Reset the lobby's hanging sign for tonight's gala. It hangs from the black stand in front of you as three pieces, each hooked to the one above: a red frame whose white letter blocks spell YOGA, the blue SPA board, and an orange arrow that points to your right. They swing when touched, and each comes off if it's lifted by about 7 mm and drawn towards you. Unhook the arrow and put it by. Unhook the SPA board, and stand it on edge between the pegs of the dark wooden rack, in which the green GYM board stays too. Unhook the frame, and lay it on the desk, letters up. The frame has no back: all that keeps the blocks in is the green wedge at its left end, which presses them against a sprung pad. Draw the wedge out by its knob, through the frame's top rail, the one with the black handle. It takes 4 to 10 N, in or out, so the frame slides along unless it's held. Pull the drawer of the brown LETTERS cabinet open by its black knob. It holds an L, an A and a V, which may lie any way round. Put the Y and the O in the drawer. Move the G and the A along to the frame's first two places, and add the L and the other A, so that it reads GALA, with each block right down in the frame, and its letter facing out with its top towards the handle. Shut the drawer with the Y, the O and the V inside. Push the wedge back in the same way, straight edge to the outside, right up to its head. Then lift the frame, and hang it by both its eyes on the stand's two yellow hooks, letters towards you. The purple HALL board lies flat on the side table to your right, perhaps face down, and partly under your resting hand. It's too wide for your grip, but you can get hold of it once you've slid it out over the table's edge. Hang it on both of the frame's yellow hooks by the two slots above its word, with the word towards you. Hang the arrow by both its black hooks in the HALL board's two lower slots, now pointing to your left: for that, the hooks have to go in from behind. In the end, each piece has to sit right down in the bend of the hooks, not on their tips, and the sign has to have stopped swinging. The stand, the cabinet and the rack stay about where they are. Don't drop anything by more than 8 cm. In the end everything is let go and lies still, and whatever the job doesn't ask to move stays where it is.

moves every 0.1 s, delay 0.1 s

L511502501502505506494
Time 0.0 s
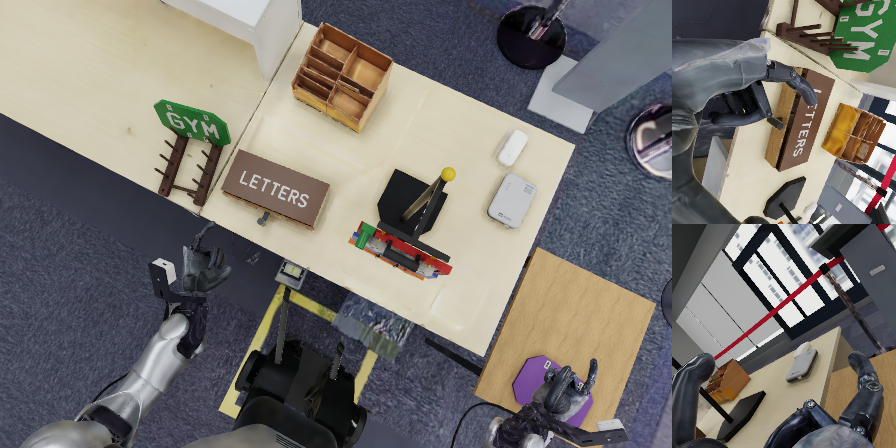C582 R624726208512483598578562502104e557710125 L438725271582477552540458419104e389706181

L521504502504510513494
L530504505506515519490
L536504507507518522493e499503524
L537504508508519523489e502503527
L538504507507518522492
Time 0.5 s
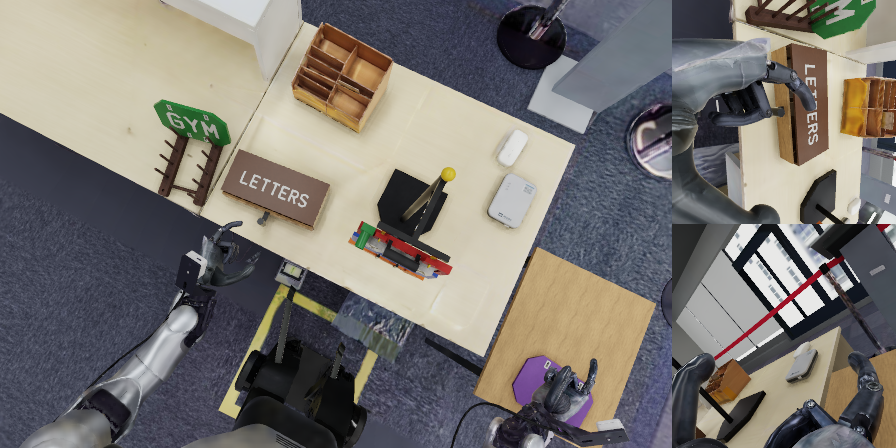C582 R624726208512483598578562502104e557710125 L452728271595500530529475408089e388706189

L539504508508519523488
L538503509509519523493
L538502510508519523489
L538501510508519522492
L538500511509519522489
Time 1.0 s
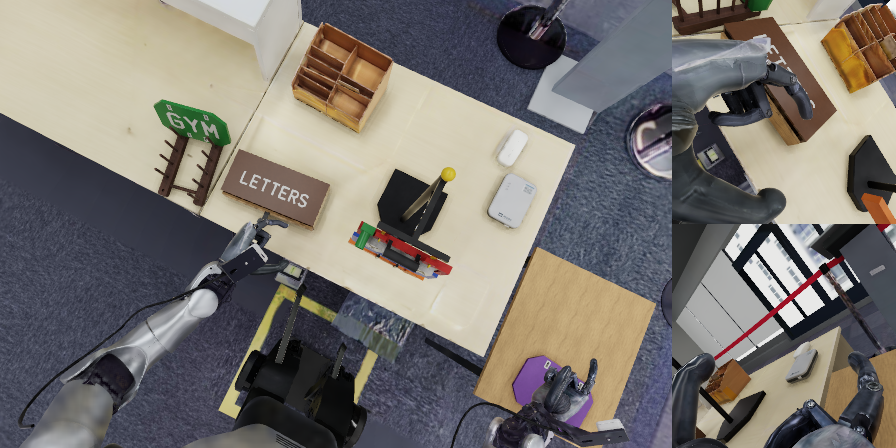C582 R624726208512483598578562502104e557710125 L472733272592539498501493400068e389706207

L539501512509519523493
L540499512509519522489
L541498513509518522492
L537497512508516519491
L536495510507515516495
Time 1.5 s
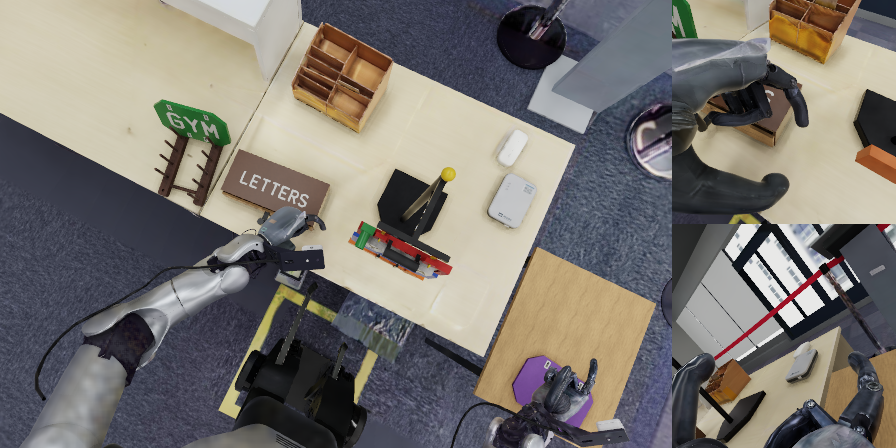C582 R624726208512483598578562502104e557710125 L491737275563574478468498405047e400702227

L527496508506511512495
L521494506504507508500
L511497503502503504500
L506497501
hold
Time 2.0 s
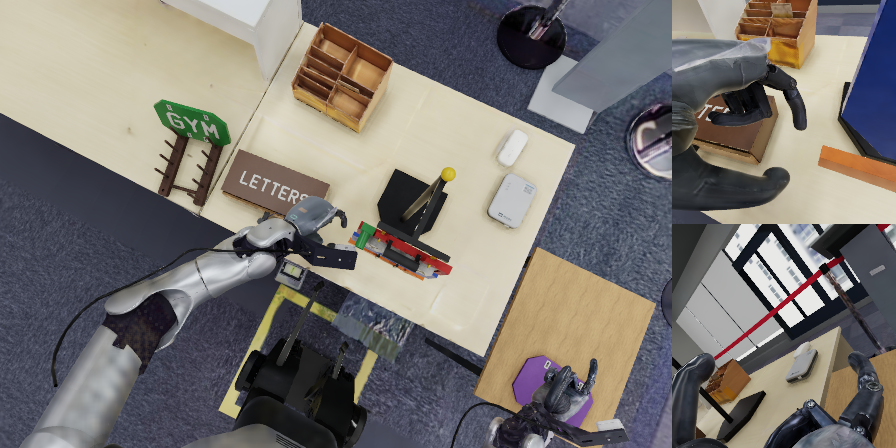C582 R624726208512483598578562502104e557710125 L501736277547585475455498410040e411697237

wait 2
L509502496
L515503492
L516501492
L513501494
L511501495
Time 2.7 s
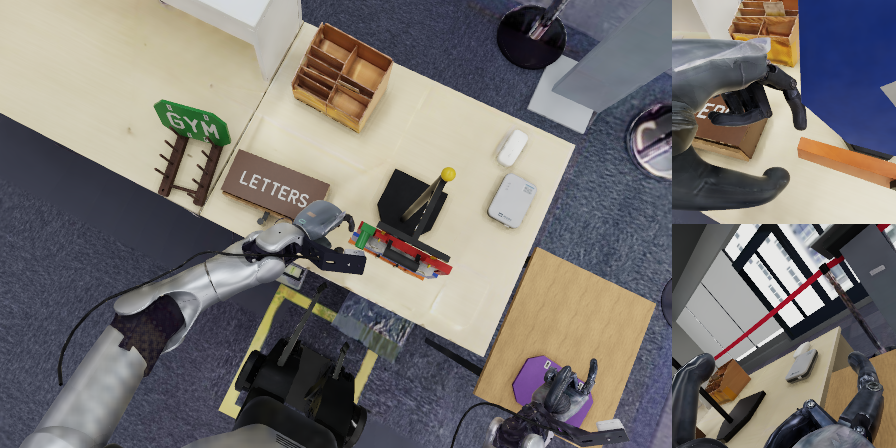C582 R624726208512483598578562502104e557710125 L505737275546585475455498411040e415698236

L510501494
L509500495
L507501497
L506501498
L504500499500501499462
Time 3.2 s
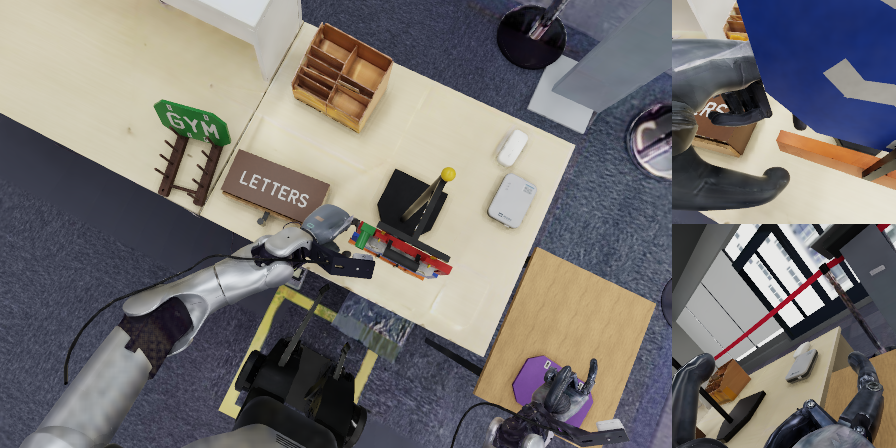C582 R624726208512483598578562502104e557710125 L509738273546585475455498410040e418698235

L502499499500501499462
L500500500500500500487
L500500500500500500493
L500500500500500500493
L501499500500500500493
L500498500
L500496500
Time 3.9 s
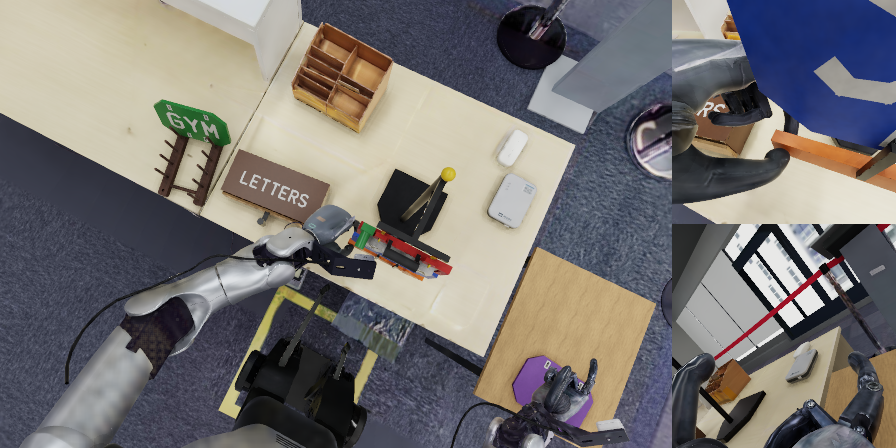C582 R624726208512483598578562502104e557710125 L510738273546585475455498411011e419698235

L499495500
L498496501
L498498502
hold
hold
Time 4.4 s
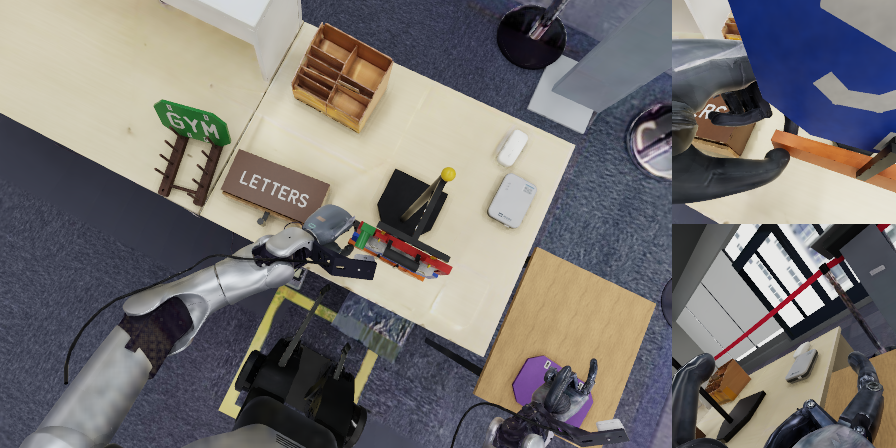C582 R624726208512483598578562502104e557710125 L510736272546585475455499411011e418698235

hold
L499499501
L500499500501500501493
L500499498
L499499497
L497501494
L495502492
L497502494
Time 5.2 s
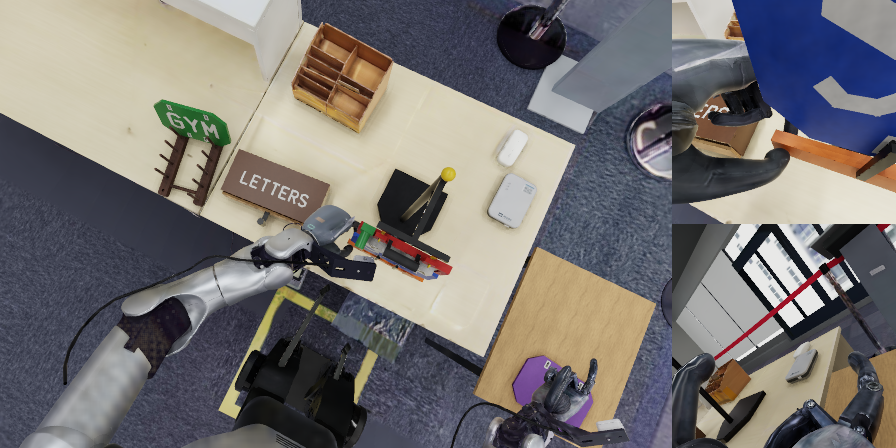C582 R624726208512483598578562502104e557710125 L509735272546585476455499411011e417698235

L497502495
L497502494
L497502493
L497502494
L496502494
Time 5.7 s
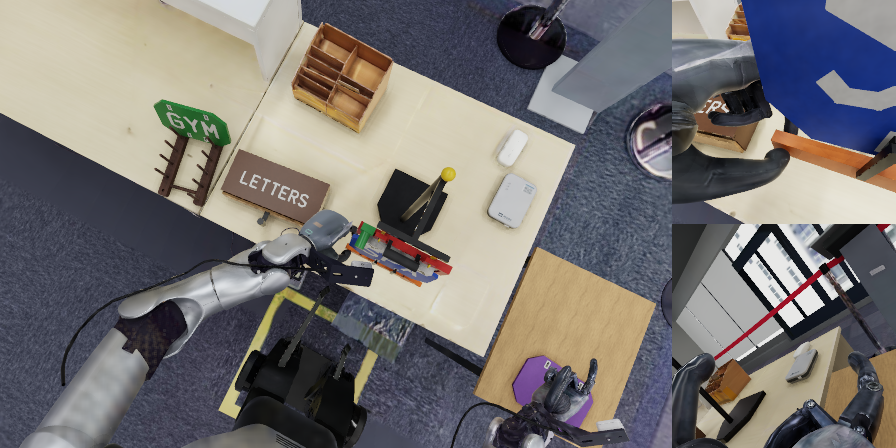C582 R624726208512483598578562502104e557710125 L508735269546585476455499411011e415699234

L496502494
L497502495
L498502498e500504494
L499502499e501503495
L501502496
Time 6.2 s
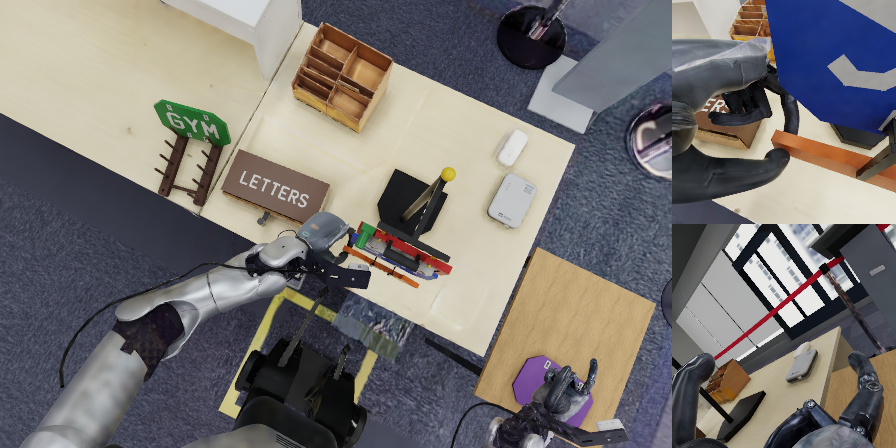C582 R624726208512483598578562502104e557710125 L507735268546586477455500411011e414700233

L501502496
L501501497
hold
hold
hold
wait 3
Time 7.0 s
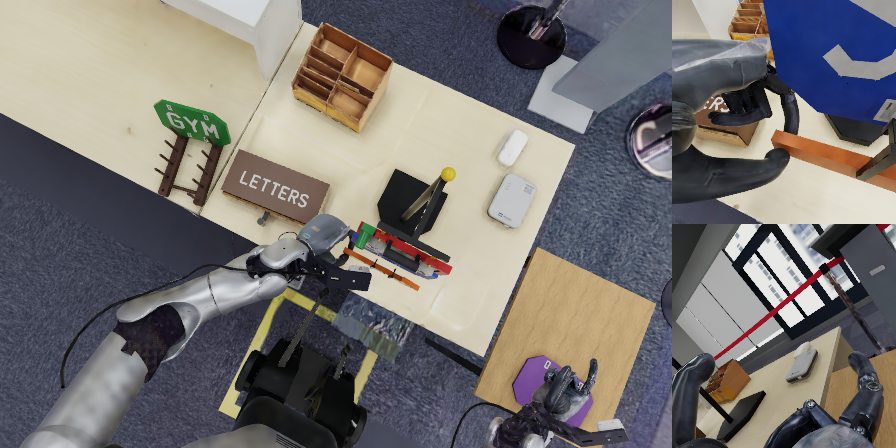C582 R624726208512483598578562502104e557710125 L507736267546586476455499411011e414700232

hold
hold
hold
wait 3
R486490499503494498484 L494490494493503497493
R471479498505488496484 L488481487486507493493
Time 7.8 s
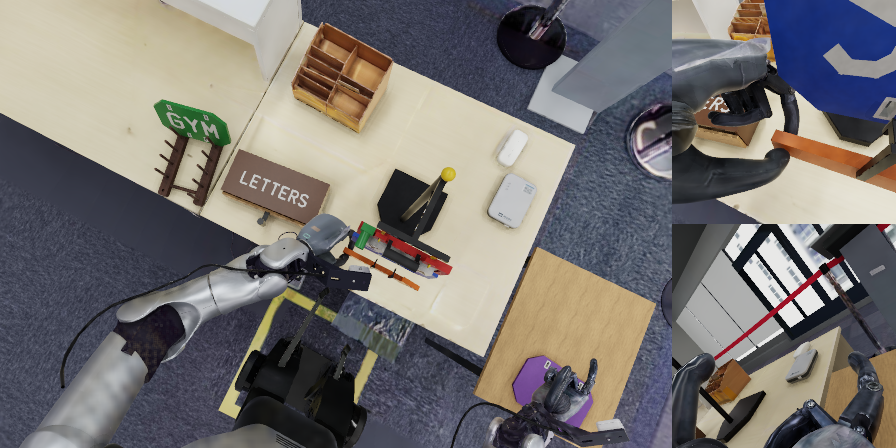C582 R623725208510482598579562503100e557710124 L507735266546585473454497411011e413700232

R460473497507484495474 L479472483481510490493
R456471496507482494482 L474469480478512489493
R454470496507482494473 L474468479477513489493
R454470496508482494481 L476469478477513489493
R450468497509480493492 L481469478477512488493
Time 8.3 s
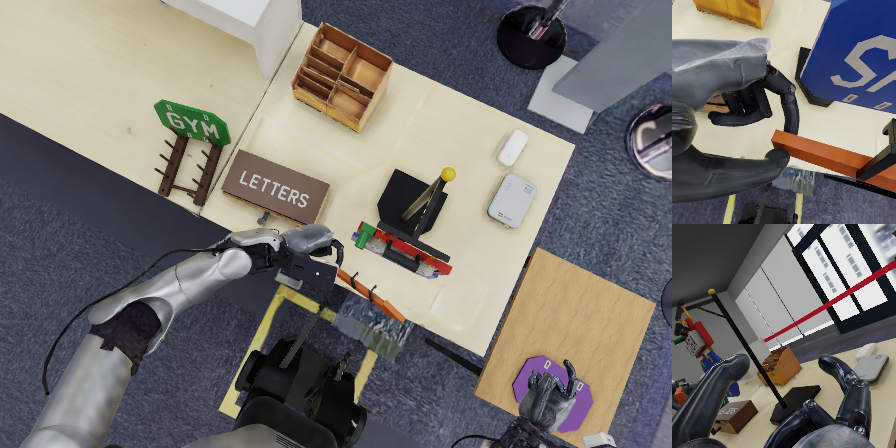C582 R602710207480469593579551534052e555709112 L498719256551556435434477428011e403699234

R447466497509479492500 L486470477476512487493
R444466500509478492500 L493473475476512487493
R442467502509477493500 L498474475476511487493
R441468505510477493500 L506475473476511485493
R441470508510478492500 L511476472475511485493
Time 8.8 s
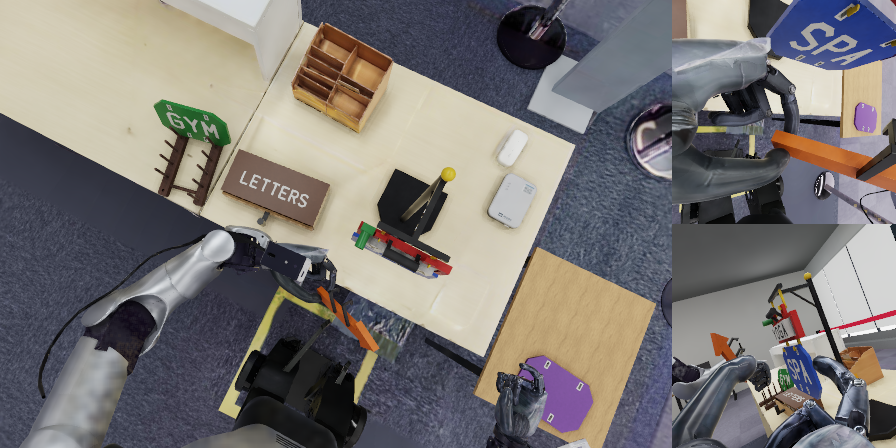C582 R574693207442460571564533570047e557707106 L494703243542510410415471457011e402699232

R441471511510478492500 L517477470475510485493
R441472513510477493500 L520477469475510484493
R440474516511478493500 L519479471477509485493
R440475519511478493500 L517481475480508487493
R440477520510478493500 L512486482486506491493
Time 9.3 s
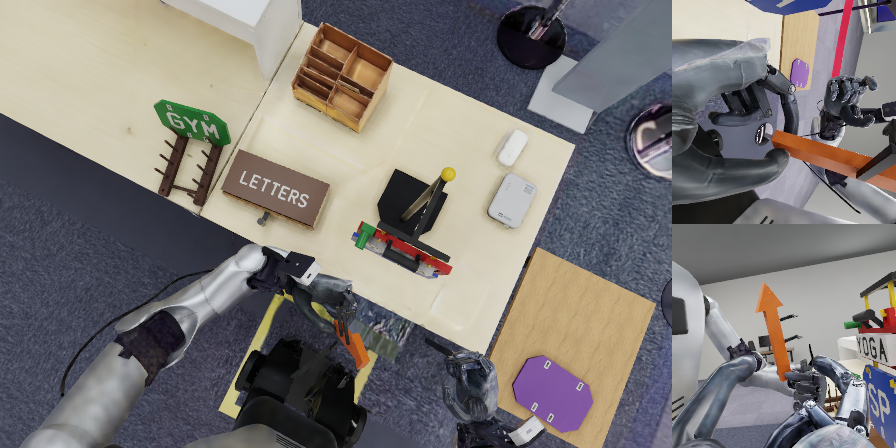C582 R543679213415460535533512594047e559709117 L501692229523463410403482483011e414703226

R440478521510478493500 L509490486489505493493
R445480519509480494500 L505495493494502496493
R450480518509482494500 L502499497
R463485513507487496500
R473488510505491497500
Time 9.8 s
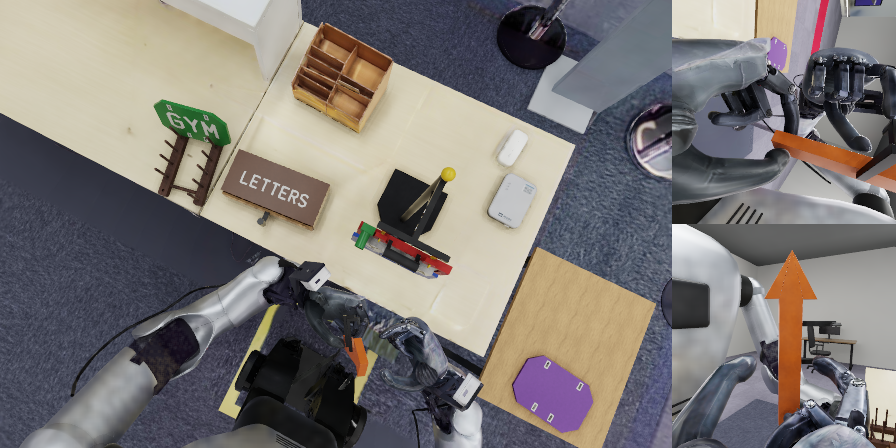C582 R516670222405468497499495600047e558709139 L504688224514450415401489490011e420705223

R487495505502496498500
R495497502
hold
hold
hold
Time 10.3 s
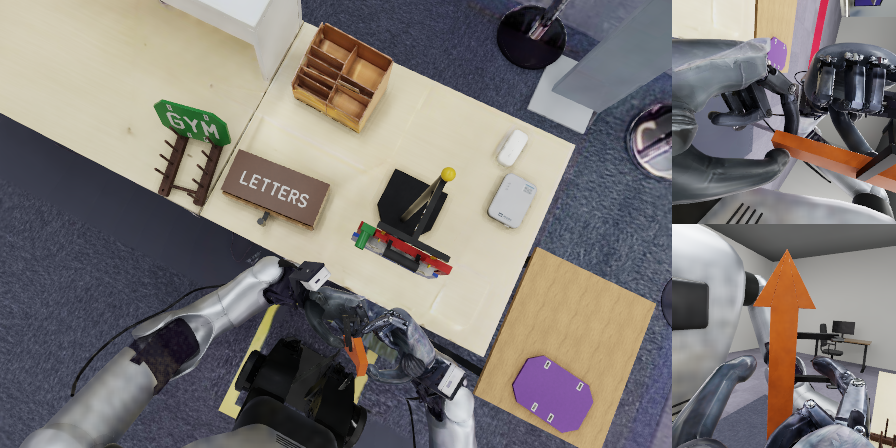C582 R511668224405470491493492599047e556708145 L504688224514450415401489490011e420705223

R494499499
R488497498501500501500
R486496496
R487496497
R493497498500499500460
R497499499500499500460
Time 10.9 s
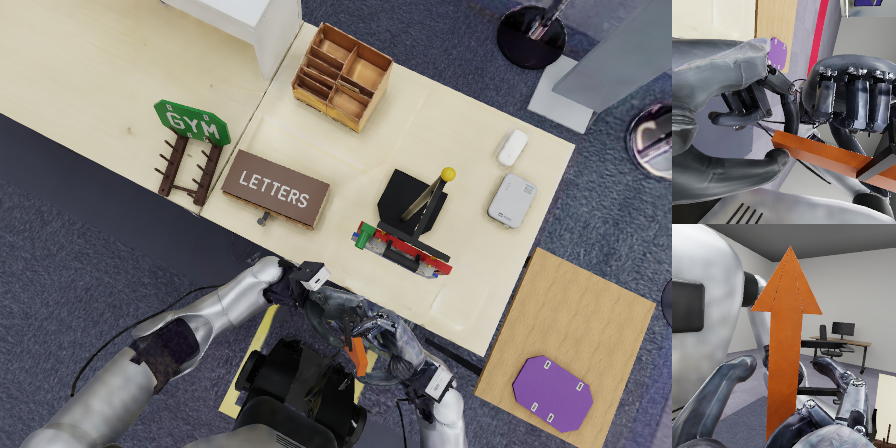C582 R506667223405469491493492599035e553708145 L504688224515450415401489490011e420705223

R500500499500500500480
R500500499500500500481
R500499499500500500481
R500499499500500500481
hold
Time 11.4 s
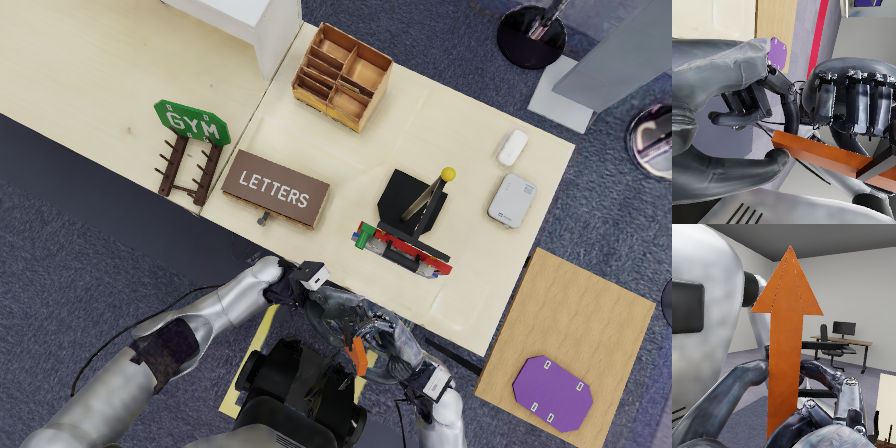C582 R505667223405470491493492599023e553708145 L504688224515450415401489490011e420705223

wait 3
L500500500500500500524
L501500500500500500524
L501500500500500500516
hold
hold
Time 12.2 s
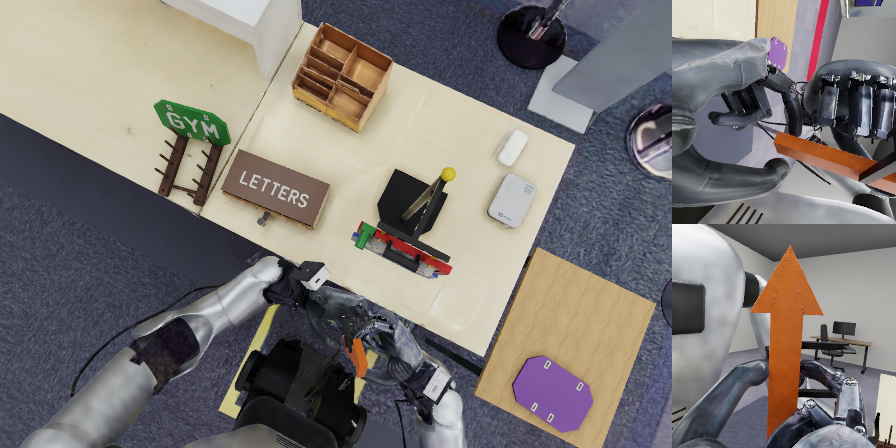C582 R505667223405470491493492599023e553708145 L504688224515450415401488490025e420704223

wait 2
L497508514501500500500
L494516527502499501500
R507515502496504494490 L491524534511490503500
R515528504492509488490 L488528534521483504500
R523541505488514482490 L485529532525479505508e472499507
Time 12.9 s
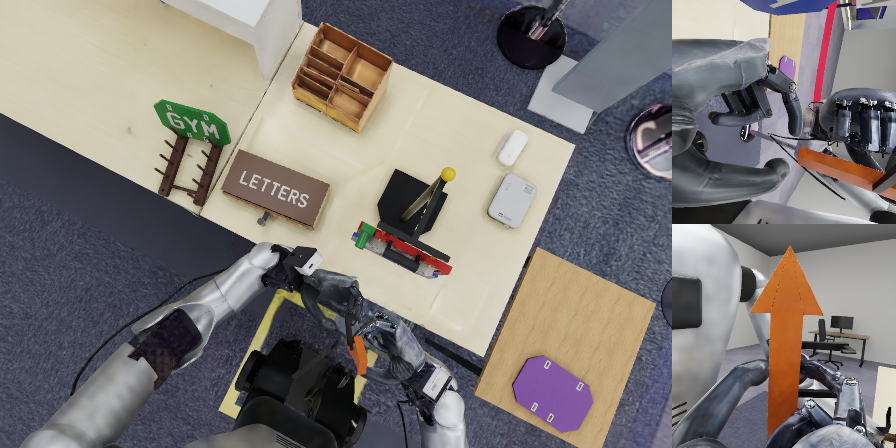C582 R507670224403474495496496600023e555708143 L502696234523461411403488480025e419703226

R527548505486516479490 L483530528525479506508e467500503
R529552504485516477490 L482528525524481506508
R529551504485516477490 L484526523521482505506
R528550504486516478490 L488519516516486503505
R528550504486516478490 L490515511511491503500
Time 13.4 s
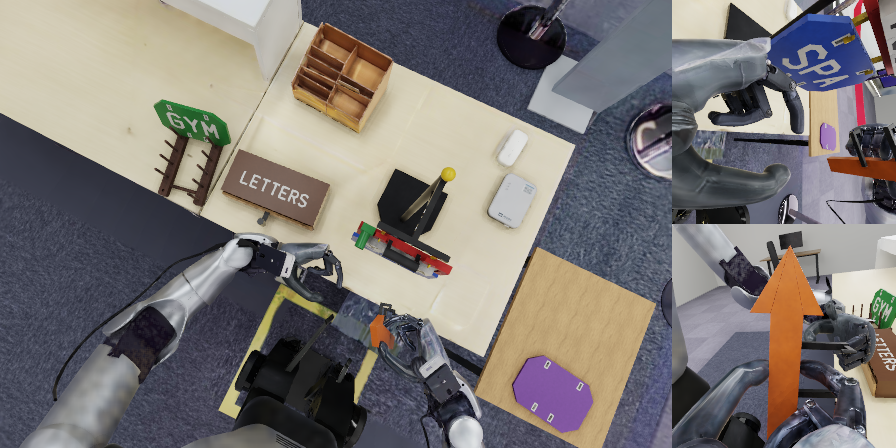C582 R521696227404515525527517595023e563708132 L496709248556501417417497444034e408703227

R527550504485516478490 L494508505505496502500
R526549505485516478490 L497503502
R526549505486516478490
R526550505486516478490
R525550505485516478490
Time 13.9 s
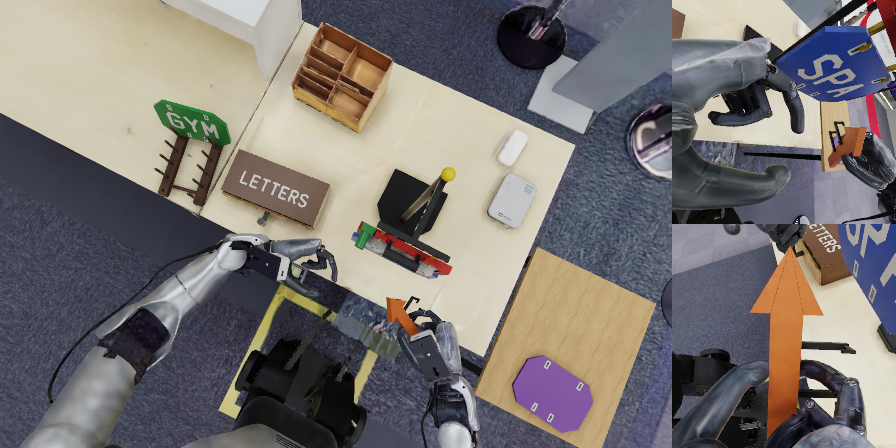C582 R535722230430559540562521576023e564708129 L494712249560508420420500440035e405703226

R525549506485516479490
R525547508486516479490
R525548508486516478490e439513516
R517546505487515483490
R512541505488513486490
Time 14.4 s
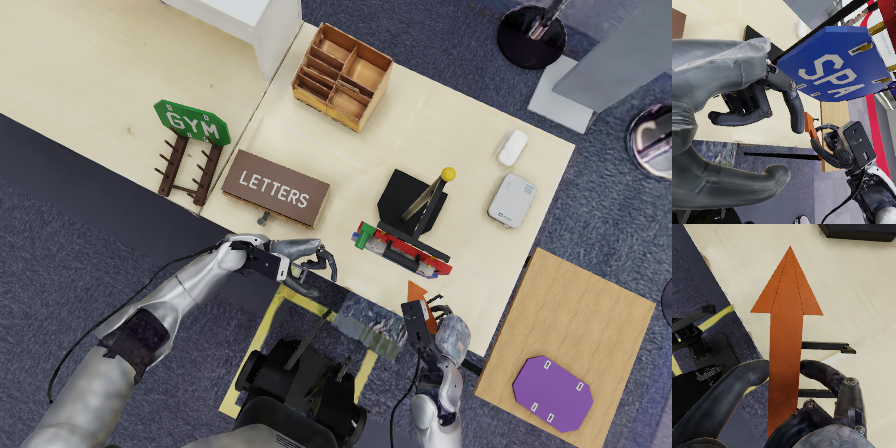C582 R550748232474590534587506550023e550711135 L494712250560508421420499439035e405703226

R511528505492510489490
R507518506495507493490
R505508504498504496490
R501500503 Le503502496
R501498502 Le503502496
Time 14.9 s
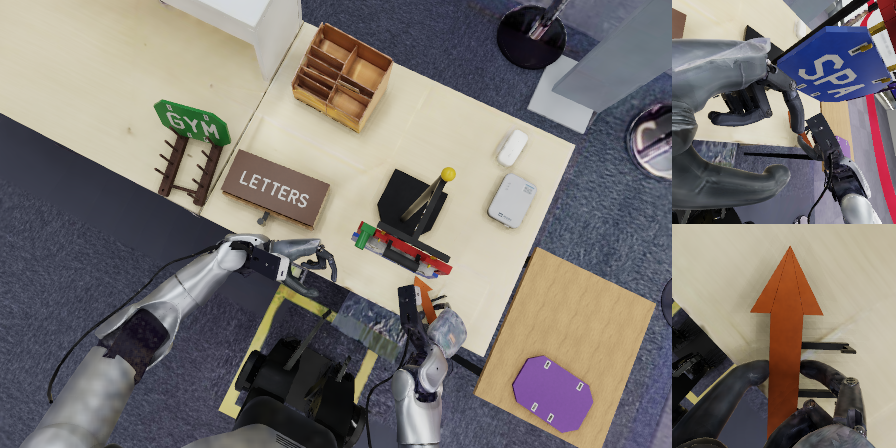C582 R554759234491596526593498538023e538710143 L493712250561508421421500439035e405703226

L501500498
L501500499
hold
hold
hold
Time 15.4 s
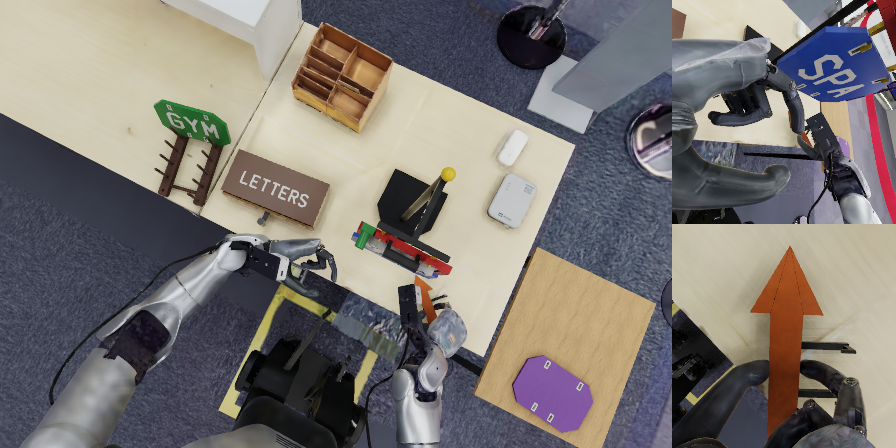C582 R555759234492596526593498537023e538710143 L494712250560508421420500439035e405704225

hold
hold
R500508500500504500490
R500517500500507500490
R498516500499505501490
R498509501e489497507
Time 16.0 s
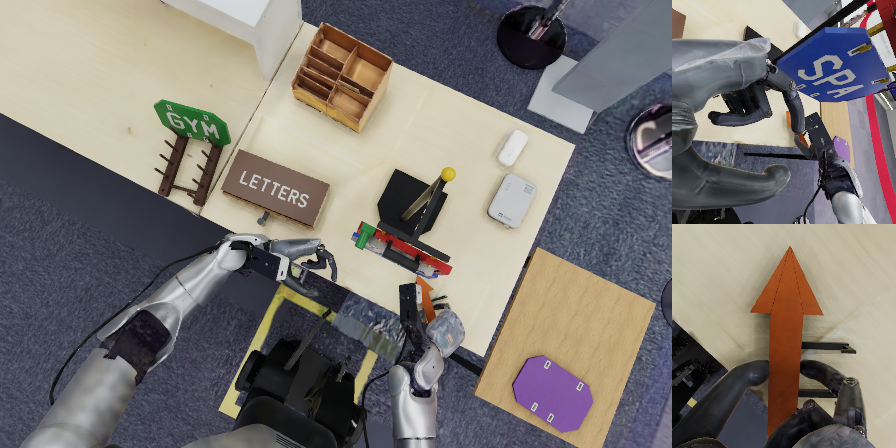C582 R555763234494596527595498532023e536710145 L494712250560508421420500439035e405704225

R499503501e491498503
R497503499
R498502498
R499502499
hold
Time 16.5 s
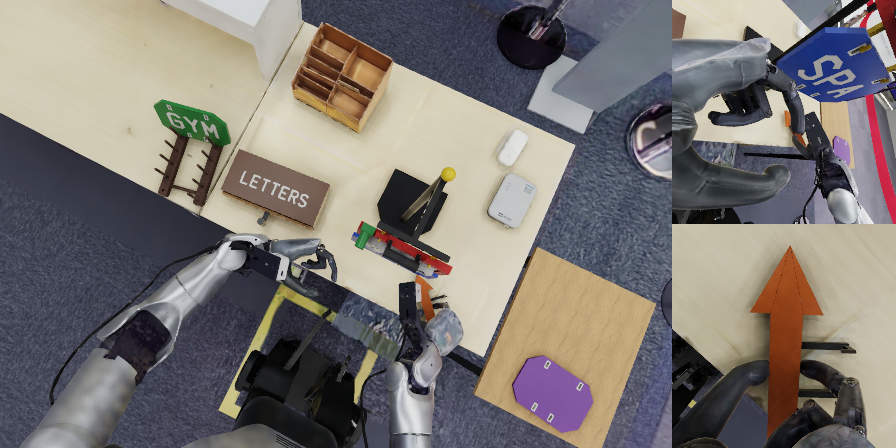C582 R555765234494596527595498531023e534709147 L494712250560508421420500439035e405704225

hold
hold
R500501499500500500524
R500501499500500500524
R500501499500500500518
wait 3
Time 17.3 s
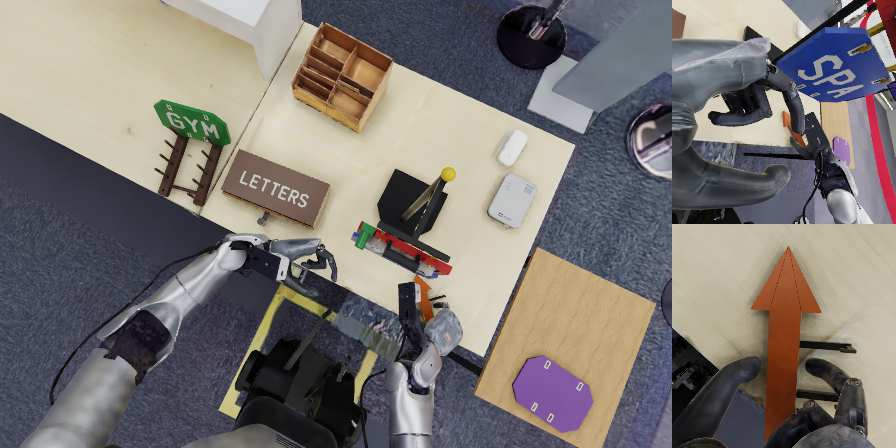C582 R555765234494596527595498531038e534709146 L494712250560508421420500439035e405704225

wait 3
R500485501501497501500
R500471501501495501500
R500461506510490507500
R498459510517485515500e509505483
R502459511519483517500e515503487
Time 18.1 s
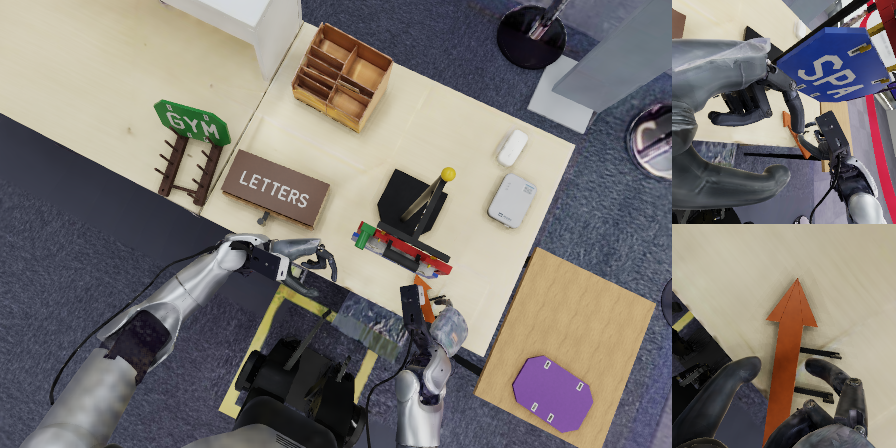C582 R553753237481592534591503542038e537710142 L494712250560508421420500439035e405704225

R502460512520483518500
R503460513520483517500
R504458515520484517500
R503458516521483517500
R503460515520483517500
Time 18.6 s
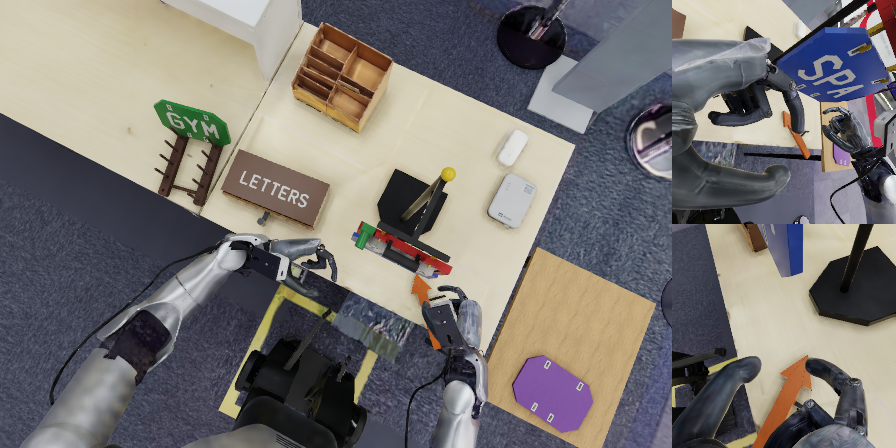C582 R552732243440561551570509571038e546710141 L494712250560508421420500439035e405704225

R503464514518485516500
R503466514516486514500
R502475511512490510500
R502480509509493507500
R500490504504496504500
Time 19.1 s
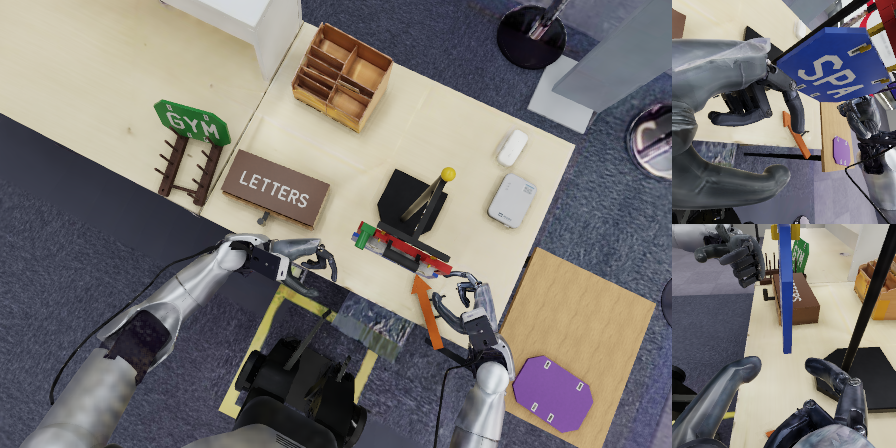C582 R552716249416529547549501587038e555706151 L494712250560508421420500439035e405704225

R500496503
hold
hold
hold
hold
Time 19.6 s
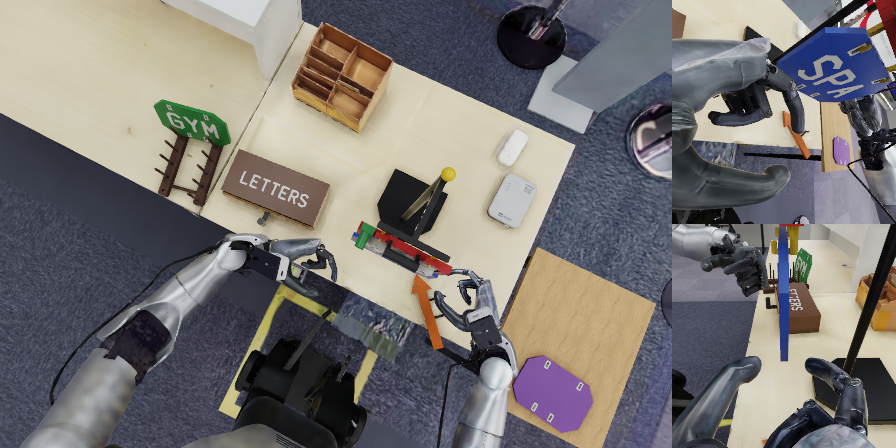C582 R553714249415526545547500588038e556705153 L494712250560508421420500439035e405704225

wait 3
R492502504
R486504507
R487503506
R490503505
R491503506
R491503505
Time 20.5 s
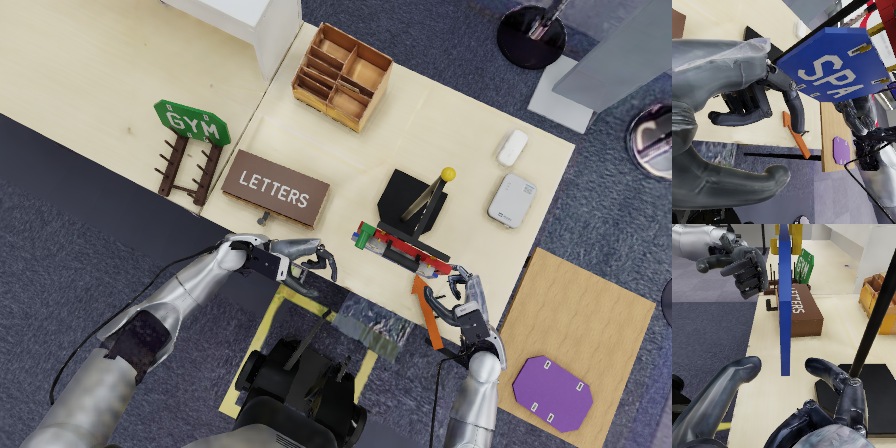C582 R547716252415526545547501588038e553704155 L494712250560508421420500439035e405704225

R493502504
R494502504
R497501502500500500460
R499500501500500500460e505500499
R500500500500501500484e505500498
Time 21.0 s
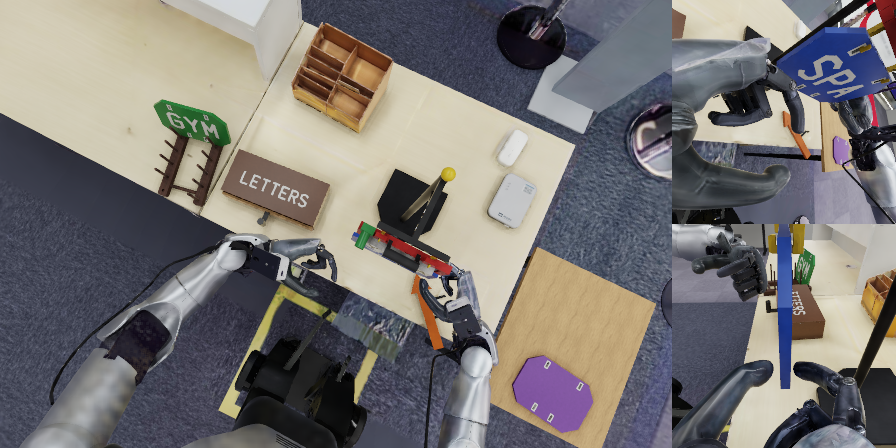C582 R544717254414525545546501589014e552704157 L494712250560508421420500439035e405704225

R502500500500501499495
R502500500500500499495
R501500500500500500495
R501497500
R501495500
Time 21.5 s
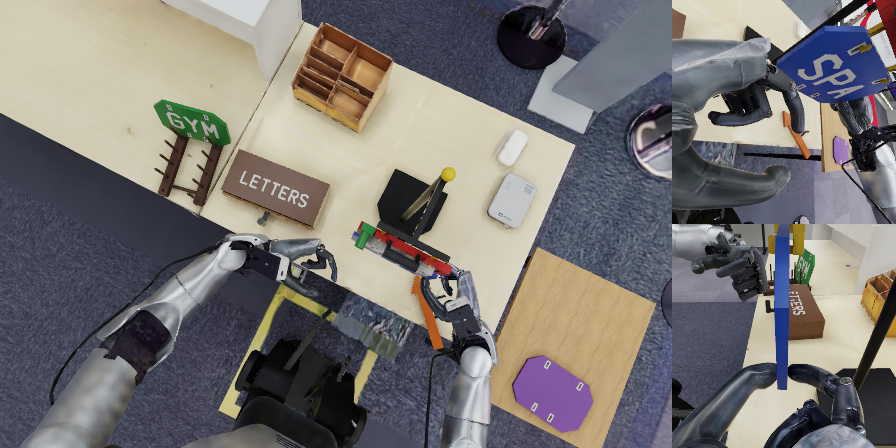C582 R544717254415526545547501588009e553704156 L494712250560508421420500439035e405704225

R500494500
R500495499
R500496499
hold
hold
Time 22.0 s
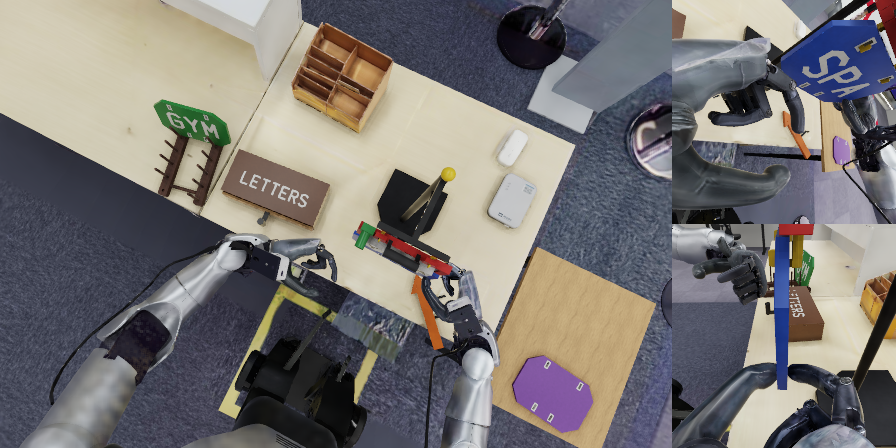C582 R544715254415526545547501588009e553704155 L494712250560508421420500439035e405704225

hold
R500501500
R499501500
R498501499
R498501498
R497501495
R496500493
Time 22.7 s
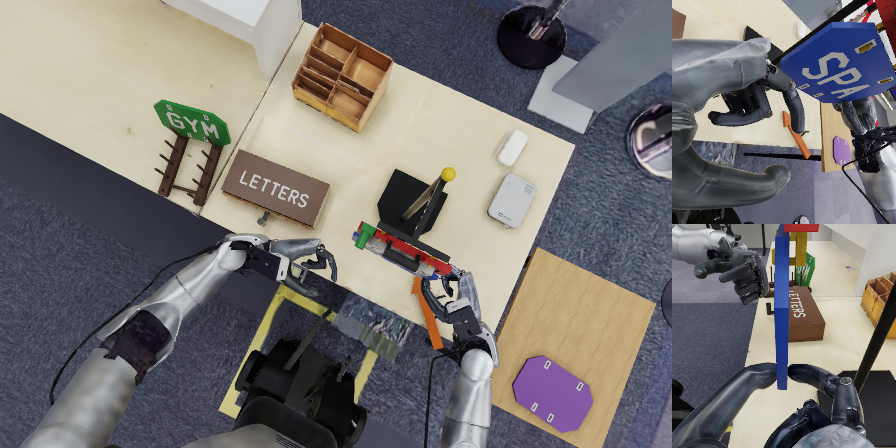C582 R544715253415526545547501588009e553705155 L494712250560508421420500439035e405704225

R496500493
R496501493
R497501495
R497501495
R497500494
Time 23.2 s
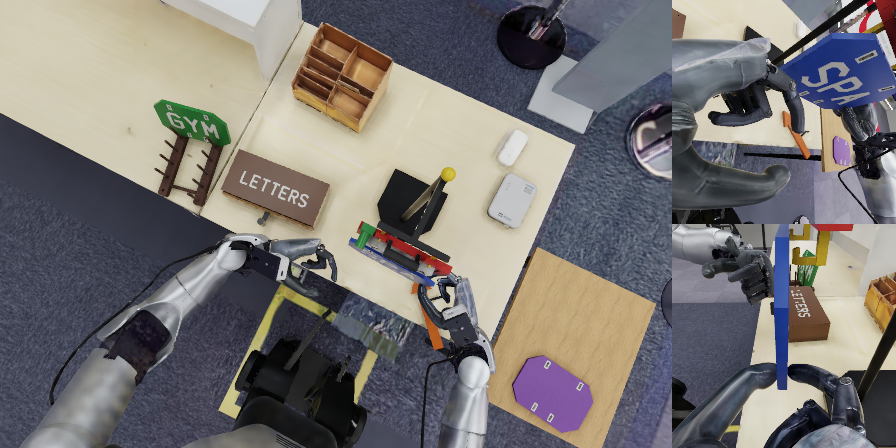C582 R542715250415526545547501588009e552706151 L494712250560508421420500439035e405704225

R497500495e504502493
R498501497e505501496
hold
hold
hold
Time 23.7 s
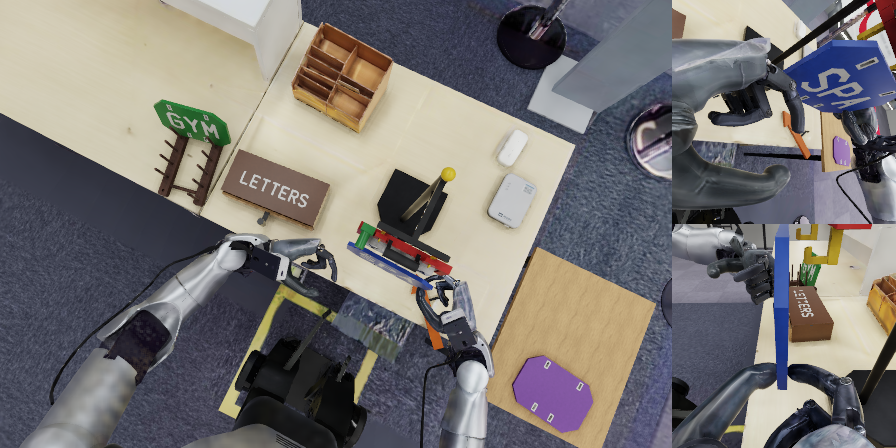C582 R541715249415526545547501588009e553707148 L494712250560508421420500439035e405704225

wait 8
R511509495499501490495 L502502499506495503500
R522518489497502480495 L505503498512491506500
R510525481495504472495 L506504496517487509500
R490528477494504468495 L507506496520484511500
R464524477495502473495 L507506495520484511500
R451518479496502478495 L508506494520484512500
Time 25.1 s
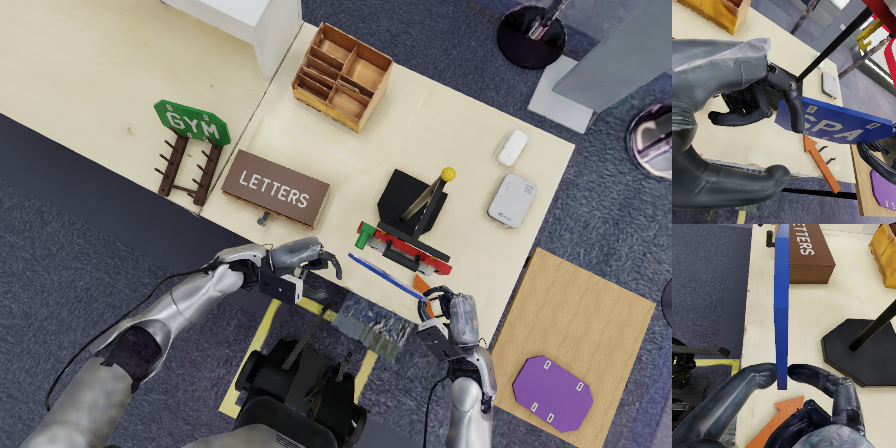C582 R542725242436561546549486586009e555709140 L497714250572538442435507425035e401706219

R455511485497501486495 L508504493518486510500
R467508489498500491495 L507502494515489507500
R485504495499500495495 L505502496511492505500
R493501498 L504501496508494504500
L503500497504496502500
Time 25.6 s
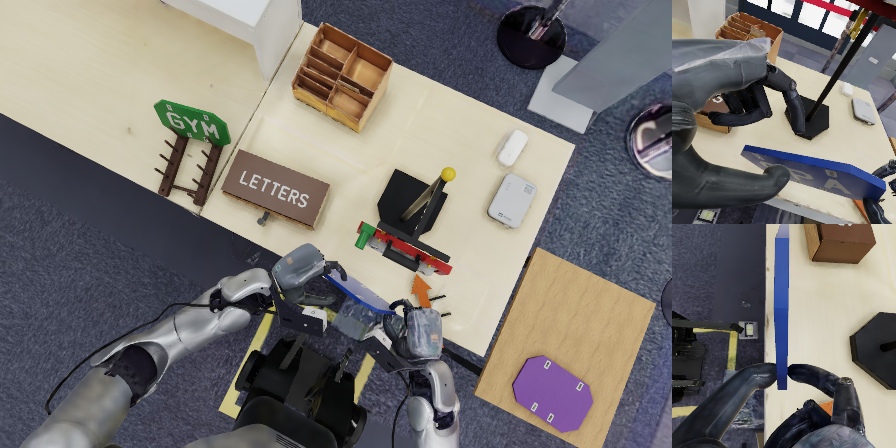C582 R527730236451575544546480586009e548712133 L500717248573562472450521416035e401708211

L501498498
hold
hold
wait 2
L506506498
L513513496
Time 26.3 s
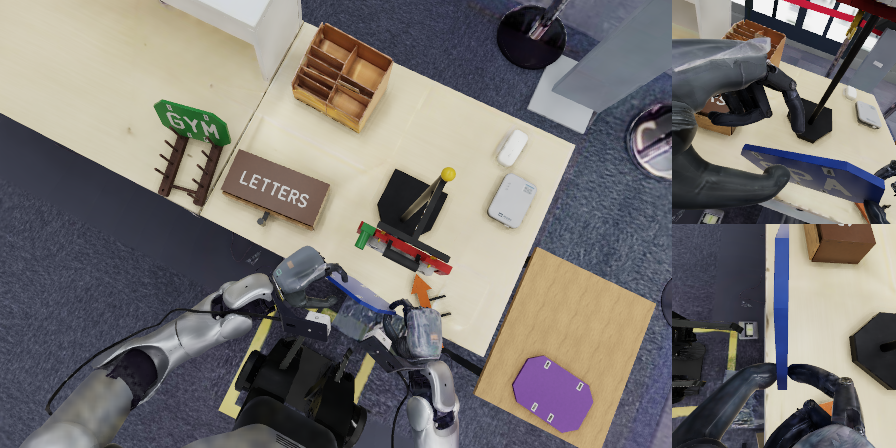C582 R527730236451575544546480586009e548712133 L501717247573563475452522415035e402709210

L516516494
L515513495
L509507497499500499462
L504501499499500499462
L502498501500500500484
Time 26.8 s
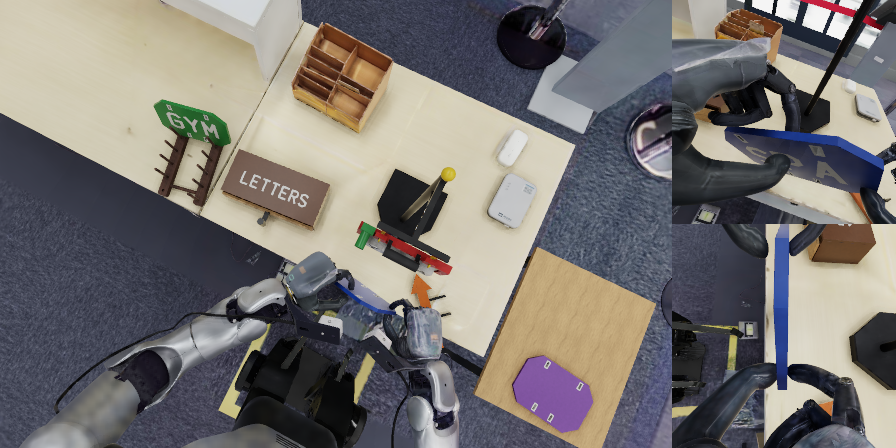C582 R526730236451575544546480586009e548712133 L506723245573563475452522415013e406709208

L501499500500500500495
L501499500500500500495
L501499500500500500495
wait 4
R500500500500500500527
R500500500500500500527
R500500500500500500519
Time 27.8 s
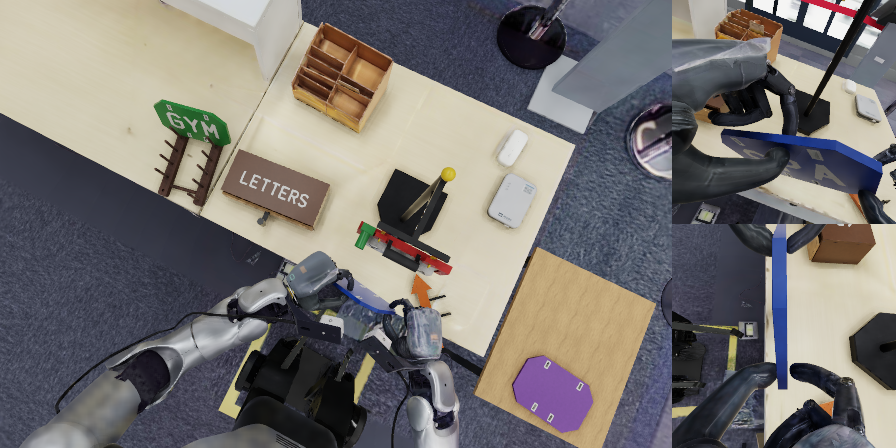C582 R527730236451575544547480586018e548712133 L506723245573563475452521415008e406709208

R500500500500500500505
hold
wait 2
R506491495
R512481489
R513481487 L483495506500500503495
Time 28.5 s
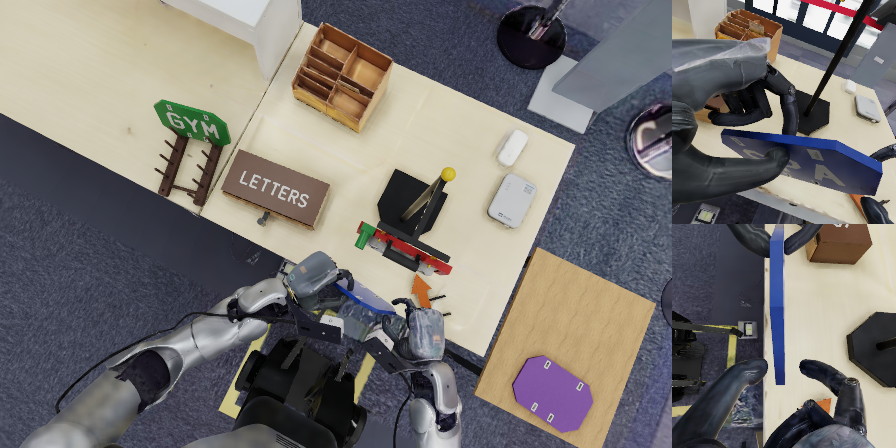C582 R528727235451575545547479586028e549712132 L506723245573563475452522415008e405709209

R510486488 L467489513500500505495
R505493493 L449485521501499508495
R501499497 L440485522501499511495
R499502499 L436484523501499512495
L436484522501499512495
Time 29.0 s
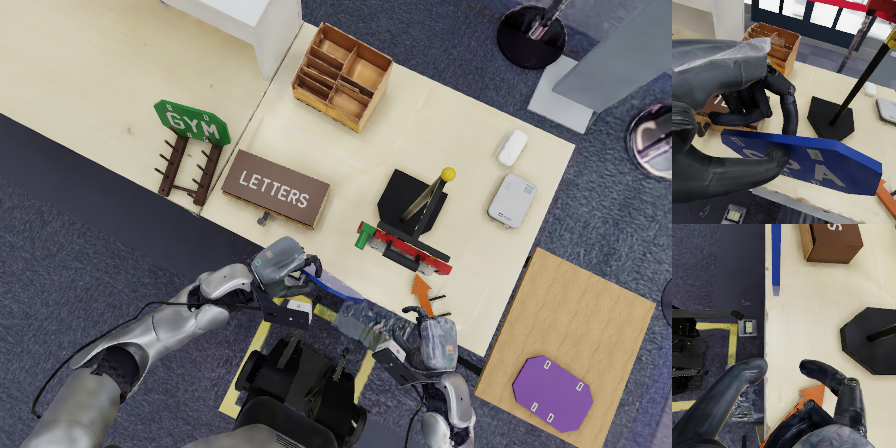C582 R532722232451575545547479586028e552711129 L487715253566570475451516415008e391705213

L436484523501499511495
L437485523501499512495
L437487525501499513495
L438487527501499513495
L440490532500498513495
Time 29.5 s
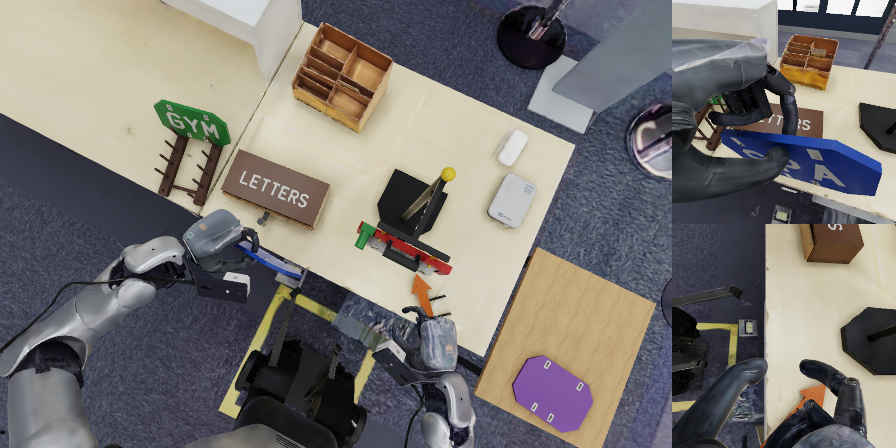C582 R532722232451575545547479586028e552711129 L457705266554581476450508414008e370691219

L441492536499497513495
L444496542498496513495e477458518
L447499546498496513495e485461521
L454502554499494513495
L461503559499493512495
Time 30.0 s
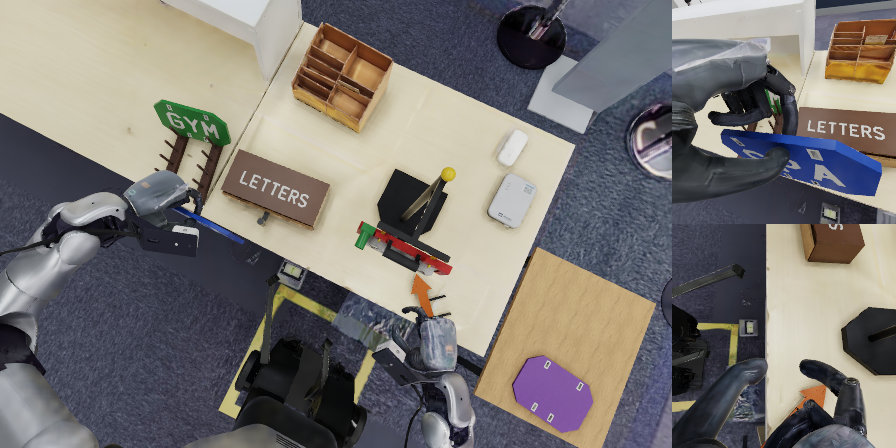C582 R532722232451575545547480586028e552711129 L430703285536590475454494411008e359674228

L469504563499492510495
L475503568500491508495
L482502562501492506495
L487500556501493504495
L492499542500495503495
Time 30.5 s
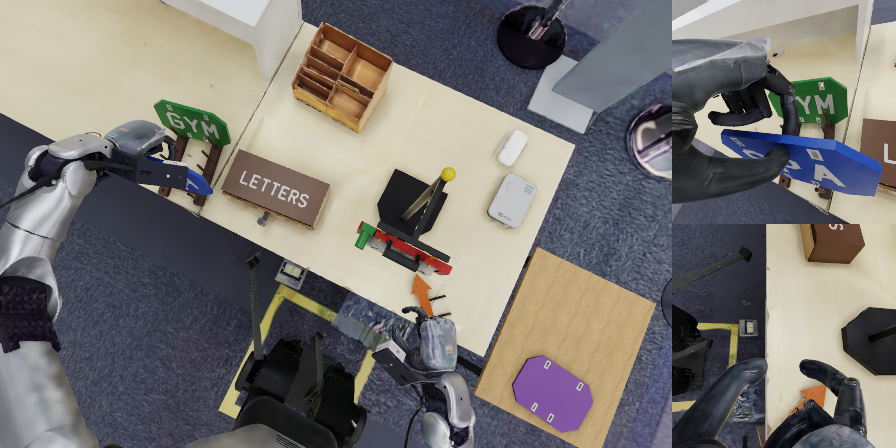C582 R532722232451575544547480586028e552711129 L414711313521594474468482407008e370670243

L497497532500496501495
L501495518
L502495508
L501498502
hold
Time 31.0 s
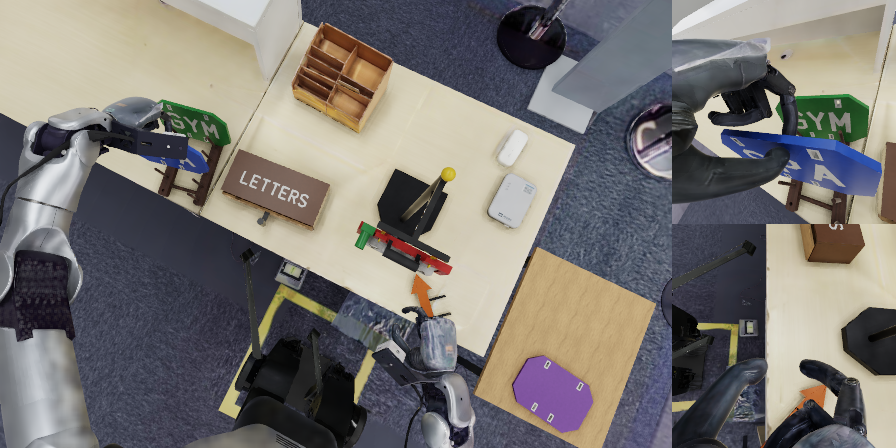C582 R532722232451575544547480586028e552711129 L412711323520595475472481406008e379667251

hold
L498512501500501500495
L497523501
L498530499
L500533498
L499535496
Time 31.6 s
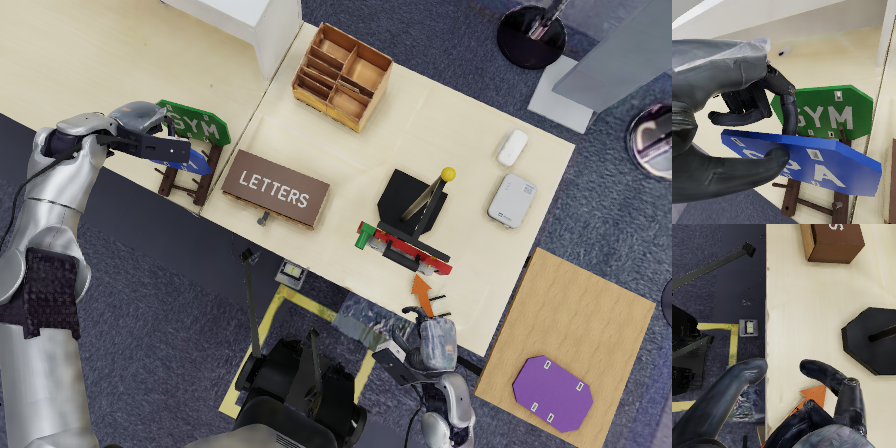C582 R532722232451575544547480586028e552711129 L411720324520595476472482406008e381669252

L500534495
L501525496
L501517497
L501511499
L501509500
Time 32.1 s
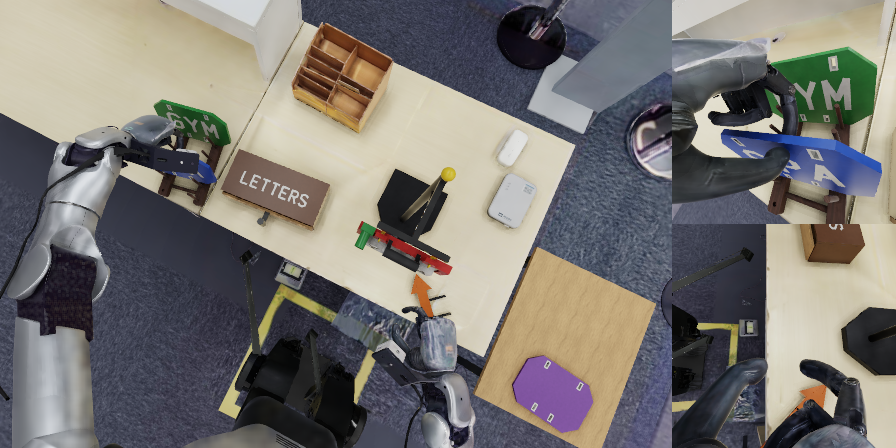C582 R532722232451575544547480586028e552711129 L410732322519595475472481406008e386673252

L501505500
hold
hold
hold
L500500500500501500532
L500500500500501500532
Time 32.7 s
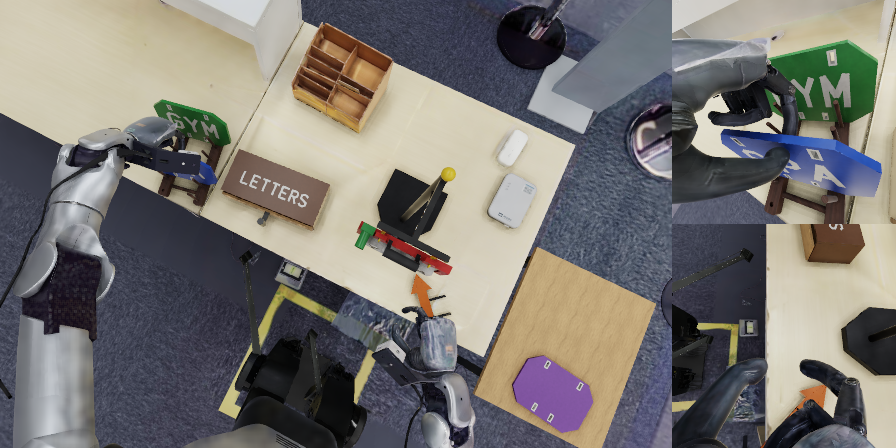C582 R532722232451575544547480586028e552711129 L411734322520595475471481406010e388673253

L500500500500500500522
L500500500500500501505
hold
hold
hold
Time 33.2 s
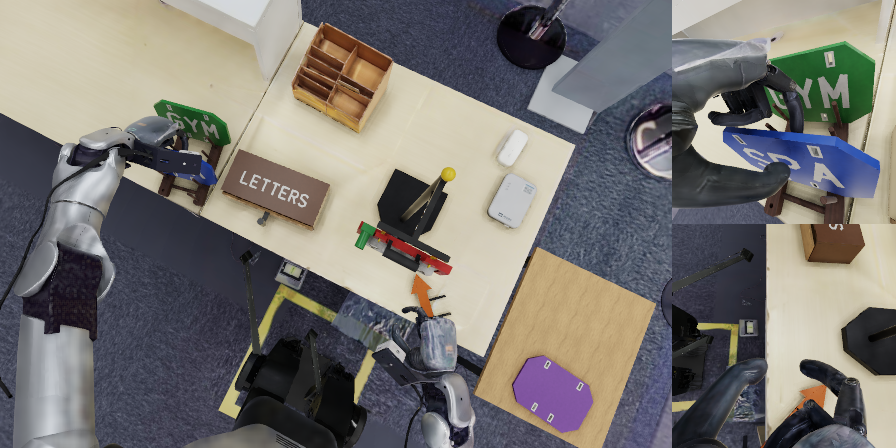C582 R532722232451575544547480586028e552711129 L411734323519595475471481406031e388673253

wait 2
L497491503
L496481505
L497472507502500499500
L498470507503500499500
L511470493507503497500
L525469480511506495500
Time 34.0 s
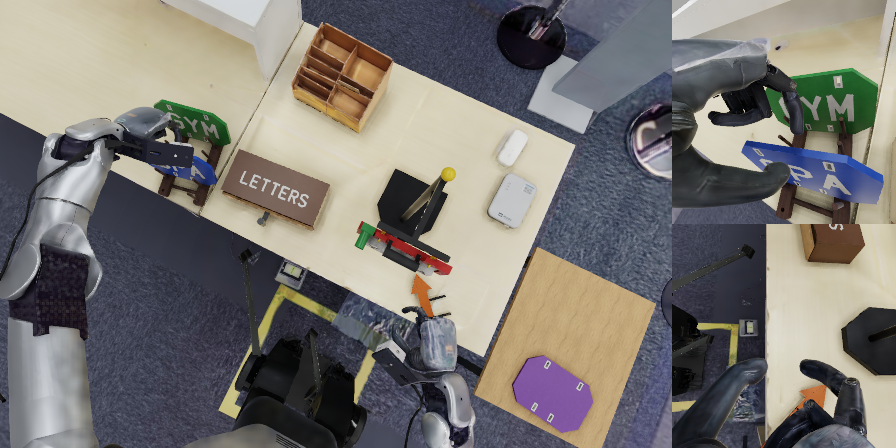C582 R532722232451575544547480586028e552711129 L410725324519595475471481406031e384670253

L532474463513510496500
L535475458514510496500
L540475457514511494500e471497476
L542474457515511494500e478496481
L542471460516510493500
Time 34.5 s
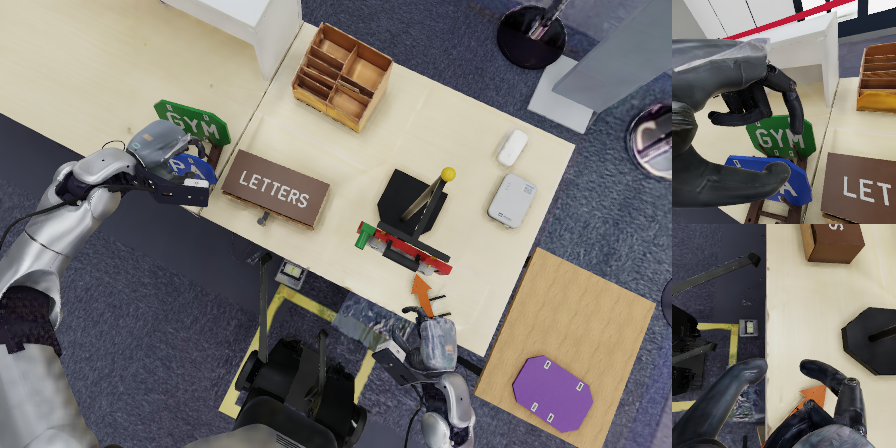C582 R532722232451575544547480586028e552711129 L431705308531595499456513411031e367673239

L545471460515510492500
L548475461515509491500
L551472463516508488500
L554474463515508486500
L556475463514508485500
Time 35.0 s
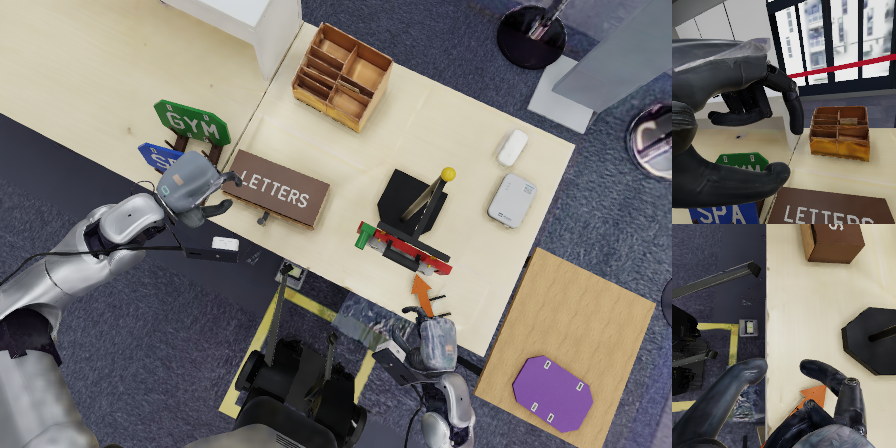C582 R532722232451575544547480586028e552711129 L455691290546586521448545428031e367678234

L558475464514507483500
L559473466514506482500
L560474467514506480500
L562474468514506479500
L562477469513506479500
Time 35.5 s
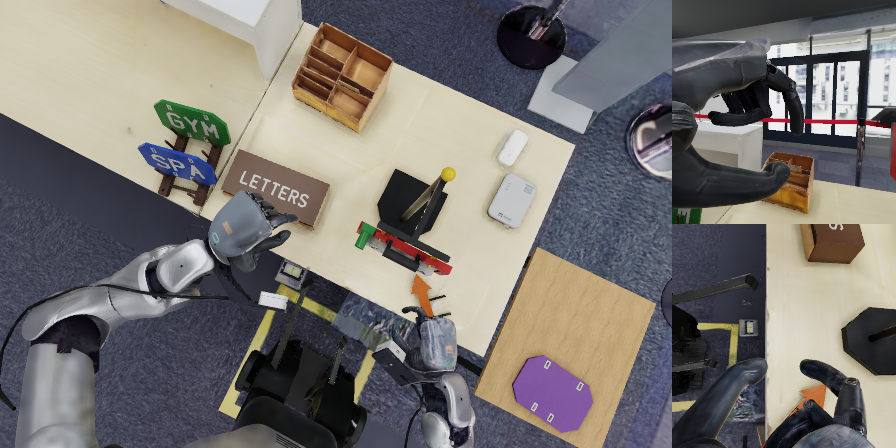C582 R532722232451575544547480586028e552711129 L483680273570562535458576450031e383693232

L562477469512506479500
L557479472511505481500
L552480474510505483500
L539483481508504487500
L529486486505503490500
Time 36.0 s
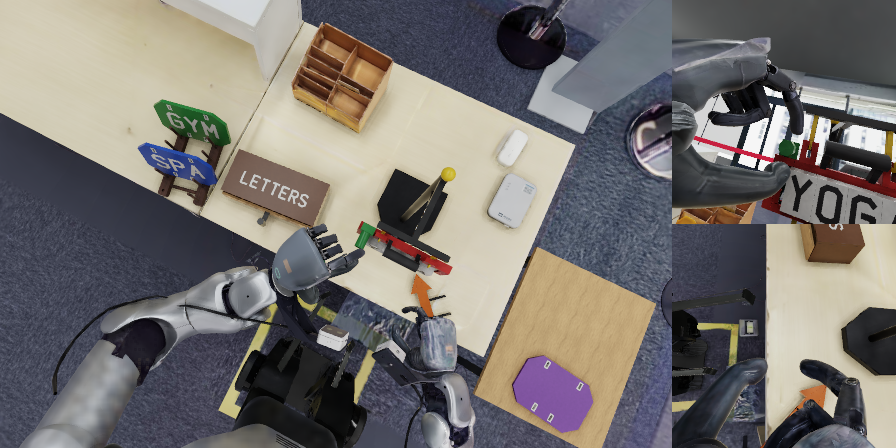C582 R532722232451575544547480586028e552711129 L509672259587530538480594472031e408702228

L515491494502501494500
L506495497
L501497500
L500498500
L500498500
L500498500
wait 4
L508501504
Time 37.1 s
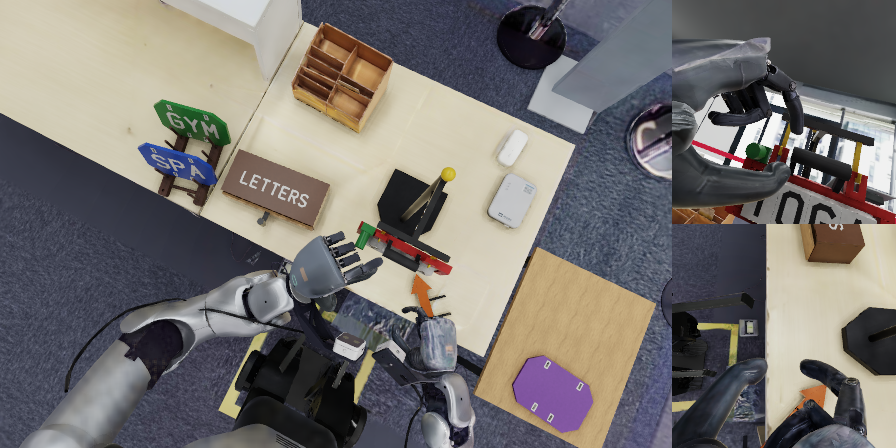C582 R532722232451575544547480586028e552711129 L515669257590523537486596475031e416703227

L514502507
L512501505
L510500503500500501500
L510501503
L509501503
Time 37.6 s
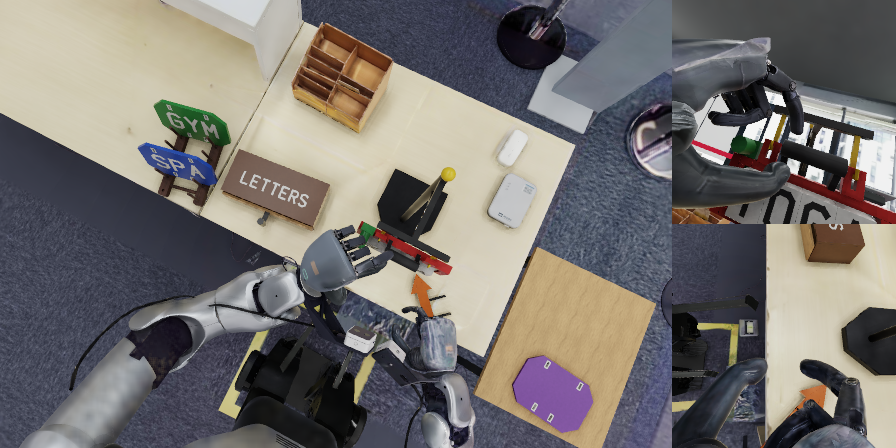C582 R532722232451575544547480586028e552711129 L519670260589523538486596474031e420702228

L507501503
L506501502
L504501501e506501496
L502500499499500500466e504502495
L501502499499500500466
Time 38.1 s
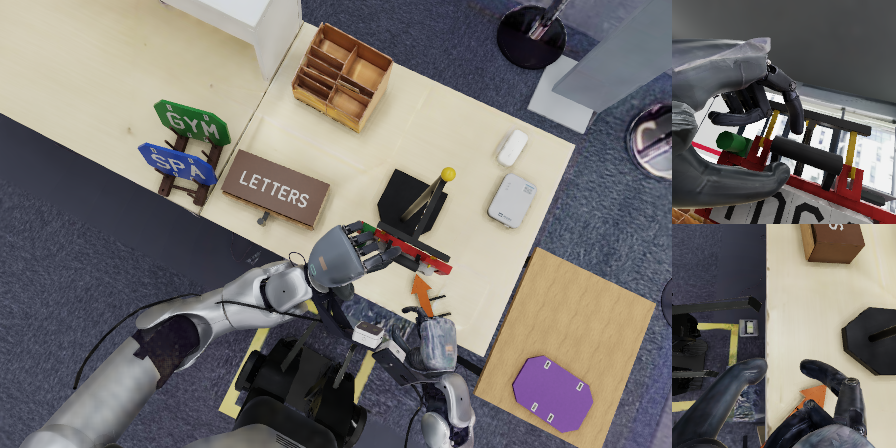C582 R532722232451575544547480586028e552711129 L522670261589523538486596475024e423701228

L501502498499500500487
L501502498500501500487
L501502499500501501487
L500500499499500500490
L500498499
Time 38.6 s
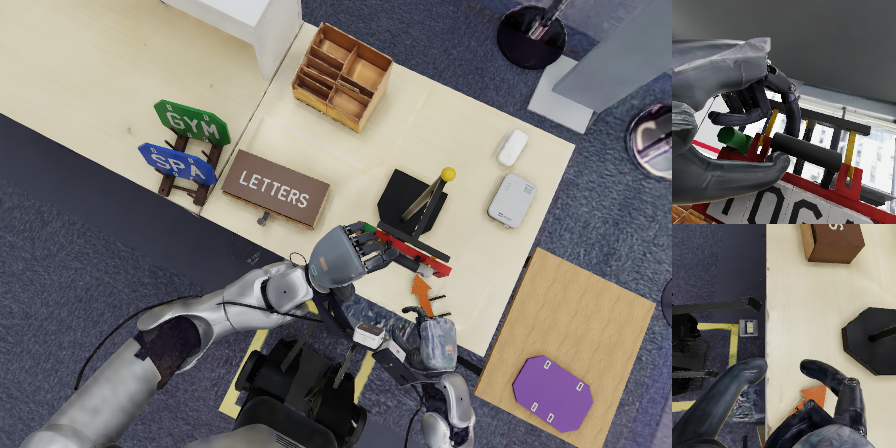C582 R532722232451575544547480586028e552711129 L522670261590523538486596474016e424702228

L500496500
L500495500500500499490
L500495500
L500496500
L500496500
L500496500
L500496500
L500496500
L500497500
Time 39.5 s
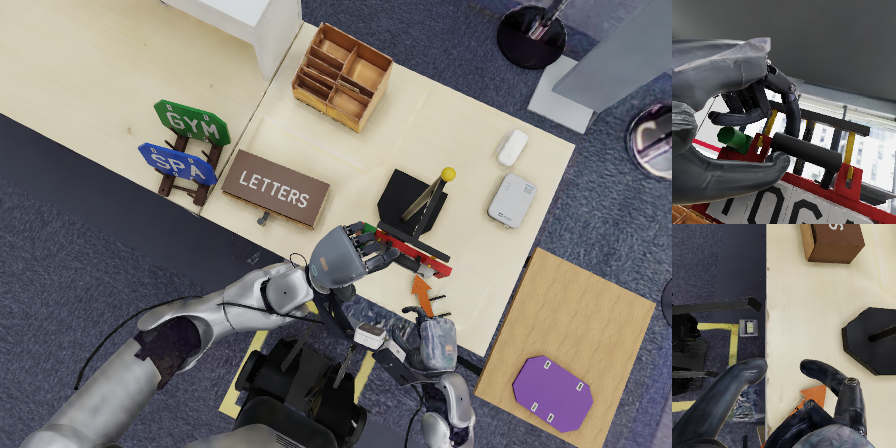C582 R532722232451575544547480586028e552711129 L523670261589524538486595473016e424702228

L500498500
hold
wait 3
L499499500499500499490
L498498500
L498499499
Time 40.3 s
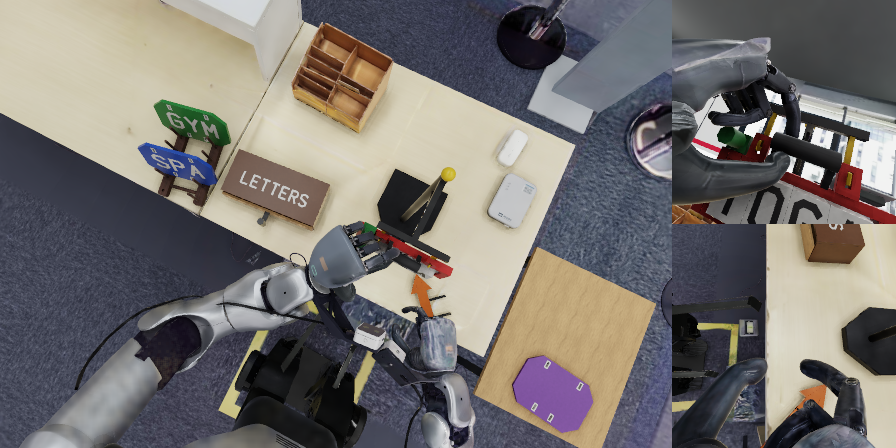C582 R532722232451575544547480586028e552711129 L522668261590523538487595473016e424702228

L497501498
L496501495
L495501493
L496501493
L496502494
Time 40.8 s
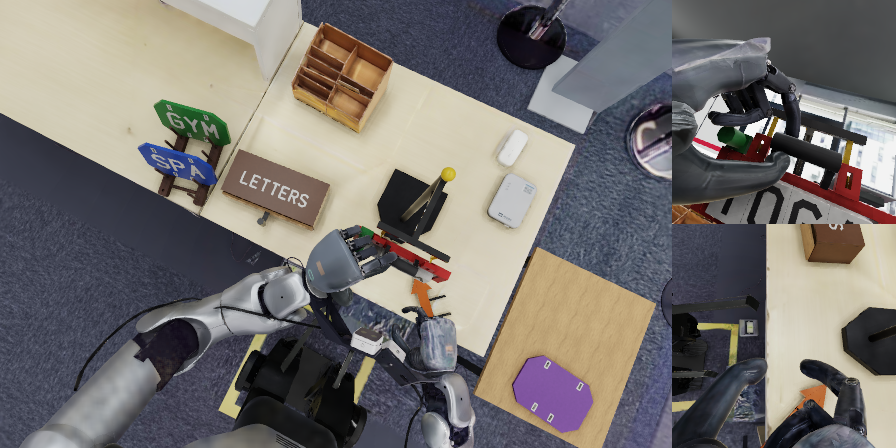C582 R532722232451575544547480586028e552711129 L521668259590522538488595472016e423702226

L497502495
L497503496
L497504496
L496504495
L498504497
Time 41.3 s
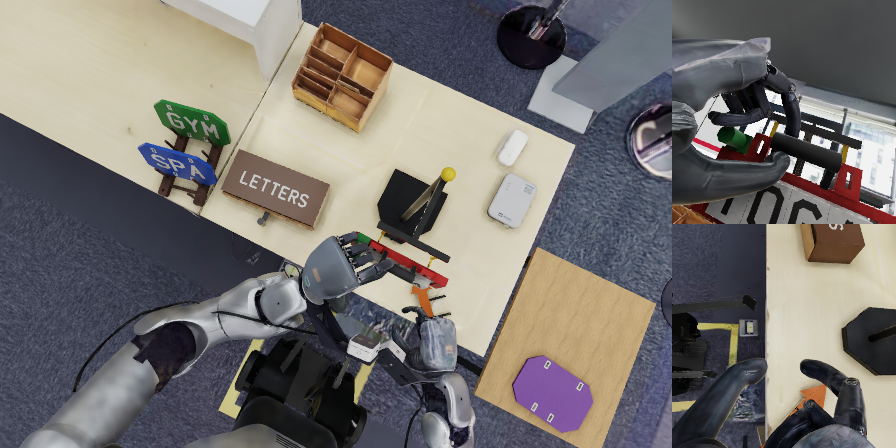C582 R532722232451575544547480586028e552711129 L520667256590521538489596473016e422703225

L499504499
L500503500
L500503500
L499503500
L499503500
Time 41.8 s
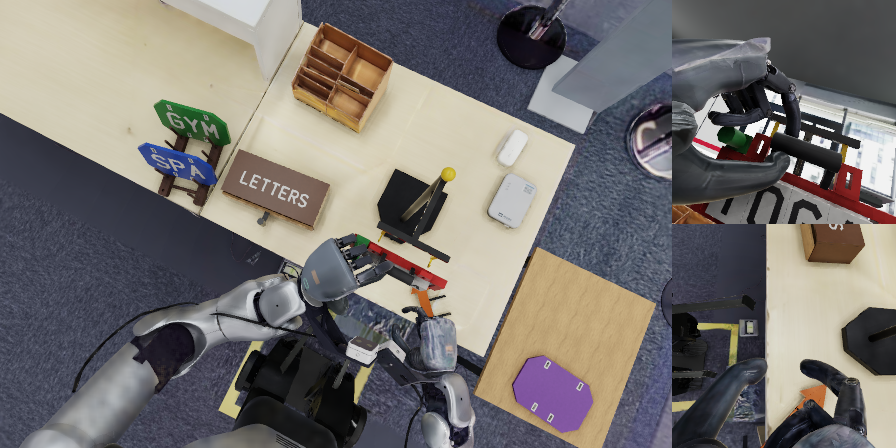C582 R532722232451575544547480586028e552711129 L519668256590522538488596473016e421703225

L500503500
hold
hold
hold
R498504491499499498522 L500517502492499503490
R496508483499497496522 L500533504484498506490
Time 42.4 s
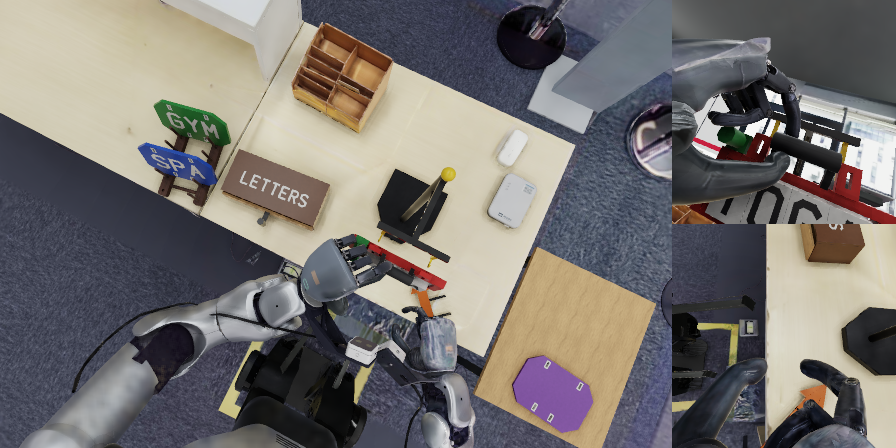C582 R532722231451575544547480586033e552711128 L519669256590524538487595471016e421704224

R494511479499496496532 L501550504477498509490
R495511479499496496523 L501558504473497511490
R495511479498497495532 L501562504471497512490
R495510479498497495523 L501561503471497511490
R493513474498495494525 L501561504472496511490
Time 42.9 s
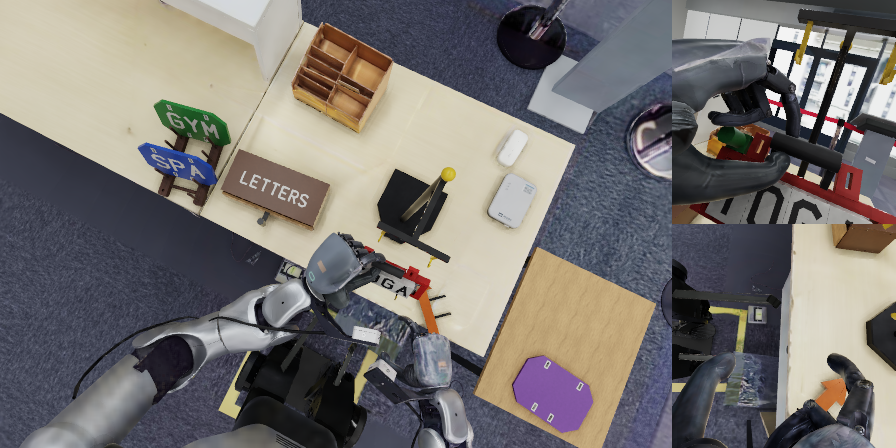C582 R529728221454580539540479589081e554711120 L520696259581553525474570433016e420707217

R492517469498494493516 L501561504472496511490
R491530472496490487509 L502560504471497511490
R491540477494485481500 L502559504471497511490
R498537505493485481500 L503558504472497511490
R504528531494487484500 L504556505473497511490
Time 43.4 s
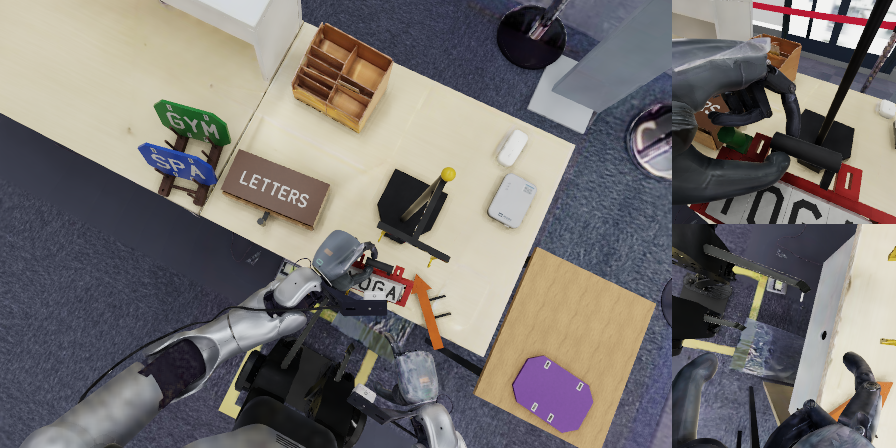C582 R525742209468591525518480596100e558709115 L519729261566575495470521407016e425707214

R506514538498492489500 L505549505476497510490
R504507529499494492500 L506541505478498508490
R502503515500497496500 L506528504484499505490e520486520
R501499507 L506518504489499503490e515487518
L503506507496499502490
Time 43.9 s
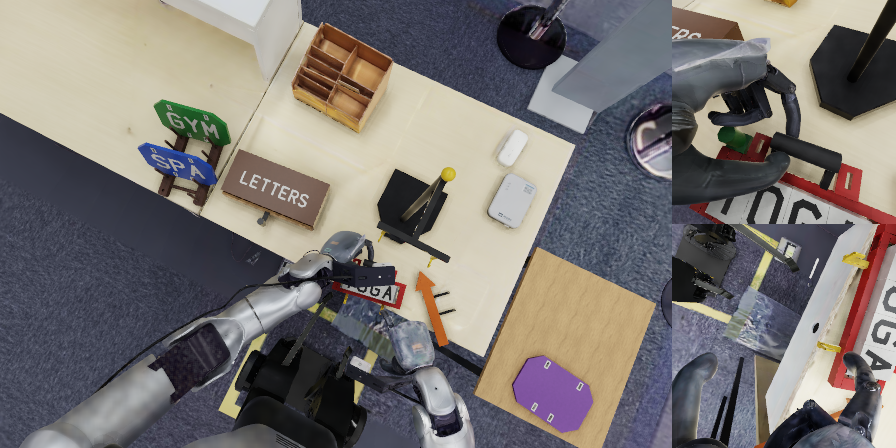C582 R527749220479596517504483599100e560709130 L520752262554577467473479406016e435702219

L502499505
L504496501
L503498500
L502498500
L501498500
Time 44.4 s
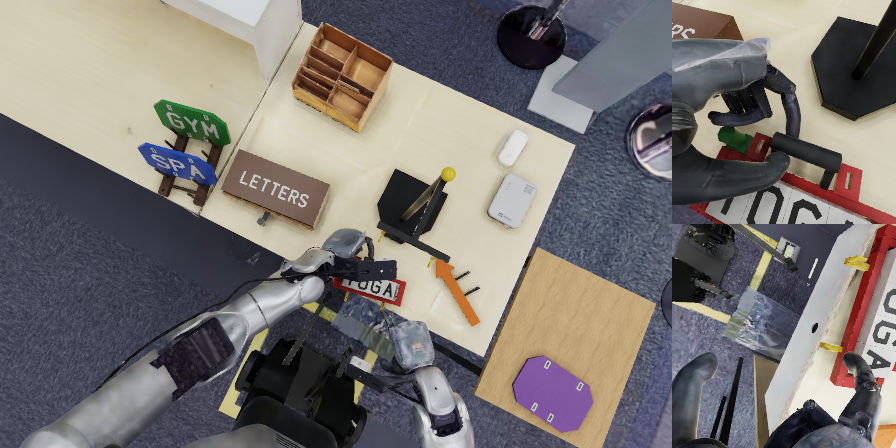C582 R527749220479596518504483598100e560709130 L520754263553577466474476406016e437701221

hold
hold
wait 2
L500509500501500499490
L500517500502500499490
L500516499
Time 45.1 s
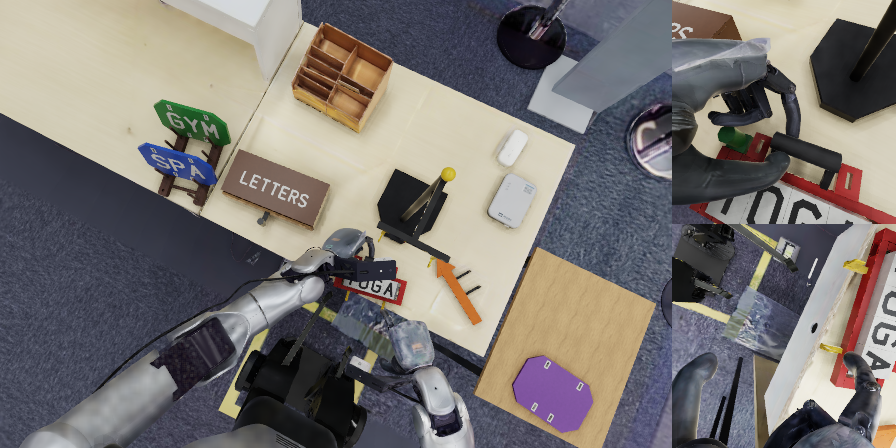C582 R527749221479596518504483598100e560709130 L520756264555577467474478406016e437700221

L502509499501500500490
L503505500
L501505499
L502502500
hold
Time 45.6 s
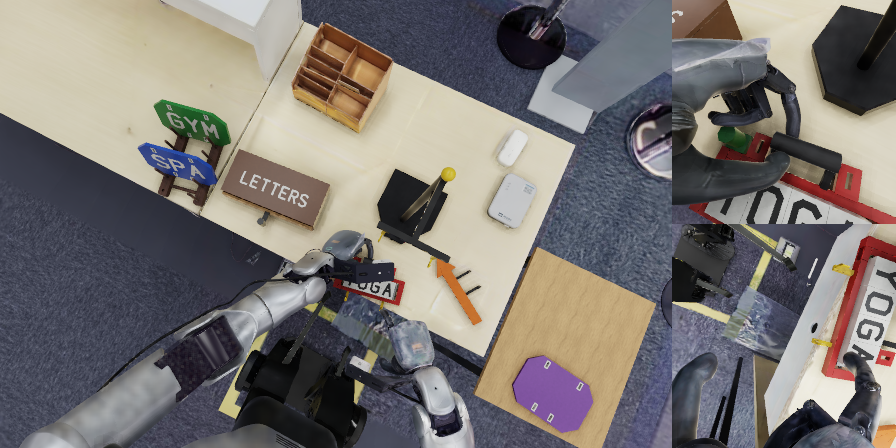C582 R527749221479596518504483598100e560709131 L520760263555577468474479406016e441699222

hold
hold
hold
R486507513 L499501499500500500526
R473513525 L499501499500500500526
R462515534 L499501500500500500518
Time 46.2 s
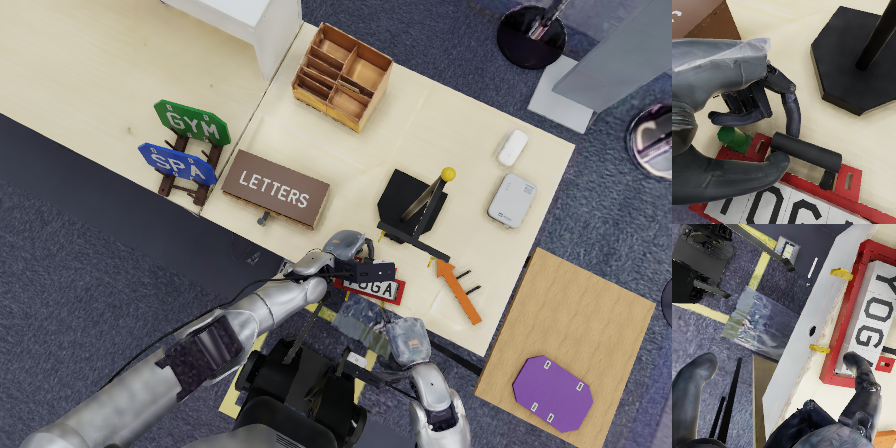C582 R524752224480596517504483598100e558709134 L520760263555577468474479406024e441698222

R461515538 L499500500500500500505
R468511531 L495494503
R476506523 L491488505
R488503511 L485486507502500501500
R495500504 L481487506503501502500
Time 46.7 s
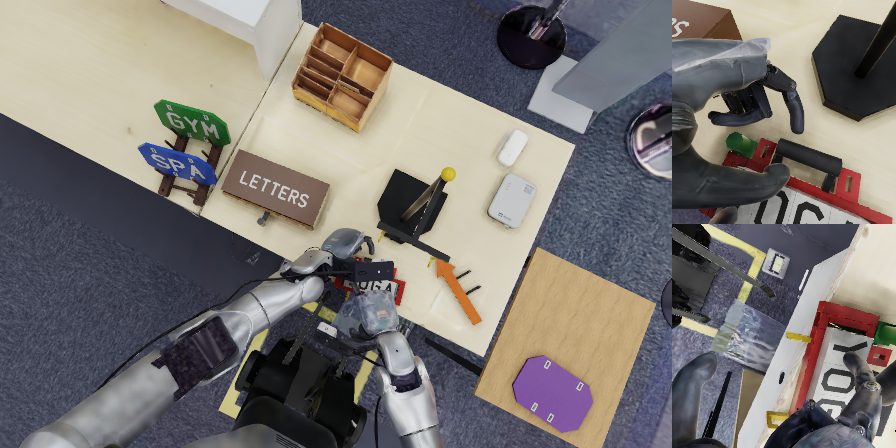C582 R509758237480596518504483598100e545708150 L519756264555577468474480406033e437700222

L476491502510504506500e466509505
L471494499515507509500e462508506
L473497501514506508500
L478501501511505507500
L489502498505503504500
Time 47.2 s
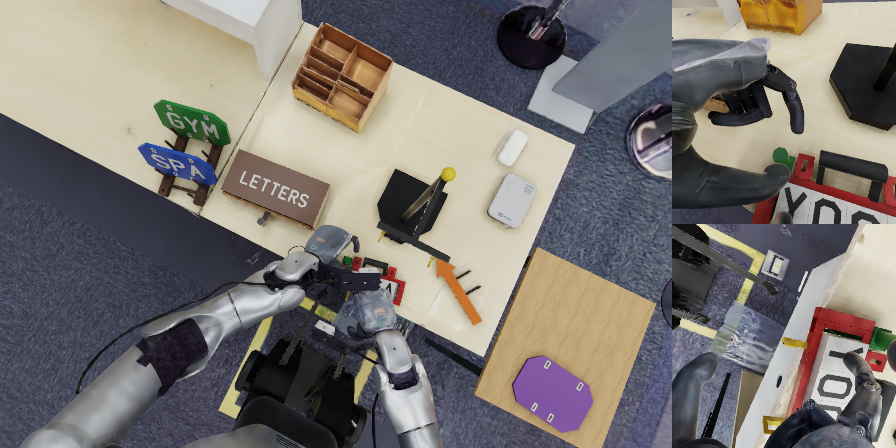C582 R508758238479596518504483598100e544707151 L509752265544587480467495406033e423704223

L495501500
hold
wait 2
R500506499 L499506500
R500511499 L499511500
R500511498 L500513500
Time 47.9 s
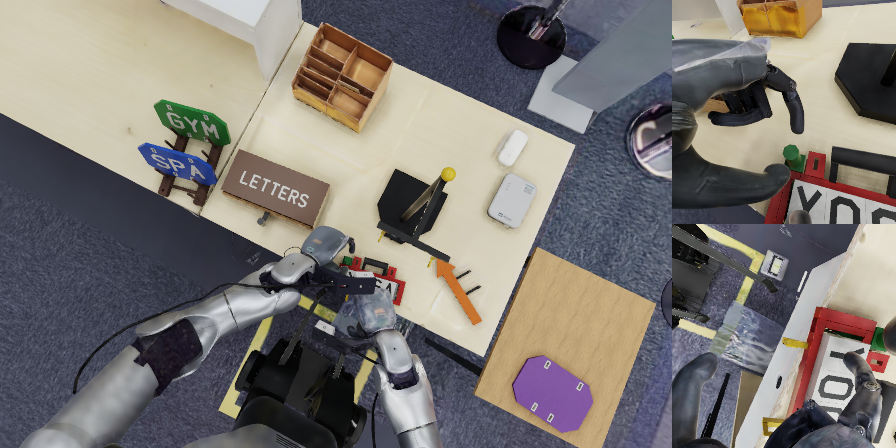C582 R509760238479596518504482598100e544707151 L506754265542589481466496406033e421704223

R499508499 L502512499
R499507499 L502512500
R499509497 L502511500
R500508496 L503506500501500500464
R500507495 L503500500501500500464
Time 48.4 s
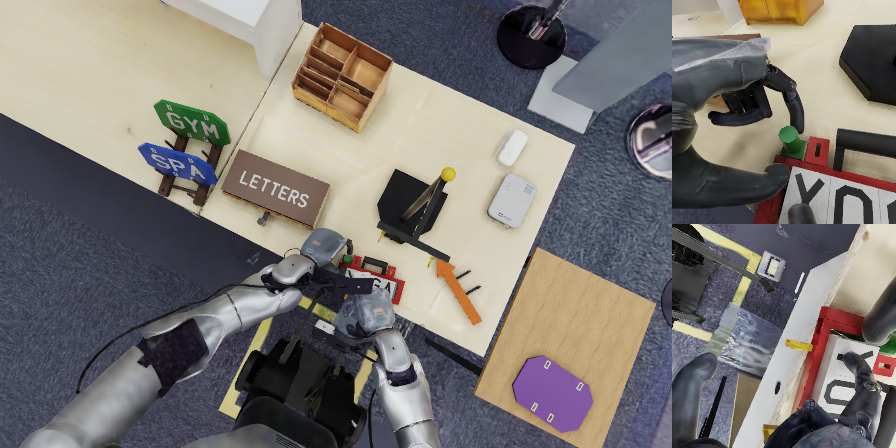C582 R508762238479596520504480598100e543707153 L506760264541589481466496406033e423704222

R501507495 L503498499500500499485
R502506495 L502499499499500499490
R502506495 L502499499499500499490
R502506495 L503499498500501500490
R502506495 L503499502
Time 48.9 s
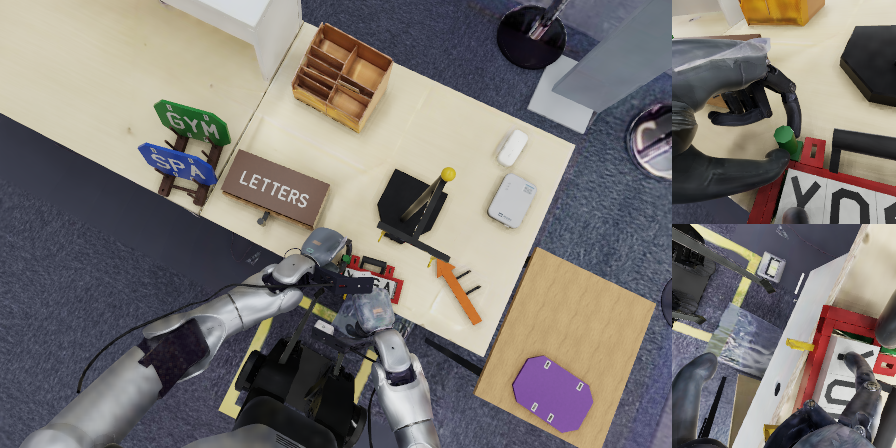C582 R508762238478596520504480598100e543707153 L506760265541589482467497406013e424704222

R502506495 L504499505
R501506496 L504499509
R501506496 L505498513
R501506495e505499501 L506497516
R501506495e506499501 L506497519
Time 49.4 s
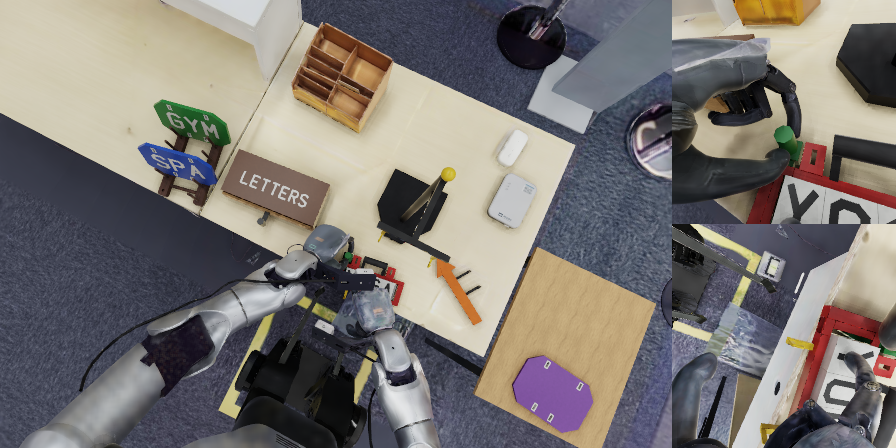C582 R508762239479596520504480598100e543707153 L507761267540589481465496406013e427703224

R501506495 L506497520
R501506495 L505496520
R501506495 L504497516
R501506495 L502498514
R501506495 L502498513
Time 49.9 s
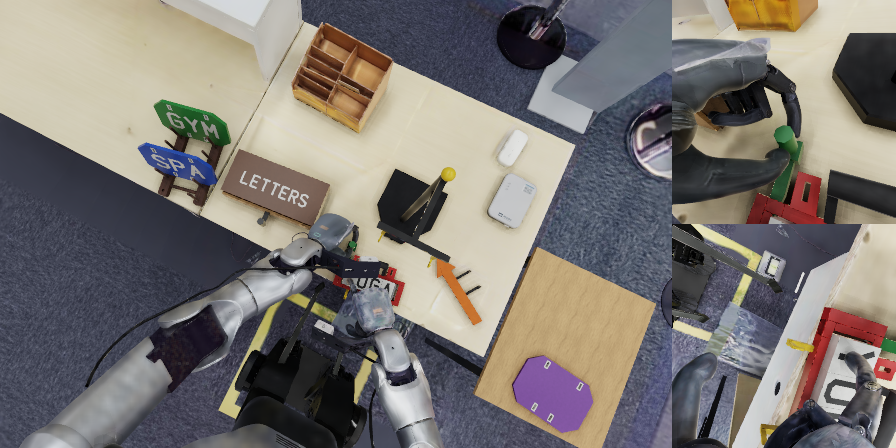C582 R508762238479596520504480598101e544706154 L510761273541589481465496407013e434699228

R501506495 L501498512
R501506495 L501498511
R501506495 L501498511
R502506495 L500498508
R502506495 L498499508
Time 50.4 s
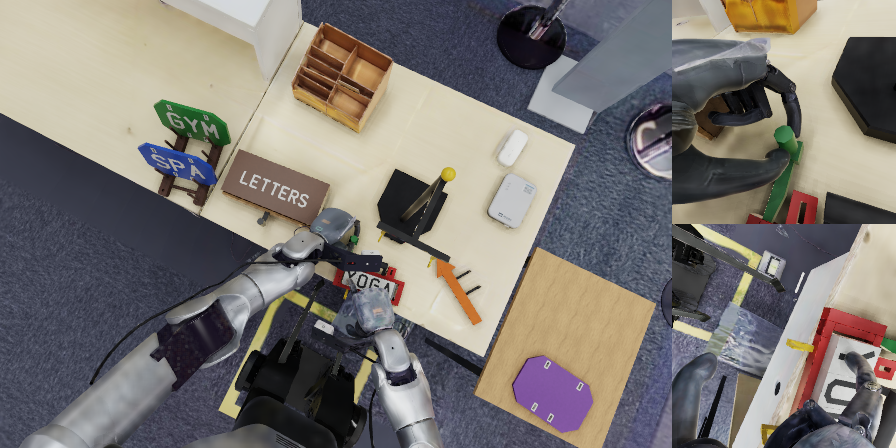C582 R508762238479596520503480598101e544706154 L511761277541589481465496407013e438695230

R501506495 L497502508
R501506495 L497502508
R502506495 L498500505
R502506495 L498499504
R502506495 L498499503
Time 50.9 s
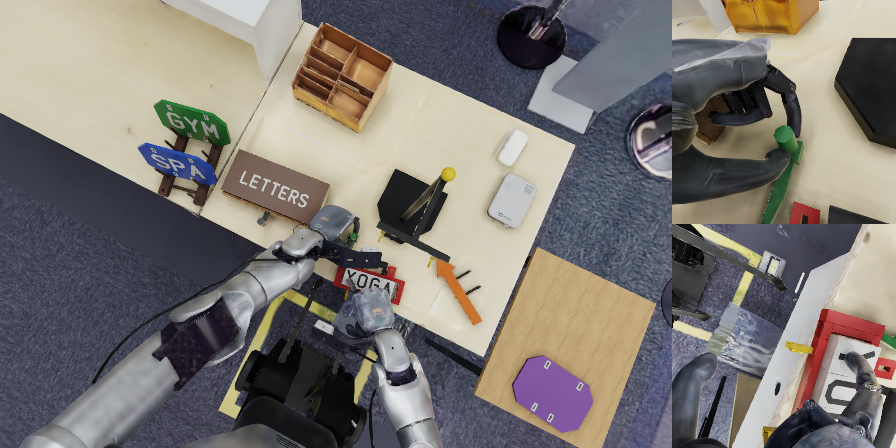C582 R508762238479596520503480598101e544706154 L511761278541589481465496406013e440694231

R502506496 L497500503
R502506496 L497501502
R502506495 L498501501
R502506495
R501506495
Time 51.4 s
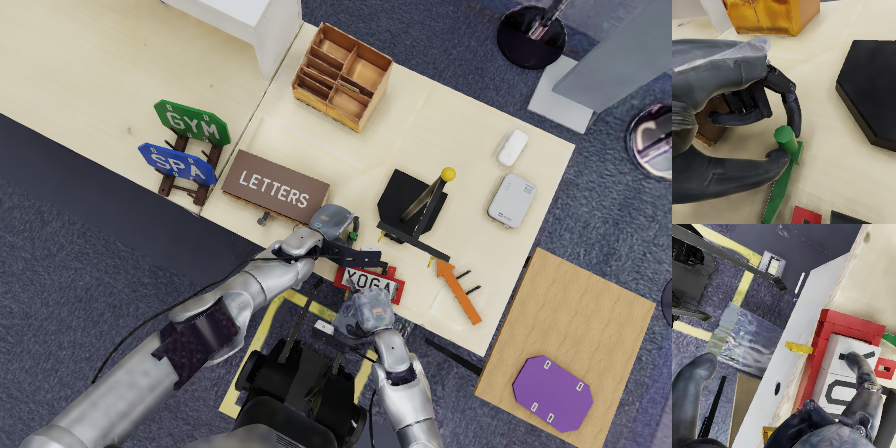C582 R508762238479596520503480598101e544706153 L510761279541589482466497406013e440694231

R501506495
R502506495
R502506495
R502506495
R501506496
R502498496 L500500500500500500523
R502490497 L500500500500500500523
R502485497 L500492500500500500517
R502482499 L500484500
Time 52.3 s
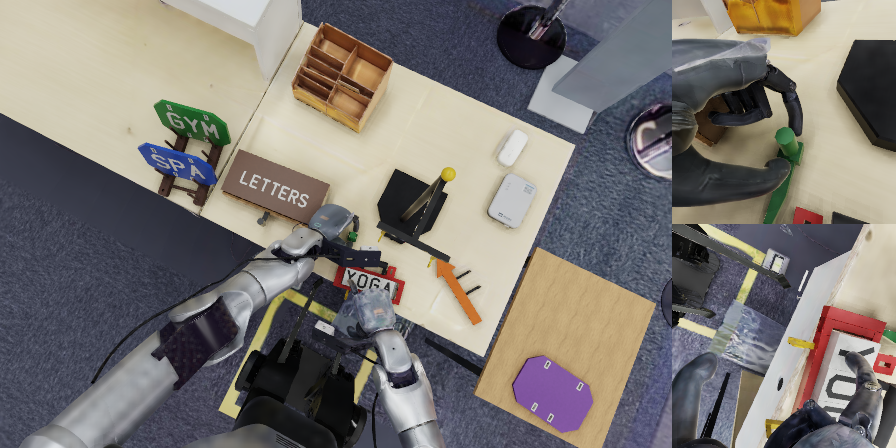C582 R508759238480596518503482598101e546707151 L511761279541589482466496406026e439694231

R515483492498504503496 L497482500
R526483486497508505500 L494485500
R540483477496513507484 L479484500503501501500
R547481471496515509485 L465483499506501502500
R552481469495515510481 L444485500509502504506
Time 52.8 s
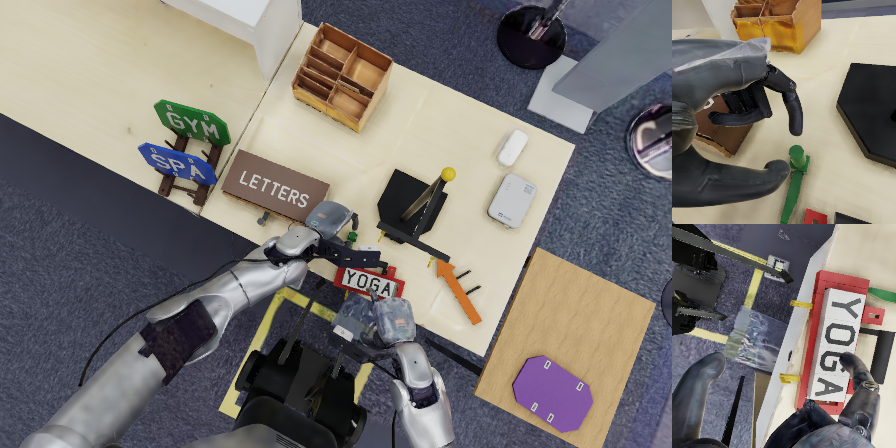C582 R520749232474595518518487598088e553709141 L507750279541590484465499406028e425699231

R551481469495515509488 L433486499510503505506
R546482473496514508486 L425491504511503506500
R539485475496512507492e518495470 L424496507512503506500
R529490481497509505492e515495479 L426504512512503506500
R521493486498506503500 L430509515511503506500
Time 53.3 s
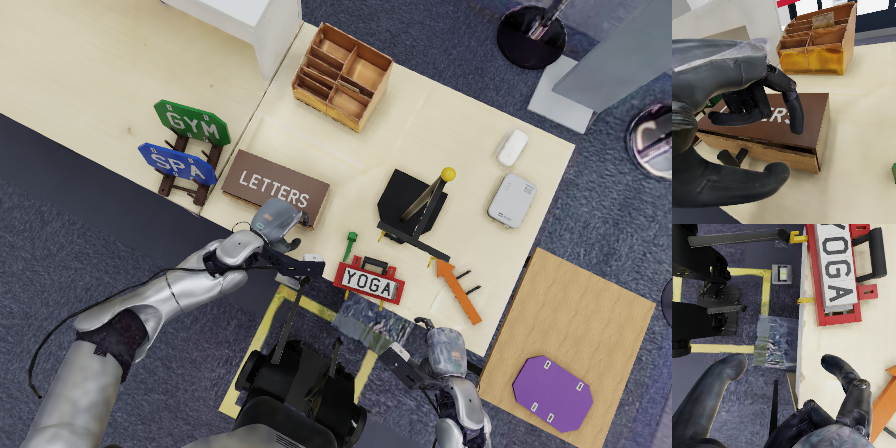C582 R542739220464591519542498591061e562709124 L476743281535594500459515410031e395700229

R509497492498503502500 L441513515509502506500
R503499496 L453513513507502504500
L473518507504501503500
L486522503
L498521499
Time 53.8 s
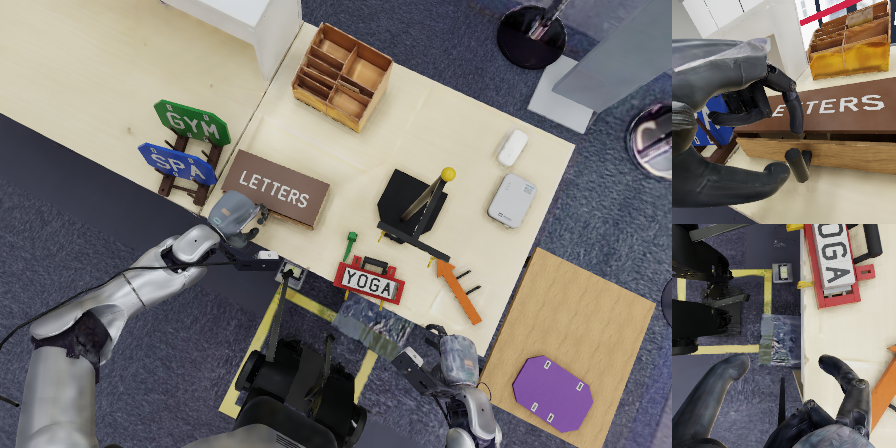C582 R546738217462591519546500589057e564708121 L454749287529595512455524414031e381695227

L502518499
L503509499
L503502500
L503499500
L503499500
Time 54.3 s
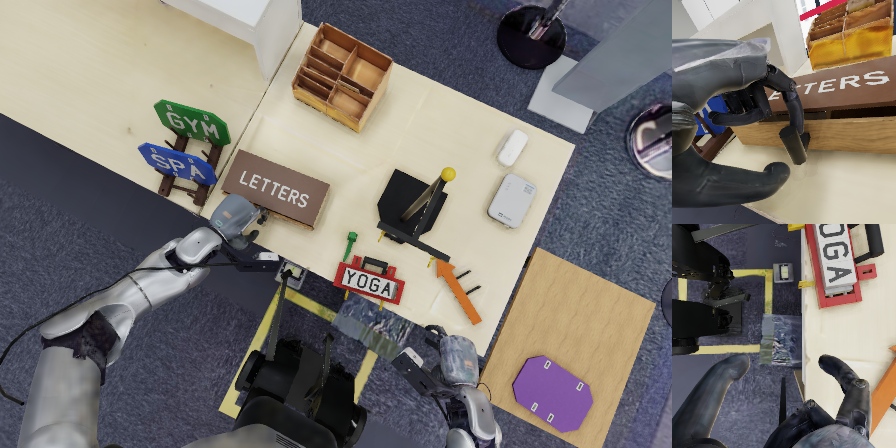C582 R546738217462591519546500589057e564708121 L453755287528595511455524414031e383697227

L502500500
L502500500
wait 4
L500500500500500500475
L500500500500500500475
L500500500500500500489
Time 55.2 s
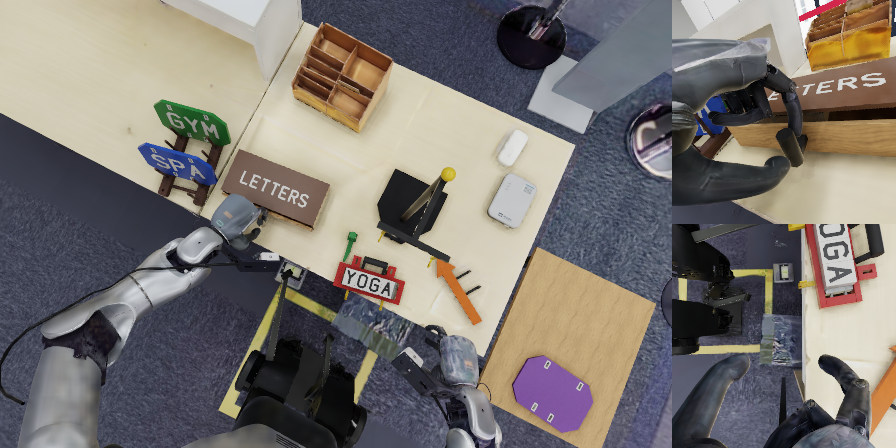C582 R546738217462591519546500589057e564708121 L454755286529595511455524414019e384697227

hold
hold
hold
L495500489500500500505
L490500477
L486500469
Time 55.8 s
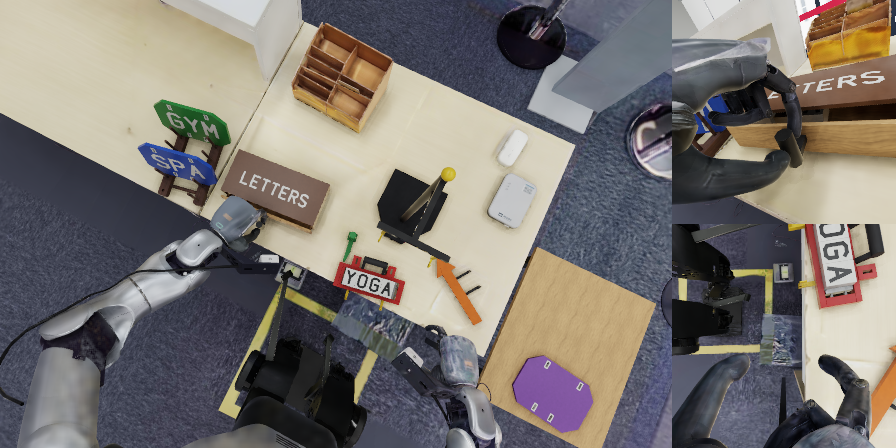C582 R546738217462591519546500589057e564708121 L453755284529595511455524414016e382697225

L485500467
L485500467
L485500468
L488500475
L491500482
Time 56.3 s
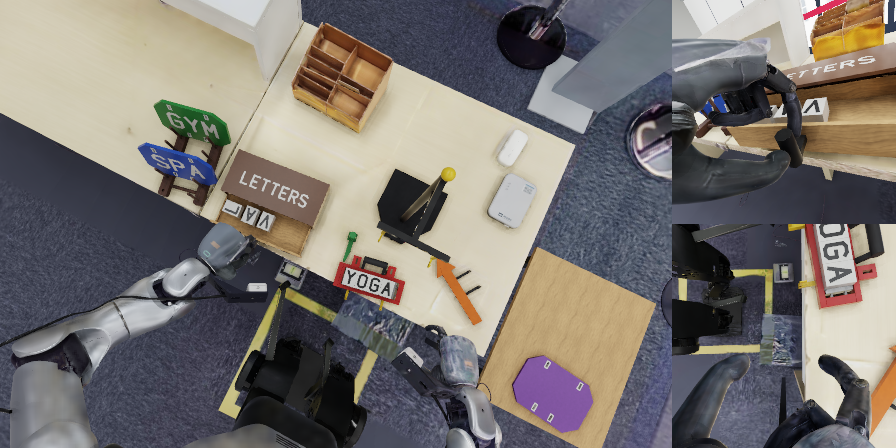C582 R546738217462591519546500589057e564708121 L447755269529595511455524414016e372694218

L494500488
L495500491
L497500495
L498500498
hold
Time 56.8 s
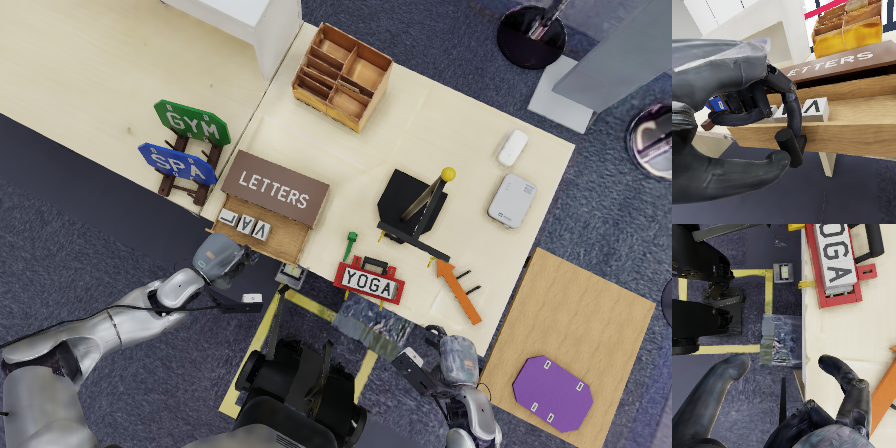C582 R546738217462591519546500589057e564708121 L445755264529595511455524414016e369693215

hold
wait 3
L500500500500500500516
L500500500500500500516
L500500500500500500509
hold
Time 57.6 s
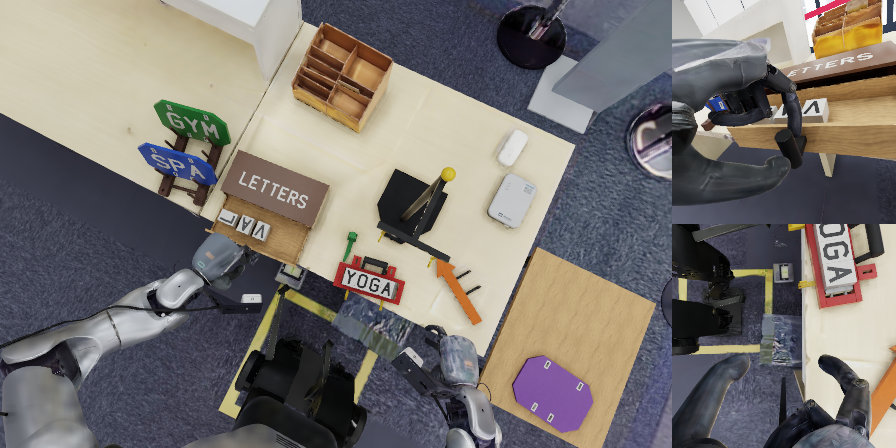C582 R546738217462591519546500589057e564708121 L445755264529595511455524414023e369693215

hold
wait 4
L502487499
L503474499
L520481497498499500505
L535495494496497501505
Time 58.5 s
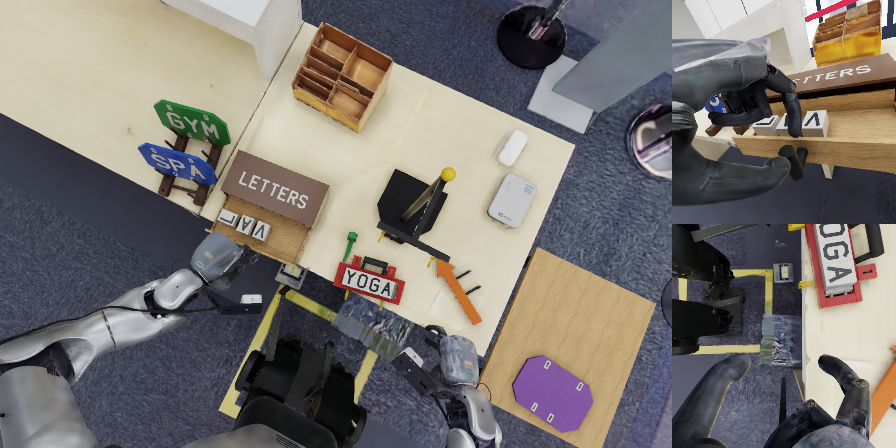C582 R546738217462591519546500589057e564708121 L446750264528595511455523414024e369692215

L556501490495496499509
L567501490494495498508
L572503490493494498510
L573502490494494498508e569530485
L573501489493495498511e573524481
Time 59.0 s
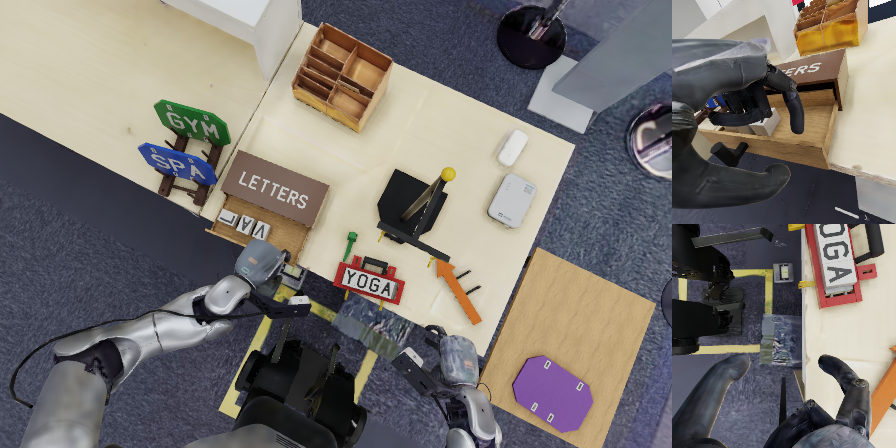C582 R546738217462591519546500589057e564708121 L471752260524597504463513408035e388703215

L574503484491494498508
L567501487493495498509
L560499489495496498507
L545499493496497499507e549498487
L535497494497498499505e539497486
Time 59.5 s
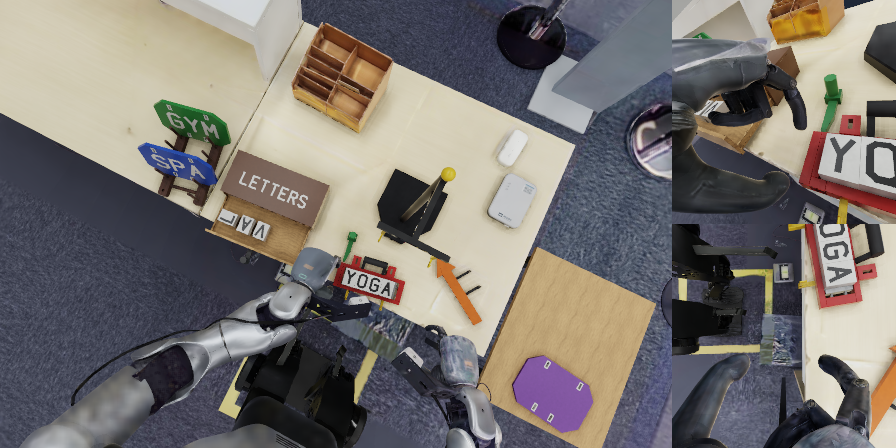C582 R546738217462591519546500589057e564708121 L499756255524597496472503404046e418709210

L521498492497500499500
L510498496
L502498501
L502499500
L502499500
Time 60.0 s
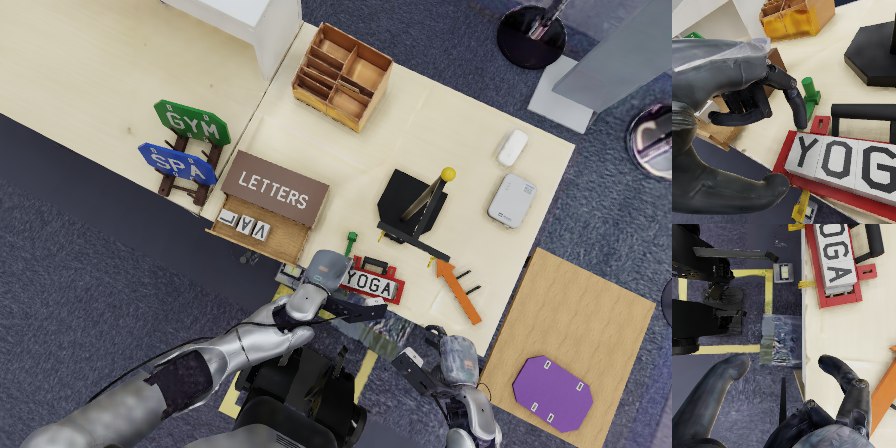C582 R546738217462591519546500589057e564708121 L506755253524597493473500404048e426708207

L502498500
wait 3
L500507501
L500514502
L499516503500501500500
L500514503
L499510501500501501494
L496508500499501502494
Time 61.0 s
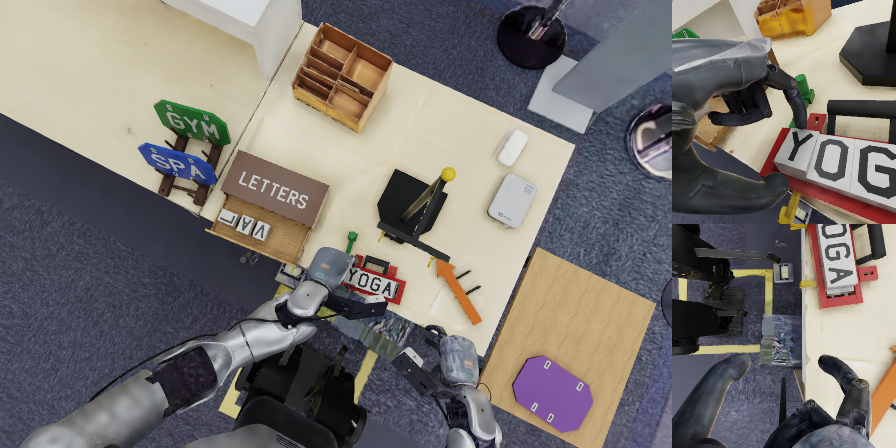C582 R546738217462591519546500589057e564708121 L508759255527596495472503404048e428708208

L495508498499500502485
L494508497499500502487e501501494
L494508497498500503465
L494509496498500503470
L494508497498500502472
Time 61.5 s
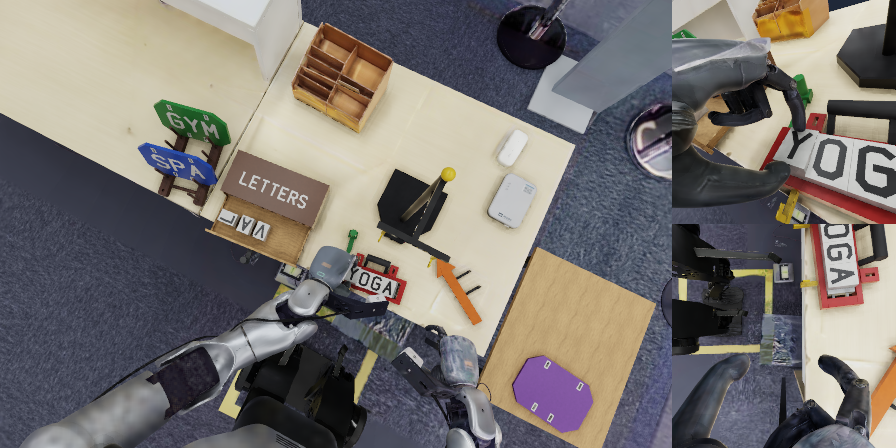C582 R546738217462591519546500589057e564708121 L508759255527596495471503404032e429707207

L494508497499500502472
L494509497499500503472
L493509497499499503490
L493509497498499503490
L493509497498500502490
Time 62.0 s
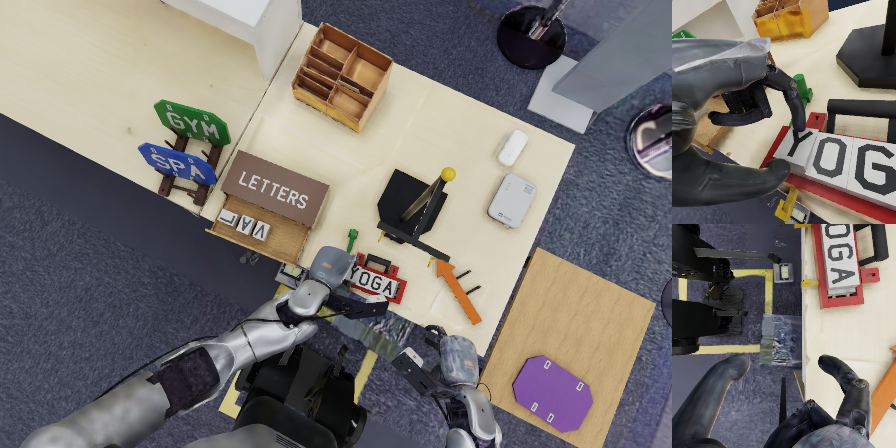C582 R546738217462591519546500589057e564708121 L508759255527596495471503404029e429707207

L493509497
L493509497499500503490
L493509497499499503490
L493509497498499503490
L493509497498499503490
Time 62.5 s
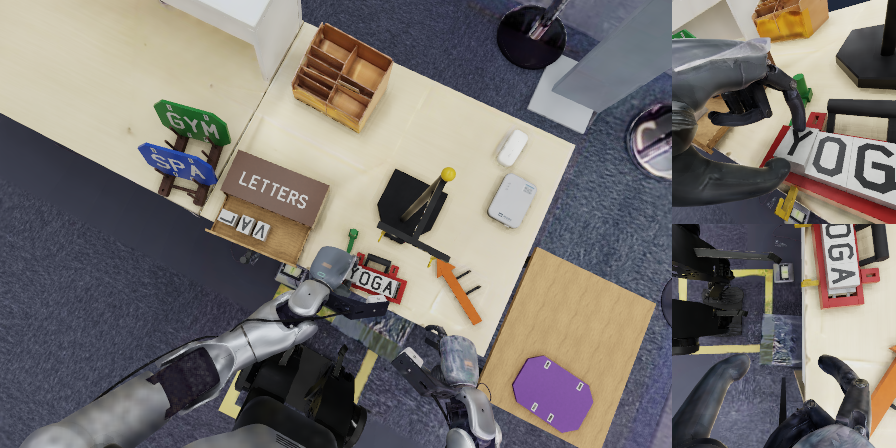C582 R546738217462591519546500589057e564708121 L508759255527596495471503404028e429707207

L493509497498500503490
L493509497
L493509497
L493509497
L493509497
L495506498
L496502499
L498500500499500502514
L499498500499499502507
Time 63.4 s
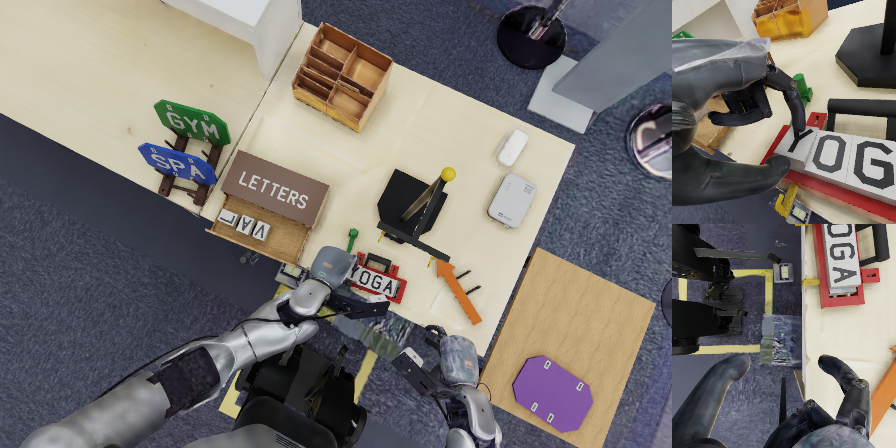C582 R546738217462591519546500589057e564708121 L509758255526596494471502404023e429707208

L499496501499501502522
L501492502500503500513
L500491504501503499523
L499491504500503500518
L499495503500502500510
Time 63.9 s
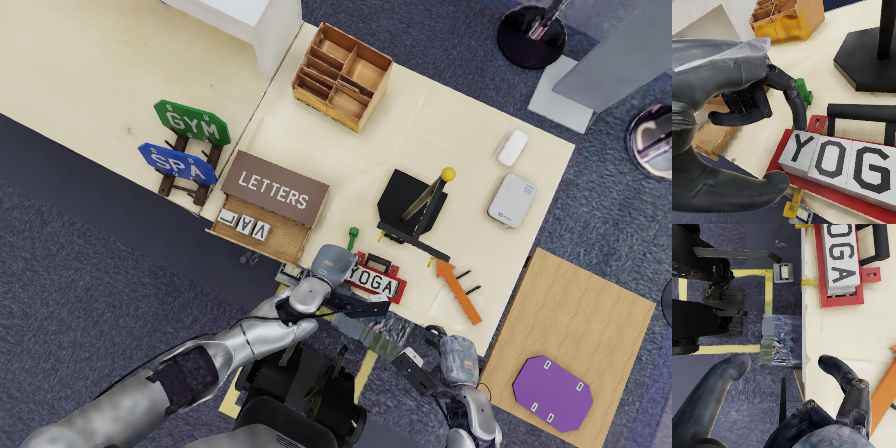C582 R546738217462591519546500589057e564708121 L509756256525597492468500405047e429707208

L499498502
hold
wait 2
L498503501500501500500
L498506502
L497508503500502501500
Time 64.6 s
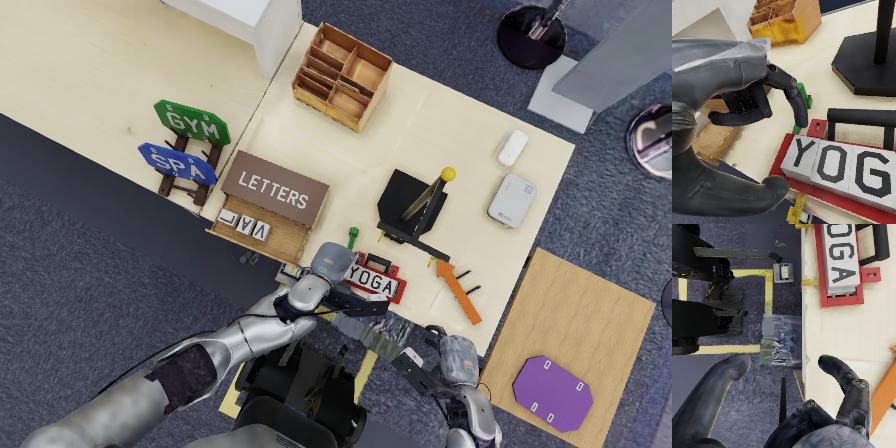C582 R546738217462591519546500589057e564708121 L508755256525596492466501406051e428707210

L498506503
L499508502
L500511501
L500511500
L501509500
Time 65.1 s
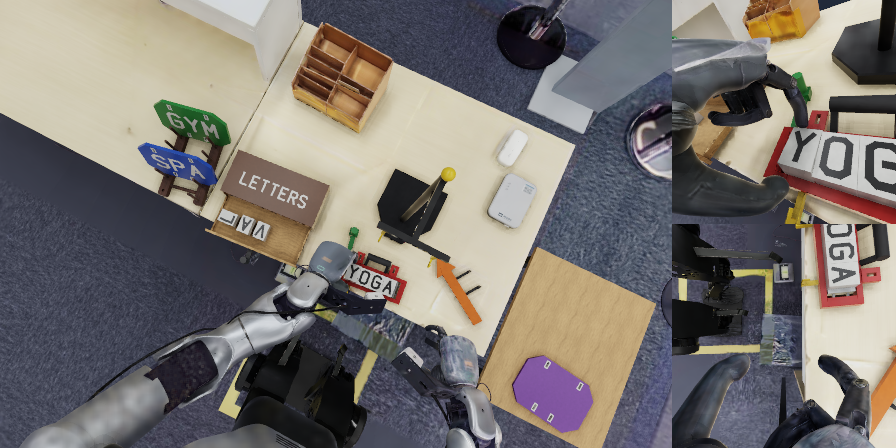C582 R546738217462591519546500589057e564708121 L507760257524597491465500406051e428707211

L501505500500501500490
L502501501500501500490
L502500501500501500483
L501500500500500500488
L500500499500500500464
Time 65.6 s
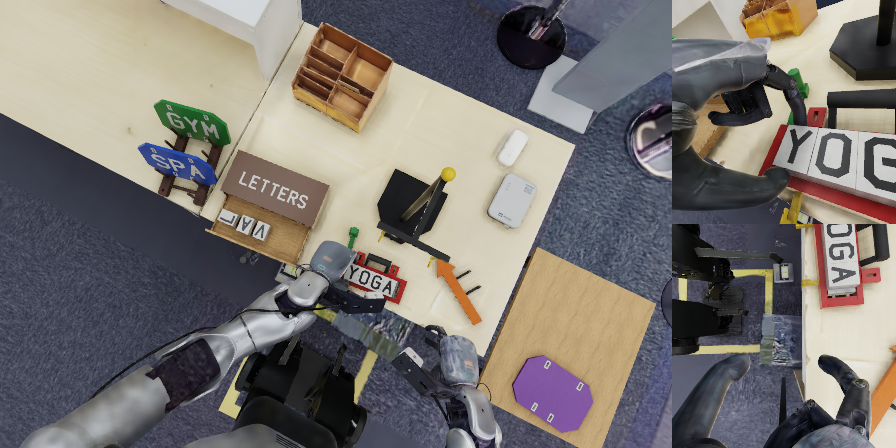C582 R546738217462591519546500589057e564708121 L508761258524597491464501407040e429707211

L500500499500500500464
L500500500500500500464
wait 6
L500501498500499500490
L499501497500498500490
L498501495500497500490
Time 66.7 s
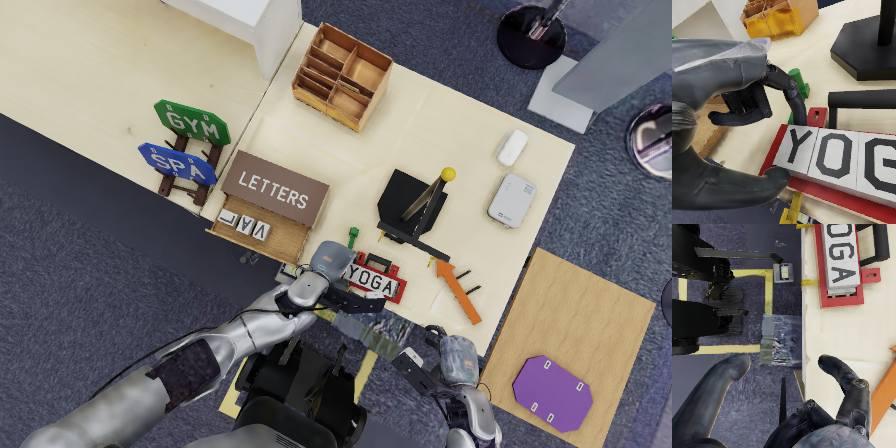C582 R546738217462591519546500589057e564708121 L508761257524597492465501406040e429707211

L498501494500496500490
L498501493499496500490
L498500493499496500490
L497500493500496500490
L498500493500496500490
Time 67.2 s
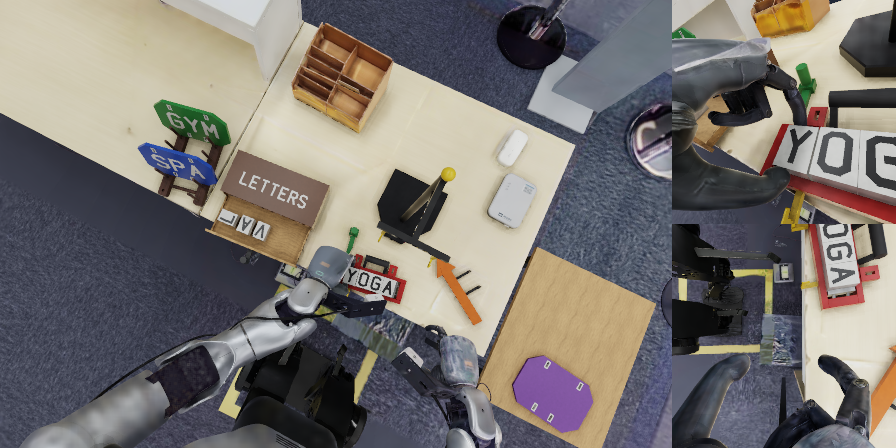C582 R546738217462591519546500589057e564708121 L506761255524597494471501404040e429707208

L499500495
L500500498
hold
hold
L500493500500501500490
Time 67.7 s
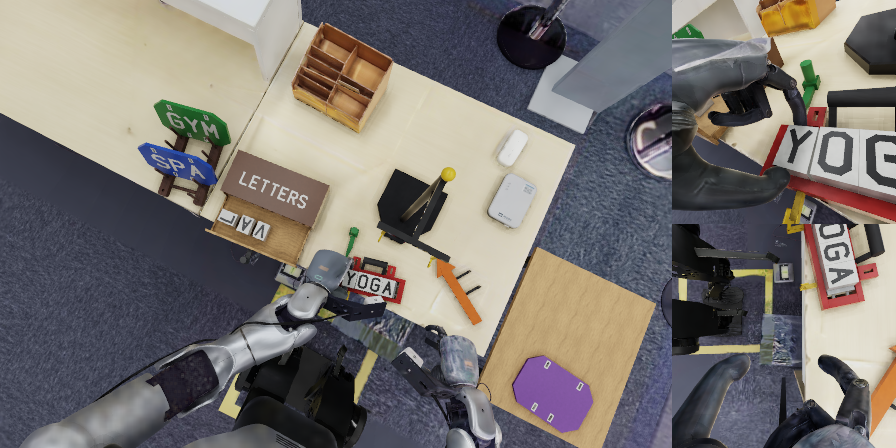C582 R546738217462591519546500589057e564708121 L506761254525597494474501404040e429708206

L500485501
L500480501
L499480501
L499488500
L499497501
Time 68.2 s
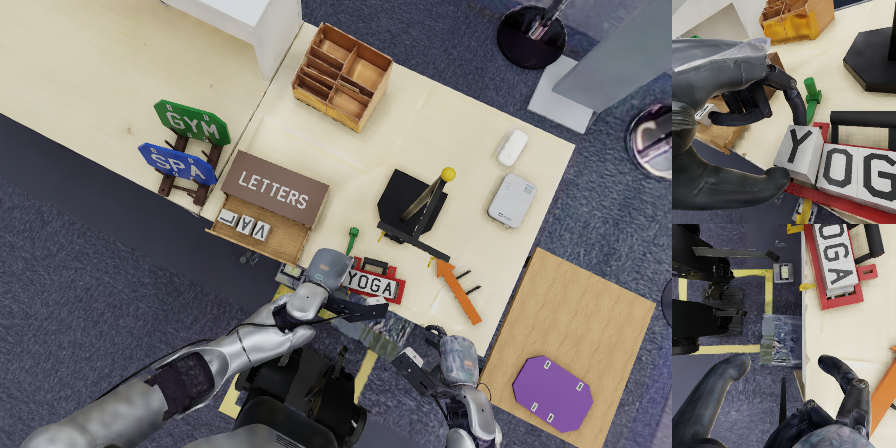C582 R546738217462591519546500589057e564708121 L507753254525597494473501404040e427708206

L498502500
hold
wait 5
L486497509498501500490
L472495518497500500490
L455492530497499501490
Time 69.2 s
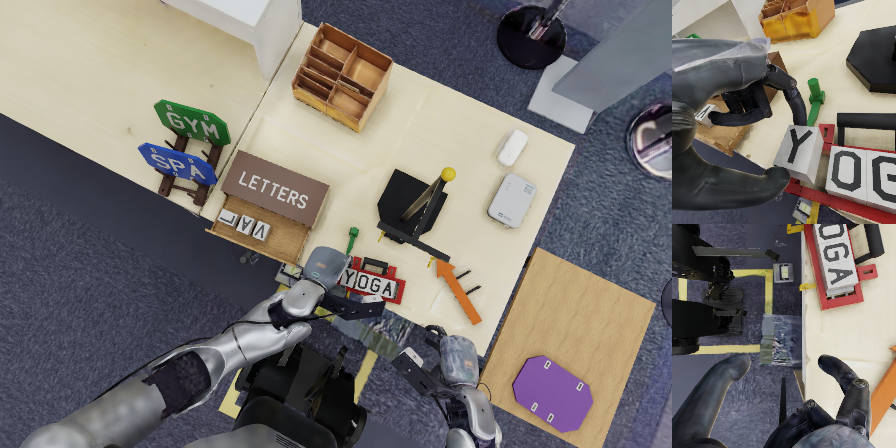C582 R546738217462591519546500589057e564708121 L503752256525596491472499404040e424709206

L448492532495500501490
L444491535496499501490e470500509
L445492534497499502490e474499508
L457496525497500502490
L465498521497500501490
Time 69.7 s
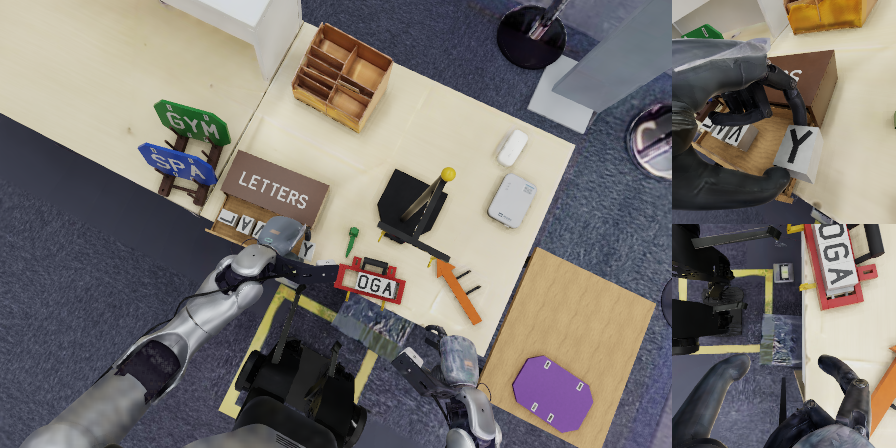C582 R546738217462591519546500589057e564708121 L478748271524596484474490404040e411709212

L479509514
L490519508
L497521502
L499516502
L501510502
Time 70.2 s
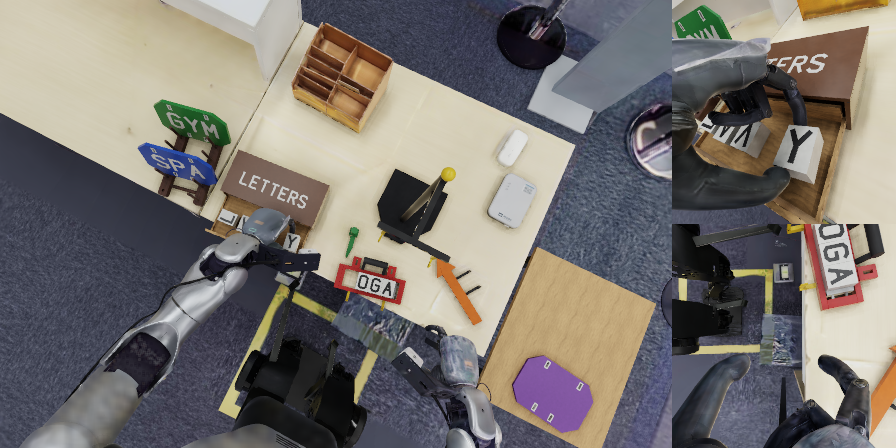C582 R546738217462591519546500589057e564708121 L470755276524595481474488404040e406708215

L501506501
L502502501
L502500501
L503499501
L503499501
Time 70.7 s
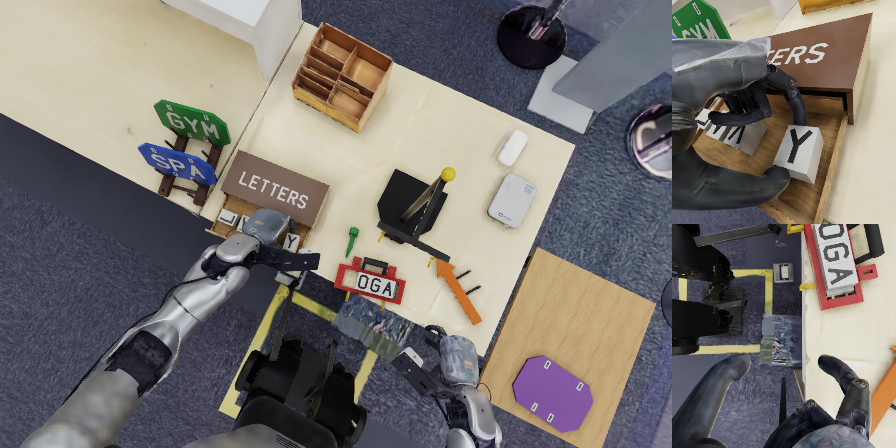C582 R546738217462591519546500589057e564708121 L470758276524595481474488404040e406708215

L502499500
L501499500
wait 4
L501500500500500500514
L501500500500500500507
L500500501500500500515
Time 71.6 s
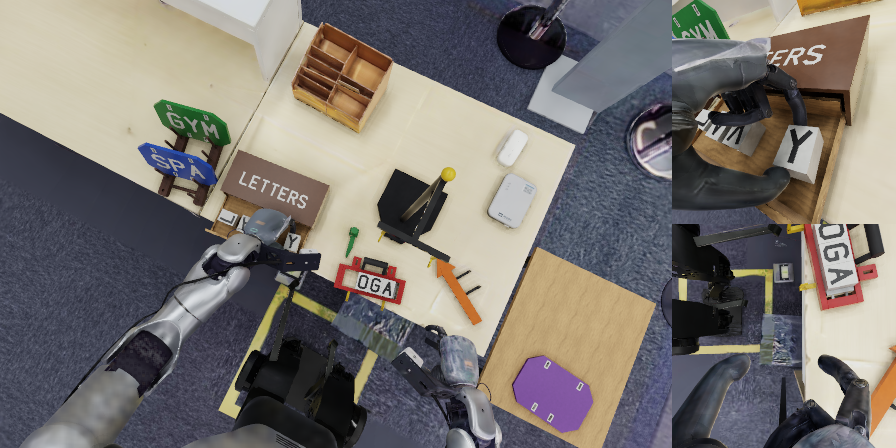C582 R546738217462591519546500589057e564708121 L471758276524595481474488404040e406708215

L500500501500500500509
L500500501500500500505
hold
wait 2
L500490500
L500481500
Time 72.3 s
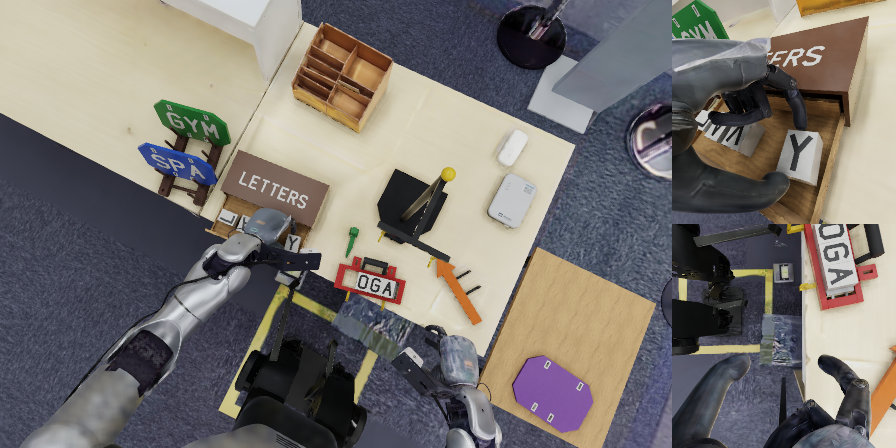C582 R546738217462591519546500589057e564708121 L471757276524595481474488404045e407708215

L501476499
L501478497
L517489488501500499500
L532499480502500498500
L547507469502500497505
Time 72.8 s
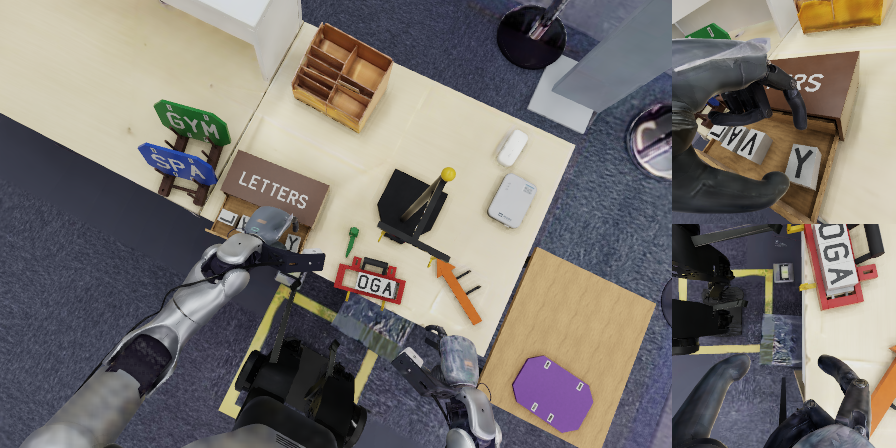C582 R546738217462591519546500589057e564708121 L475748274524596484474490404045e408708213

L553510466503499497505
L557511463502500496505
L557511463502500496500
L551509468502499497500e537496482
L547506472501500497500
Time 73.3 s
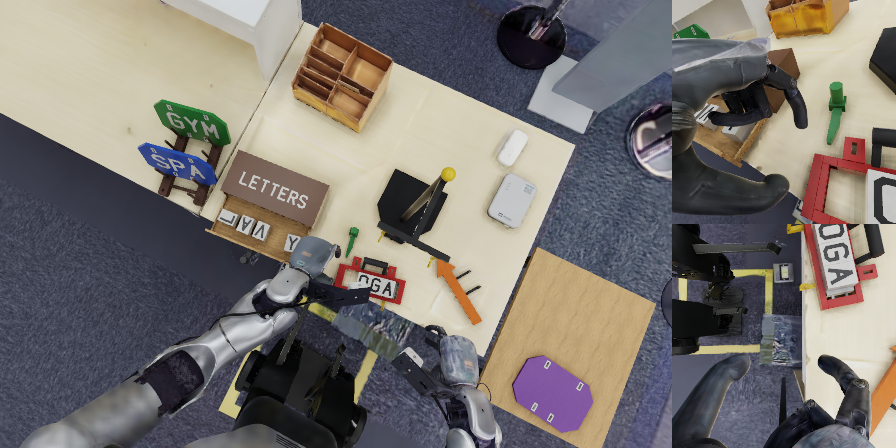C582 R546738217462591519546500589057e564708121 L500754259529595491474498403049e423709205

L536504478501500497500
L526502484
L513501492
L506499497
hold
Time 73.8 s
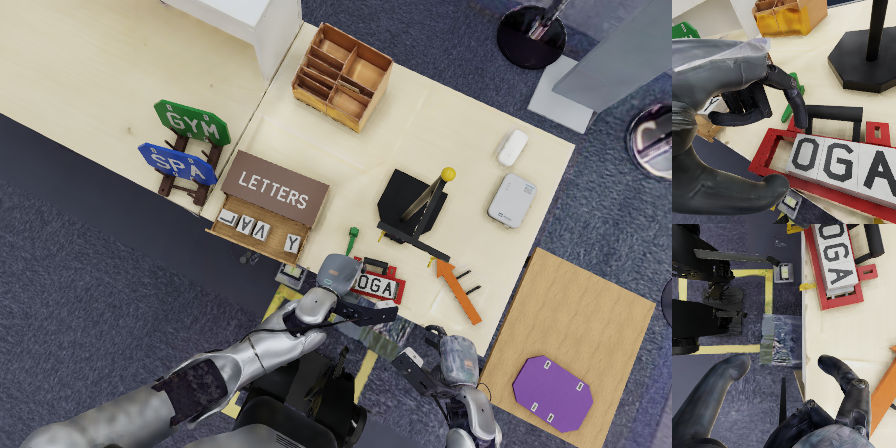C582 R546738217462591519546500589057e564708121 L513755251531595492475500403049e434707201

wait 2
L500502500
L501504501
L501505501
L501504501
L501507501
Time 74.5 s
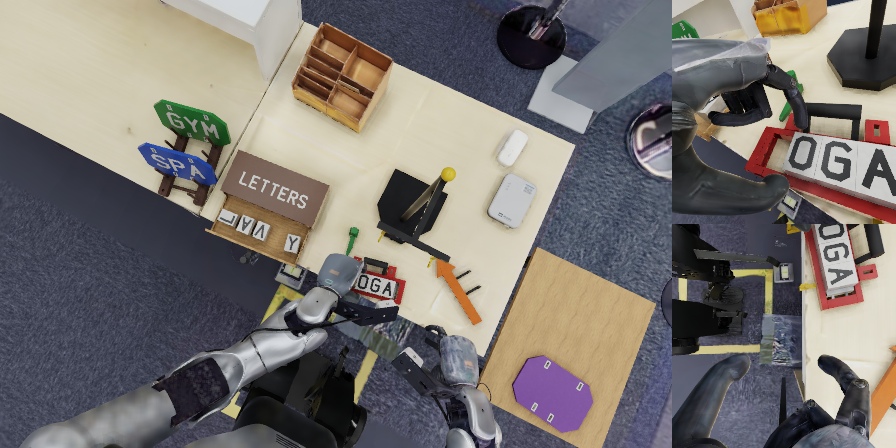C582 R546738217462591519546500589057e564708121 L514757251531595492475500403049e435707202

L500510501
L500511500
L500510500e500499508
L501505501500500500492e499499509
L499502505501500501492
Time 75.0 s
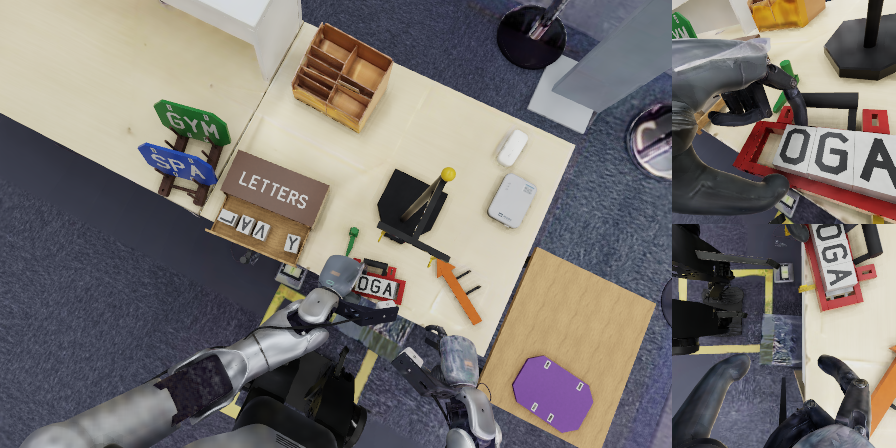C582 R546738217462591519546500589057e564708121 L514761250532594492475500403049e436706204

L498500504501500500484
L498501502500500500488
L498501501500500500464
L499501500500500500464
L499501500500500500464
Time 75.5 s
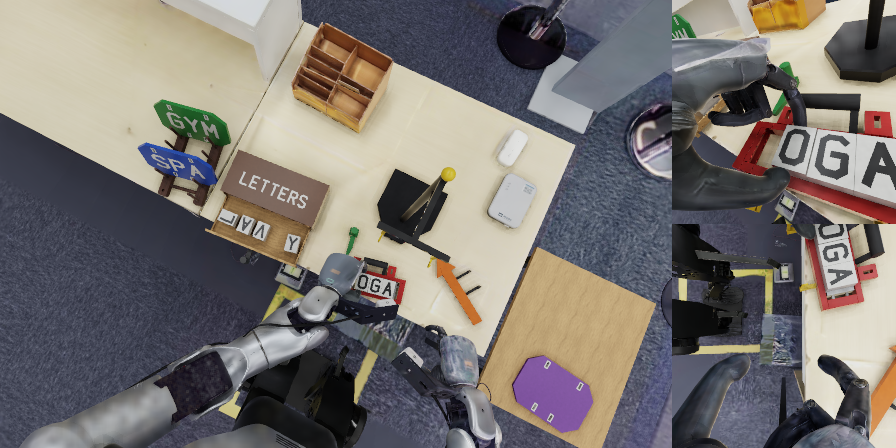C582 R546738217462591519546500589057e564708121 L514761252532595493474501403040e435706205

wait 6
L499491500
L499481500
L501479499
L501483499
L500491499
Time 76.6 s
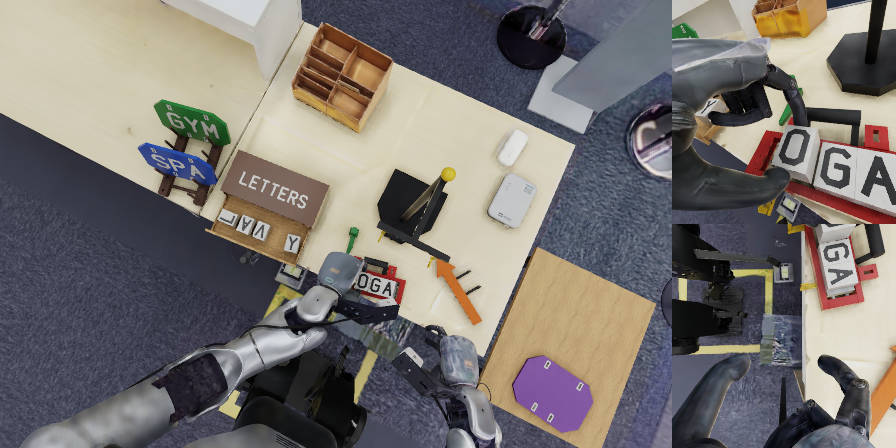C582 R546738217462591519546500589057e564708121 L514755252532595493475501403040e433707204

L500497499
hold
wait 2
L486494502499500500490
L472488505498500500490
L454485511498500501490
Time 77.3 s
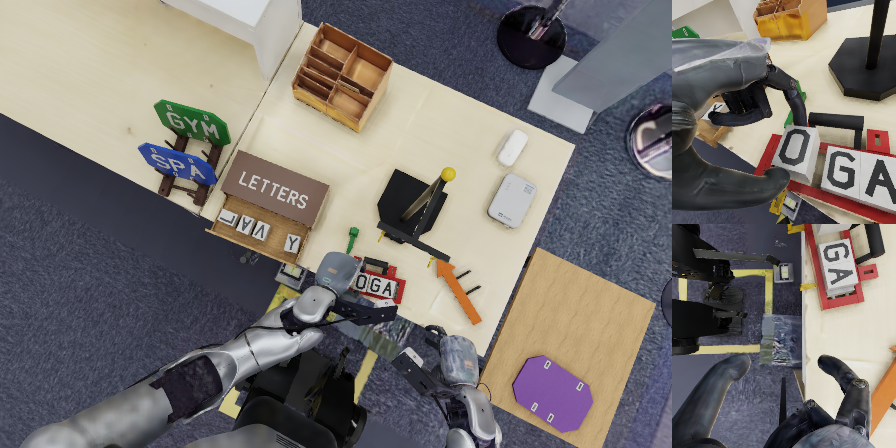C582 R546738217462591519546500589057e564708121 L511751252532594491474500403040e430708203

L445484512498500502490
L440484515498500502490
L440486516497500501490e463503492
L442491524498501501490e469500497
L447497525497501501490
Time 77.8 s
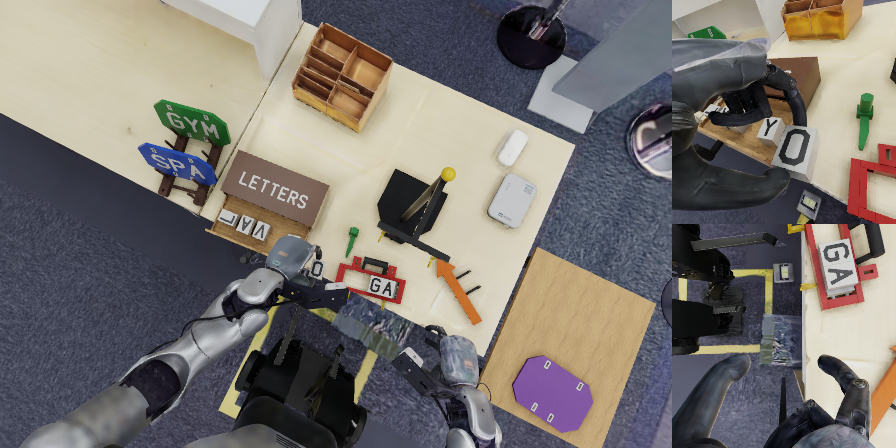C582 R546738217462591519546500589057e564708121 L484743260531594486474495404040e411710203

L453505534497501502490
L459510540497501502490
L468512538
L475511533499500501490
L486516520
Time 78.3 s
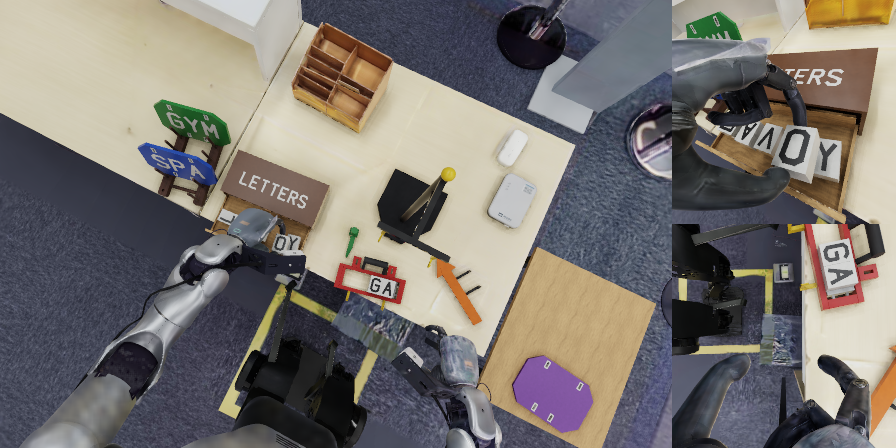C582 R546738217462591519546500589057e564708121 L465747275530593480472488405040e400708211

L493521512
L499520503
L499516502
L501510502
L501508501
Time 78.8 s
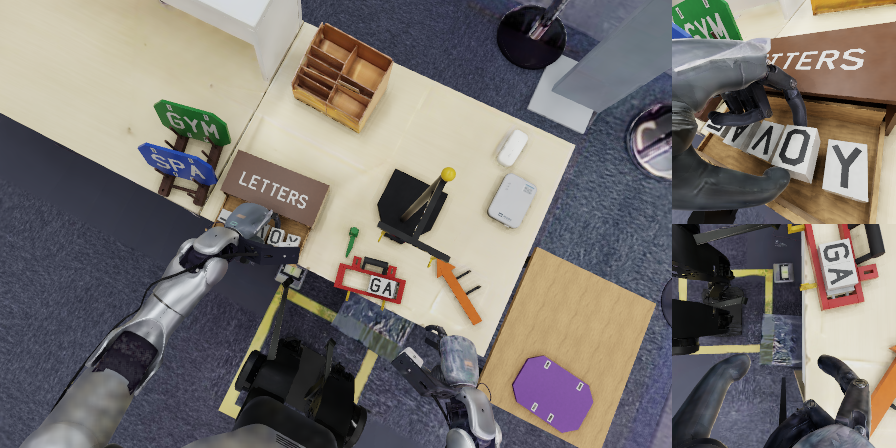C582 R546738217462591519546500589057e564708121 L461756279529593480472488405040e400707215

L502503501
L502500501
L502499501
L502499500
L502499500
L502500500
hold
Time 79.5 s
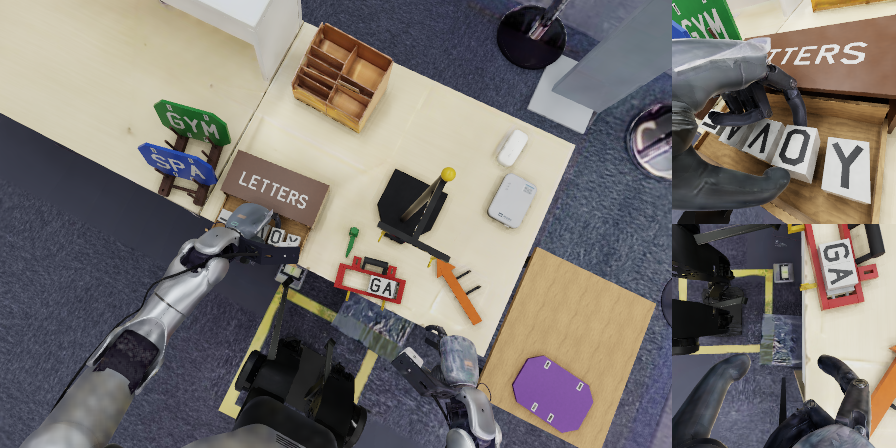C582 R546738217462591519546500589057e564708121 L461757279529593480472488405040e400707215

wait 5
L500500501500500500514
L500500501500500500507
L500500501500500500514
L500500500500500500509
L500500500500500500506
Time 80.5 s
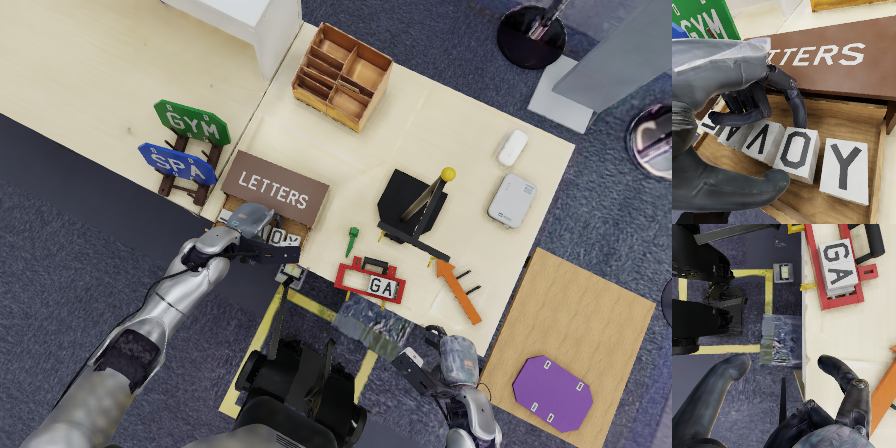C582 R546738217462591519546500589057e564708121 L462757280530593480472488405044e400707216

hold
hold
hold
L500490500
L500481500
L498476501500500501500
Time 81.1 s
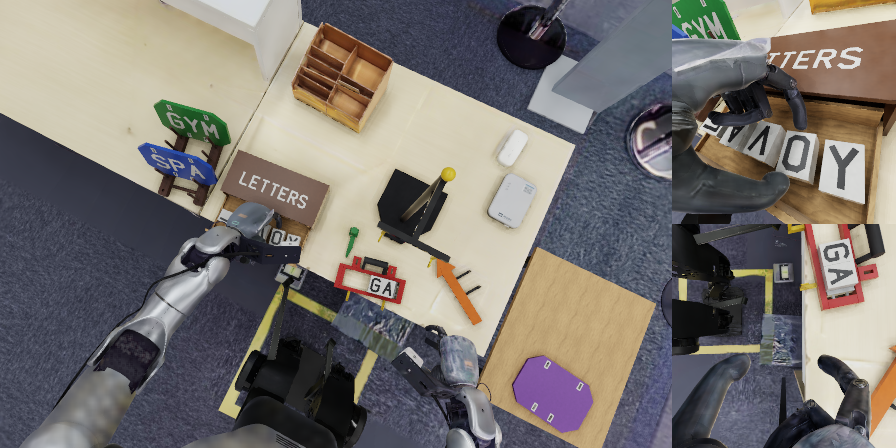C582 R546738217462591519546500589057e564708121 L462755280530593480472488405046e400707216

L494478501501500503500
L481486507504503510500
L469495512506506516500
L457500519509508523500
L452500523512509526500
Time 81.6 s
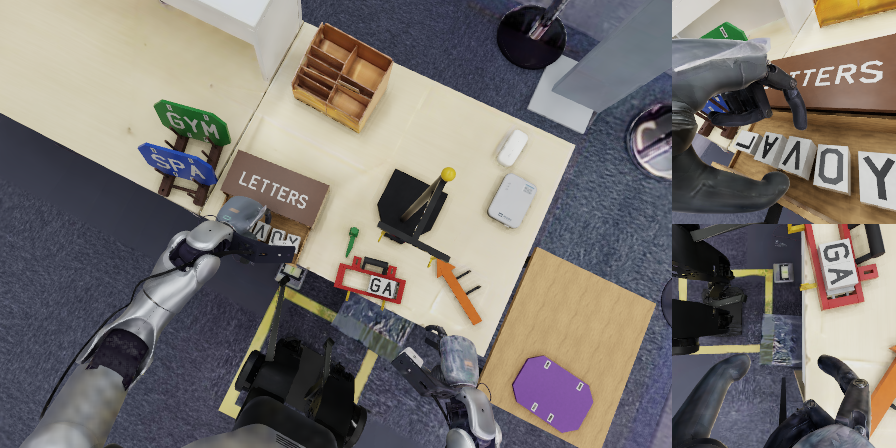C582 R546738217462591519546500589057e564708121 L454749282512598484468488406046e395705218

L454500522511508524500
L458500520509507521500
L469500515507505516500
L476499511505503512500
L487499506502502506500
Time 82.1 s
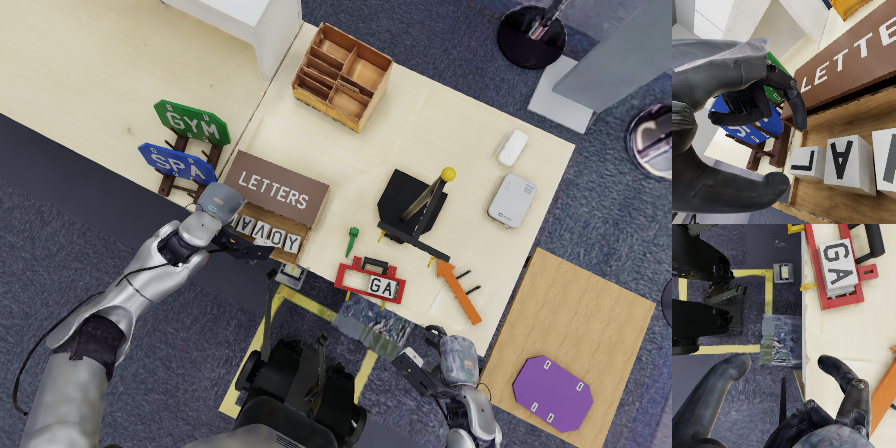C582 R546738217462591519546500589057e564708121 L436749290476597500460490409046e386699226

L494499503
L498500502
hold
hold
hold
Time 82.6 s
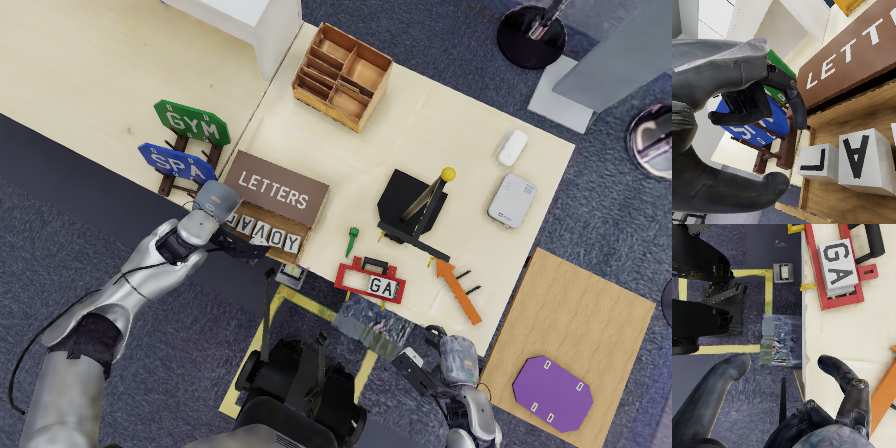C582 R546738217462591519546500589057e564708121 L434749291472596501459489409046e385698226

hold
L499506502503499499488
L498513503506498498488
L498520499504499498495
L499521496
L499519497
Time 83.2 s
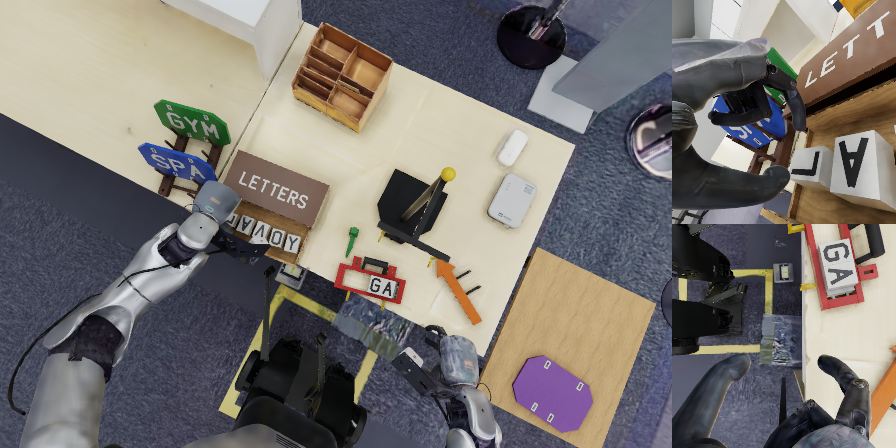C582 R546738217462591519546500589057e564708121 L433754293475596507460497408038e385699225

L500517498
L501510498
L502503499
L502500499
hold
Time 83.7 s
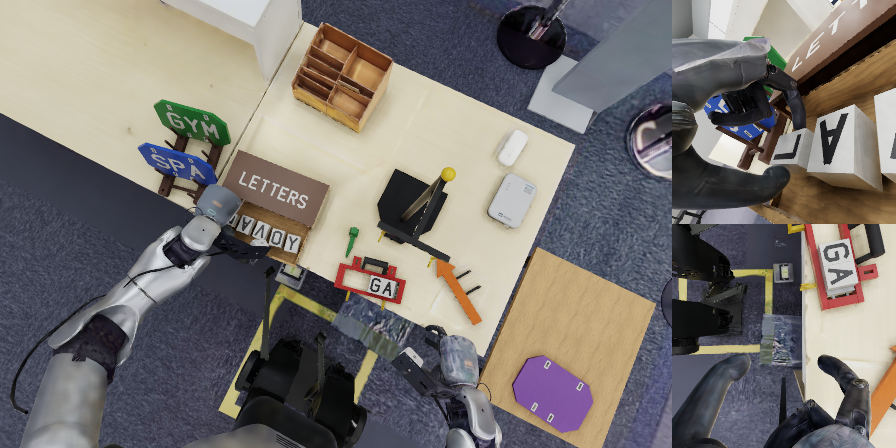C582 R546738217462591519546500589057e564708121 L433759292474596507460496408038e387699224

hold
L501500499501499500484
L500500498501499500484
L500501498500500499474
L499500499500500500475
L499500500500500500475
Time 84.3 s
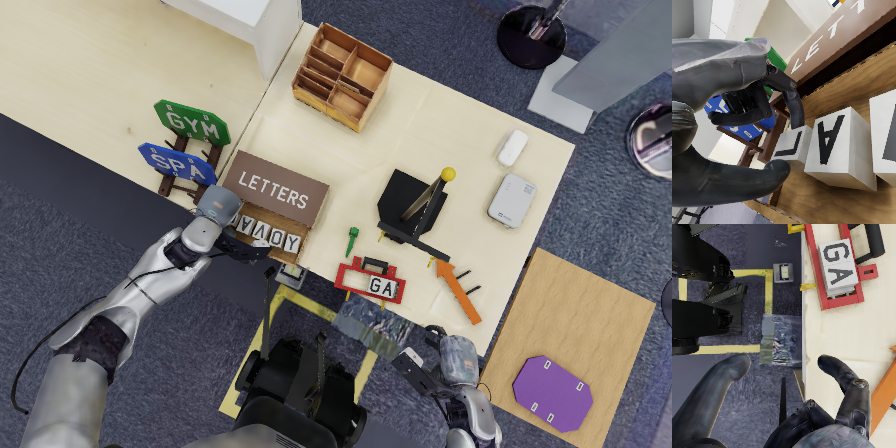C582 R546738217462591519546500589057e564708121 L433759292475597507460497408029e386700224

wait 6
L500487500
L500474500
L500470501
L499474500
L499486500
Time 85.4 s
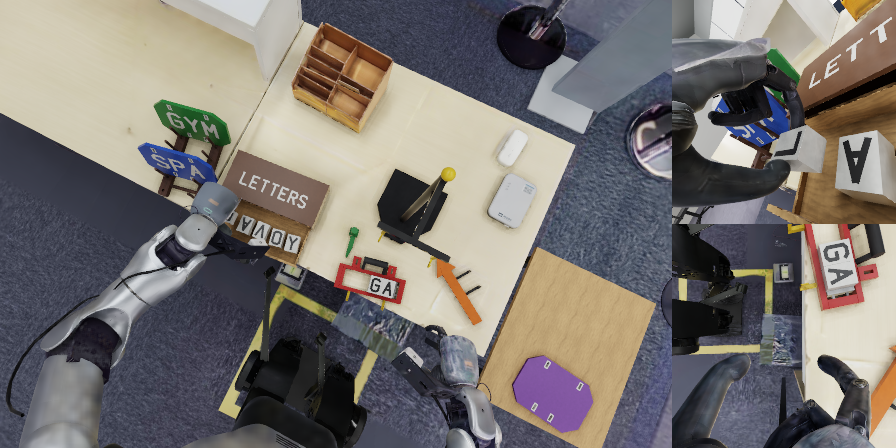C582 R546738217462591519546500589056e564708121 L433750292475597507460497408029e384698224

L500495500
hold
hold
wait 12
R488499515500498496500
R476498529499496493500
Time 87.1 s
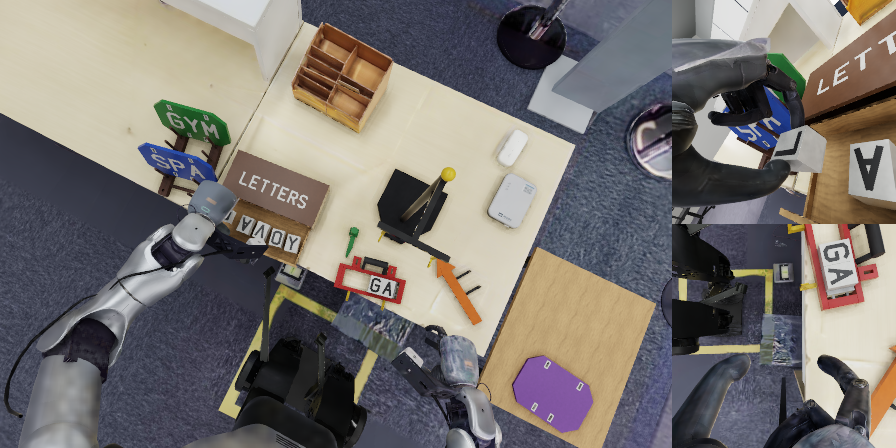C582 R546738218463591518545500589056e563708123 L433747292475597508460497408029e383698224

R471509545499494492500
R474523553499495492500
R479530550499496494500 L516495492500502497490
R483530544500496495500 L531490483499505495490
R490524532500497496500 L548485474499508491490
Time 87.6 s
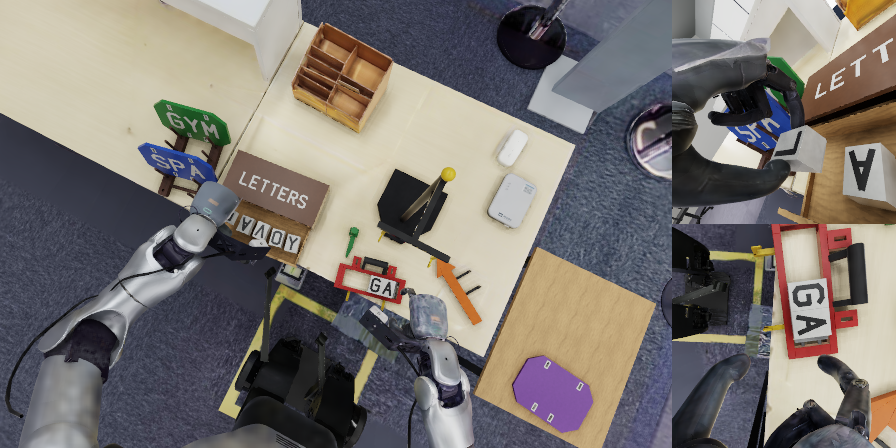C582 R534749238474596513538498592056e556708144 L437746290477597508459498409029e384699224

R492516524500498497500 L556482471499509490490
R496506513 L560482468499510489490
R498500505 L561481469499511488490
R500499502 L560485468499512486490
L560490466499513485490
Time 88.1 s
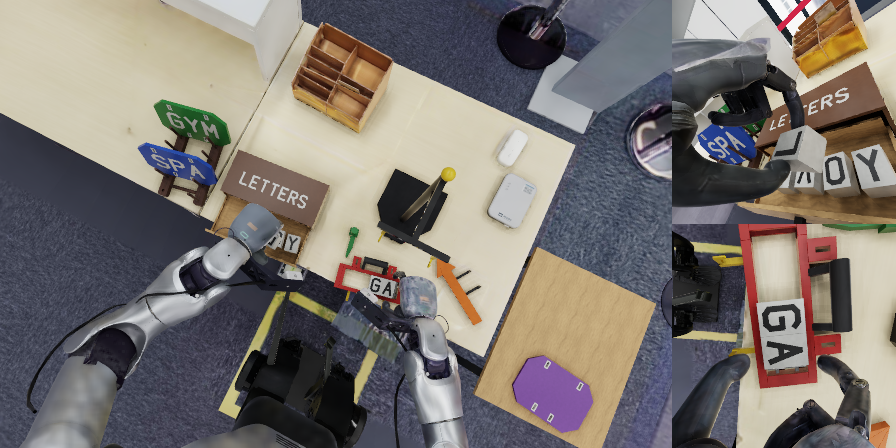C582 R532755246477597512536497593056e552705155 L464738274496600508443504418029e392703221

L553507463500516483490
L547520462500519481490
L527537467500519484490
L514544472500517485490
L505538481500512490490
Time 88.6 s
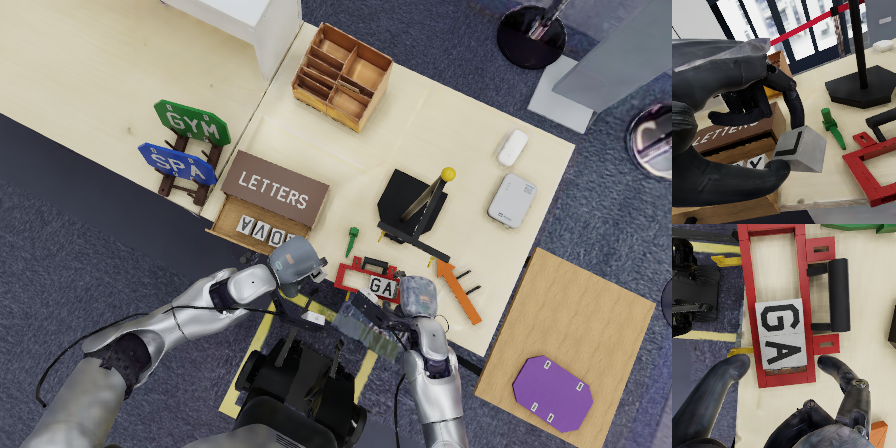C582 R532755246477597512536496593056e552705155 L487746256530595504425526439029e397706217

L504528485500509493490
L504513493500505496490
L501505499
L501498502
L501499501
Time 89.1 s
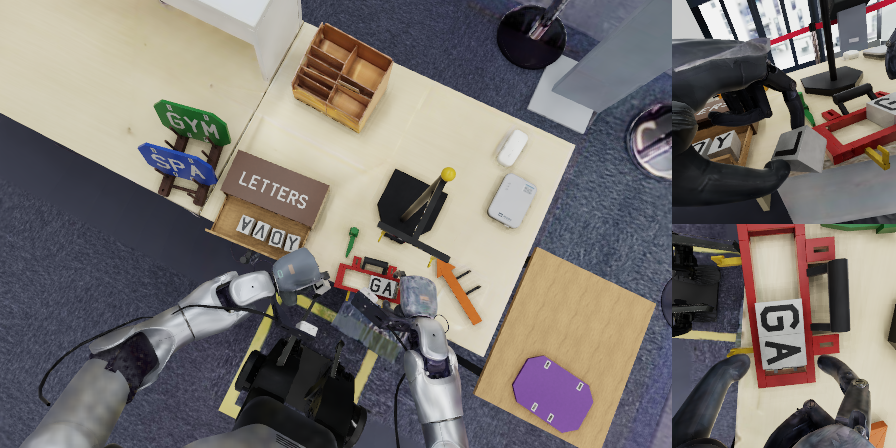C582 R532755246477597512536496593056e552705155 L488755251538592500421533448029e399706216

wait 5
R500502500
R500505501
R500506501
R500505501
R500507501
R500510500
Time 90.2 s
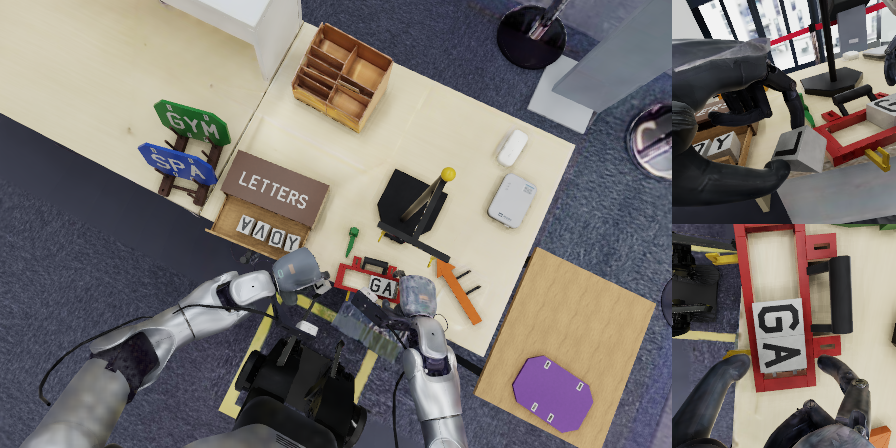C582 R532757246477597513536496593056e551704156 L489755251538592500421533448029e399706216

R500511500
R500510500
R499505500500500500489
R499501500500500500489
R499500498500500500483
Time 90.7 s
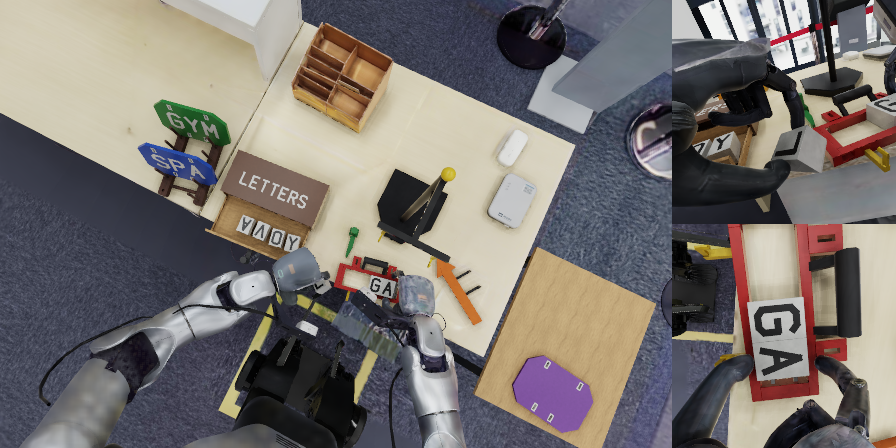C582 R532761247477597513536496593048e550704158 L489755251538592500421533448029e399706216

R498501496500500500489
R499501496500500500463
R500501497499500500464
R500501498499500500464
hold
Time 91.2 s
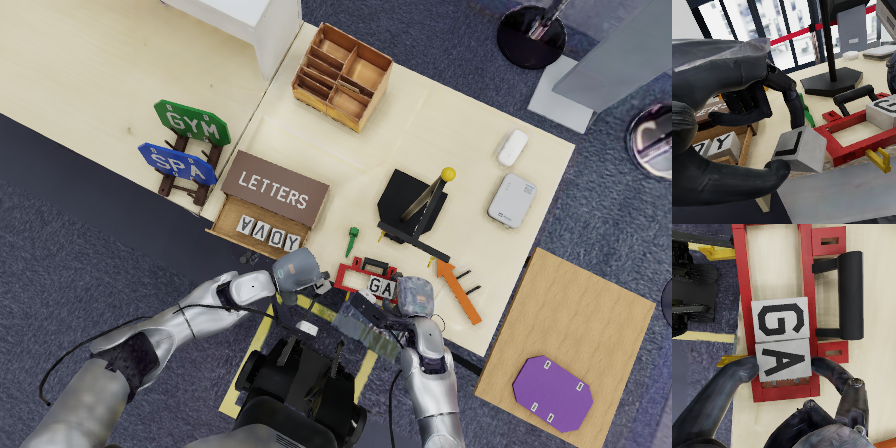C582 R532761246478597513536496593041e550704157 L489755251538592500421533448029e399706216

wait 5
R492500502
R483500505
R477500506
R477500506
R479500506
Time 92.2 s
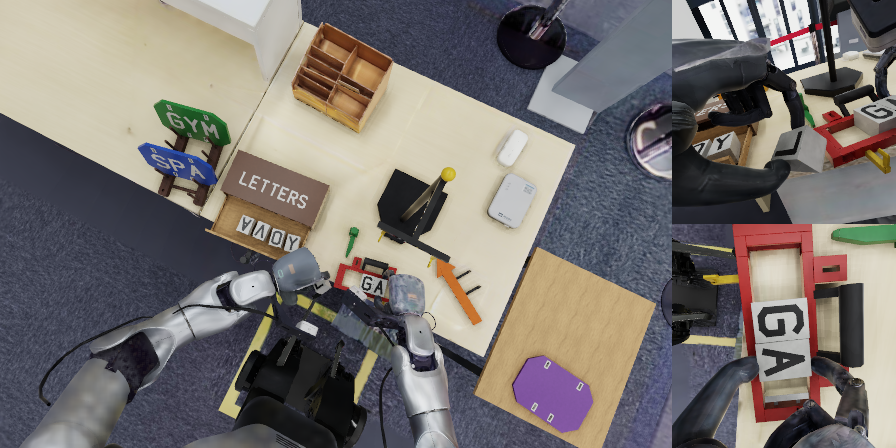C582 R526761247477597513536496593041e546703159 L489755251538592500421533448029e399706216

R479500506
R483500505
R487500504
R491500503
R492500502
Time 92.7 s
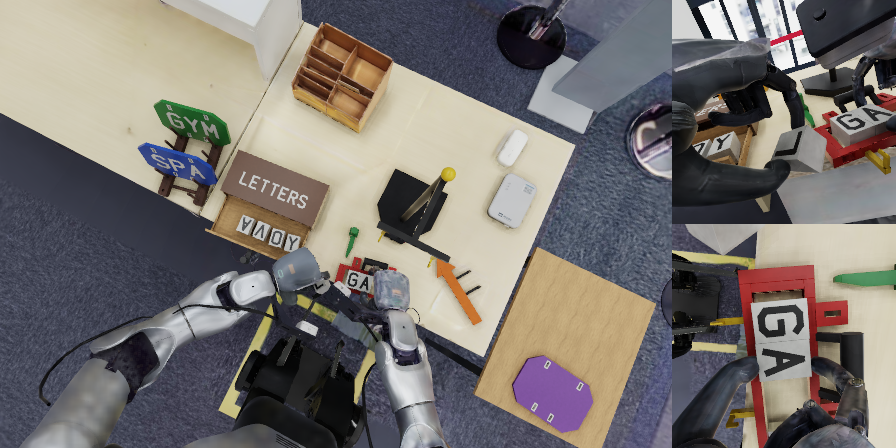C582 R518761250477597512536496593040e541702163 L489755251538592500421533448029e399706216

R495500501
R498500501e503498503
Re504498503
R502500501
R502500501
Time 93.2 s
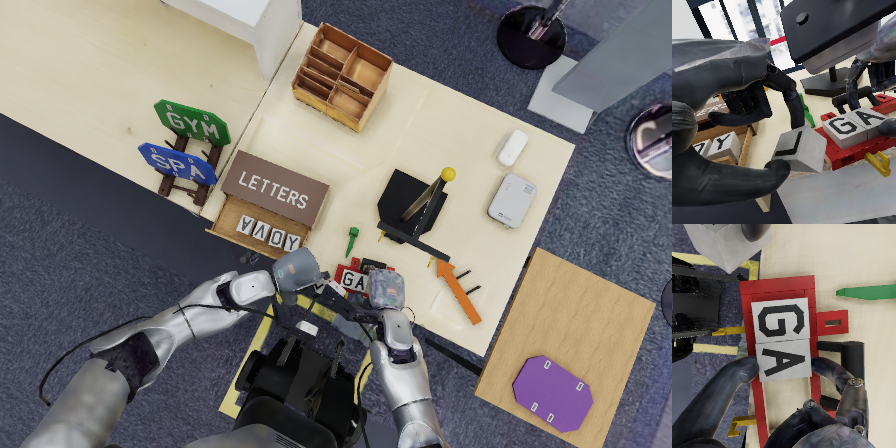C582 R515761250477597512535497594040e540701164 L489755251538592500421533448029e399706216

R502500501
hold
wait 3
R501500501
R501500502
R501500503500500500514
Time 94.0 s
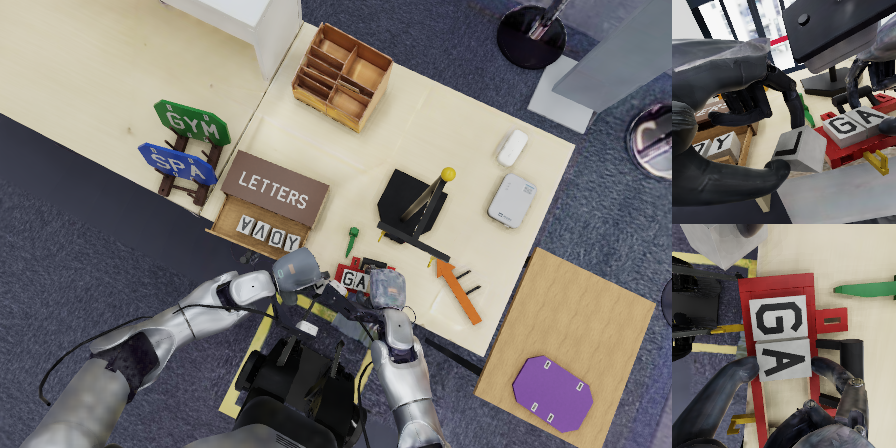C582 R516761250478597512536496593040e541701164 L489755251538592500421533448029e399706216

R501500503500500501507
R500500501500500501515
R500500500500500500509
R500500500500500500506
hold
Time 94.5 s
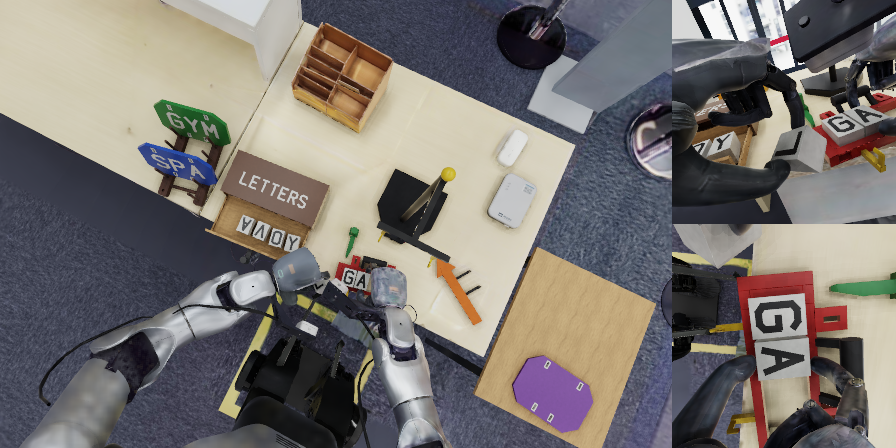C582 R517761251477597512536496593046e541700165 L489755251538592500421533448029e399706216

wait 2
R500486499
R500473498
R508478486501499501506
R516491474500499501506
R529497462499498500506e539512461
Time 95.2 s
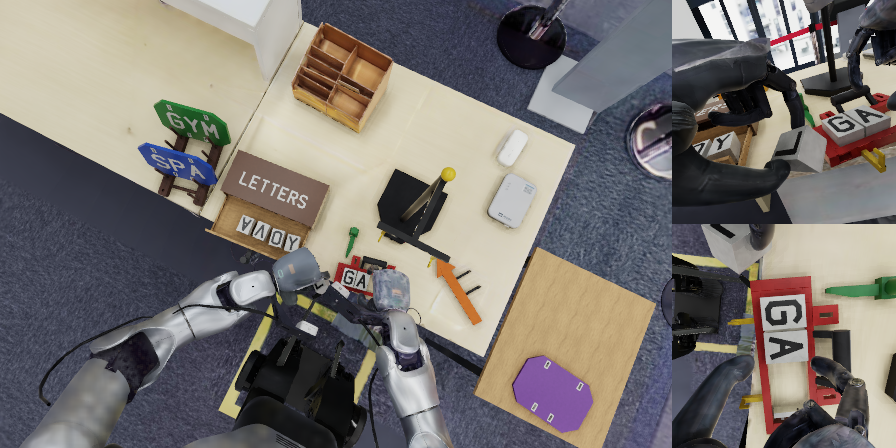C582 R518753248476596513534496594049e547703159 L489755251538592500421533448029e399706216

R536492457499497501505e545507457
R538485477500496499500 L499493493503507503490
R534478499500497498500 L499486486506514506490
R523475512501497498500 L500479483509520509490
R517480513 L501477482511523511490
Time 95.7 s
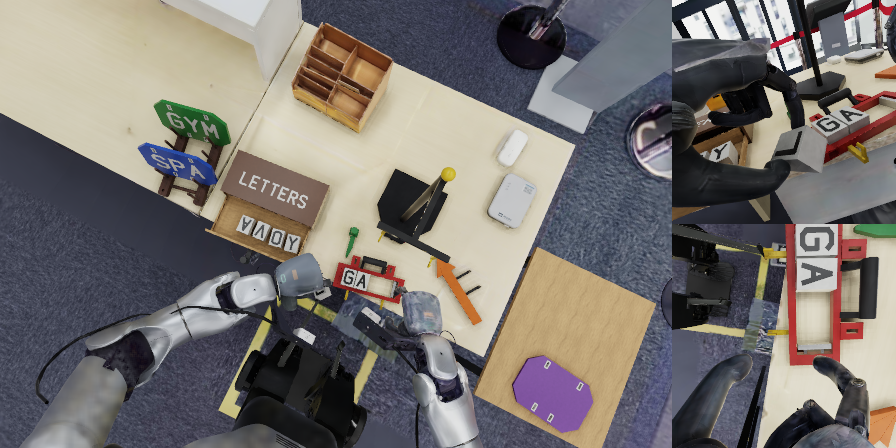C582 R533746237476597510529498596052e562705147 L489752246533595500413530461029e399705219

R507489507 L513480492513524513490
R503495503 L524486502514523514490
L541491516515520513490e552478547
L552496522516519513490e568471544
L550495529516514511490
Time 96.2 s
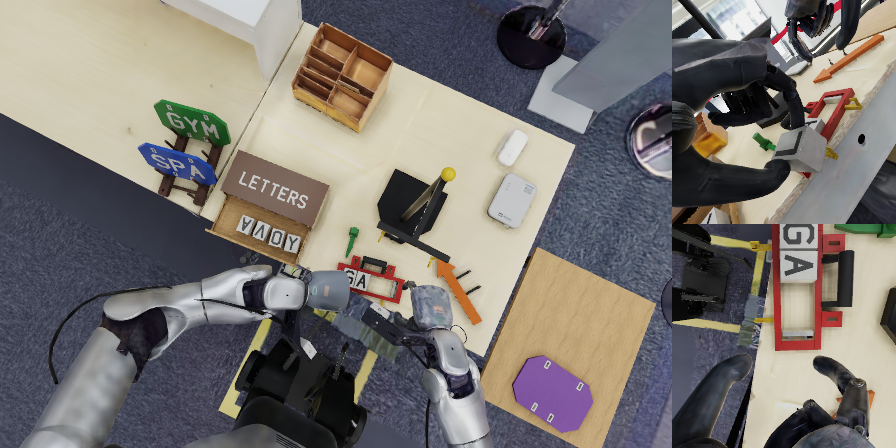C582 R536743240477597510529497596052e565703149 L498749243509599511400508504029e410698234

L546495522512512508490
L528506510506507505490
L516512504503503501490e526488503
L505514500e512493502
L502508504
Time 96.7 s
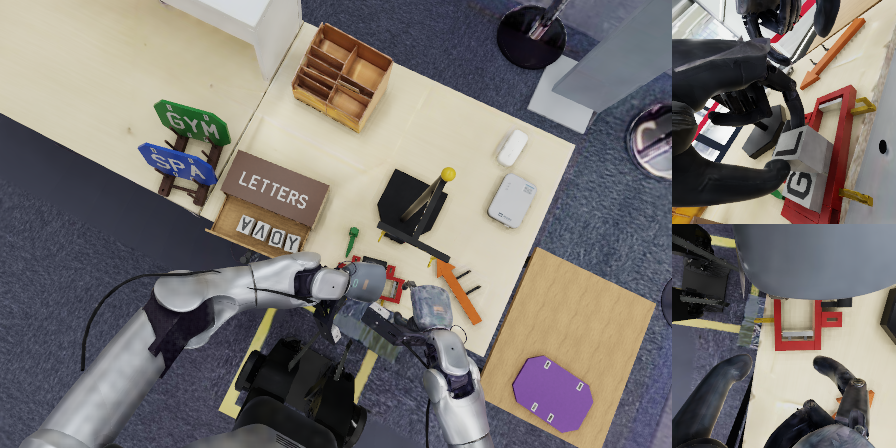C582 R536743240476597510528497596052e565703149 L512753249501597524402496519029e432690241

L501504501
L500502499
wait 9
L501500500
L501500500500500500514
L501501500500500501508
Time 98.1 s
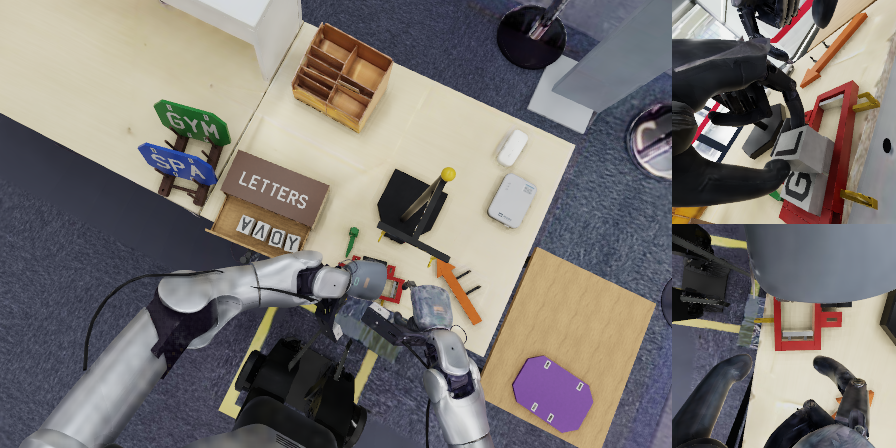C582 R536743240476597510528497596052e565703149 L513754250501597525402496519029e433689241

L500501500500500501519
L500500500500500500512
L500499500500500500507
hold
hold
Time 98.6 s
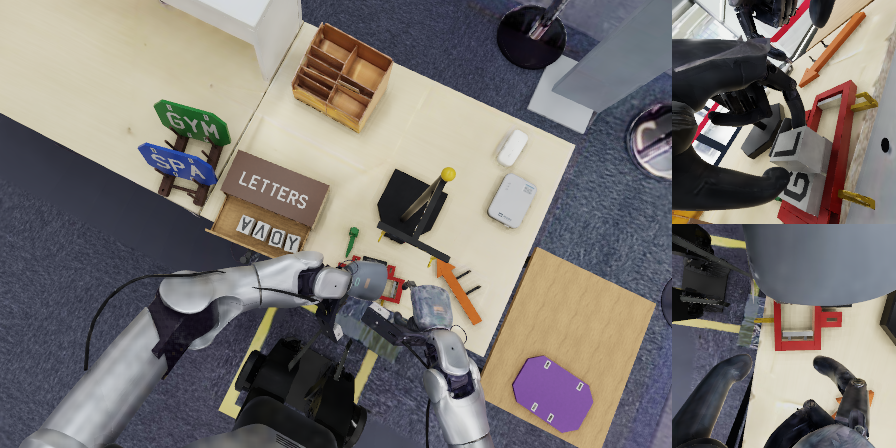C582 R536743240476597510528497596052e565703149 L513754250501597525402496519038e433689241

hold
L499488502
L497476503
L483477513504501500514
L469484521506501502514
L460495532509501504509
L460499538511501504500
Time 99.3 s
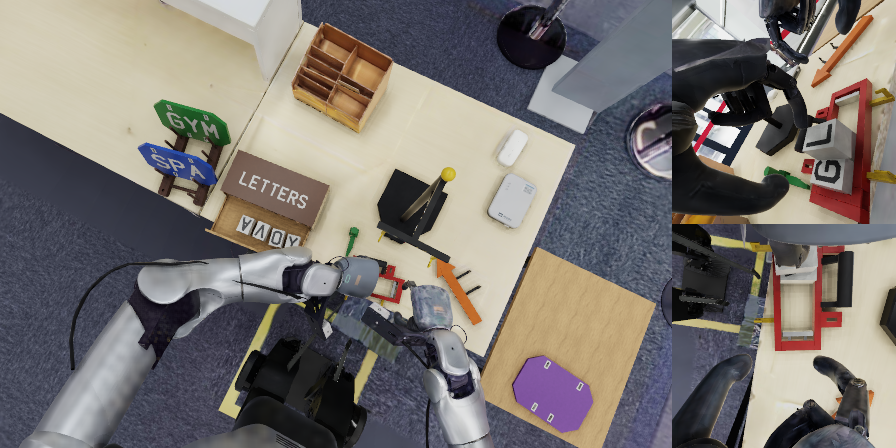C582 R536743240476597510528497596053e564703150 L506746254499595530402493520049e425687246

R484504508 L475506534510501504500
R468509516 L491510527509501503500
R455511521 L500506513505501502500
R453511523 L503500503e504495503
R461508519 L502498500
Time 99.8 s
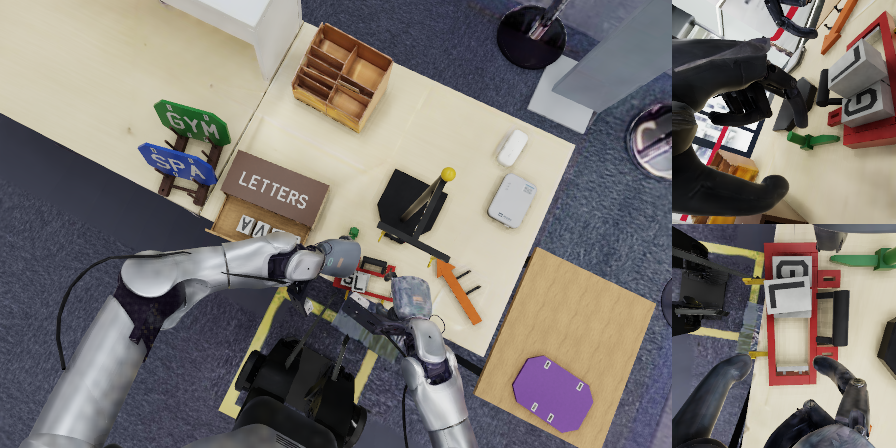C582 R524747246477597510529497596053e556703156 L497750266495591542403485521050e420685249

R471505514 L502497502
R486502507 L502498502
R494500502
hold
hold
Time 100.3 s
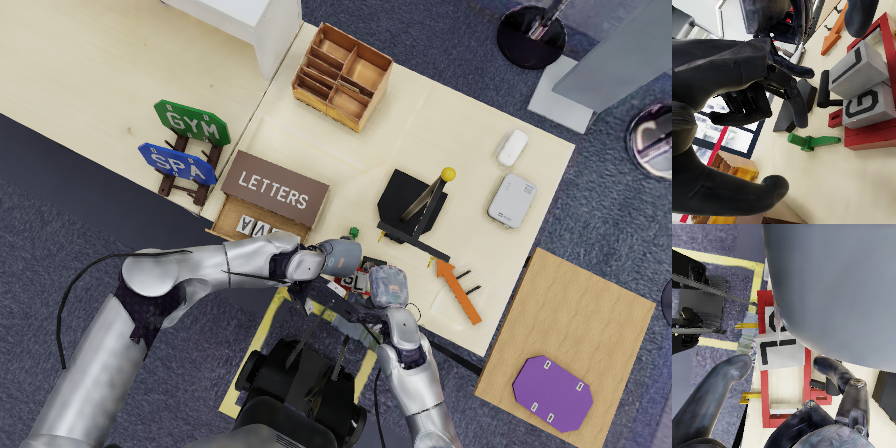C582 R515748250476597510528497596053e548702162 L497749266495590542403485521050e421684250

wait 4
R501506500
R501512500
R501515500
R500514500
R499507500500499500489
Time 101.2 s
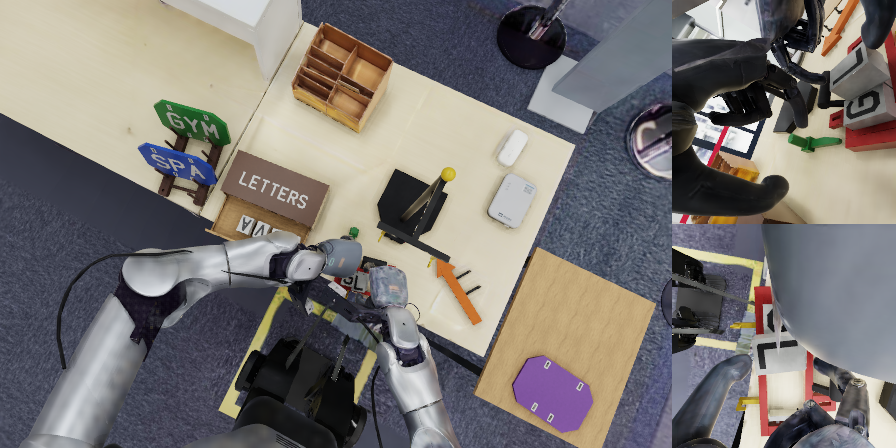C582 R515753250476597510529497596053e546701163 L498749266495590542403485521050e421684250

R499501501500499500489
R500499501501500500495
hold
hold
hold
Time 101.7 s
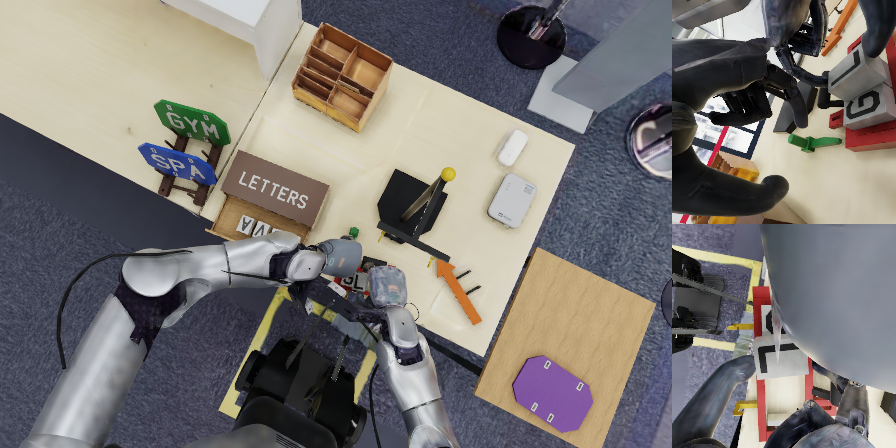C582 R515754251476597511528496596046e546701163 L498749266495590542403485521050e421684250

R499500498500500500488
R499500496500500500488
R499501496500500500463
R500501498500500500463
R500501499500500500464
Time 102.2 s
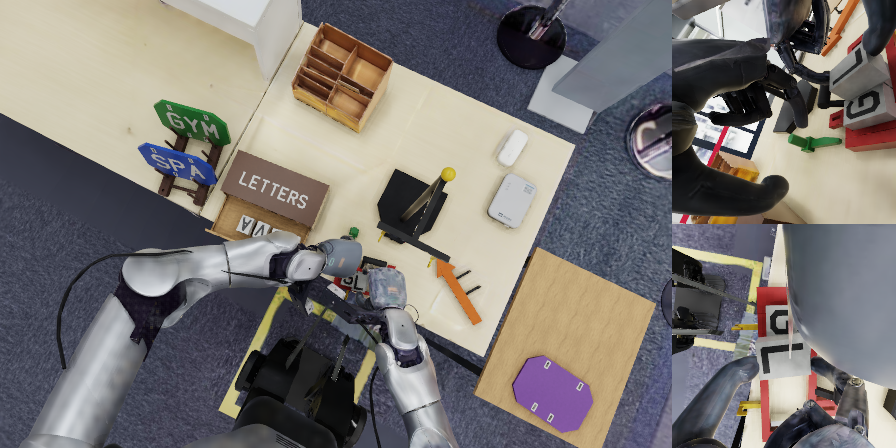C582 R514754250476596511528496596041e546702162 L498749266495590542403485521050e421684250

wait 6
R502497499
R504494499501501500490
R513495499503504499490
R521498497504506499490
R525500496504506499490
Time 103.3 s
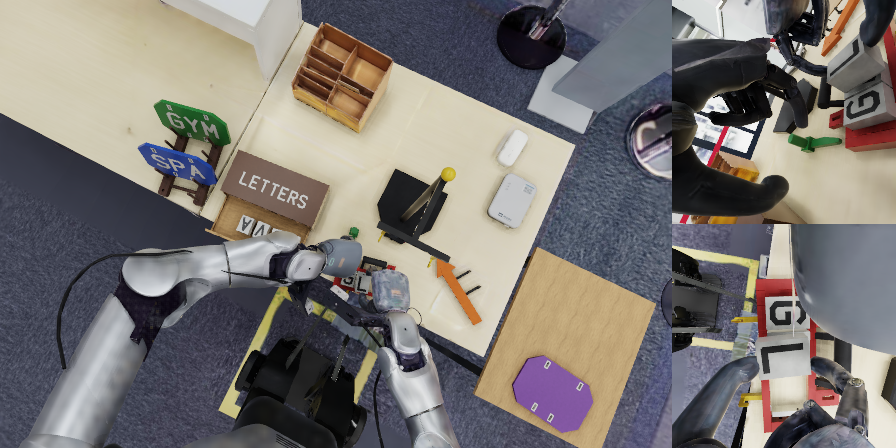C582 R518753249478596514531493595041e548703160 L498749266495590542403485521050e421684250

R524501497504505499490
R514500499503503500490
R505499500
R500497502
R500497502
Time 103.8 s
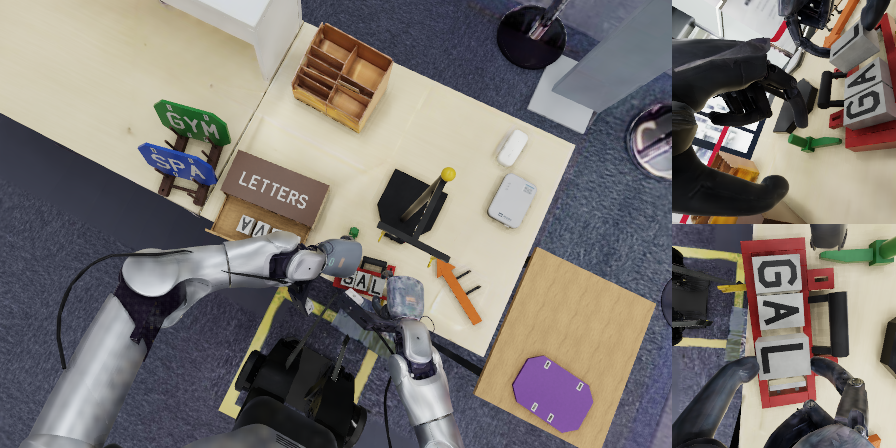C582 R525754247479596519536489593041e551704156 L498749266495590542403485521050e421684250

R500497502
R500497502
R500498502
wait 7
R499505500505501499490
R498509500511501498490
R495510497506500498490
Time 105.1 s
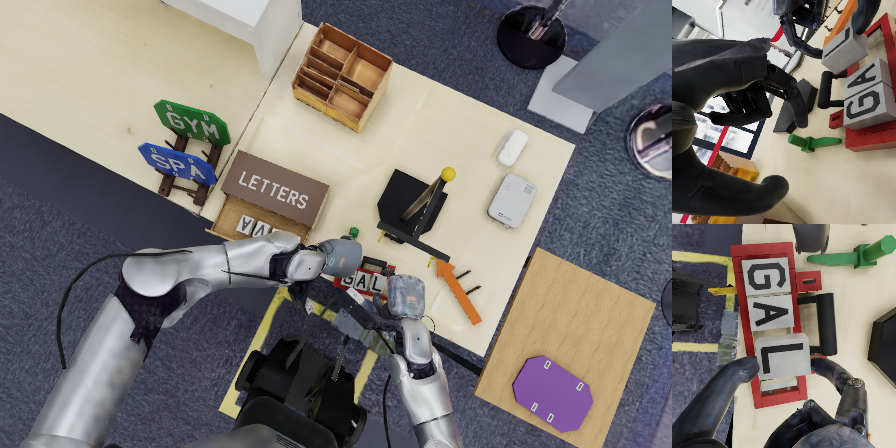C582 R525753249480594526537482591041e551704156 L498749266495590542403485521051e421684250

R494507497
R494502500
R495502500
R497505500
R499508499
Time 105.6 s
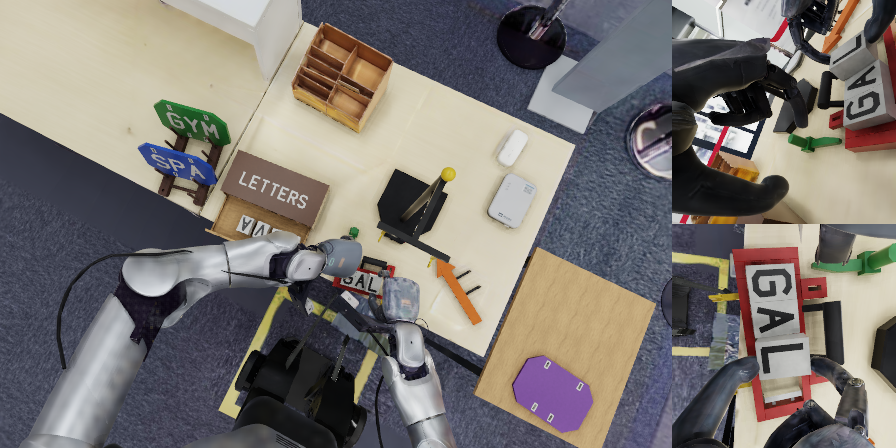C582 R523755249481594529537479591041e548705156 L498749266495590542403485521051e421684250

R499506498
R498502497
R499502498495500501490
R499503500490500503490
R501502503489500503490
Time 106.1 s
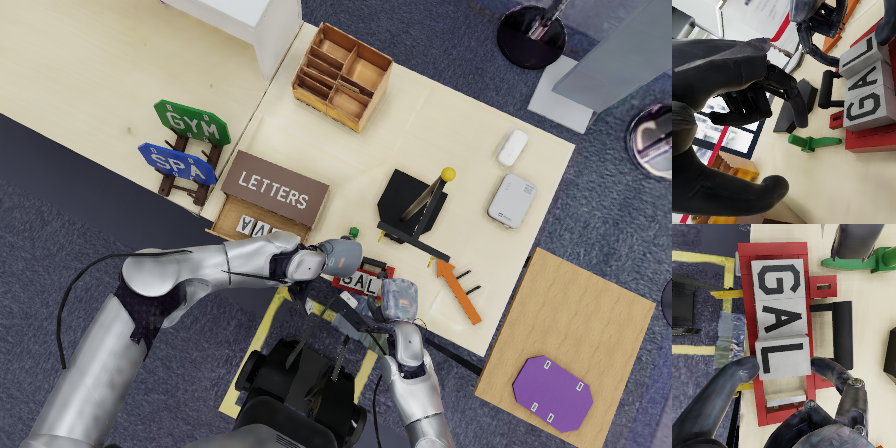C582 R523758248480595524537485592041e547705157 L498749266495590542403485521051e421684250

R501501504489500503490
R501503502493500502490
R501504502
R500507500
R500505500
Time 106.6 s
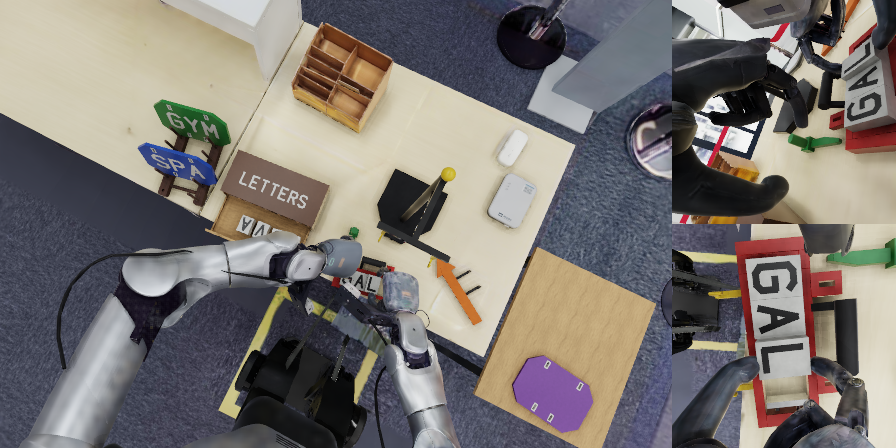C582 R523760249476596513537497593041e547702161 L498749266495590542403485521051e421684250

R500502500
hold
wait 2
R500502500 L487500505500490498500
R500503500 L475501510499481497500
R500502500 L458505514498473497500
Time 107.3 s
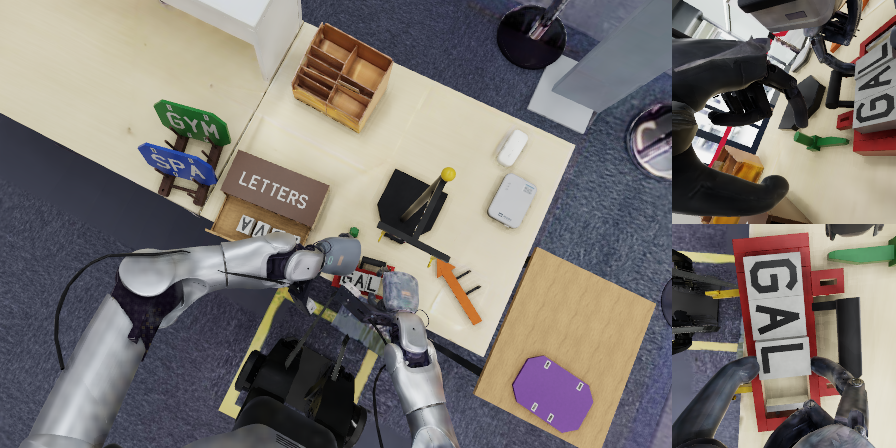C582 R523761249476596513537497593041e547702162 L496748268494590542401488512051e418684249

R500501501 L450506516498469496500
R501501502500500500514 L446507515497467496500
R501501502500500500507 L445508514497467497500
R501501501500500499515 L447508513497468497500
R501501500500500499509 L448508512497468496500
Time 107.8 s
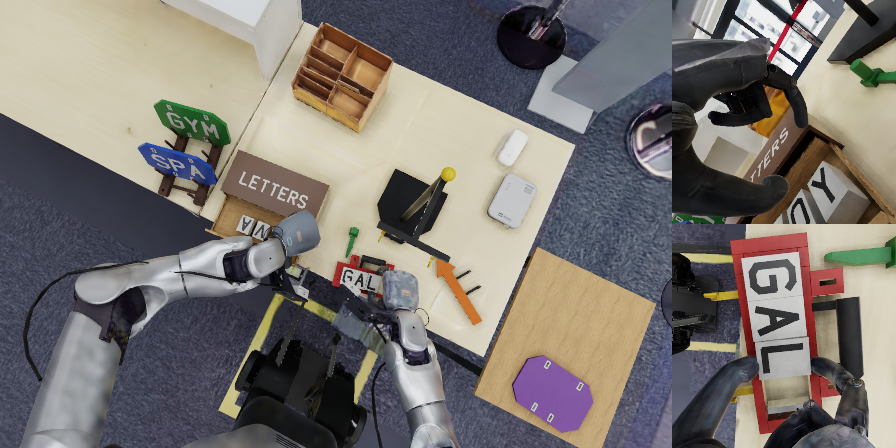C582 R523761250476596513537497593042e546702162 L475747278482593533410498457051e399690243

R501486499500500500506 L448508512497467496496
R502472498 L448509511496468496500
R511471493 L454508509497471497500
R520479487e529504482 L459507508497474497500
R526481483499501500507e531502480 L471505505497481497500
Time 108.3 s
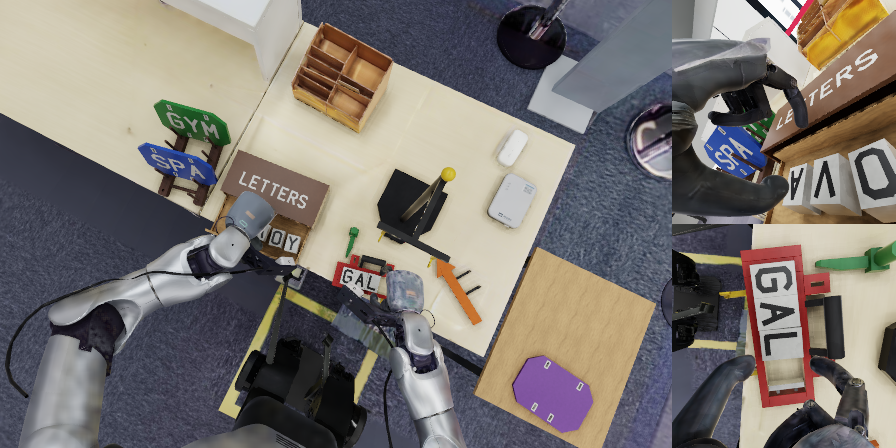C582 R525751248476596513537496593047e552703158 L451748287477596517448502415051e388695233

R529480482499500499507 L479505503498487498500e500512481
R524483486500500499506 L489503500499493500500e504512483
R518489488 L498507492
R508495493 L501504494
R504500497
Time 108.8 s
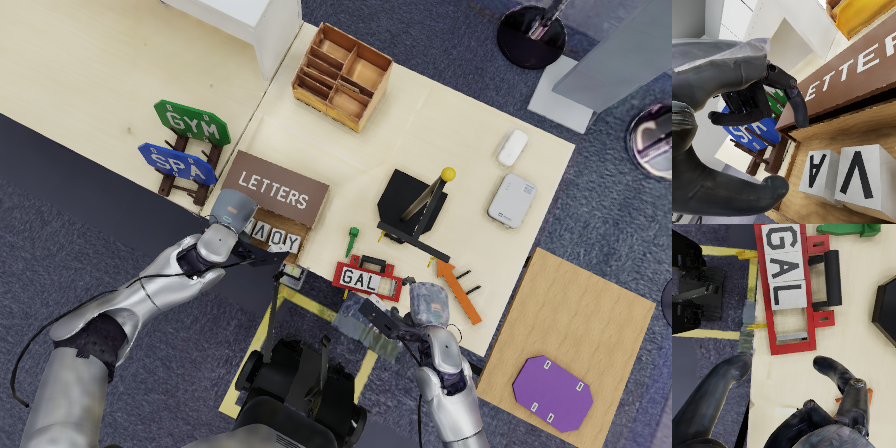C582 R536742242477596513537496593052e563703151 L444749288476596511463501407051e388698227

R500501498
R499501498
R499501498
R500501499
hold
hold
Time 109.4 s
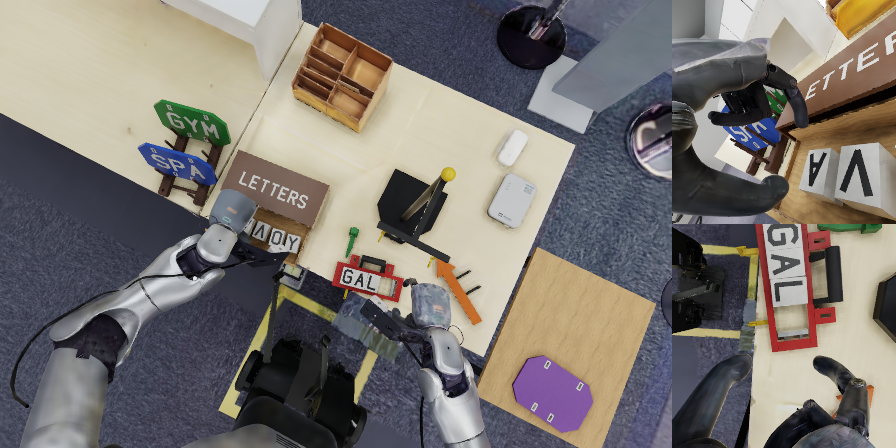C582 R536742242477596513537496593052e564703150 L444749288476596511463501407051e388699227

L500509499
L499518499
L499521497
L500518498
L502514500e509507493
L502511502e509507493
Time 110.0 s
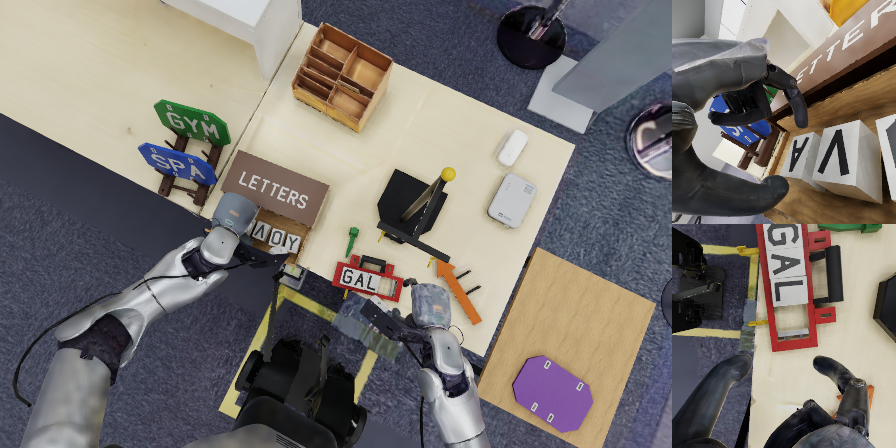C582 R536742242477596513537497593052e564703150 L443756288476596512463502407051e389700226

L503508498499500499495
L501505497499501499495
L500503498
L500502498
L499502498
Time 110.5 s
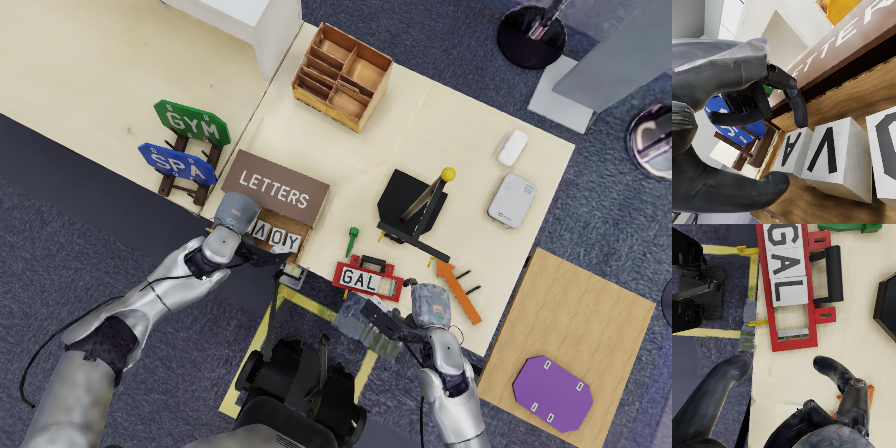C582 R536742242477596513537497593052e564703150 L444758289477597512462503407046e391701224

L499502498
L499502498499500501488
L499502498499500501488
L500501499500500500464
L499501500500500500464
L499501500500500500464
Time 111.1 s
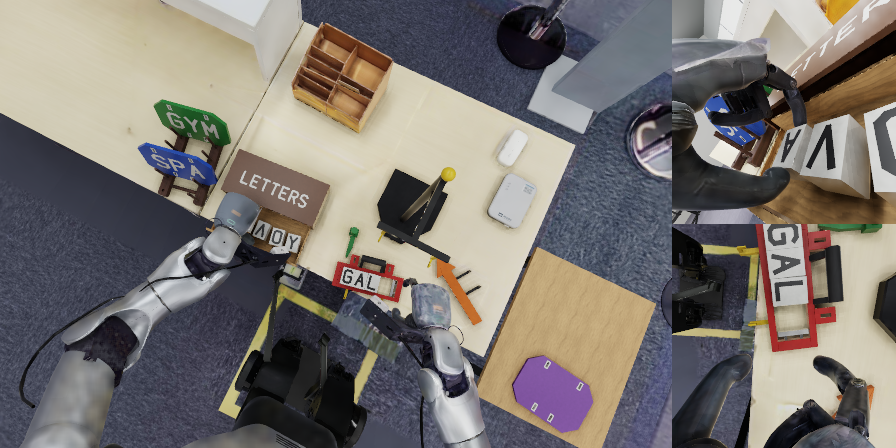C582 R536742242477596513537497593052e564703150 L444758288477597512462502408040e391701224

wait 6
L500487499
L500474499
L500469502
L500471504
L500482503e501501498
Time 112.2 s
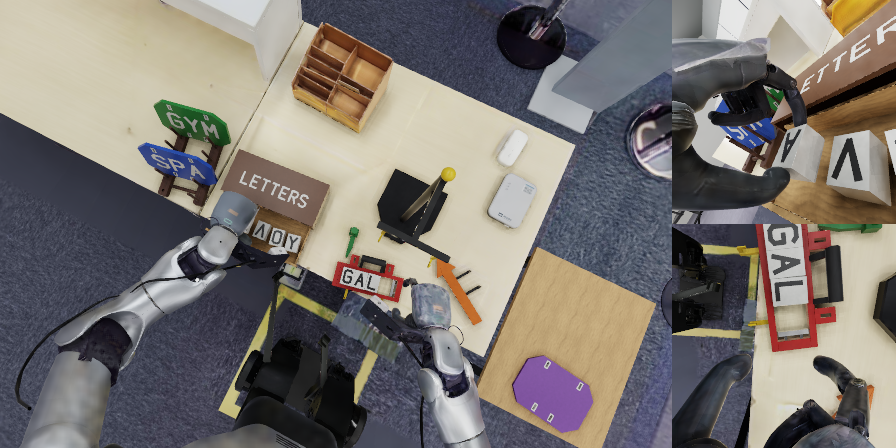C582 R536742242477596513537497593053e564703150 L444751287476597510462501408040e389700224

L501491504e503503497
L503498500
L503498501
L502497502
L502497502
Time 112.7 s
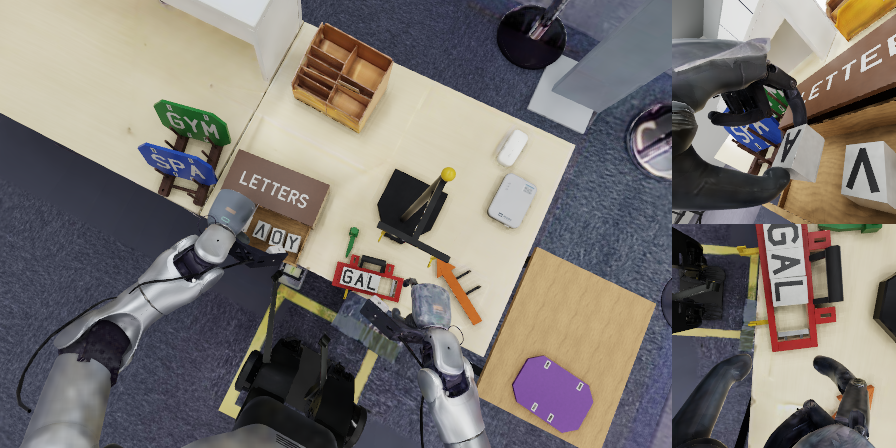C582 R536742242477596513537497593053e564703150 L444748288476597511462501408040e388700224

L501497502
L501498501
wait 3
L500492503500508499490
L499485505500516498490
L495476512501524499490
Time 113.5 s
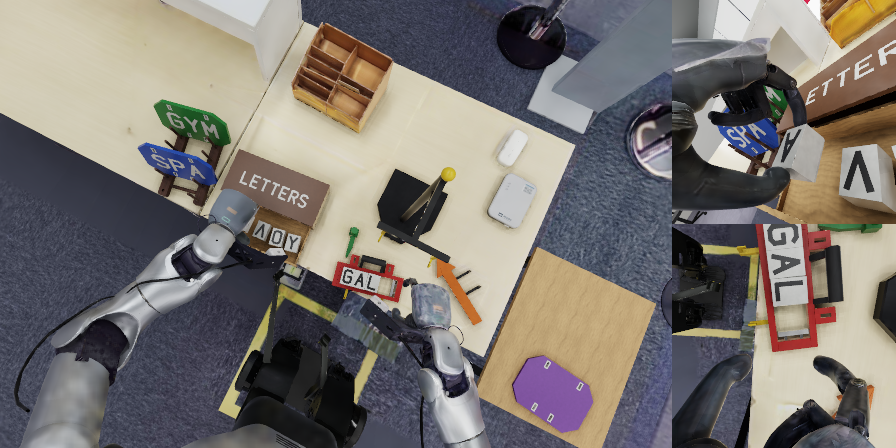C582 R536742242477596513537497593053e564703150 L445746288480597512455502411040e387699225

L493473514502529499490
L496476521503530499490
L500483525502529501490
L509492530502528502490
L517497533504527501490
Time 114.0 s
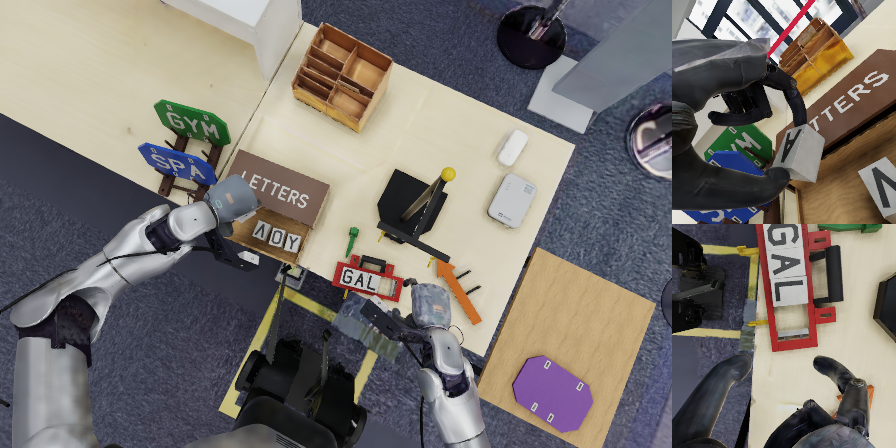C582 R536742242477596513537497593053e564703150 L447738293491598520415503447040e380686238

L521501530503522501490
L522502525502519501490e536485529
L516507516501512500490e528487521
L509507516503504499490
L504510507
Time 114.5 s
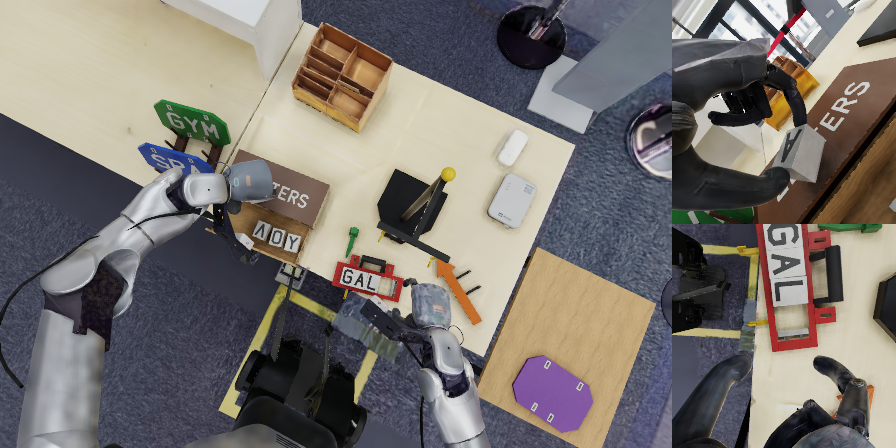C582 R536742242477596513537497593053e564703150 L454742303496597525403502478040e393681250

L502511500
L501505499e503495505
Le501494505
L498499502
L498500501
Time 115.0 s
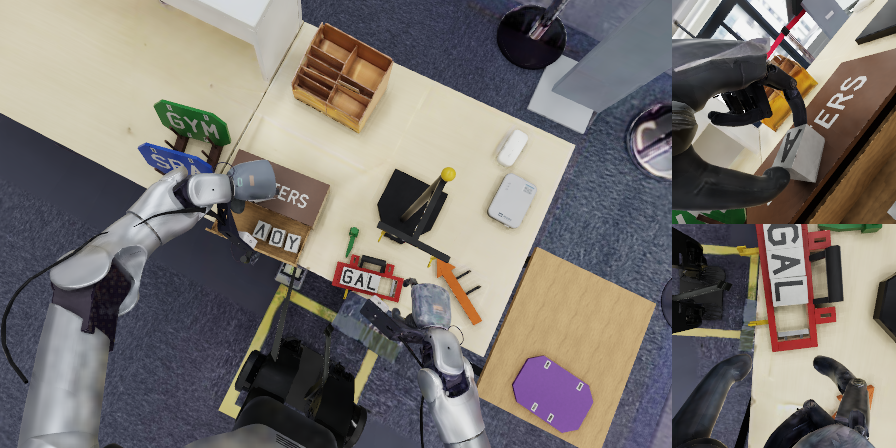C582 R536742242477596513537497593053e564703150 L455745304497597526402503478040e397680251

L498499501
L499499501
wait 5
L500500500499500500514
L500500500499500500507
L501500501500500500519e501493505
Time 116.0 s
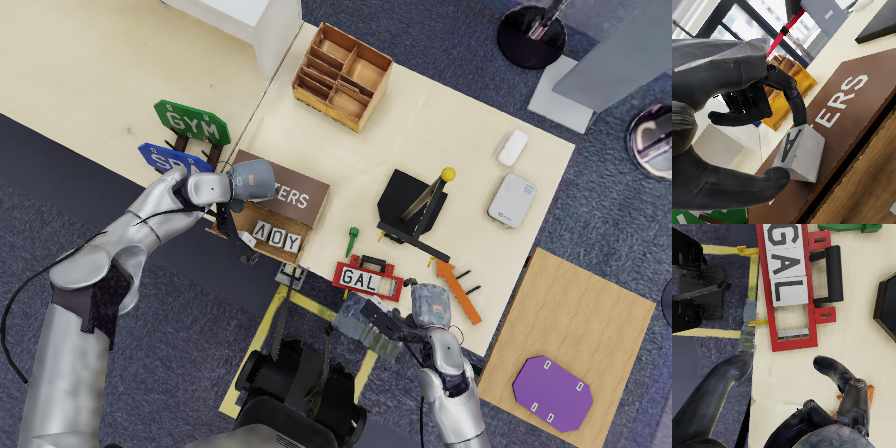C582 R536742242477596513537497593053e564703150 L454745304497597525402502479040e397680252

L501500500500500500513e500493505
L499497504501500500508
hold
L499503498
L500502498
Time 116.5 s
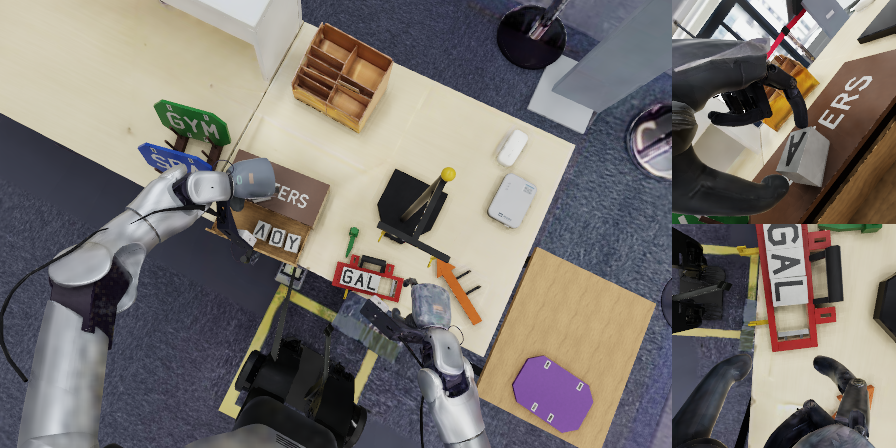C582 R536742242477596513537497593053e564703150 L455745305497597526402502479050e396678253

L501491500500496499500
L500482500499492499500
L498485500499488498500
L497494500499484498500
L497501498497481498500
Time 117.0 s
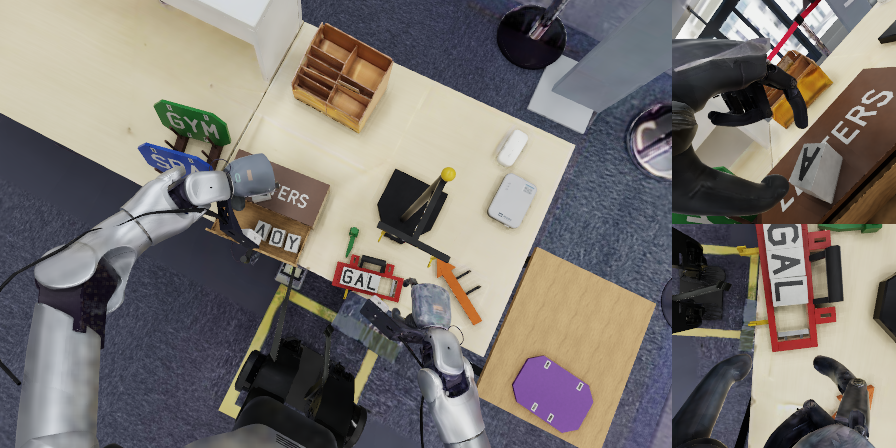C582 R536742242477596513537497593053e564703150 L455740305496597524406505465050e392677252

L498502497496479497500
L498503497496475496500
L498504495496473496500e494508492
L498506494496471496500e498511491
L499505496496470496500
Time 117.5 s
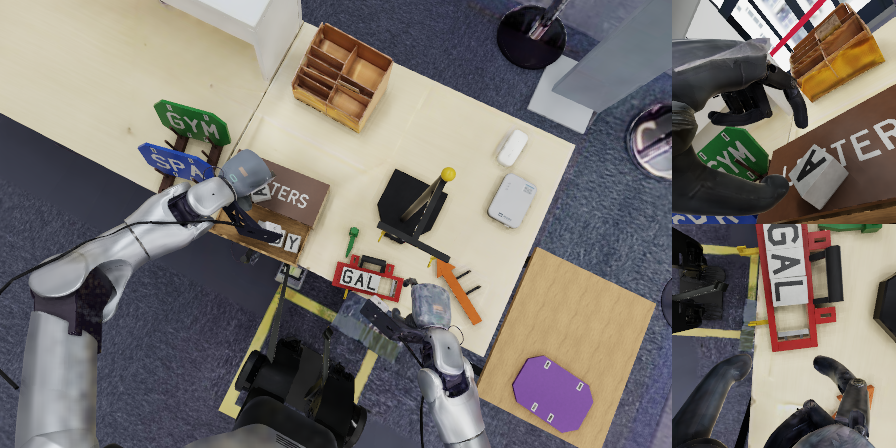C582 R536742242477596513537497593053e564703150 L454739306494598517432509427050e389681248

L501506494495470496500
L504508492494470495500
L505507492495470495496
L505507492495470495500
L506507492495473495500e557552449
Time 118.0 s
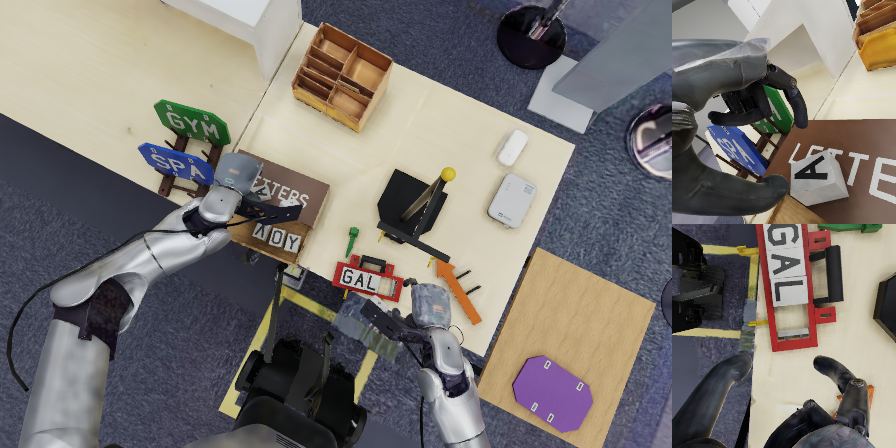C582 R536742242477596513537497593053e564703150 L452738308494599510484509402050e395689242

L509517483492474494500e570545446
L515521477491481494500e560527460
L520513482494489494500
L513504491497495497500
L507502496
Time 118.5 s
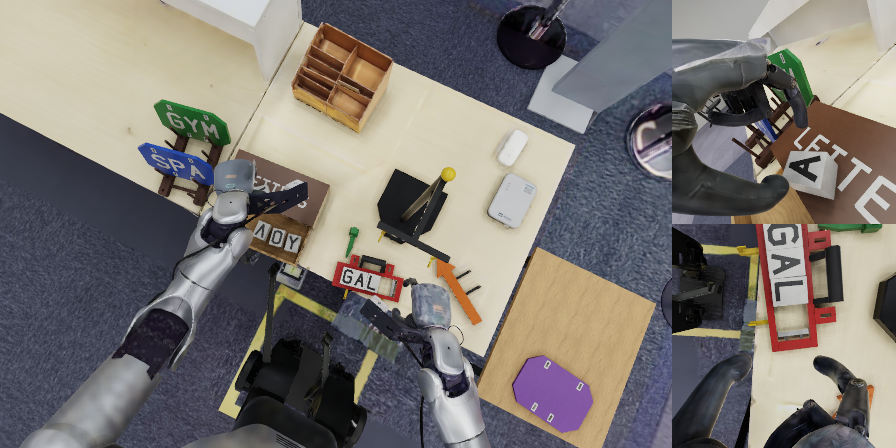C582 R536742242477596513537497593053e564703150 L453741306499600502520503402050e417703226

L505501498
L503499500
L503499500
L503499500
L502500499
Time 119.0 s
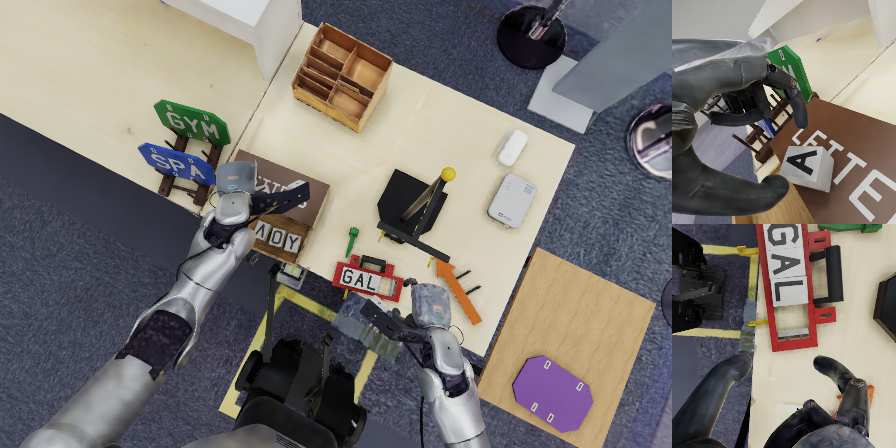C582 R536742242477596513537497593053e564703150 L454741305499600501521501402050e419704225

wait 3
L500503497
L500506494
L499514495
L499520497500499500500e510503490
L498515498500499500485e511502492
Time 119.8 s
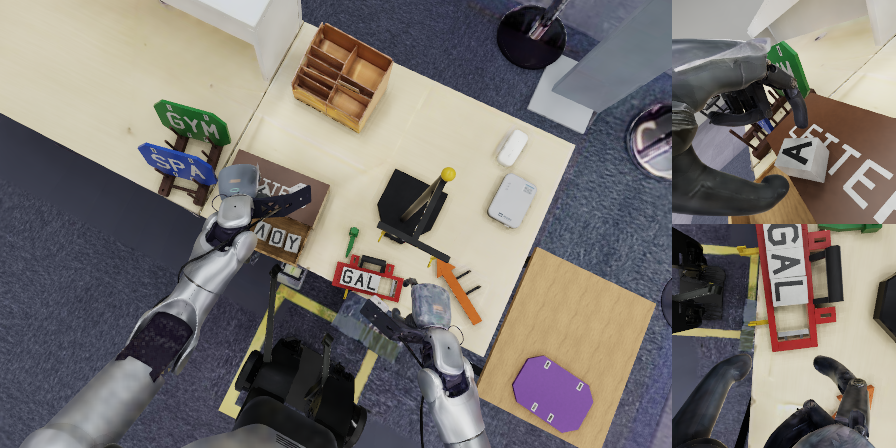C582 R536742242477596513537497593053e564703150 L454744305499600502521502402050e419704224

L505507495499500499485
L502502498500500500495
hold
hold
hold
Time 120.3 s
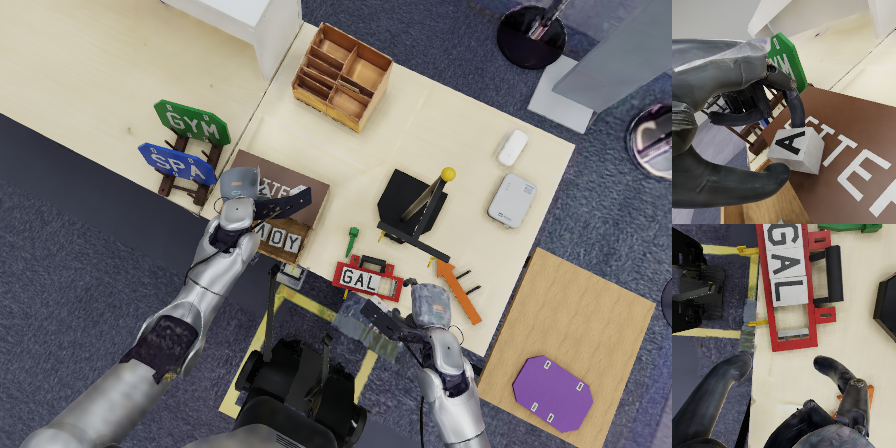C582 R536742242477596513537497593053e564703150 L454747304499600502521502402034e422705222

hold
L499500499500500500487
L500500498500500500487
L500500499500500500474
L500500500500500500475e505500497
L500500500500500500475e505500498
L503500498
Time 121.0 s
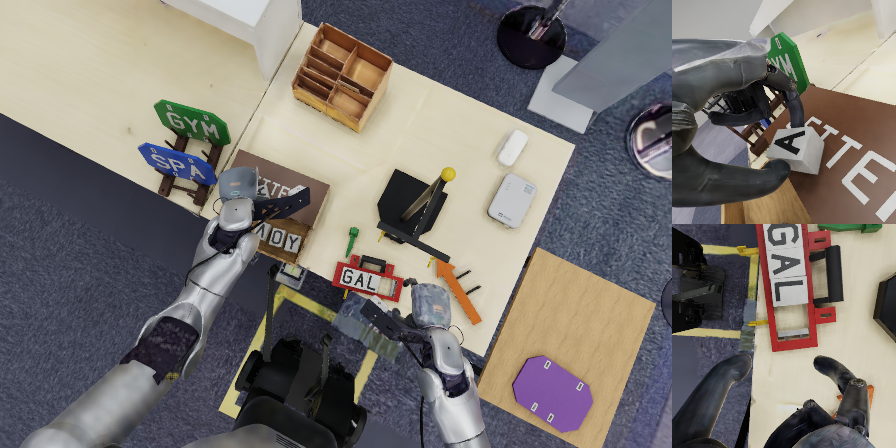C582 R536742242477596513537497593053e564703150 L454747304499600502522503402029e422705221

hold
hold
hold
hold
hold
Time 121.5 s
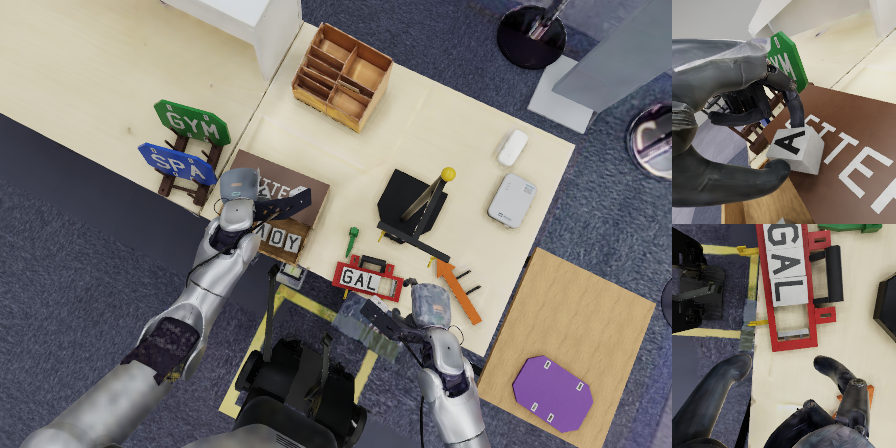C582 R536742242477596513537497593053e564703150 L454747303499600502522502402029e423705221

L500489500
L500478500
L501483502
L501494501
hold
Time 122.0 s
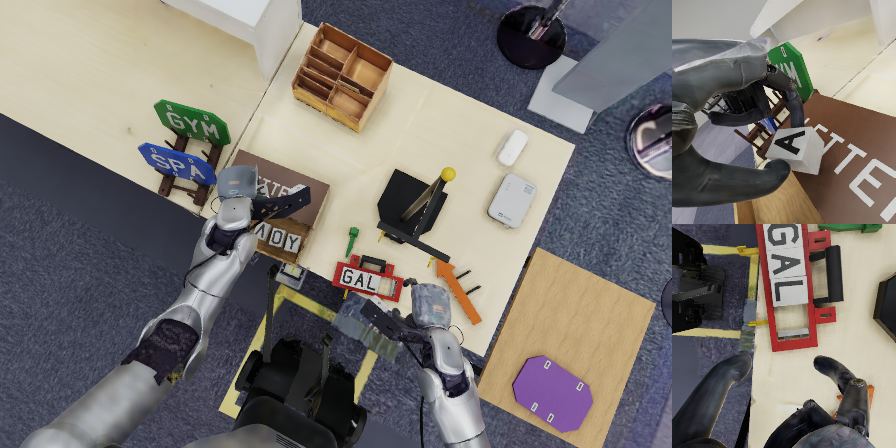C582 R536742242477596513537497593053e564703150 L454742303499600502521502402029e423705221

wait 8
R503500499500493500500 L511500491501509498490
R506500497500486500500 L521500481502519497490
R512500498500483499500 L527503470503527497490
R513499498500482498500 L529505466504530497490
R511499499500486498500 L531505464504531497490
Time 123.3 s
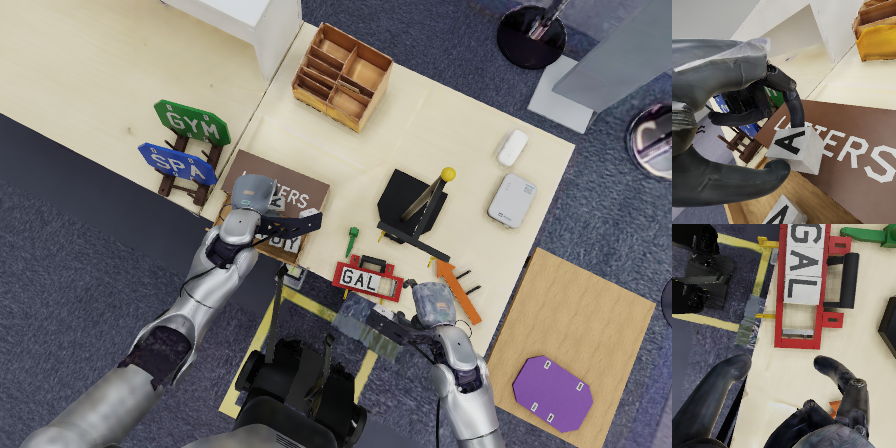C582 R537743240474596508517497598053e569700152 L466741295506600505492506401029e418707218

R509499500501490499500 L531505465503531497490
R505500500500495499500 L532505466503532498490
R503500501 L533505467504532499490
L535505469503532501490
L538504471503532502490
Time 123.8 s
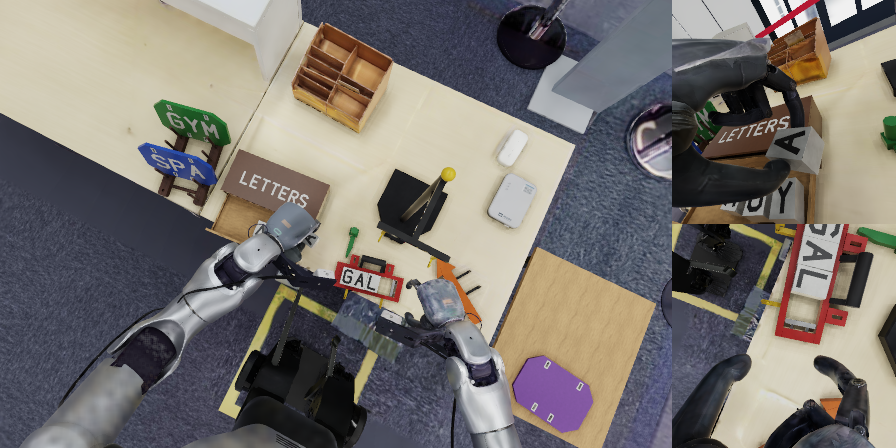C582 R540742240474596505505496600053e573697154 L485743274514599503438512423029e410706220

L541504473503532503490
L542504473502532505490
L544503474502531506490e535478533
L547502475503530505490e544473531
L540500484503525504490
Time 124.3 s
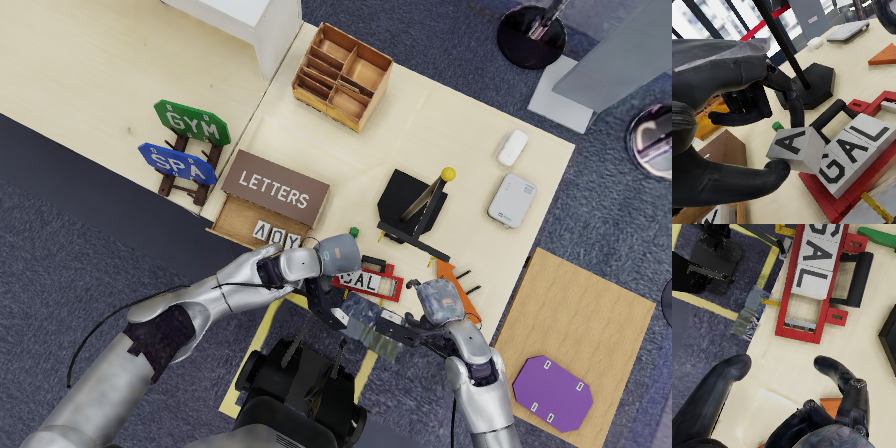C582 R540742240474597505505496600053e573697154 L505748256506600498404505471029e421700232

L536499486502521504490
L523508490502512502490
L514514495501505500490
L503515498e513492503
L501510499e508492505
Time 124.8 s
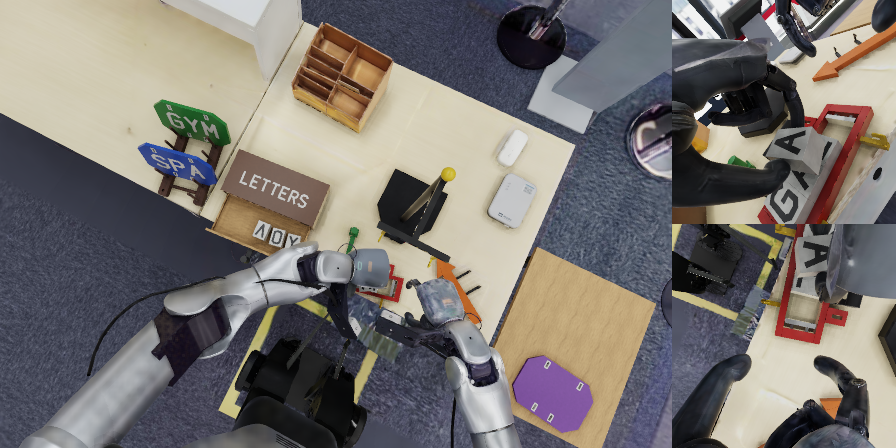C582 R540742240474597505505496600053e573697154 L517753250501600499400501495029e437692235

L501502506
L499501504
hold
hold
hold
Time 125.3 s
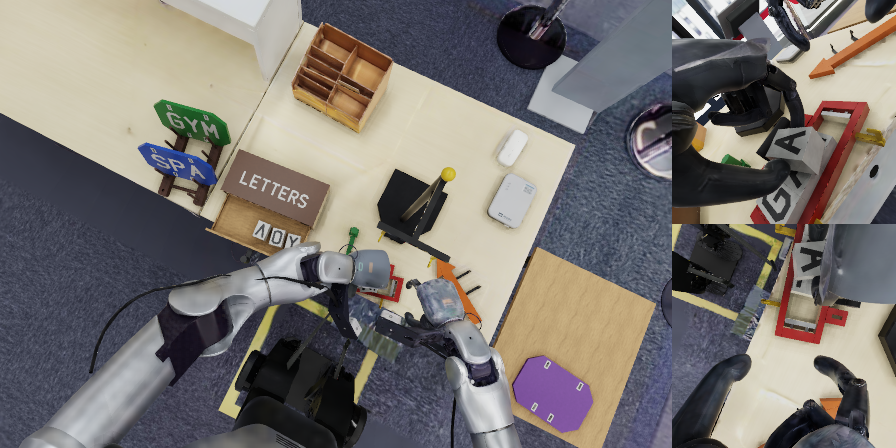C582 R540742240474597505505496600053e573697154 L517754251501600499400501495029e439690237

hold
L500501501
hold
L501500500500500500514
L502499499500501500507
L501500500500501500519
L501500501500500500512
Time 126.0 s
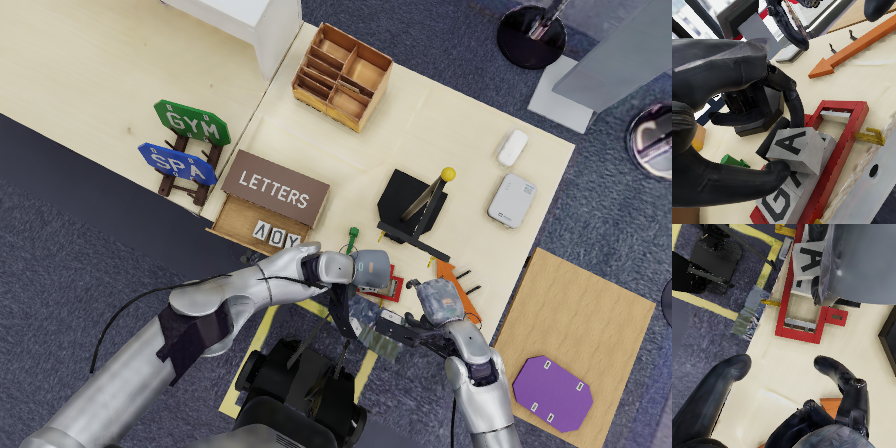C582 R540742240474597505505496600053e573697154 L517755251501600499400501496032e439690236

L500500500500500500508
hold
hold
hold
L498489501
L496477502
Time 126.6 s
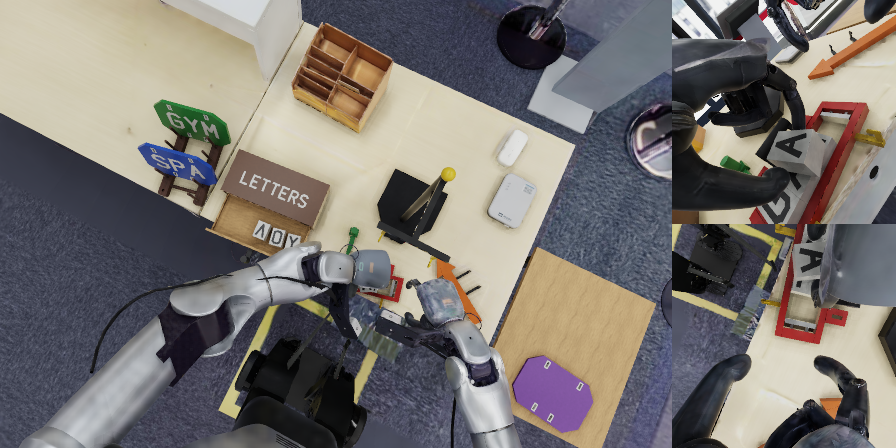C582 R540742240474597505505496600053e573697154 L518754250501600499400501496039e438690237

L482481508503500498513e468497520
L469490515505501497513e458498520
L458501525508501496508
L456508527510501494500
R484504508 L469518519509501495500
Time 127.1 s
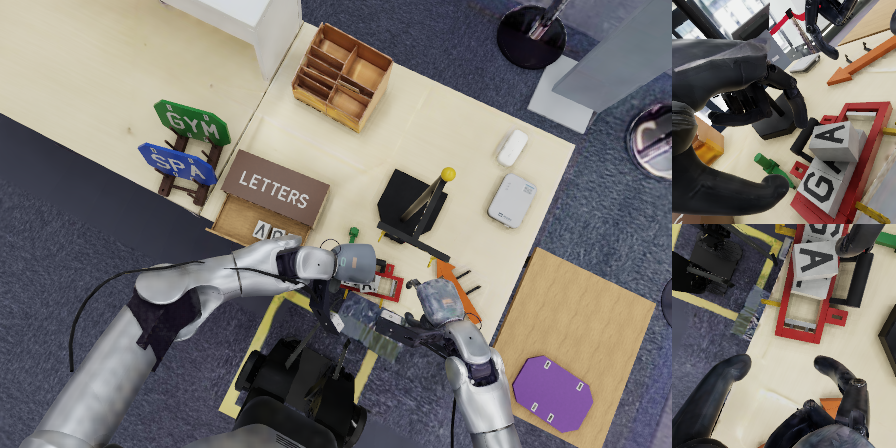C582 R540742240474597505505496600053e572697155 L508747256508599507400508499049e424690244

R468509516 L484523514507502496500
R455509521 L496515505503501498500
R453509522 L499506500
R461507518 L501500498
R470505514
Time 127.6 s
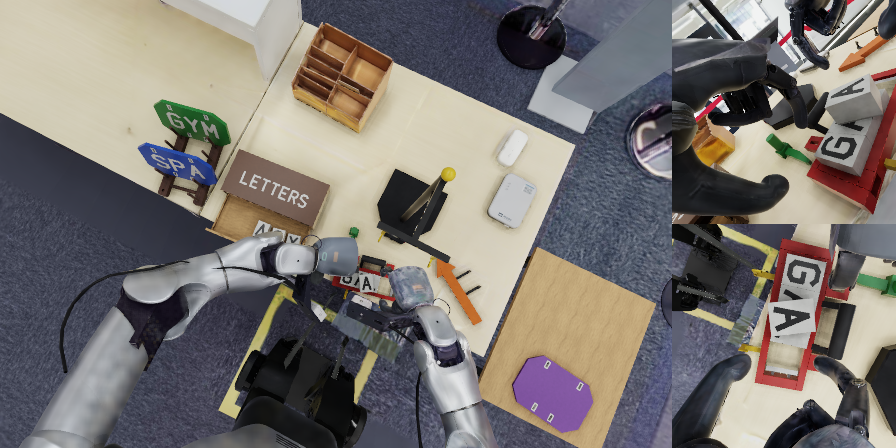C582 R524747248475597504506497600053e561697163 L502753261513598515401513502049e419691243

R486502507
R494499503
hold
hold
hold
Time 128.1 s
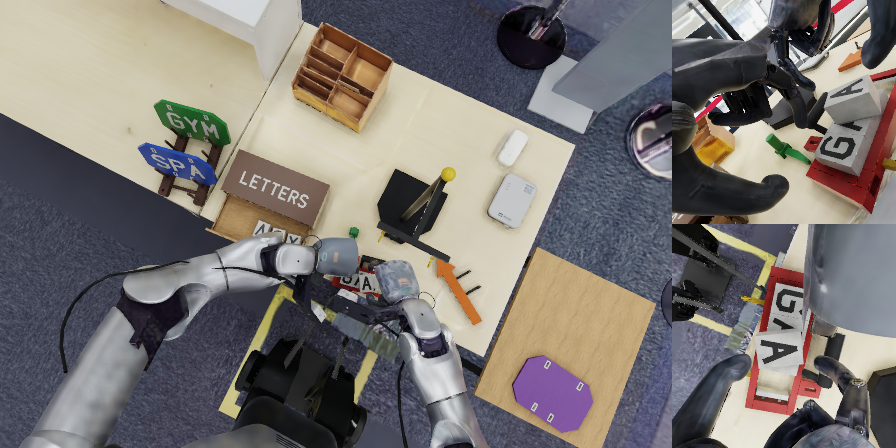C582 R519748251475597504505497600053e555696167 L502753261513598515401513502049e419691243

hold
R499505499
R499512499
R498516498
R498516498
R498509499500500500489
R499503499500500500489
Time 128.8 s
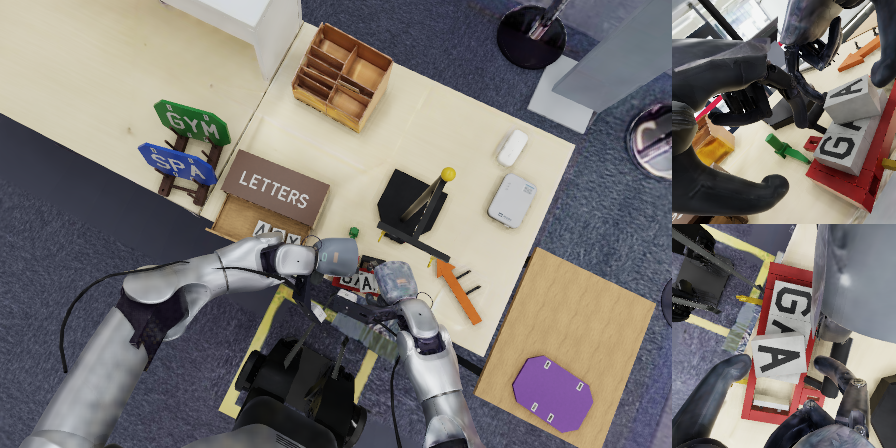C582 R519754251475597505506496600053e552696168 L502753261513598515401513502049e418691243

R499500500500500501495
hold
hold
hold
R499500497500500500487
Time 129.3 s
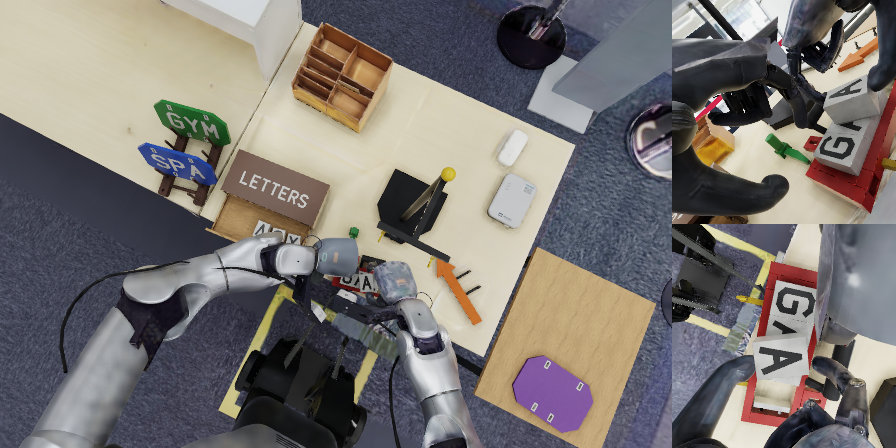C582 R519754251475597505505496600046e552696169 L502753261513598515401513502049e418691243

R499500495500500500487
R500501496500500500463
R501502498500500500464
R500501499500500500464
hold
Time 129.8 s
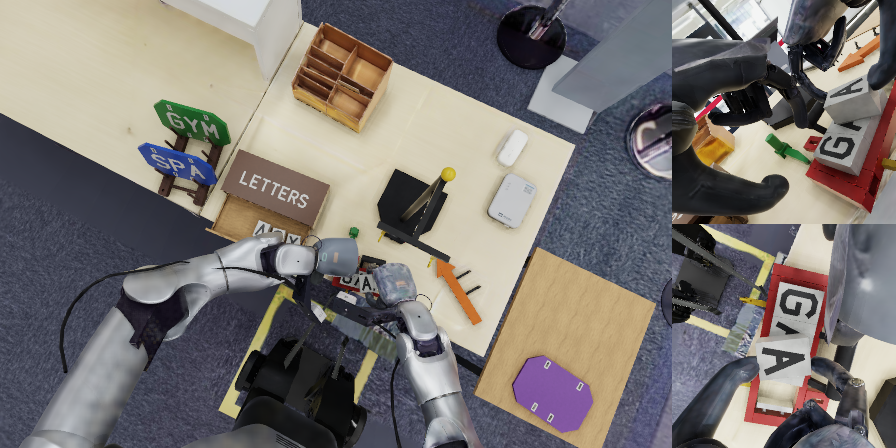C582 R519754250474596506506496600041e553697167 L502753261513598515401513502050e418691243

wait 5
R502497499500501500490
R505493499501503500490
R509494498502506500490
R513498497502509500490
R515501496502510500490
R515500497502511500490
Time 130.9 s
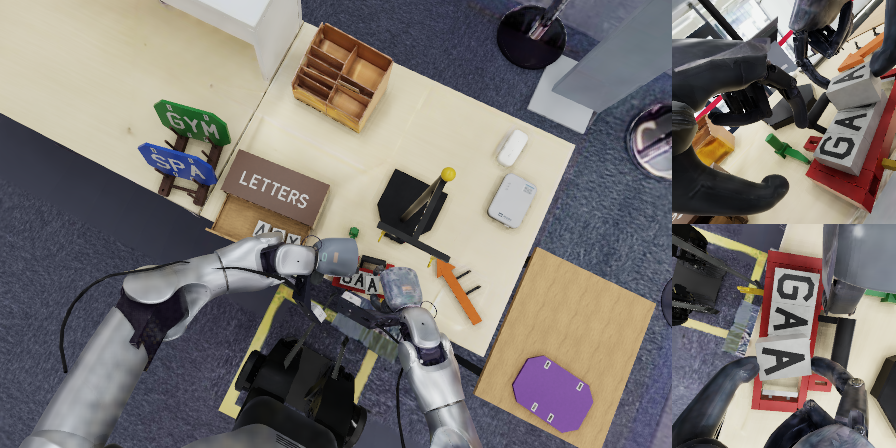C582 R523752249476597510515493599041e555700162 L502753261513598515401513502050e418691243

R515501496503511500490
R515501496503510500490
R515501496502509500490
R513500498502509500490
R507500499501505500490
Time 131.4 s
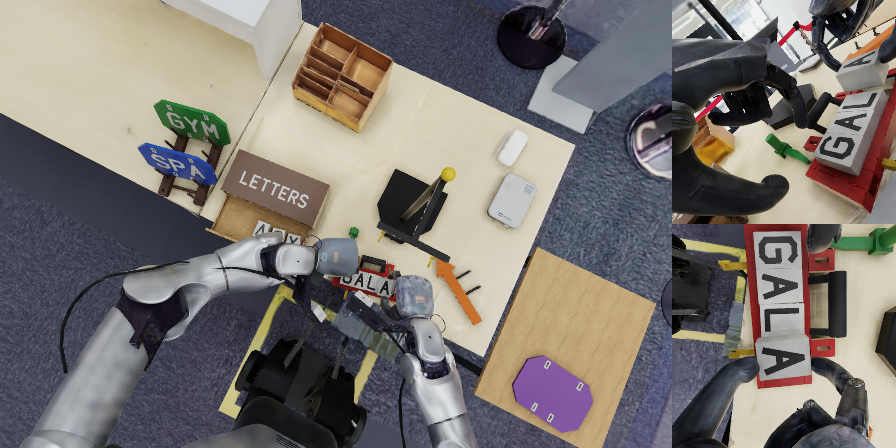C582 R530753247479596518533489594040e557703156 L502753261513598515401513502050e418691243

hold
R500498501
R500498501
hold
hold
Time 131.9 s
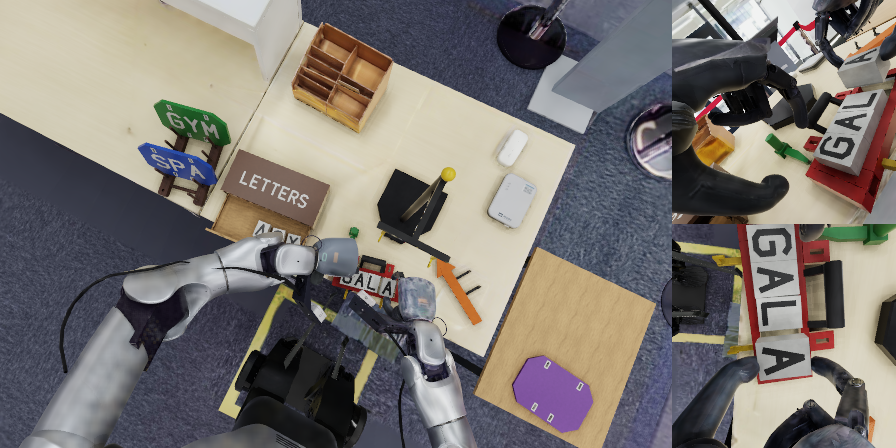C582 R531753247479596519535489593040e557704155 L502753261513598515401513502050e418691243

hold
R501505501506500498490
R501511501512500497490
R498512497507500498490
R495507498
R495501501
R495502501
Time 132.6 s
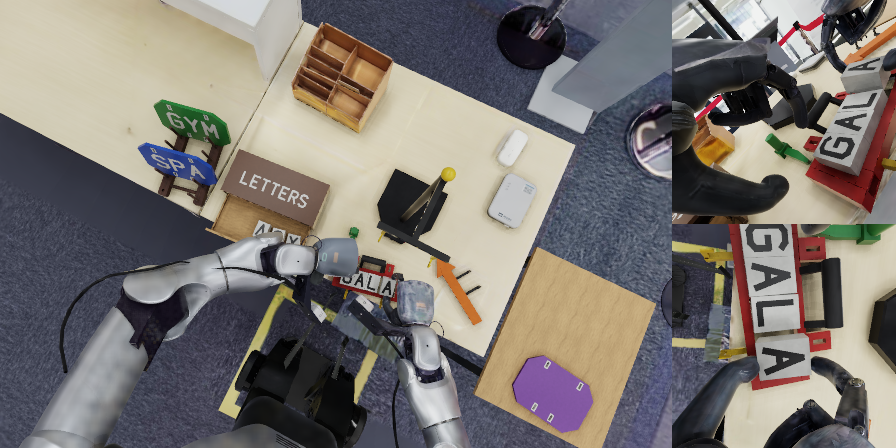C582 R531756247482594529535478591040e555705154 L502753261513598515401513502050e418691243

R497504501
R499507500
R499505499
R498502497
R498501499496499501490
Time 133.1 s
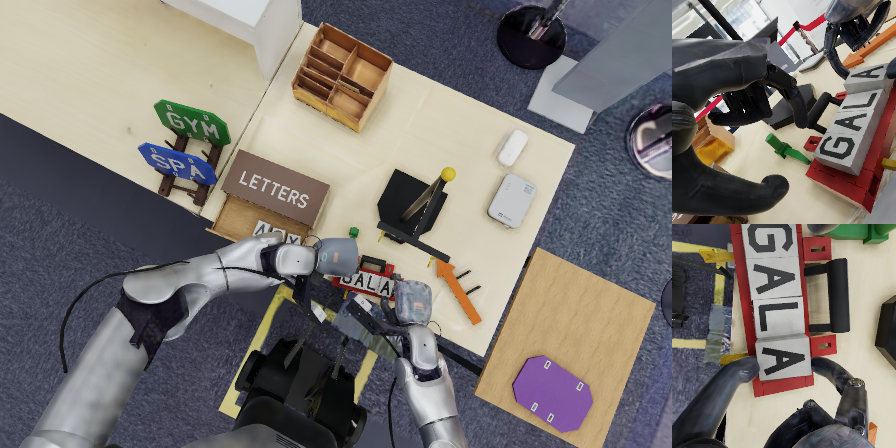C582 R530758247482594529535478591040e553704155 L502753261513598515401513502050e418691243

R499502501491499503490
R501501504489500503490
R502500505489500503490
R501502503494500502490
R501504503
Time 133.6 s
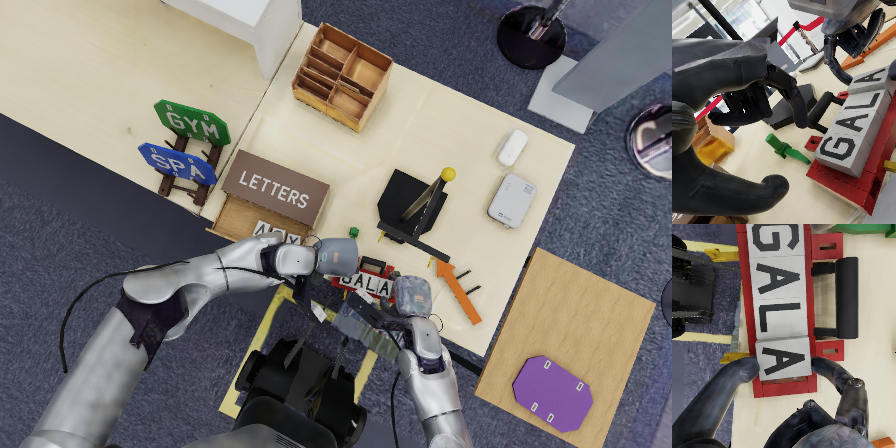C582 R530759247478596514535494594040e554703158 L502753261513598515401513502050e418691243

R500507501
R499504501
hold
hold
hold
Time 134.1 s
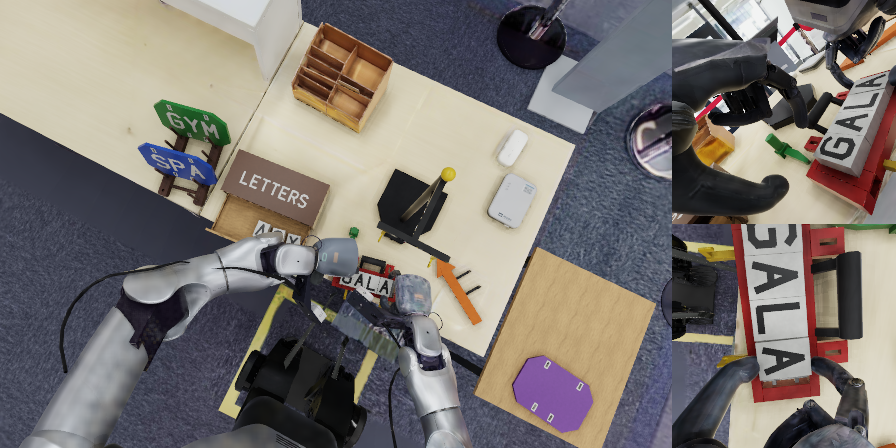C582 R530761247477596514535495593040e553702160 L502753261513598515401513502050e416691243

hold
R502500499500501500490 L484494500498494498496
R505500498500502500490 L468487500496488495500
R504500499 L446485502494483495488
R503501501 L435483502492479495490
R502501502500501500514 L429485502492477495500
R502500503500501500507 L427488500491476495500
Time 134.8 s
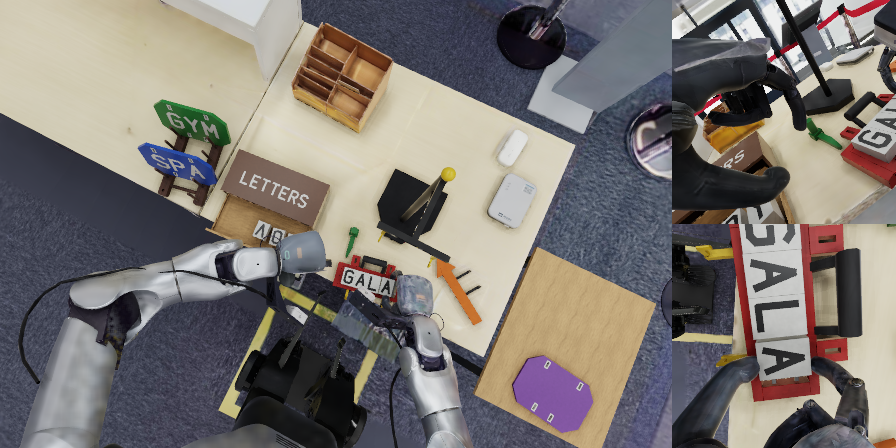C582 R531761247478596514536495593040e553702159 L484743262521597511407524473039e394691240

R501500502500500500515 L430496499491474495500
R501500501500500500509 L433502500491472495500
R499486499500500500506 L443513499492471496500
R498473499 L451521499493472497500
R489480493502495500513 L464523497493477497500
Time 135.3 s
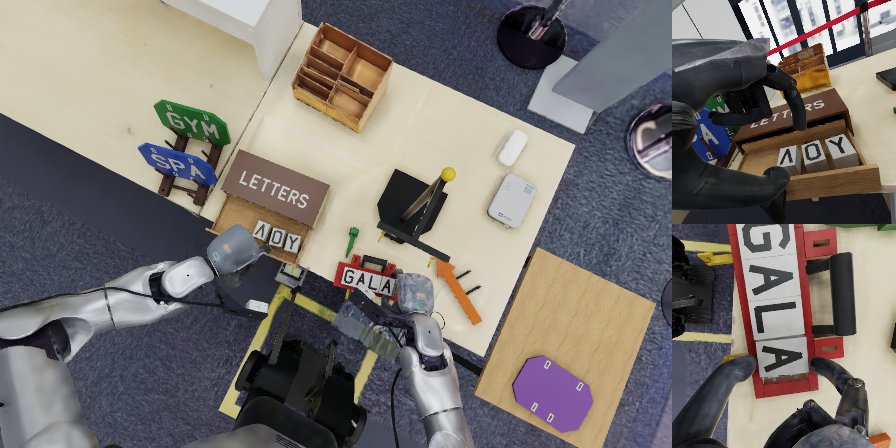C582 R531757248478597514536495593047e554702159 L454741264529595511435528429039e369686227

R480494486503490498513 L472522498494481498500
R472502481503487497525 L484523499496489499500
R470502481504486497520 L493525498498495499500
R470502481504486497527 L499522499
R470502481504487497520 L501519498
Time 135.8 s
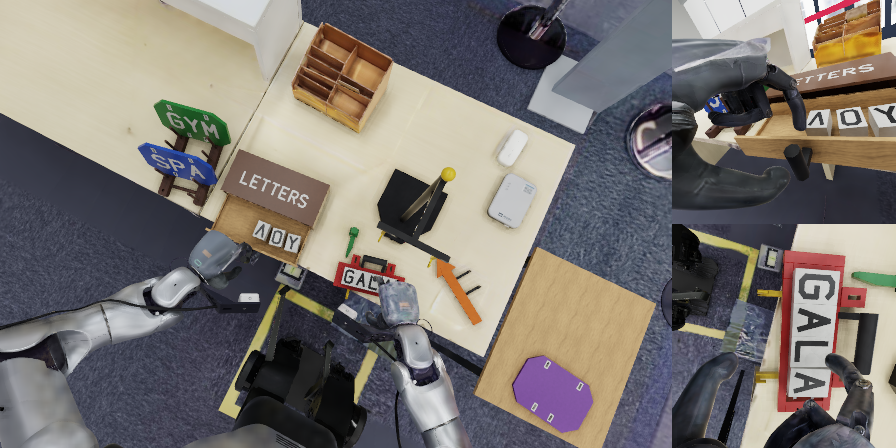C582 R520754241479596516518487598078e556704154 L444751265529595512454524415039e367688220

R476501485503490498520 L502510499
R482501488502492499512 L502503501
R491501493501496500507 L502499501
R497501497 L502499501
L502499501
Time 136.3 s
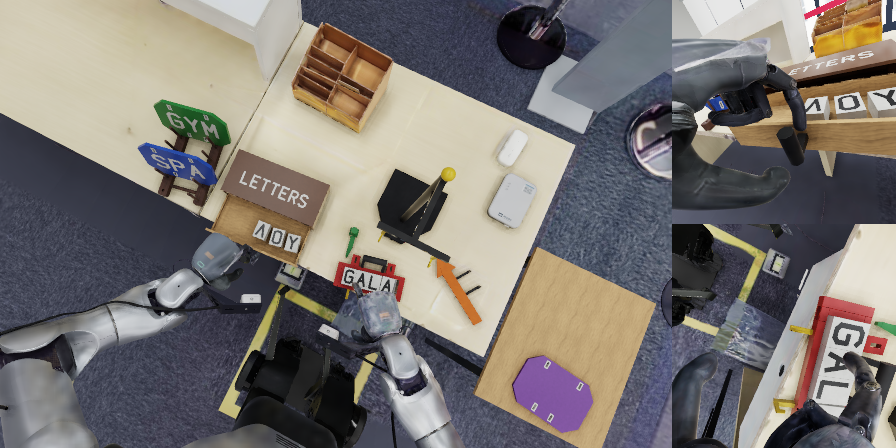C582 R511754236480596518504483598100e556705152 L444755264529595511454524414039e369691219

hold
hold
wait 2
L499500500500500500486
L498500500500500500486
L498500500500500500479
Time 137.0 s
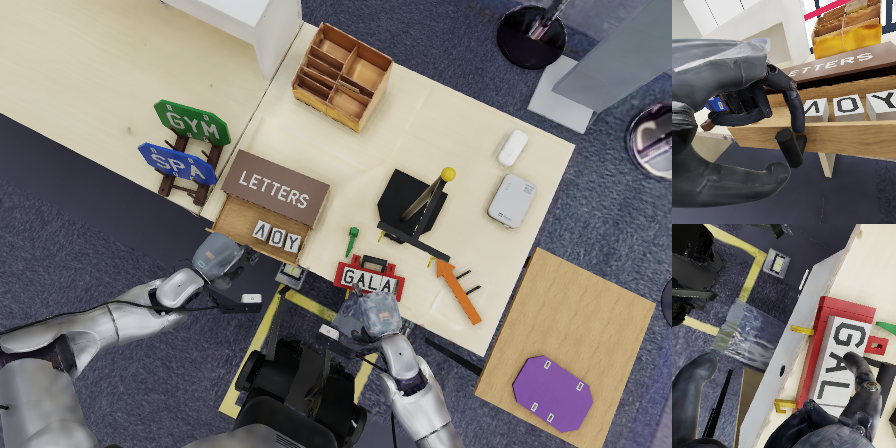C582 R511754236480596518504483598100e556705152 L445755264529595511455524414029e369691219

L499500500500500500486
hold
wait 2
L503500510500500500505
L507501520
L510500527
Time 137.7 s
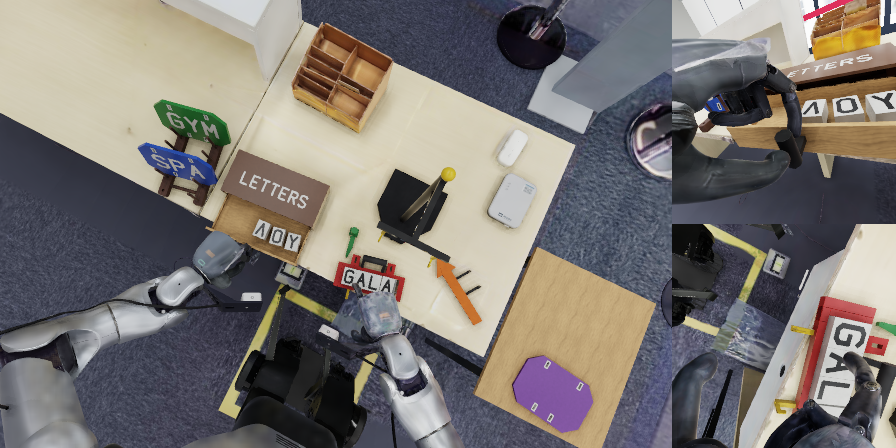C582 R511754236480596518504483598100e556705152 L445755266530595511454524415016e370691220

L511500528
L511500529
L511500529
L511500527
L510500526
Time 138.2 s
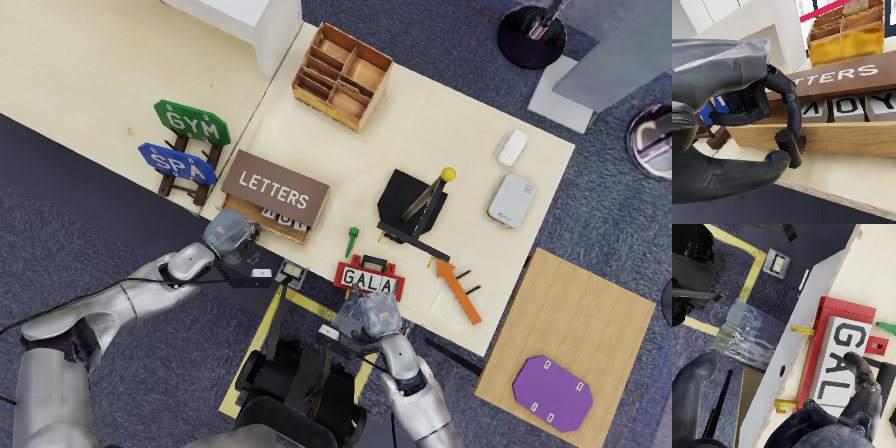C582 R511754236480596518504483598100e556705152 L451755279530595511454525415016e377694226

L507500519
L505500513
L503500509
L503500509
L501500506
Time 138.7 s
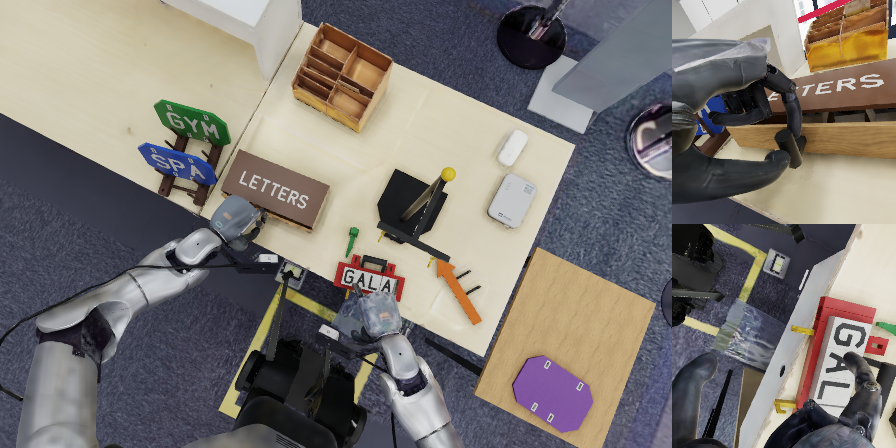C582 R511754236480596518504483598100e556705152 L454755286530595511454525415016e382694229

L500500503
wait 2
L500500502
L500500502
L500500502500500500518
L500500501500500500518
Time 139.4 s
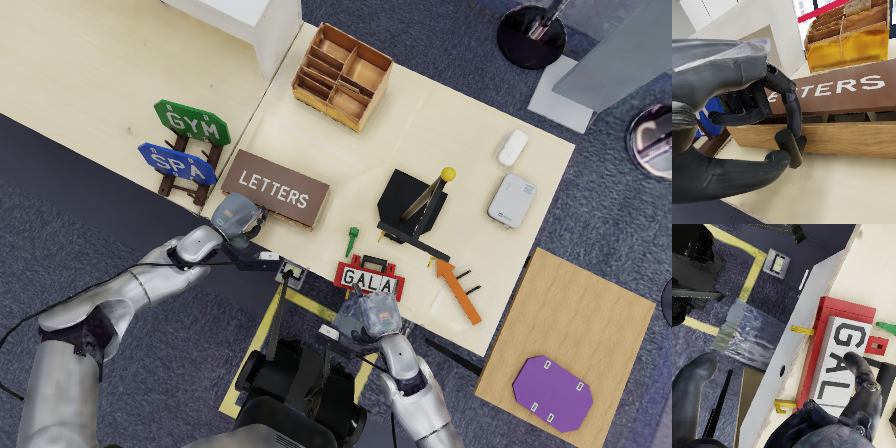C582 R511754236480596518504483598100e556705152 L454755287530595511454524415016e383695230

L500500501500500500510
hold
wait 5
L502487499
L503474498499499500500
R495507503 L519478491497496499508
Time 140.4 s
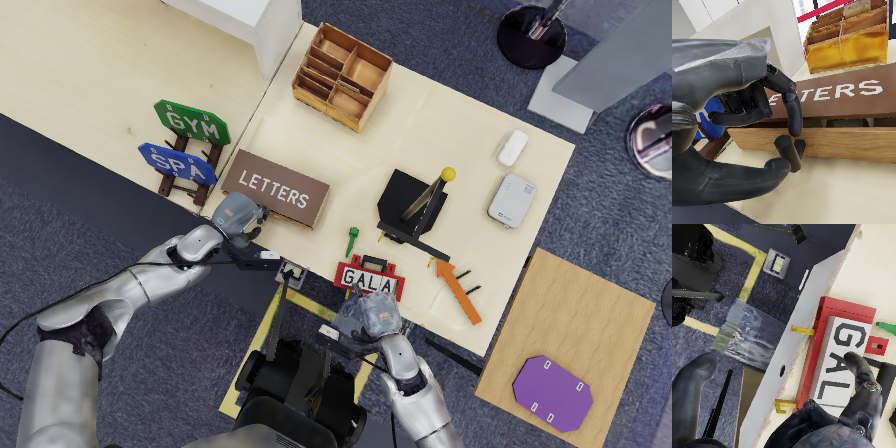C582 R511754236480596518504483598100e555705152 L455752287530595511455524414025e384695230

R491515506 L534491482495493498508
R492517505 L556498471493492496508
R497514504 L566499468491491495505
R500510502 L573500470490492494500
R500508501 L575501474490493494500
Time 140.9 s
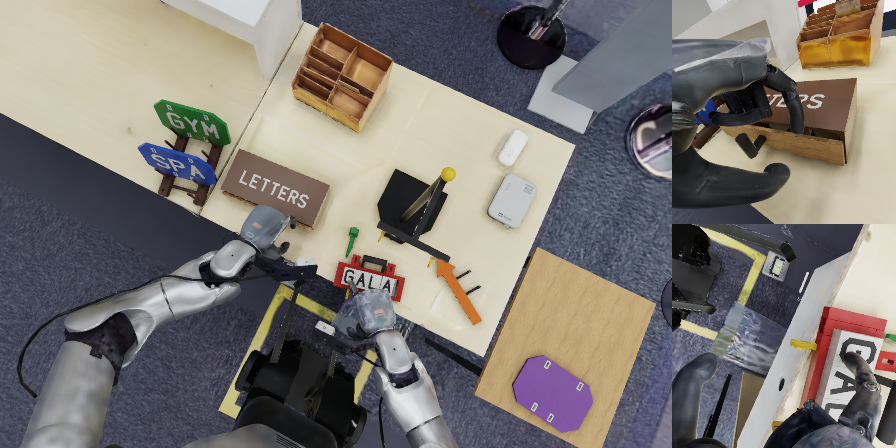C582 R508760237479596517504483598100e551705155 L476749278531595505469515406033e394700228

R501505500 L570504480490494496500e568514484
R504505499 L566504485490495497500e568507484
R505505497 L552504486491496497500
R506506497 L539501489494498498500
R506505497 L519499497
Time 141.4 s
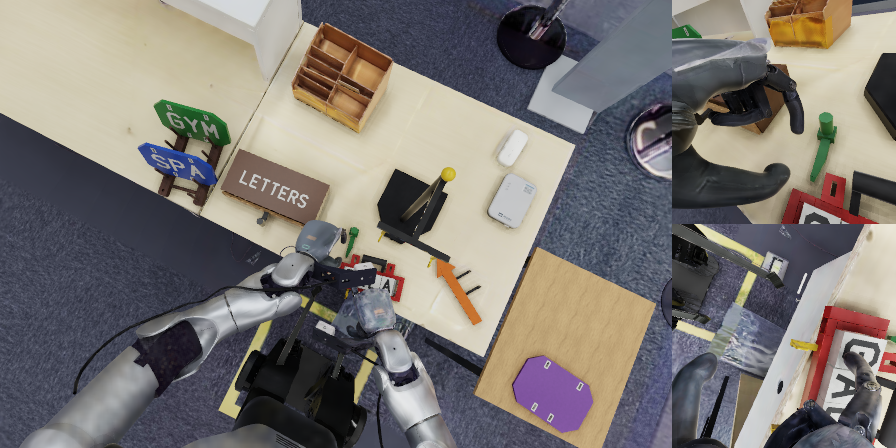C582 R508761238478596519503482598100e550705155 L504752270535593493479501402033e421705222

R504505497 L508498499
R504505497
R504505498
R503505498
R503505497
R503504498
R503504498
R503504498
R503504498
R503504498
R503504498
R503504498
R503504498 L504501513
R503504498 L508502526500502500500
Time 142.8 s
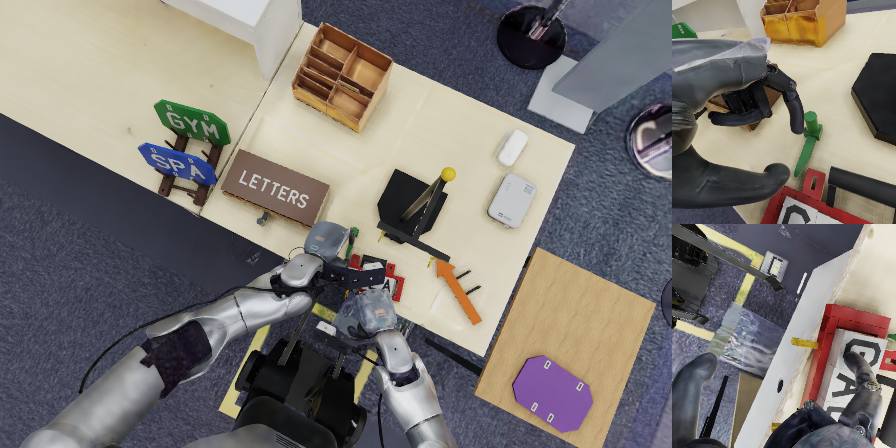C582 R509762238478596519503481598100e550705155 L507752270536593492479499402033e427703223

R503504498 L510500532501503499500
R503504498 L511499532501503499500
R503504498 L508508520
R503504498 L506513510
R503504498 L503517501
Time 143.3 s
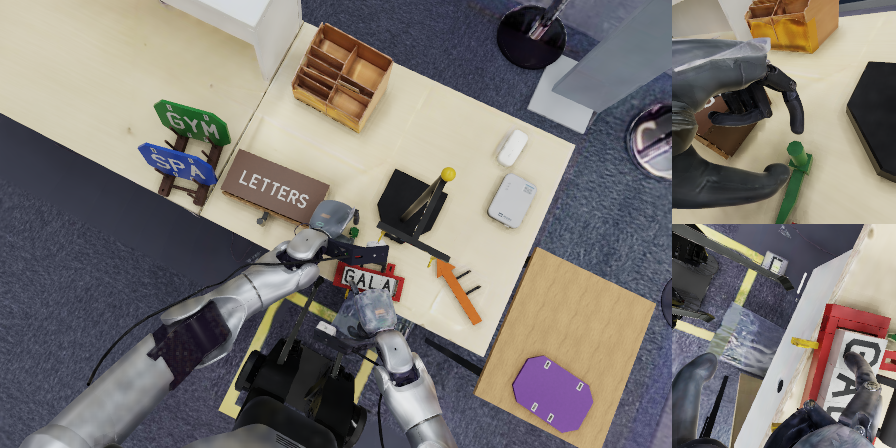C582 R509762238478596519503481598100e550705155 L510756282536593491476500403033e436696230

R503504498 L503517500
R503504498 L503509499500500500465
R503504498 L505499499500500500465
R503504498 L503497500500501499486
R503504498 L501499500500500500488
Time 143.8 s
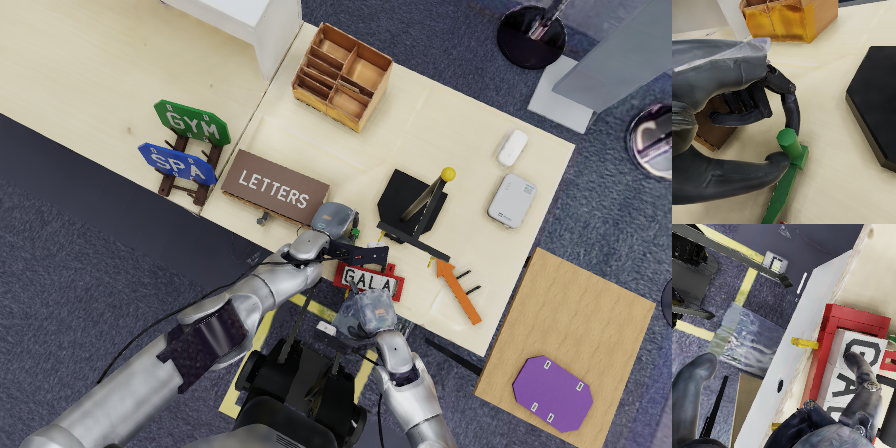C582 R509762238478596519503481598100e550705155 L511761282536593491476500403015e444692230

R503504498 L500500500500500500488
R503504498 L500500500500500500488
R503504498 L498501496501498500490
R503504498 L496502492502496499490
R503504498 L495505492
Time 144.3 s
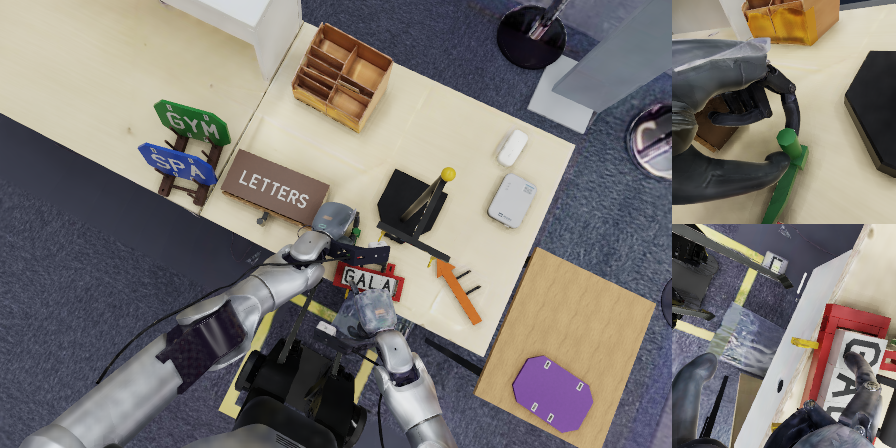C582 R509762238478596519503481598100e550705155 L512760282537593493478502402015e443693229

R503504498 L495506496
R503504498 L498502500
R503504498
R503504498
R503504498
R503504498
R503504498
R503504498
R503504498
R503504498
R503504498
R503504498
R503504498 L498501500
R503504498 L496501500501499501490
R503504498 L495501497
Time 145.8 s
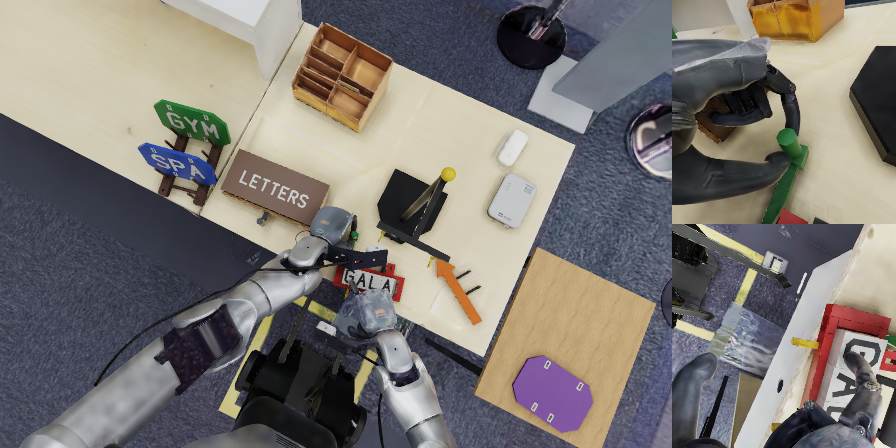C582 R509762238478596519503481598100e550705155 L510761280537593494480502402015e440696228

R503504498 L496501494
R503504498 L495502493
R503504498 L494501494
R503504498 L495501496
R503504498 L496502496
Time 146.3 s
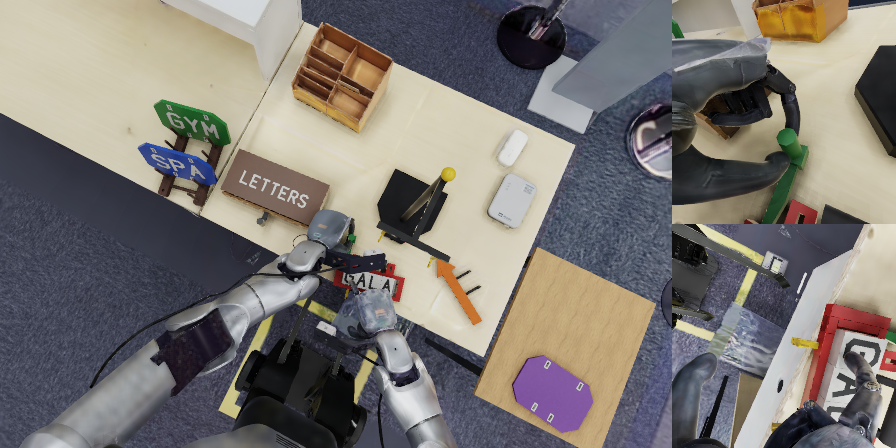C582 R509762238478596519503481598100e550705155 L508761278537593495480503402015e436699226

R503504498 L497502494
R503504498 L498501493
R503504498 L498501493
R503504498 L498501496
R503504498 L498502498
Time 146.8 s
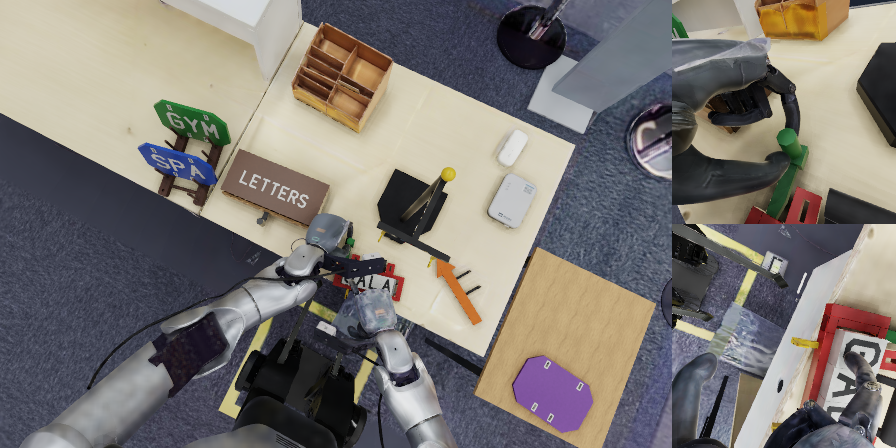C582 R509762238478596519503481598101e550705155 L508761276537593495480503402015e434700225

R503504498
R503504498
R503504498
R503504498
R503504498
R503504498
R503504498
R503504498
R503504498
R503504498
R503504498
R503504498
R503504498 L499501495
R503504498 L497502491
R503505498 L496503488
R504505499 L496503488
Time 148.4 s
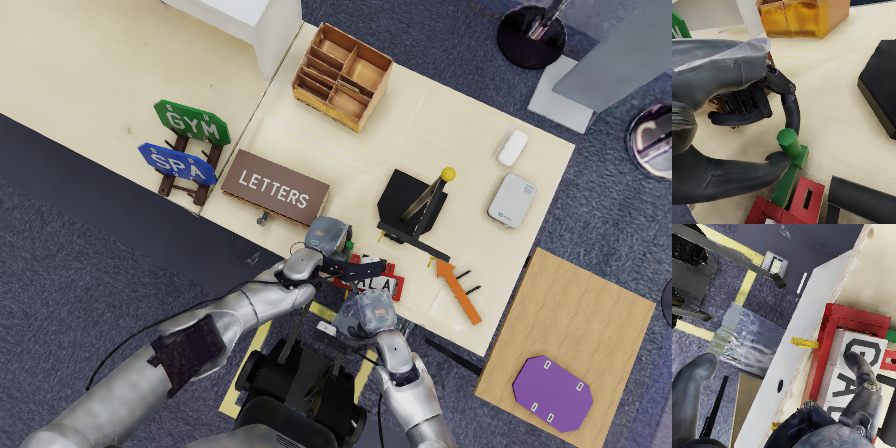C582 R509762238478596519503481598101e550705155 L507761274537593496480503402015e432702223

R504505500 L496503487
R504505500 L497504486500499501490
R504505500 L497504485
R504505499 L498505485
R504505499 L499505486
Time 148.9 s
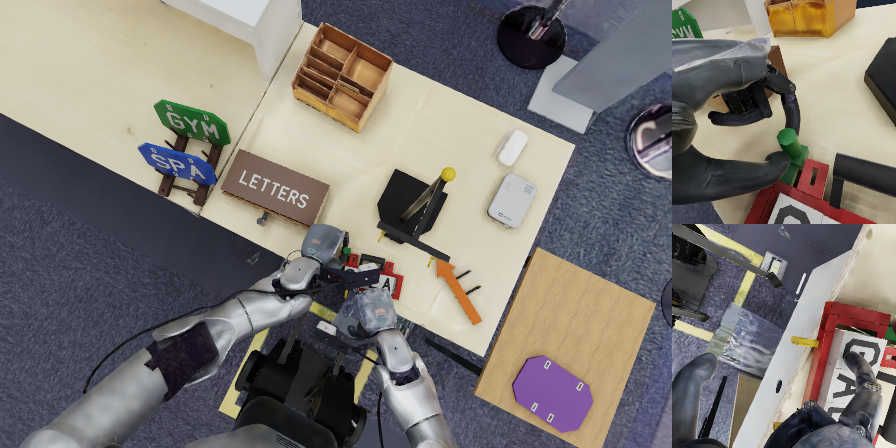C582 R509762238478596519503481598101e550705156 L505761270537593498483505402015e428704220

R504505499 L500504490
R504505498 L500504490
R504505498 L500504489
R504505499 L499504488
R504505499 L499505487
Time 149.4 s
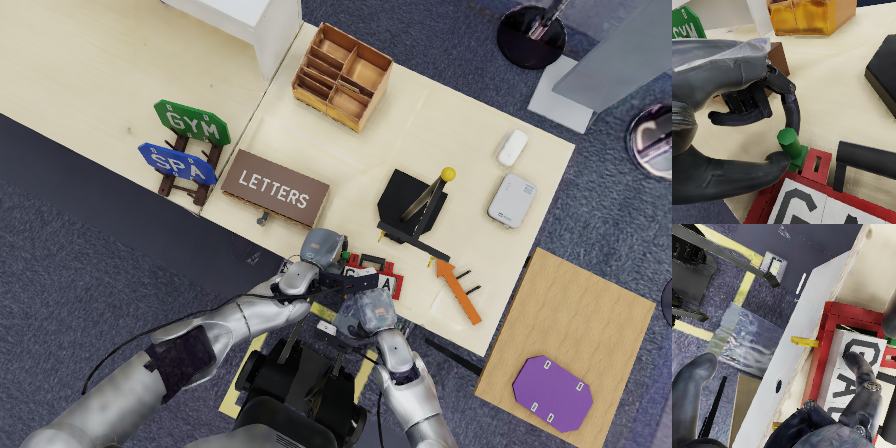C582 R509762238478596519503481598101e550705156 L505761268537593498483505402015e427705219

R504505498 L500505489
R504505498 L500504491
R504505498 L501504492e501502493
R504505498 L501504493e502502493
R504505498 L501505493
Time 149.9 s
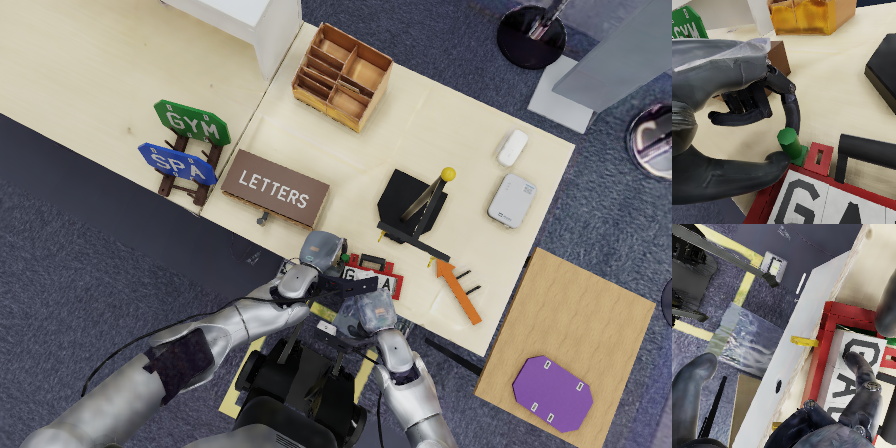C582 R509762238478596519503481598101e550705156 L504761267537593498482505402015e426706217

R504505498 L501504493
R504505498 L501504493
R504505498 L501504493
R504505498 L501504493
R504505498 L501504493
R504505498 L501504493
R504505498 L501504493
R504505498 L501504493
R504505498 L501504493
R504505498 L500502497499501500514
R504505498 L500500500500500500509
R504505498 L500500500500500500521
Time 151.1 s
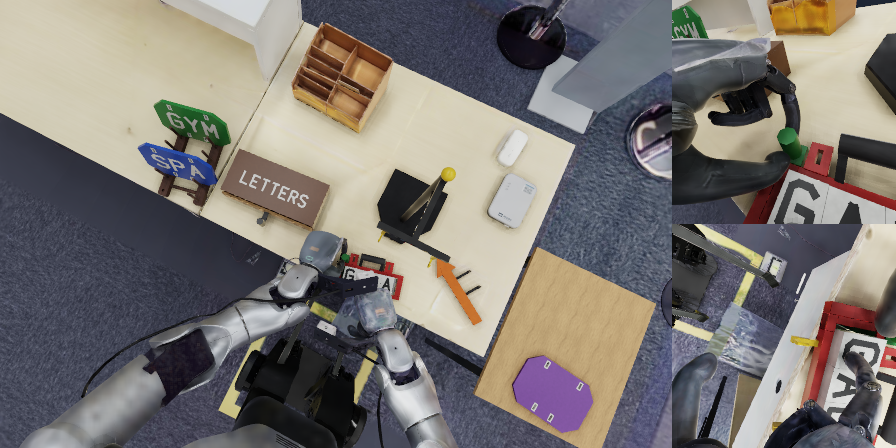C582 R509762238478596519503481598101e550705156 L504761266537593498482505402016e426706217

R504505498 L501500499500500500515
R504505498 L501499500500500500509
R504505498
R504505498 L502500499
R504505498 L502500499
R504505498 L501492499
R504505498 L501484499
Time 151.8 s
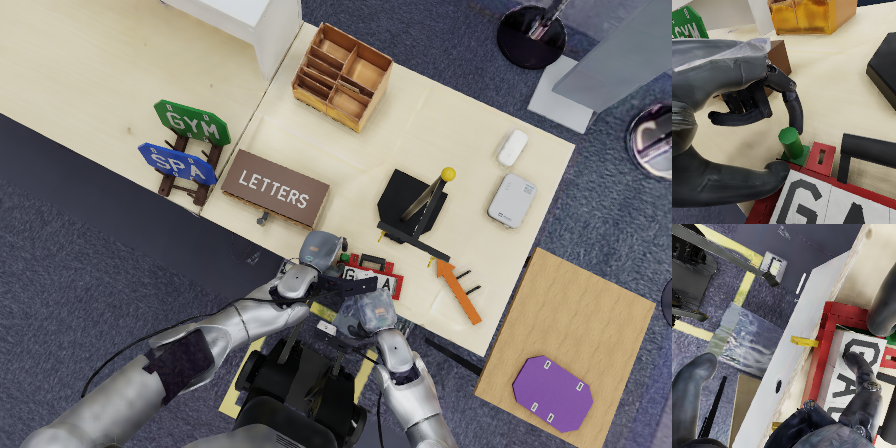C582 R509762238478596519503481598101e550705155 L504761266536593498482505402029e426706217

R507492494 L502480501499500498500
R509480490 L502481502498500498500
R523482484498505501500 L508487504491500494500e506499498
R535491481498509503500 L515493505485501490500e514496502
R551500474495513504494 L522497501480501489507
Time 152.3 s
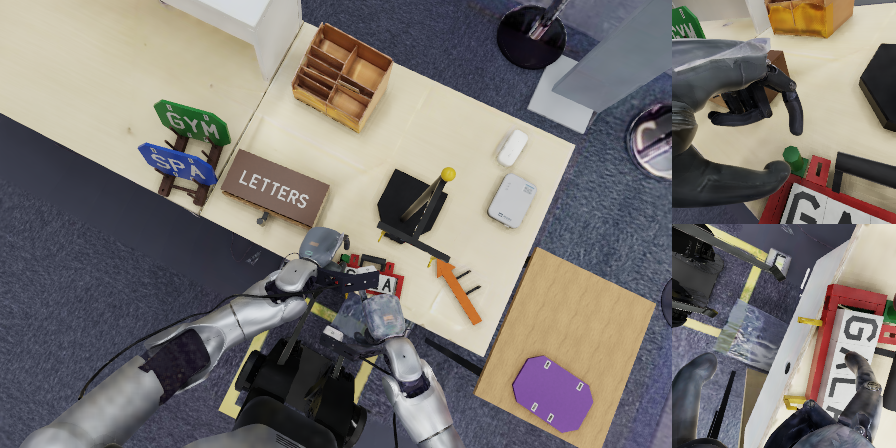C582 R515756233479596517508484598101e558706148 L506755267541590488482495402029e425706217

R559500470494515506494 L524495504480501488507
R564500468494516506493 L520493507485501490506
R564501466494516505495 L515494506489501493500
R563501467494516505494 L510495505495500496500
R563500467494516505500 L506495504
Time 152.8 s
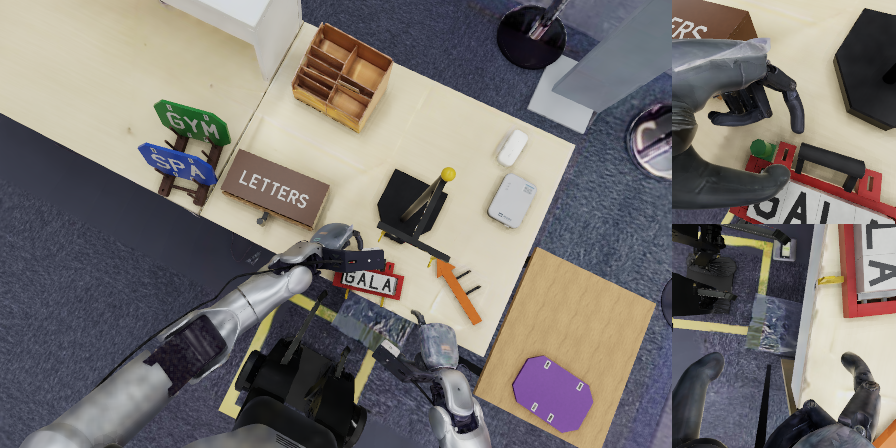C582 R545756219472595514535496593092e572704129 L513755267553576462477470407035e433702222

R563499468495516505494 L503496502
R563499468495516505495 L502496502
R563499467494516506493 L502497502e497498506
R563499468494516506500 L502497502e497498506
R563500468494516505494 L498498506
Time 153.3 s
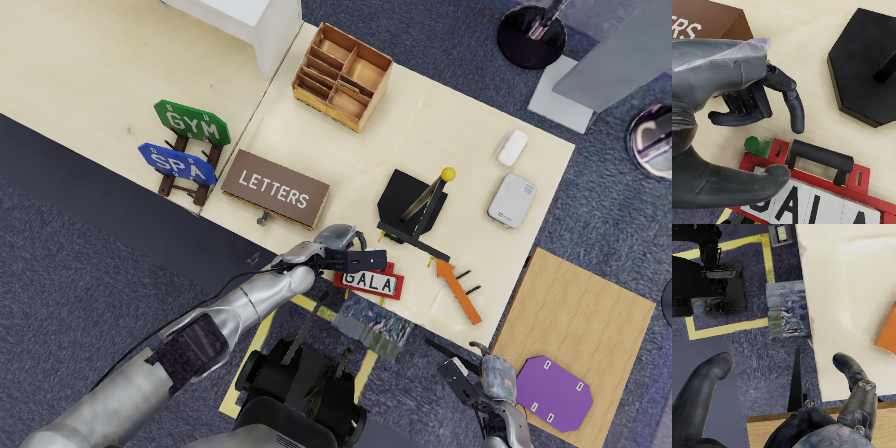C582 R576755203466593514560510579080e582697114 L515754267554575462477470408035e433701223

R563500467494516505500 L499499503
R563499467494516505493
R564499468494516505500
R558499471495515505495
R552499475495514504500
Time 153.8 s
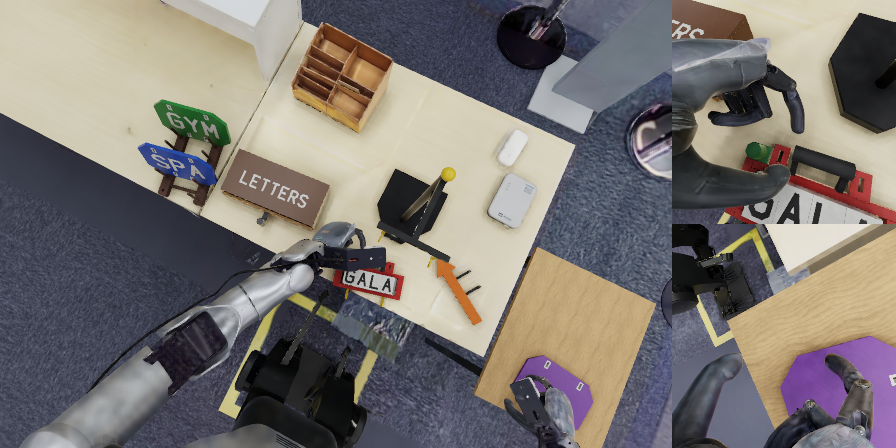C582 R607755186460590515578525557067e588689107 L514754268554576463477471407035e433701224

R539498483497510503500
R529497489498507502500
R514498495499504501500
R505498500
R501499502
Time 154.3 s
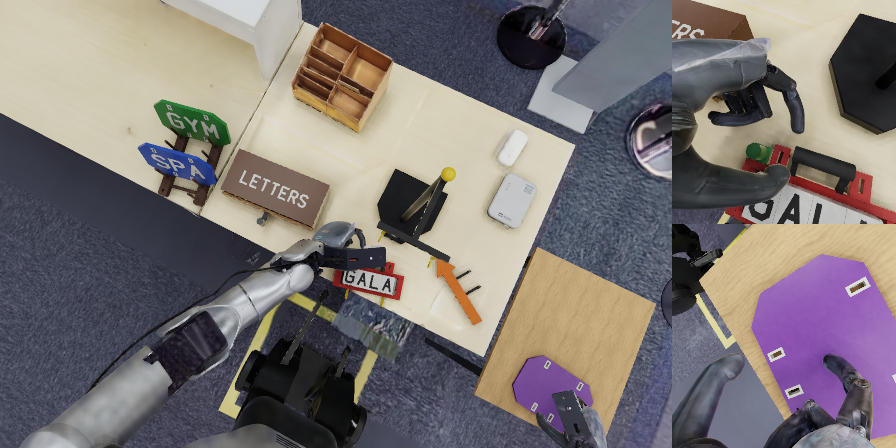C582 R622755179458589516584531545065e591686107 L514754268554576463477471407035e433701224

R500499502
R500499502
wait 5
L505506497
L510512495
L514514492
L515511492
L511506494
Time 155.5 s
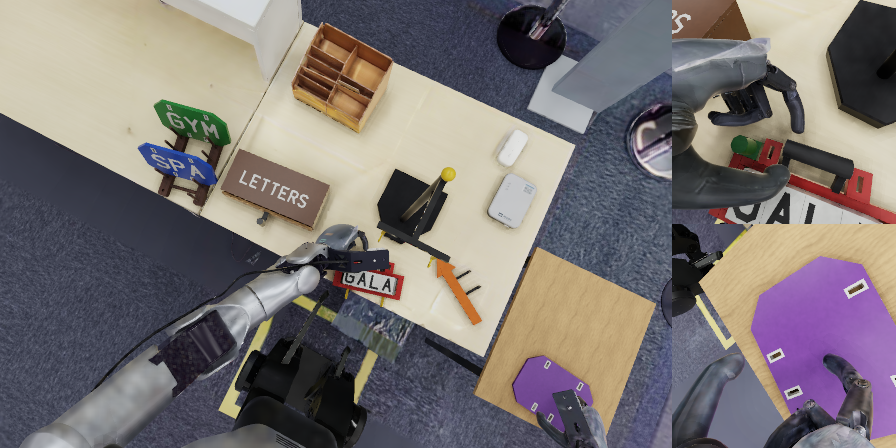C582 R622755179458589516584531544065e591686107 L517759266554576463478471407035e438699224

L507500496500500499462
L503498498500500499462
L501500498500500500485
L501500498500501500487
L501500498500501500487
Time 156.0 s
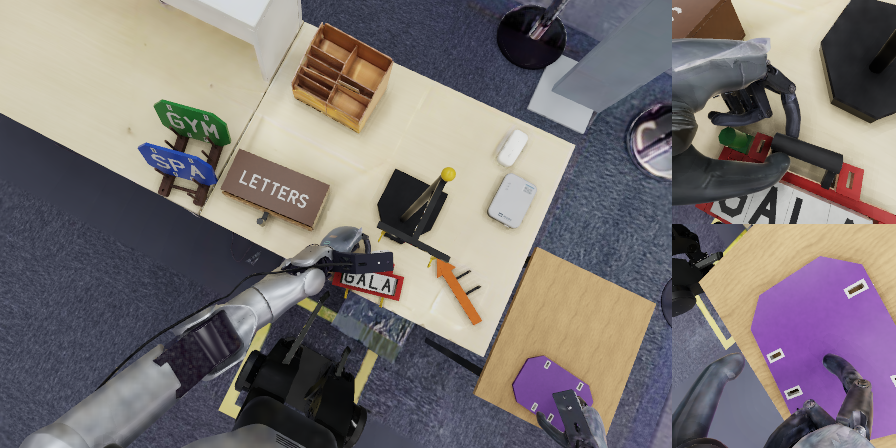C582 R622755179458589516584531544065e591686107 L519760266554576463478471407017e441697224

L501500499500500500487
L501493499
L501486499
L499483500
L497485501e485504504
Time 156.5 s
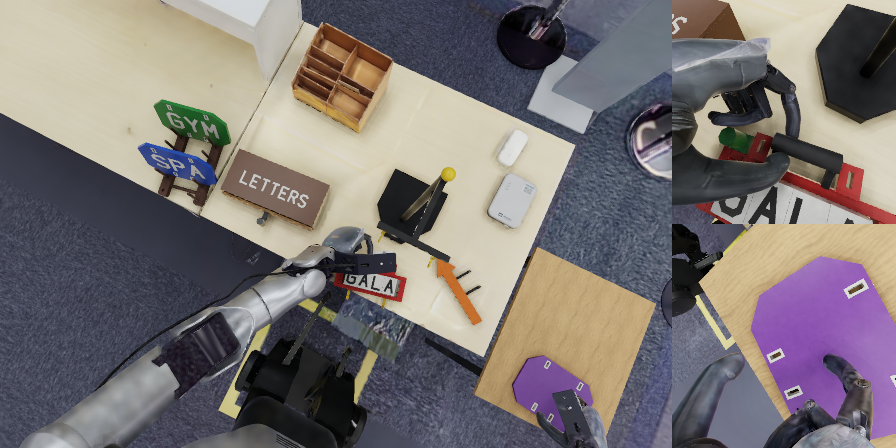C582 R622755179458589516584531544065e591686107 L520756265554576463477471407017e439699224

L498491501e490502506
L497497504
L498499504
L500498502
L500499502
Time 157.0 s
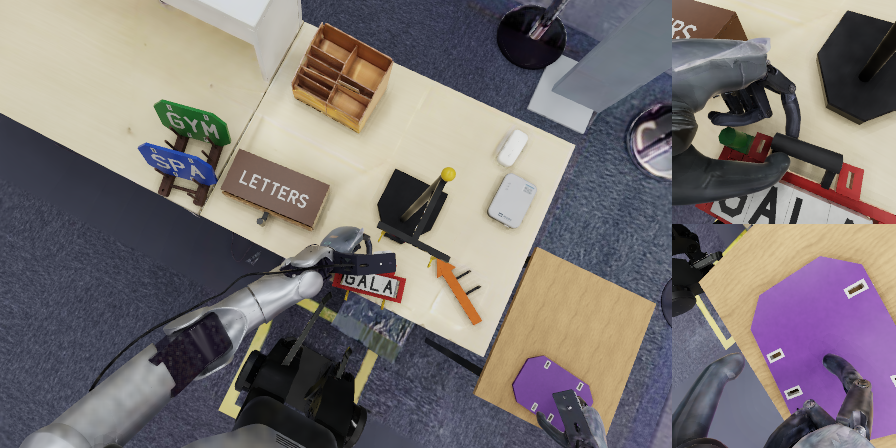C582 R622755179458589516584531544065e591686107 L519753265554576463478471407017e435700224

L500499502
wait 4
L500482497509501496490
L499464494518502493490
L497450489525503490490
L493446488529503489490
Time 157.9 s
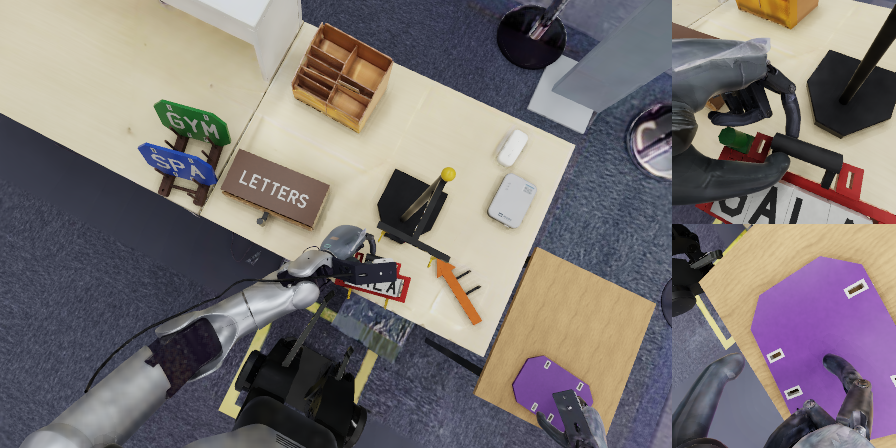C582 R622755179458589516584531544065e591686107 L520741264559577476474490404017e430702223

L494441488531504488490
L494442488531504488490
L495441489531503488490
L495440489530503488490e488503495
L496439490530504488490e492502496
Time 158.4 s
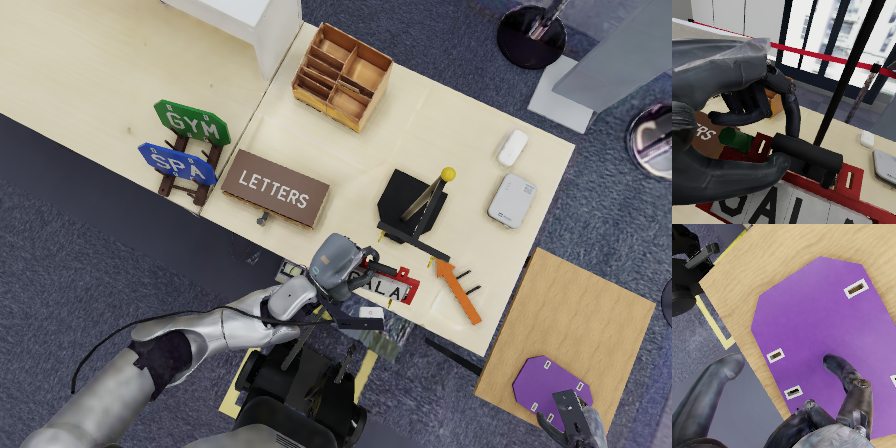C582 R622755179458589516584531544065e591686107 L519710259575565514472550418017e418706221

L497439489530504488490
L497439489531503488490
L498437490532503487490
L499445494527503489490
L500453496523503491490
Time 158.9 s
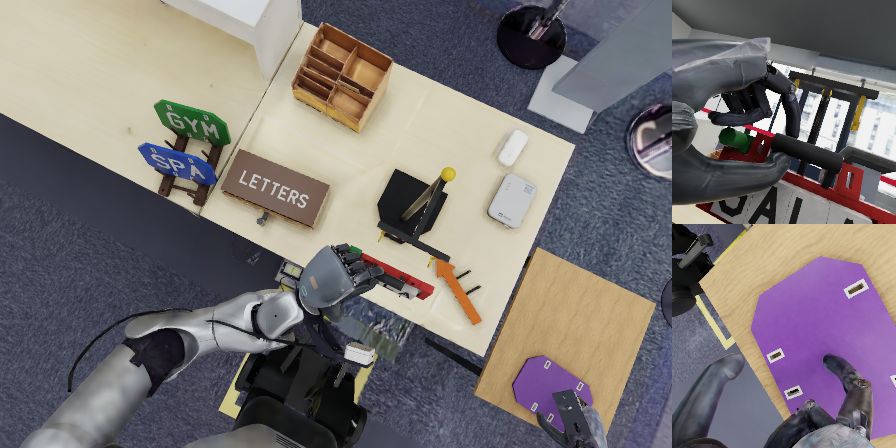C582 R622755179458589516584531544065e591686107 L518679253587533536484590459017e416705223

L503471504514501495490
L507485512506500497490
L505495511
L502496504
L500498500
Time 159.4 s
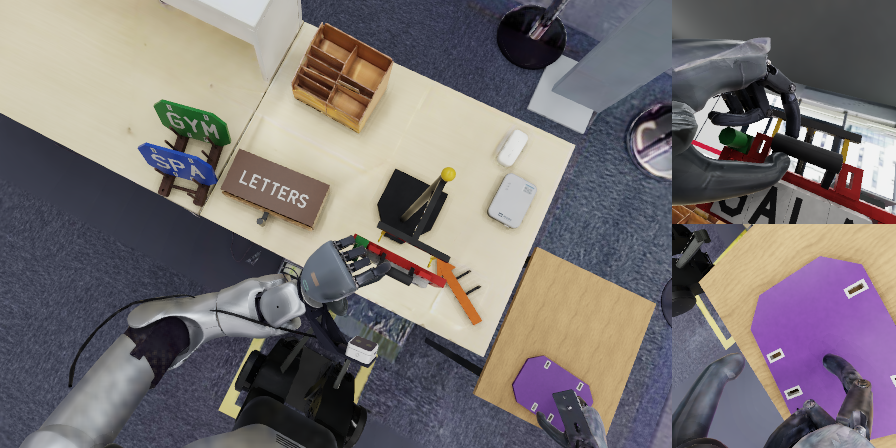C582 R622755179458589516584531544065e591686107 L519669255590520539489596475017e419701229

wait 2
L502498504
L504498507499500500490
L504498508
L503499506
L503499506
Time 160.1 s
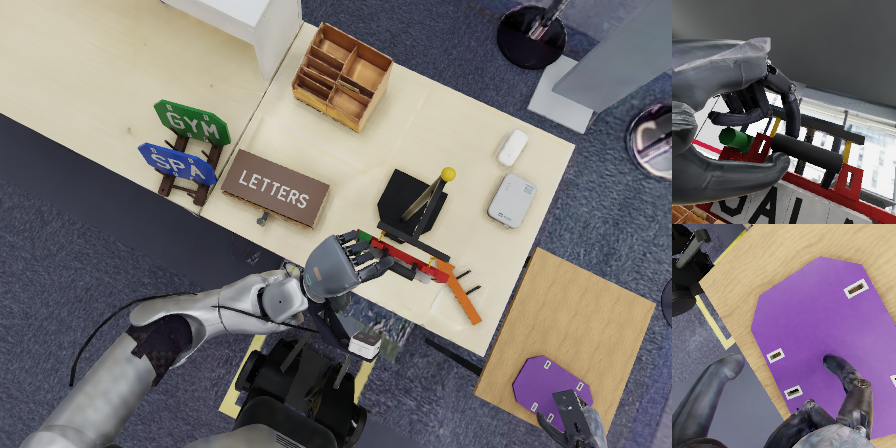C582 R622755179458589516584531544065e591686107 L520669258590521539489596474017e420701230

L503499506
L503499505
L503499505e506502496
L502499503e505503494
L503501502
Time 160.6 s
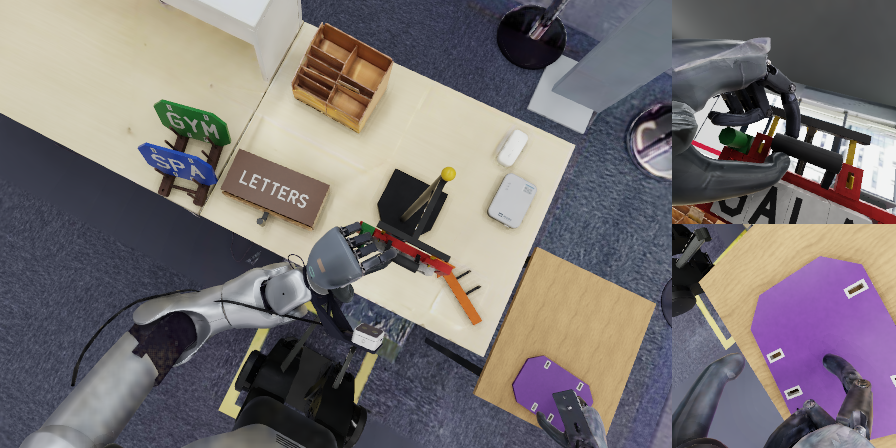C582 R622755179458589516584531544065e591686107 L522668261590520539489596475017e422700231

L503501503
L502500503
hold
hold
hold
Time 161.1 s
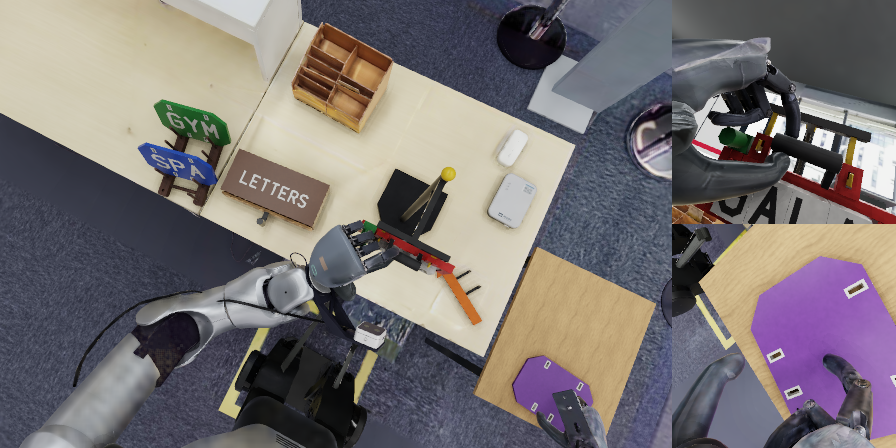C582 R622755179458589516584531544065e591686107 L523669261590520539489596474017e423700230

hold
L500501501
L500502501
L499504500
L499506500
L499507499
L500506500e501504493
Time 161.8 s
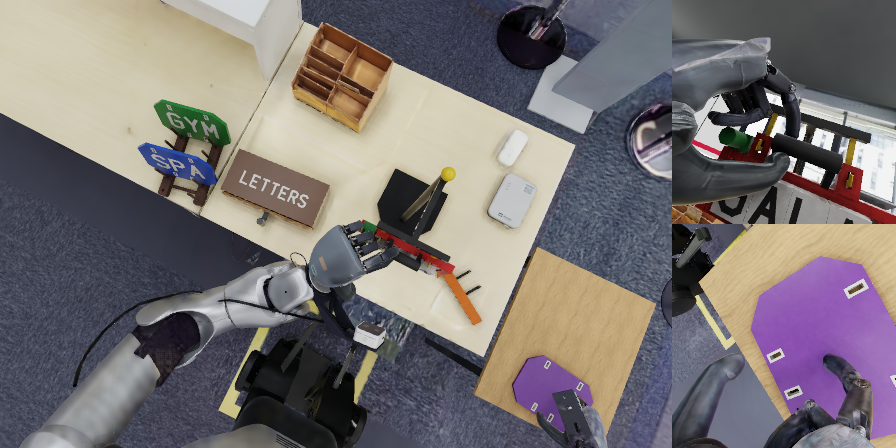C582 R622755179458589516584531544065e591686107 L522669261590519539490596475017e423700230

L500505500e501503494
L500505500
L500504500
L500504500
L500503500
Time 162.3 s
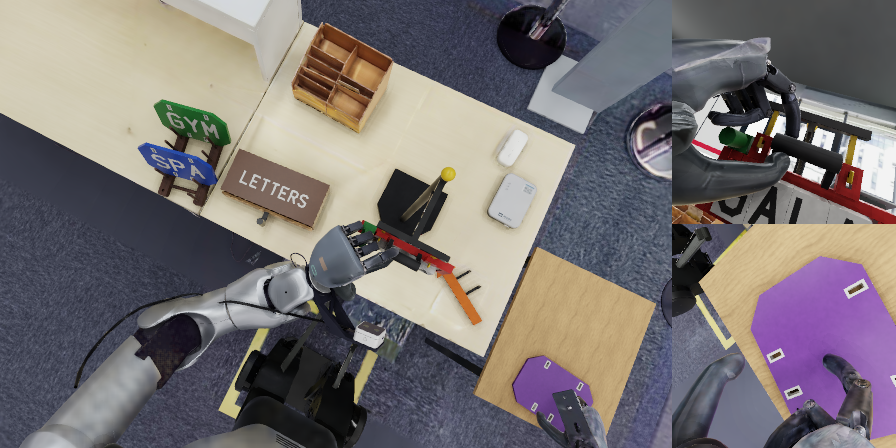C582 R622755179458589516584531544065e591686107 L522670261590519539490596475017e424701229

L500502500
hold
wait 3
R500510500 L500500500500501500527
R500519500 L500500500500501500527
R499519500 L500500500500500500519
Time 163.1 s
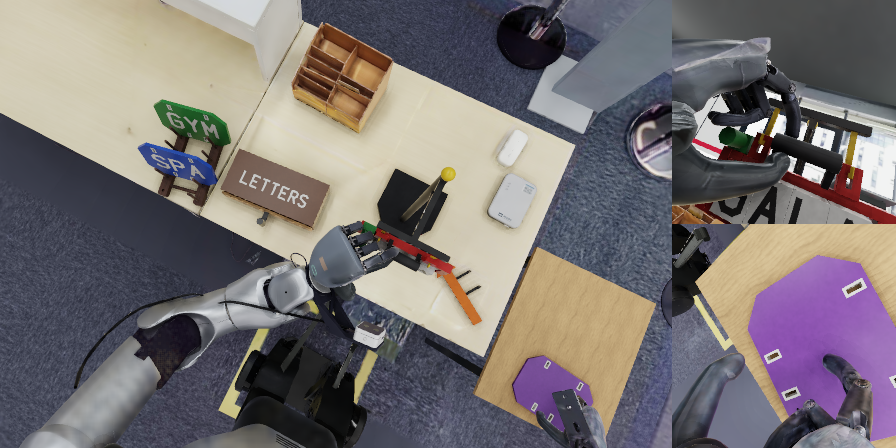C582 R623757179458589516584531544065e591687108 L522671261590520538489596474025e423701229

R499513501 L500499500500500500505
R500510500 L488497495
R500510500 L477494490
R496508493 L473496490e476509488
R491507486 L475499491e479509487
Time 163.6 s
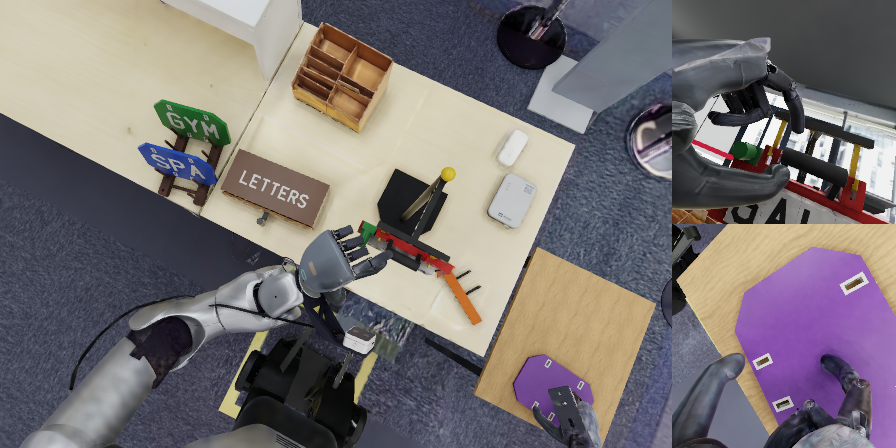C582 R623761180459589519584529545064e589690112 L517668259590520538490596475035e419702228

R488507480 L486502493
R489507477 L495503497
R489507477
R489507477
R489507477497499501500
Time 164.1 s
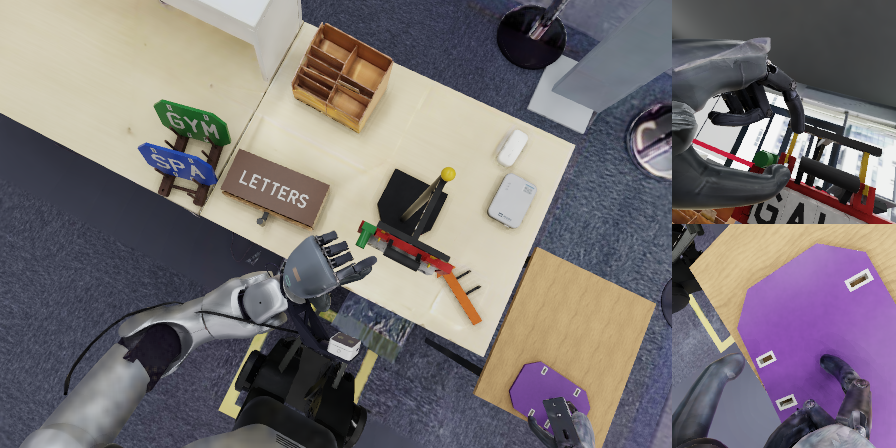C582 R620761174459589519585529545064e588688105 L512668257590520538489596474035e414704225

R489507477497499501500
R489507477
R490507478497500501500
R492507484497500501500
R494507489497499501500
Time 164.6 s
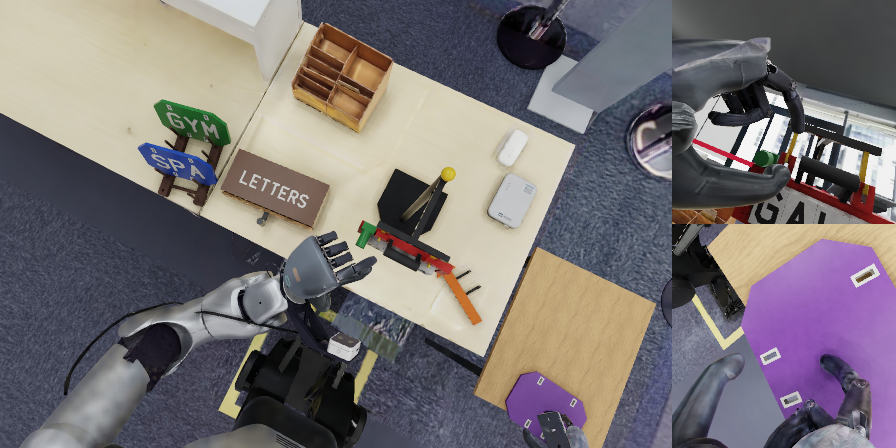C582 R617761168459589519585529545064e588686099 L512668257590520538489596474035e414704225

R496507492497499501500
R496507492497499501500
R496506492497499501500
R496506493497499501500
R496507493497499501500
R496507493497500501500
R496506493497500501500
R496506493497500501500
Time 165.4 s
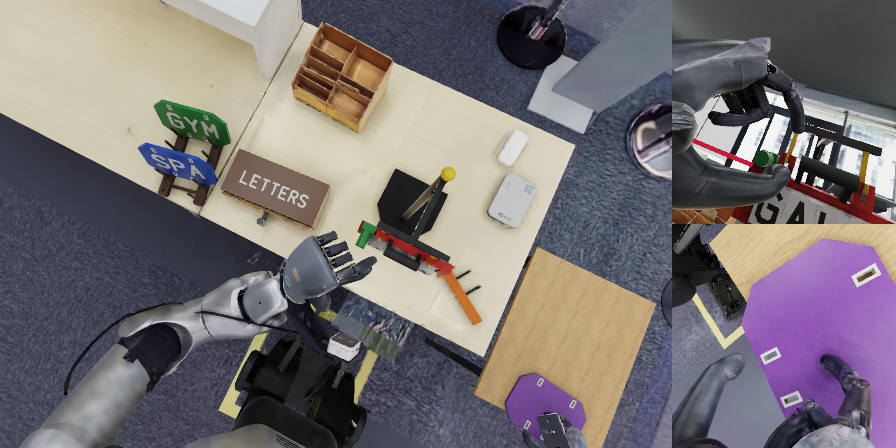C582 R617761167459589519584529545064e588686099 L512668257590520538489596474035e414704225

R496507493
R496507493
R496506493
R497503495
R498499497499500501500
R499496498
R500494500500499500500
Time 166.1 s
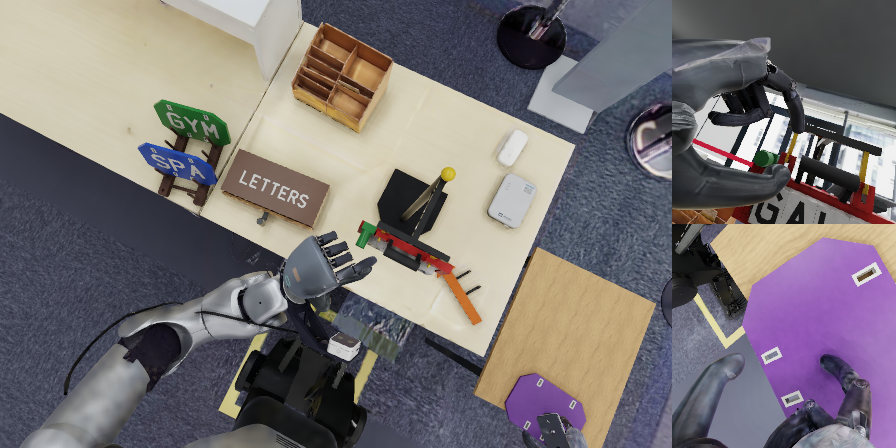C582 R616761167459589518584530545064e588685098 L512668257590520538489596474035e414704225

R501486499502502501500
R500480495504505502500
R501487487507512506500
R500497481510517510500
R499504476512521513485
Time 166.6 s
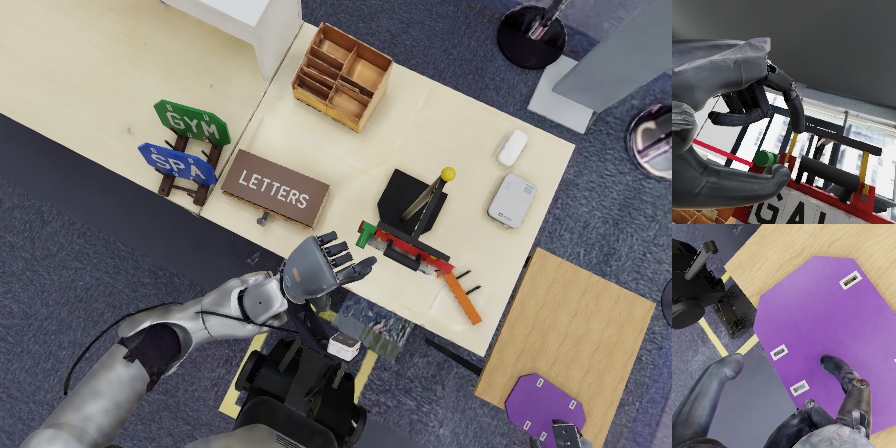C582 R617754165457584532588531537064e587682093 L512668257590520538489596474035e414704225

R499507473514524514485
R499508473514526515489
R498508473514526515500
R499507476515525515500
R498508478515525516500
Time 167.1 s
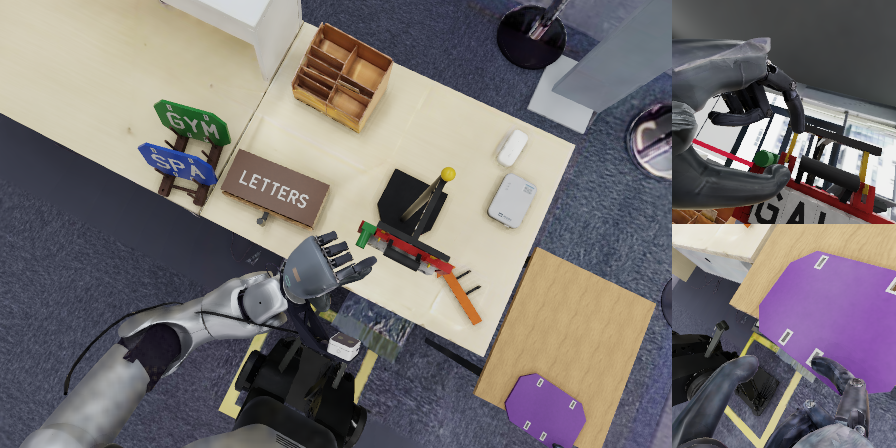C582 R618755154462559571588548508044e576687085 L512668257590520538489596474035e414704225

R498508483514525517500
R498508485514525517500
R499508488514525517500
R499509490514525518500
R499509494514524518500
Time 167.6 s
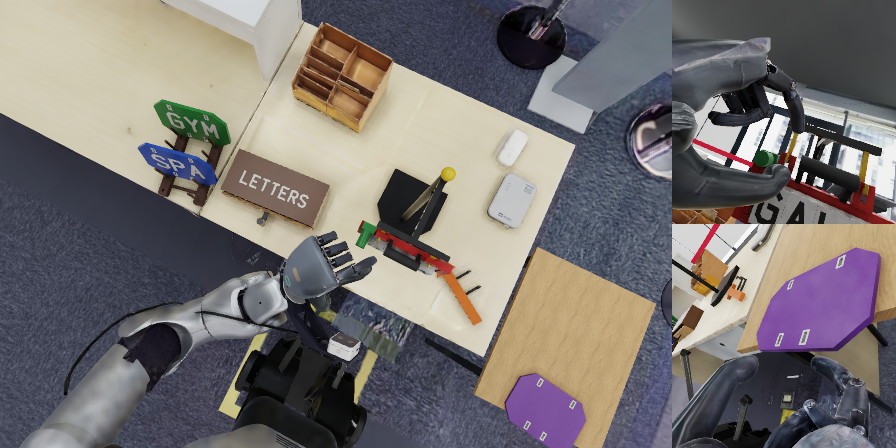C582 R619758147487528595568572488044e563694084 L512668257590520538489596474035e414704225

R499509497513524519500
R499509501513524519500
R499508504514524519500
R500509505514524519500
R500508506514523519500
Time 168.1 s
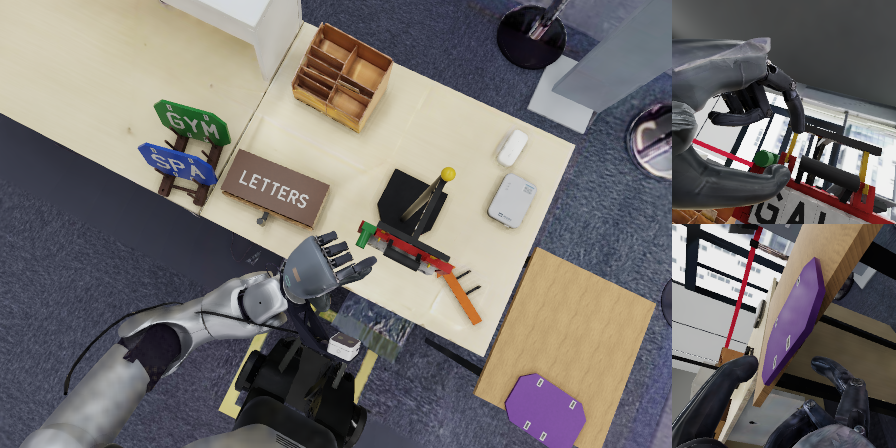C582 R619763145525507597532594485044e551701089 L512668257590520538489596474035e414704225

R500507506513521517500e474517526
R500506505512519516500e474516528
R500505504509515512500
R500503504507510508500
R501501502504505504500
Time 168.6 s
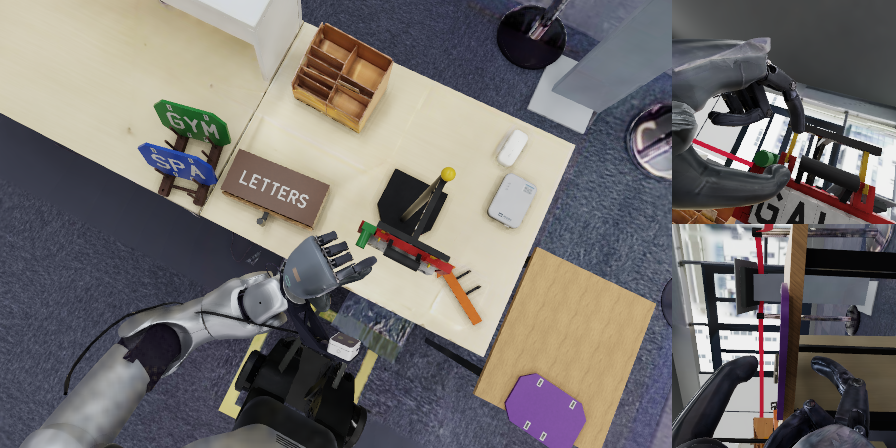C582 R619767147554501584502600498044e541707099 L512668257590520538489596474035e414704225

Re494503508
Re495502506
hold
hold
hold
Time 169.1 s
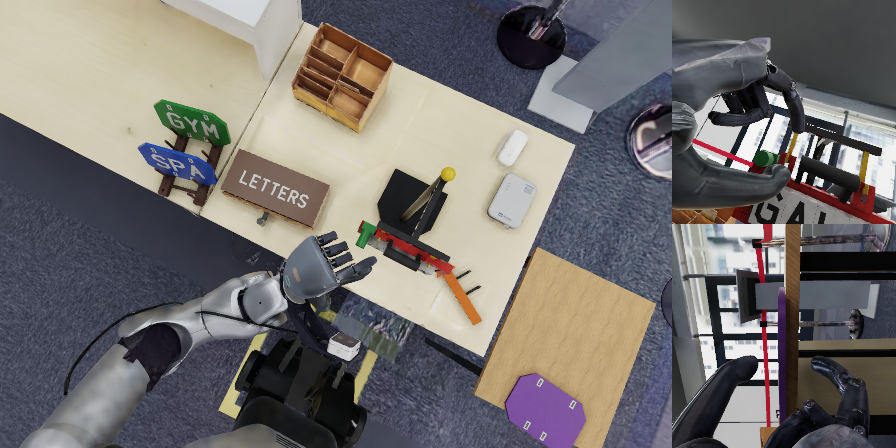C582 R619767147557500582499600500044e540709102 L512668257590520538489596474035e414704225

hold
R506499509
R512499518
R515500523
R515500522e507507528
R509500513e500506524
R503500506501501500460
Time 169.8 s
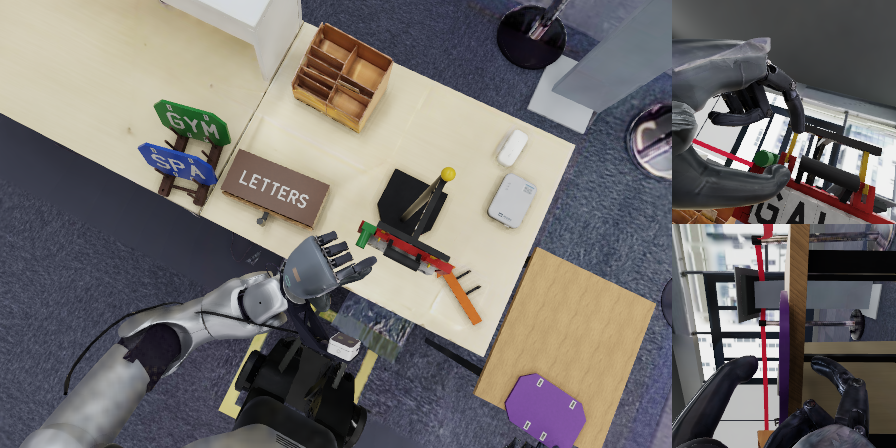C582 R625766155556500583500600500044e544710109 L512668257590520538489596474035e414704225

R499502500500501500460
R499502499500500501485
hold
hold
hold
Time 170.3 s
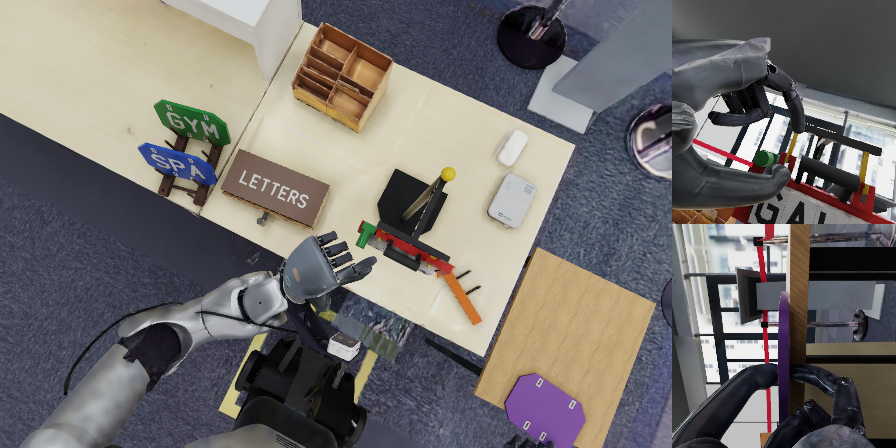C582 R625766156556499583500600501008e543711111 L512668257590520538489596474035e414704225

R500491499
R500481499
R500474500
R499475500e489500498
R500485500e492501502
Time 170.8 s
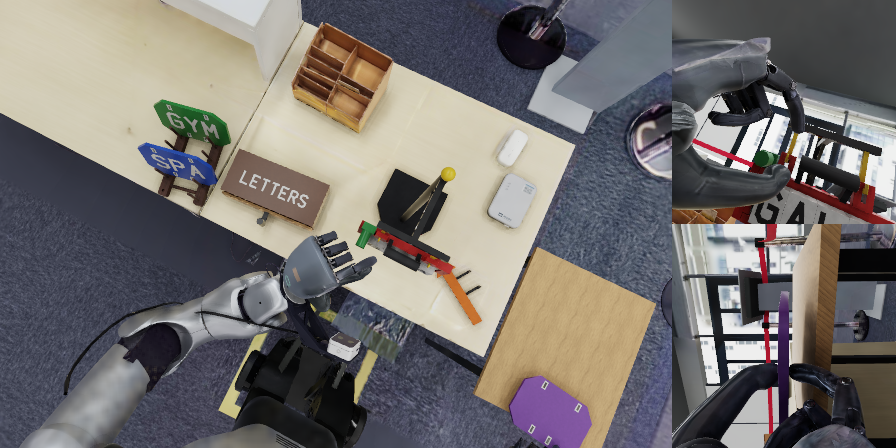C582 R626759156556500583499600500008e542711109 L512668257590520538489596474035e414704225

R500495500
hold
R500498501
R500498501
hold
hold
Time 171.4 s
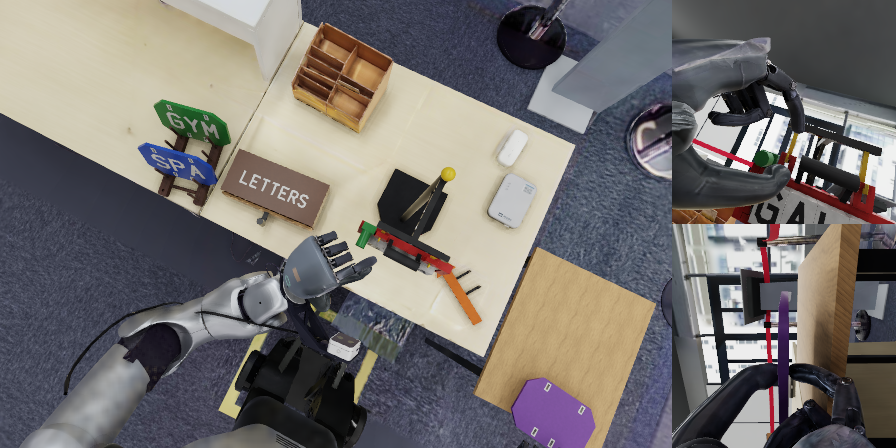C582 R625757156556500583499600500008e539711109 L512668257590520538489596474035e414704225

hold
R486491509503495498496 L494499492507504503500
R472482517507489496496 L488498484513509507500
R458475524510484495496 L481499478520513510500
R452471526512481494496 L477498474524515511500
R448469528513480494496 L475497473525515512500
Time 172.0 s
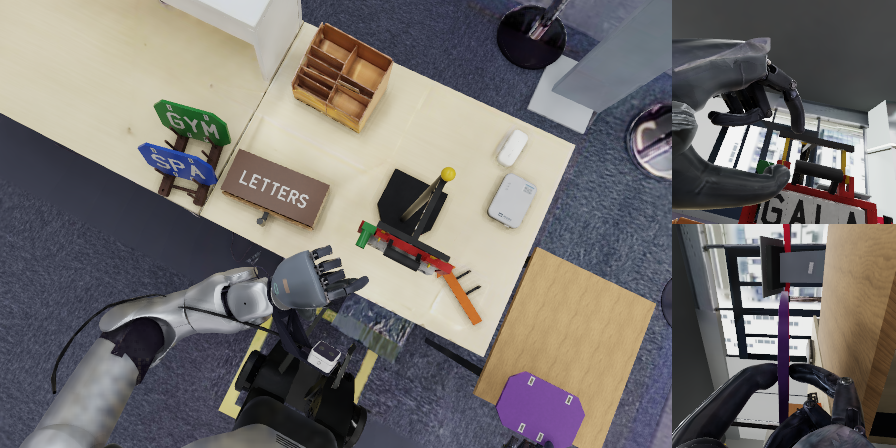C582 R614748164541487590505599512008e533709105 L507668249593523529477597497035e406701230

R448470527512480494496 L475497474525515512500
R449469528512480494496e492490478 L476497474525516512500e474476522
R449468528513480494496e499491479 L476497474525516513500e477473523
R450468528512479494496 L476495473525515512500
R450468528512480494496 L476495473525515512500
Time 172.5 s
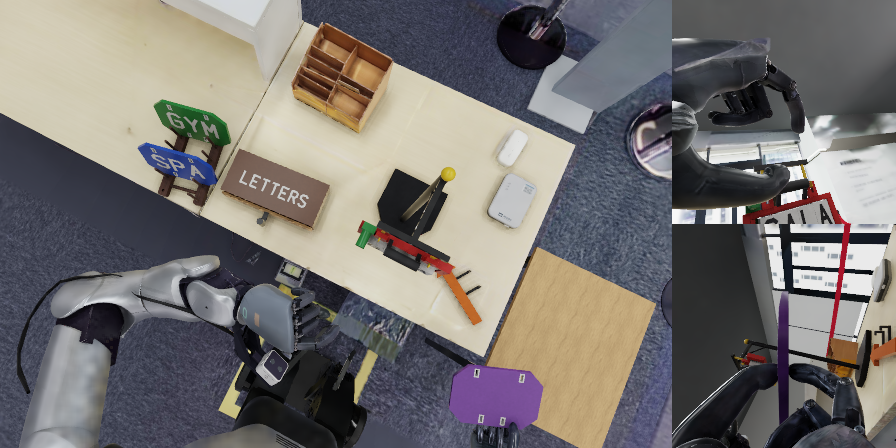C582 R588731179504462592508592537008e527705097 L495667233593534513464581546035e392689242

R450467529513480494496 L479495477522514510500
R450468529513480494496e514500495 L482495480520512508500e491460526
R451467530513480493496e521502497 L487496485515509506500e493463523
R451466530513479493496 L490493493513506504500
R451465531514479493496 L496496497507503502500
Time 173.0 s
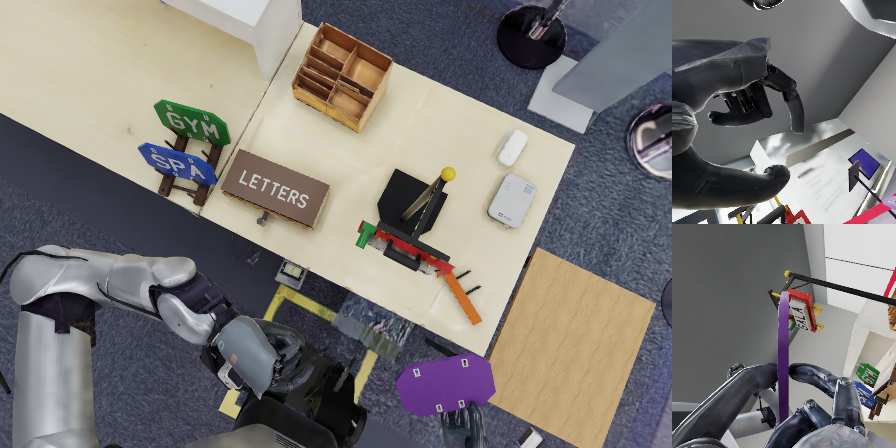C582 R563714194468444577500581559008e532705096 L486666222589545506466556576035e387674252

R451465531514480493496 L499497499
R452464531514480493496e529510523 Le497483507
R452463531514480493496e535510529 Le496479509
R452465530513479492496 L500496504
R452466531514479493496 L500497502
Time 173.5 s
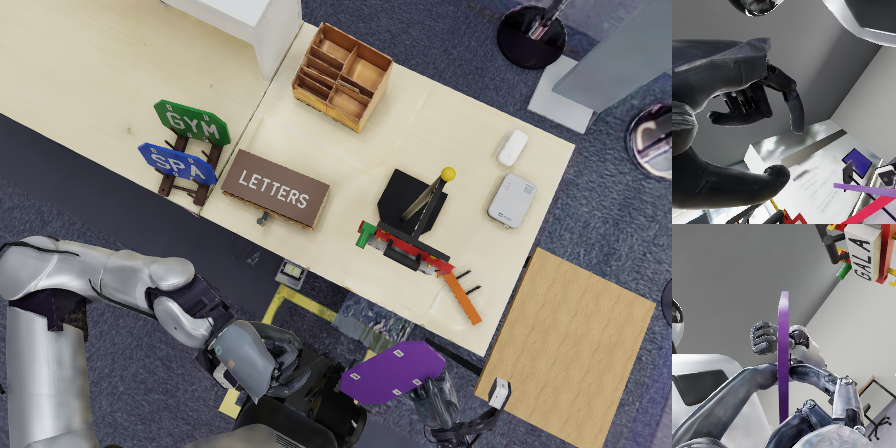C582 R537697210438436544484566574008e542710107 L485666221588546507467552579035e386668255

R456468529513482494496e523505549
R461470527511484495496e525500548 Le498484506
R472478519508488495496 Le498482507
R480484514507491497496 L500496504
R489492507503495499496e510497516
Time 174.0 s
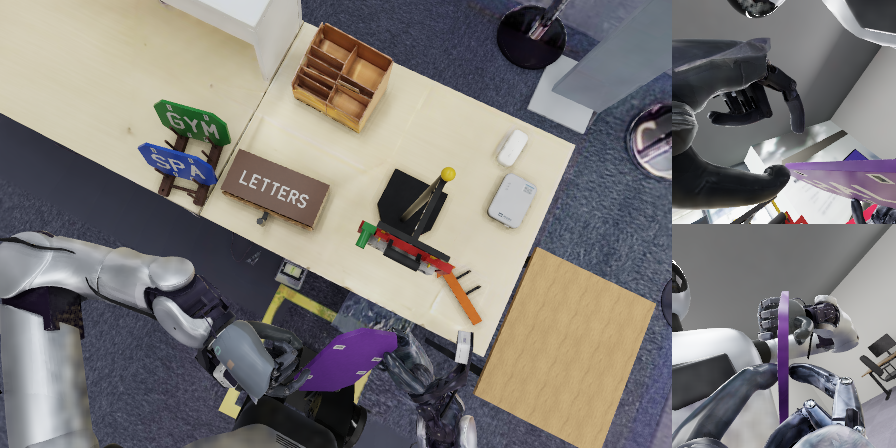C582 R518683222424437513469554578008e550712128 L485665221589546507467552579035e386664256

R496497503e509498506
hold
hold
hold
hold
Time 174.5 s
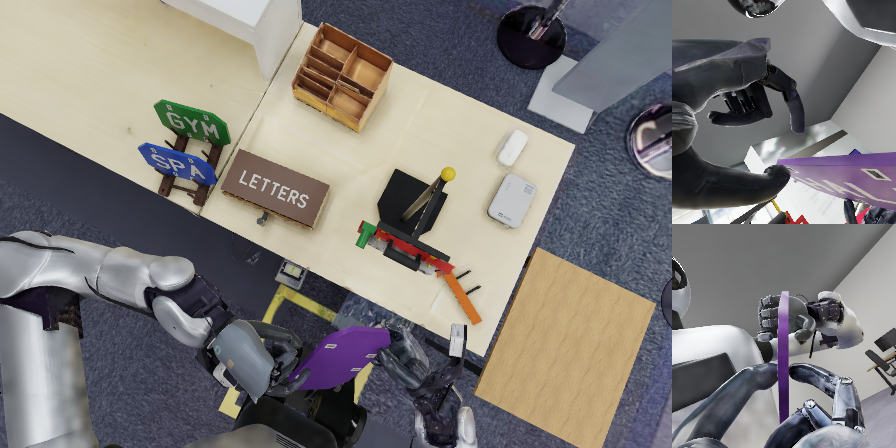C582 R516682223423437510467553578008e552711131 L485665221589546507467552579035e386663256

hold
hold
L509505502
L518509505499501500500
L521510504499503499500
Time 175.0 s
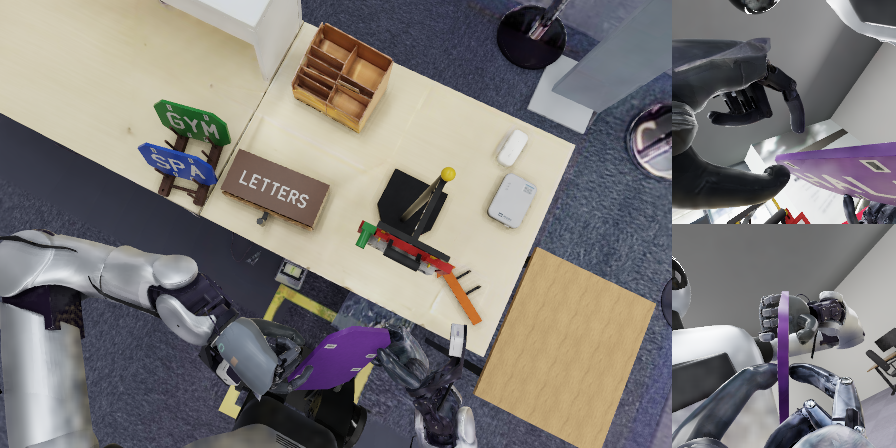C582 R516682223423437510467553578008e552711131 L487667223588546507466552578035e387664257

L520509502499503499500
L512505500499502499462
L504502498500501500462
L500501498500500500484
L500502499500500500495
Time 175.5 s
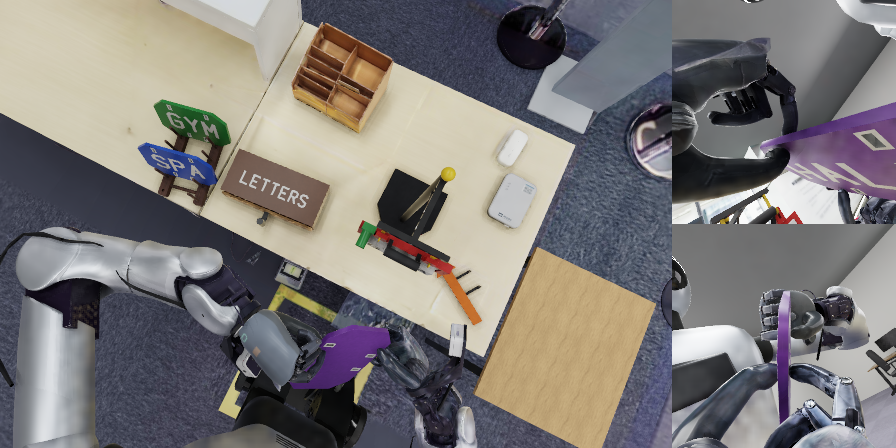C582 R516682223423437510467553578008e552711131 L493669224589545504469553579009e394667258

L500502499500500500495
L500501499500500500495e500497501
Le500496502
hold
hold
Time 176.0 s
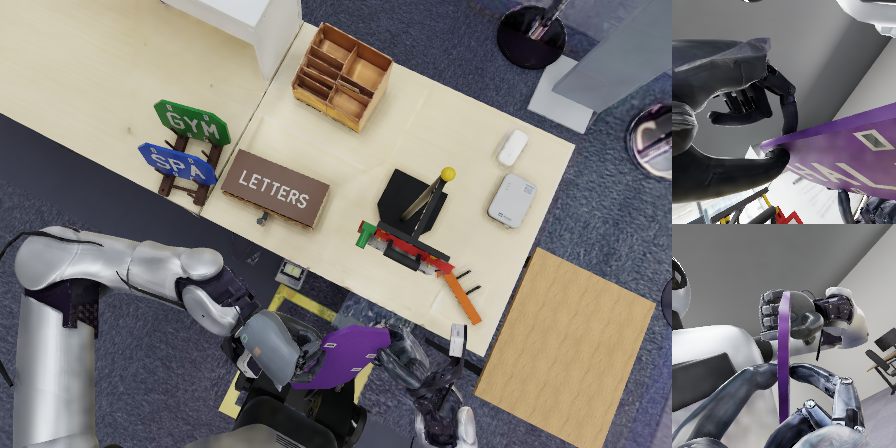C582 R516682223423437510467553578008e553711131 L494669224589545505469554579009e394666258

hold
R500500500500500500528
R500500500500500500528
R500500500500500500519
R500501500500500500505
hold
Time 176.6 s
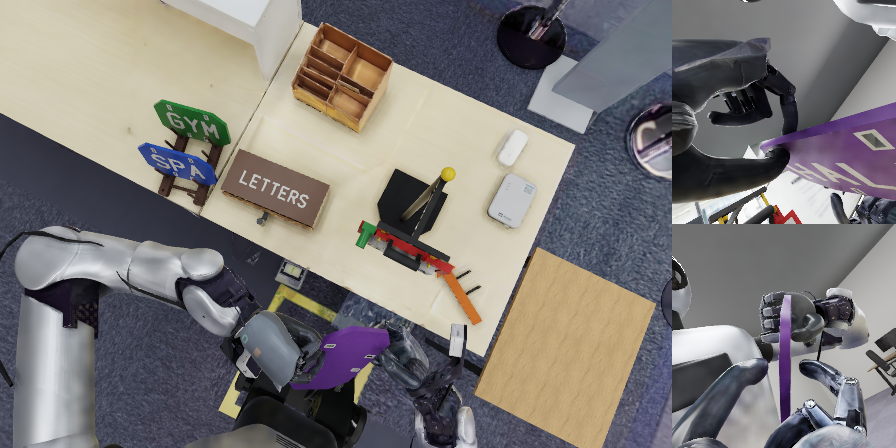C582 R516682223423437510467553578027e553711131 L493670224589545504469553579009e393666258

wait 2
R510509499
R520517498
R520516500501502494500 L491506501492495501495
R514511502502503488500e523494500 L482511502484490502495
R507504503504503483500e526492504 L473521504476485503495
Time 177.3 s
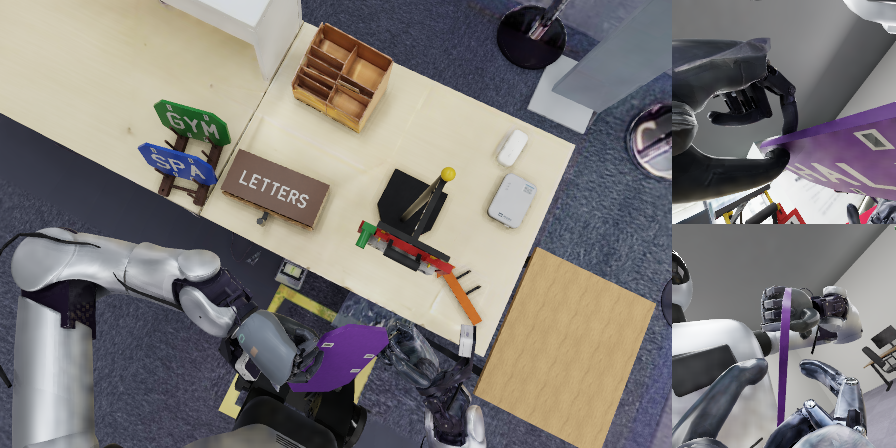C582 R522687223420440510470553579027e557710130 L492670224589545505466559574009e390667256

R503501504505503479500 L468524505472482504495
R499496505506504475507 L467529505470481505495
R498495507507505472507 L470530505470481505495e461512465
R497495506508505471500 L478535506471481506495e472516468
R497497506508505471500e525487511 L485540504469481507495
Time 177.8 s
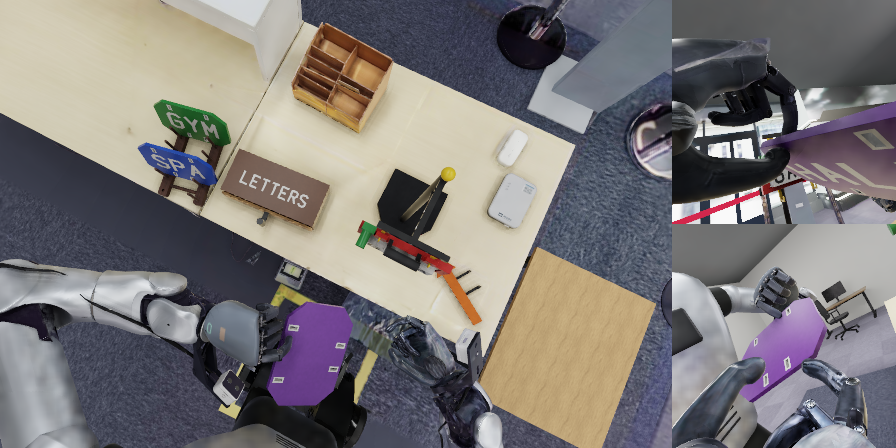C582 R522687225403478512499552586032e566706133 L479680228585552510447581525009e372672244

R496502503509505471500e525486509 L496542507470481508495
R498506502510506470500 L504544509471481509495
R498512500509507471500 L515548510472482509495
R498515499509507472500 L522550511472482509495e524540481
R498521496510506472500e509495497 L530552512473482510495e533543479
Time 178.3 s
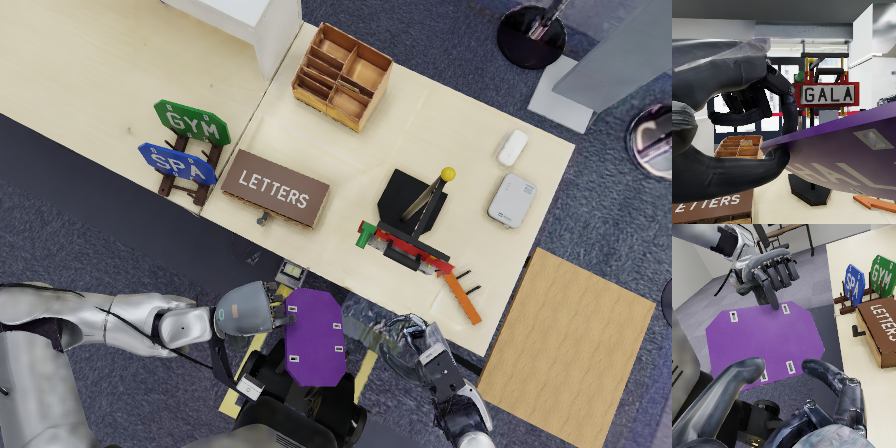C582 R521691227407527524532528590032e574702136 L480701235572569508438570465009e373683235

R498525495511507472500e506497495 L535554511472482510495
R499529494511507473500 L535548510475484508495
R498531493511507474500 L534541510478485507495
R498531492509507476500 L527530507483489505495e534523482
R498529493507506479500 L521520504488493503495e526518481
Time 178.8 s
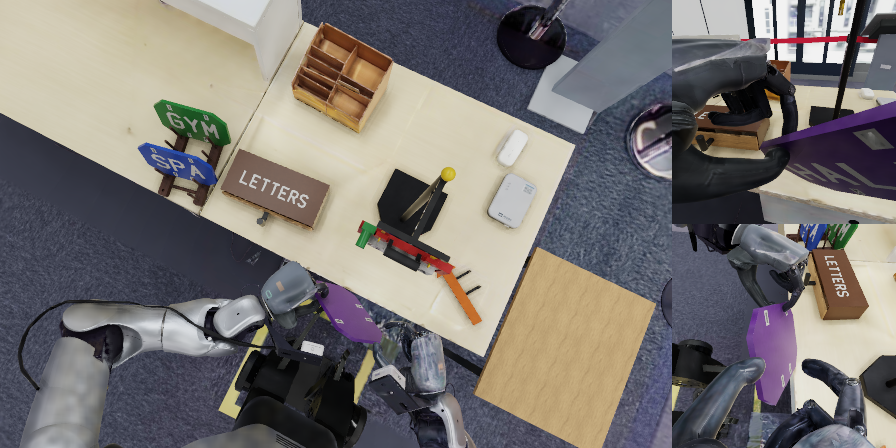C582 R520703225435561545549488587032e575702133 L494726243558581497446535423009e389699228

R498521495505504485500 L511512496493497502495
R498515496504503490500e484509489 L504505494497499501495
R499508498502502495500e487508490 L501501497
R499505498 L501501498
L501501498
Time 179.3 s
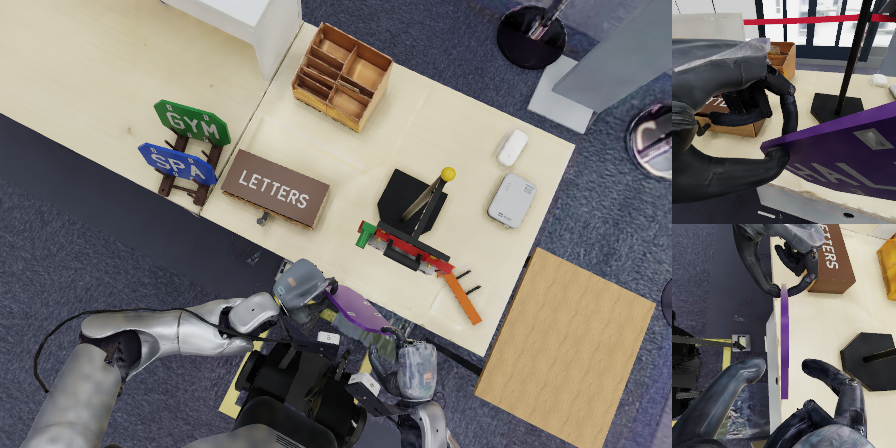C582 R519711223451569554549471582032e570705129 L497730244556582493449528418009e395703223

hold
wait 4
R495507506
R491514511
R488515513500499501500
R489512512e480508506
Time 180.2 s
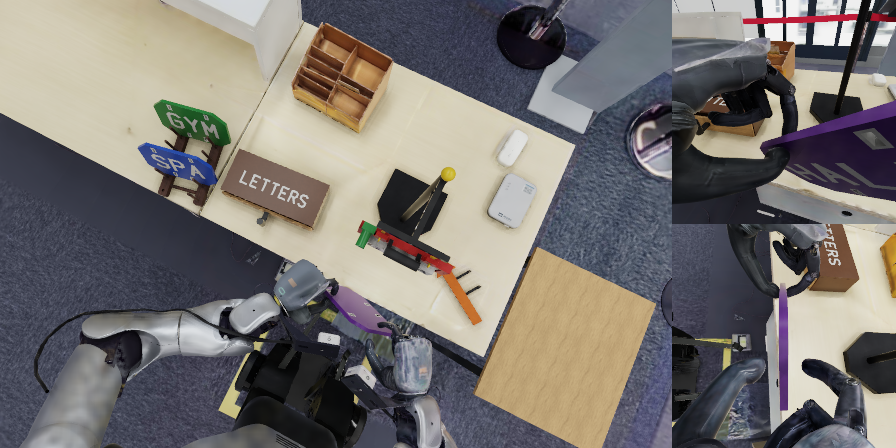C582 R518715226452570553549472582032e568706130 L498730243556582493449527418009e395703223

R493506508500500501466e485506502
R496503502499500501466
R499500500500500500488
R500500500500500500495
R500500500500500500495
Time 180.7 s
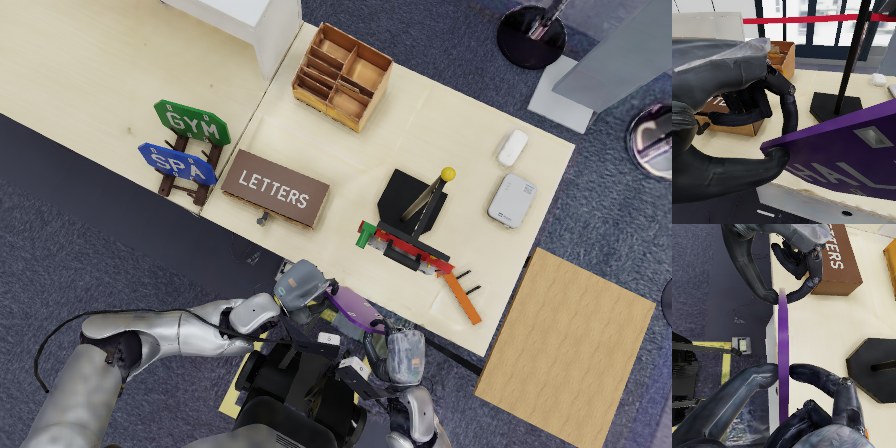C582 R515718228451569553549472582008e563708132 L498730243556582493449527418008e395703223

R500500500500500500495
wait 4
L500499500500500500528
L500499500500500500528
L500500500500500500519
hold
hold
hold
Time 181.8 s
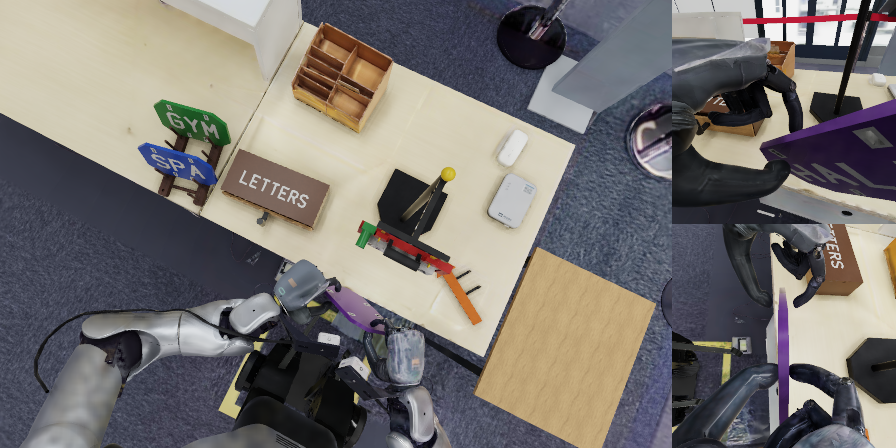C582 R515718228451569553549472582008e563708132 L498730243556582493449527418027e395702224

hold
L491487502
L482474503
R508499497501499508496 L476459508510504500510
R517498493503497515496 L473451511520508500510e470483509
R528499491504497520496 L481453517528511500506e477483511
R532498491504496524496 L489464513530512501500
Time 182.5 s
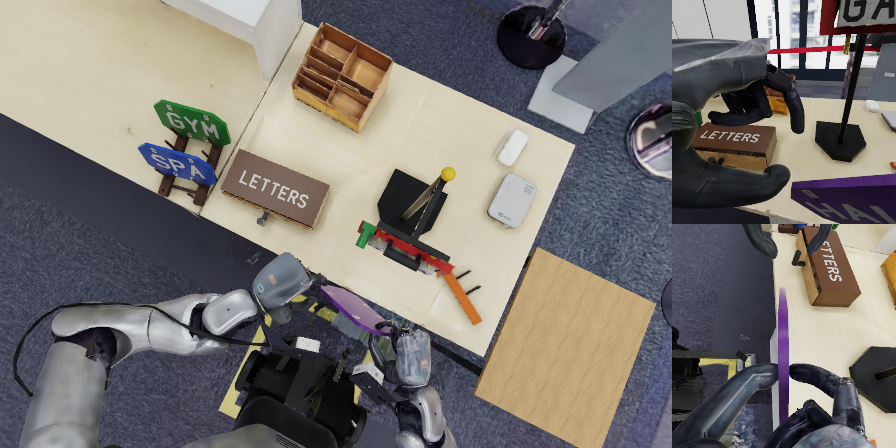C582 R519716226439558553550477584008e565707130 L489712247557582504444543429035e386697228

R533493504504496526496 L504482514528511501500
R532488517504496526496e499500510 L515495514526511501500
R528480532505496525496 L517502511519508500500
R525476542505496525496 L515500508514505499500
R520476541505497520496 L508500504507503500500
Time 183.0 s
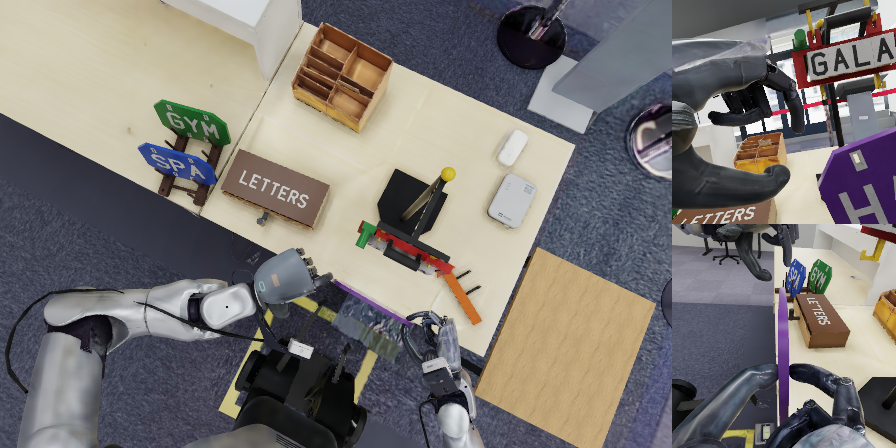C582 R534711233415520549549495587008e567706132 L493706252559576528433565464035e386693234

R517479535505498515496 L503499501
R512487528503498509496
R511493524501499504496
R506495514
R502497505
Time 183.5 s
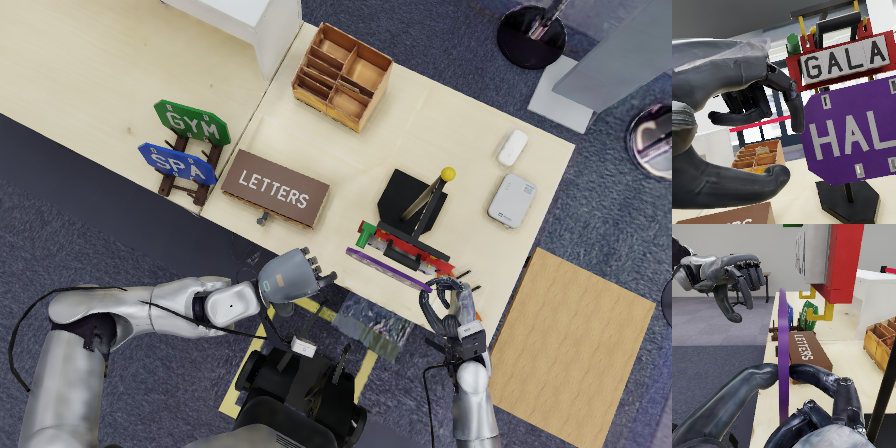C582 R541704248412501547547501588008e565703148 L494706252560575530433567468035e388693235

hold
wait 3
R502498504501501501496
R503498508
R503497509
R503498508
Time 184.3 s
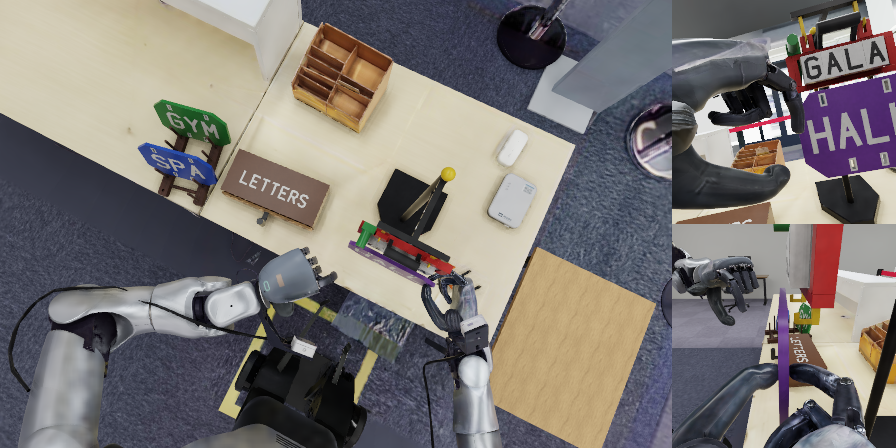C582 R542704250412500547547500588008e564703151 L494706252560574530433567468035e388693235

R502498505
R503499504
R503499505
R503499505
R502498505e494500504
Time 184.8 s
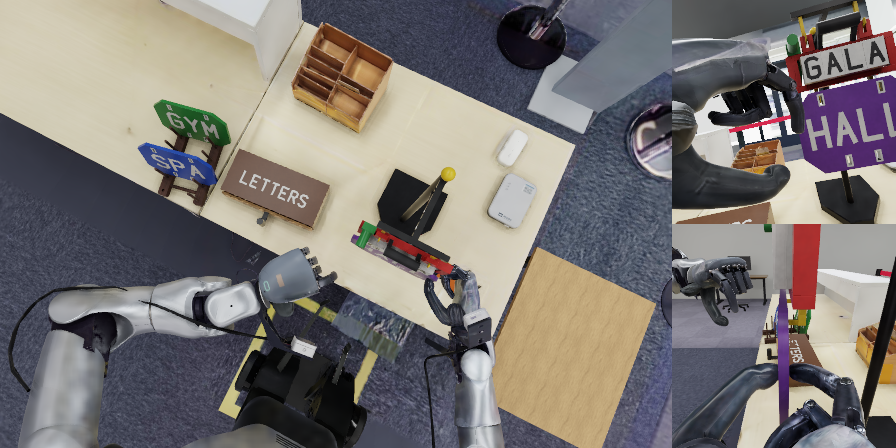C582 R543704253412500547547500588008e564701154 L494706252560574530433567468035e388693235

R503499506e493500505
R502500504
hold
hold
hold
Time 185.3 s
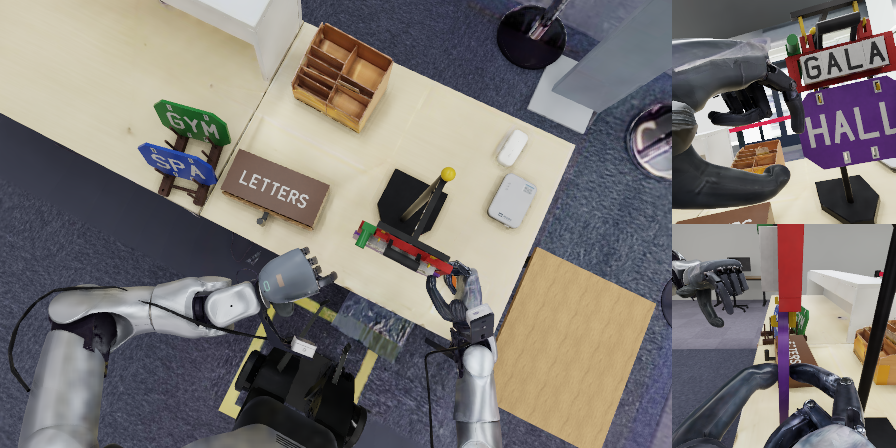C582 R544703255412499548548500588008e563701156 L494706252560574530433567468035e388693235

hold
R500501500
R500503500
R499505500
R499506499
R499504499
R499502499
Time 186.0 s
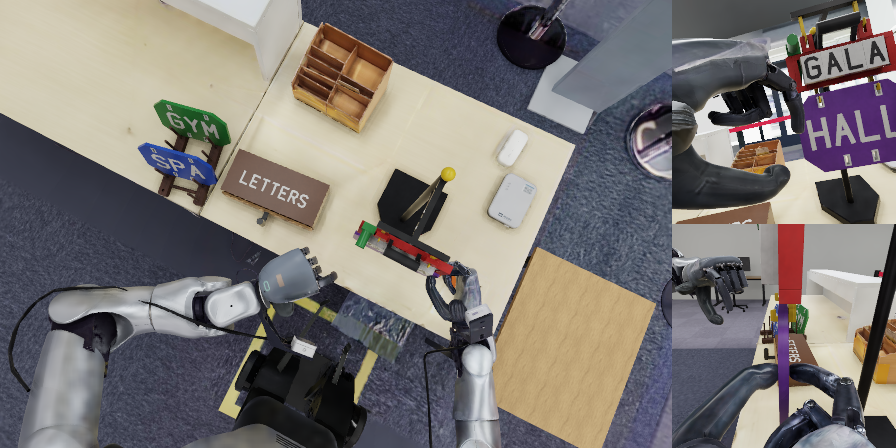C582 R545705254412499548548500588008e562701156 L494706252560574530433567468035e388693235

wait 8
R500501500
hold
R500501500499501500530
R500501501500500500530
R500500500500500500520
R501500501500500500505
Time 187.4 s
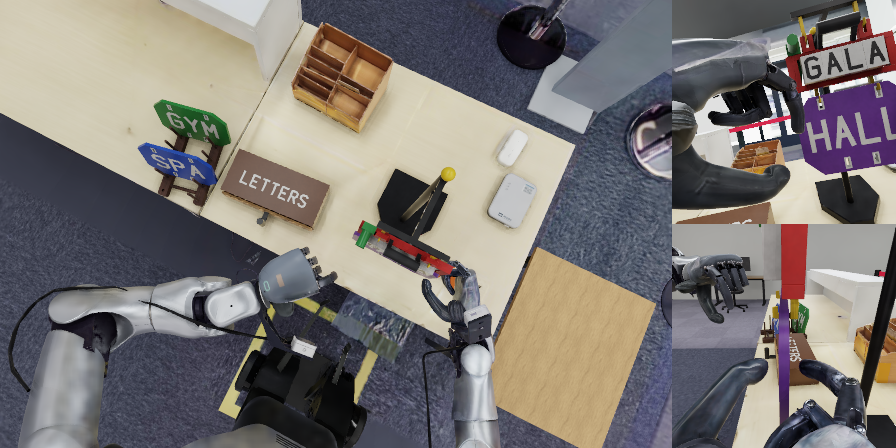C582 R544706254412499548548500588028e562701156 L494706252560574530433567468035e388693235

hold
hold
hold
L500518500
L500536500
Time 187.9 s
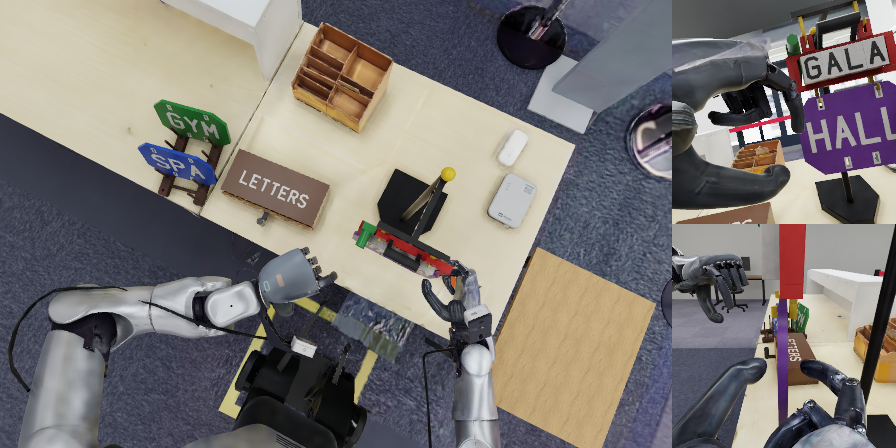C582 R544705254412499548548500588029e562701156 L494707253560574530433567468035e388694234

R509500495 L500550499
R518500490 L500552498
R525502487499501499500 L501542497
R525505485498501498500 L501531497
R528519482492504491505e513504476 L502514497
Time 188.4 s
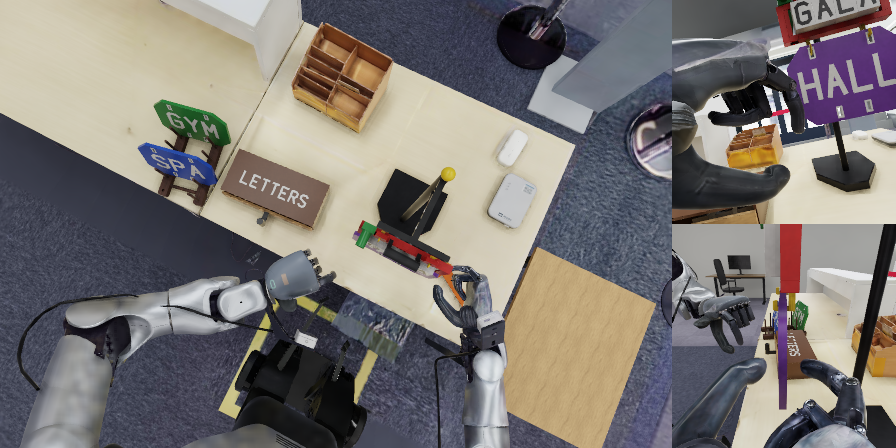C582 R551706251412501548548500588029e566701152 L494728253560574530433567468035e391698230

R531532479486507484505e515505469 L501505497
R533543475482509479507 L501500498
R534548474479510476506 L501500498
R531549478479510475500 L501500498
R527546482480510474500
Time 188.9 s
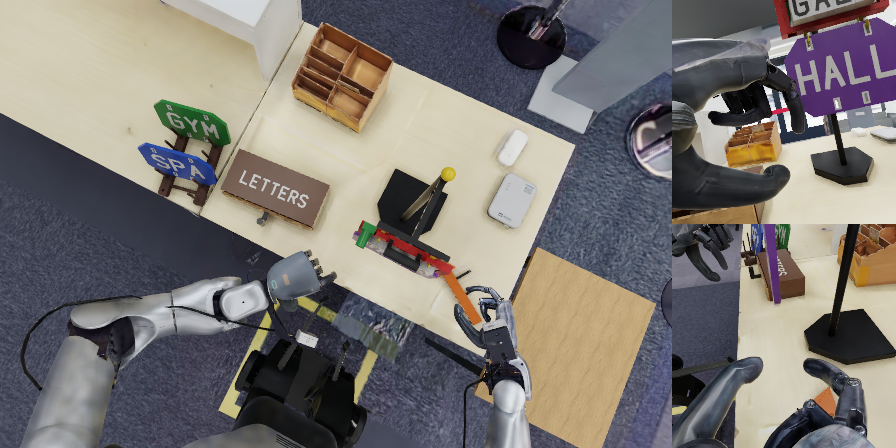C582 R567724241427543553561506579035e574702140 L494730253560574530433567468035e392699229

R519543491481511474500
R514541497482511475500
R504538507483511475500
R500535516484512474500
R493529520486511476500
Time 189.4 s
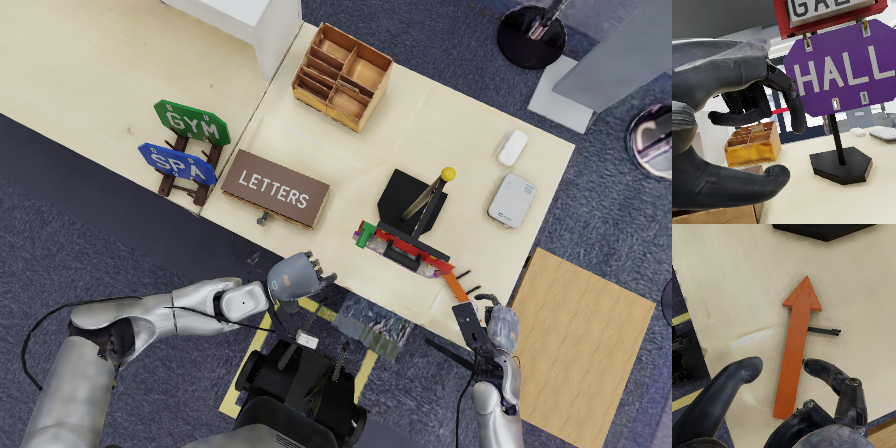C582 R576747238470586541577498563035e573702140 L494730253560574530433567468035e392699229

R492526521488510479500
R493519518491507484500 Le500503495
R494513514494505489500 Le500503495
R497505508497503495500 L500501498
R497500503
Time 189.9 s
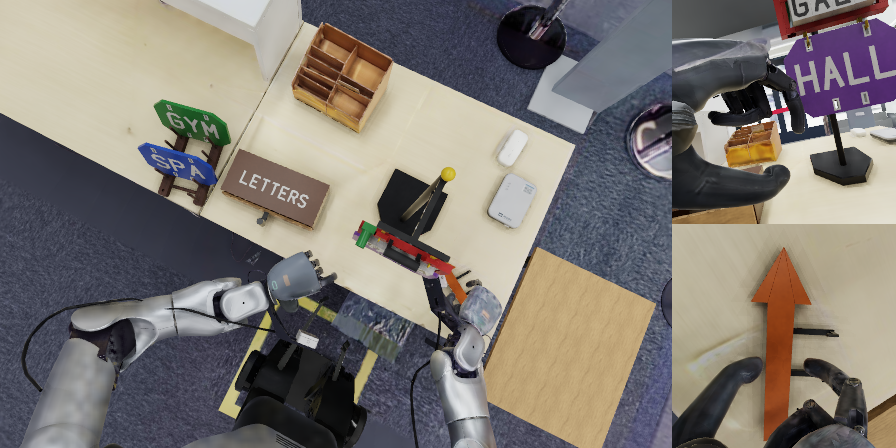C582 R574758246502597526583484553035e562701156 L494730253560575530433567468035e392700228

hold
hold
hold
hold
hold
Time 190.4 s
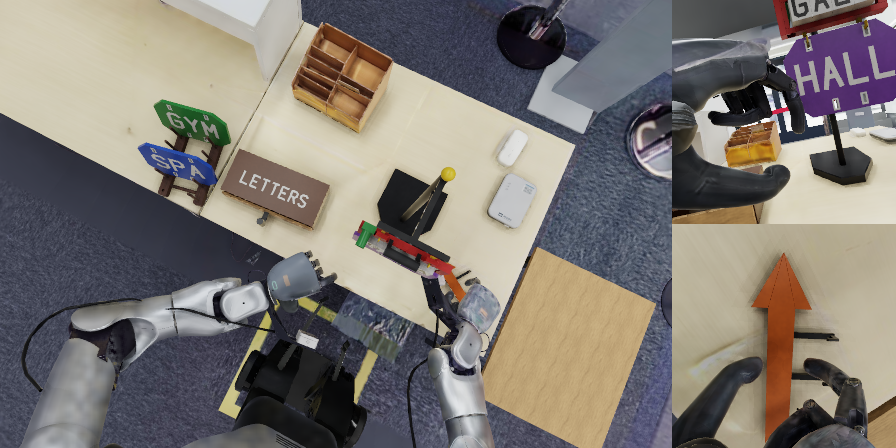C582 R573758246503597525583484553035e561701157 L494730253560574530433567468035e392700227

R500506500
R500510500
R499509500
R499506501
R500506501
R500506501
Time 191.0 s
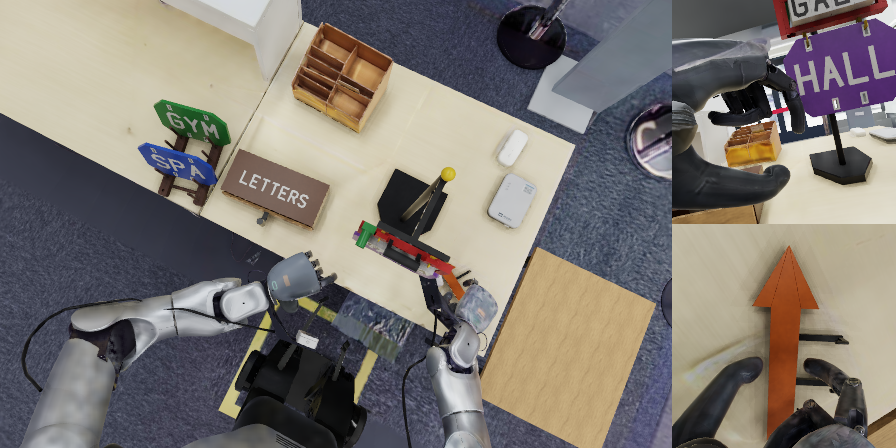C582 R573762246503597525583483553035e559701159 L494730253560574530433567468035e392700227

R500506501
R500505501501500500493
R500504501501500500493
R500502501500501500467
R500501500500501500469
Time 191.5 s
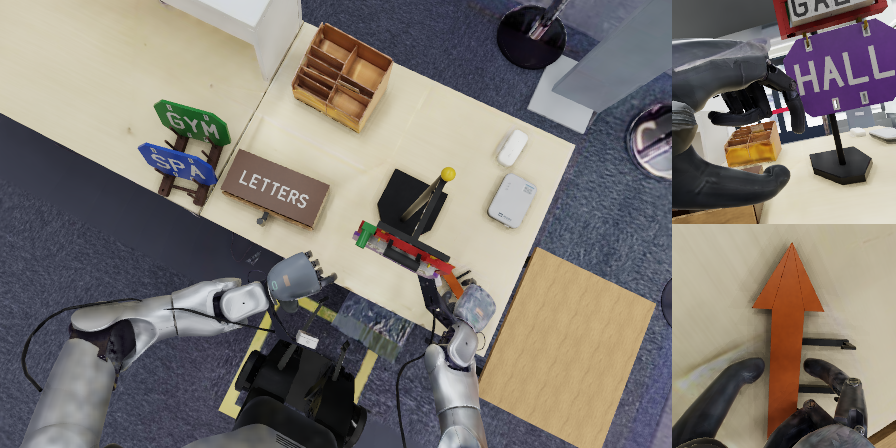C582 R573764246503597526583483553027e556700162 L494730253560574530433567468035e392700227

R500501499500500500482e494500503
R499499499500500500482
R499500498500501501482e497500502
Re497498504
Re497498505
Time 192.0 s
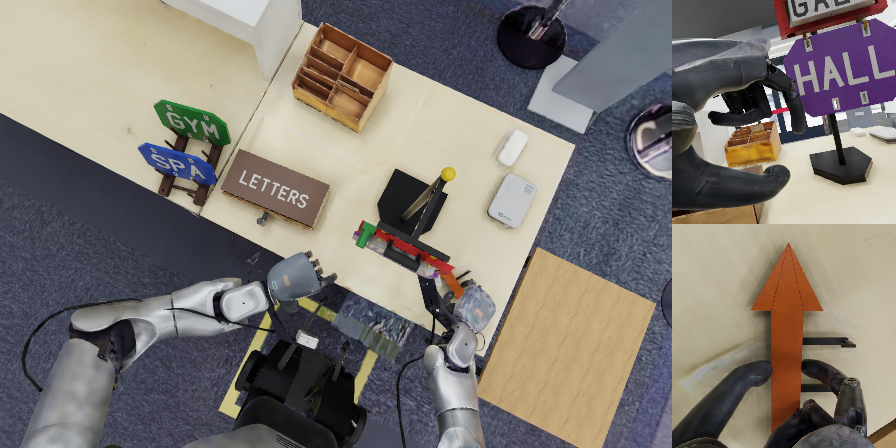C582 R573764246504597526583483553022e556701161 L494730253560574530433567468035e392700227

Re497498505
Re497498505
Re497497505
R498495499
R498490498
R489492491500501499490
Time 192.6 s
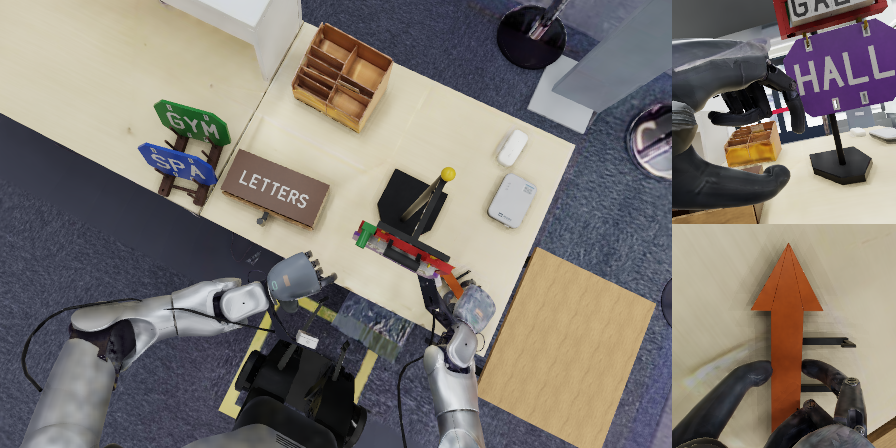C582 R572763246503597526583483553022e556702159 L494730253560574530433567468035e392700227

R479497485500502499490
R470502482500502500490
R471503482499502501490e476515478
R472502483499502501490e465515478
R473504484500504502490
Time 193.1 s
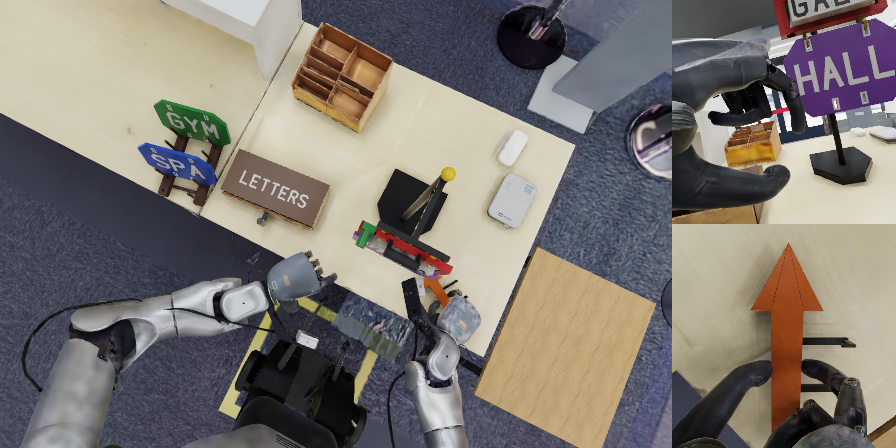C582 R562760239506596526584481550022e552707150 L494730253560574530433567468035e392700227

R478504488500503502490
R484502491
R487501492
R488502492500501500490
R490501494e480502494
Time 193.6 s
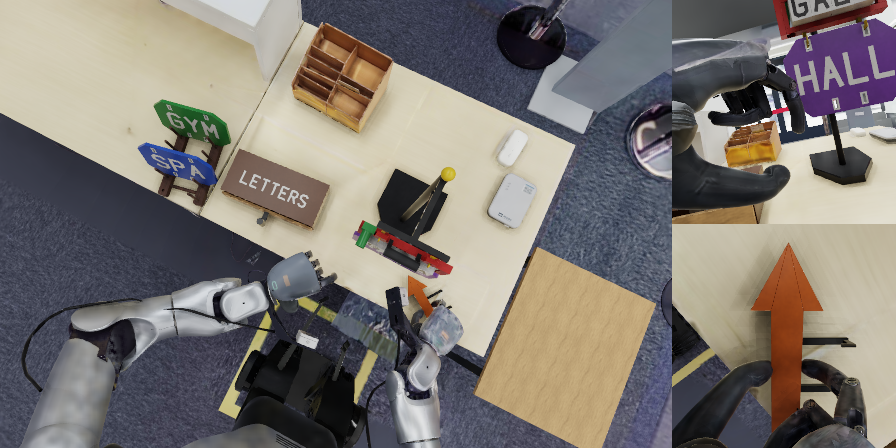C582 R553761234506596526586482548022e541710144 L494730253560574530433567468035e392700227

R492501496500502501490e480501496
R492501496
R494504497
R497506498
R499507499e491499503
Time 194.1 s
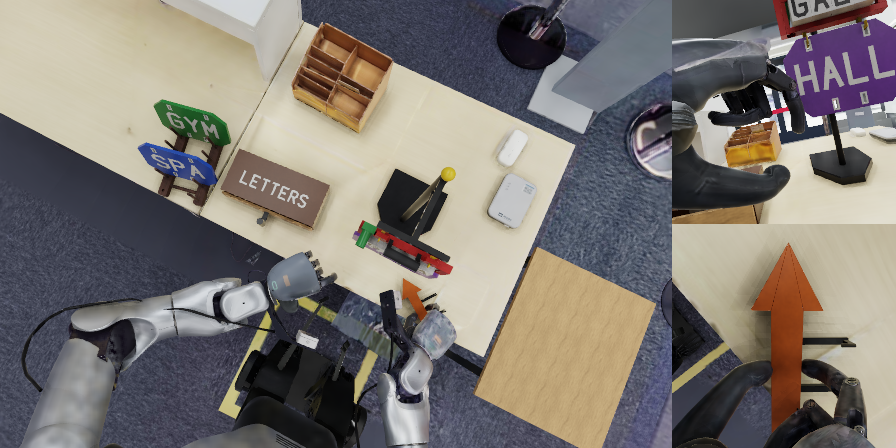C582 R550762232505596526587483546022e535710142 L494730253560574530433567468035e392700227

R500504500e492499502
R498503499
R499502499
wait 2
R500502499
R500503500
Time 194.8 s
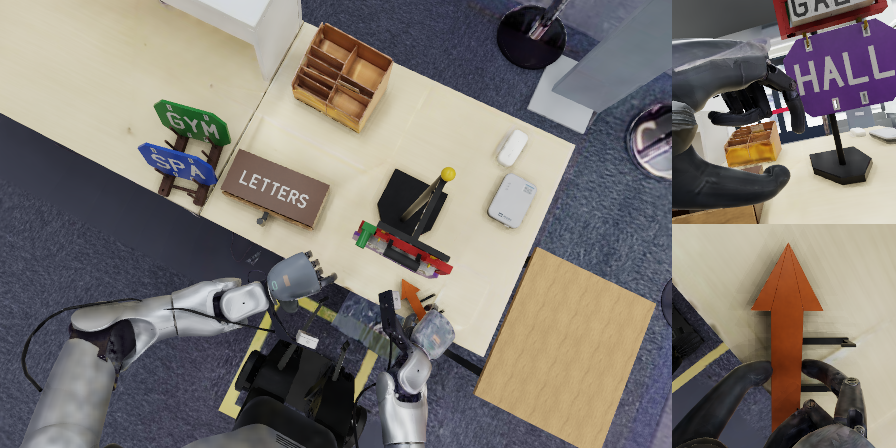C582 R550764232506596526587483546021e533710143 L494730253560574530433567468035e392700227

R500502500499500500514
hold
R501499501500500500522
R501498501501500500512
R502485500500500501507
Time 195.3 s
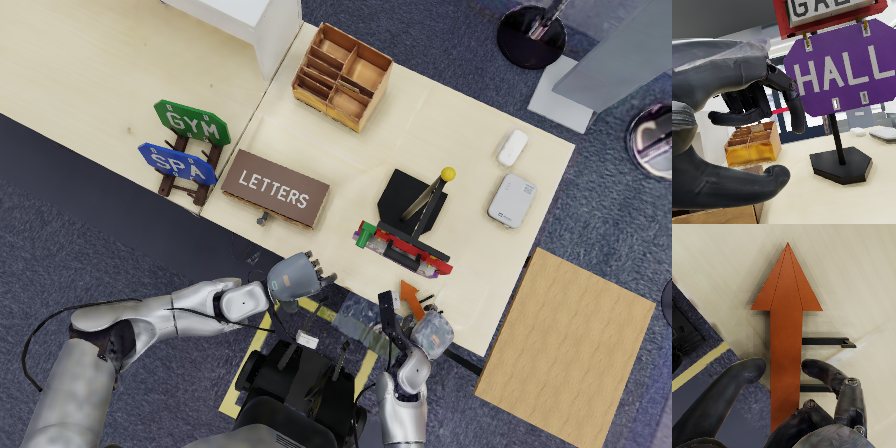C582 R549764232505597525587483546033e533710142 L494730253560574530433567468035e392700227

R503473498500501502500
R512477485500503511500
R520488473499505519500e495504474
R531492462498507525496e495503472
R532493458498509531500
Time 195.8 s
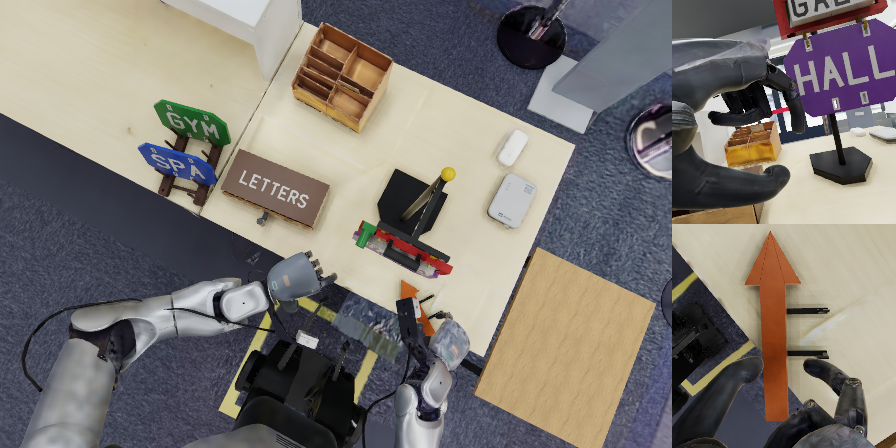C582 R555755226487596524591502542035e533712135 L494730253560574530433567468035e392700227

R533494461498509530500
R531496464498509529500
R524499472498511529500
R519502479498512529500e497498518
R509506490498512530500e482492546
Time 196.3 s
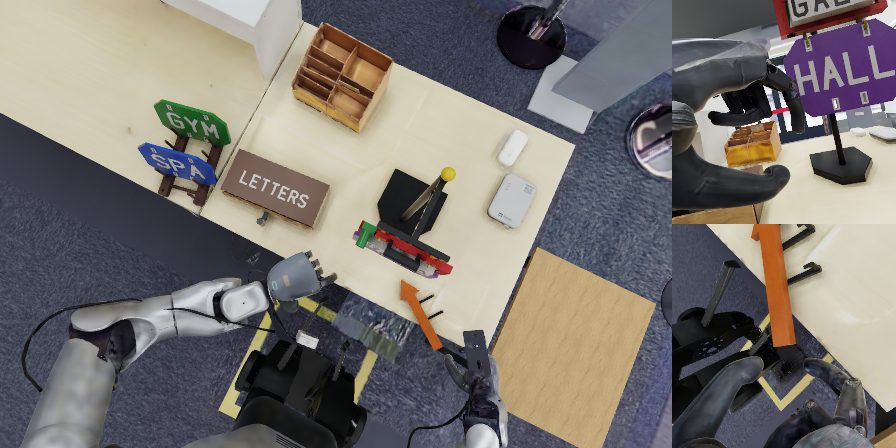C582 R569754208441576527581553526035e535712131 L494730253560574530433567468035e392700227

R503509498499513531500
R493511509500515531500
R491512514499515530500
R489511516499513528500
R492508515500512524500
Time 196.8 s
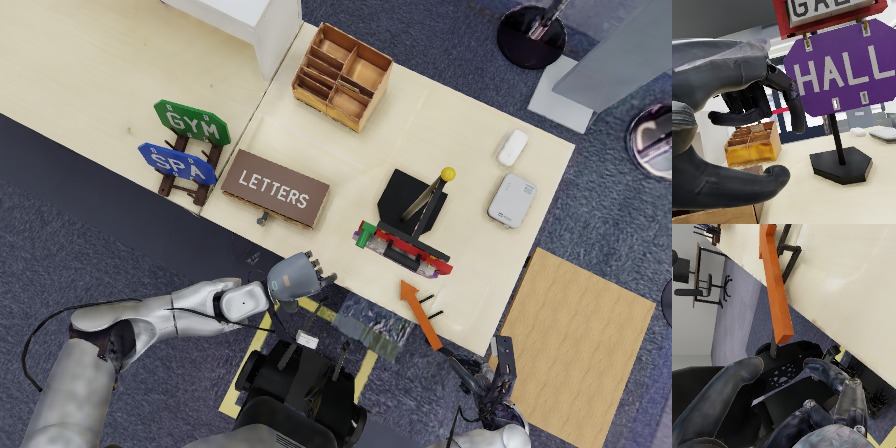C582 R569760206419543540550587507035e531705155 L494730253560574530433567468036e392700227

R500500500500500500500
R500500500500500500500
R501500498500502504500
R503496499
R502497500
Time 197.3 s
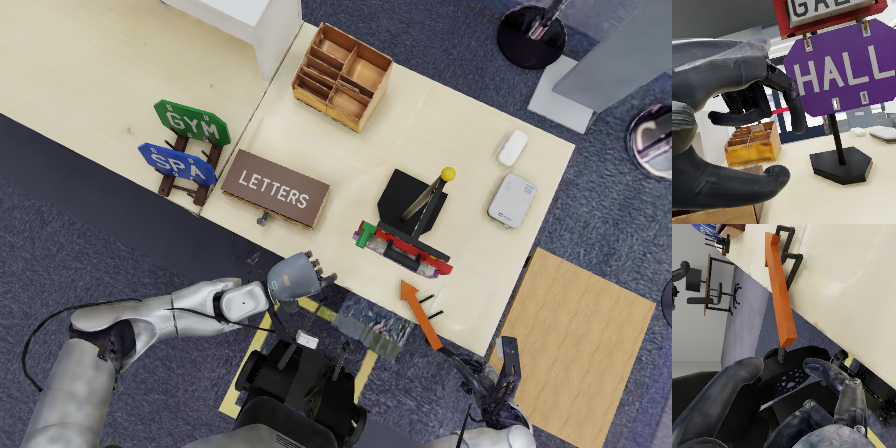C582 R570759206418539543546589507035e532704159 L494730253560574530433567468036e392700227

hold
hold
R501499500500500500500e501500500
R503497503502499499500e503501498
R506493507505498498500e506503495
R507491509508497498500e508505492
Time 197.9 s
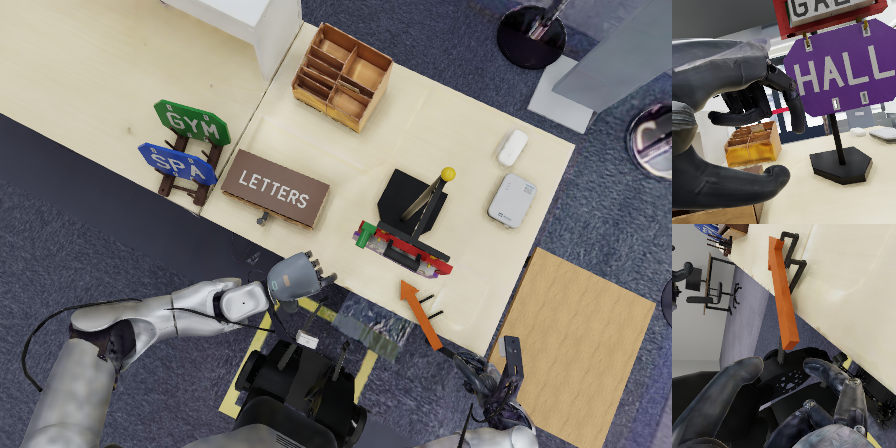C582 R571757207418539543547588510035e533704159 L494730253560574530433567468036e392700227

R507490509509497498500e510506489
R506489510510496499500e512507487
R503488510511494500500e515508485
R501487509511493500500e516508483
R498487506511493501500e517508481
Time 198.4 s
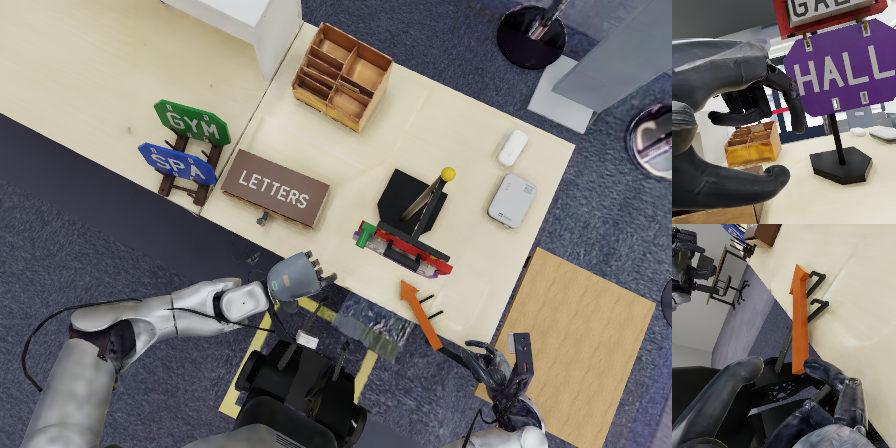C582 R574750214416531544546583530035e539707153 L494730253560574530433567468036e392700227

R495488503511492503500e518507479
R491490498510491505500e519506478
R489492494509491507500e519505477
R487495490507491509500e519504476
R487498487505492510500e519503475
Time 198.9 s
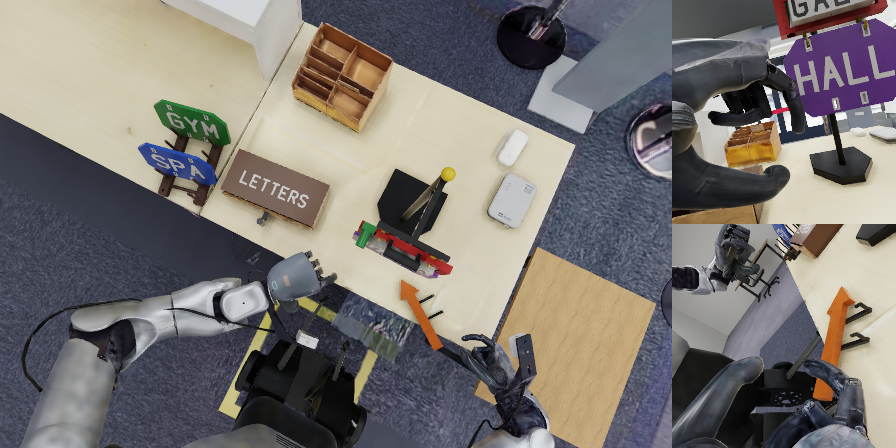C582 R569742215408515535533578553035e548710143 L494730253560574530433567468036e392700227

R487501483503493511500e519502475
R488503479501494512500e518501475
R489505477499495512500e517499476
R491506476498496512500e516498478
R494507476497497512500e515497480
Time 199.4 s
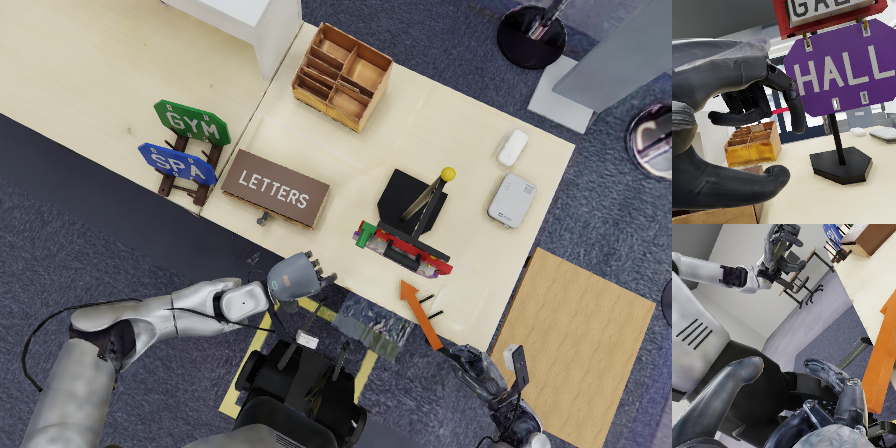C582 R563741207404492525509579561035e556710132 L494730253560574530433567468036e392700227

R497508477496498511500e514497482
R498508478496499510500e512496483
R499507481496500509500e510497485
R501507484496500507500e508497488
R501506488496501505500e506498491
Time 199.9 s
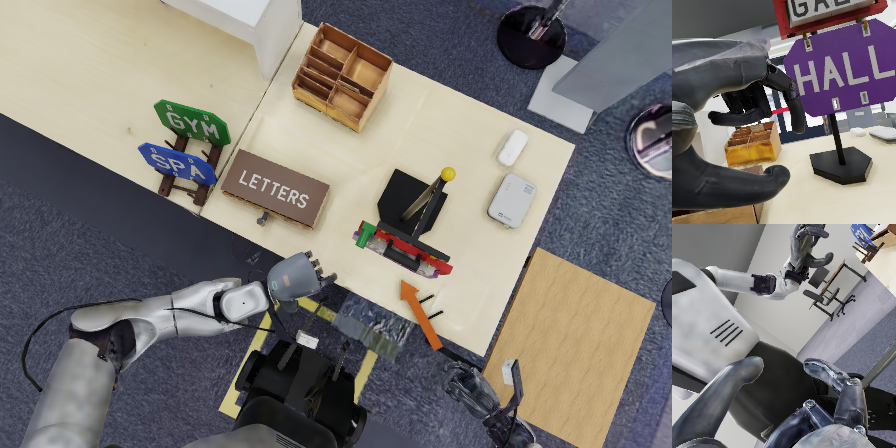C582 R561743197406476524493582557035e562709124 L494730253560574530433567468036e392700227

R501504492497501503500e503499494
R500502495e501500497
hold
hold
hold
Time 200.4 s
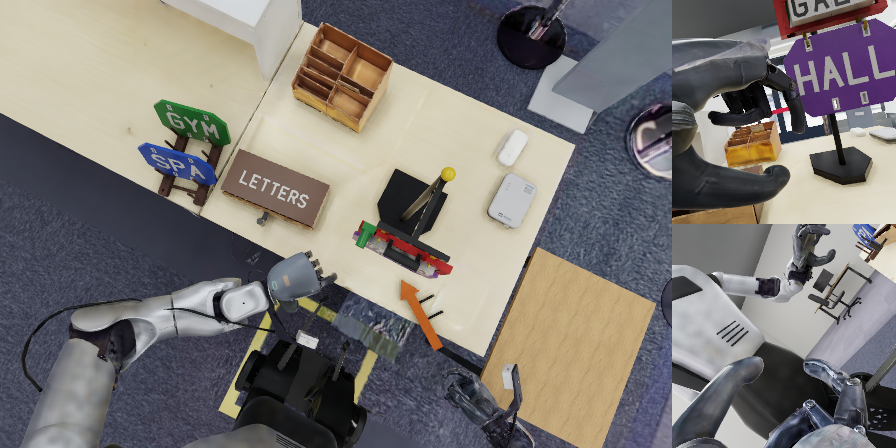C582 R561745195407473525490583554035e564708121 L494730253560574530433567468036e392700227

hold
R501501501e501500501
R502500504499501499500e503499501
R504499509498501497500e505498500
R505497514497502496500e508497500
R506496517496503496500e510496500
R505496518495503495500e512495499
R504497519494503494500e513494499
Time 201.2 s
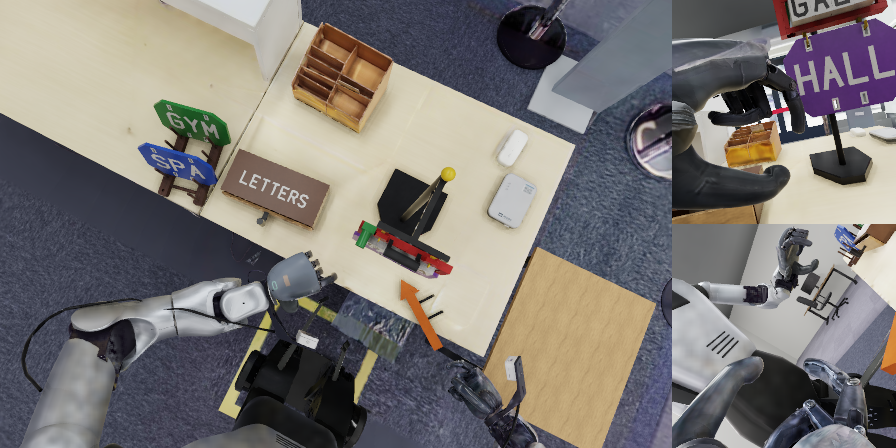C582 R563744201407479531497587549035e567707121 L494730253560574530433567468036e392700227

R502497519493504494500e514493499
R501498517493504495500e515492499
R498499514492504495500e516492499
R497501511491504494500e516491498
R495503507491504495500e515491497
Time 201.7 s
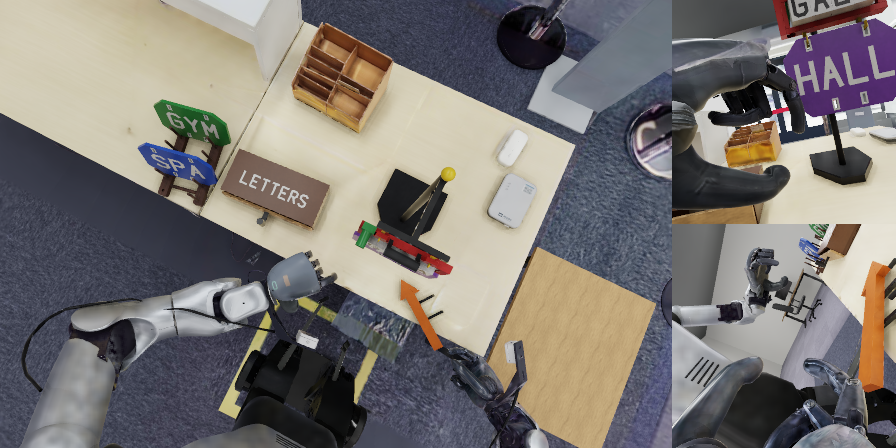C582 R563744209409493541509593535035e574703120 L494730253560574530433567468036e392700227

R495506503490505495500e515491497
R494507499490505495500e514490497
R493508495490504495500e513490497
R494509491489503496500e512491497
R495509489490503496500e511492497
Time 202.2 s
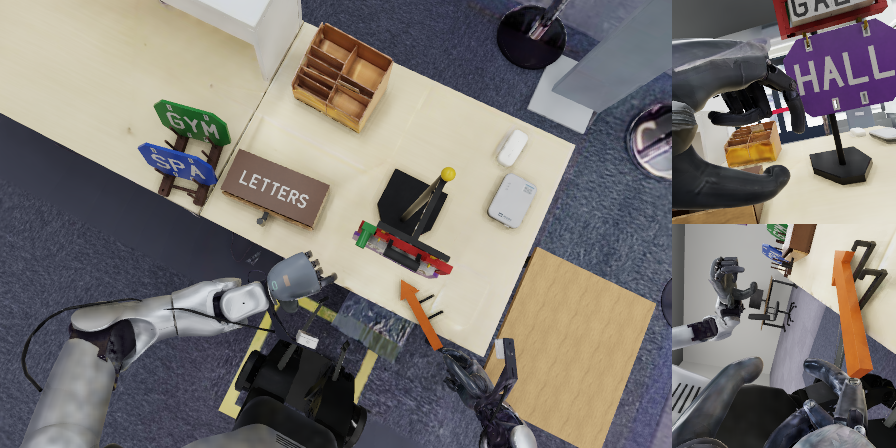C582 R560748209413509549519597516035e580699118 L494730253560574530433567468036e392700227

R496508489491503496500e509492497
R496507490493502497500e507494498
R497505492495502498500e505495498
R499503495497501499500e504497499
Re502498500
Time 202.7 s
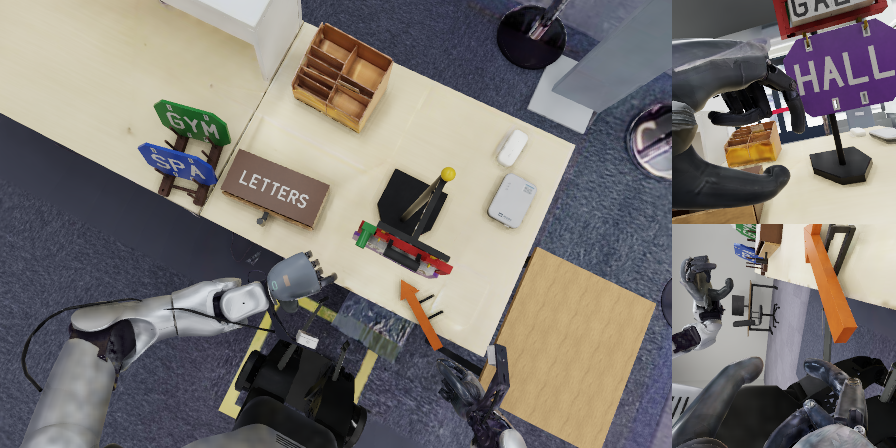C582 R558752204416520551524597501035e584696117 L494730253560574530433567468036e392700227

hold
hold
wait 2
R500508501
R500517502
R499521503
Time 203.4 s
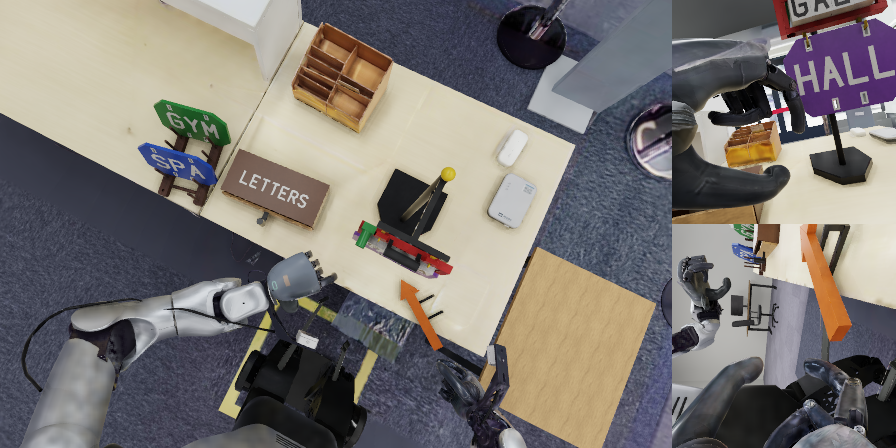C582 R559754204416520551524597501035e583696118 L494730253560574530433567468036e392700227

R499521504
R499520505
R499519505
R499510504
R500504507
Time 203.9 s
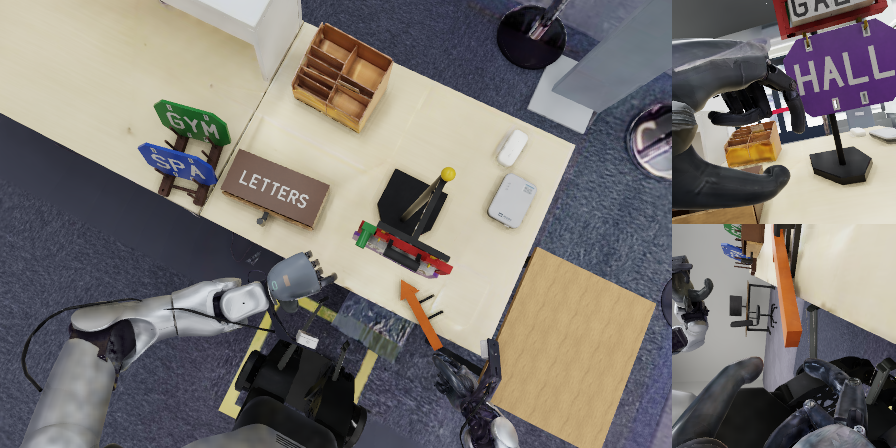C582 R558764205416520551524597501035e579700123 L494730253560574530433567468036e392700227

R501503511
R500502508
R500501507
R501501507
R501500508
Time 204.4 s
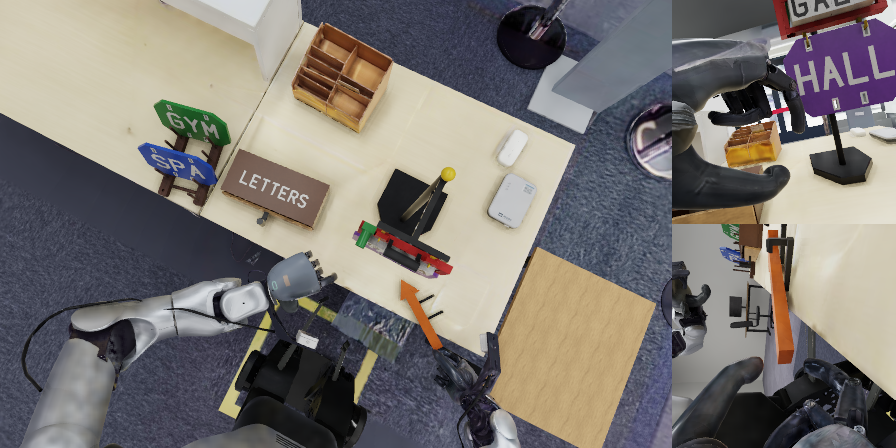C582 R559765209416520551524597501035e578701126 L494730253560574530433567468036e392700227

R500500505
R500501504
R501501505
R501501507
R501500506
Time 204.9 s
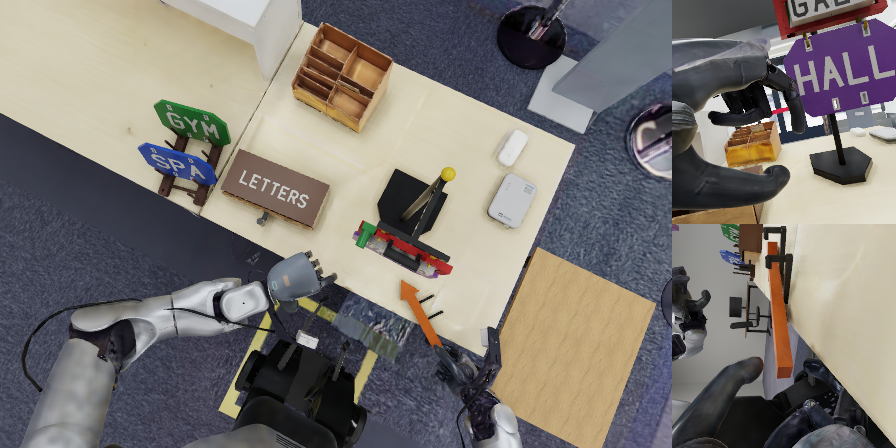C582 R560765212416520551524597501035e578701129 L494730253560574530433567468036e392700227

R500500503
hold
hold
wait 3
R499501501500500500493
R498501503500500500493
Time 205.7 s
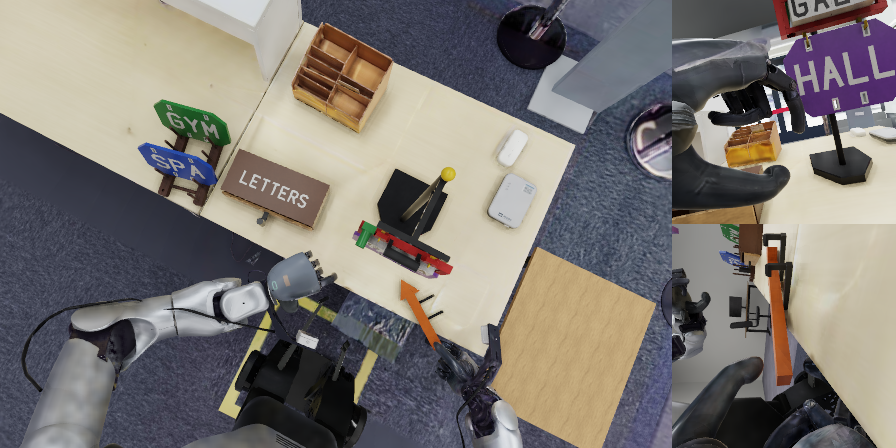C582 R560765213416520551524597501033e578701131 L494730253560574530433567468036e392700227

R498500503500500500471
R500500501500500500475
R501500500500500500494
R500500500500500500494
R500500500500500500494
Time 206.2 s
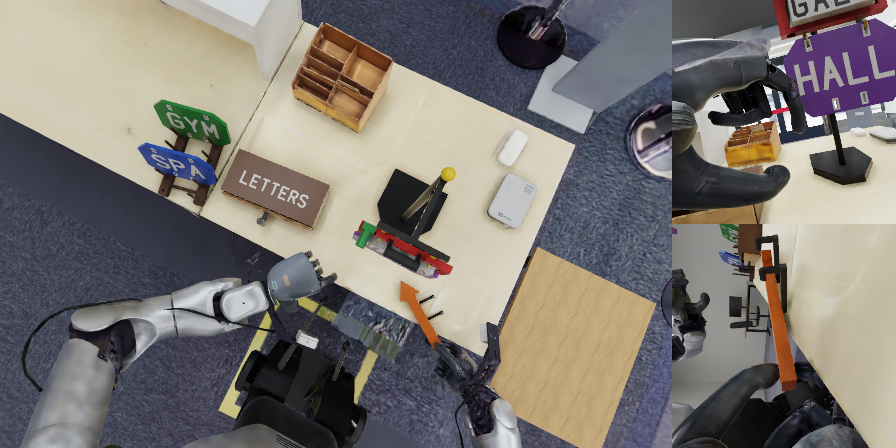C582 R559765214416520551524597501010e577701131 L494730253560574530433567468036e392700227

R500495500
R500490500
R500485500
R501483499
R501481499
R501481499
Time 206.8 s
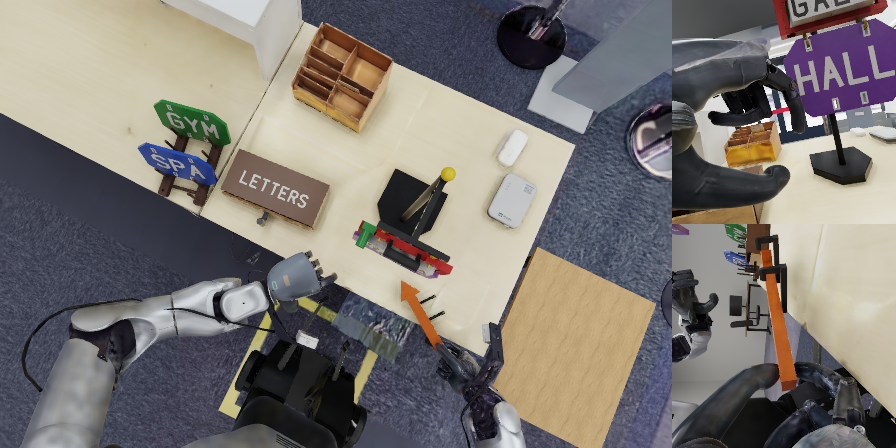C582 R559759214416520550524597501010e580699129 L494730253560574530433567468036e392700227

R501488500
R501496499e506496500
R500500500e504497501
hold
hold
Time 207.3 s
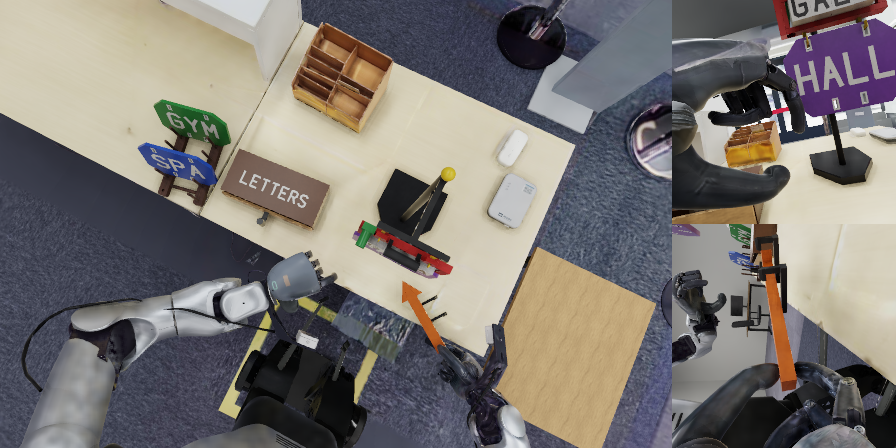C582 R559756214416520550524597501010e582698128 L494730253560574530433567468036e392700227

hold
hold
R497497506506497494494
R495494512511494488494
R490491517513492484494
R490490520515491482494
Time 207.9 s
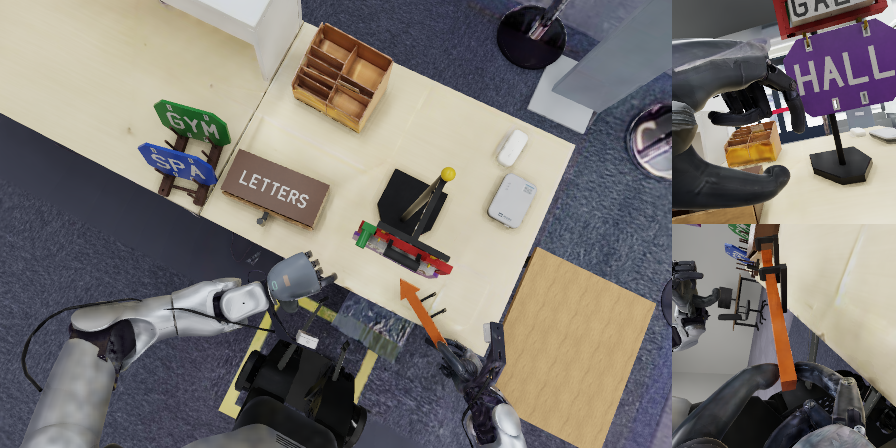C582 R559754217416526549535593511010e582698129 L494730253560574530433567468036e392700227

R489489521516490482494
R490490521515490483494
R491491520515491482494
R491491520515491482494
R490491520515490482494
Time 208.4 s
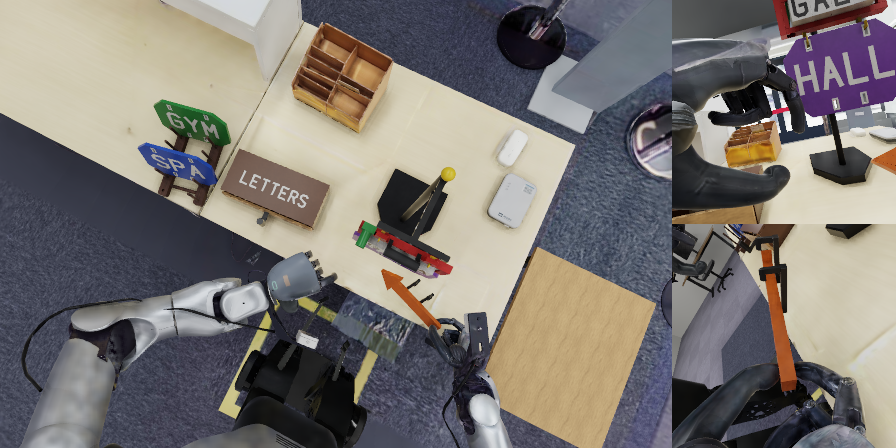C582 R554749227420541544558569543010e580698135 L494730253560574530433567468036e392700227

R491491521515490482494
R491491521515491482494
R491491521515491482494
R491491520515491482494
R492490521515491482494
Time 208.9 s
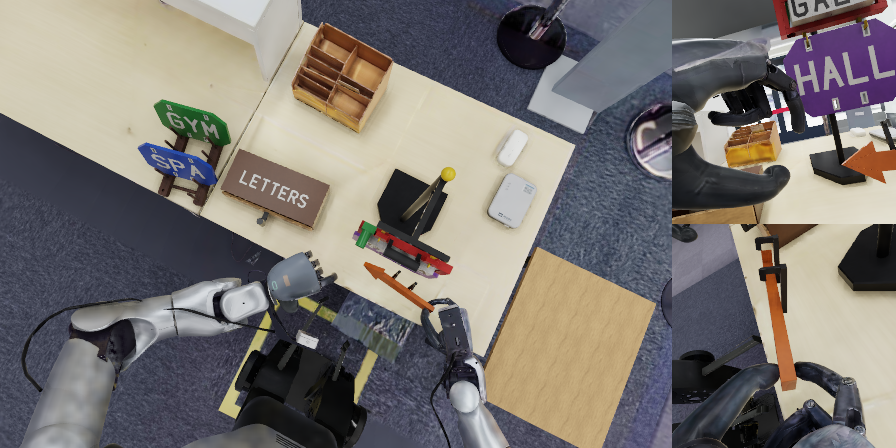C582 R550745237428554544566532568010e577699143 L494730253560574530433567468036e392700227

R491491520515491482494e485504514
R491491520514491483494e483505513
R492495514510494489494
R494496510507495491494
R498497506504497495494
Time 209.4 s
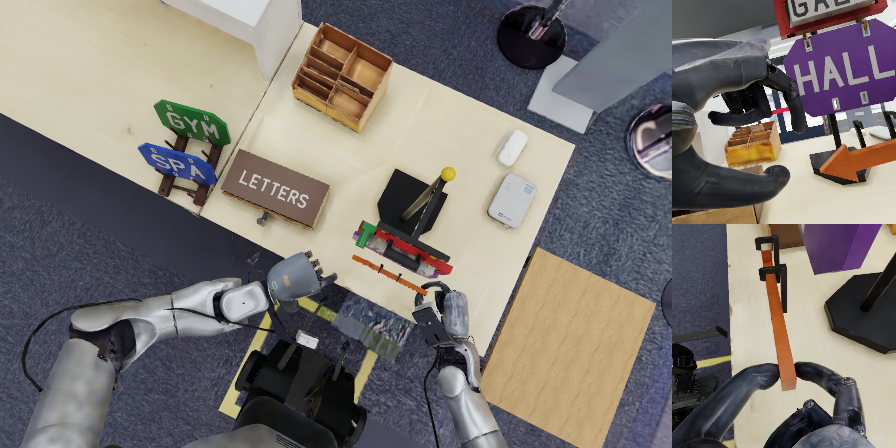C582 R546741246438562548559497580010e572700150 L494730253560574530433567468036e392700227

R499499503
hold
hold
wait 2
R504499507
R508499513500501501494
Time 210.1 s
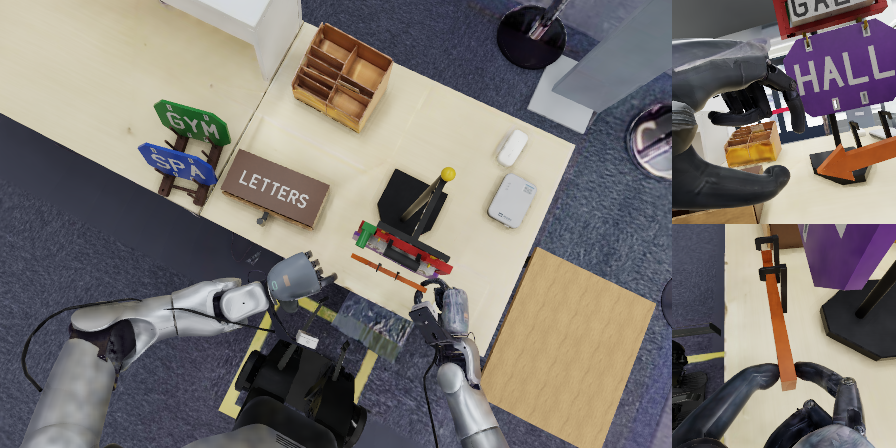C582 R546741247439563548558494581010e571699152 L494730253560574530433567468036e392700227

R509498518
R508498518499501501494
R508497518
R508496517500501502494
R504497512
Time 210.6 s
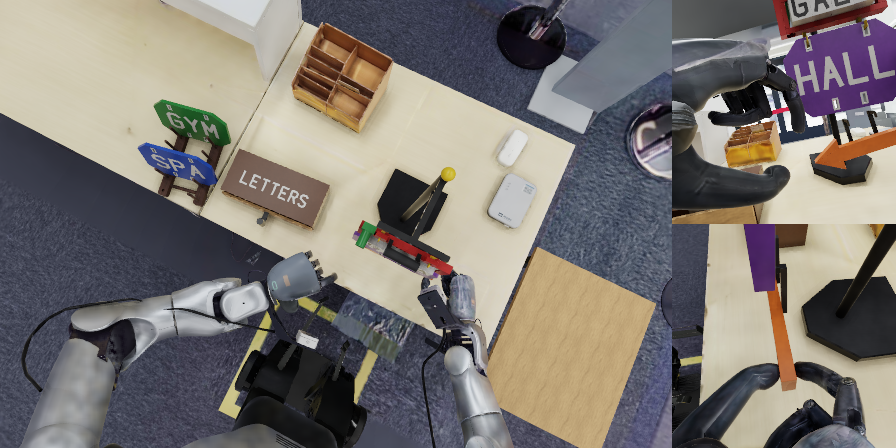C582 R550741255439563548559496581010e568697159 L494730253560574530433567468036e392700227

R497493508502500504494
R493490506503500506494
R491489505503500507494
R490489504503500507494
R493494502502500505494
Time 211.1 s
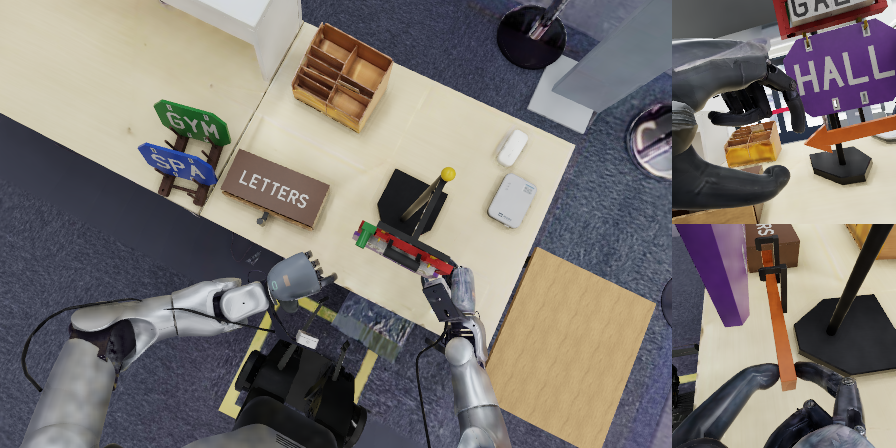C582 R549737259434555551560498580010e565696163 L494730253560574530433567468036e392700227

R497498500
hold
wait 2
R498501496497500501494
R497501493494500502494
R497501492496500502494
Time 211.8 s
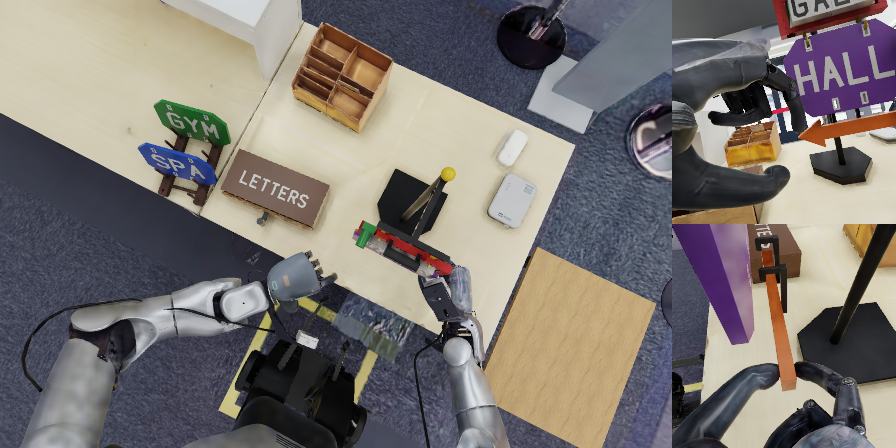C582 R547735259432553550560501580010e565696162 L494730253560574530433567468036e392700227

R497501492
R498501495
R498501495
R497501494
R497501495
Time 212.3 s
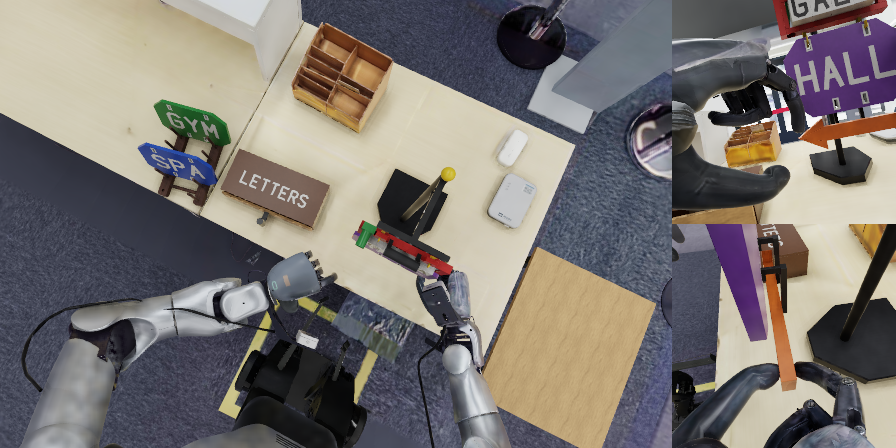C582 R546735256431553549560504580010e567698158 L494730253560574530433567468036e392700227

R498501495
R497500495
R497501496
R499501498
hold
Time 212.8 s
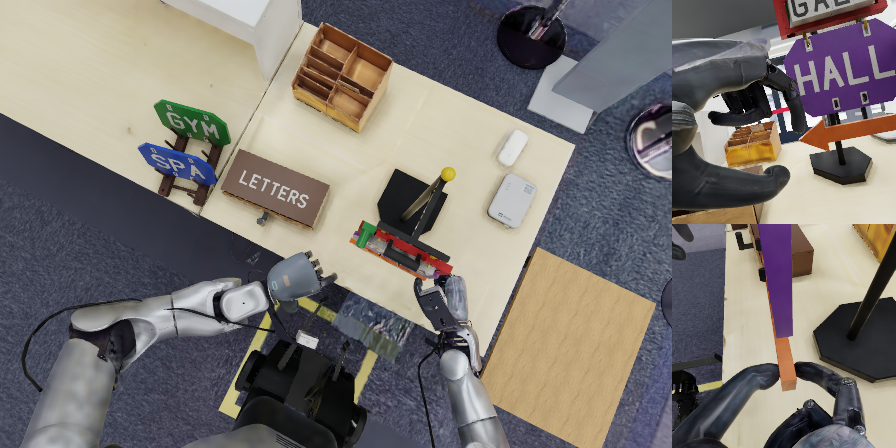C582 R545735254431553549560504580010e568698156 L494730253560574530433567468036e392700227

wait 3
R499501499
R499503499
R499504499
R500506500
R500504500
hold
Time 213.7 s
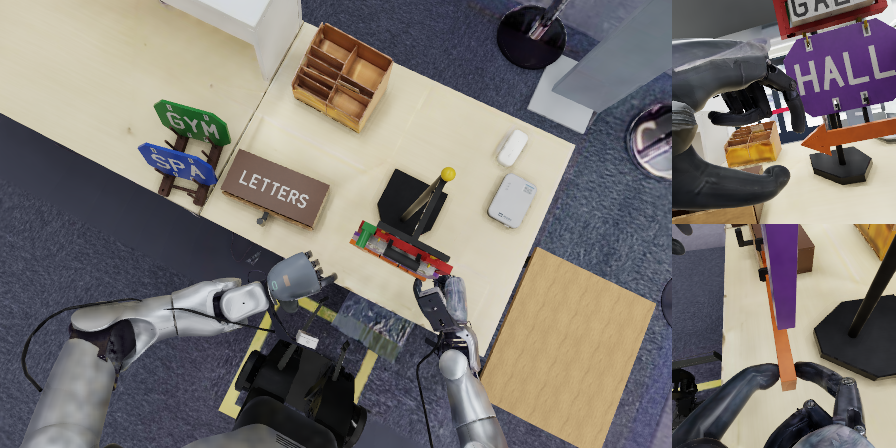C582 R545737253431553549560504580010e568699156 L494730253560574530433567468036e392700227

hold
hold
R500501500500500500532 L493487497500500500509
R500500500500500500532 L486474494500500500509
R500500500500500500523 L480467494500499500514
R500500500500500500505 L478467494500499501511
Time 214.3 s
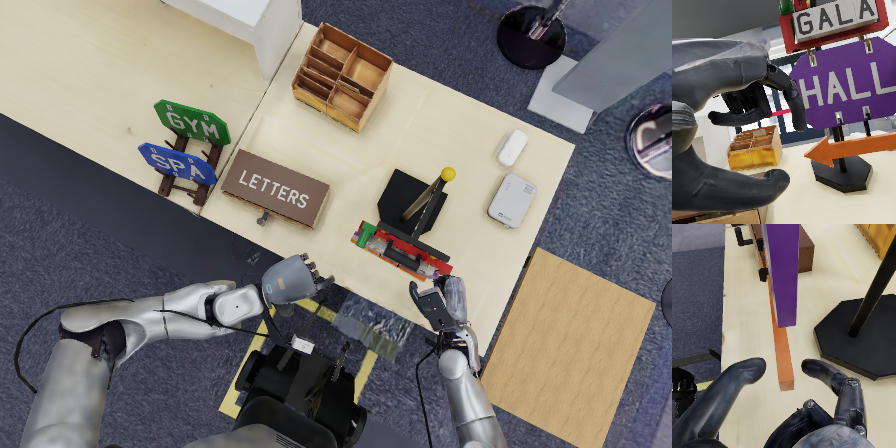C582 R545737253431553549560504580032e568699156 L491723251560574529433567468044e388698228

R507495495 L482473495500500500511
R514489490 L486481496500500500507
R520487485 L492492499
R521487483 L497498500
R521489470500500500513 L499501501
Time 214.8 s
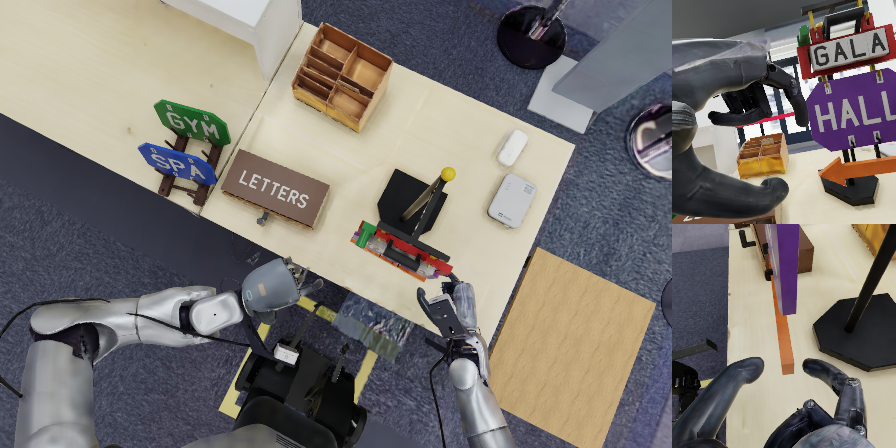C582 R549733249431553549560504580033e574698150 L486712248561574529434567467054e380693229

R521490459500500500513
R518495460499501500519
R515497468499501499514
R507498483500500500508
R504499495
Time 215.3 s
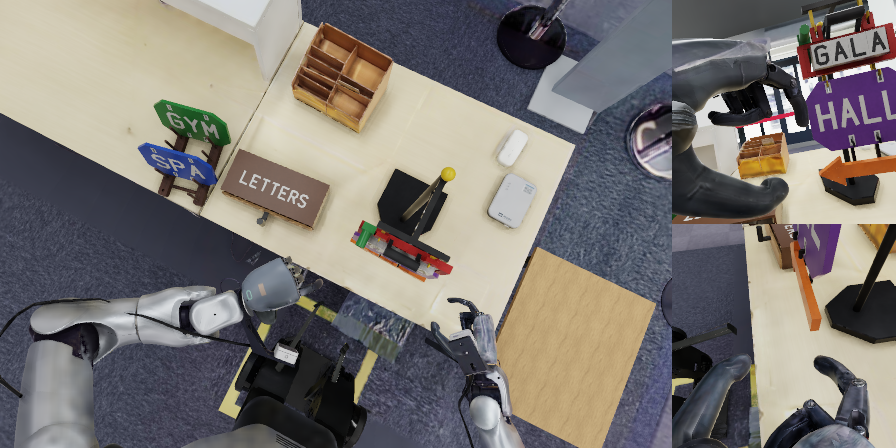C582 R557729233431553549560504580054e584696135 L485712249560574529433567467054e380693229

hold
hold
hold
hold
hold
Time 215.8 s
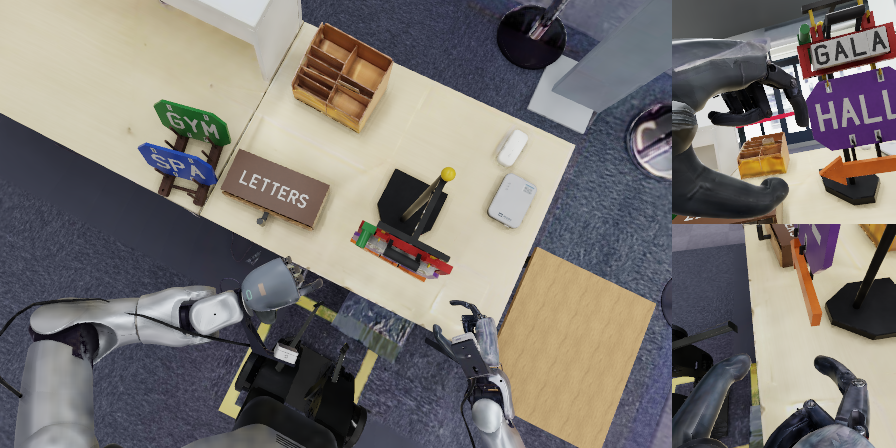C582 R557729233431553549560504580054e584695134 L485712249560574529433567467054e380693229

hold
hold
hold
hold
hold
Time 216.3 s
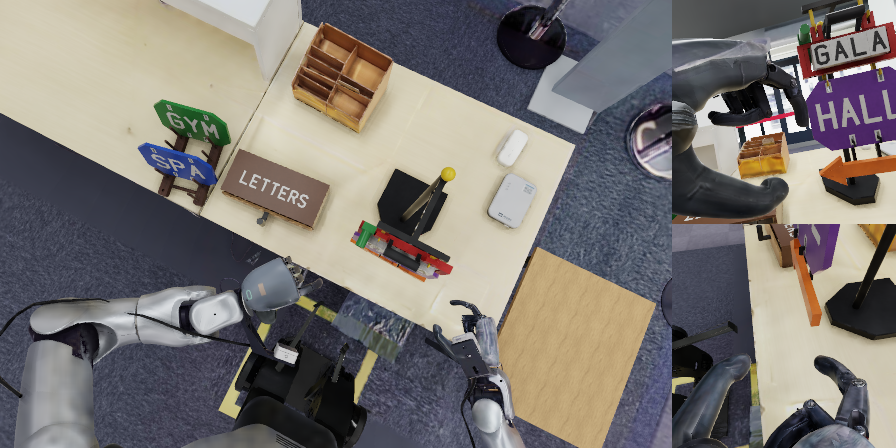C582 R557729233431553549560504580054e584695134 L485712249560574529433567467054e380693229

hold
hold
hold
hold
hold
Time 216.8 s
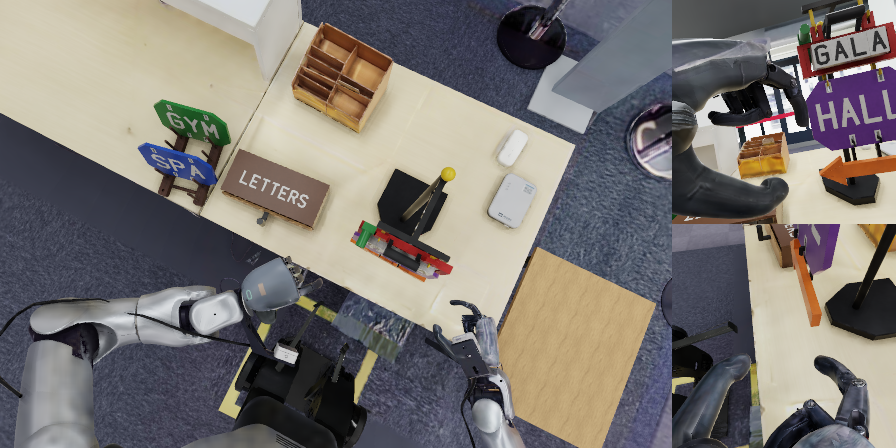C582 R557729233431553549560504580054e584695134 L485712249560574529433567467054e380693229

done
